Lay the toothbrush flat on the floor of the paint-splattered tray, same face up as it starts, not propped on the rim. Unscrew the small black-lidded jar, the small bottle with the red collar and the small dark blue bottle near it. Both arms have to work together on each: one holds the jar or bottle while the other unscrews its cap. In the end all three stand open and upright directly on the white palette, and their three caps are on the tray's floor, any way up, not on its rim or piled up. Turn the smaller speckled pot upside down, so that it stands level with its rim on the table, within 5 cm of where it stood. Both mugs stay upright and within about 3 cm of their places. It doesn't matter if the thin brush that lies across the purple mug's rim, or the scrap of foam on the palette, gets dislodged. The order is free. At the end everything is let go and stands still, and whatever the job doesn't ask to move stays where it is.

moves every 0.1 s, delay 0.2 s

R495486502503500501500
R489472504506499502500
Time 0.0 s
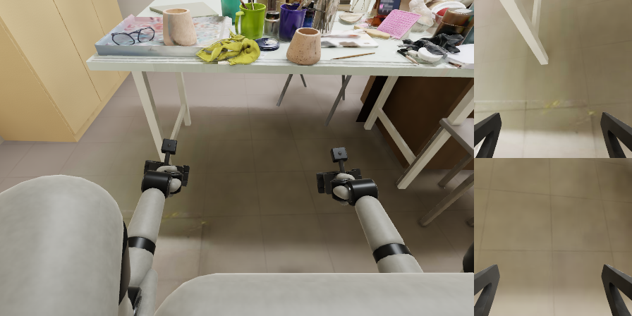C546 R589664381512567573598482500089e577607265 L446657385486565575598521500089e458606268

R484457506509499502500
R483454505510499503500
R481453504510499503500
R482453503510500503500e487506493
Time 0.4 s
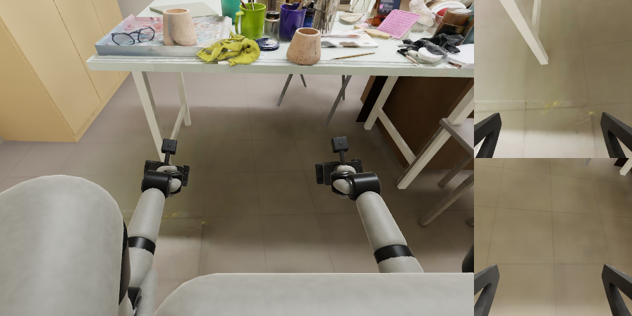C546 R585650384510560580599484499089e577608263 L446657385486565575598521500089e458606268

R480452505510499503500e484506496
R479452506510499504500
R480451506510499504500
R479450506511498504500
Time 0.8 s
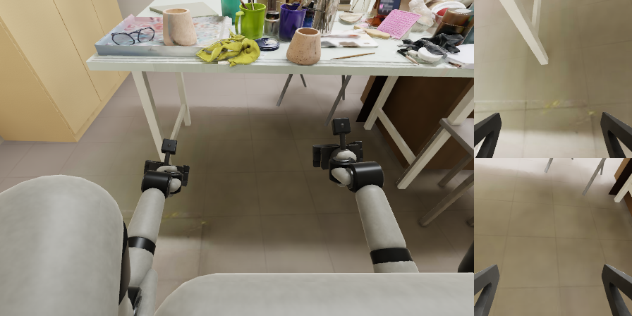C546 R578629386508547588599487498089e574610260 L446657385486565575598521500089e458606268

R480449506511499503500
R482448507511499503500e483500508
R480446508511499503500e481500511
R480447507511499504500
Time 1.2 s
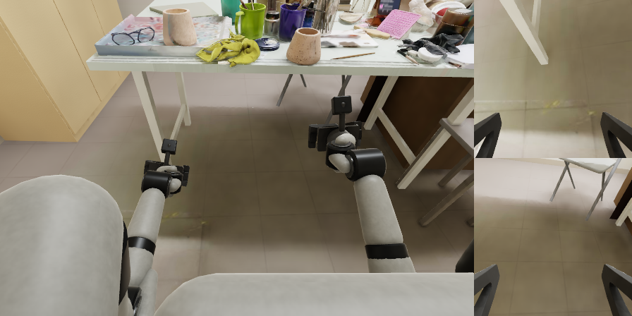C546 R571612388505536593599490498089e571610261 L446657385486565575598521500089e458606268

R479447507511498504500
R483446507511500503500
R483445507511500503500
R482445507511499503500
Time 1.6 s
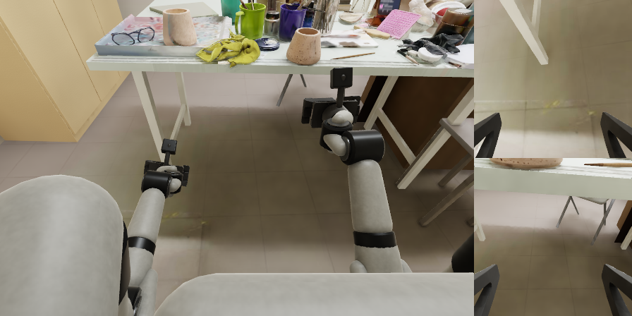C546 R563591391502521598600494499089e565610266 L446657385486565575598521500089e458606268

R483445507512499502500e480492518
R482445507512499503500e476491519
R487465504507499503500
R495485502503499501500
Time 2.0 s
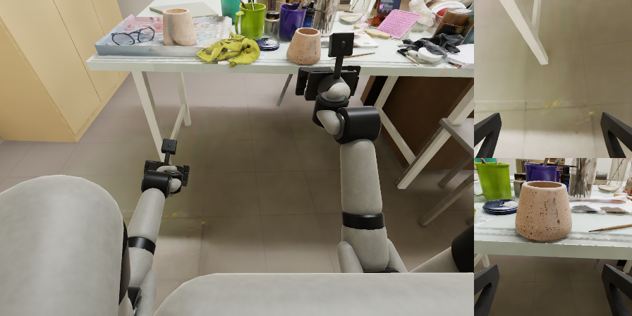C546 R555568394501505600600497499089e560607273 L446657385486565575598521500089e458606268

hold
hold
hold
hold
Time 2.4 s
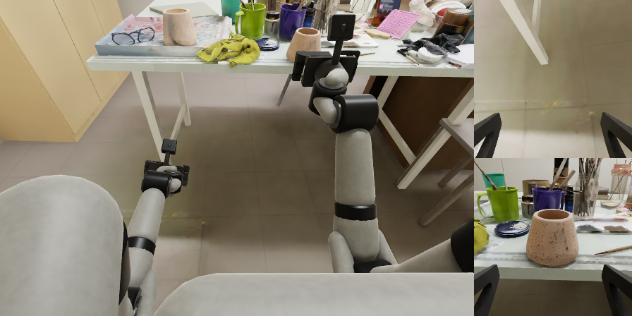C546 R553561395501500600600499499089e557605276 L446657385486565575598521500089e458606268

hold
hold
hold
hold
hold
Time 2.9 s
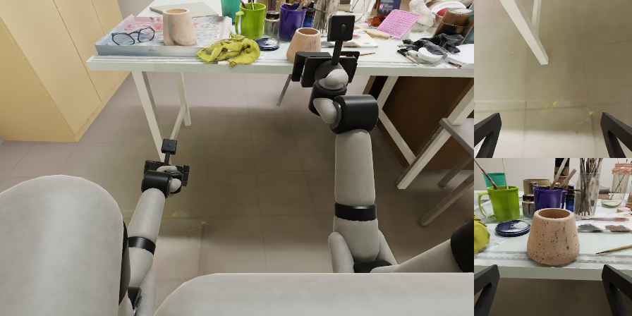C546 R553561395500500600600499500089e557605276 L446657385486565575598521500089e458606268

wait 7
R500501508502500500500
R501501516505500500500
R501505523505500500500
R500501523505500501500
R499499520505500501500e488494510
R498497512503500500500e488496506
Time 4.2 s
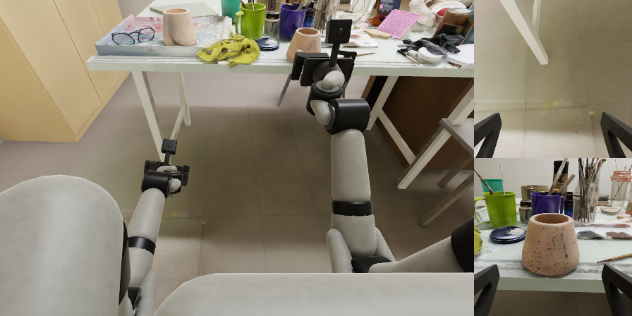C546 R554562400500494600600499500089e557605277 L446657385486565575598521500089e458606268

R499499510502500500500
R500499510503500500500
R500501510
R499500509502500500500
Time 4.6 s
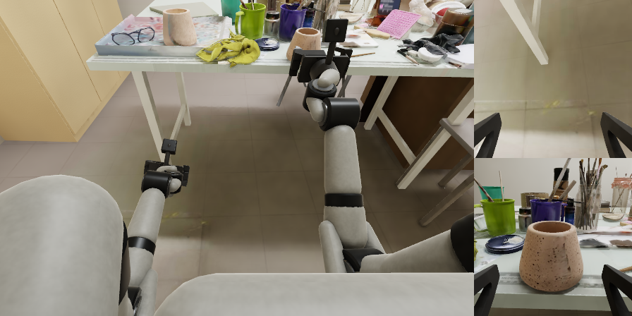C546 R554562406500489599600499500089e553603280 L446657385486565575598521500089e458606268

R499498509
R499499508502500500500
R499498508502499500500
R499499506
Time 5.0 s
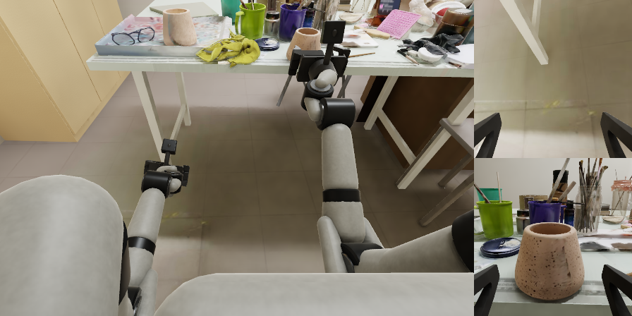C546 R554563409501487599600499499089e553602282 L446657385486565575598521500089e458606268

R499498504e494498502
R498497502e493499501
hold
hold
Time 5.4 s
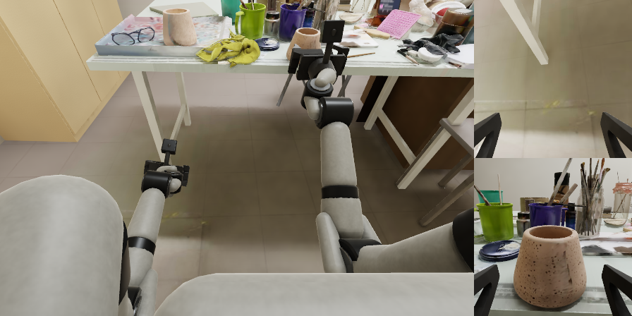C546 R554562412500485599600499500089e552601284 L446657385486565575598521500089e458606268

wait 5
R500501506
R500501513
R500498520
R499494523
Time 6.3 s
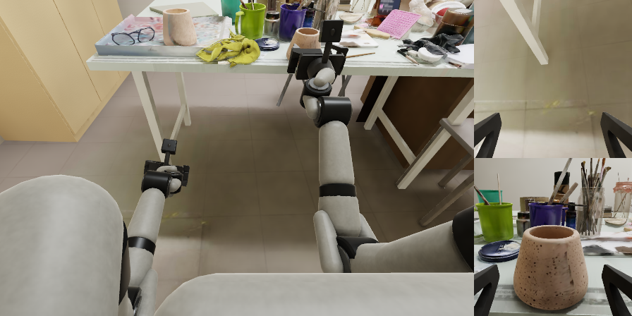C546 R554563413500485599600499500089e551599285 L446657385486565575598521500089e458606268

R498493524
R498494524
R498494520
R499493517
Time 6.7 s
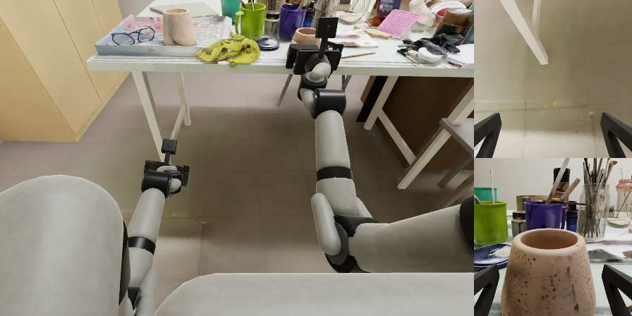C546 R554564421500486599600499500089e551595291 L446657385486565575598521500089e458606268

R499494509
R499495503
R499496500502500500460
R500497500501500500460
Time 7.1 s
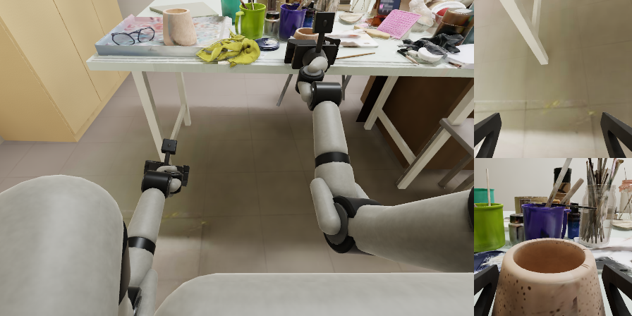C546 R554563428500485599600499500089e551589296 L446657385486565575598521500089e458606268

R500498500501500500460
R500498500500500500460
R500498500500500500460
R500490498498501497490
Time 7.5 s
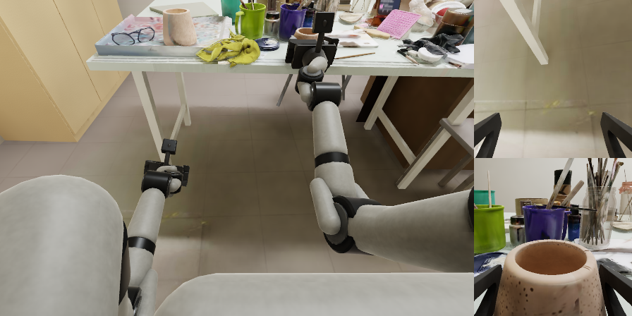C546 R554563428500484599600499500083e550589296 L446657385486565575598521500089e458606268

R500482496495501494490
R501478497494501489490
R501474499496501486490
R501476502497501484490
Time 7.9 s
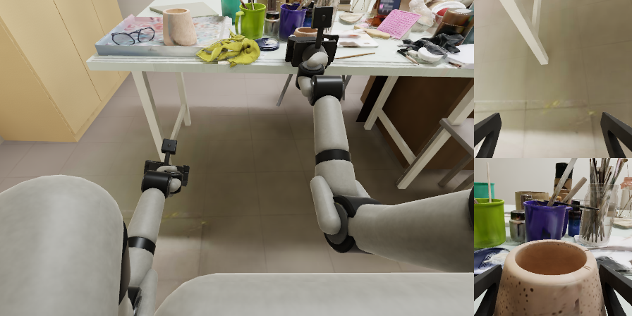C546 R553561428500492600600494499083e551588296 L446657385486565575598521500089e458606268

R499481503498500484490
R500484503498500483490
R501487504497500483490
R501491503498500476490
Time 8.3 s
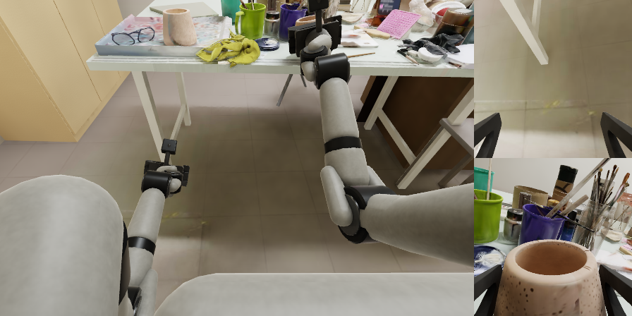C546 R554555428500497600597476499083e555585299 L446657385486565575598521500089e458606268

R501493501500500468490
R502497500501500458490
R506498500501501452490
R507496500501501449490
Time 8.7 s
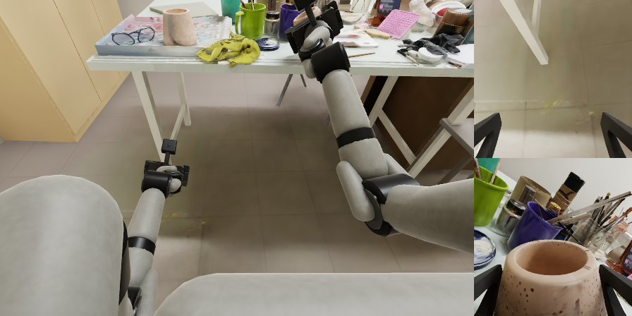C546 R552552429499500600580440500083e566580301 L446657385486565575598521500089e458606268

R507492500501501449490
R506491500502500449490
R506490501502500449490
R507491501502500449490
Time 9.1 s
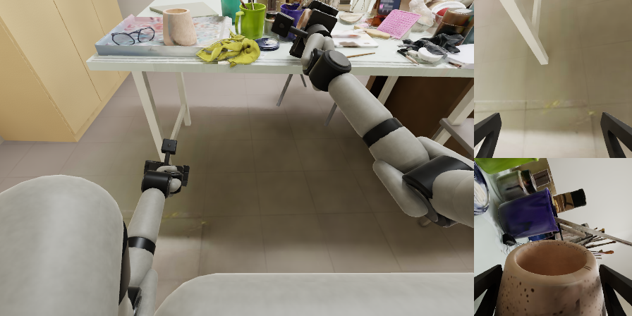C546 R552554429500501600521402501083e580571301 L446657385486565575598521500089e458606268

R507491501502501450490
R507490501502501450490
R506489501502500450490
R507489501502500450490
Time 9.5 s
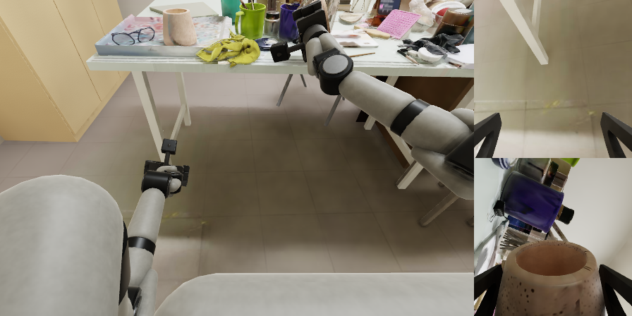C546 R551555429499501600451413500083e589557301 L446657385486565575598521500089e458606268

R508489501502501450490
R507495501500500466490
R506501502497500482490
R506512502495500486490
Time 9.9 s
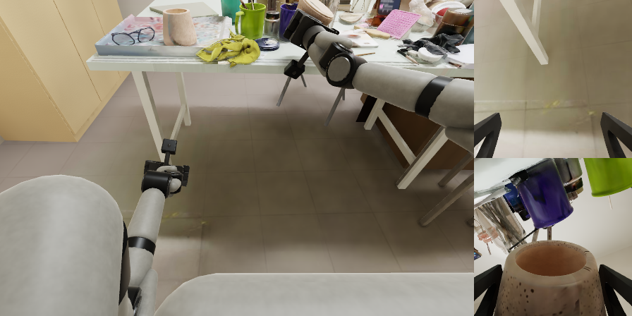C546 R551555429498502600407464499083e590544301 L446657385486565575598521500089e458606268

R505520502493500483490
R504520502493499483490
R502513502495499486490
R498507501497499490490
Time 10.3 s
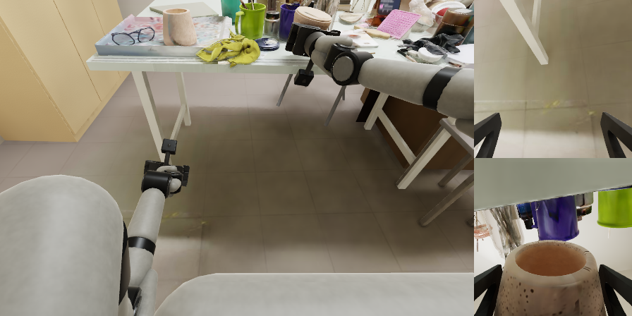C546 R553561429498509600401484500083e590540301 L446657385486565575598521500089e458606268

R497506501499499495490
R500506501
R502506501
R501506501501500499490
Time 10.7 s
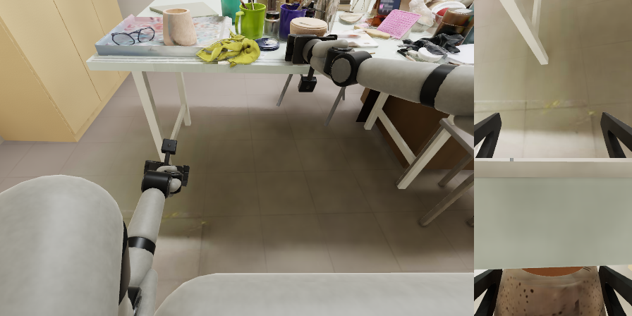C546 R553567429499516599400499499083e588539302 L446657385486565575598521500089e458606268

R500505501
R499504500
R499504500
R500502501
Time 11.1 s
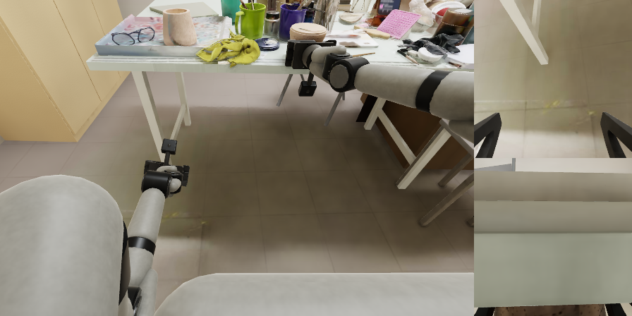C546 R554571430500516599400500500083e588540302 L446657385486565575598521500089e458606268

hold
Re498496500
Re498496500
R500498500
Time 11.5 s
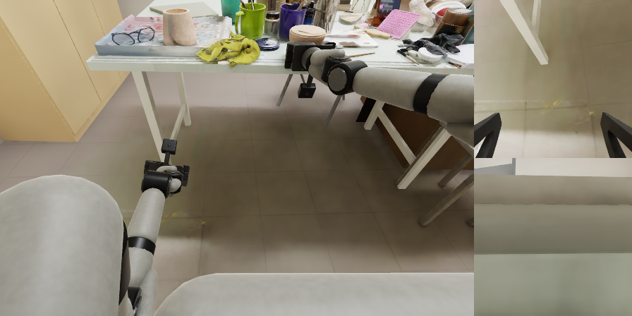C546 R554572430500516599400501500083e587541303 L446657385486565575598521500089e458606268

hold
hold
hold
hold
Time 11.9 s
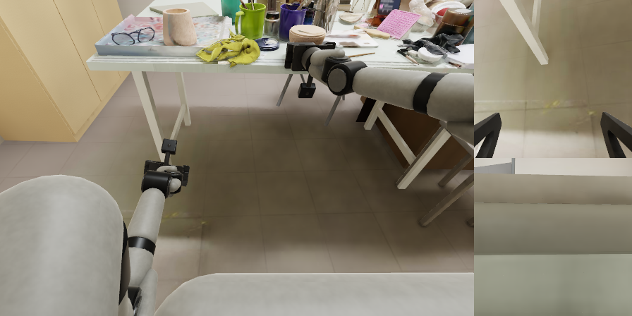C546 R554572430500515599400501500083e587540303 L446657385486565575598521500089e458606268

hold
hold
hold
R500499500500500499514
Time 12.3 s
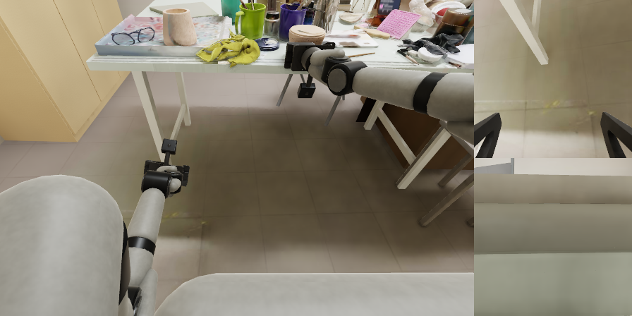C546 R554572430500515599400500499083e587540303 L446657385486565575598521500089e458606268

R500499500500500499509
R500499500500500500508
hold
R500504500
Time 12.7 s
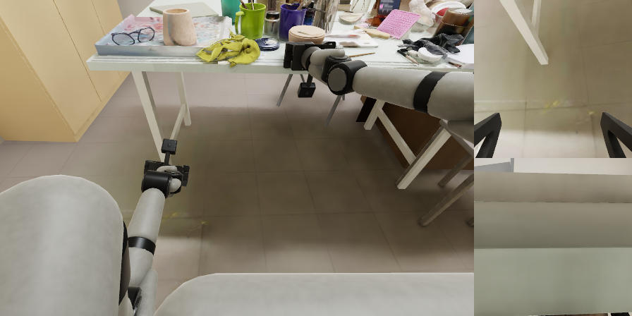C546 R553571430499515599400501499088e587540303 L446657385486565575598521500089e458606268

R500503500
R501503500
R501502491
R501501483
R502499475
R505496472
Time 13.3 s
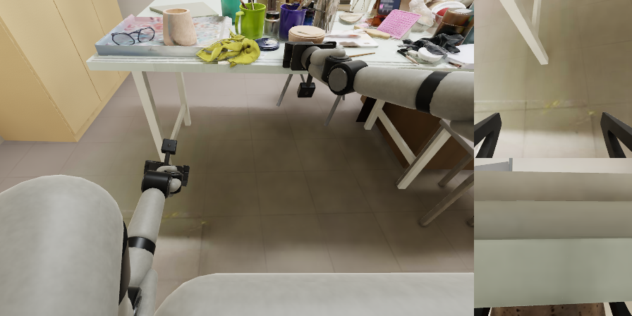C546 R553571429499515599400500499089e587540302 L446657385486565575598521500089e458606268

R505493470500502501500
R506493470500502503500
R505491470500502505500 Le506503499
R506491470500503506500 Le507503499
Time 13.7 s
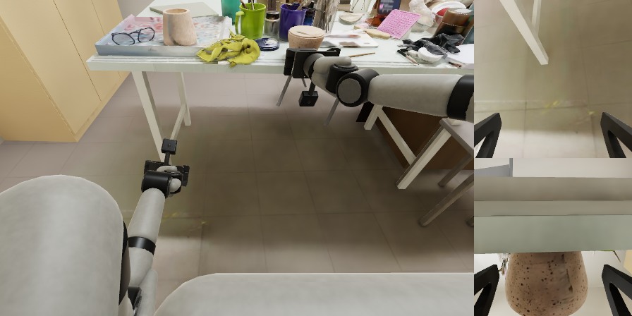C546 R552571418498516599400500498090e596536296 L446657385486565575598521500089e458606268

R505491470500503507500
R505491470500503507500 L501502499
R505495483500505518500 L502487496497502499500
R505498495500506528500 L503472494494505498500
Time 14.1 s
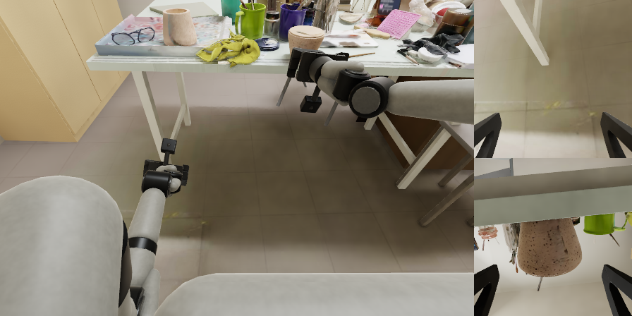C546 R552567404498515599401489500090e604532289 L445657386485565575598522500089e459606267

R502503499499504522500 L501472498497504499500
R498507497498502522500 L500471499497504499500
R498502498499504529500 L503469496494505498500
R500501499500505533500 L502461497494506498500
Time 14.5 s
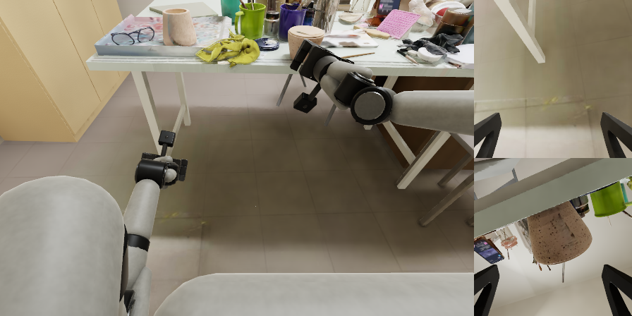C546 R554566401500515599409459506090e607535287 L447649383490570571598519494089e455605267

R497506497499503521500 L500469501497504499500
R498507497499503521500 L500470500497504499500
R496502498500504529500 L502468496495505498500
R494501499500504534500 L502460497495506498500
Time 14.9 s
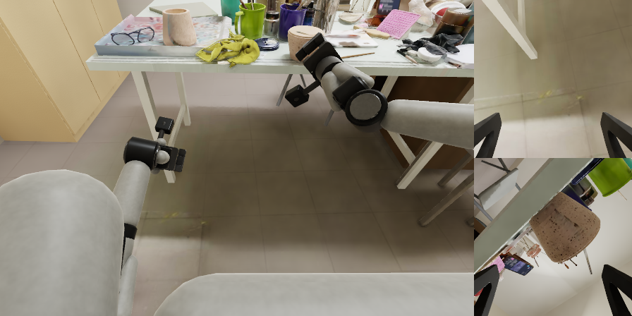C546 R555566402501515599428432511090e608542287 L448638382496574567598517487089e450602269

R493506497499502523500 L499466502498504499500
R495505497499502522500 L499469501497503499500
R496502499499504529500 L502468496495505498500
R495501499500505534500 L502459497495506498500
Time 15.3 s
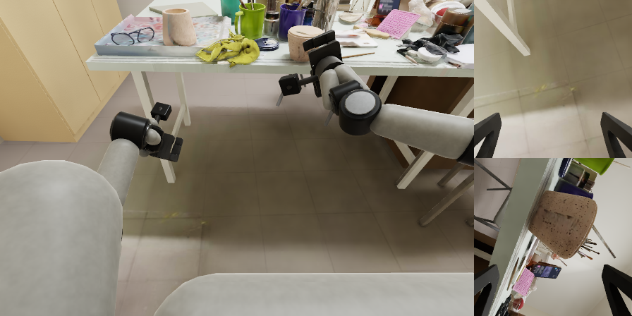C546 R555566401501515599463408514090e607552287 L449626379503580560597512479089e443596273

R492506497499502522500 L500466502498504499500
R494507497499502522500 L501469501498505500500
R497502498500504529500 L504467496496507499500
R495500498500504534500 L503458498496508500500
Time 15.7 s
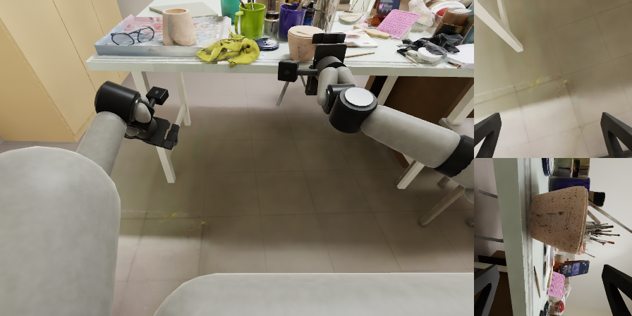C546 R555566402501515599500401515090e605564287 L450615378509584554596508472089e437587277

R492506497499501523500 L501466502499506500500
R494505498499502523500 L501470500499507500500
R496501499500504530500 L503470497497509500500
R494499498500505534500 L502460499497510501500
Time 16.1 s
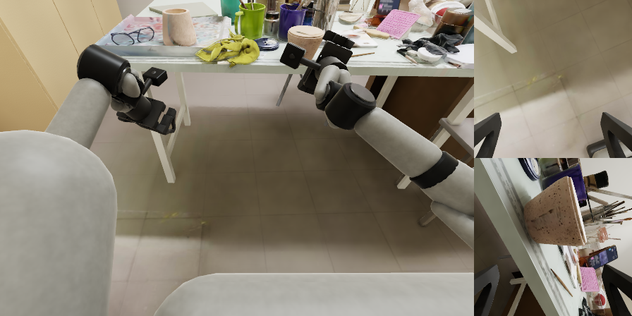C546 R555566401501515599537408514090e598578286 L452602377515586548592505462089e431576281

R492503498499502523500 L499466502500506501500e485458504
R495501498500503524500 L499468501500507501500e486455501
R498497499501504531500 L500467500499510502500
R495498499501505536500 L501457502499512502500
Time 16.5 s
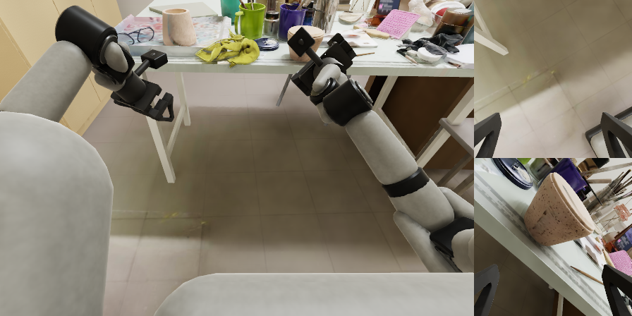C546 R555567401501516599569428511090e587590284 L454591375521588542587502450089e424560282

R493500499500502523500 L499465504502507501500
R497496492500498510500 L500467504502508501500
R504492485500496505500 L502468501500513502500e500453494
R504494485500496504500 L502461502501513503500e503453494
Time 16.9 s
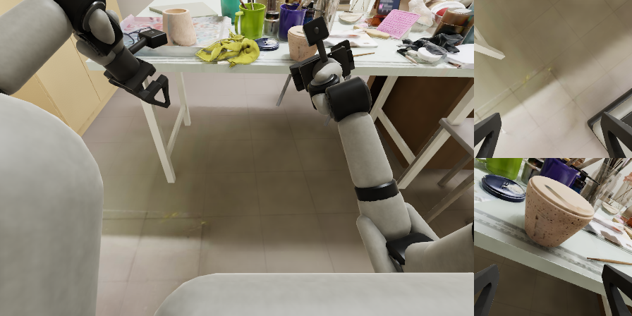C546 R554567401500515599590458507090e573598283 L455580374526590536579501439089e421543281

R504496482499495504500 L498451506504512503500
R504494477499492506500e514506485 L502454504503514502500
R506492478500493505500e514505486 L503465501501513502500
R505495479499494504500 L503463502501513503500
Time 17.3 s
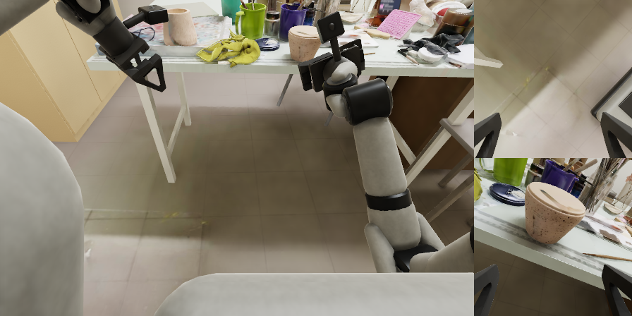C546 R556564396495515599592463510090e574600280 L456569374530590530568502427089e422529280

R504495477499493506500 L504461502501515503500
R505493479500493505500 L505463502502513502500
R504494478499493505500 L507464501502514502500
R507493476499494504500 L506464500500515502500
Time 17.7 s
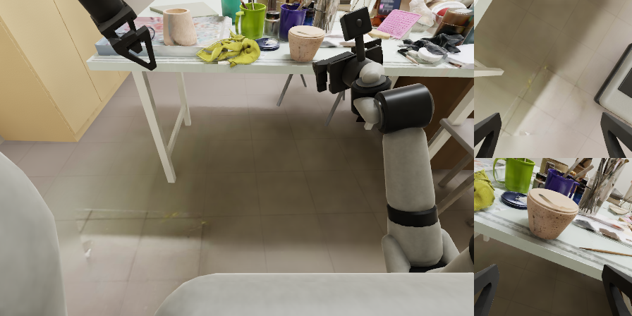C546 R559560386484514598594472519090e582601273 L457554373533592523552503414089e425519278

R509488477501495502500e587442478 L505466501500513502500
R510488476500494503500e586417472 L506464501501514503500e514480503
R508491478499493502500 L507463501501516503500e514471503
R506498484499496500500e542414474 L506472501502509502500
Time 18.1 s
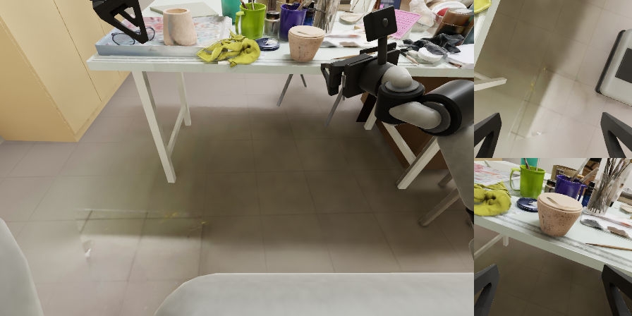C546 R562557378475512596594481527090e607586266 L458541373535592516534503406089e428514279

R504503485498497499500e525418479 L508475500502507501500e500470499
R503499479498495503500 L507472499500512501500e504472504
R504491474499494503500e507463468 L504459500500515502500e519461503
R496502472497492505500e499502467 L507457500501513502500e529455500
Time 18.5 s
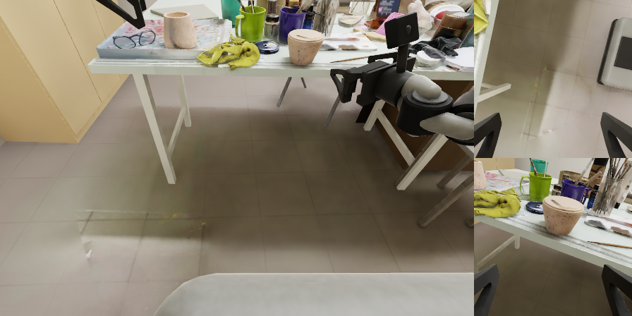C545 R558555373468511594593484534090e619557258 L454534372535593512523504403089e426506279

R493512466494488507500e494524459 L512456499502514502500e553447499
R497506465495487507500e490523454 L514453499505516503500e559447501
R503502479496494505500 L512459500502511503500
R502496487498496503500 L513463501501509502500
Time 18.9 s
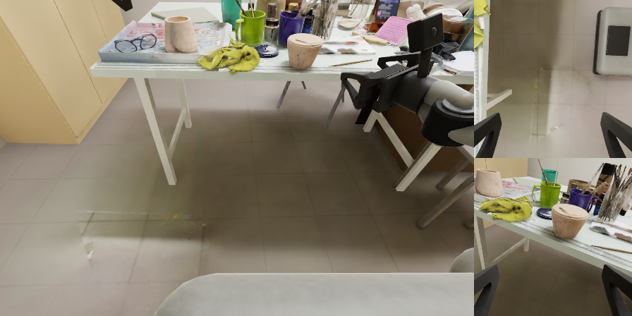C546 R562554365459508591590485541090e624556248 L455528371535593504506502400089e442495278

R499488481500492503500 L511467498503511502500
R500491485500494503500 L504477498500508502500
R500495493 L502485500496505501500
R499493487500494502500 L503480499499508502500
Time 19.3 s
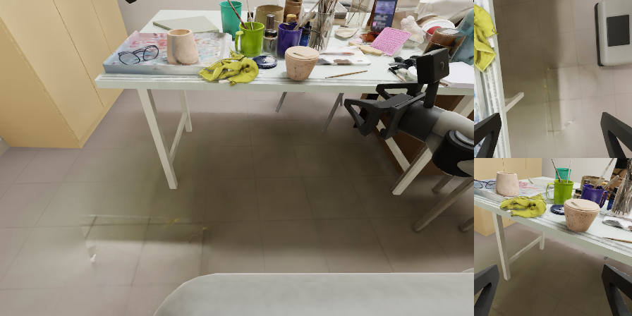C546 R567564358451510587586493550090e623566237 L462524372533594503491507401089e455491280

R498491488500494501500 L502482499496508502500
R504491489500496502500 L504479498499507501500
R502493493500497501500e491484489 L503483500497506501500
R501492485500493502500e485490481 L505475499500509502500
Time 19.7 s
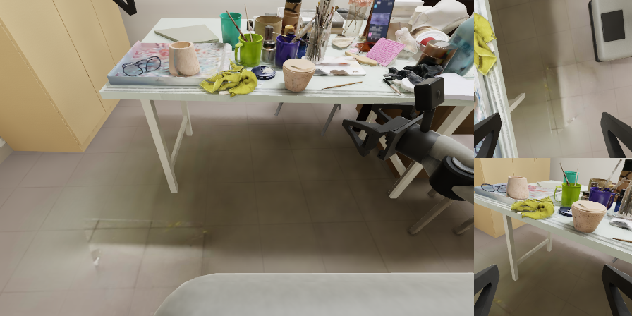C546 R562569351446508584584495555090e615566227 L457525370532595500483506402089e449488280

R501487488501495502500 L504480499497509501500
R503485484501494502500 L505474498501509502500
R501492488500495501500 L503480499499507502500
R501494494e490481494 L501486500495506501500
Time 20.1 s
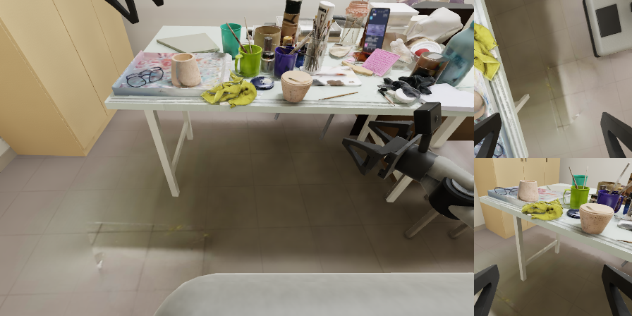C546 R568579349439506579579497561090e618572225 L464529372531595498474506404089e456490284

R500493492500496501500e488484493 L503487499497506502500
R501487494501496501500 L501489500496506502500
R503487487501493501500 L504476499500509502500
R499491488500493501500e489479493 L502480499497508501500
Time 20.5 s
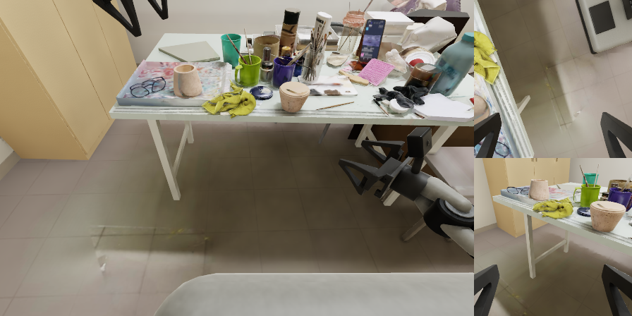C544 R564590348436506576576499565090e611577224 L460535375530595494468504405089e452493288

R501492483500492501500e485482489 L504474497501509503500
R501490488501494502500 L503482498499508502500
R502490495 L502487500495506501500
R498492492500496500500 L502487500497506502500
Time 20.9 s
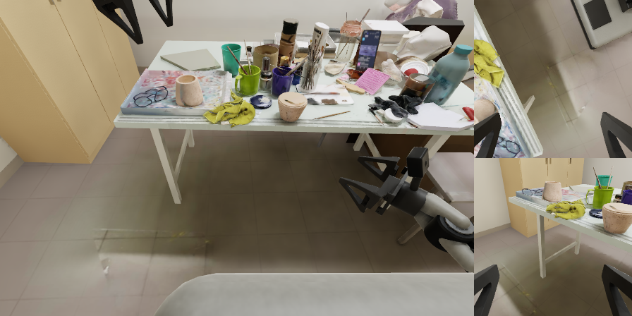C545 R563602341430505571571500571090e606583219 L460541374528596492458505409089e450497289

R498489494501496499500e490479500 L501488500496506502500
R498490482501489500500e489481495 L501490500497504501500
R499488470501483502500 L499495500497502502500
R501488465501481501500 L499499499498501502500
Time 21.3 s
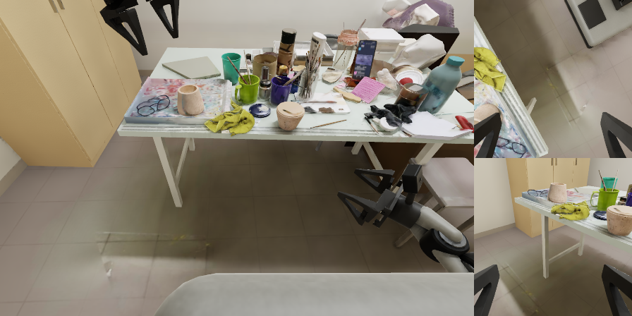C546 R565610334427505568568500573090e605585215 L462546369527596489452503412089e451499286

R497492463501480502500
R497497465500481502500e489505491
R498497471500484501500e485510492
R500496479501489501500
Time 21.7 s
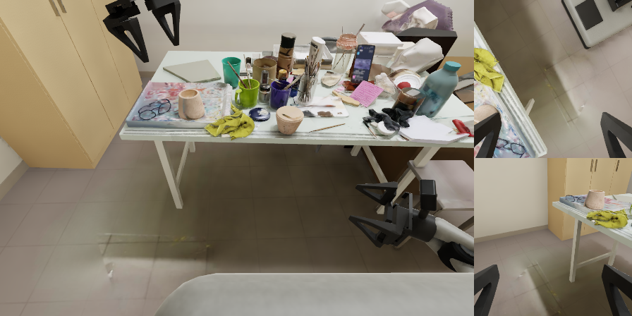C546 R566609318410502543543500590090e606583211 L464548368527596487452502412089e454499286

R501498488501494500500
R500498489500494500500
R499497487500493500500e490507498
R500497488501493500500e489508498
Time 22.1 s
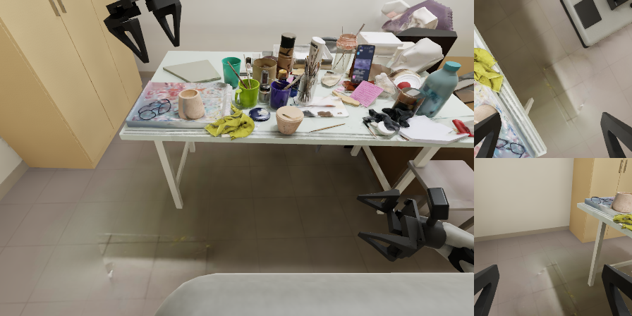C546 R566609312405501531531500595090e604585209 L464548367526596487452501412089e454499286

R499497491501495500500
R499497492501495500500
R499498491500494500500
R500499490500494500500
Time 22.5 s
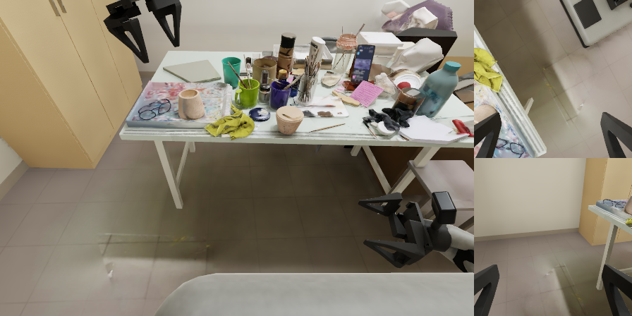C546 R566608307403500524524500597090e601587208 L464548367526596487452501412089e454499286

R500498491500495500500
R500497495501497500500
R499498497
R499498498
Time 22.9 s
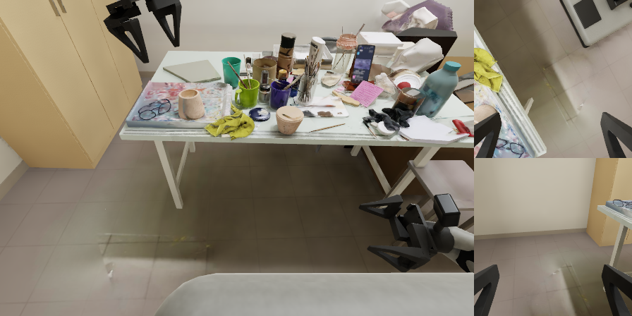C546 R566608305402501518518500598090e601587208 L464549367525596487452501412089e454499286

R499498498
R499498498
R499498498
R500498498
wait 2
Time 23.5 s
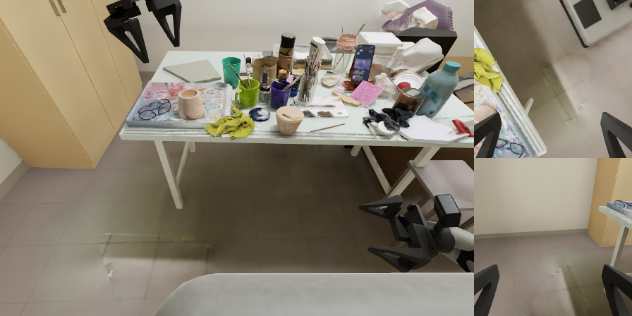C546 R566608304401500517517500599090e601587208 L464549367525596487452501412089e454499286

hold
L500499499e500499500
L503502498499501500500e498499499
L508505496498502500500e497499499
L513509493497502500500e495498498
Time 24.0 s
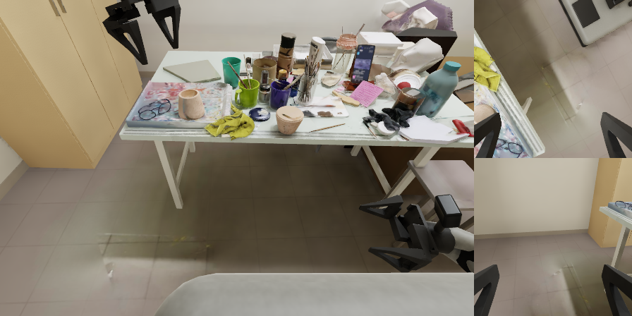C546 R566608304401500517517500599090e601587208 L463549367524596486452499413089e454499286

L514514490496502501500e493498496
L515516488497502502500e491498495
L518517486497502502500e490498494
L521517483497504502500e490498494
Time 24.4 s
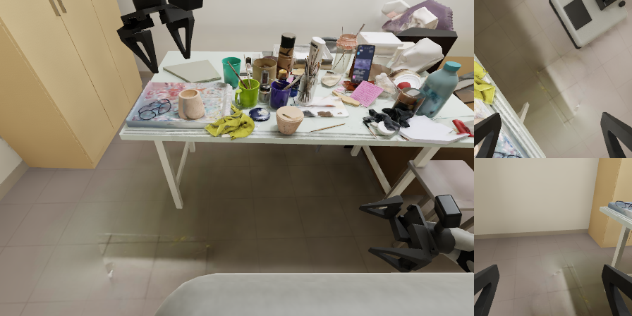C546 R566608304401500517517500599090e601587208 L469554363522596480447494416089e453499285

L523517481498505502500e489498494
L524518478498505503500e488499493
L524518475499505503500e487499492
L525516473500506503500e487498491
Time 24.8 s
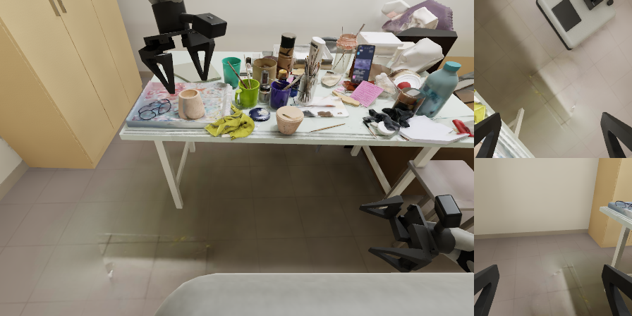C546 R566608304401500517517500599090e601587208 L478562356515595474441488420089e449498283

L524515471502506503500e487498490
L525513470503507503500e487498490
L524510469504507503500e487499490
L524508469506507502500e488499490
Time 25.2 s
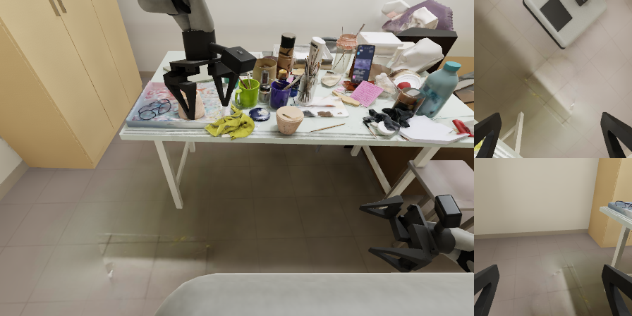C546 R566608304401500517517500599090e601587208 L489569343506596473433484427089e444498279

L523507468507508501500e488498489
L522504469507508501500e489499490
L521501471508507500500e490499490
L520500472508507499500e490499490
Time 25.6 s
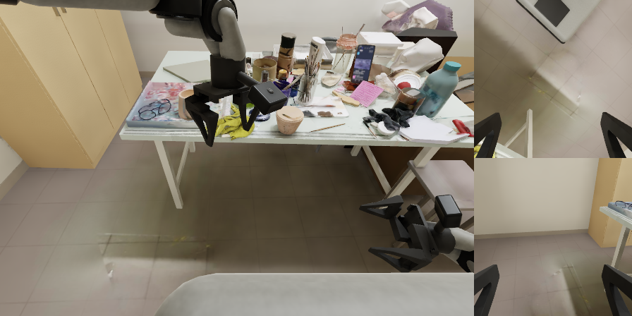C546 R566608304401500517517500599090e601587208 L499573330499598480425486435089e440498275

L518499473508506498500e491499490
L517497476508505498500e492499491
L514497478507505498500e493499492
L512496482506504498500e494499493
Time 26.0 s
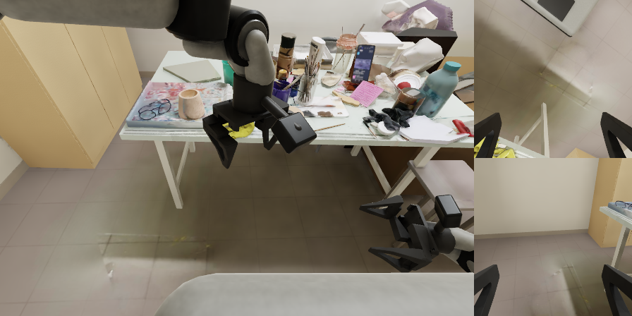C546 R566608304401500517517500599090e601587208 L507574318497600491418493443089e437498272

L510496485505503498500e495499494
L508496490504502497500e496499495
L505497495503501498500e497499497
L501498500e498499498
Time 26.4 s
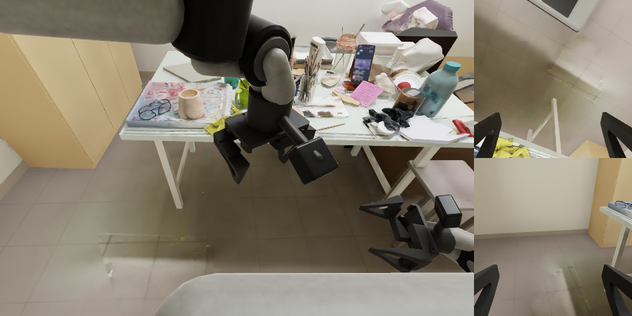C546 R566608304401500517517500599090e601587208 L512573310498600499414498449089e435498270

L501498501
L501498501
L501498501
L501498501
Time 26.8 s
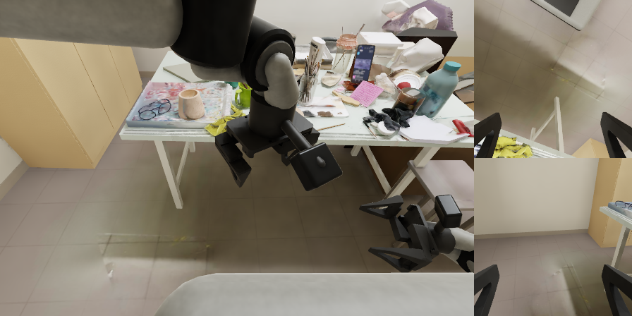C546 R566608304401500517517500599090e601587208 L512573309499600500413499450089e434498269

L501498502
L501498501
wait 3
B505501498
B510502495
B515503493
B518504492
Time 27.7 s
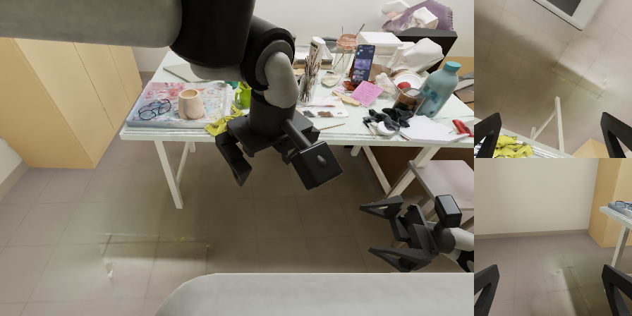C546 R566608304401500517517500599090e601587208 L513573309499600501414500449089e434498269

B519505491
B519505491
B519505491
B519505491
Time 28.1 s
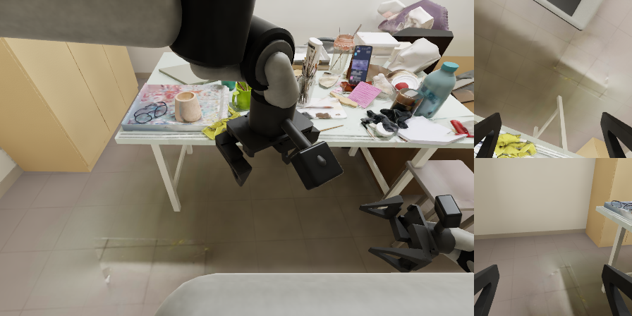C546 R571608309401500516516500599090e606588214 L517573315499600501414500449089e439498274

B519504491
B519504491
B519504491
B519505491
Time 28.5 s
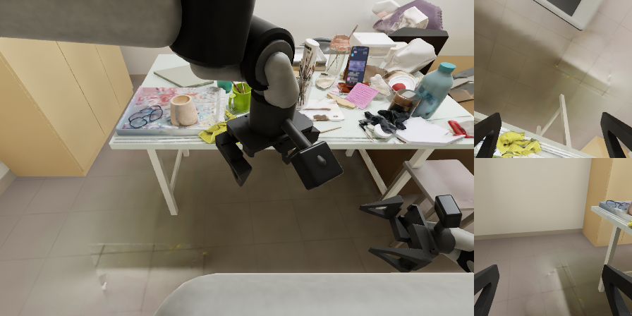C545 R566607307401500517517500599090e601586211 L512572312499600501414500450089e434497272

B518505491
B519505491
B518505491
B519505491
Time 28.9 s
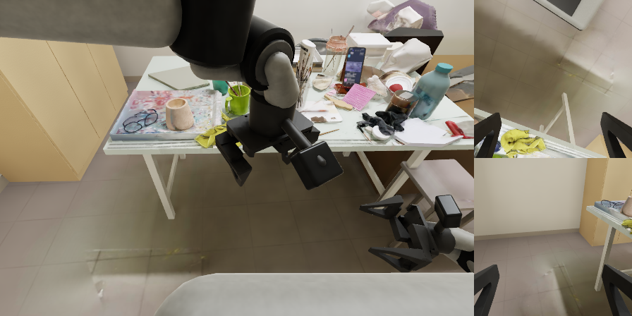C546 R563609308401500517517500599090e598588212 L510574314499600501414500450089e431499274

B519505491
B519505491
B519505491
B519505491
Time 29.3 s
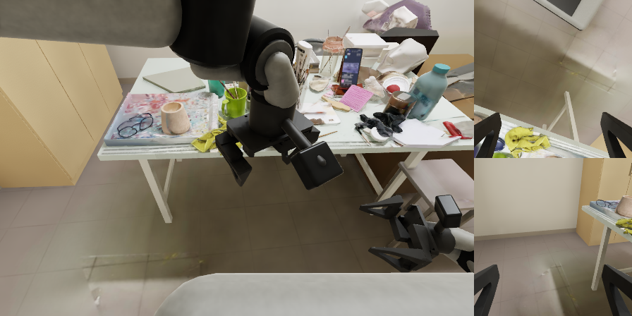C547 R562611306401500517517500599090e597590210 L509576312499600501414500449089e430501272

B519505491
B519505491
B519504491
B519504491
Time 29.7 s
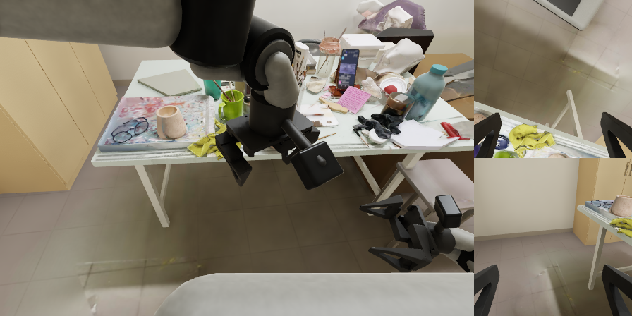C546 R562607307401500517517500599090e597587211 L509572312499600501414500449089e430497272

B519504490
B519505491
B519505491
B518505491
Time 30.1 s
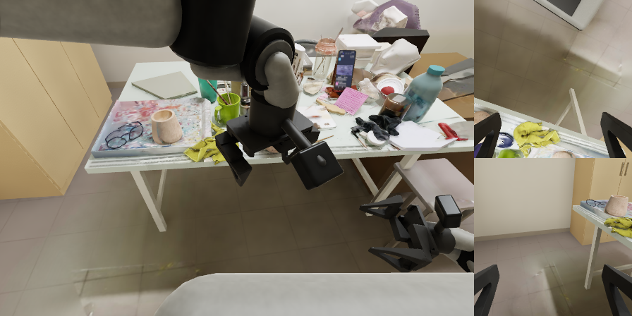C545 R562606303402500518518500598090e596585207 L509571310499600501413500451089e430496271

B518505491
B518505491
B519505491
B519505491
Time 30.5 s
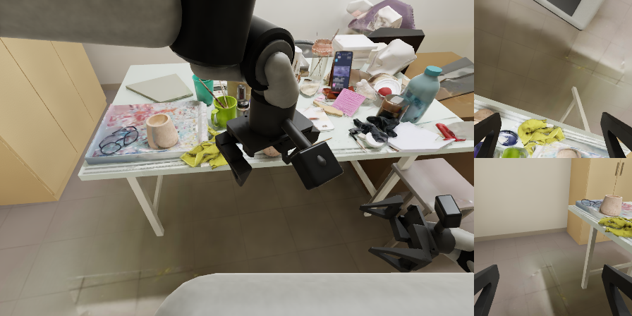C546 R564607306402500518518500598090e598587210 L511572313499600501413500451089e431497274

B519505491
B519505491
B519505491
B519505491
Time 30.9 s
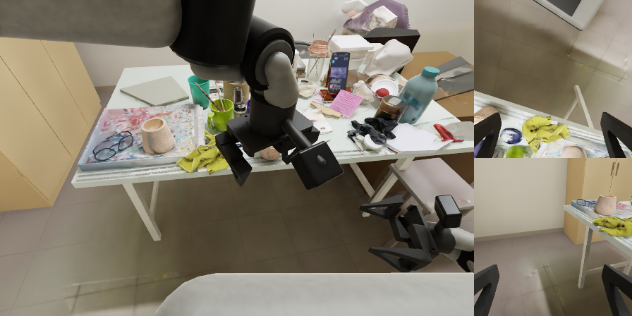C546 R567610307402500518518500598090e602589211 L514574313499600501413500450089e435499273

B519505491
B519505491
B519505491
B519505490
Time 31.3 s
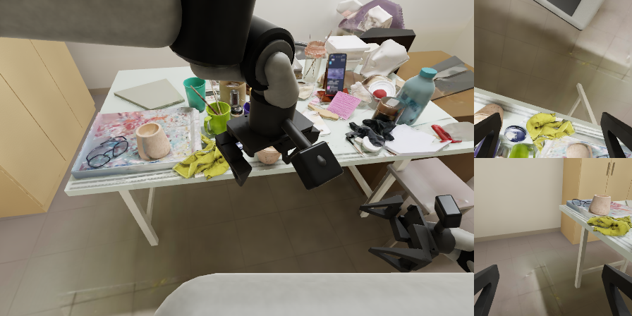C545 R563607309402500518518500598090e598586213 L510572315499600501413500450089e431497276

B518505491
B518505491
B518505491
B519505491
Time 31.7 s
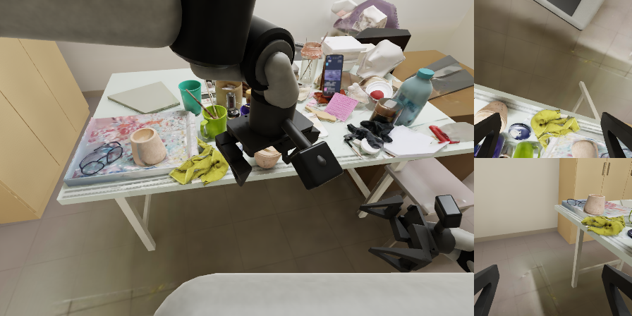C545 R563610304401500517517500599090e599589209 L510575310499600501414500449089e431500270

B519504491
B519504491
B519504491
B519504491
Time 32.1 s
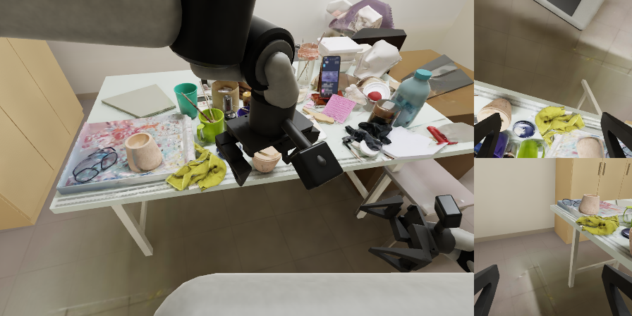C546 R563609308401500517517500599090e598588212 L509573314499600501414500450089e431499273

B519504491
B519504491
B519504491
B519504491
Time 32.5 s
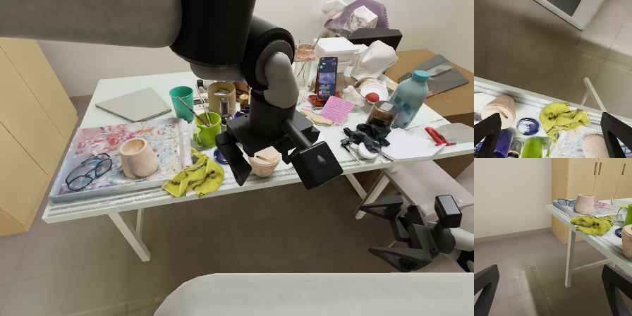C546 R566607309402500517517500598090e600586213 L512572315499600501413500450089e434497275

B519504491
B519504490
B519503490
B519503491
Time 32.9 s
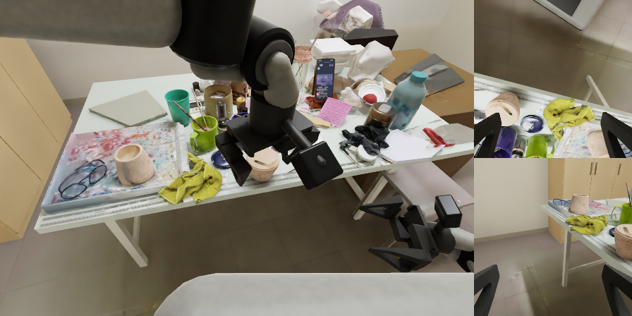C546 R564610309402500517517500598090e599589213 L511575315499600501413500450089e432500275

B519503491
B519503491
B519503491
B519503491
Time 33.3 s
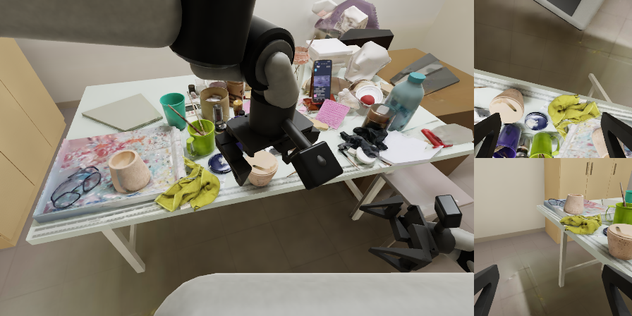C546 R564612306402500518518500598090e598591210 L511577312499600501413500450089e432502273

B519502491
B519502491
B519502491
B519503491
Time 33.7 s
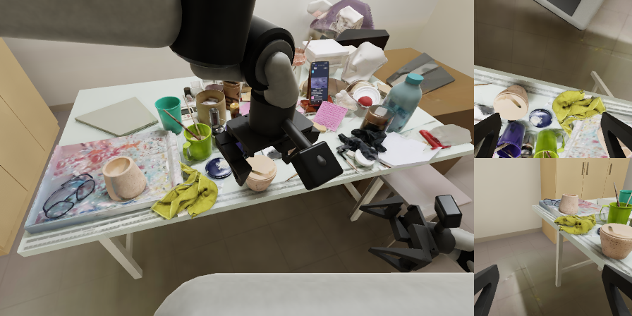C546 R560609309401500517517500599090e595588214 L507574315499600501414500449089e428499274

B519503491
B520503491
B520503491
B520503491
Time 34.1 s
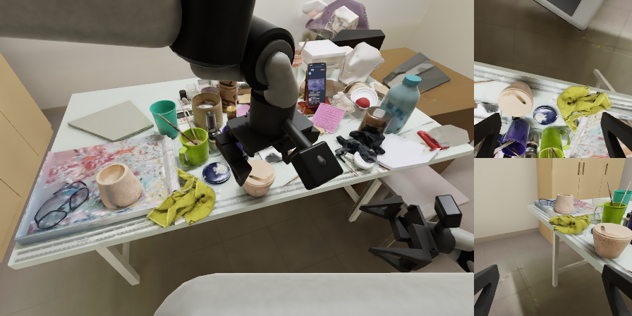C545 R565607308401500517517500599090e600586212 L512572314499600501414500449089e433497273

B519503491
B519503491
B519502491
B519502491
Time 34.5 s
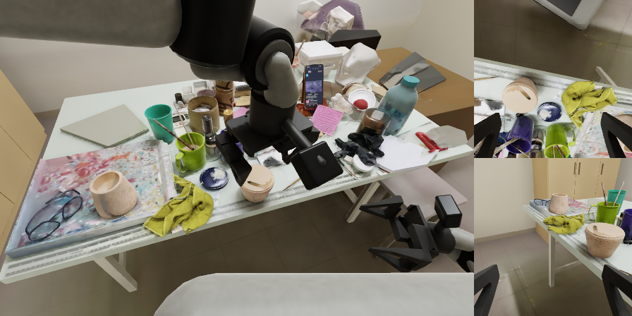C545 R562608306402500518518500598090e596587210 L509573313499600501413500451089e430498274

B519502491
B519503491
B519503490
B519503491
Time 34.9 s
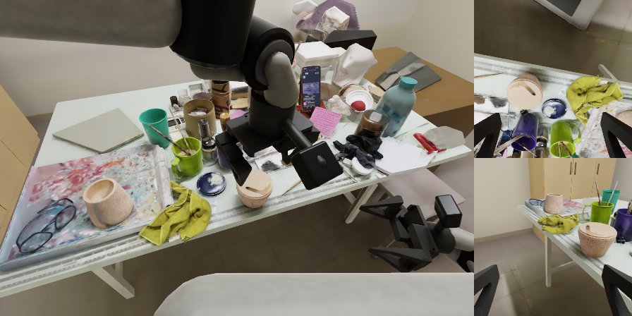C546 R566608310402500518518500598090e601587214 L513573316499600501413500450089e434498276

B520503491
B520503491
B520503491
B520503491
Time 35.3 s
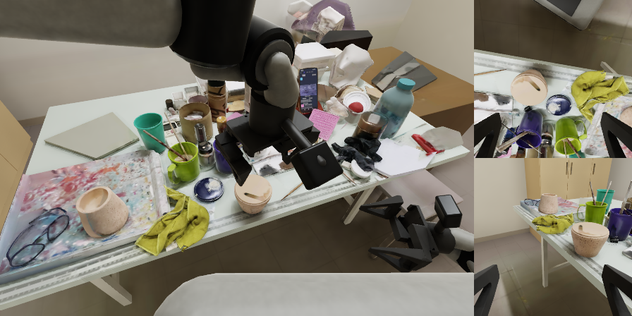C545 R565608310401500516516500599090e601588214 L511573315499600501414500449089e433498274

B519503491
B519503491
B519503491
B519502491
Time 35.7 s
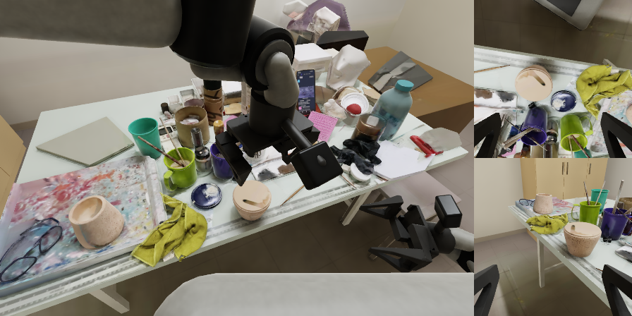C546 R564608307401500517517500599090e600587211 L511573313499600501414500450089e432498273

B519502491
B519503491
B519503491
B520503491
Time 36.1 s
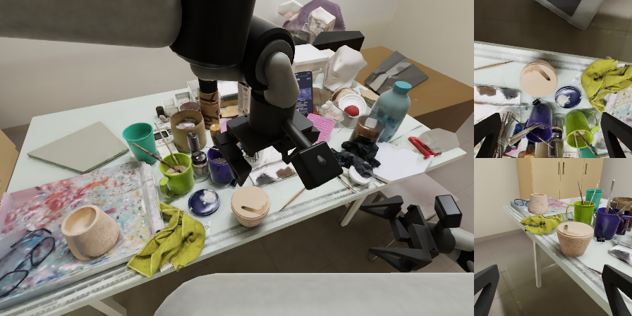C545 R567603309401500516516500599090e603582213 L514568314499600501414500449089e435493273

B520503491
B520503491
B520503490
B519503491
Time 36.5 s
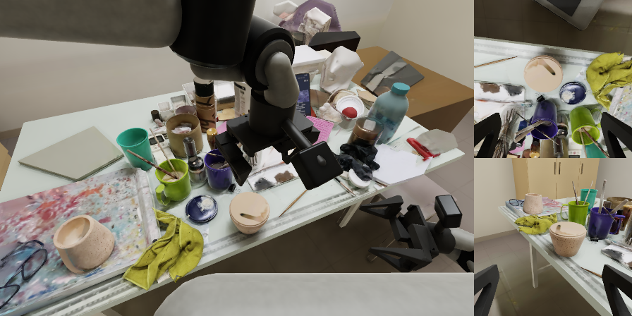C546 R562604307402500517517500598090e596583211 L508569313499600501413500450089e429494273

B519503491
B519503491
B519503491
B519503491
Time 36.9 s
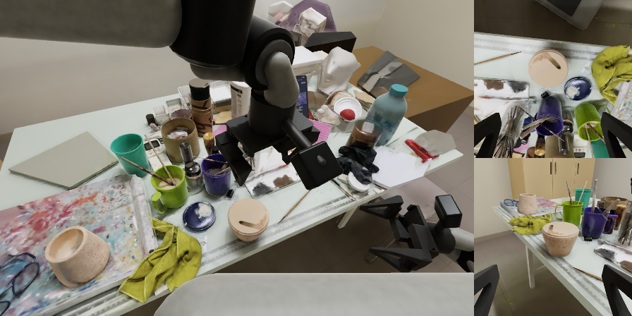C545 R565607309401500517517500599090e600586214 L512572315499600501414500449089e433497275

B519503491
B519503491
B520503491
B520503491
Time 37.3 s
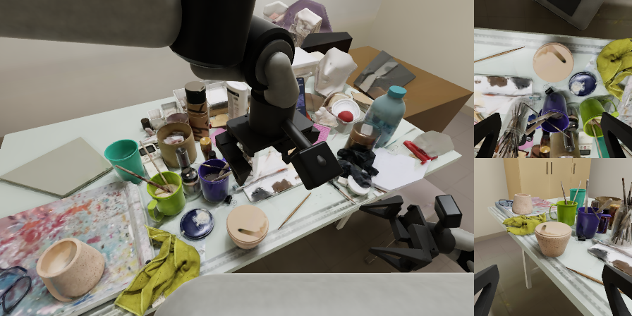C545 R565608309401500517517500599090e600587213 L512573314499600501414500449089e433498274

B520503490
B520503490
B519503491
B519503491
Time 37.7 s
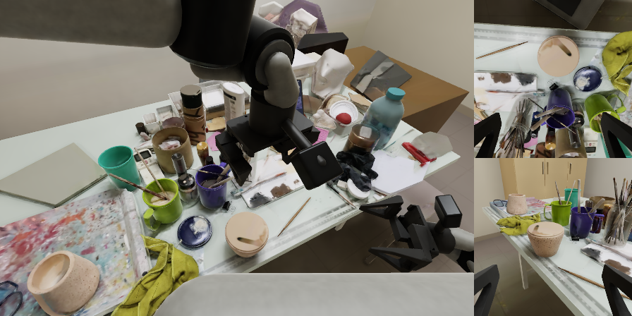C545 R564606309401500517517500599090e599585213 L511571315499600501414500449089e432496274

B519503491
B519503491
B520503491
B520503491
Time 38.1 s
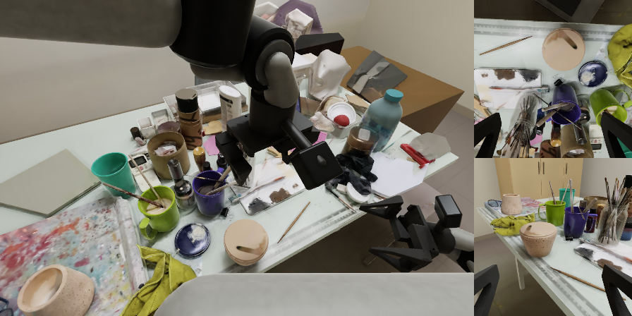C546 R566608308402500517517500598090e600587212 L512573314499600501413500450089e433498274

B520503491
B520503491
B519503491
B514502494
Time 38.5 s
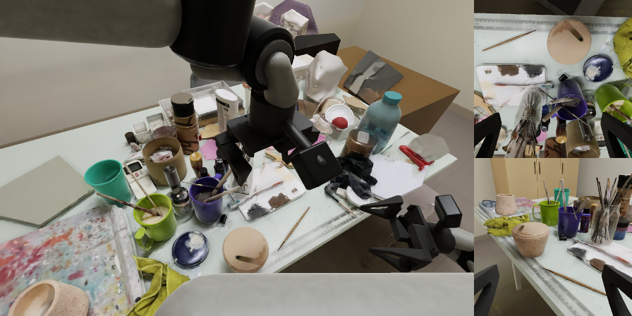C546 R563609307401500517517500599090e599588211 L510574313499600501414500449089e431499272

B509501496
B505500498
hold
hold
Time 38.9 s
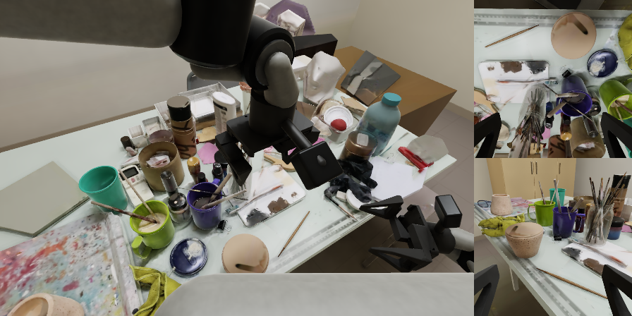C545 R568609306401500516516500599090e604588210 L514574311499600501414500449089e436499270

hold
L502504507499494500492
L505508513498488501492
L508512518496484502500
L510514519495483502500
L511515520495481502487
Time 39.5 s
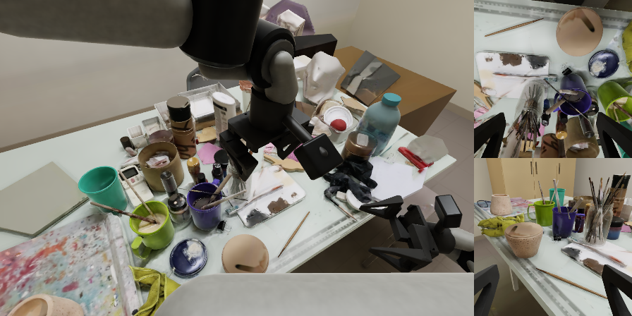C546 R567607306401500517517500599090e602587210 L514574316498600500421499439081e438498275

L511515519496481502487e523506525
L512514520496482502493
L511514521496481502500
L511515520495481502500
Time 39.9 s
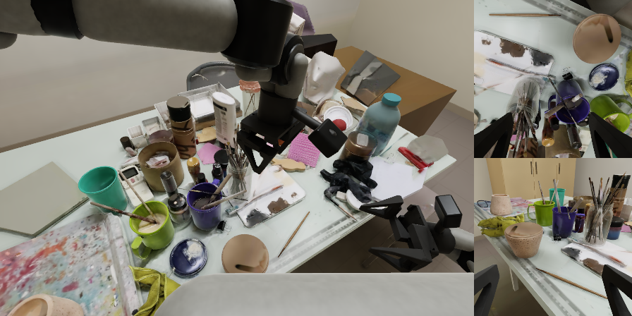C546 R567607306401500517517500599090e602587210 L518580325497600494440493420068e445502285

L512514520496481502500
L512514520496481502487
L513515520496481502487
L513515520496481502492
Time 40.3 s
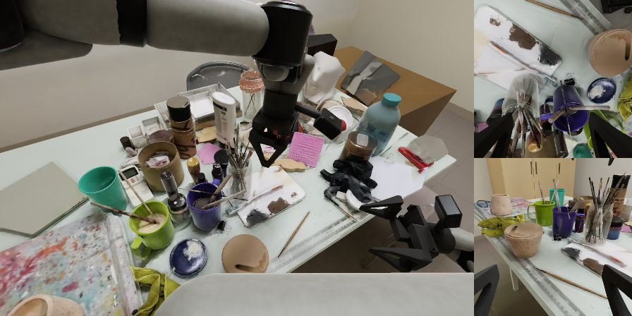C546 R567607306401500517517500599090e602587210 L520585334496599489463488408068e453506293

L513514520496482501500
L513514519495482501487
L512515519495481502487
L512517517495481502493
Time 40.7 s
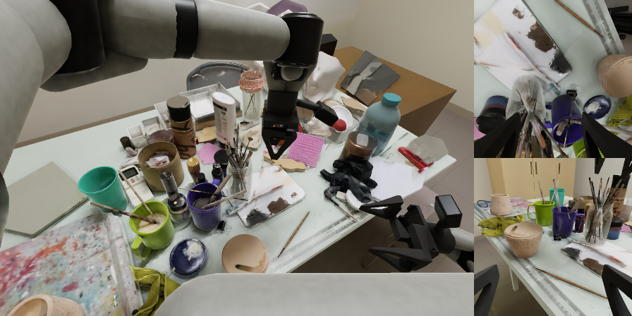C546 R567607306401500517517500599090e602587210 L524591343497599483490483402054e463513301

L513518516495481502500
L512521516495481502486
L511523516496481502486
L509529509496484501493
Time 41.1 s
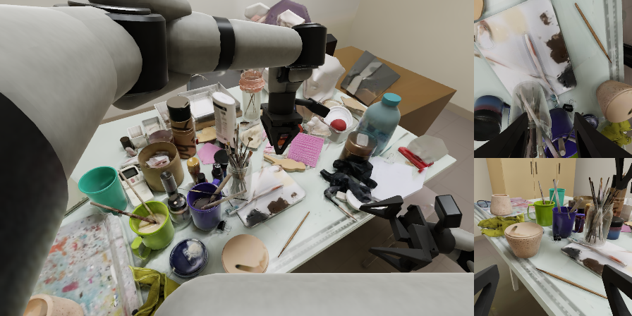C546 R567607306401500517517500599090e602587210 L527599353500597477522477405038e476522306

L506533504496487501500
L501533497497492501500
L498527493499497500500
L498520492
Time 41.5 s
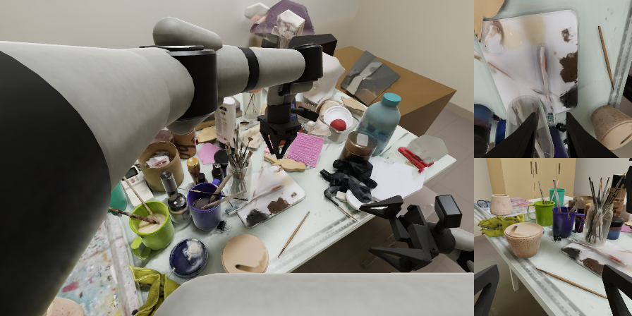C546 R567607306401500517517500599090e602587210 L529611357504596472543473414027e486531307

L498511496e499502500
L496509496e500499499
L496508498
L499507497
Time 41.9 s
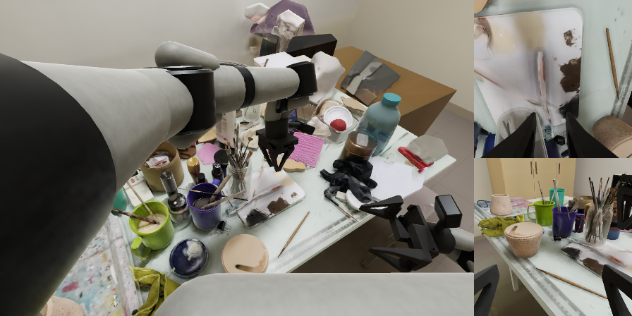C546 R567607306401500517517500599090e602587210 L528619354505596471544472415027e485536308

L500507496
L498508496
L498507497
L499507497
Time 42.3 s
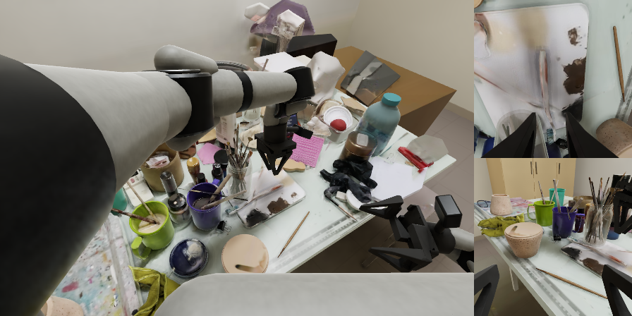C546 R567607306401500517517500599090e602587210 L528621354504596472544473414027e485537308

L499507496
L500504497
L500501498e503495499
Le504494499
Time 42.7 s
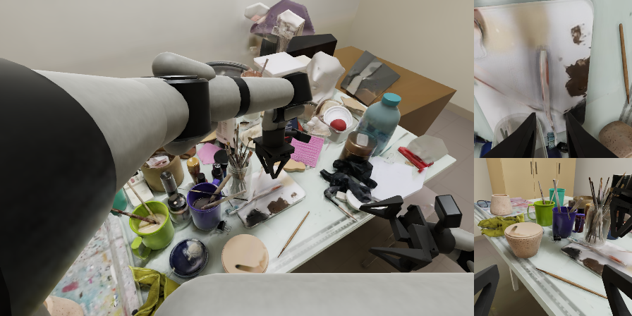C546 R567607306401500517517500599090e602587210 L527624353504596472544473414027e484538308

L498498503
L500496504
L501497503
L501497502
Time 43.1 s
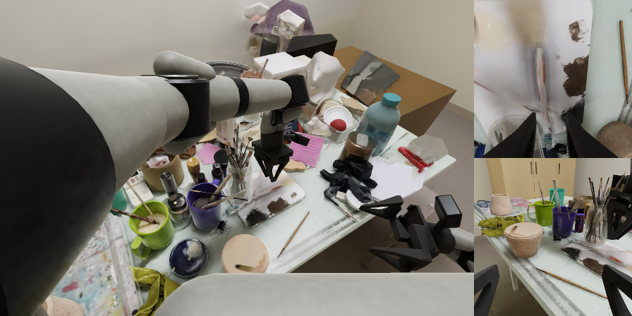C546 R567607306401500517517500599090e602587210 L526625352505596471544472415027e484538308

L500498501
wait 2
L500505499500500500494
L499512498500500500494
L499520496
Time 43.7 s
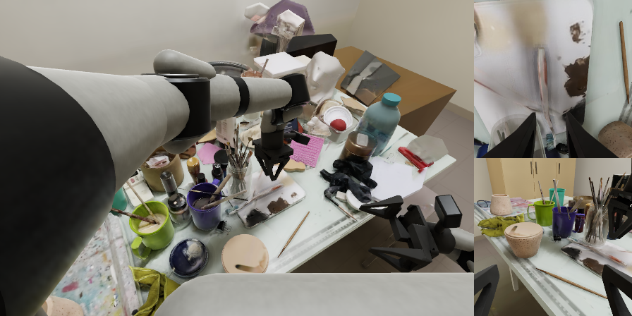C546 R567607306401500517517500599090e602587210 L526625352505596472544472414027e484538308

L498526494
L499524494
L500521494
L501517494
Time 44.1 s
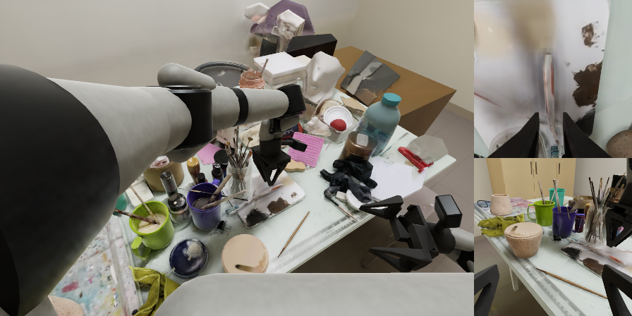C546 R567607306401500517517500599090e602587210 L526632352504596472544473414021e484542308

L501515494
L501508496
L500503498
L501501499500499500479
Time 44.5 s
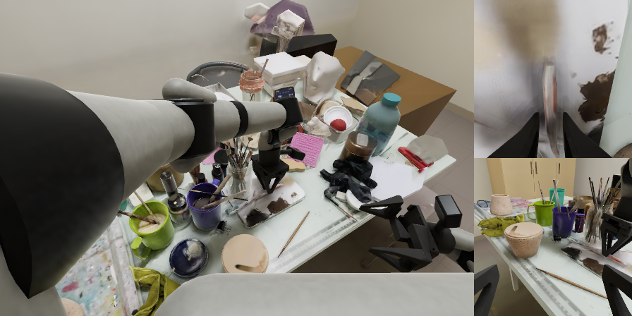C546 R567607306401500517517500599090e602587210 L526638350504596472544473414021e485546307

L500501499500499500479
L500501497499499500491
L500502496499500500495
L500501497499500500495
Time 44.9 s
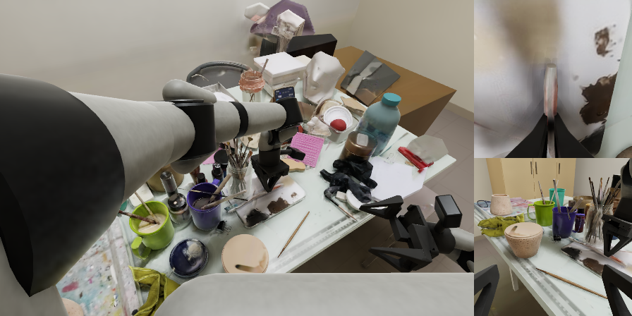C546 R567607306401500517517500599090e602587210 L526638351505596473544474414006e485546307

L499501498499499500495e503497500
L503492498
L505483500
L513474500
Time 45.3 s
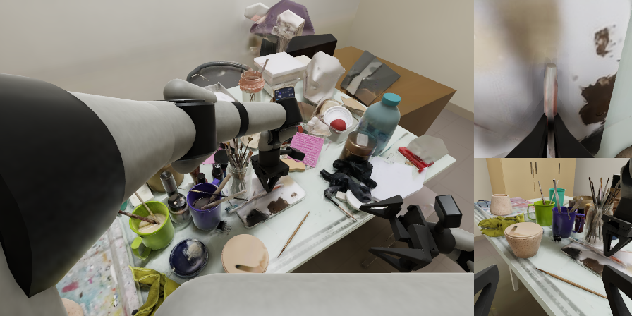C546 R567607306401500517517500599090e602587210 L526639350505596472545473415006e485545307

L520468499
L529474493
L532480490
L531481488500502500495
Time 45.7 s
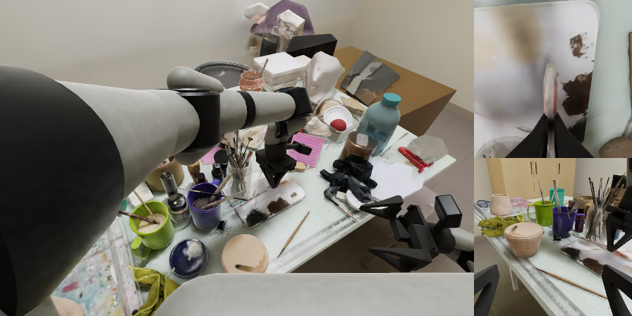C546 R567607306401500517517500599090e602587210 L531631349504596472545473415005e488542307

L528479490
L525465492502505500495
L523454493502507500495e512464496
L515445496503510500495e508454494
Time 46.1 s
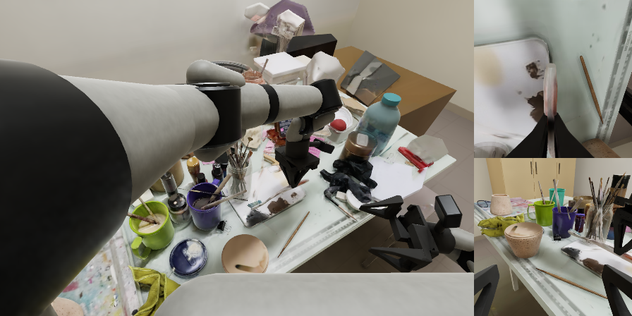C546 R567607306401500517517500599090e602587210 L542624345504596472543473414005e494538306

L508442500504511500495
L505440501504511500495
L500442503504510501495
L501443502504511501495
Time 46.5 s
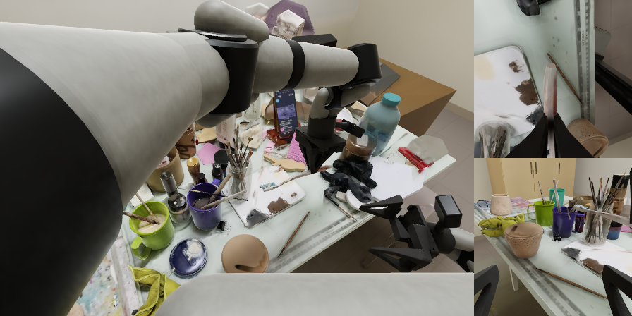C546 R567607306401500517517500599090e602587210 L549607342502596473532474409005e496526305

L502442502504511500495
L500463503503507501495
L497485504502502501495e503486493
L498498500
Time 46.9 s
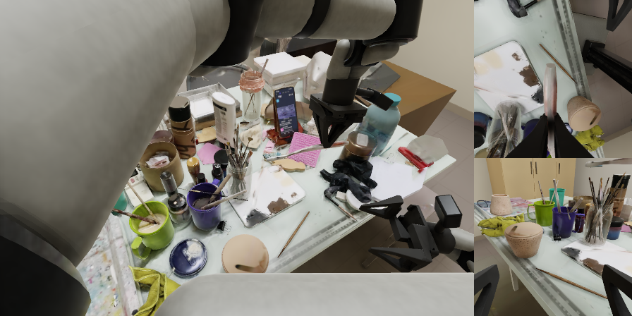C546 R567607306401500517517500599090e602587210 L551583342498597477518478404005e496509299

L499497501
L501496502
L501496501
L500497501
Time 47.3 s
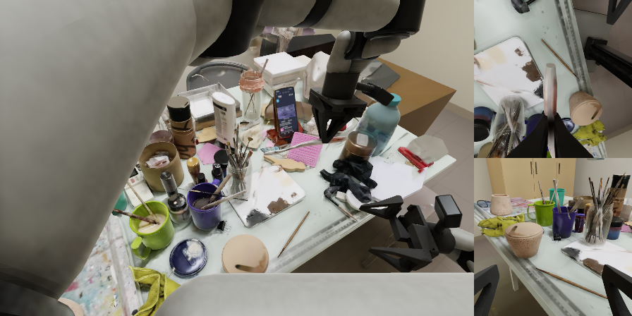C546 R567607306401500517517500599090e602587210 L549582342497597477517478404005e497507298

L500498500
hold
hold
L491499497
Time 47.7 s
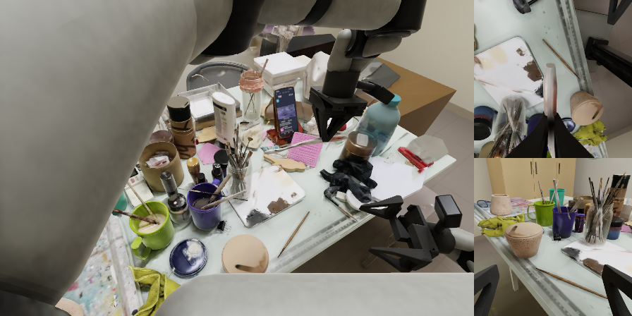C546 R567607306401500517517500599090e602587210 L549582342497597478517479404005e497507298

L480498493501499500495
L469498491501497501495
L463497492501495501495
L463497491500496500495
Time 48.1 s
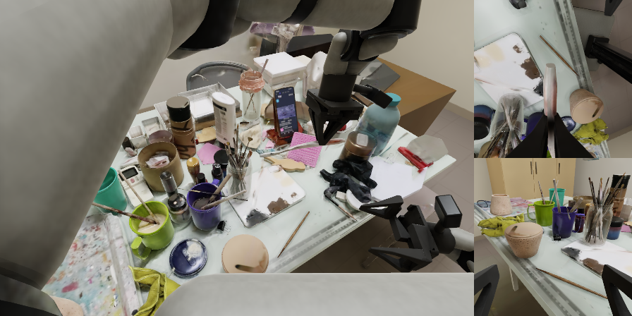C546 R567607306401500517517500599090e602587210 L547582340497598478515479403005e493506298

L463497490500496500495e466487493
L462498489500496501495e469486490
L462497490501497501495
L464497490501497500495
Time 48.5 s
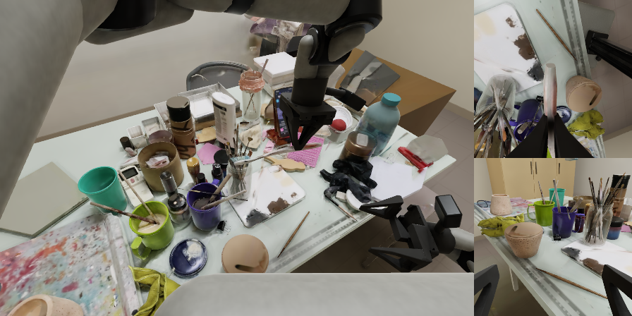C546 R567607306401500517517500599090e602587210 L532582335497598479521480404005e477502297

L462499489501496501495
L462499489501497501495e473486482
L462498489501497501495e476484479
L463497490501497501495
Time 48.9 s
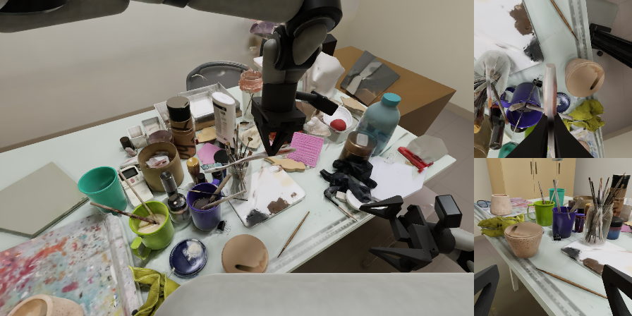C546 R567607306401500517517500599090e602587210 L518582330498598480524481405005e465499292

L464497489501497500495
L463500489
L463500489500497500495
L463499489500497501495
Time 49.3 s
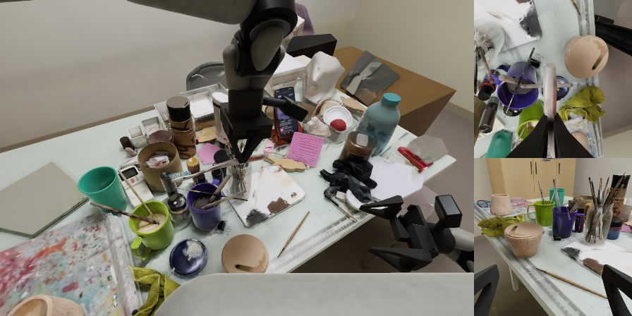C546 R567607306401500517517500599090e602587210 L504582326498598481527482405005e455494284

L463499489
L464500489501498501495
L464500489
L464500489501498500495
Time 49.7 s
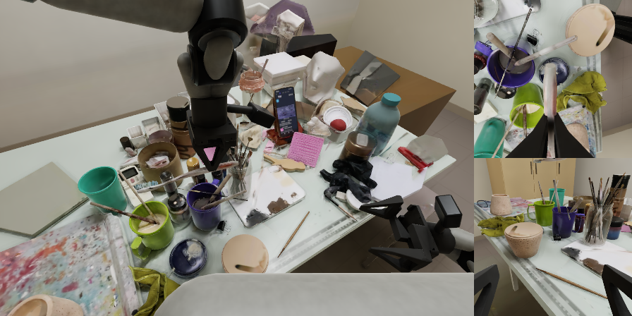C546 R567607306401500517517500599090e602587210 L489582321498598481530483406005e446492275

L463500489
L464501489500498500495
L464501489500497501495
L465501489
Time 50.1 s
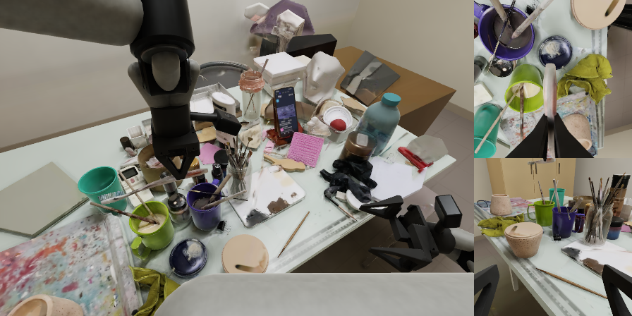C546 R567607306401500517517500599090e602587210 L475583317498598482532484407005e439491264

L465501488
L464502488500498500495
L465502489
L465502489
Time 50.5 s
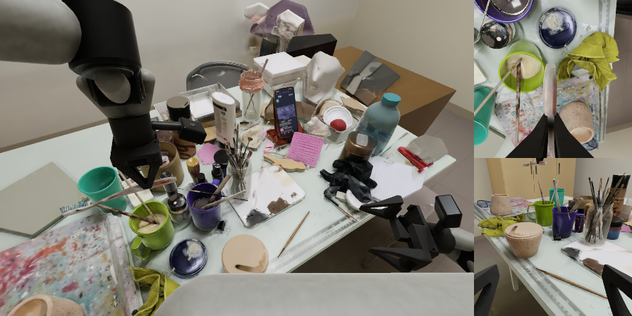C546 R567607306401500517517500599090e602587210 L461584312497598482534484407005e434491253

L465502489500498500495
L463502490
L463502490
L463502489501498501495
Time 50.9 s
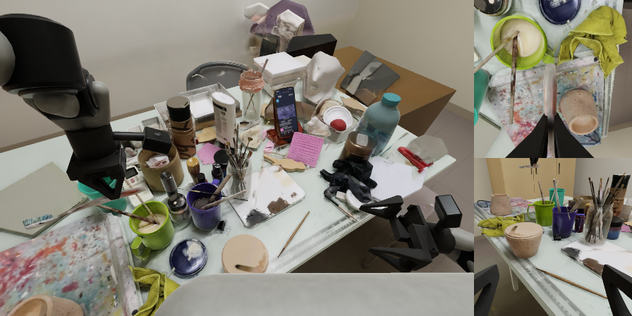C546 R567607306401500517517500599090e602587210 L449586308498598482535484408005e431493244

L463502489e490512475
L464502489e490513477
L465504487499498500495
L464506485498497500495
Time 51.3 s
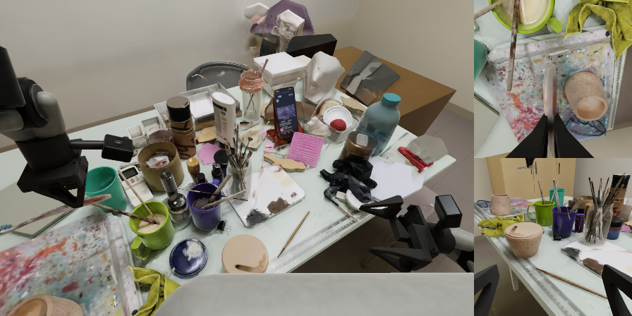C546 R567607306401500517517500599090e602587210 L433587305497599485537487408005e428497234

L463506486499497500495
L463505487
L464506486499498500495
L464509487
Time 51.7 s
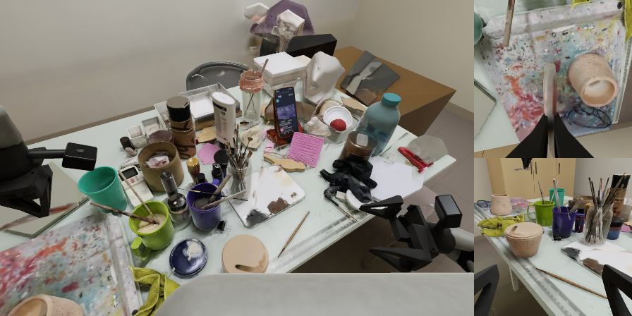C546 R567607306401500517517500599090e602587210 L419589301498599485538487409005e426500227

L465513487498498501495
L467519488
L469522491499498501495e493504508
L472527493e492504514
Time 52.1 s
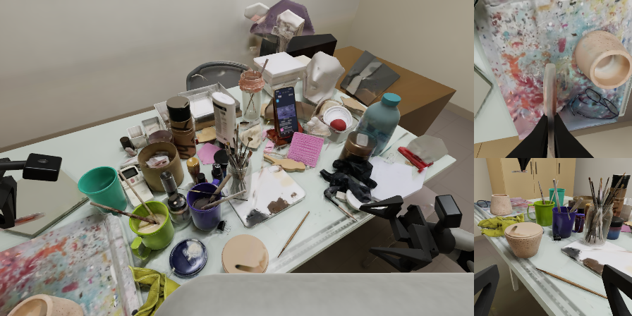C546 R567607306401500517517500599090e602587210 L405592297498599485540487409005e426502226

L475532491
L480538489497499499495
L486535499
L492537503
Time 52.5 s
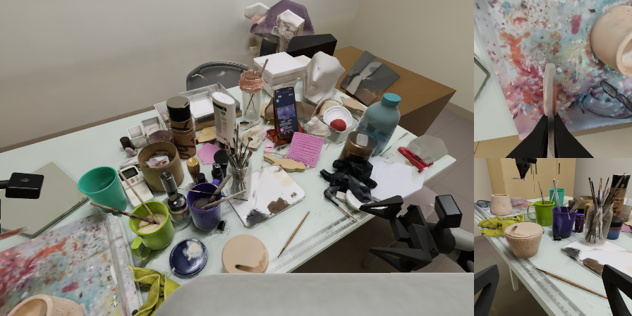C546 R567607306401500517517500599090e602587210 L394602295497599485542488410005e423504231

L494537504
L496538504
L496538504
L498535503
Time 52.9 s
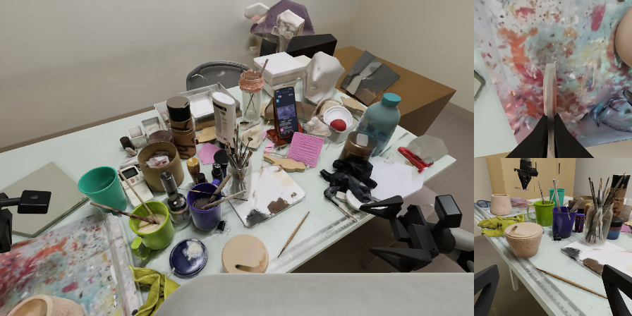C546 R567607306401500517517500599090e602587210 L389616297497599486542488410005e421507243

L499530502
L499524501
L499514500
L500512500
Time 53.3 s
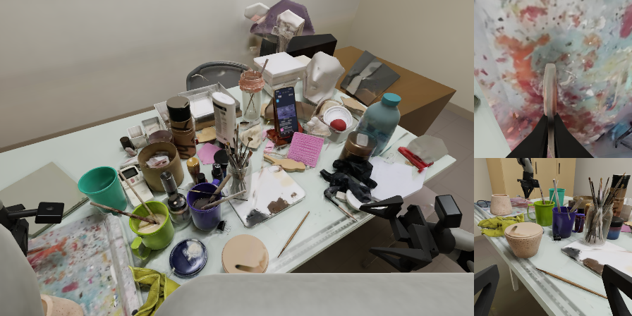C546 R567607306401500517517500599090e602587210 L388628299497599485542487410005e420513253

L499511501
L500512501
L500511500
L500509500
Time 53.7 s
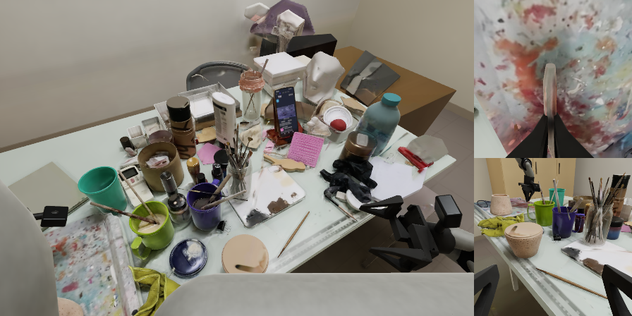C546 R567607306401500517517500599090e602587210 L387632300497599485542487410005e419515257

L500508500
L500508500
L500509500
L500506499
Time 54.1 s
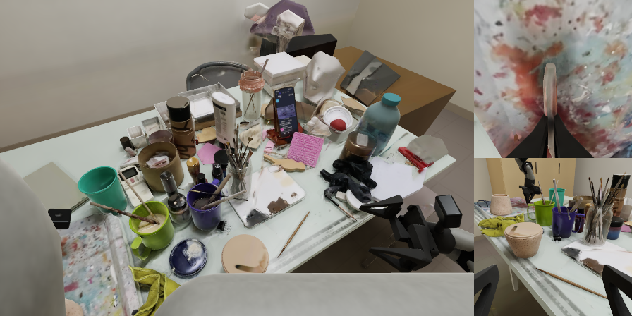C546 R567607306401500517517500599090e602587210 L387636300497599484542487410005e419518259

L501503499
hold
hold
hold
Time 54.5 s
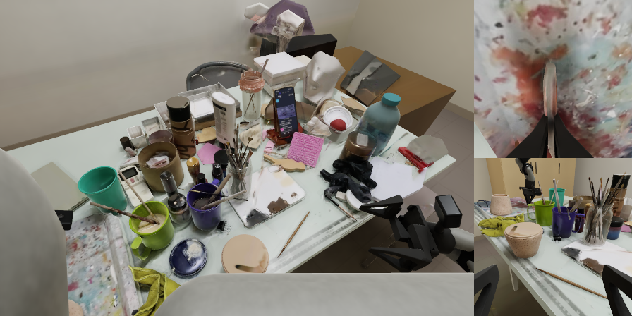C546 R567607306401500517517500599090e602587210 L386638300497599484541487410005e419519260

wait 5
L500500499499499500523
L500500499499499500523
L500499500500500500518
L499497500
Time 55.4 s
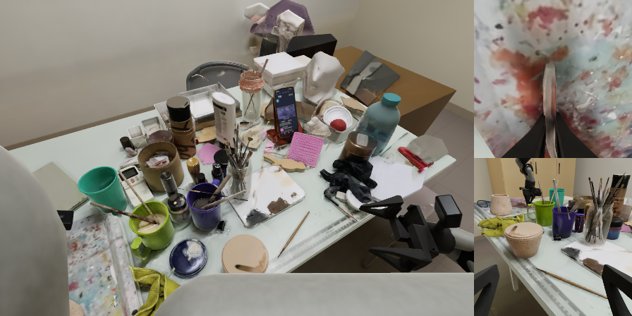C546 R567607306401500517517500599090e602587210 L387638300497599484542487410016e419520261

L499497500
L499498500
hold
R497498507500498499500 L500483500
R494496513500495499500 L500469500500502500500
R496495511500496499500 L498472501
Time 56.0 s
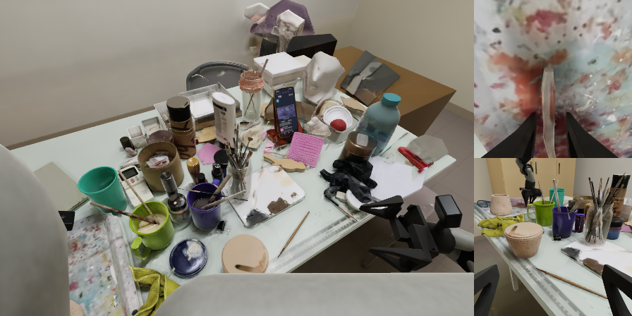C546 R567607306401500516516500599090e603587211 L387638300498599484542486410026e419519260

R497496512500496498484 L498472500501504501500
R495497514499495498484 L504469495500508500500
R494495518499493497492 L505461498501510499500
R497495513500496498500 L501472502501507500500
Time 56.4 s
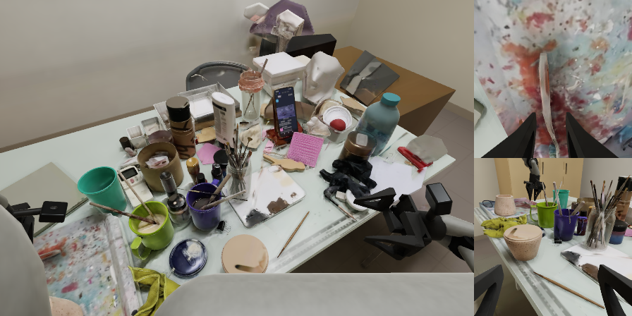C546 R565606311400501510510499600077e606586217 L388628300497599484538486408026e420513254

R497496512500496498500 L502474499501507500500
R495498514499495498500e518485525 L506470495500510499500
R494495518500493497500e522480533 L507461499502512499500
R497493514501496498500 L501473501502507500500
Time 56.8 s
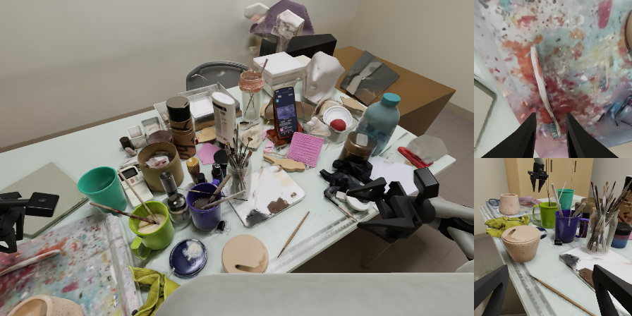C546 R562605316400503502502500600073e611585225 L390616300497599485526486405026e421507246

R497492514501496499488 L507477500501508499500
R495494517500495499488 L513473500500512499500
R495492519501494498494e511482532 L514468505501512499500
R494489522502492497500e509481538 L517472508502512499508
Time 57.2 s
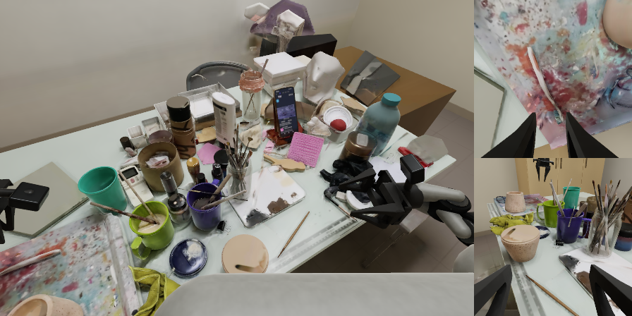C546 R560604321400505495495501600064e616579236 L393605300496599487513487402026e422504238

R493489526502491496500 L522476510502514499508
R496490518502494497500 L527481514502514499505
R498491509 L528484516501513499500
Re504490505 L529491516501513499500
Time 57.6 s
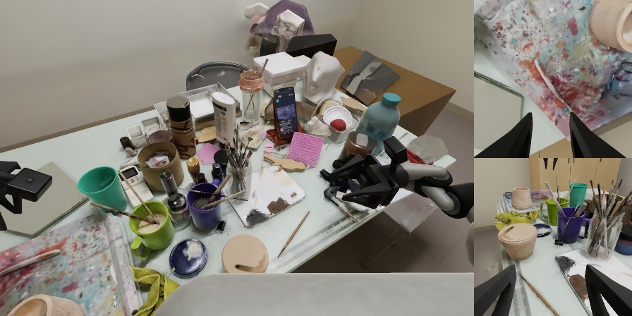C546 R557601329402509485485501599060e618575249 L401596303496599489496489401033e424502232

Re505488505 L531494519501513500500
R501499501 L531497519501513500500
R502496504 L531497521502512499500
R500498501 L531498520502512499500
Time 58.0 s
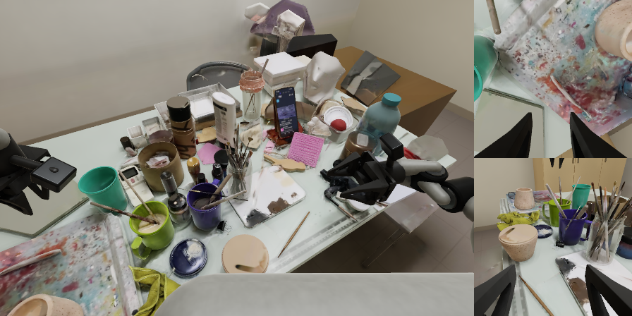C546 R557601329402509482482501598060e619573251 L412593309496599490480490403034e424501234

Re504488505 L532499519501512499500
Re505487506 L533500518501512499500
L533501519501512499500
R501497501 L532501518501512499500
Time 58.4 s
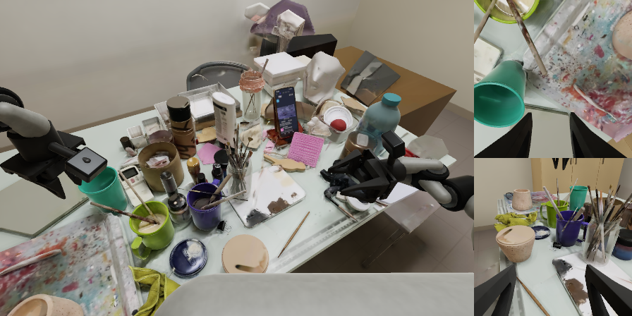C546 R557601330402509483483501599060e619571252 L424592317496600493466492406034e425500241

L533501518501512499500
L533501517501512499500
Re503489505 L533502517501512499500
Re503489505 L533501517501512499500
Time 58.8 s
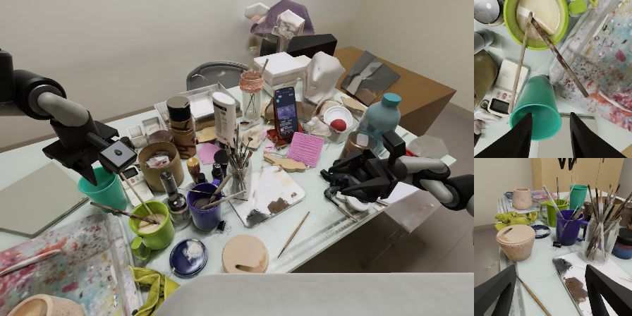C546 R557601330402509483483500599060e620570253 L436592325496600495452494412034e426500249

L533501517501512499500
R500498501 L532501517501512499500
L532502517500512499500
L530502518500512499500
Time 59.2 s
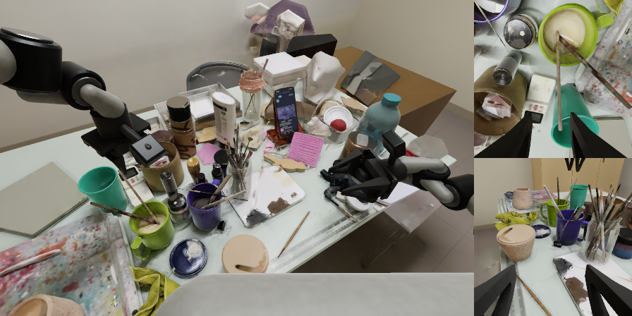C546 R557601330402509483483501599060e621568254 L449592332497600497439496421034e428500257

L530502518501512499500
Re502491505 L531502517501512499500
Re502490505 L532501517501511499500
R502499501 L532503517501511499500
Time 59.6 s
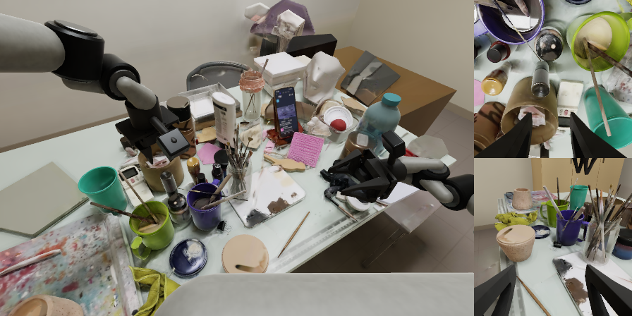C546 R557601330402509483483501599060e621567254 L461593339497600499427497431034e431501267

R501498501 L531506517501511499500
L527515514500510499500e507515525
L524521512500509499500e507518524
L514529505499506499500
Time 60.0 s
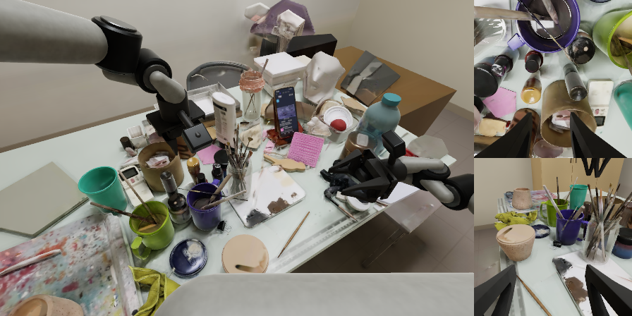C546 R557601330402509483483501599060e621566255 L472593346498600501419499441034e435503275

L507528501499503499500
Re501492504 L503523500
Re501492504 L500514499
R501498501 L499512500
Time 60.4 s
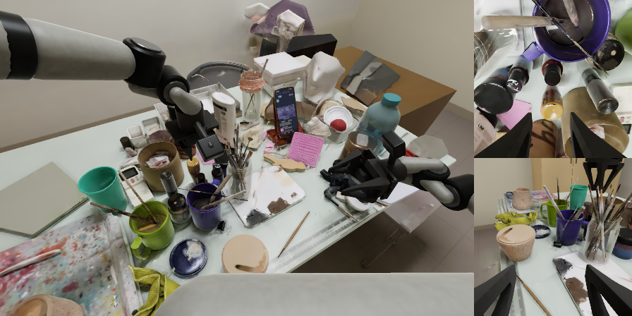C546 R557601330402509483483501599060e621565255 L479603350500600501414500448034e437510283

R500498501 L499511501
L499513500
L500511499
L498510500
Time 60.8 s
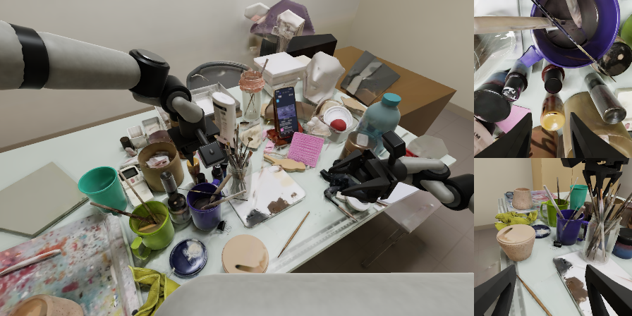C546 R557601330402509483483501599060e622564256 L479607350500600501414500449034e437512285

L499509500
L498510499
Re501493504 L499509500
Re501493504 L499506500
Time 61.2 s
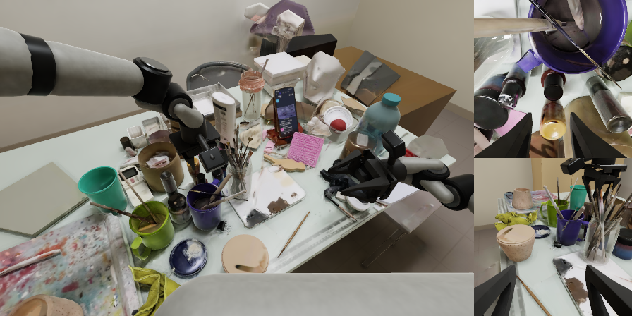C546 R557601330402509483483500599060e622564256 L479611350500600501414500449034e437514286

R501498501 L499503500
R501497501
L499501500
hold
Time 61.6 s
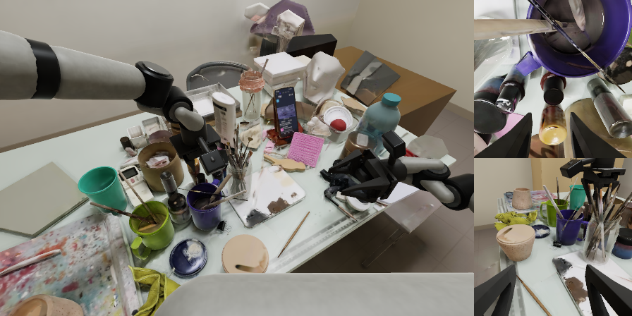C546 R557601330402509483483500599060e622562257 L479612350500600500414500448034e438515286

hold
hold
hold
hold
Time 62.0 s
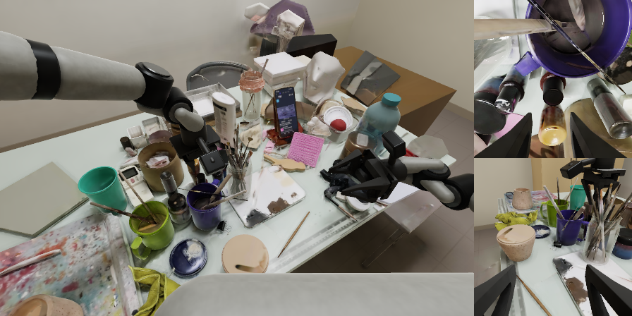C546 R557601330402509483483501599060e622562257 L479612350500600501414500449034e438515286

hold
L500503499
L500506498
L501509496
L502510496
L502510497
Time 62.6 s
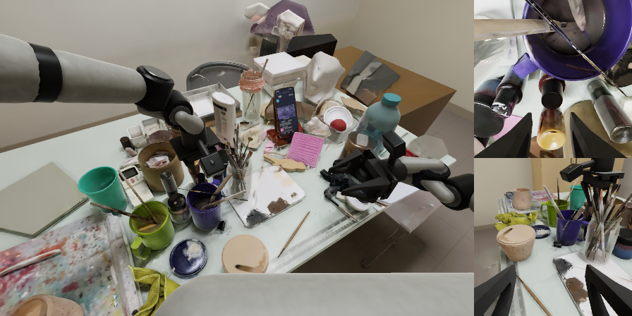C546 R557601330402509483483501599060e622562257 L479614349500600501414500448034e438516287

L502511498
L501510499
L500510499
L500506499
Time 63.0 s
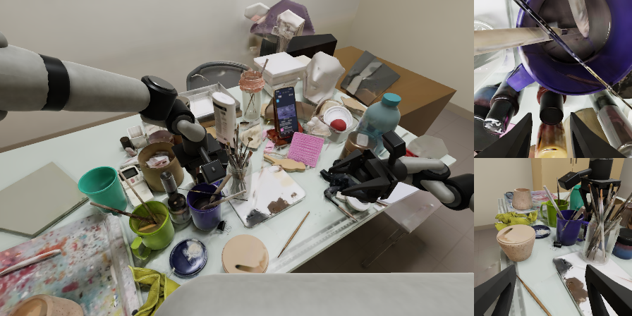C546 R557601330402509483483501599060e622562257 L479619349500600501414500449034e438518288

hold
L501498501500500500466
L500498501500500500466
L500498501500500500476
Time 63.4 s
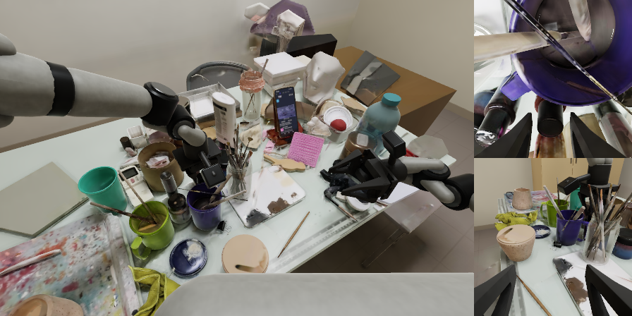C546 R557601330402509483483501599060e622562257 L479621348500600500414500449029e438519288

L500498500500500500476
L500498500500500500476
L500492501
L499486502
L498475503
L499464504
L500456504
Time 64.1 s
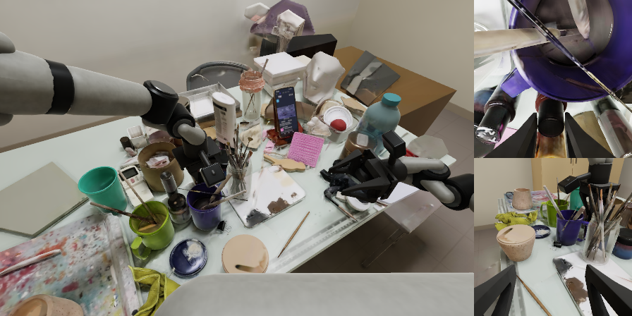C546 R557601330402509483483501599060e622562257 L479620348499600500414499449024e438518288

L501453501
L502448499501503500490
L502443498501505500490
L504440495501511500490
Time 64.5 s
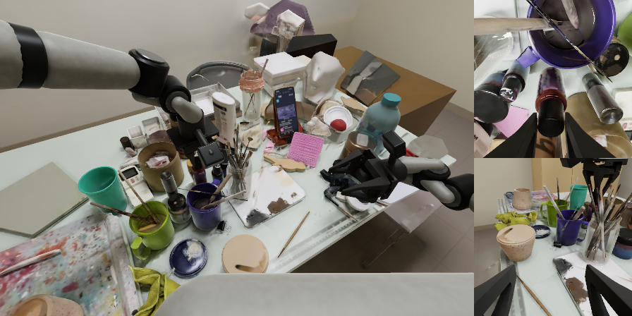C546 R557601330402509483483501599060e622562257 L478604349499600500414499449024e437511284

L506441491500516500490
L510446487500519499490
L512450487501519499490
L516460485501518500490
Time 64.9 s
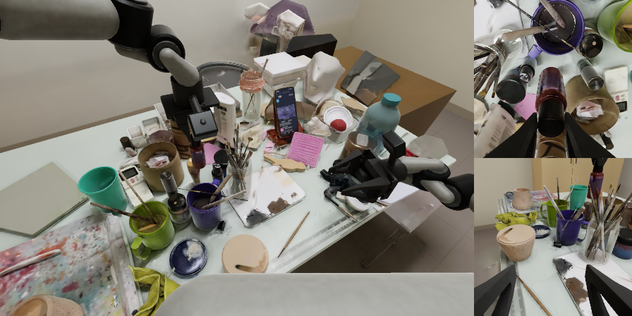C546 R557601330402509483483501599060e622562257 L481583346499600500406499465024e437502278

L521468485501518500490
L527479483500518500490
L530485483500518500490
L534491482500518500490
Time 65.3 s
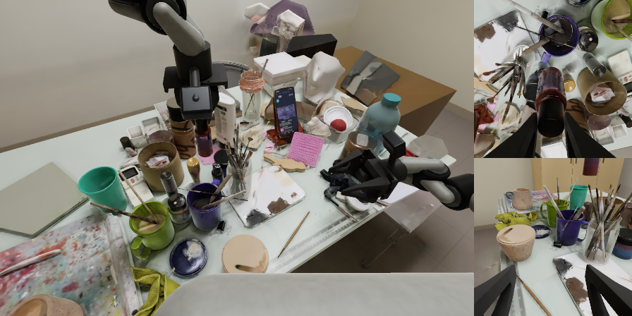C546 R557601330402509483483501599060e622562257 L487569341500600501401500488024e438498275

L534494483500516500490
L534497484500516500490
L534499485500517500490
L535503487500518500490
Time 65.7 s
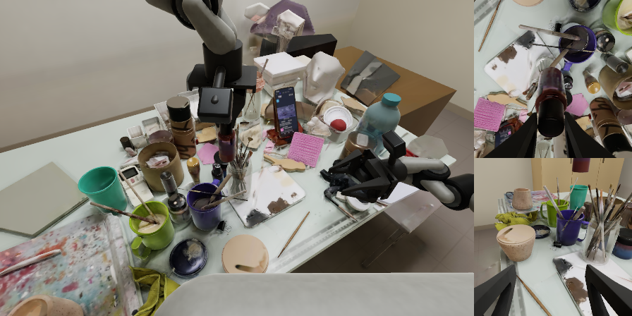C546 R557601330402509483483501599060e622562257 L498567335500600500400500508024e441497277

L535507488500518500490
L533514489500519500490
L533516490499519499490e514519525
L532519492499519499490e515522527
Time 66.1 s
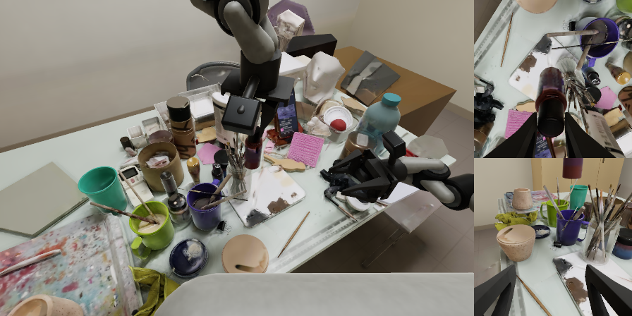C546 R557601330402509483483501599060e622562257 L511568331499600501405499530024e447498284

L529522493499519500490
L528522495499518500490
L530520496499518499490
L519511496499511499490
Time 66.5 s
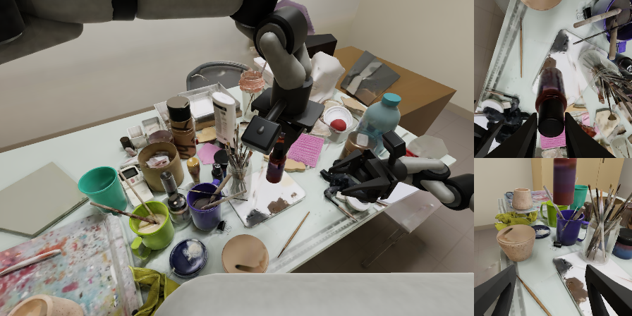C546 R557601330402509483483501599060e622562257 L524577329499600501418499557024e454507294

L517510495499510500490
L517511497500511500490
L519513497500511499490
L512507496499507499490
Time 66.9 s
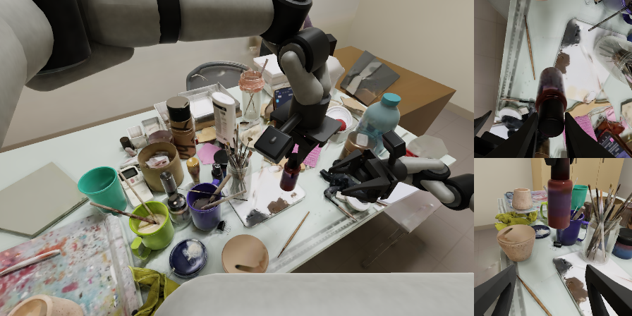C546 R557601330402509483483501599060e622562257 L532583328499600501428498569024e460513300

L509504499499505500490
L509504499500506500490
L510505498500506499490
L509504497499506499490
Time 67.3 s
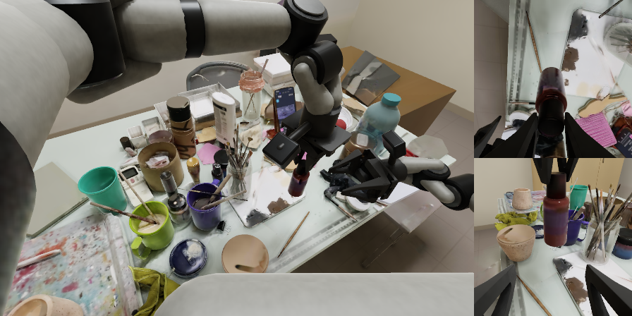C546 R557601330402509483483501599060e622562257 L536587328499600501434499576024e465518303

L507503498499505500490
L507503499500504500490
L507502498500505500490
L506502498500504499490
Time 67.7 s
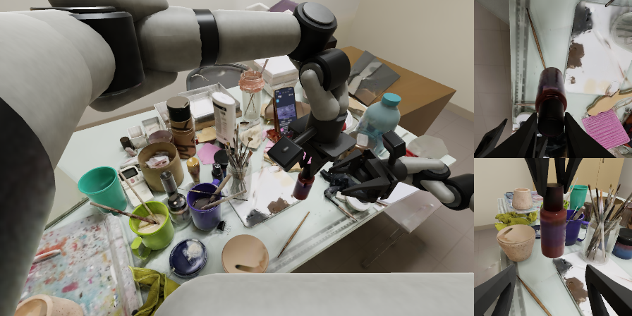C546 R557601330402509483483501599060e622562257 L539589327499600501440499580024e468522305

L504500499
Le502497500
L501498500e503495499
L500498500
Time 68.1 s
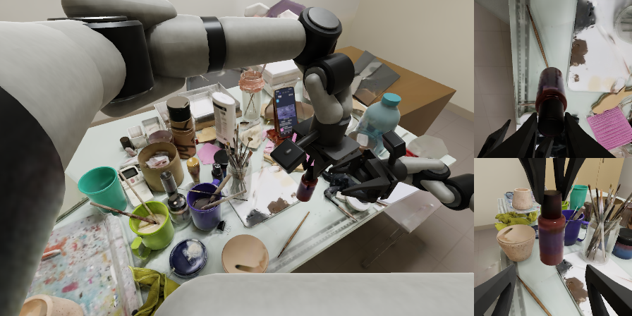C546 R557601330402509483483501599060e622562257 L541591327500600501443500582024e470523306

L500498499
L500498499
L500498500
hold
hold
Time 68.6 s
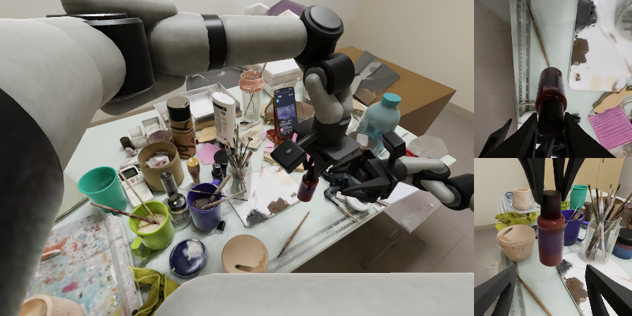C546 R557601330402509483483501599060e622562257 L541591327501600501443500582024e470523306

hold
R493500499
R485501498
R477503496
R472503495
R470502495
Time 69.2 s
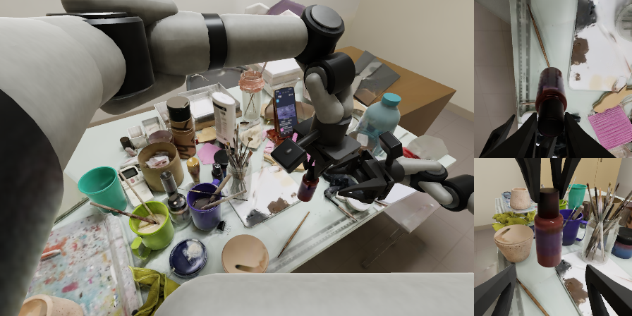C546 R556601330402509485485501599060e622562257 L541590327500600501444500583024e470522306

R470501496
R481500498
R486499498 Le503493499
R486499498 Le503492498
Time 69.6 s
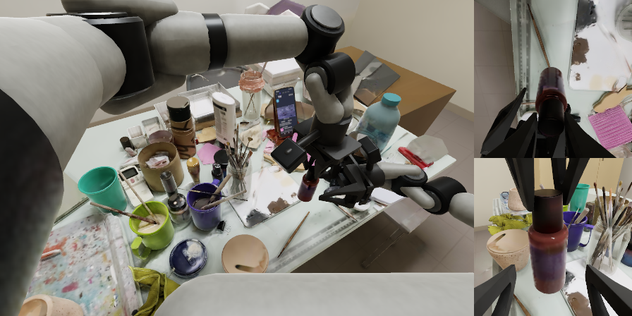C546 R545603328402509484484501599060e621565257 L542590327501600501444500583024e470522306

R487498497 L500498502
R493498498
R497499500501500500460
R497499500501499500460
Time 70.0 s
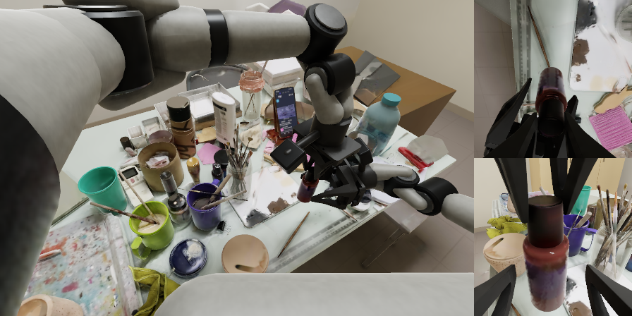C546 R541603327402509484484501599060e620567257 L541591326500600501444500583024e470521305

R498498499500499500460
R499498499500500500468 L500499498
R499497500500500500469 L501498498
R499497499500499500469
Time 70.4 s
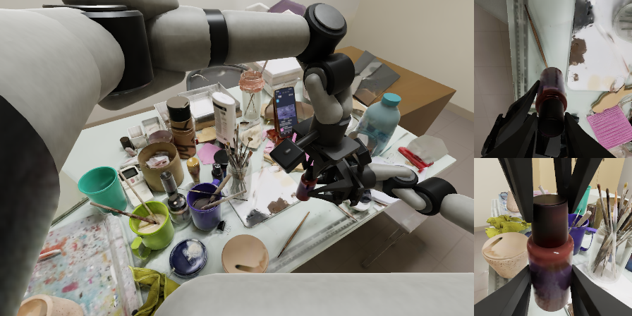C546 R541604328402509484484501599033e620567257 L541591327500600502444498583024e470521305

R499498499 L501499499499489500490
L501499498499478500490
R499497500 L501497500500467500490
R499497500 L500496500501461500490
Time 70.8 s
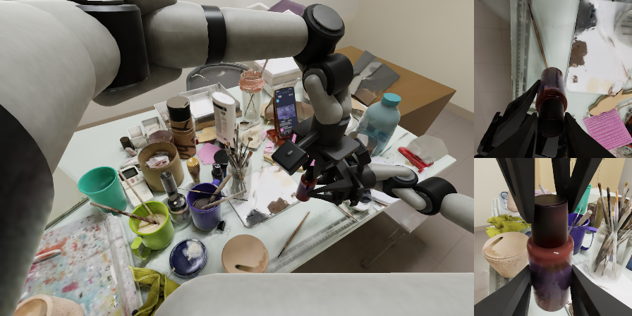C546 R540604327402510484484501599032e620567257 L541591327500600501439499579024e470519305

R499497500 L500496500501459500490
R499497500 L499496501500460500490
R499497500 L499496500500460501490
R499498500 L499496500500459501490
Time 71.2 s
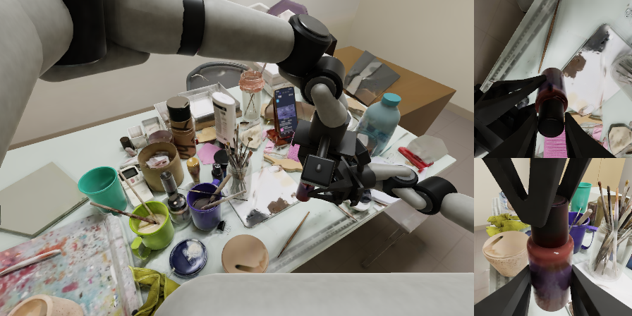C546 R541604328402511484484502599032e620567257 L541591327500600501407500537024e465511300

R499498499 L499496500500459501490
L499496500500460500490
L499497499500460500490
L499498500500460500490
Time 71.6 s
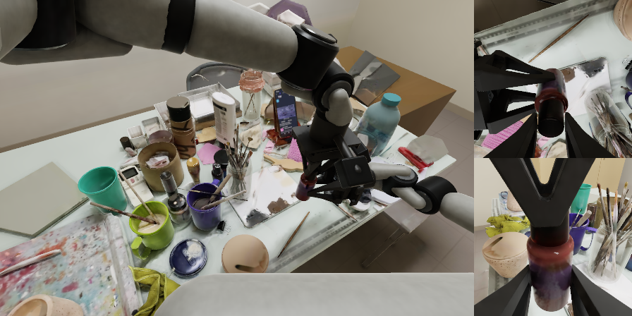C546 R540604328402510484484501599032e620567257 L541590327499600501404500470024e463505296

L500499499500460500490
L500499499500460500490
L500494499500477500490
L500491499499494500490
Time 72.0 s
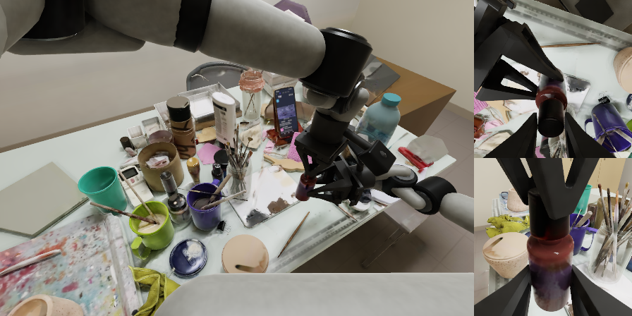C546 R540604327402510484484501599032e620567257 L541589327500600501432501427024e466504296

L501489499
L501490499
L500491499
L500490499
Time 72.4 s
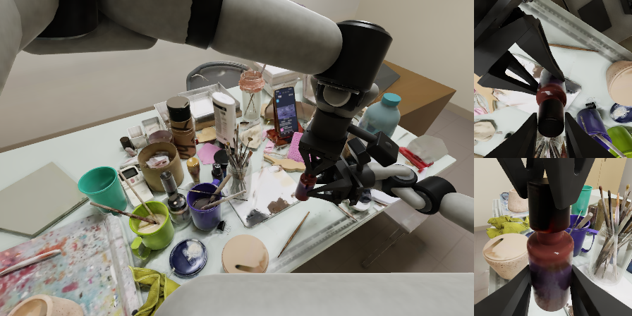C546 R540603327402510483483501599032e620567257 L541588327499600501449501414024e468504297

L501489499
L501489499
L501490499
L500493499
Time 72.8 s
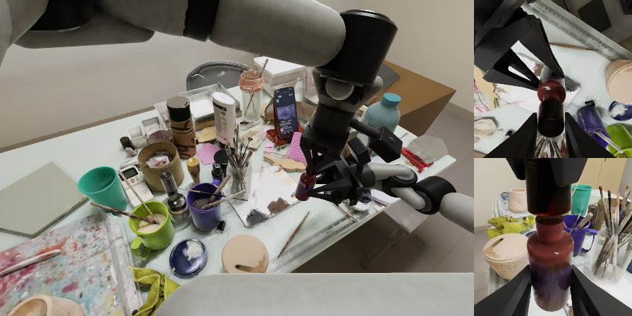C546 R540603327402510483483501599032e620567257 L541585327499600501449501414024e467502296

L499498497
L499499497
L499499497
L499499496
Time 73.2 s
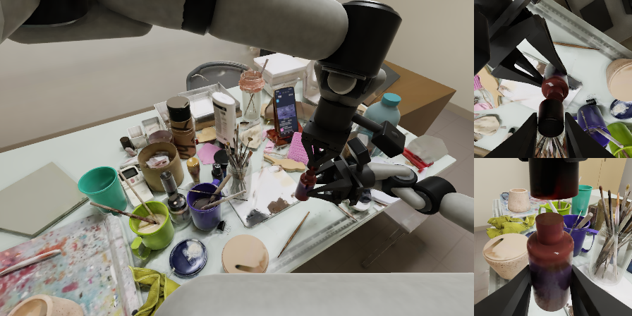C546 R540603327402510483483501599032e620567257 L542583328500600503449502414024e467502295

L499499498
hold
hold
hold
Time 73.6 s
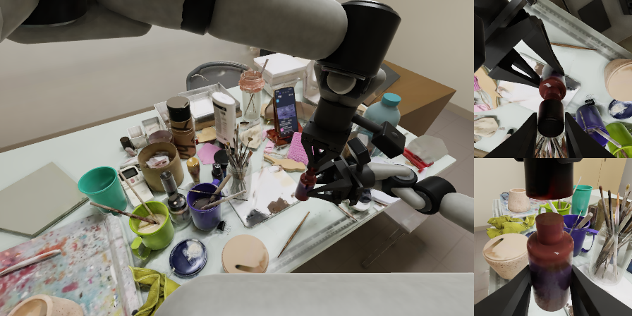C546 R540603327402510483483501599032e620567257 L542583327500600501448501414024e466501295

hold
L490499496500499500490
L481499493500498500490
L472498493501496500490
L466499494501494500490
L463499492501494500490
L463498493501494500490
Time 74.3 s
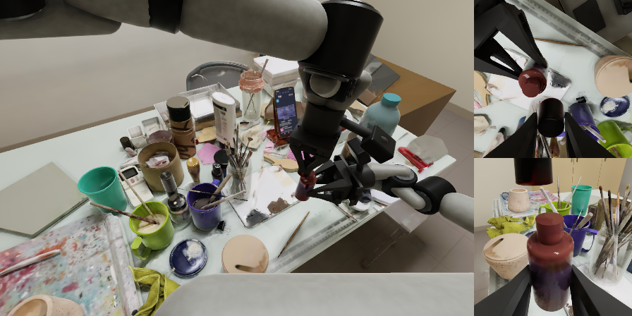C546 R540603327402510483483501599032e620567257 L534583323500600500450500414024e460500292

R497503508500506500490 L464498492501494500490
R495506516500512500490 L465498493502494500490
R492510523500518500490 L465499492501495500490
R489511525500520501490 L466499492501495500490
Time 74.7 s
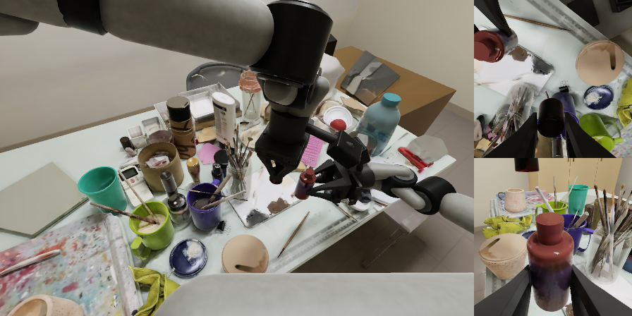C546 R540604329401510488488500599032e619568257 L520582318500600500456500410024e449497284

R487511525500520501490 L465499493502495500490
R487511525500520501490 L465500493502495500490
R488510526500520501490 L465500496502495500490
R488510527500520501490 L465501497502495500490
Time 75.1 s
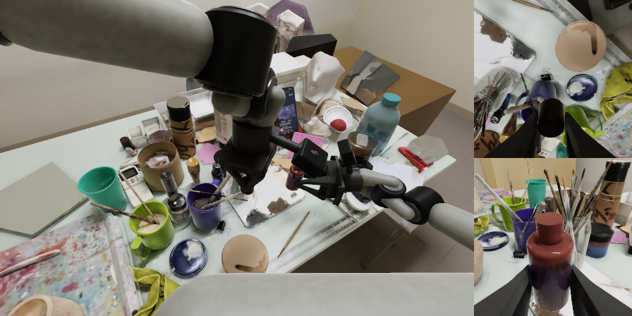C546 R537608339401510512512500599032e618571255 L508583314500600499461499408024e441495274

R488510527500520500490 L464502496502495500490e488492464
R488509526501520501490 L464502495501495500490e491493463
R487510526501520501490 L465500499503495500490
R487514527500521501490 L464501500503495501490
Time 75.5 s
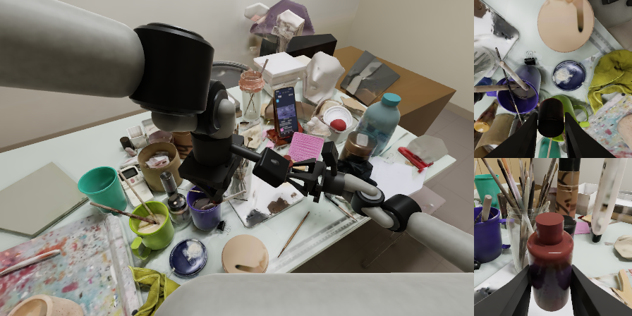C546 R532615351410510543543500590032e612580254 L492585309500600498467498405024e433494259

R487521522500517501490 L463505496501495501490
R488527518500512501490 L464504496501495500490
R489529511500506501490 L463505497501495500490
R490525506500503501490 L462505498501494501490e497503472
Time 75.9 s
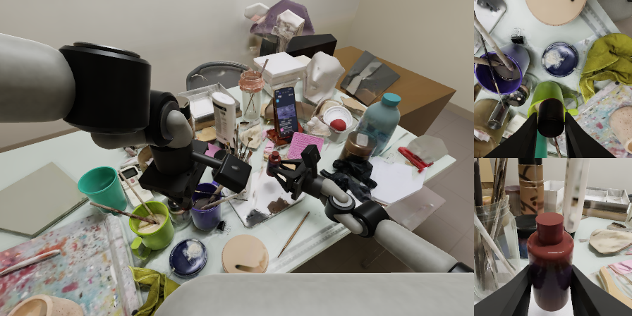C546 R527622360423510563563499578032e603590255 L479587307500600500473500404024e430494246

R494516503 L462506499501495501490e497504474
R496509501 L463504500502496501490
R498502501 L463506499501495501490
L462508496500494501490
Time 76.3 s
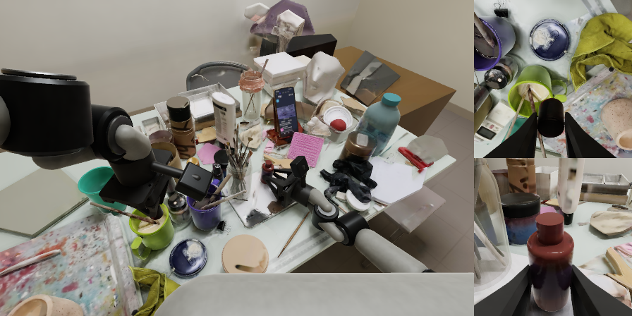C546 R524632362426510566567500575032e596596255 L465590305500600500479500402024e428497235

L463508498501495501490
L462508498501495501490
R500499500501500500505 L463508497500495501490
L462509497500495501490
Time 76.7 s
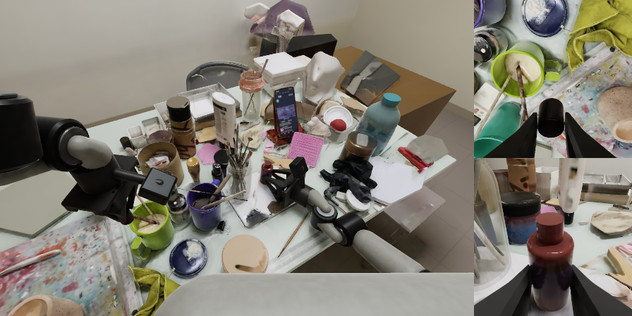C546 R524632362426510566567500575032e595596256 L451593303500600500486500401024e426500227

R500499500500500500514 L463510496500496501490e496508489
R500499500500500500508 L462510495500495501490e496507491
R500499500500500500518 L463513491499494500490
R500499500500500500512 L463515491498495500490
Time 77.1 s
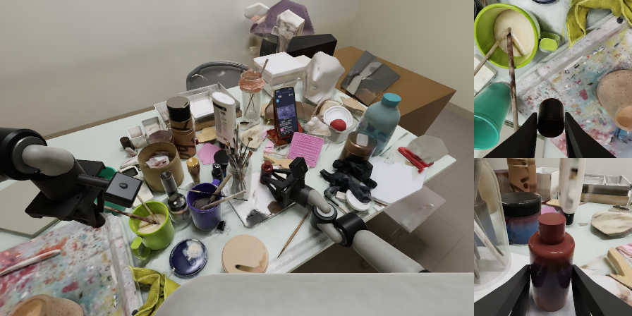C546 R524632362426509566566500575038e595597256 L437595303499600502491502400024e425503223

R500499500500500500507 L464515496500495501490
L466518496500496501490
L469522495500497500490
L471525494499497501490
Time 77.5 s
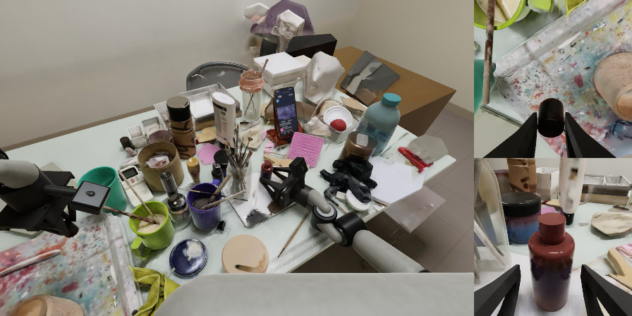C546 R524632362426509566566500575052e595597256 L425600301500600501498501400024e425504222

L478530495499498501490
L482533496499499500490
L488536495
L492537495
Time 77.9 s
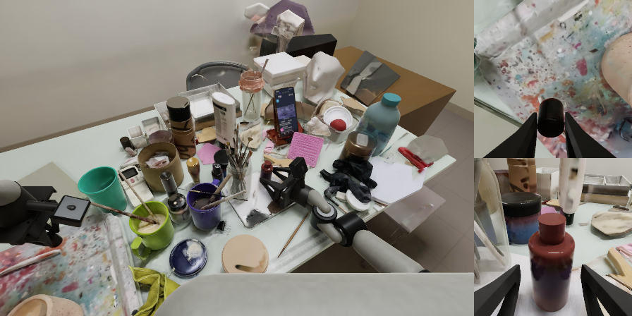C546 R524632362426509566566500575052e595597256 L413609300499600502502502400024e424504227

L497535496
L497530496e493511521
L497525497e494511516
L497516496
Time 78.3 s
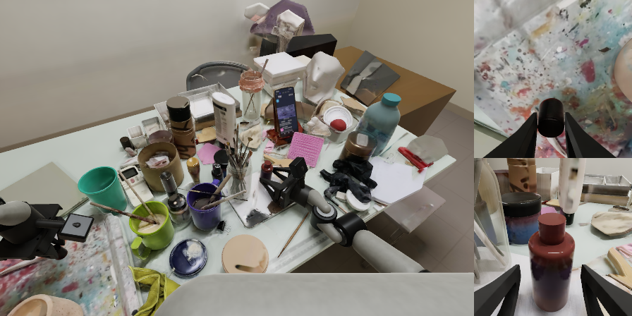C546 R524632362426509566566500575052e595597256 L410623299499600501502501400024e421507239

L496514492
L495512498
L496513499
L497511499
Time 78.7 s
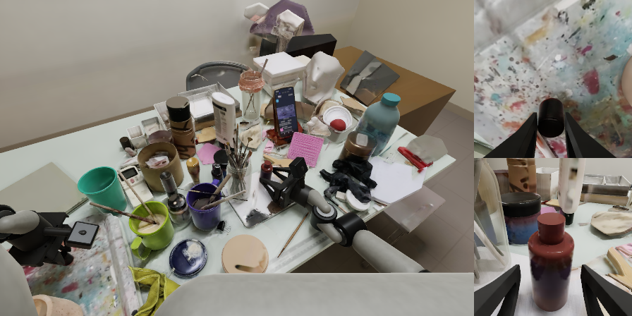C546 R524632362426509566566500575052e595597256 L410628298501600500502500400024e420509243

L496509500
L496508501
L496508501
L497508500
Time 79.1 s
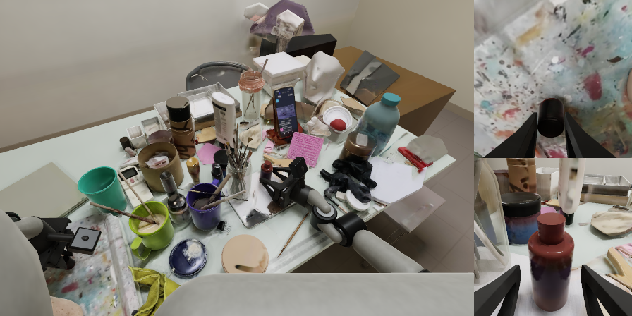C546 R524632362426509566566500575052e595597256 L409633298500600500502500400024e419511247

L498505501
L499502501
L498501502
L498501501
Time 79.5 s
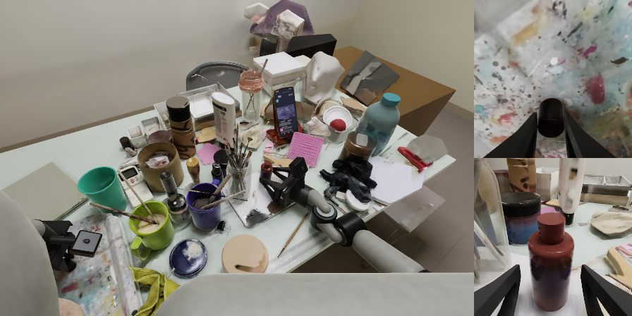C546 R524632362426509566566500575052e595597256 L409635298500600499502499400024e419512248

L498501501
hold
hold
hold
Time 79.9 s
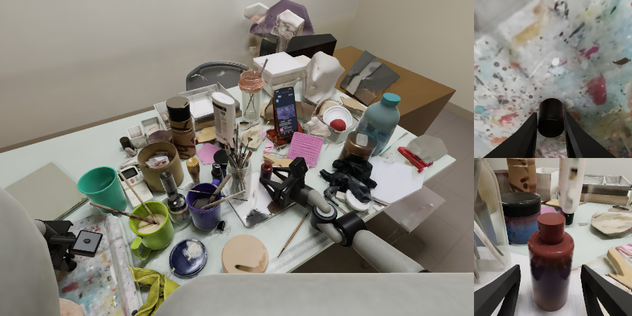C546 R524632362426509566566500575052e595597256 L408636298500600500502500400024e419513249

hold
L499499500500499501514
L499499500500499501513
L499499500500500500512
L502499500
hold
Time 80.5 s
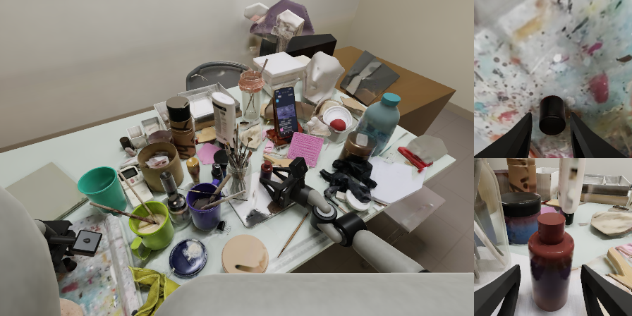C546 R524632362426509566566500575052e595597256 L408636298498600500503500400034e419513249

L502499500
L502499500
R506497494 L502484500501502500500
R512496489 L502469500501504500500
R512497490 L499471501501503501500
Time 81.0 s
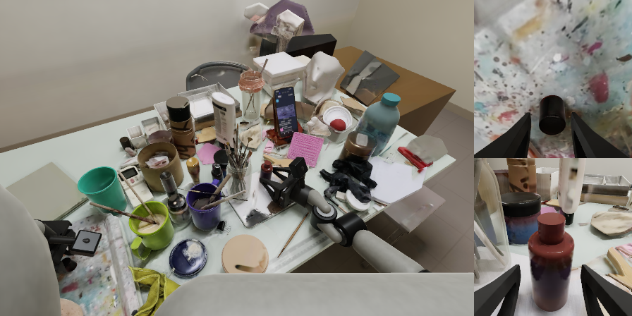C546 R524632362426509566566500575052e595597256 L408636298499600500503500400036e419513249

R518496487 L498471499503508502500
R522492481 L503468495504516502500
R517495486 L502475498503511501500
R514490487499495500500 L499476500504510502500
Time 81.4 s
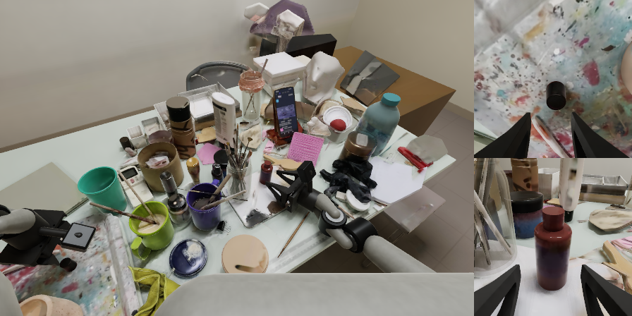C546 R528631358425509566566500575052e599595252 L409626299499600502495502400036e420508241

R515477486500490501500 L504472497504516503500
R517466488501485499500 L504465498506518503500
R512465490500482499500 L503466499506518503500
R510464490500481500500 L505469499505518503500
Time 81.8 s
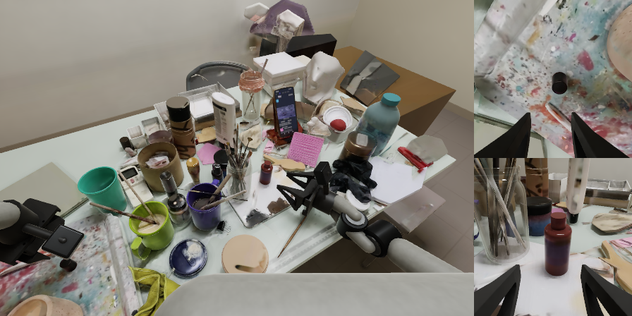C546 R534627352421508560560501580052e607588249 L411616298498600508474508404036e422505230

R513467490500481500500 L507470502505518502500
R516472486500481500508 L509472505506519503500
R518475484501482500508 L510475507507519503500
R522480482501483499505 L514479510506519502500
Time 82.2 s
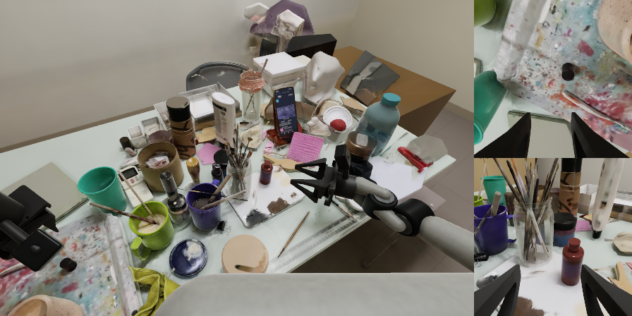C546 R539613346406509534534501594054e616575253 L415603298499599516446513417036e425505219

R525485480500483499500 L514481512506519502500
R526487480499483499500 L517484514506519502500
R526488479499483499500 L520487515506520502500
R525487480500483500500 L522490518507520503500
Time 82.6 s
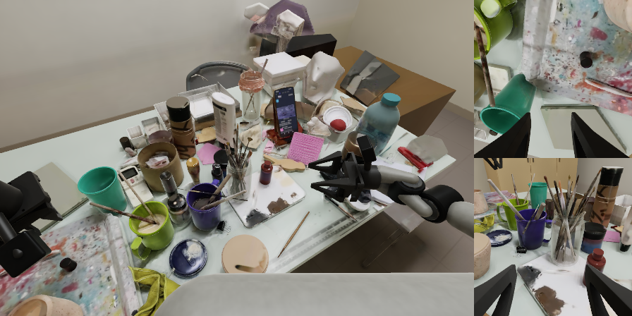C546 R546606339401508511511500599059e620567255 L419596301501597523428517432036e426505216

R525486480501484500500 L523492519506520503500
R516490489501491500500 L525495521506520502500
R507495498 L526497521505520502500
R501498501 L527499521505520502500
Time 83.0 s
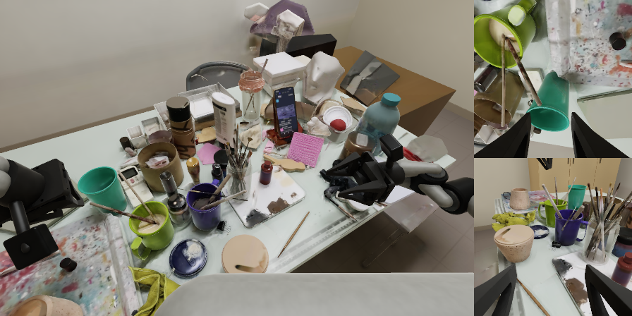C546 R556601329402509484484500599059e622562256 L429593308506595531411519459036e425504220

R501498501 L527499522506520503500
R501498501 L527500522506519503500
R501498501 L527499522506519502500
R501498501 L527500522506520502500
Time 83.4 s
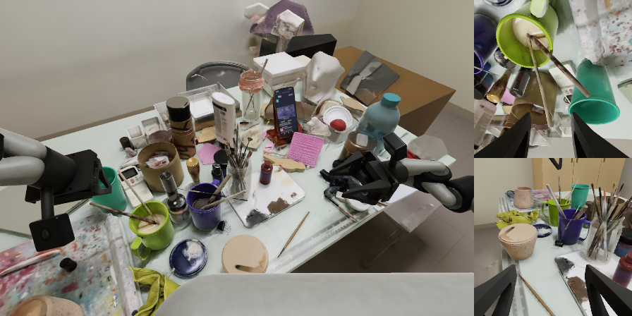C546 R557601328402509483483500599059e622562256 L437592316512593535403518484036e424502228

R500498501 L527500521505520502500
L527500521505520502500
L525499522506519502500
L524500522506519502500
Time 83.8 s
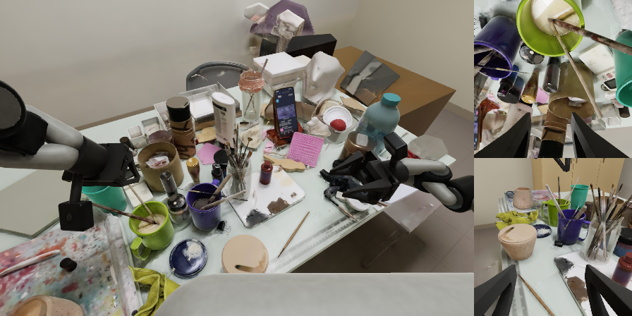C546 R557601329402509483483500599059e622562256 L449592324519591537402516513036e424501239

L525500521506519502500
Re501493502 L527500522506520502500
Re501493503 L527500521506520502500e501506527
R501498501 L527501522506519502500e502508528
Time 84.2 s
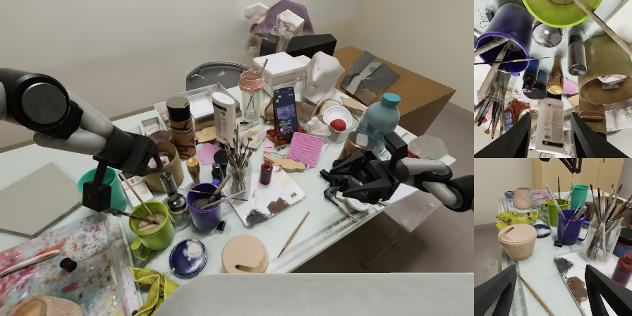C546 R557601329402509483483500599059e622561256 L460592334528588538410510543036e426501251

R501498501 L526505520505519502500
L526512518503517502500
L527513521504515501500
L526519519503512501500
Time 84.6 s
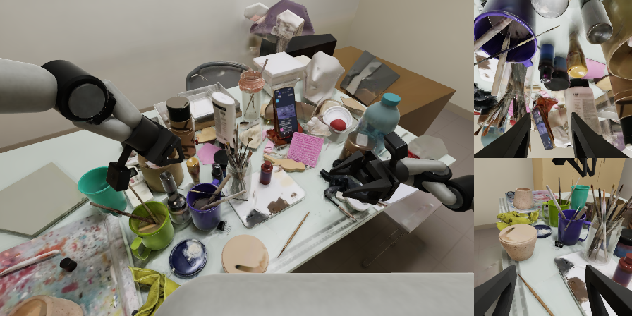C546 R557601329402509483483500598059e622561257 L469593341535586536423504564036e427503261

L522525516502508501500
L518526513501504500500
L514523510
L509519509
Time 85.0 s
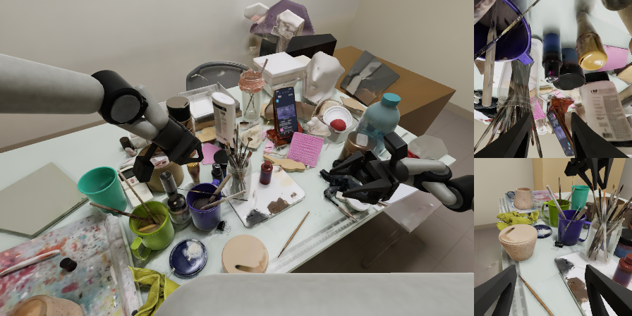C546 R557601329402509483483500598059e622560257 L479600349539586533435500576036e430508273

L505510506
L503507506
L503507507
L504508507
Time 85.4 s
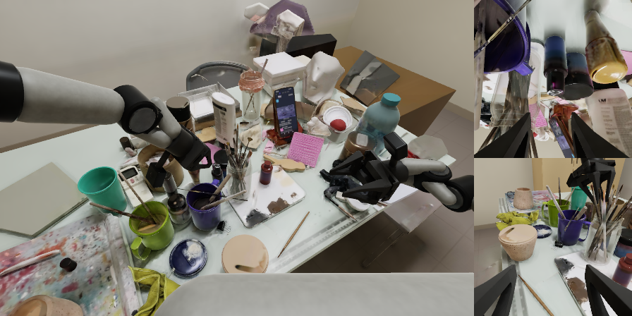C546 R557601329402509483483500599059e622560257 L483608352540586532436501577036e432514280

L504507505e498509505
Re501494502 L503505506e498509504
Re501493503 L501507503
R501498501 L500509501
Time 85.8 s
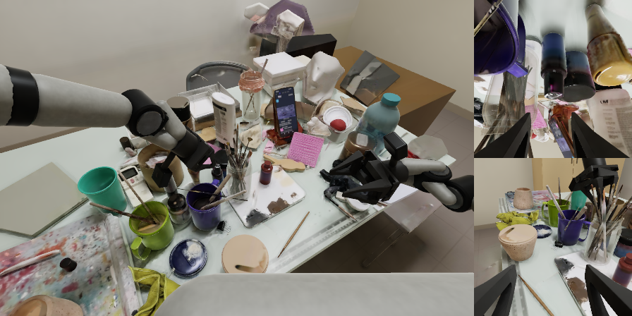C546 R557601329402509483483500599059e622560257 L485611354540585533436500577036e433516282

R501497501 L500508503
L499504503
L499501502
L498499502
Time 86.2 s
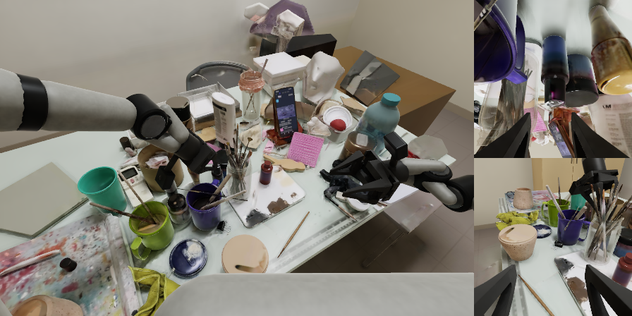C546 R557601329402509483483500599059e622559258 L486614354540585533436501577036e433519283

L499499502
L498499502
L498499502
L499499502
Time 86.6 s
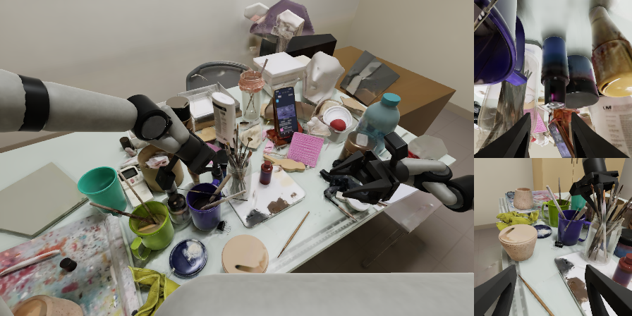C546 R557601329402509483483500599059e623559258 L486614354540585533436500577036e433519283

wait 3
L501502502500500500495
L502504503500500500495
L504508504
L506509505
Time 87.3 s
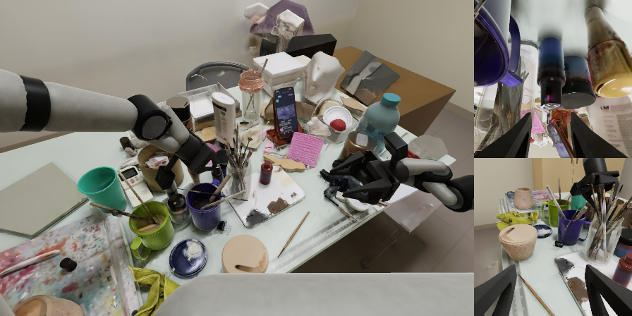C546 R557601329402509483483500599059e623559258 L486615355539586534436499577033e433520284

L507509504
L507508503
L506508504
L505508504
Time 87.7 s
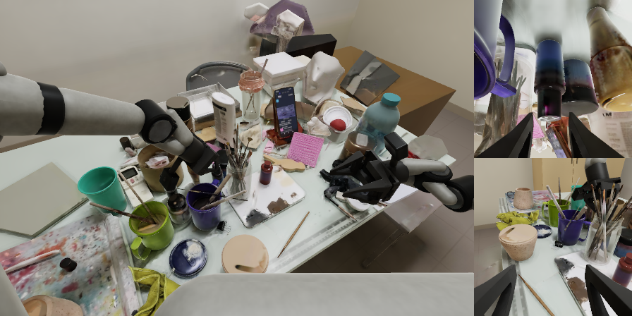C546 R557601329402509483483500599059e623559258 L487618357539586533436499577031e434522286

L505504502
L503501501
L501499501501500500468
L501498501501500500468
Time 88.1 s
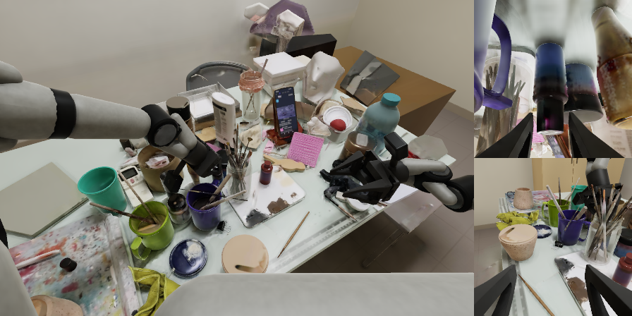C546 R557601329402509483483500599059e623559258 L489621358539586533436500577031e436525288

L502498500500500500476
L501498500500500499476
L501498499500501499476
L500492498
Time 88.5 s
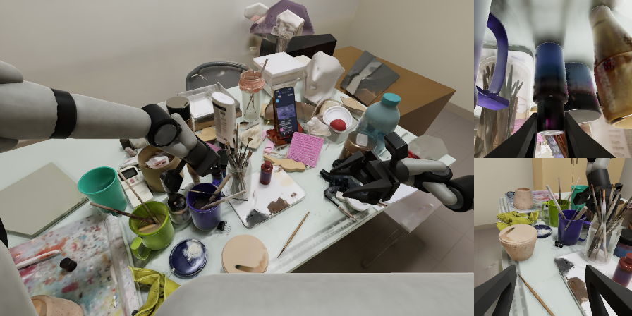C546 R557601329402509483483500599059e623559258 L488621358539586534436499576024e436525288

L498486497
L498474498
L497465499
L497457499
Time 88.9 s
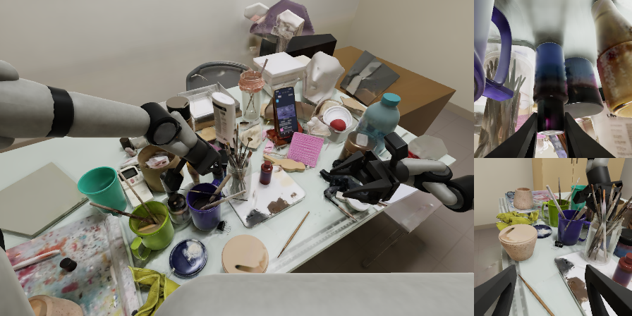C546 R557601329402509483483500599059e623559258 L489619358540585534437499577024e435523287

L498453500
L499445499
L500440497
L500438491500503500490
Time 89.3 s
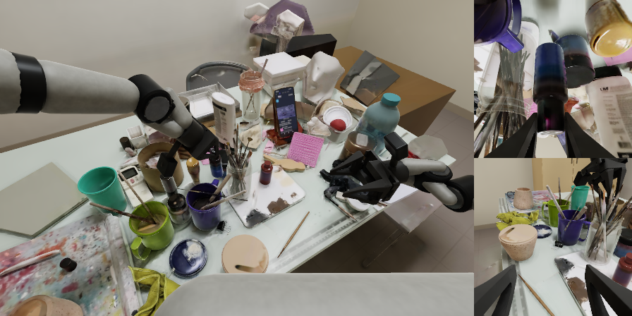C546 R557601329402509483483500599059e623559258 L488603357540586533437499577024e434514282

L501439486500505500490
L506443480501505500490
L510446477501505500490
L516460476500505500490e483502484
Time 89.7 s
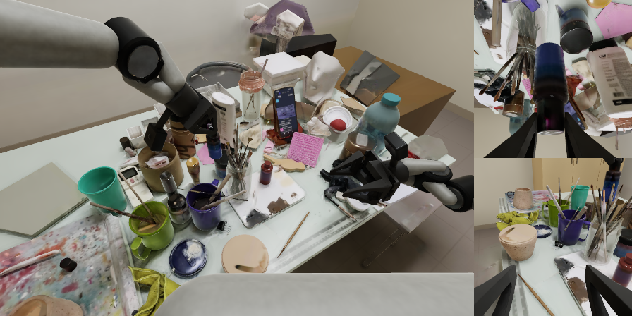C546 R557601329402509483483500599059e623559258 L489581352541586531441499580024e433504274

L515478476499504499490
L515501472496503501490
L523496476499503500490
L527495477500504500490
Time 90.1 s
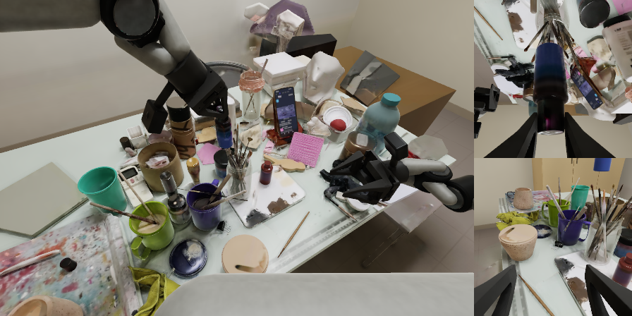C546 R557601329402509483483500599059e623559258 L496567344544585529447498585024e430501268

L528498477500504501490
L529505479499504501490e502504510
L531508481499505500490e503507515
L531513486499505499490
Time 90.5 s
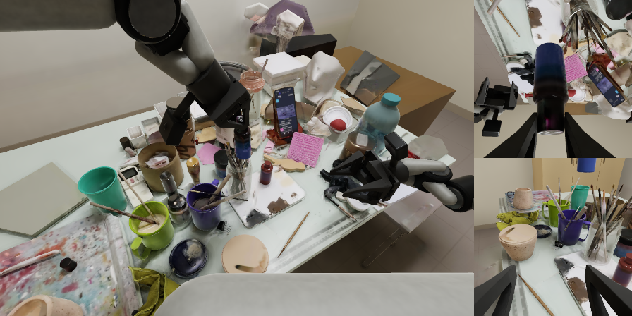C546 R557601329402509483483500599059e623559258 L507566335545585527451498587024e431500268

L531518487498505500490
L532521490499505500490
L532522493499505500490
L530523494499504500490
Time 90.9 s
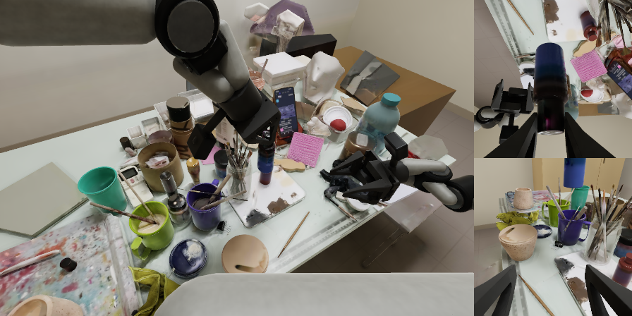C546 R557601329402509483483500599059e623559258 L519572331546585524457498590024e433503275

L529522496499504499490
L518513496499503499490
L515512498499502500490
L516513500500502500490
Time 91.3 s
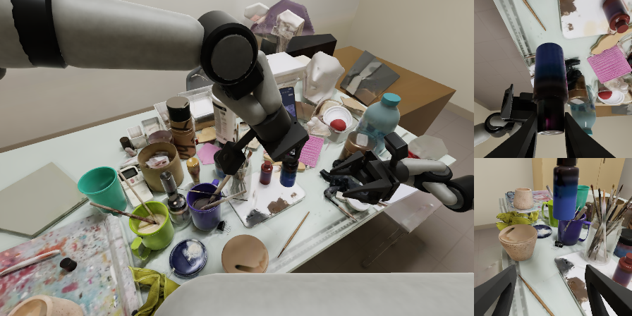C546 R557601329402509483483500599059e623559258 L531580328548585520463499593024e439508285

L518515498500503500490
L511509497
L508506500
L509506501500501500490
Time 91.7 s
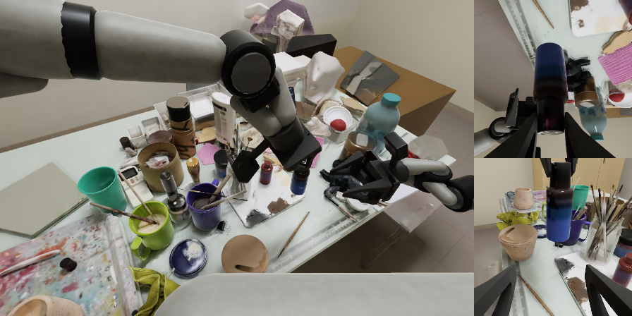C546 R557601329402509483483500599059e623559258 L537585327549585518466499594024e442512290

L509507500
L508507498500502500490
L506506499
L506505500
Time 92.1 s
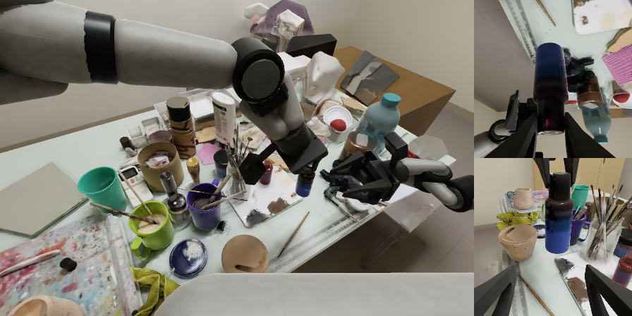C546 R557601329402509483483500599059e623559258 L539587328549585518466499594024e444513292

L506505500
L506505499500501500490
L503503499
hold
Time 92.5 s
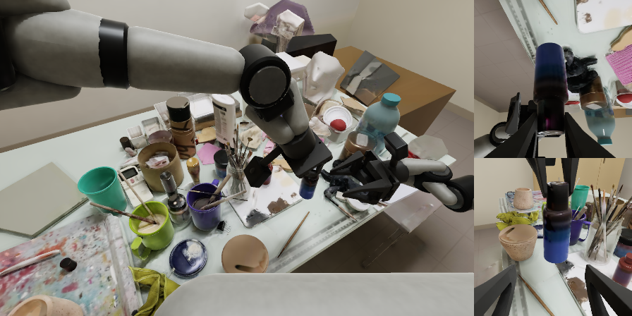C546 R557601329402509483483500599059e623559258 L542589328549585518468499595024e446515294

hold
hold
R493499500
R487500500
R479500499
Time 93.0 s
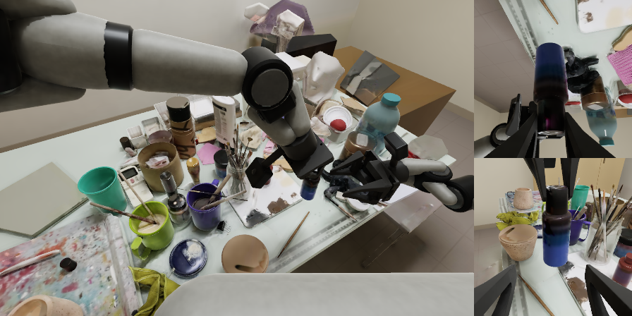C546 R557601329402509483483500599059e622559258 L543590328549585518468498595024e447515294

R472500498
R470500497
R471500497
R477499497
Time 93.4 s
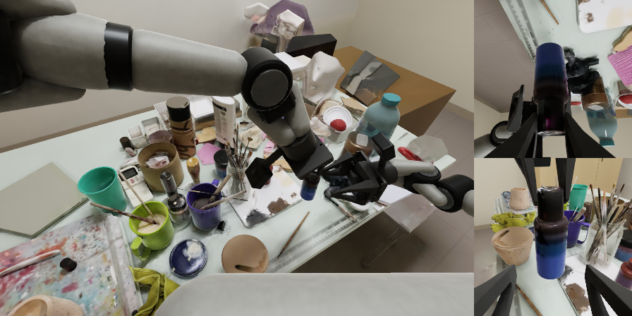C546 R552601329402510484484500599059e622560258 L543590328549585517468499595024e447515294

R481498497
R489499498
R494499498
R497499499500500500460
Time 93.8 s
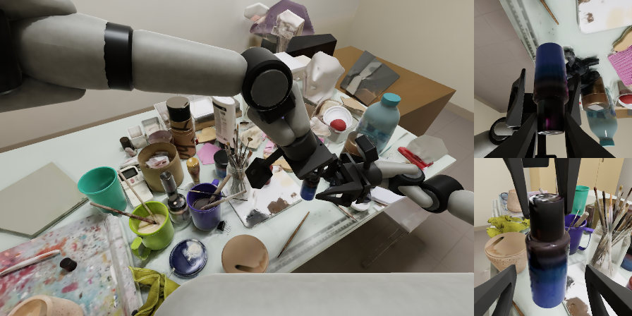C546 R543602328402509484484500599059e621562259 L543590328549585517468499595024e447515294

R497499499500500500460
R497499498500499500460
R497498499500499500468
R497498498500499500468
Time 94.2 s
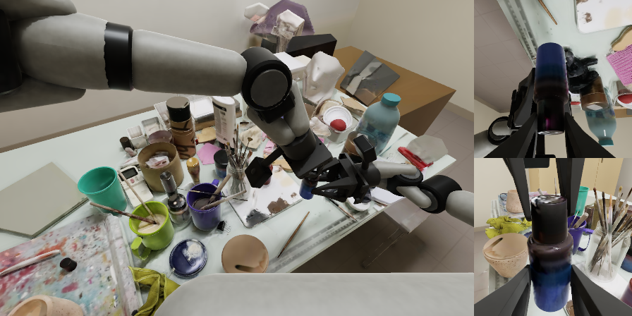C546 R542602328402509485485500599033e621563259 L542590328549585518468498595024e447515294

R498498499500499500469
R498498499 L501499500500492500490
R498498499 L501499500500484500490
R498497499 L501498499500480500490
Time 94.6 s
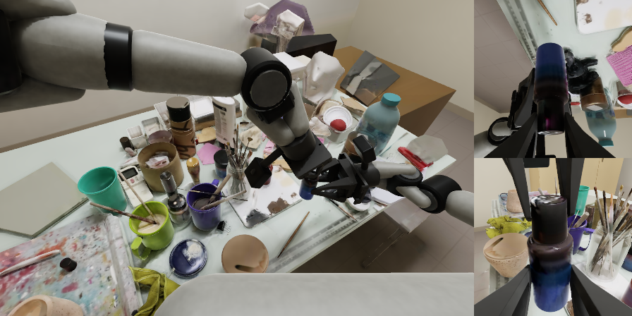C546 R542602328402509484484501599033e621563259 L542590328548586519466499594024e447515294

R499497500 L502497500500480499490
R499497500 L502497499501481499490
R499497500 L502497499501481500490
R499497500 L502496499501481500490
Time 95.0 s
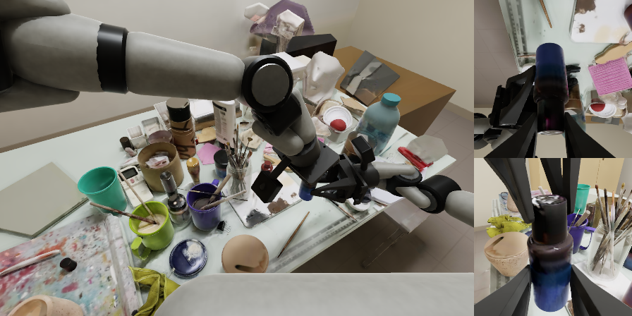C546 R542603328402510484484501599033e621563259 L542591328543586529445500583024e446515293

R499497500 L502496499501481500490
R500498500 L503497499500481500490
R500498500 L503497499500481500490
L503497499501481500490
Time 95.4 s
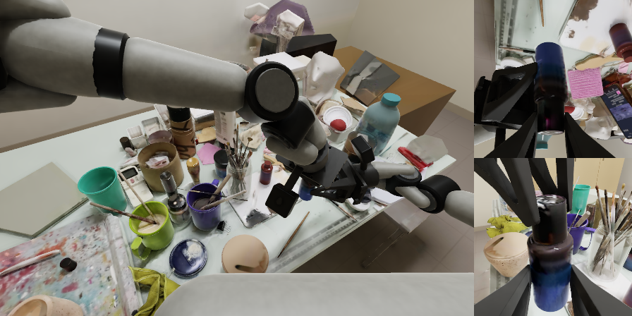C546 R542603328402510484484501599033e621563259 L542591328531586541421499562024e446515293

L504497499501481499490
L503498498500481499490
L503498498500481500490
L503498498500481500490
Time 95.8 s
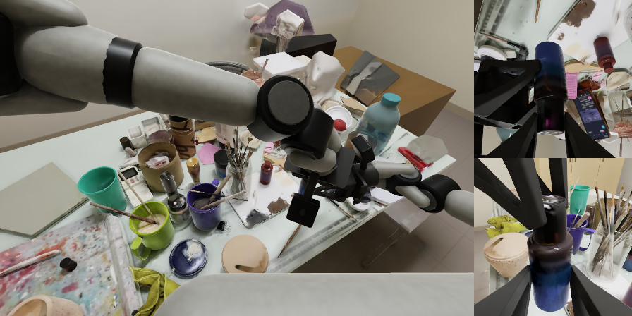C546 R542602328402510484484501599033e621563259 L542590328520585549408499540024e448515294

L504498498500481500490
L504498498500481499490
L504498497500482499490
L504499497499482499490e524492507
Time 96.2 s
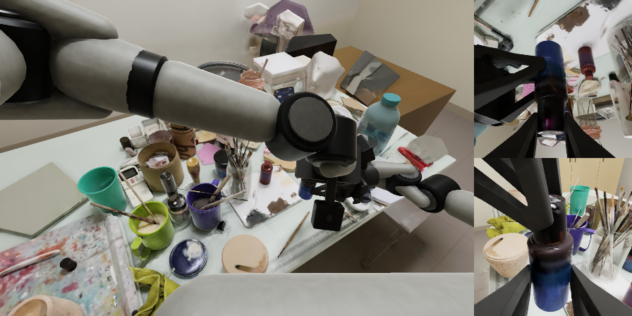C546 R542602328402510484484501599033e621563259 L542590328505585552401499512024e452518297

L504499497499482500490e529487506
L505498498501482501490
L505498498501482500490
L506498498500482500490e532487502
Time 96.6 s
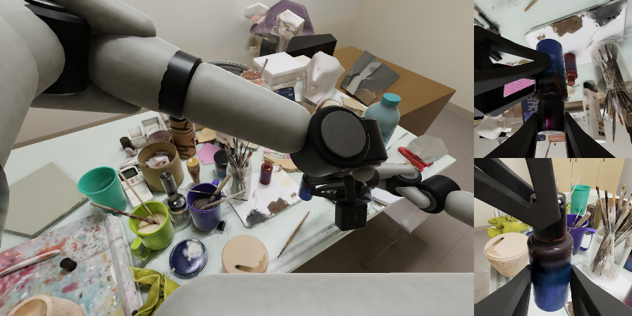C546 R542603328402510484484501599033e621563259 L542590328489585551402500479024e461517300

L506499498500482500490e534483500
R499497501 L506498498501483500490
R500497501 L506498498501483500490
R500497501 L506499498500483500490e531489497
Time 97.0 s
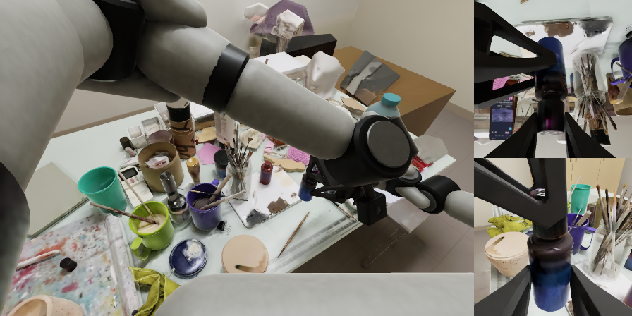C546 R542603328402510484484501599033e621563259 L542590328475585546412500452024e473513301

R500497501 L506499498500483500490e533486494
R499496501 L506492498501491500490
R499497501 L506488498
R500497501 L505487498
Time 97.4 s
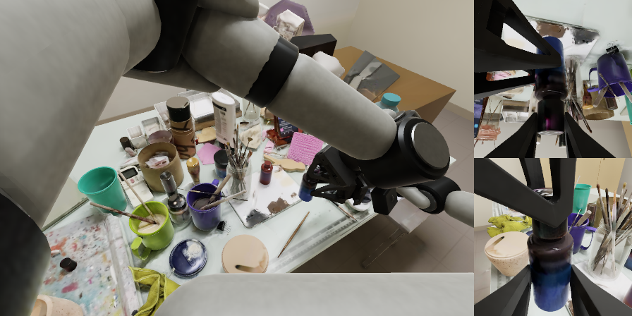C546 R542603328402510484484501599033e621563259 L542590328465586538427500432024e483511301

L506489499e505482492
R501502500 L506490498e507480490
R501502500 L506487499501503499490
R501502500 L506488499501503499490
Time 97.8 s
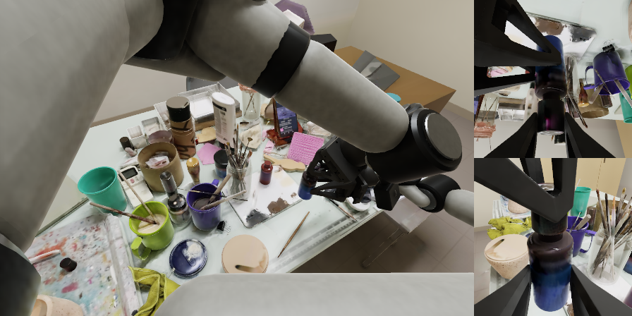C546 R541602328402509483483500599033e621563259 L541587328463585536430500429024e484507299

R501502500 L507488499
R501502500 L507489499e507482489
L506491499e507484490
L506493500
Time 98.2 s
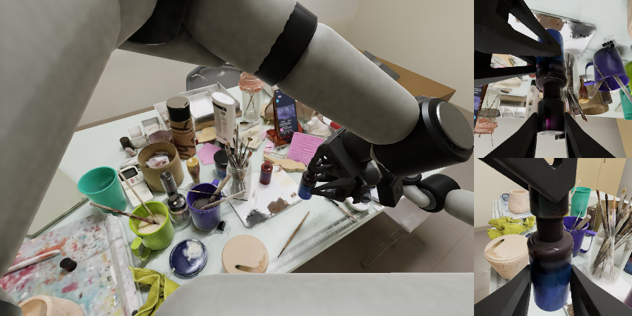C546 R541602328402509483483500599033e621563259 L542585328463585537429500430024e484504298

L504497499
L502498499
L501499499
hold
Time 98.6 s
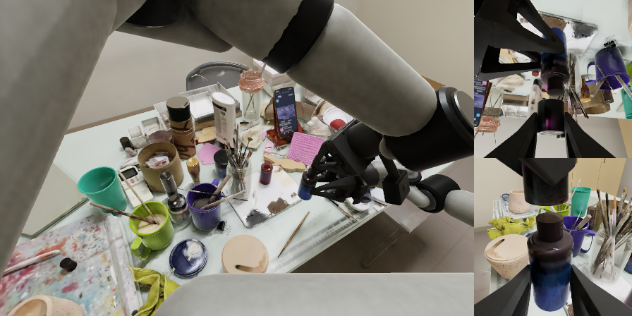C546 R541602328402509483483500599033e621563259 L543583327465586538428501430024e486500295

L501498500
L501498500
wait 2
L491499497500497499490
L481498494500494499490
L470498492500491498490
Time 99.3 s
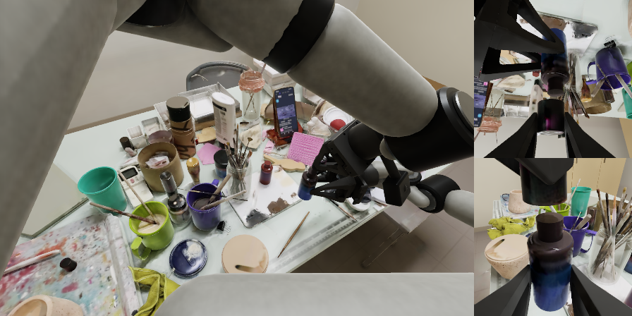C546 R541602327402509483483500599033e621563259 L543583327465586538428501431024e485500295

L463498493500489497490
L462499490499488497490e477488492
L462499491499488498490e478488491
L462497492500488498490
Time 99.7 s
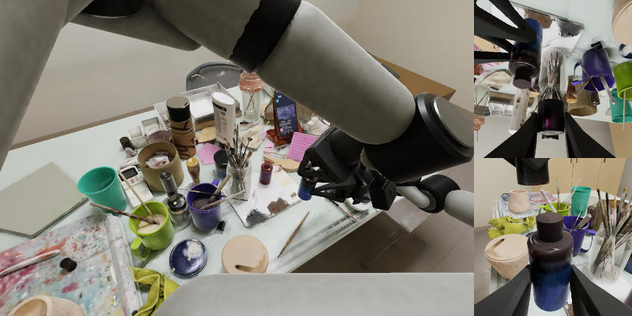C546 R541602327402509483483500599033e621563259 L533583323465587535434503425024e479498294

L463498491500488497490
L462499490499488497490
L461500489499488498490
L461501489499487497490
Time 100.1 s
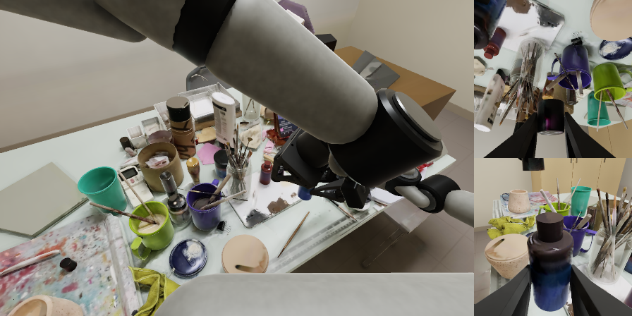C546 R541602327402509483483500599033e621563259 L522582319464588531444506417024e471496291

L462502489498488497490
L462503489498488497490e472496485
L461504489498487497490e473495482
R496502503500506500490 L461502491499488498490
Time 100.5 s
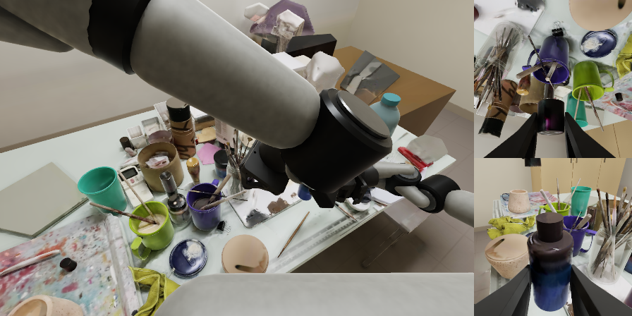C546 R541602327402509483483500599033e621563259 L508582315463589526456508411024e459496287

R492506505500511500490 L462501492500488498490
R487510502500515500490 L461503490500487498490
R487513503500518499490 L462504490499487497490
R486513503500518499490 L462506489498488497490e477494469
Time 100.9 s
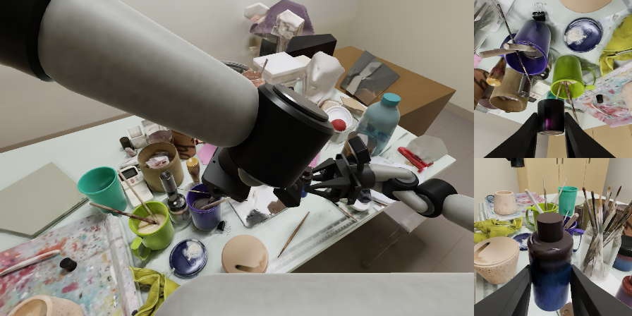C546 R539603330400508496496500600033e621564257 L492583311464591520471509405024e447495279

R486513503500518500490 L463506490498488497490e481491466
R485512503500518500490 L463503493500488498490
R485513503499518500490 L463503496501488497490
R485513505499518500490 L463506492499488497490
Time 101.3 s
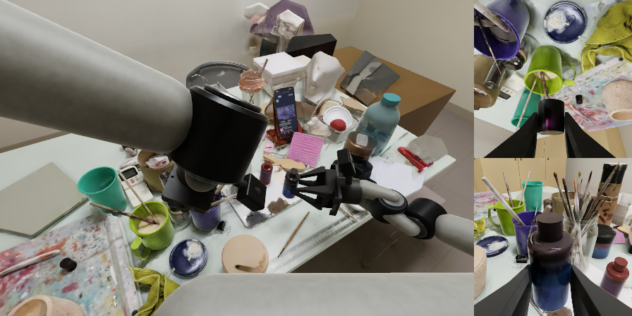C546 R534608333402509520520500598033e621565254 L480586306465593512483506402024e439494269

R483512505500519501490 L463504495500489497490e490495463
R481514505500519501490 L463504496501489498490e493494464
R481516505500519501490 L463503496501488498490
R481521505500515501490 L465505494500489497490
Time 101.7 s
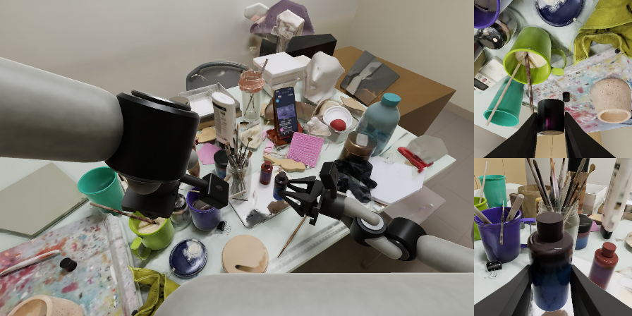C546 R528615336414510550550499587033e617573250 L464589304467594507499507400024e432494254

R480525505500511501490 L463507493500488497490
R487529505499506500490 L464506494500488497490
R490528502 L464506493499488497490
R494519501 L464506492499488497490
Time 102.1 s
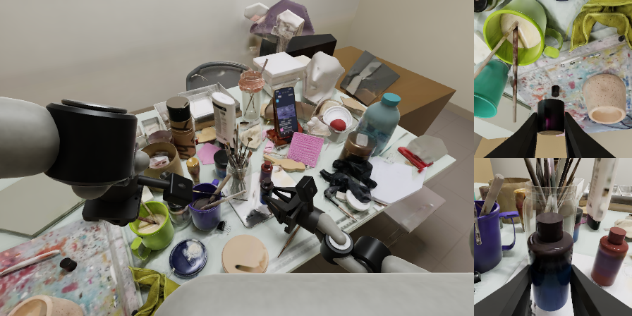C546 R521624338425509565566499575033e609586246 L450592302470595503513508401024e429495242

R495510499 L464507493499489497490
R496503498 L464507493499489497490
R497500498 L463507492499489497490
R498500497 L464508491499489497490e493512481
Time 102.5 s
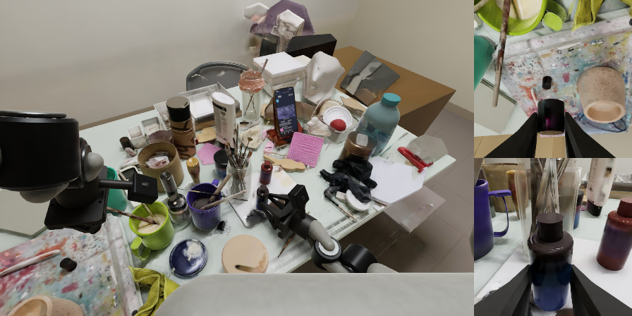C546 R520631340426509567567500574033e603592245 L436595299473596499527506404024e427499233

R498500497 L464508491499488497490e493511484
R498500497500499500504 L465512487498488496490
R498501497 L465515484497488496490
R499501497500499500514 L467514488498489496490
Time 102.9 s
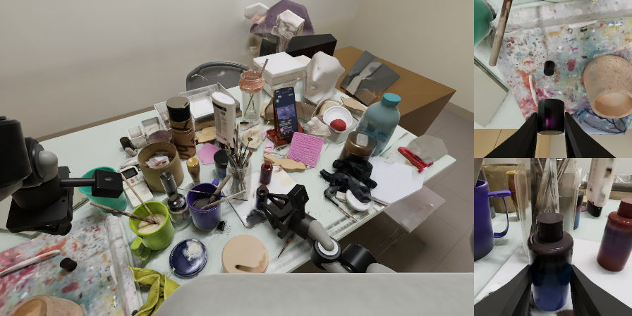C546 R520631340426509567567500574033e603592245 L422597298477597497540507409024e425502227

R499500498500499500508 L468516491499489497490
R500500499500499500517 L471520491499490497490
R500500500500500500512 L474524490498492497490
R500500500500500500508 L479528491498493498490
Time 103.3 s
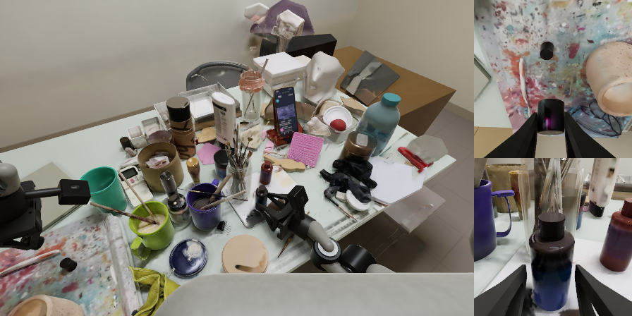C546 R519631339426509566567500575042e603592245 L410602295481598493551504414024e424503226

L482531494499495498490
L489534495499497498490
L491536494498497499490
L496534495
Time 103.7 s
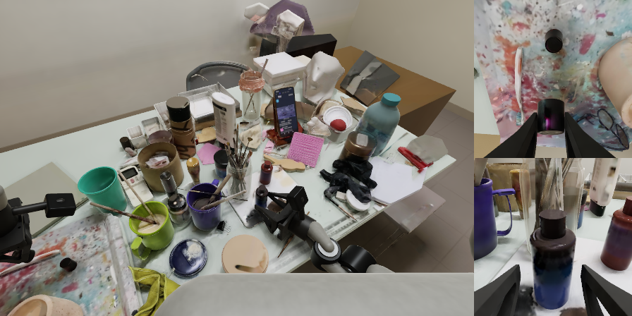C546 R519632339425509566566500575052e603592245 L400614293484598492558503419024e422505234

L498529496
L498523495
L499513496
L498511497
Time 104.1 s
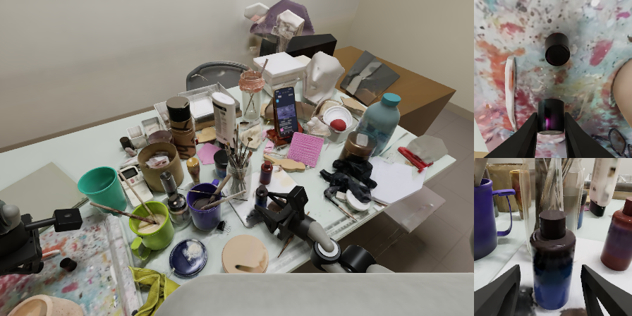C546 R519632339425509566566500575052e603592245 L398626292485598491559502419024e420508244

L498511499
L498512497
L499510496
L498508497
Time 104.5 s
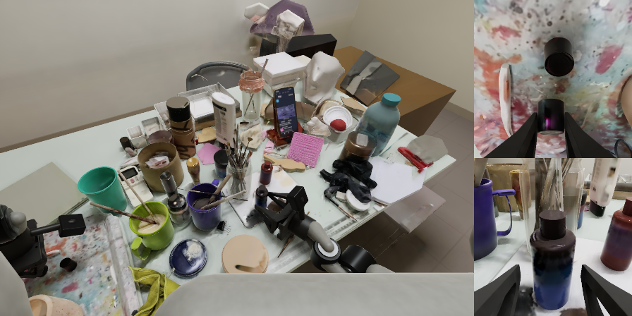C546 R519632339425509566566500575052e603592245 L398630292485598490559501419024e420511248

L498508498
L499508498
L499507498
L499504498
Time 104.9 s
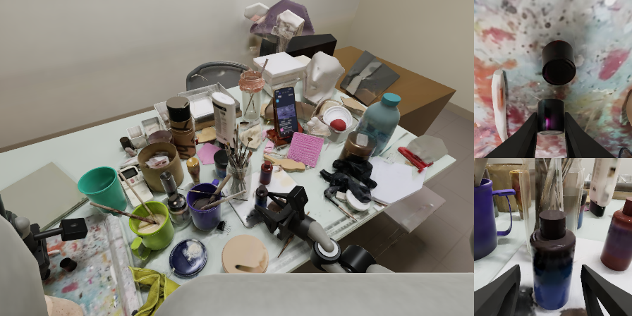C546 R519632339425509566566500575052e603592245 L397634292485598490559501419024e419512250

L498502498
L499501498
L499500498
L499500498
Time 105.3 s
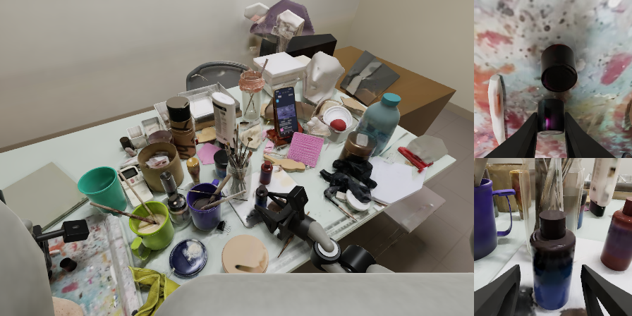C546 R519632339425509566566500575052e603592245 L397635292485598490559501419024e419513251

L499500498
L499500498
hold
hold
hold
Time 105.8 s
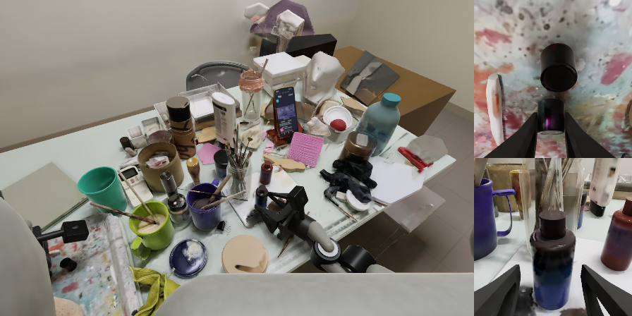C546 R519632339425509566566500575052e603592245 L397635291485598490560501420024e419513251

hold
L500499500500500500514
L500499500500500500514
L500499500500500500512
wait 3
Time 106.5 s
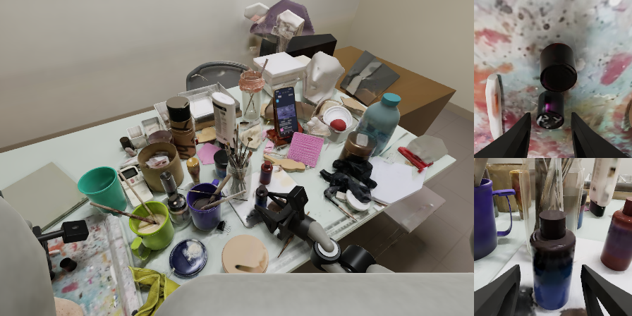C546 R519632339425509566566500575052e603592245 L397635291485598490560501420036e419513251

hold
R507498494 L500484500
R513496488 L501469500
R512498490 L500473501
R513496491 L500473499501501501500
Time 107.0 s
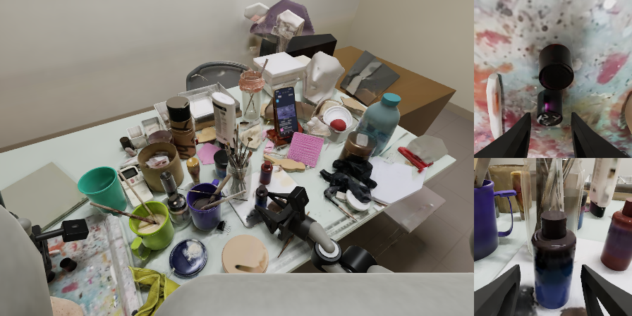C546 R519632338425508566566500575052e603592244 L398635291486598489560500420036e419513251

R515493489 L504468495500502499500
R518494485 L505460499501502499500
R512498490 L500473501
R510492492499497500500 L504476499501502500500
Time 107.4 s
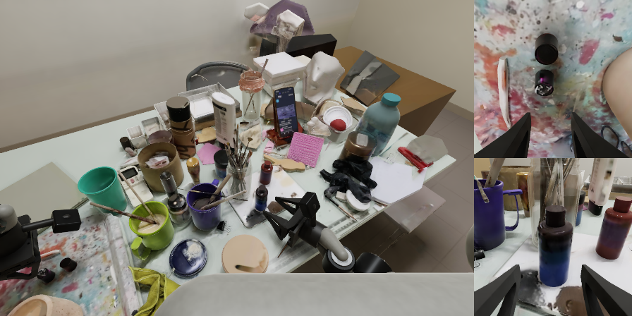C546 R525630333425508565566499575052e609587242 L400621291487599490558500419036e421507239

R512484492500494500500 L506470495500502499500
R514480489501491500500 L507460499501502499500
R508487493500494500500 L501474500
R505481494499490500506 L510474503501502500500
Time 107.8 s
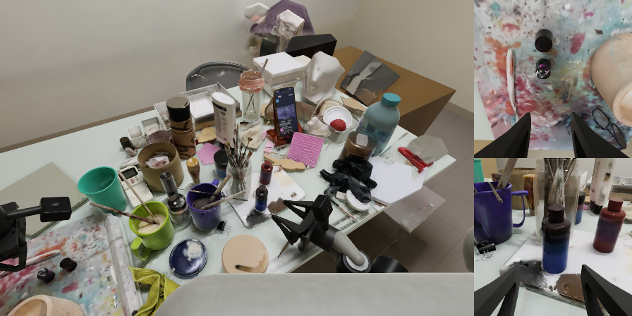C546 R530627329422509562562500579052e614580242 L402610291489599492556499417036e423505229

R505470493499484500506 L519466503501503499500
R511463495501481499500 L526465512503504498509
R514467497501481499500 L523473515503503499509
R517473497500481500500 L526484515501503499506
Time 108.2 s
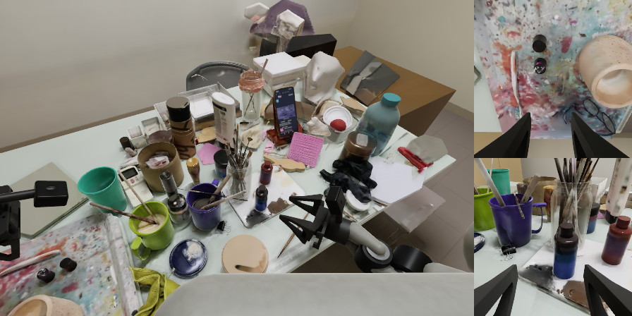C546 R532619326412509547548501588057e620570246 L407599292490599493553499415037e425505220

R520476500500481500500 L530489518500503499500
R527483504500482499515 L531493520501503499500
R529484505501482499515 L531497520501503499500
R531486507501483499508 L530501517500503499500
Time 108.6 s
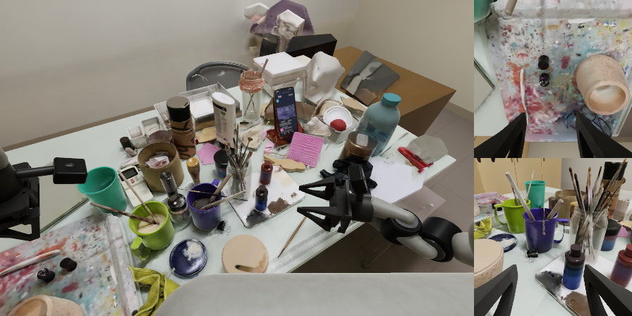C546 R539609325403508521521501598061e624558252 L417592299492600496551501414044e425504222

R531486508500483500500 L530501517500503499500
R530487509500483501514 L531501517500503499500
R529487509500483501514 L531501517500503499500
R517490507500490501508 L531501518500503499500
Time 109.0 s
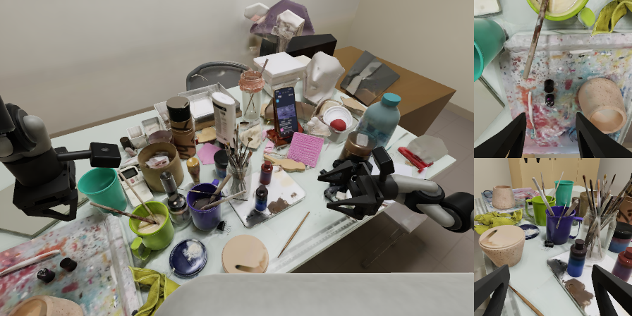C546 R550605326401510498498500600071e624556255 L428592306494600498548501412044e424501230

R504493505 L531501517500503499500e497502529
R498496500 L530501517500503499514e498504529
R498498499 L530504514499503499514
R499498498 L529505513499502499508
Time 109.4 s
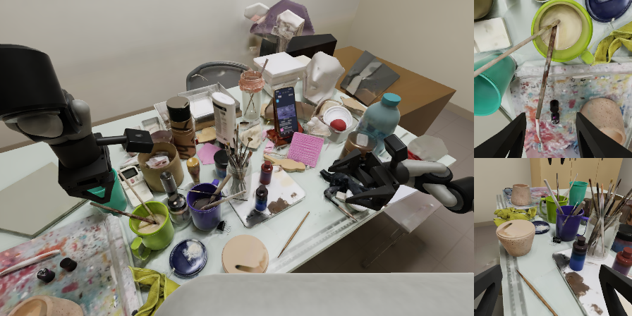C546 R558603329402511484484499599084e622560258 L441591316496600500545502411047e424501243

R499498498 L529501518500502499500
R499498499 L528502518500502499500
L528506517500503499500
R499498499 L526513515
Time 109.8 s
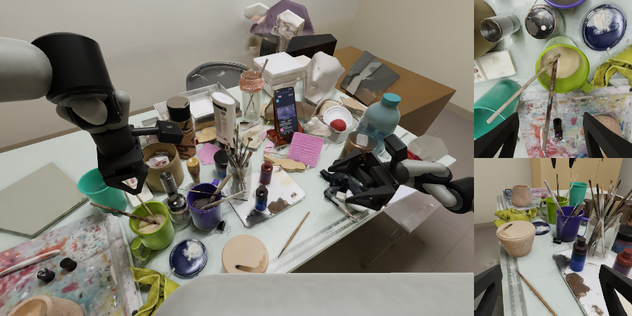C546 R558602329402510484484500599084e622560258 L453592323498600500542501409057e425502255

L523520513500502500500
L516528507
L509532504
L503532501
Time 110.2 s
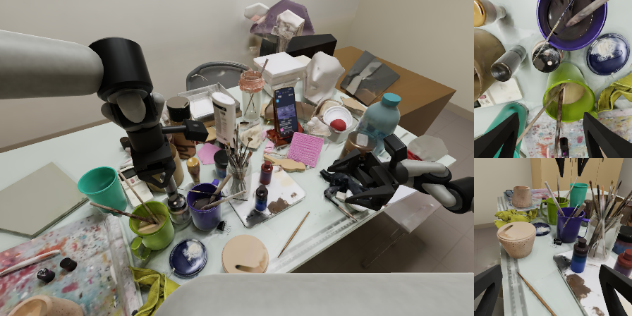C546 R558602329402509484484500599084e622560258 L462597329499600502539502408057e427505266

L502527500
L502521499
Re500494503 L502512499
Re500494504 L501510499
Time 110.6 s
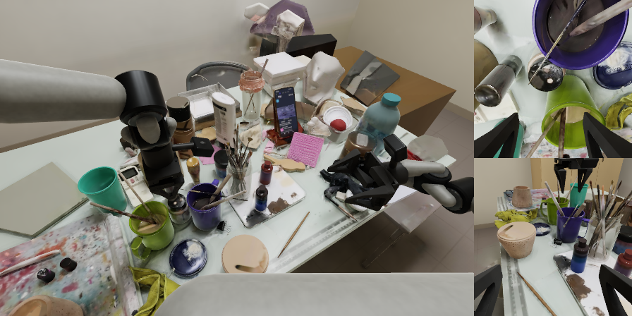C546 R558602329402509484484500599084e622560258 L464610330498600501539502408057e427513273

R502498503 L501510501
R504497505 L501511500
L501509500
L500507500
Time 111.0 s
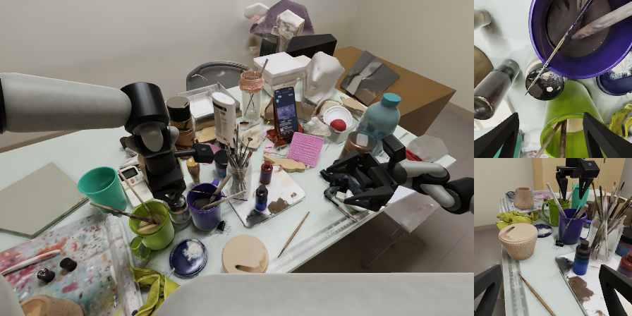C546 R557602328402509483483500599084e622559258 L464614331499600501540501408057e427516275

L500507500
L500507500
L501507500
L500504500
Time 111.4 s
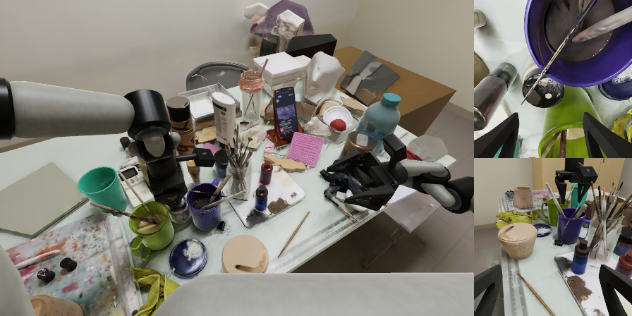C546 R557602329402509483483500599084e622559259 L464617330499600500540501408057e427517276

hold
hold
hold
L500503503
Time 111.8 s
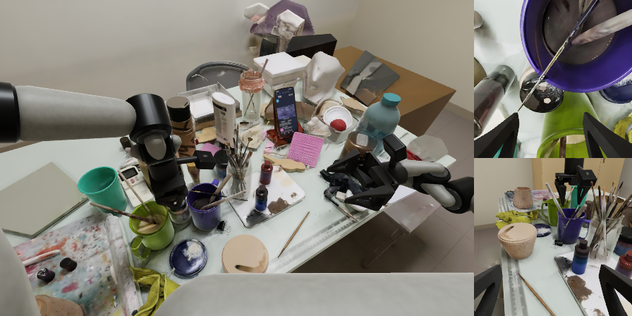C546 R557602329402509483483500599084e622559259 L465619330499600500540500408057e427519277

L500505506
L501509506
L501510507
L501510505
L501510502
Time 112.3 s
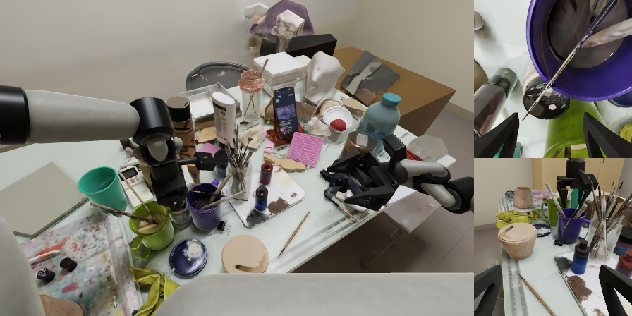C546 R557602329402509483483500599084e622559259 L464622332499600500540501408057e428520279

L501510501
L501510501
L501506501
hold
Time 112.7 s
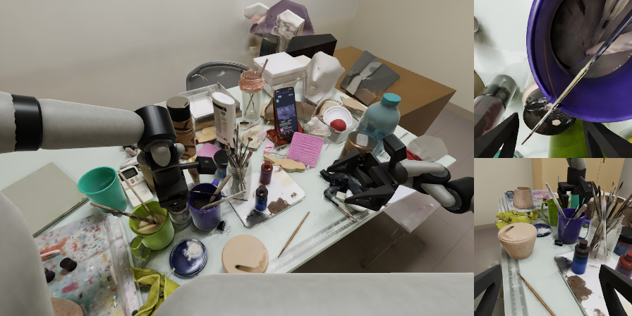C546 R557602329402509483483500599084e622559259 L464626333499600500539500408057e428523280

L501498502501501500460
L500498502501501500460
L500498501500501500460
L500498500500500500460
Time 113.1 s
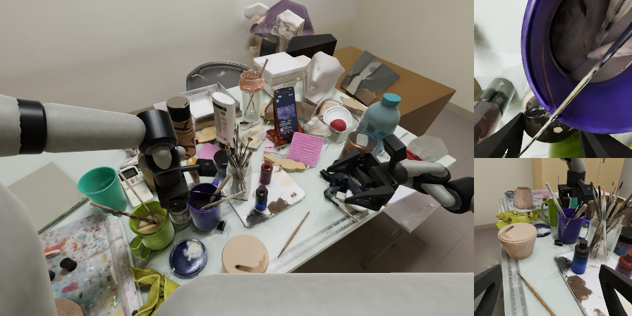C546 R557602329402509483483500599084e622559259 L465628333499600500539501408048e428524281

L500499500500500500460
L499495501
L498491502
L497486503
L496483505
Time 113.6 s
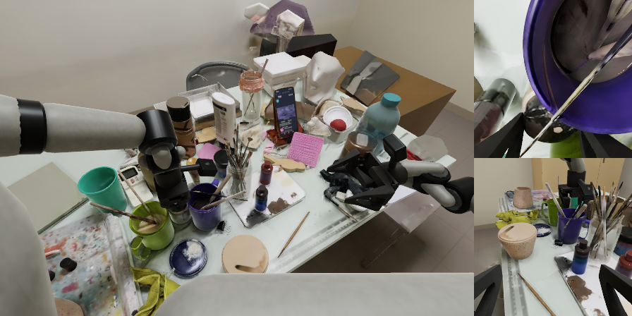C546 R557602329402509483483500599084e622559259 L465627333499600500539501408048e428524281

L496480504
L498478503
L499476502
L498475501
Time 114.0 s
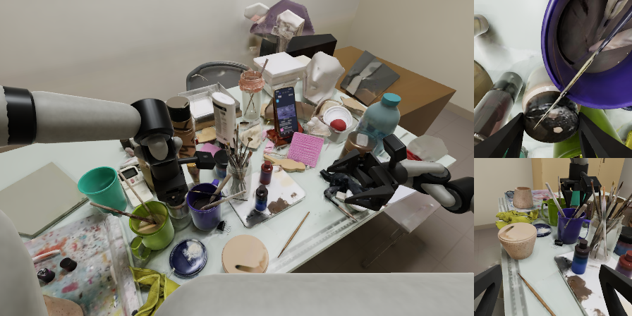C546 R557602329402509483483500599084e622559259 L464622334500600500538500408048e428520279

L498470500
L498465500
L500457500500503500490
L501452500500506500490
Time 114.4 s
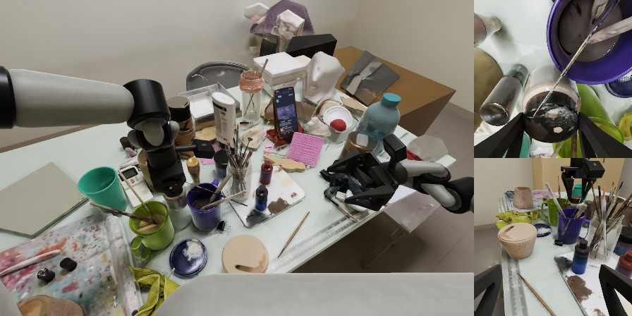C546 R557602329402509483483500599084e622559259 L464612335499600501538501407048e428515276

L504454501502513501490
L507460501502518501490
L508465498500520500490
L507466499501520500490
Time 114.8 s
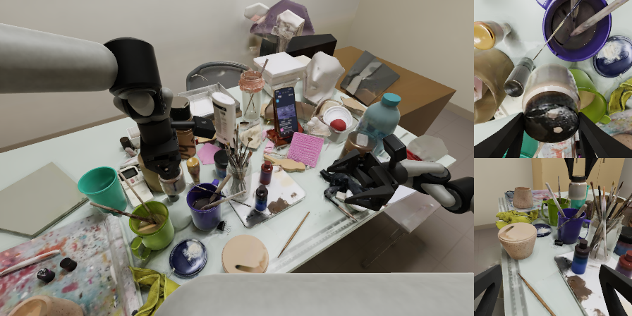C546 R557602329402509483483500599084e622559259 L465597334500600500529501404047e429506270

L507468499501519501490
L508470498501519501490
L510473498501520500490
L511475498500520500490
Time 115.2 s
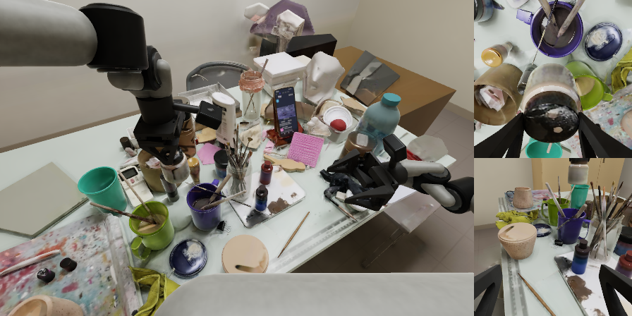C546 R557602329402509483483500599084e622559259 L470584334500600500497500400047e430499262

L514478498500519501490
L517479500502519501490
L519483499501520500490
L521486497500521500490
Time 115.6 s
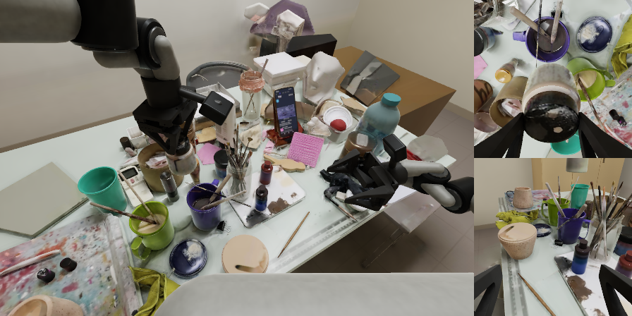C546 R557602329402509483483500599084e622559259 L475576333500600500469500405047e430496259

L522490498501520501490
L525493497501520501490
L527496497500520500490
L529498497500520500490
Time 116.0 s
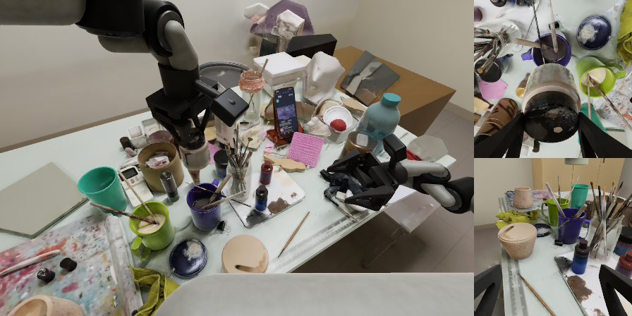C546 R557602329402509483483500599084e622559259 L483572332500600501444501417047e431496260

L528501496499520501490
L528501496499521501490
L528500498500520500490
L527501498500520500490
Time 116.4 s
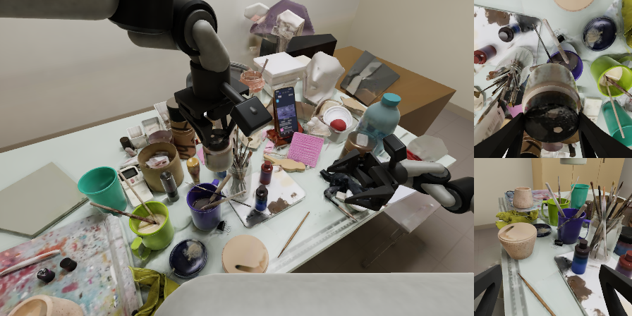C546 R557602329402509483483500599084e622559259 L495571330500600501422501437047e434496266

L527501497500520501490
L528500497500520501490
L529500497500520500490
L528501497500520500490
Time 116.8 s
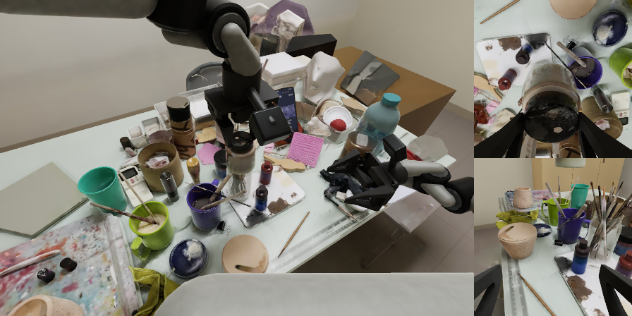C546 R557602329402509483483500599084e622559259 L504572329500600501409500459047e437497273

L526503497500520501490
L526504498500520501490
L524506498500520500490
L523507498500520500490
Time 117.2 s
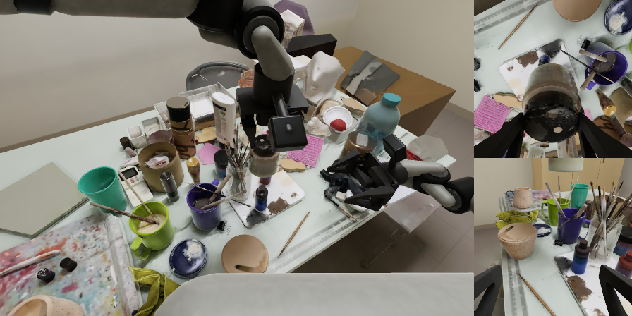C546 R557602329402509483483500599084e622559259 L517573328500600501401500490047e443501283

L521510498500520500490
L520511498500520500490
L518514498499520500490
L518514499500520500490
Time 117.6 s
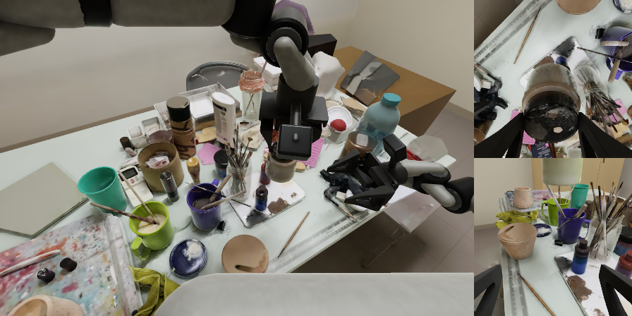C546 R557602329402509483483500599084e622559259 L526576327500600501402500519047e449506291

L517516499500520500490
L517517498499520499490
L516518498499520499490
L516518498499520499490
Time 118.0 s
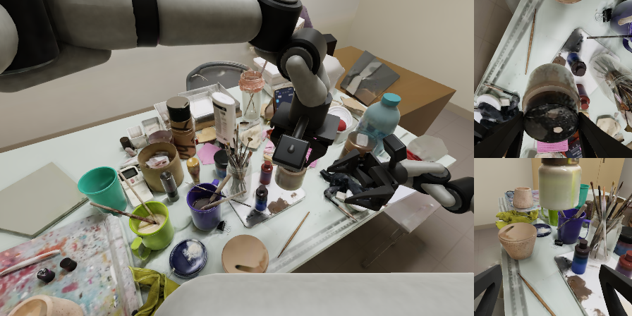C546 R557602329402509483483500599084e622559259 L531582327499600502410498543047e455512297

L512510497499512499490
L511508497499510499490
L510508499500512499490
L510511499500512499490
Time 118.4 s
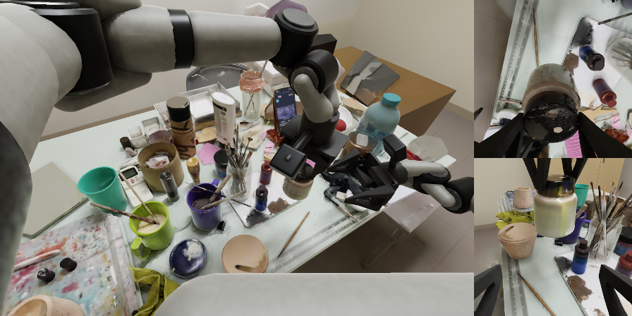C546 R557602329402509483483500599084e622559259 L536589327499600501423499564047e461520303

L508506497499507499490
L507503498499505499490
L506503500499506499490
L507505499500507499490
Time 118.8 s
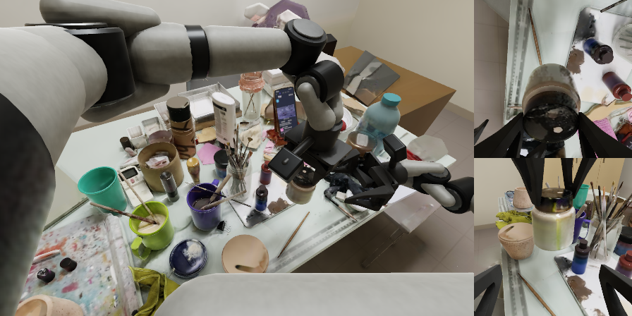C546 R557602329402509483483500599084e622559259 L538593327499600501433498575047e465525305

L507505498500507499490
L507504498499507499490
L506504500499506499490
L504502499499503500490
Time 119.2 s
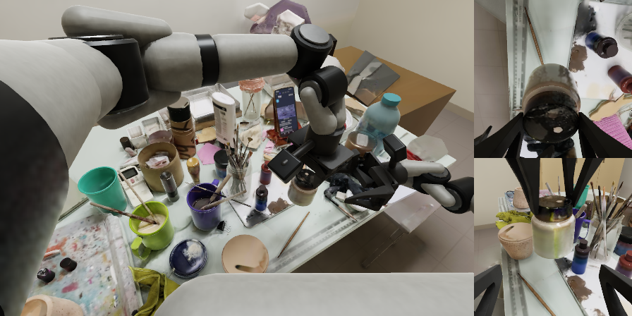C546 R557602329402509483483500599084e622559259 L540595327499600502441498581047e467528306

L503500499
L502499498
L501498498
L501498499
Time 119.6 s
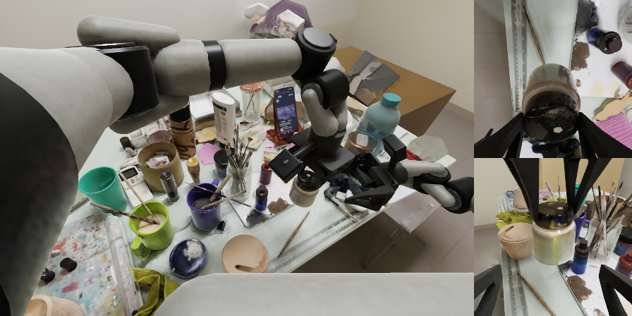C546 R557602329402509483483500599084e622559259 L541597327499600501444499583047e469530307

L501498499
L501498499
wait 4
R492500499
R484501498
R475501497
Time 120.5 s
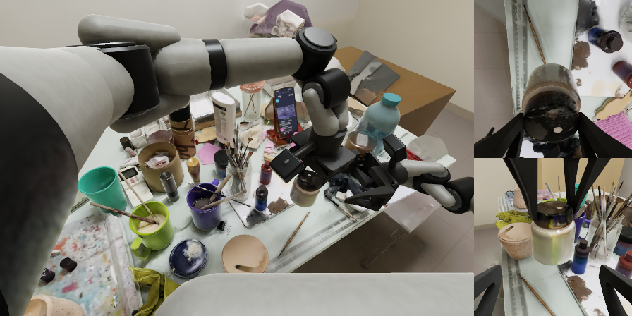C546 R557602329402509483483500599084e622559259 L541596327499600501444499583047e470529307

R471501496
R469500497
R469500497
R480499498
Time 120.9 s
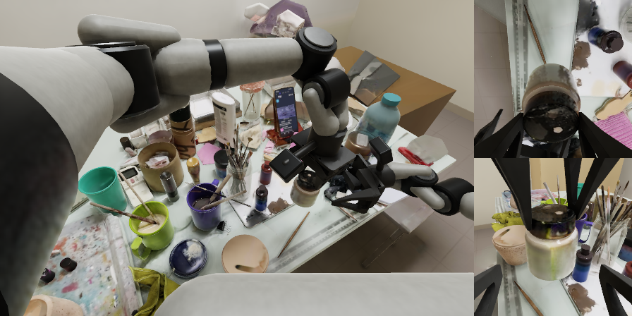C546 R549603328402510484484500599084e622560259 L541596327499600501444499583047e470529307

R485499498
R485501499
R486499498
R493498499 Le500493499
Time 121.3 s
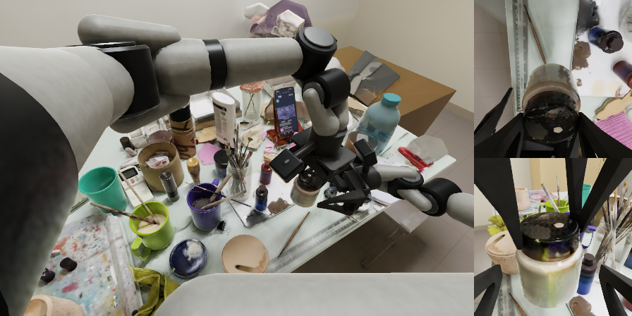C546 R542604327402510484484500599084e621562259 L541596327499600501444499583047e470529307

R498499500500500500460 Le500493499
R498499500500500500460 L499500503
R498499500500500500460 L499500502
R498498501500500500460
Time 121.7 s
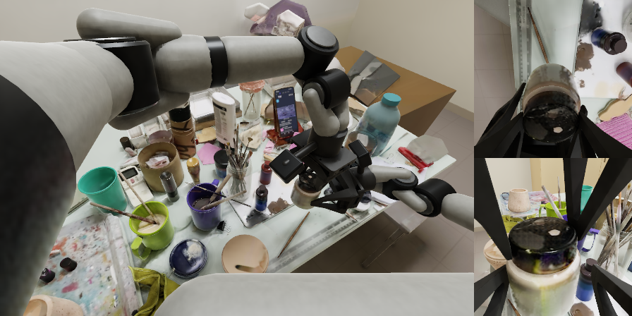C546 R540604326402509484483500599064e620563259 L541596326499600500445500583047e470528307

R498499501500500500460
R498498501500500500460
R499498500 L501499500500489499490
R499498500 L502499500500477499490
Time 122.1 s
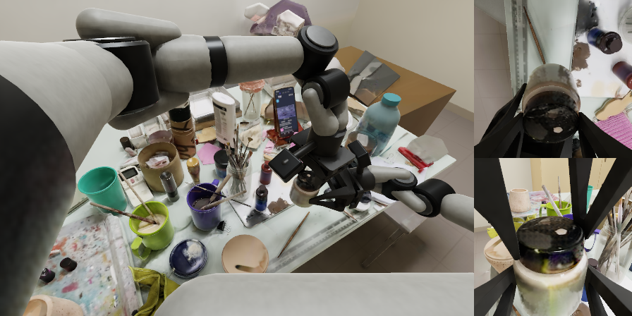C546 R540604326402509483483501599057e620563259 L541596327499600501444499583047e470528307

R499497500 L501497500500467500490
R499496500 L500496500501461500490
R499496500 L500496500501459500490
R498497499 L500496499500460500490
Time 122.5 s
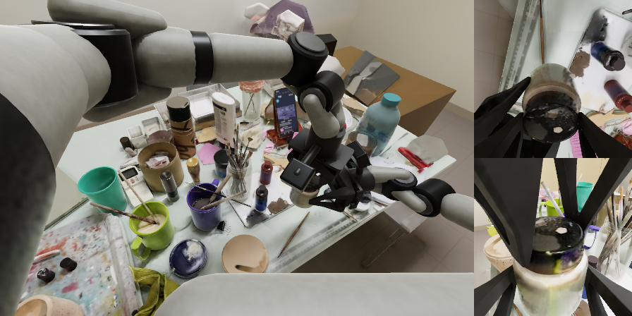C546 R540605326402510484484502599057e620563259 L541597327499600501418499557047e465524304

R499497499 L500496499500460500490
R499497499 L500496499500460500490
R499498500 L500496499500460499490
R499498500 L501497499501460499490
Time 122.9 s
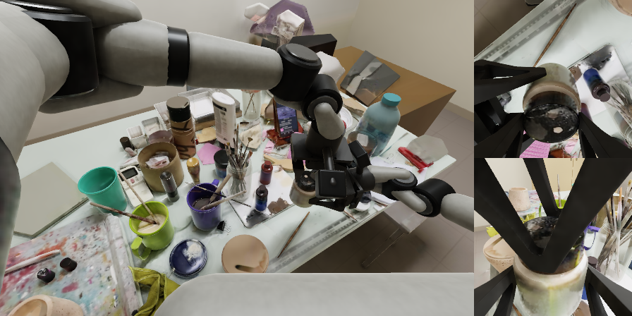C546 R540605327402510484484501599057e620563259 L541597327499600501400499500047e459519301

L502497499501460499490
L502497499500461500490
L503497499500461500490
L504499498501460499490
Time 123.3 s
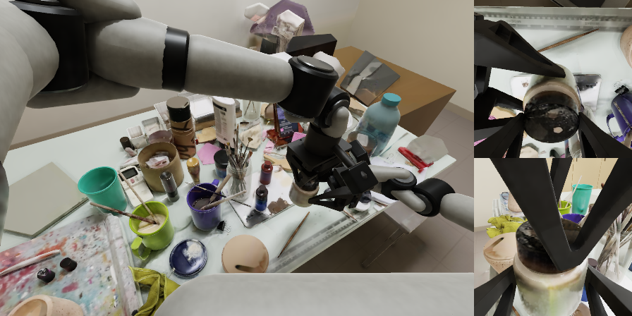C546 R540604326402509484484501599057e620563259 L540597327499600501414500449047e458517300

L504494499501478499490
L504491498500495499490
L503488499
L503490499
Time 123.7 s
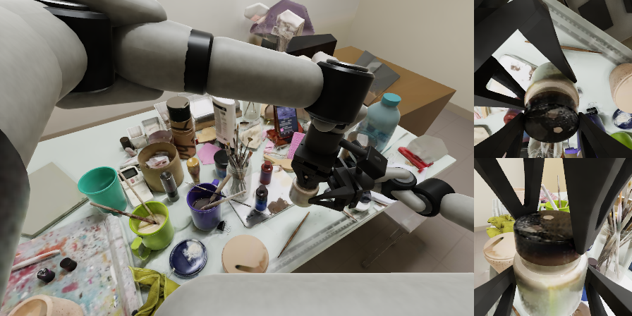C546 R540604327402509484484501599057e620563259 L540595327498600501449500414047e463519302

L503490499
L503490499
L502490498
L501491497
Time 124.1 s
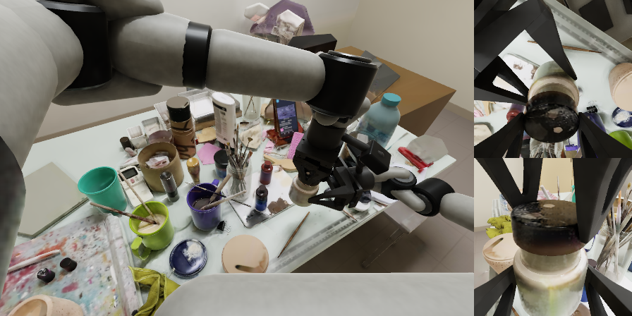C546 R539604327402509484484501599057e620563259 L541592327499600502449501414047e463517302

L501491497
L500494498
L499497498
L499498498
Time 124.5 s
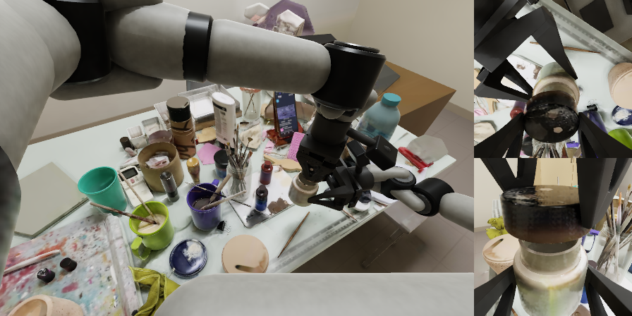C546 R539604327402509483483500599057e620563259 L542589327500600502449502414047e463516302

L500499497
L500498498
L500498499
L500499500
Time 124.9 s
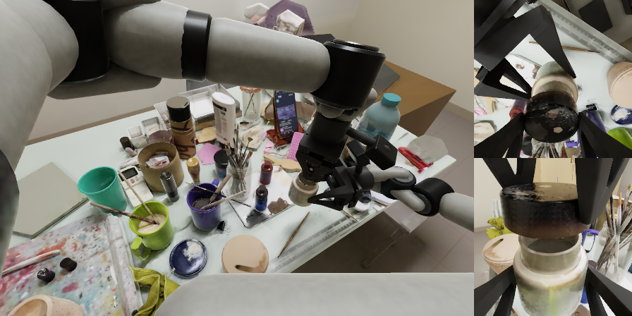C546 R539604327402509483483500599057e620563259 L541589327500600502449501414047e463516301

hold
hold
L490498497500499500490
L481496493500497500490
L471495491500494500490
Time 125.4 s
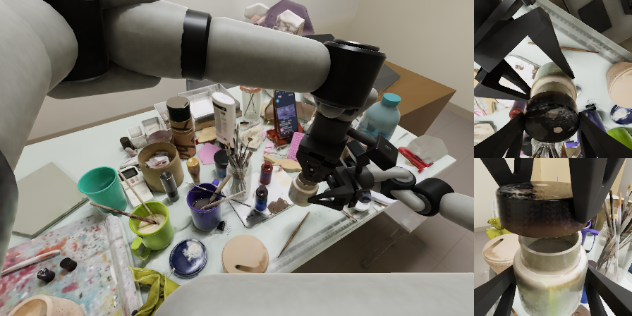C546 R539604327402509484483500599057e620563259 L541589326500600501448501414047e462515301

L466495492501493500490
L463495492501493500490
L463495492501493500490
R501502505500506500490 L463496491501492500490
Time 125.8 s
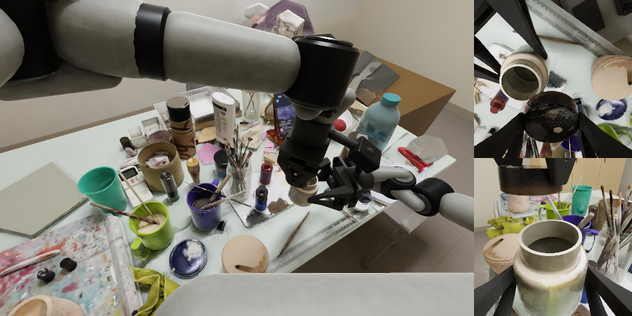C546 R539604327402509483483500599057e620563259 L531587322500600500453500412047e453513297

R501506511500511500490 L463496491501492501490
R502510516500517500490 L463496490501493501490
R501509518501519500490 L463497491501493500490
R502509518501520500490 L463498491501493500490e478481465
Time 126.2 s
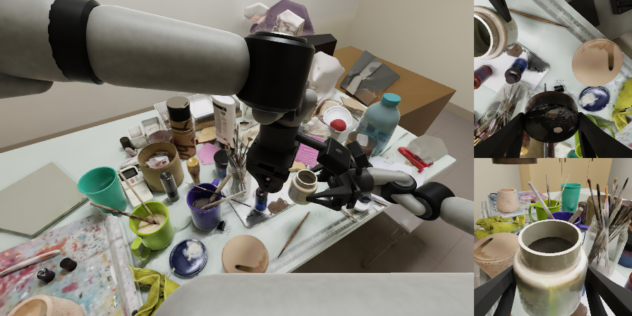C546 R540606330401509494494501600057e620564258 L517585317500600501461501408047e441510288

R502509519501520500490 L463499490500493500490e482479462
R501510519501519500490 L464496492501493500490
R501510518501519500490 L465497493502493500490
R501509519501520501490 L464501491501493501490
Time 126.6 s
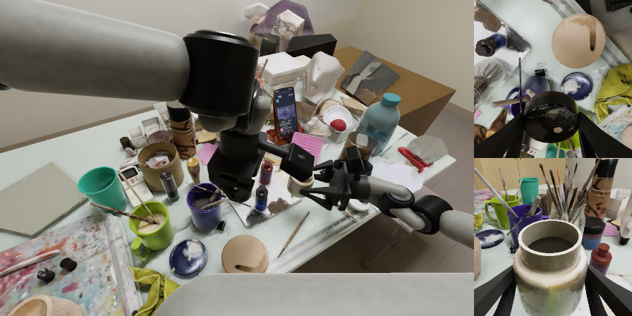C546 R541611338403510523523501597057e620565256 L502585312500600500470500405047e433504274

R499508519500520501490 L464501492502494500490e491484455
R498512519500520501490 L463501493502494500490e495484453
R497514519501519501490 L463499496502492500490
R494520517501516502490 L463500497502493501490
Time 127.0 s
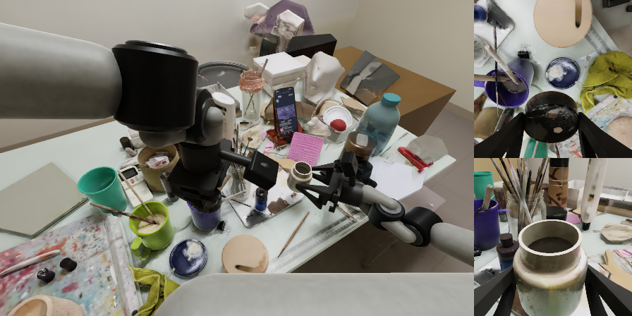C546 R543616346413511549549500587057e619570254 L488586307500600499477499403047e427501258

R493527515500513501490 L462503493501493501490
R492529509499508501490 L463504492501493500490e500498459
R490525505500503501490 L463504494501493500490e502499460
R493515504 L463502497502493501490
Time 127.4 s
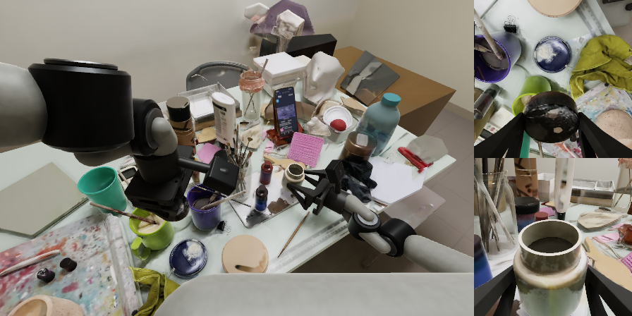C546 R541626352424510565565500576057e613580252 L474587303500600499486499401047e425500241

R496507502 L464502496502494501490
R498500501 L462507491501493501490
L462506492501493501490
L463506493500493500490
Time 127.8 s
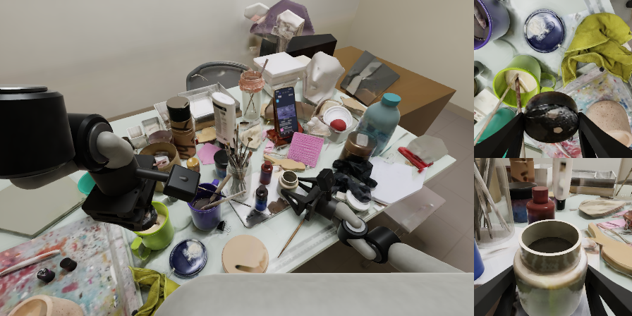C546 R539633353426510566567501575057e608586252 L460590300500600500494500400047e425501227

L463507493500493500490
L462508491500494501490
L464508490500494501490
L463508491501493501490
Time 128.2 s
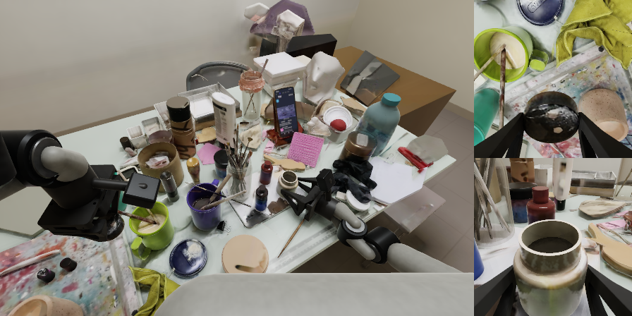C546 R539633353426510566566500575057e607587252 L446592297500600500503500400047e426505217

L463508491500493501490
R500498500500500500514 L463508490500494501490
R500498500500500500506 L464509490500494501490
R500499500500500500518 L464510489499493500490
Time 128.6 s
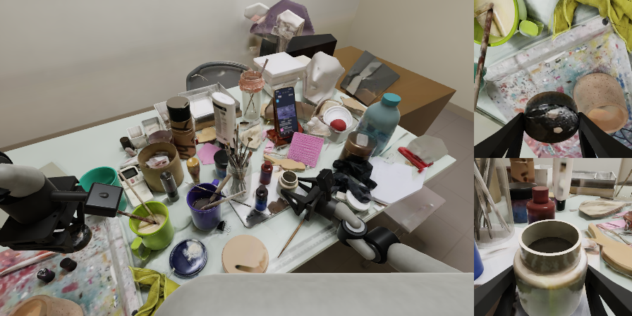C546 R539633353426509566566500575057e607587252 L432595294500600501512501401047e427508210

R500500500500500500512 L464510489499494500490e501494500
R500499500500500500508 L464510490500494500490e501492503
L464511488499494501490
L463514485498493501490
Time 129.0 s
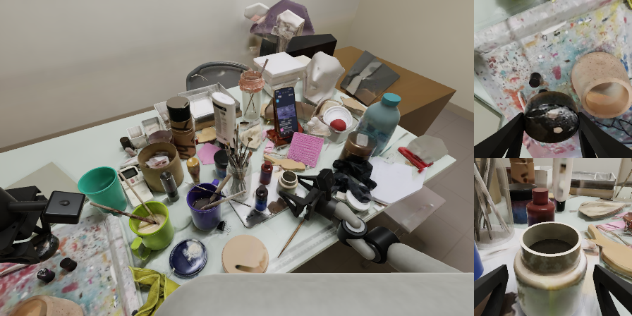C546 R539633353426509566566500575074e607587252 L418598291500600501520501402047e428508208

L465511490500494500490
L467513491500494500490
L468515491500494500490
L471519492499495500490
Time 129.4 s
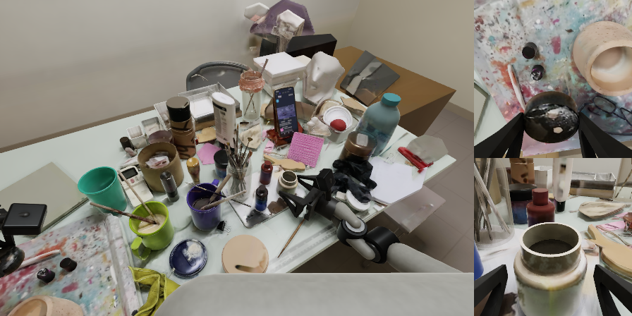C546 R539633353426509566566500575075e607587252 L403602286499600501529501404047e428507210

L473524490499496500490
L479530492499497500490
L482533493
L488536494
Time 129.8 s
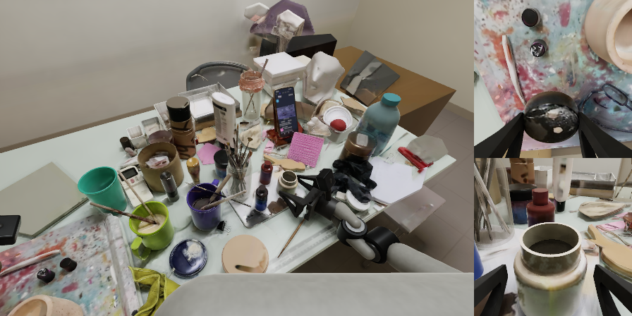C546 R539633353426509566566500575075e607587252 L391609283499600502535502407047e425506218

L493537495498499500490
L497536495
L498531496
L499526495
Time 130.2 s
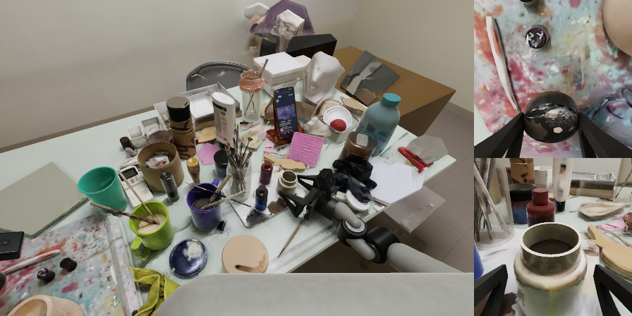C546 R539633353426509566566500575075e607587252 L386621283499600502537502407047e422506231

L499515496
L499512497
L498512499
L499513499
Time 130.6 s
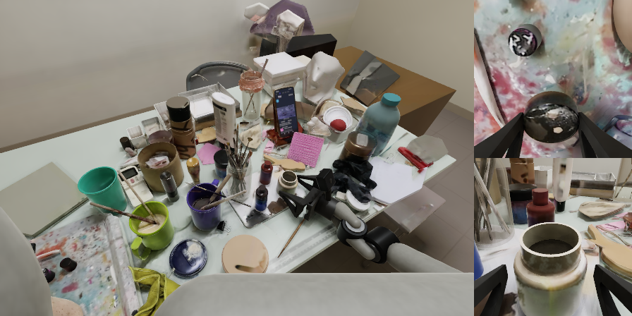C546 R539633353426509566566500575075e607587252 L386630281499600500537500407047e420510240

L500510500
L499509500
L499508499
L499509499
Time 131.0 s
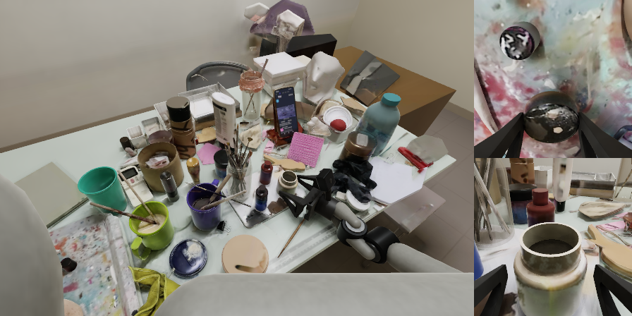C546 R539633353426509566566500575075e607587252 L385635281499600500537500407047e419512244

L498508500
L499505500
L500502500
hold
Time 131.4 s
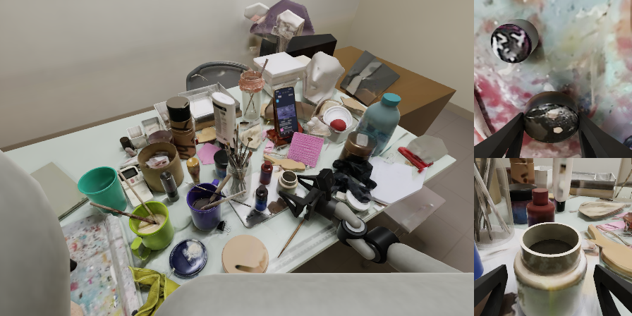C546 R539633353426509566566500575075e607587252 L385637281499600500537500407047e418514246

hold
hold
hold
hold
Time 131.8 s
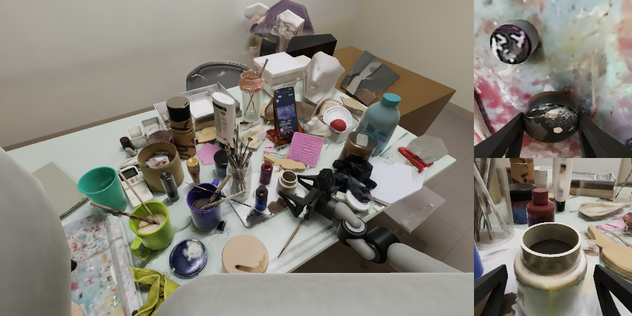C546 R539633353426509566566500575075e607587252 L385638281499600500537500407047e418514247

hold
hold
L499499500500500500514
L500500500500500500513
L500499500500501500513
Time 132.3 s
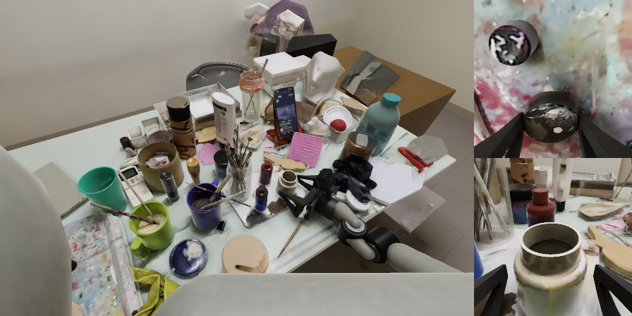C546 R539633353426509566566500575075e607587252 L385638281499600500537500407048e418514247

hold
hold
hold
hold
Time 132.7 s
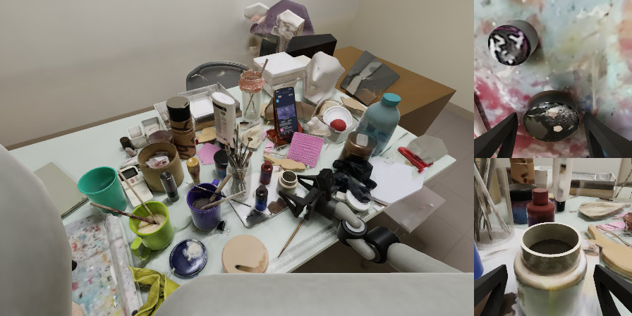C546 R539633353426509566566500575075e608586252 L385638281499600500537501407060e418514246

R505498495 L500487500
R510497490 L500474500
R516497486 L500464498500500500510
R518496485 L498462493500499501510
R516497487 L499467493500499501506
R516495488 L500467494
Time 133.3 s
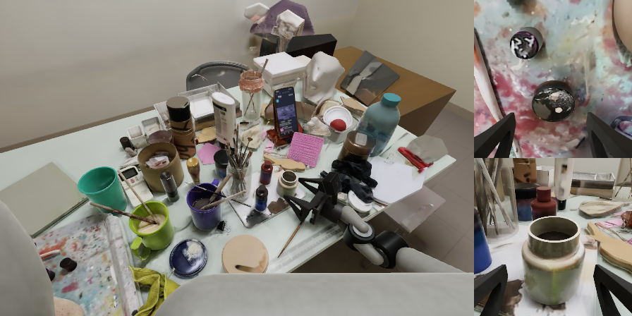C546 R542632349425509566566500575075e610584250 L386629282500600500536500407066e420509239

R516492487 L501464493
R516493489 L500467494
R517485487 L500462494
R519476485 L502455493
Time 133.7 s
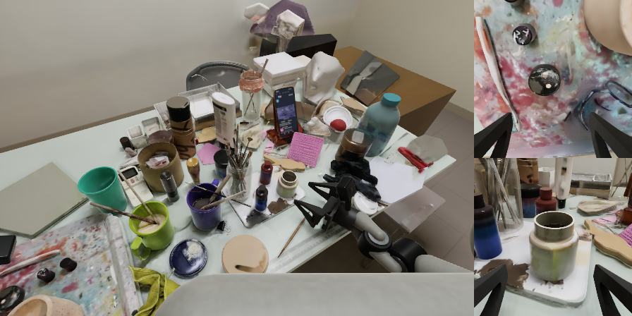C546 R548630344425509565565500576075e615578248 L387616279500600500536500407069e424506224

R516476488 L500468497
R512483493 L498488497e504496492
R507487494 L499500497e501494503
R505489495 L500502497
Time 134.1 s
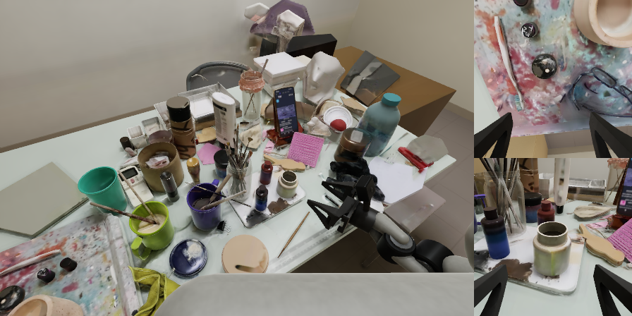C546 R554623339425509566566499575075e621567248 L388603278500600501536501407069e428507210

R505491496 L500503495
R504492497 L499501497
R503493497 L499499499
R503492497
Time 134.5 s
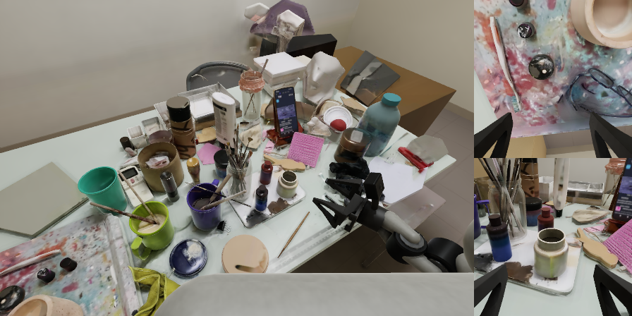C546 R556619338425509566566499575075e623561249 L388603277500600500536500407069e428505211

R503492497
R503494498
R502497499
R501497500
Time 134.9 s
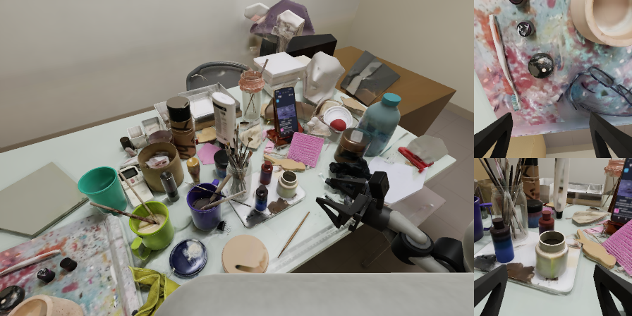C546 R557616336425509565566499575075e624557249 L388603277500600500536500407069e428505211

R500498500
R500498500
R500498500
R500497501
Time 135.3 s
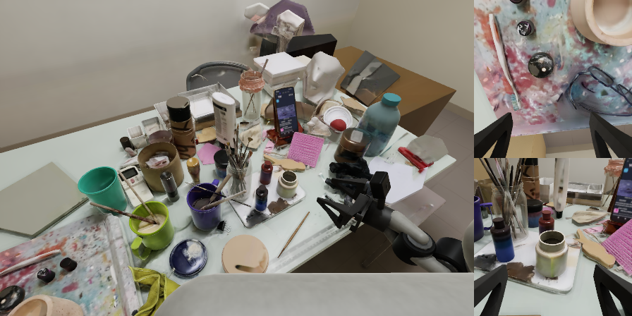C546 R557616336425510566566499575075e625557250 L388603277500600500537500407069e428505211

R500498501
hold
hold
hold
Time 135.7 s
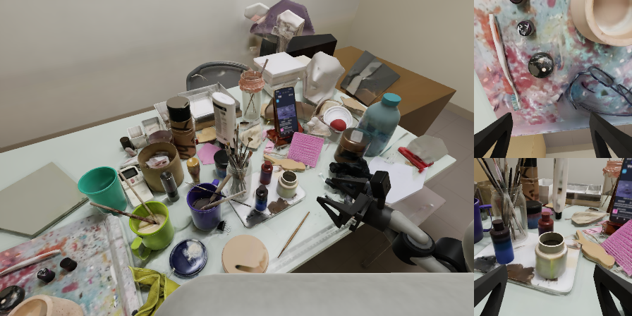C546 R557616336425509566566500575075e625557250 L388603277500600500537500407069e428505211

R504494502496501496500
R508488504491502492500
R513482508488502488500
R516481510487502486500
R517484511486502485500
R519486512486503485500
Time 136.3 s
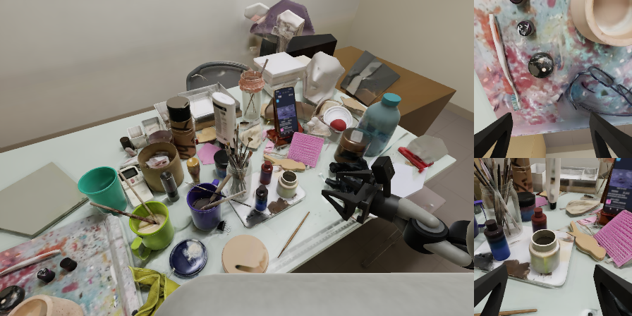C546 R560611338430526566569503572075e626541254 L388603277500600500537500407069e428505211

R520489513486503485500
R519490514486502486500
R519491516486502487500
R517493516486502487500
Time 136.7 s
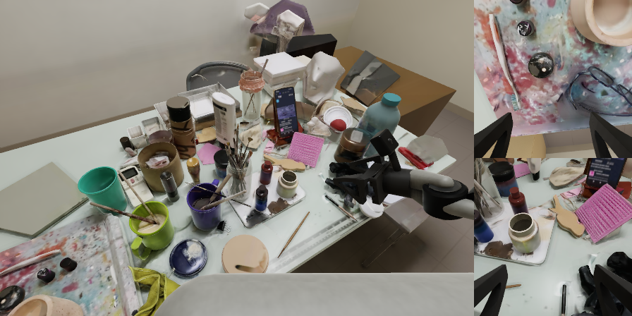C546 R568607343441553561574503568075e624524256 L388603277500600500537500407069e428505211

R517495516486502487516
R517494516486502489516
R511497510491502494509
R507497510493502496500
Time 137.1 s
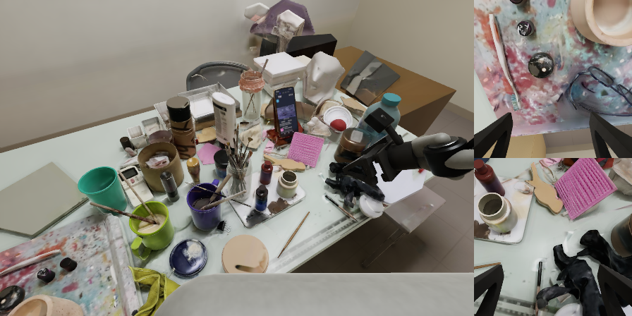C546 R575606349455573552576501565082e624522257 L388603277500600500537500407069e428505211

R510499509490502494500
R511495514492501493500e497525514
R503495509496500497500e496507511
R502490510498500497500
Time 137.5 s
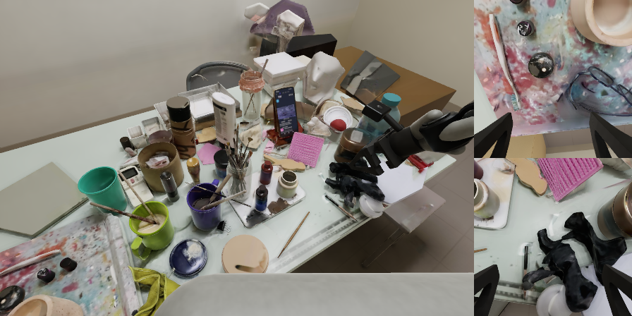C546 R582606352468586540579501562089e625534259 L388603277500600500537500407069e428505211

R507491511497501496500
R506497508496501497500
R505497507496501498500
R505498505495501497500
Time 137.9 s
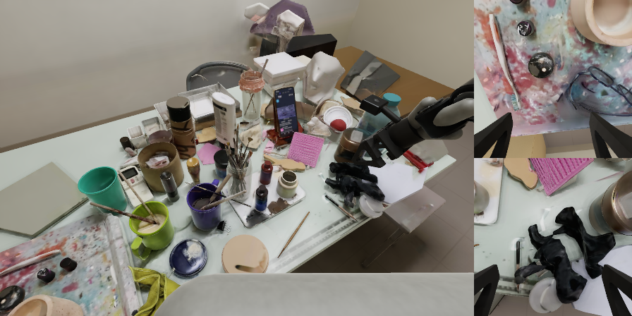C546 R584604355473589536579500561089e624538263 L388603277500600500537500407069e428505211

R506499506495501497500
R503498505497500498500
R501498503
hold
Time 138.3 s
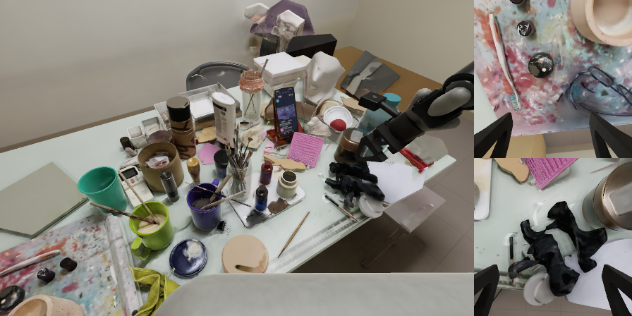C546 R586604357478592531580499560089e622541267 L388603277500600500537500407069e428505211

hold
R502501500
hold
hold
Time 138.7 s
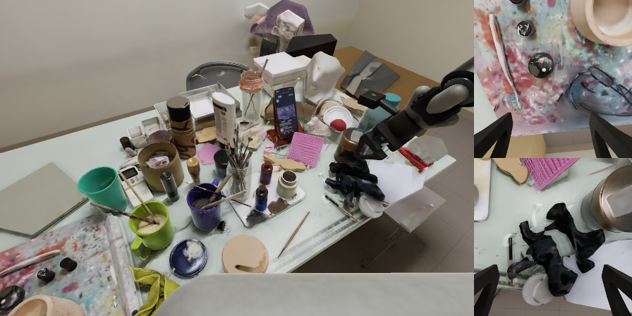C546 R586603358478593531580499560089e622541268 L388603277500600500537500407069e428505211

hold
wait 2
R496506499499497499500
R492513499497494497500
R486520499496491497484
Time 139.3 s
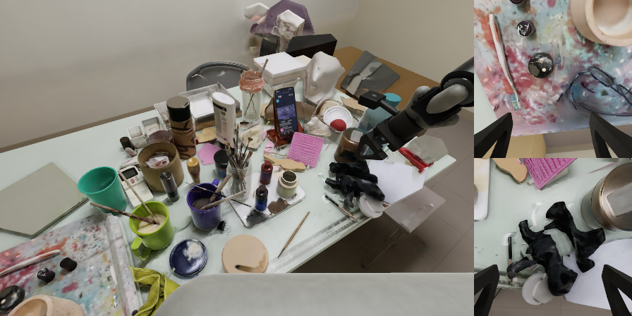C546 R587603358478593530580499560089e622542268 L388603277500600500537500407069e428505211

R483522501497490497484
R482522502497489496478
R481522503497488497487
R482518504498489497480
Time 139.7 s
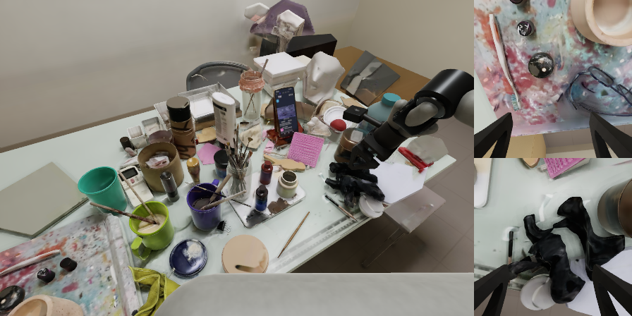C546 R582614356481596521572498570069e619545273 L388603277500600500537500407069e428505211

R486514504498491497488
R487511503499492498494
R492505503500495500500
R494504502500496500487
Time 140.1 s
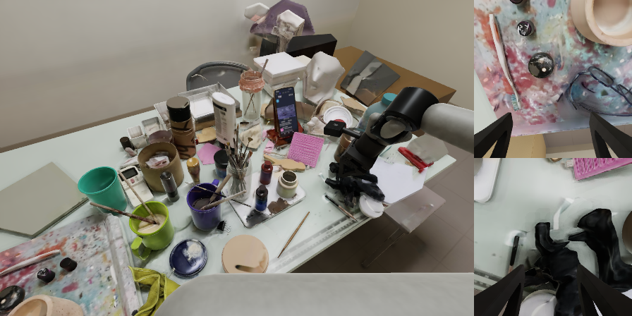C546 R577622356484598514562499578045e615548277 L388603277500600500537500407069e428505211

R495505502499497499487
R492506501499496499494
R493505502500496499500
R495504502500497500500
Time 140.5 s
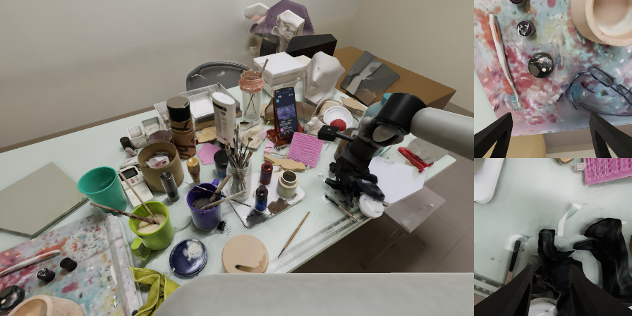C546 R575626356485598511557499582031e613549279 L388603277500600500537500407069e428505211

R495504502499497500500
R495504501499496499500
R495502502
R496499502
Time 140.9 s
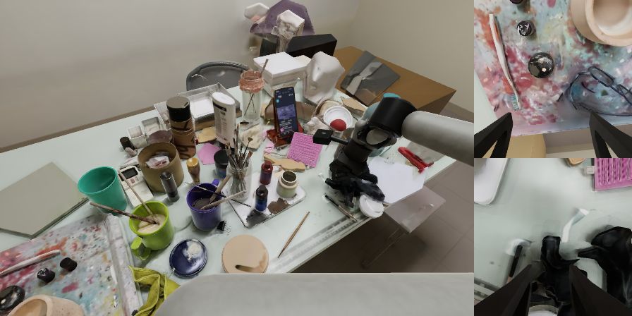C546 R574628356486599509555500584031e612549281 L388603277500600500537500407069e428505211

R498499502
R499499502
R499499502
R499498501
R498498501
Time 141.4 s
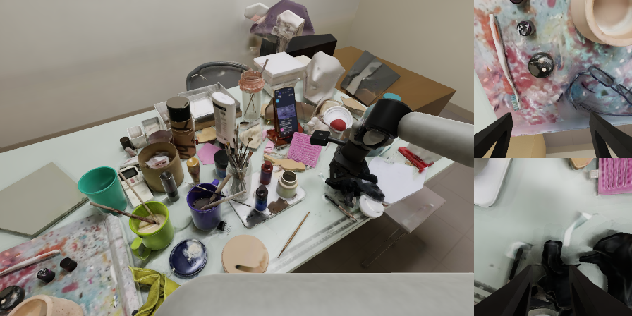C546 R573629357487599509553500585031e611550282 L388603277500600500537500407069e428505211

R499498501
R499498501
hold
hold
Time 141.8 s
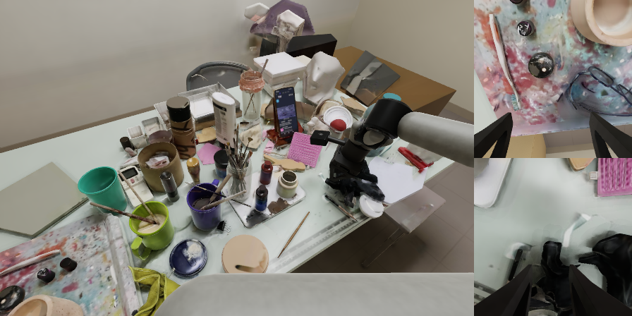C546 R572629357486599509553500585031e611550282 L388603277500600500537500407069e428505211

hold
R499506500
R498512501
R498520501
R498524501
R498520501
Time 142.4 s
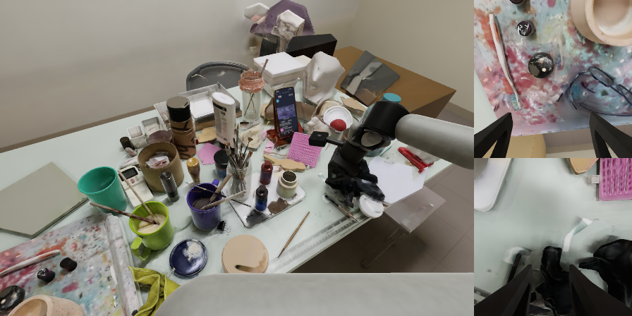C546 R572630357486599509552500585031e611551282 L388603277500600500537500407069e428505211

R499515501
R499512503
R500512503
R500509501
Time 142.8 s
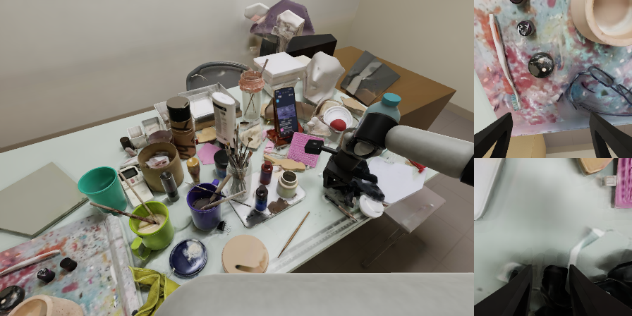C546 R570638358485599508552501585031e608555283 L388603277500600500537500407069e428505211

R501504500
R503501501501501499469
R503500501501501499469
R502500501501500499481
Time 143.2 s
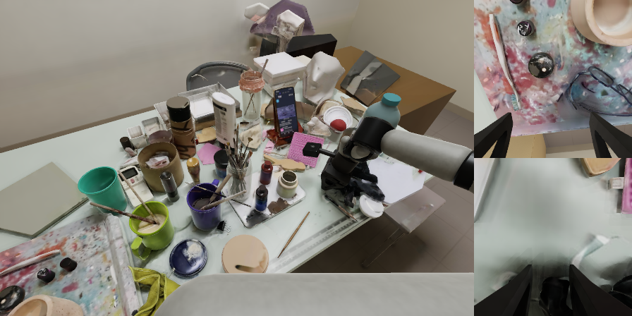C546 R570641358485599508552501585031e607557283 L388603277500600500537500407069e428505211

R502500501501500499481
R502500500501500500481
R501500503500504500490
R498500506500507500490
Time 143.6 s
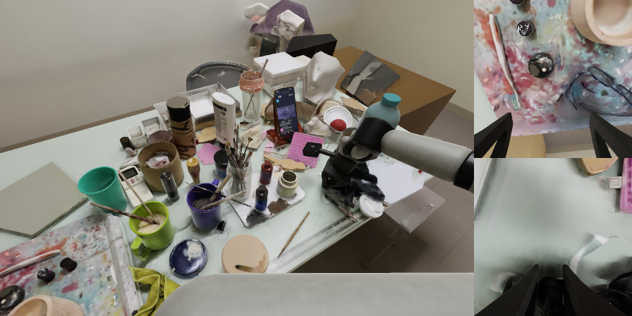C546 R570641358486599509552500585020e607557284 L388603277500600500537500407069e428505211

R498499509500510500490
R496499509500511501490
R495499509499512501490
R494500508499512501490
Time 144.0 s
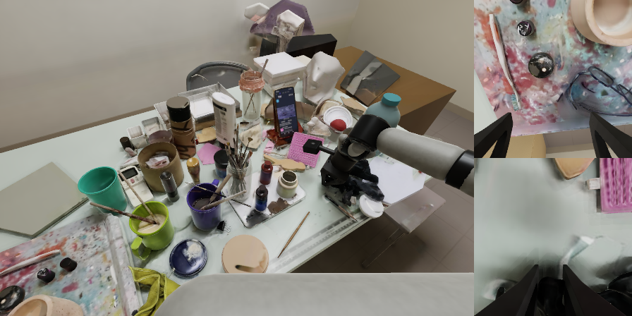C546 R571641361487599511558498581020e606559284 L388603277500600500537500407069e428505211

R495500508499511501490
R496500507499509501490
R497500505499508500490
R497500505499508500490
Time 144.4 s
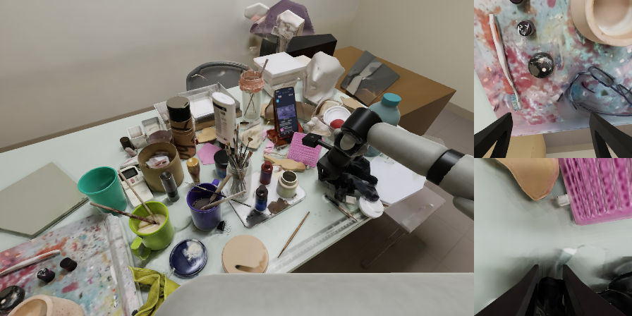C546 R569641365489598513572498570020e601564287 L388603277500600500537500407069e428505211

R496500505499508501490
R497500505499508501490
R497500502499505501490
R497500500
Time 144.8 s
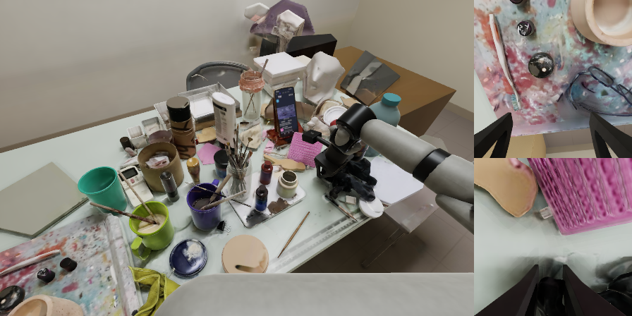C546 R569641368491599515579498561020e598567289 L388603277500600500537500407069e428505211

hold
hold
hold
hold
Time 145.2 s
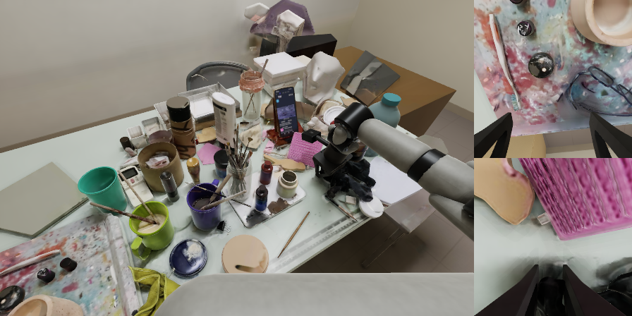C546 R569641369491599514580499559020e596568290 L388603277500600500537500407069e428505211

hold
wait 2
R500499499500500500514
R500499500500500500514
R500498500501500500513
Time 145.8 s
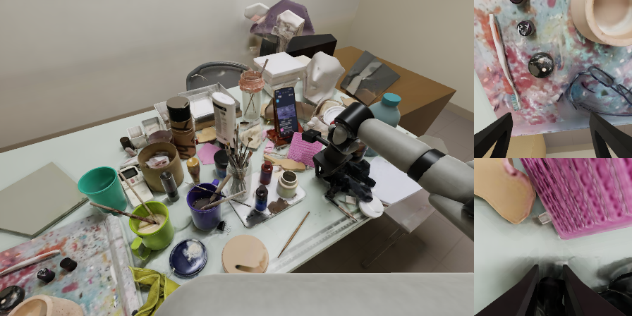C546 R568641368491599514581499559021e596568290 L388603277500600500537500407069e428505211

hold
hold
hold
hold
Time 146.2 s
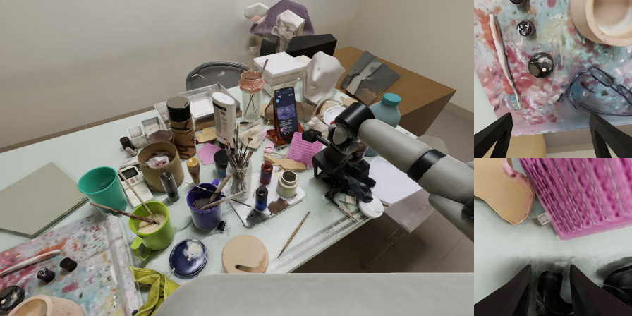C546 R568641369491598515581499559033e596569290 L388603277500600500537500407069e428505211

R501485498
R503472496
R507457503500496499500
R510448509500493499500
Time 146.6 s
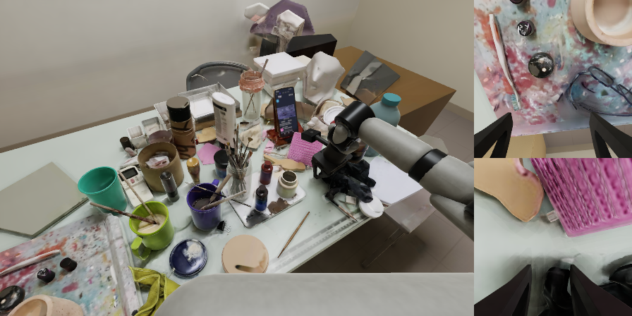C546 R567638367490599514581500559033e597567290 L388603277500600500537500407069e428505211

R511448517500491499495
R513454523501490499495
R516468528501491498500
R518478530501492498500e487466513
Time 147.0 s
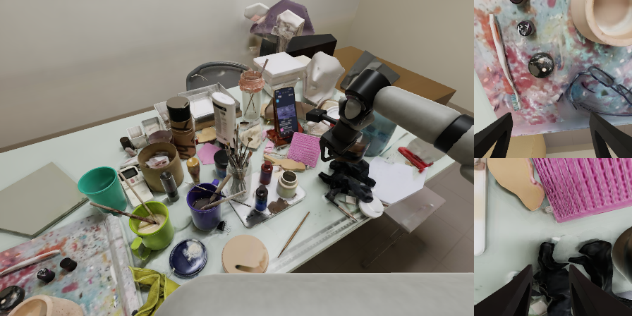C546 R569621370489599511574501568030e600553292 L388603277500600500537500407069e428505211

R517488530500492499500
R509491530500491500500
R504494519500495500500
R503496515500496500487
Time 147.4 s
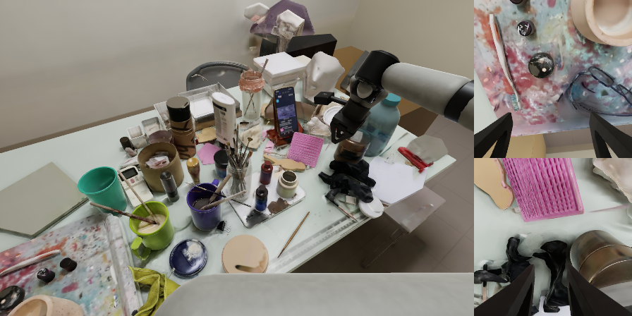C546 R576615380490599510567499574028e597541297 L388603277500600500537500407069e428505211

R505497517500494500487
R508496518500495500494
R503495511
R500496509499497500500
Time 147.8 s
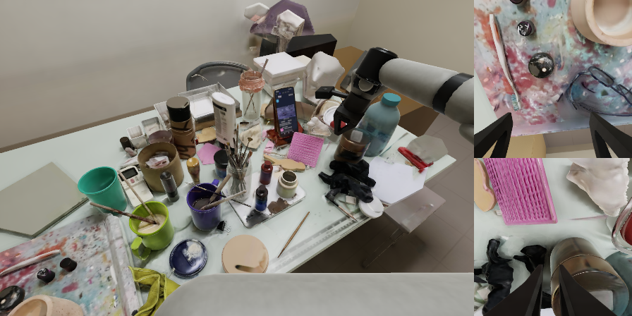C546 R580614388490599509561499579014e590539301 L388603277500600500537500407069e428505211

R501497510499496500500
R503496510
R501496508500497500500
R500497506
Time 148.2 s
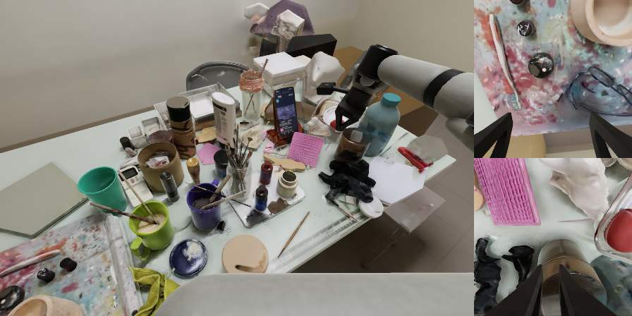C546 R582613393490599509559499581014e585539304 L388603277500600500537500407069e428505211

R501498506
R502498507499497500500
R501498505499497500500
R497498501
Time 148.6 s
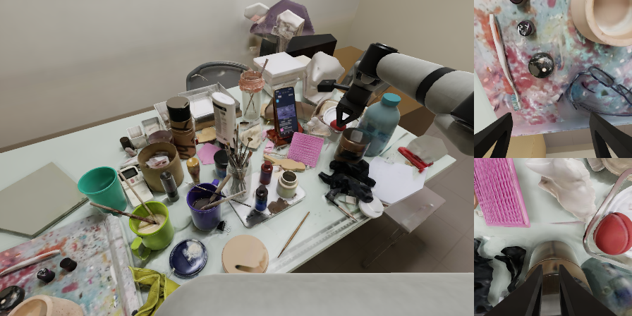C546 R583612396490599509557499582014e582539305 L388603277500600500537500407069e428505211

R497498500
R499498499
hold
hold
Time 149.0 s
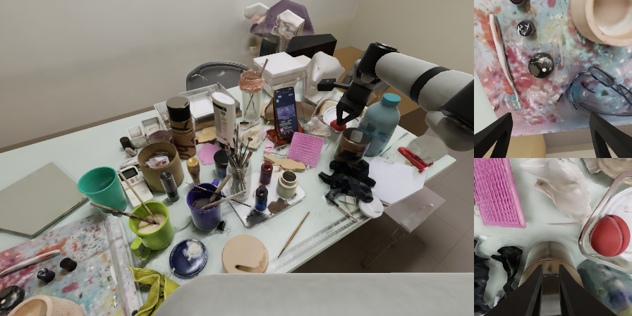C546 R583612397490599509556499583014e579538307 L388603277500600500537500407069e428505211

hold
hold
hold
hold
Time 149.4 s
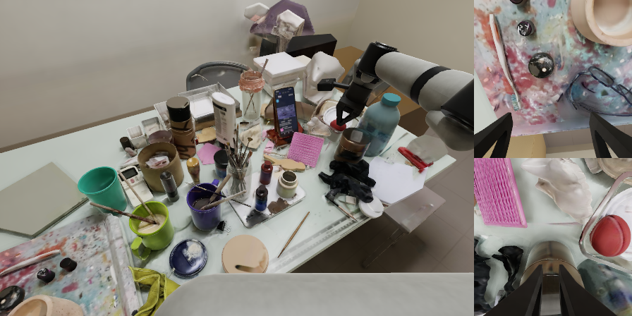C546 R583612396490599508556499583014e579539307 L388603277500600500537500407069e428505211

R500505500
R500511500
R501519500
R501524499
R499517499
R501510497
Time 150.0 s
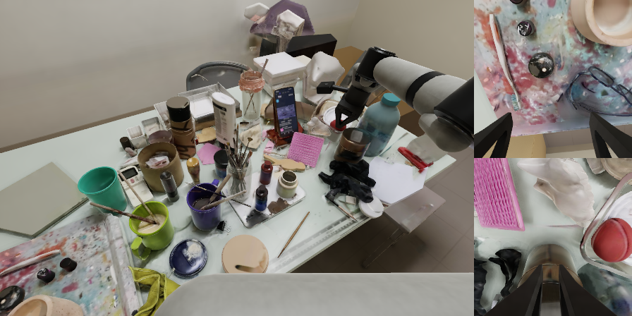C546 R583616397489599508555500583014e578540307 L388603277500600500537500407069e428505211

R504506497
R508503496
R513499495
R512498495
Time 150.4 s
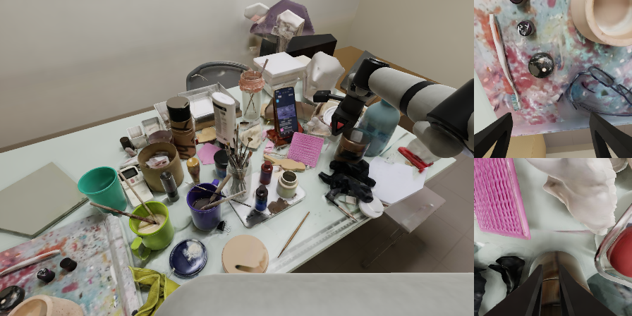C546 R582621395488599506554501584014e578542307 L388603277500600500537500407069e428505211

R512498496
R511498498
R509499497
R509499496
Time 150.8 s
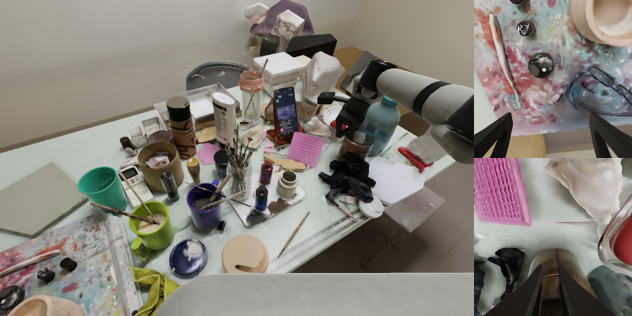C546 R584621393488599507554501584014e582542305 L388603277500600500537500407069e428505211

R509499496
R508499498
R507499500
R506499501
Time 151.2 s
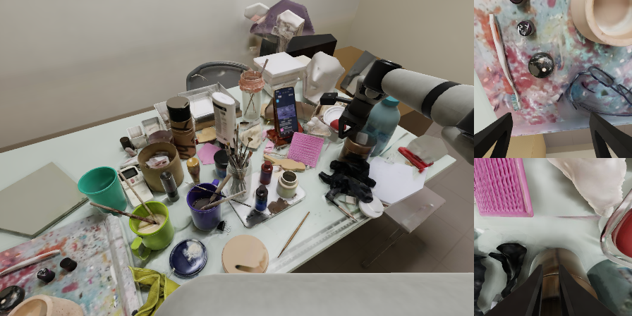C546 R586621391488599507554501584014e585542304 L388603277500600500537500407069e428505211

R506500501
R504500501
R504499501
R503499500
R503500500
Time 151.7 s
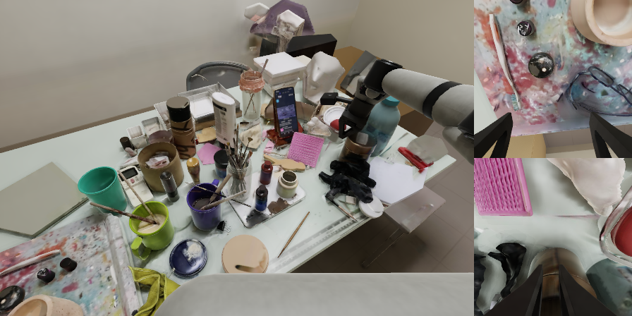C546 R586621391488599507554500584014e585542304 L388603277500600500537500407069e428505211

R504500500
R502500500
hold
R500483500
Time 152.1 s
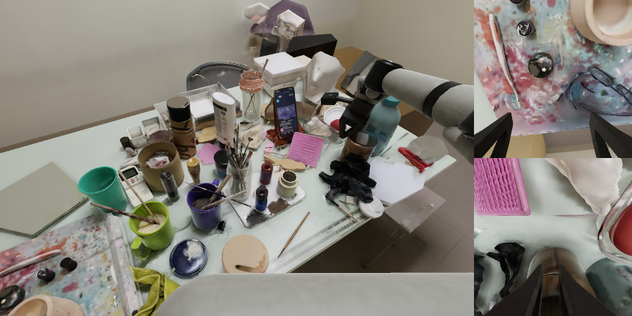C546 R587621392489599508555500584014e585541303 L388603277500600500537500407069e428505211

R498467500
R501467488501501501500
R501477476502502503500
R510494466501503502500
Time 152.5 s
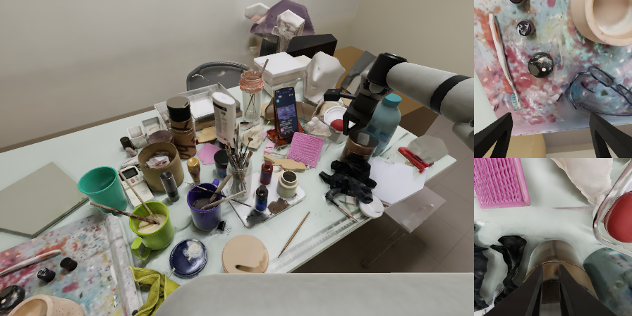C546 R588617391490599507556499583014e587539303 L388603277500600500537500407069e428505211

R516500463501504501500
R514501463501503502500
R509500464501502502500
R510501464501503502500
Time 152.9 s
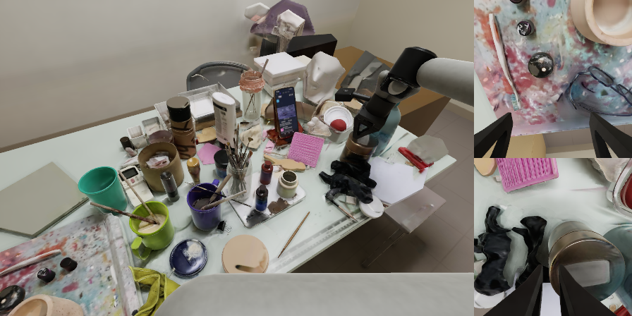C546 R590611380488599511559498581014e602534292 L388603277500600500537500407069e428505211

R509503463500503502500
R509506463500503502500
R508509464501503503500
R507512465501503503500
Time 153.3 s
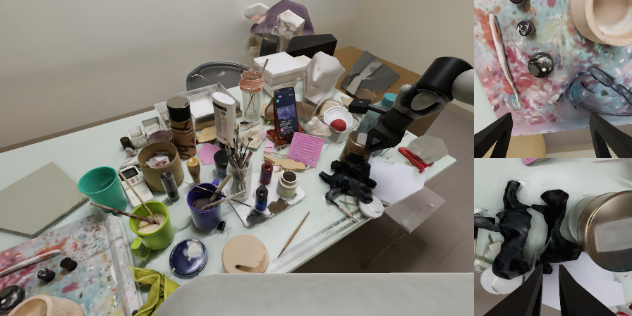C546 R594612364485598514562498578014e613530279 L388603277500600500537500407069e428505211

R507514466501503503500
R505516468501502503500
R505517469501502503500
R505518469501502503517
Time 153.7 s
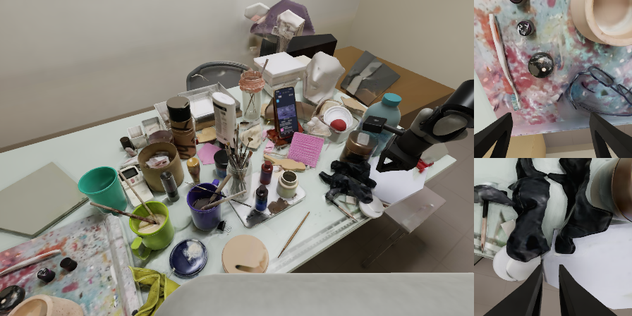C546 R598617351483597517566498575014e618527269 L388603277500600500537500407069e428505211

R504519469501502503517
R501511481500502502509
R500510484500501502500
R499508486502501503500
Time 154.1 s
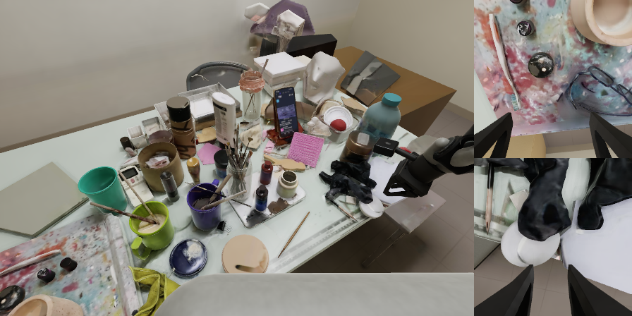C546 R602624339482597519568498573029e621525262 L388603277500600500537500407069e428505211

R500512481501501503500
R498508487
R496504493500500502500
R495503494
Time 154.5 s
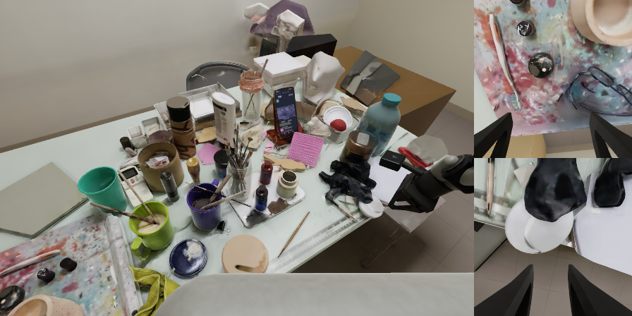C546 R604629333481596520570498571030e621524259 L388603277500600500537500407069e428505211

R496505491501501502500
R495505491
R495503493
R496502495501500503500
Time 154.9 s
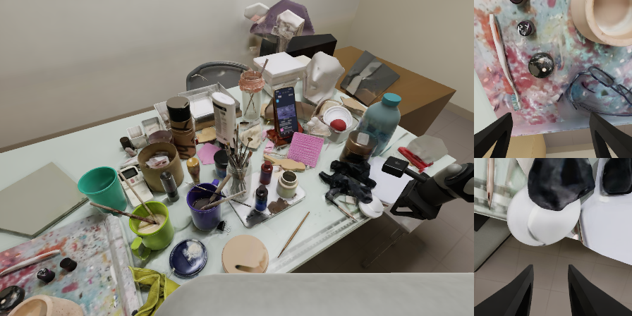C546 R605630330481596521571498571030e621523257 L388603277500600500537500407069e428505211

R496503494
R496504493
R495502496
R495500499
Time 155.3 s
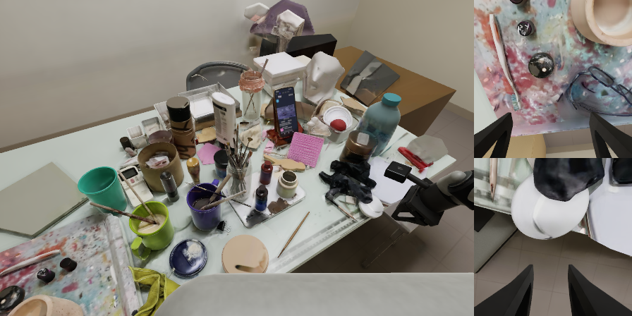C546 R605632328480596522571499570030e622523256 L388603277500600500537500407069e428505211

R494499501
R494499501
R494499501
R494499501
R494499501
R495499500
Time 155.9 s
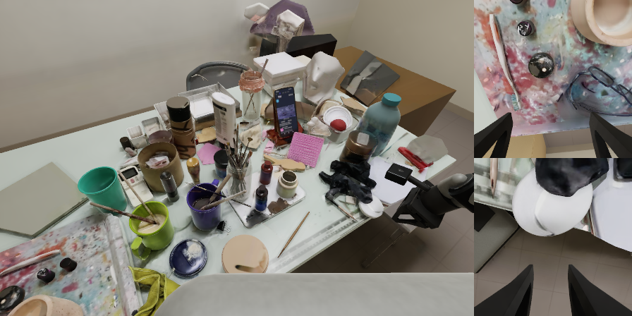C546 R605632327480595522571499570030e622523256 L388603277500600500537500407069e428505211

R497499500
hold
hold
hold
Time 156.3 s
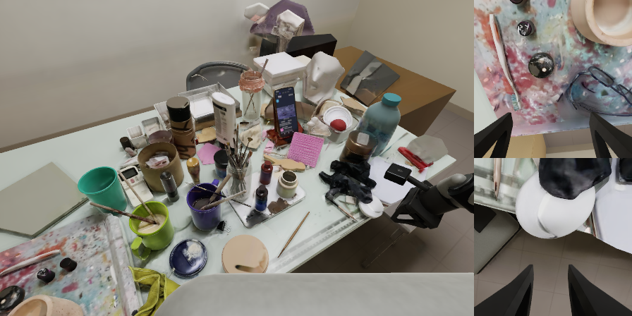C546 R604632327479595522571499570030e622523256 L388603277500600500537500407069e428505211

R499505501
R498511503
R496518505
R497520507
R496513509
R495505510
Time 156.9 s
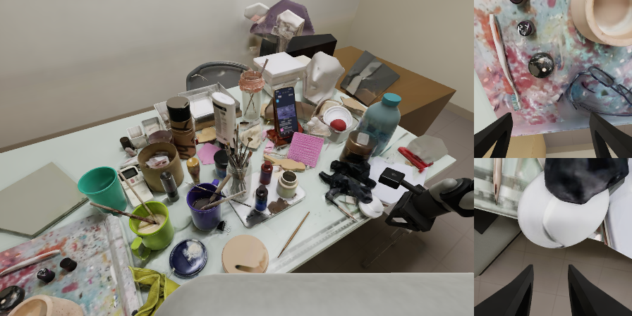C546 R603636327478595521571501570030e622526258 L388603277500600500537500407069e428505211

R497500511
R499499510
R499499510
R499498511
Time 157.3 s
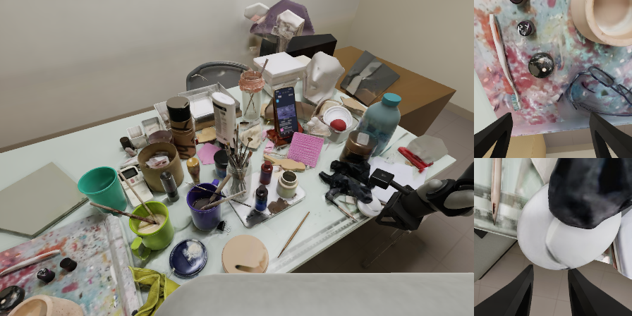C546 R599640330477595521571501571030e621530261 L388603277500600500537500407069e428505211

R499498510
R499498510
R500499508
R500498508
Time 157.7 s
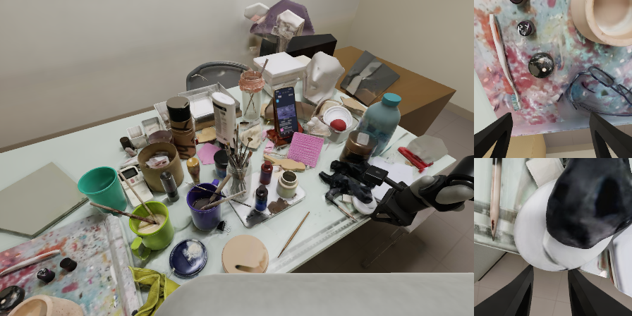C546 R597640333477595521571501571030e621532263 L388603277500600500537500407069e428505211

R499498508
R500498508
R501498506
R504499504
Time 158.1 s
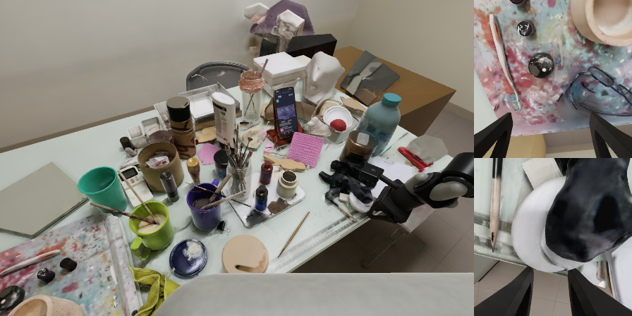C546 R595640334478595521570501571030e621533264 L388603277500600500537500407069e428505211

R505499503
R504499503
R504498503
R504498503
R504499502
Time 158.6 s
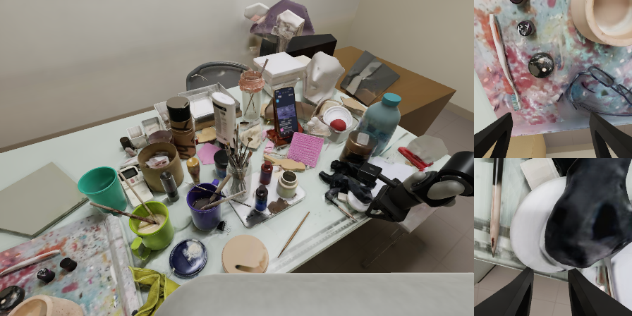C546 R594640335477595521570501571030e621534264 L388603277500600500537500407069e428505211

R502499501
hold
hold
hold
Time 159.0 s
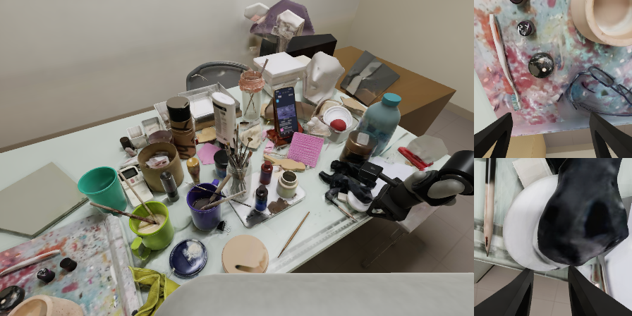C546 R595640336479595522571500571030e621533264 L388603277500600500537500407069e428505211

R507497493
R513495486
R519481480
R520469477
R519454481
R518447482
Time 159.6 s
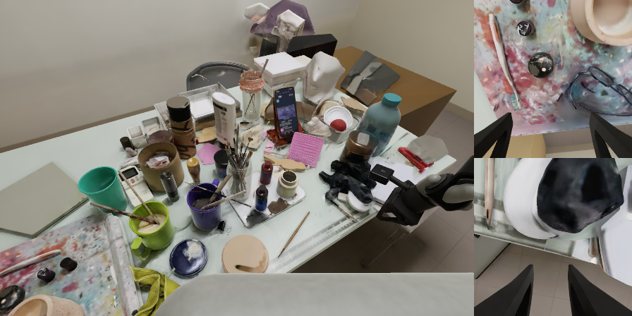C546 R601636331480595522571499570030e621528260 L388603277500600500537500407069e428505211

R510466488
R503487495
R496501495
R495502495
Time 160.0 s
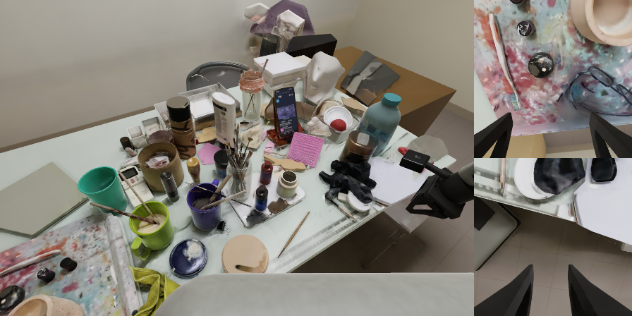C546 R608620326481595524572497570030e621515250 L388603277500600500537500407069e428505211

R497501497
R498499499
R498499500
hold
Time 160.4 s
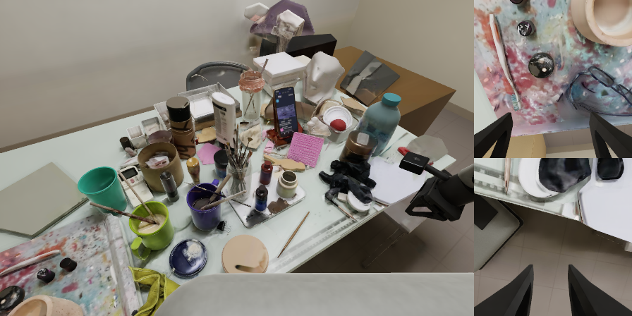C546 R607621325480595522571499570030e621515250 L388603277500600500537500407069e428505211

hold
hold
hold
hold
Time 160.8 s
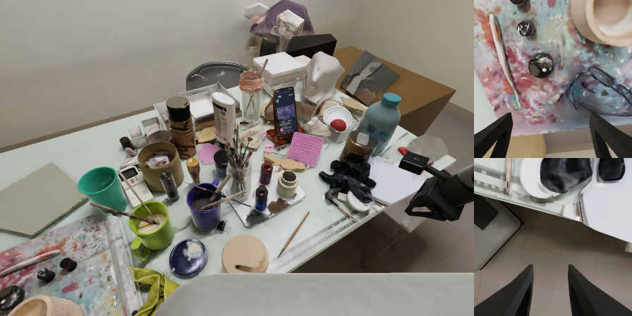C546 R607621325480595522571499570030e621515250 L388603277500600500537500407069e428505211

hold
hold
hold
hold
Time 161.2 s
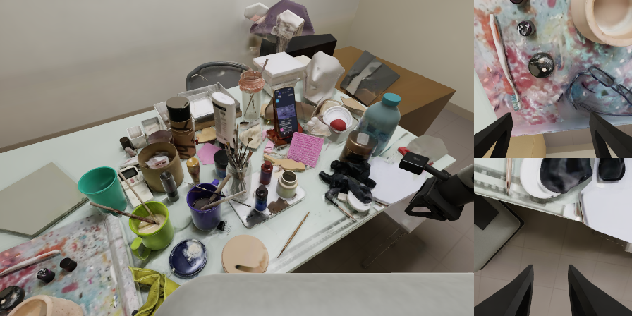C546 R607621325480595522571499570030e621515250 L388603277500600500537500407069e428505211

hold
hold
hold
hold
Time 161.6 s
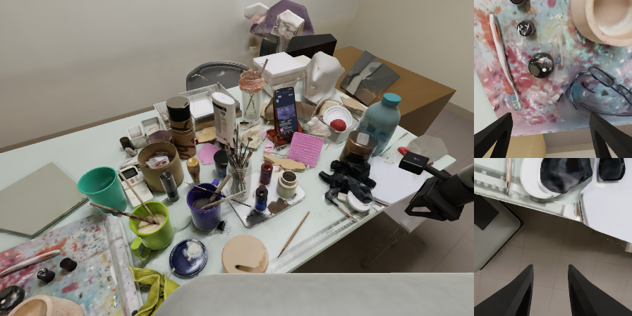C546 R607621325480595522571499570030e621515250 L388603277500600500537500407069e428505211

done
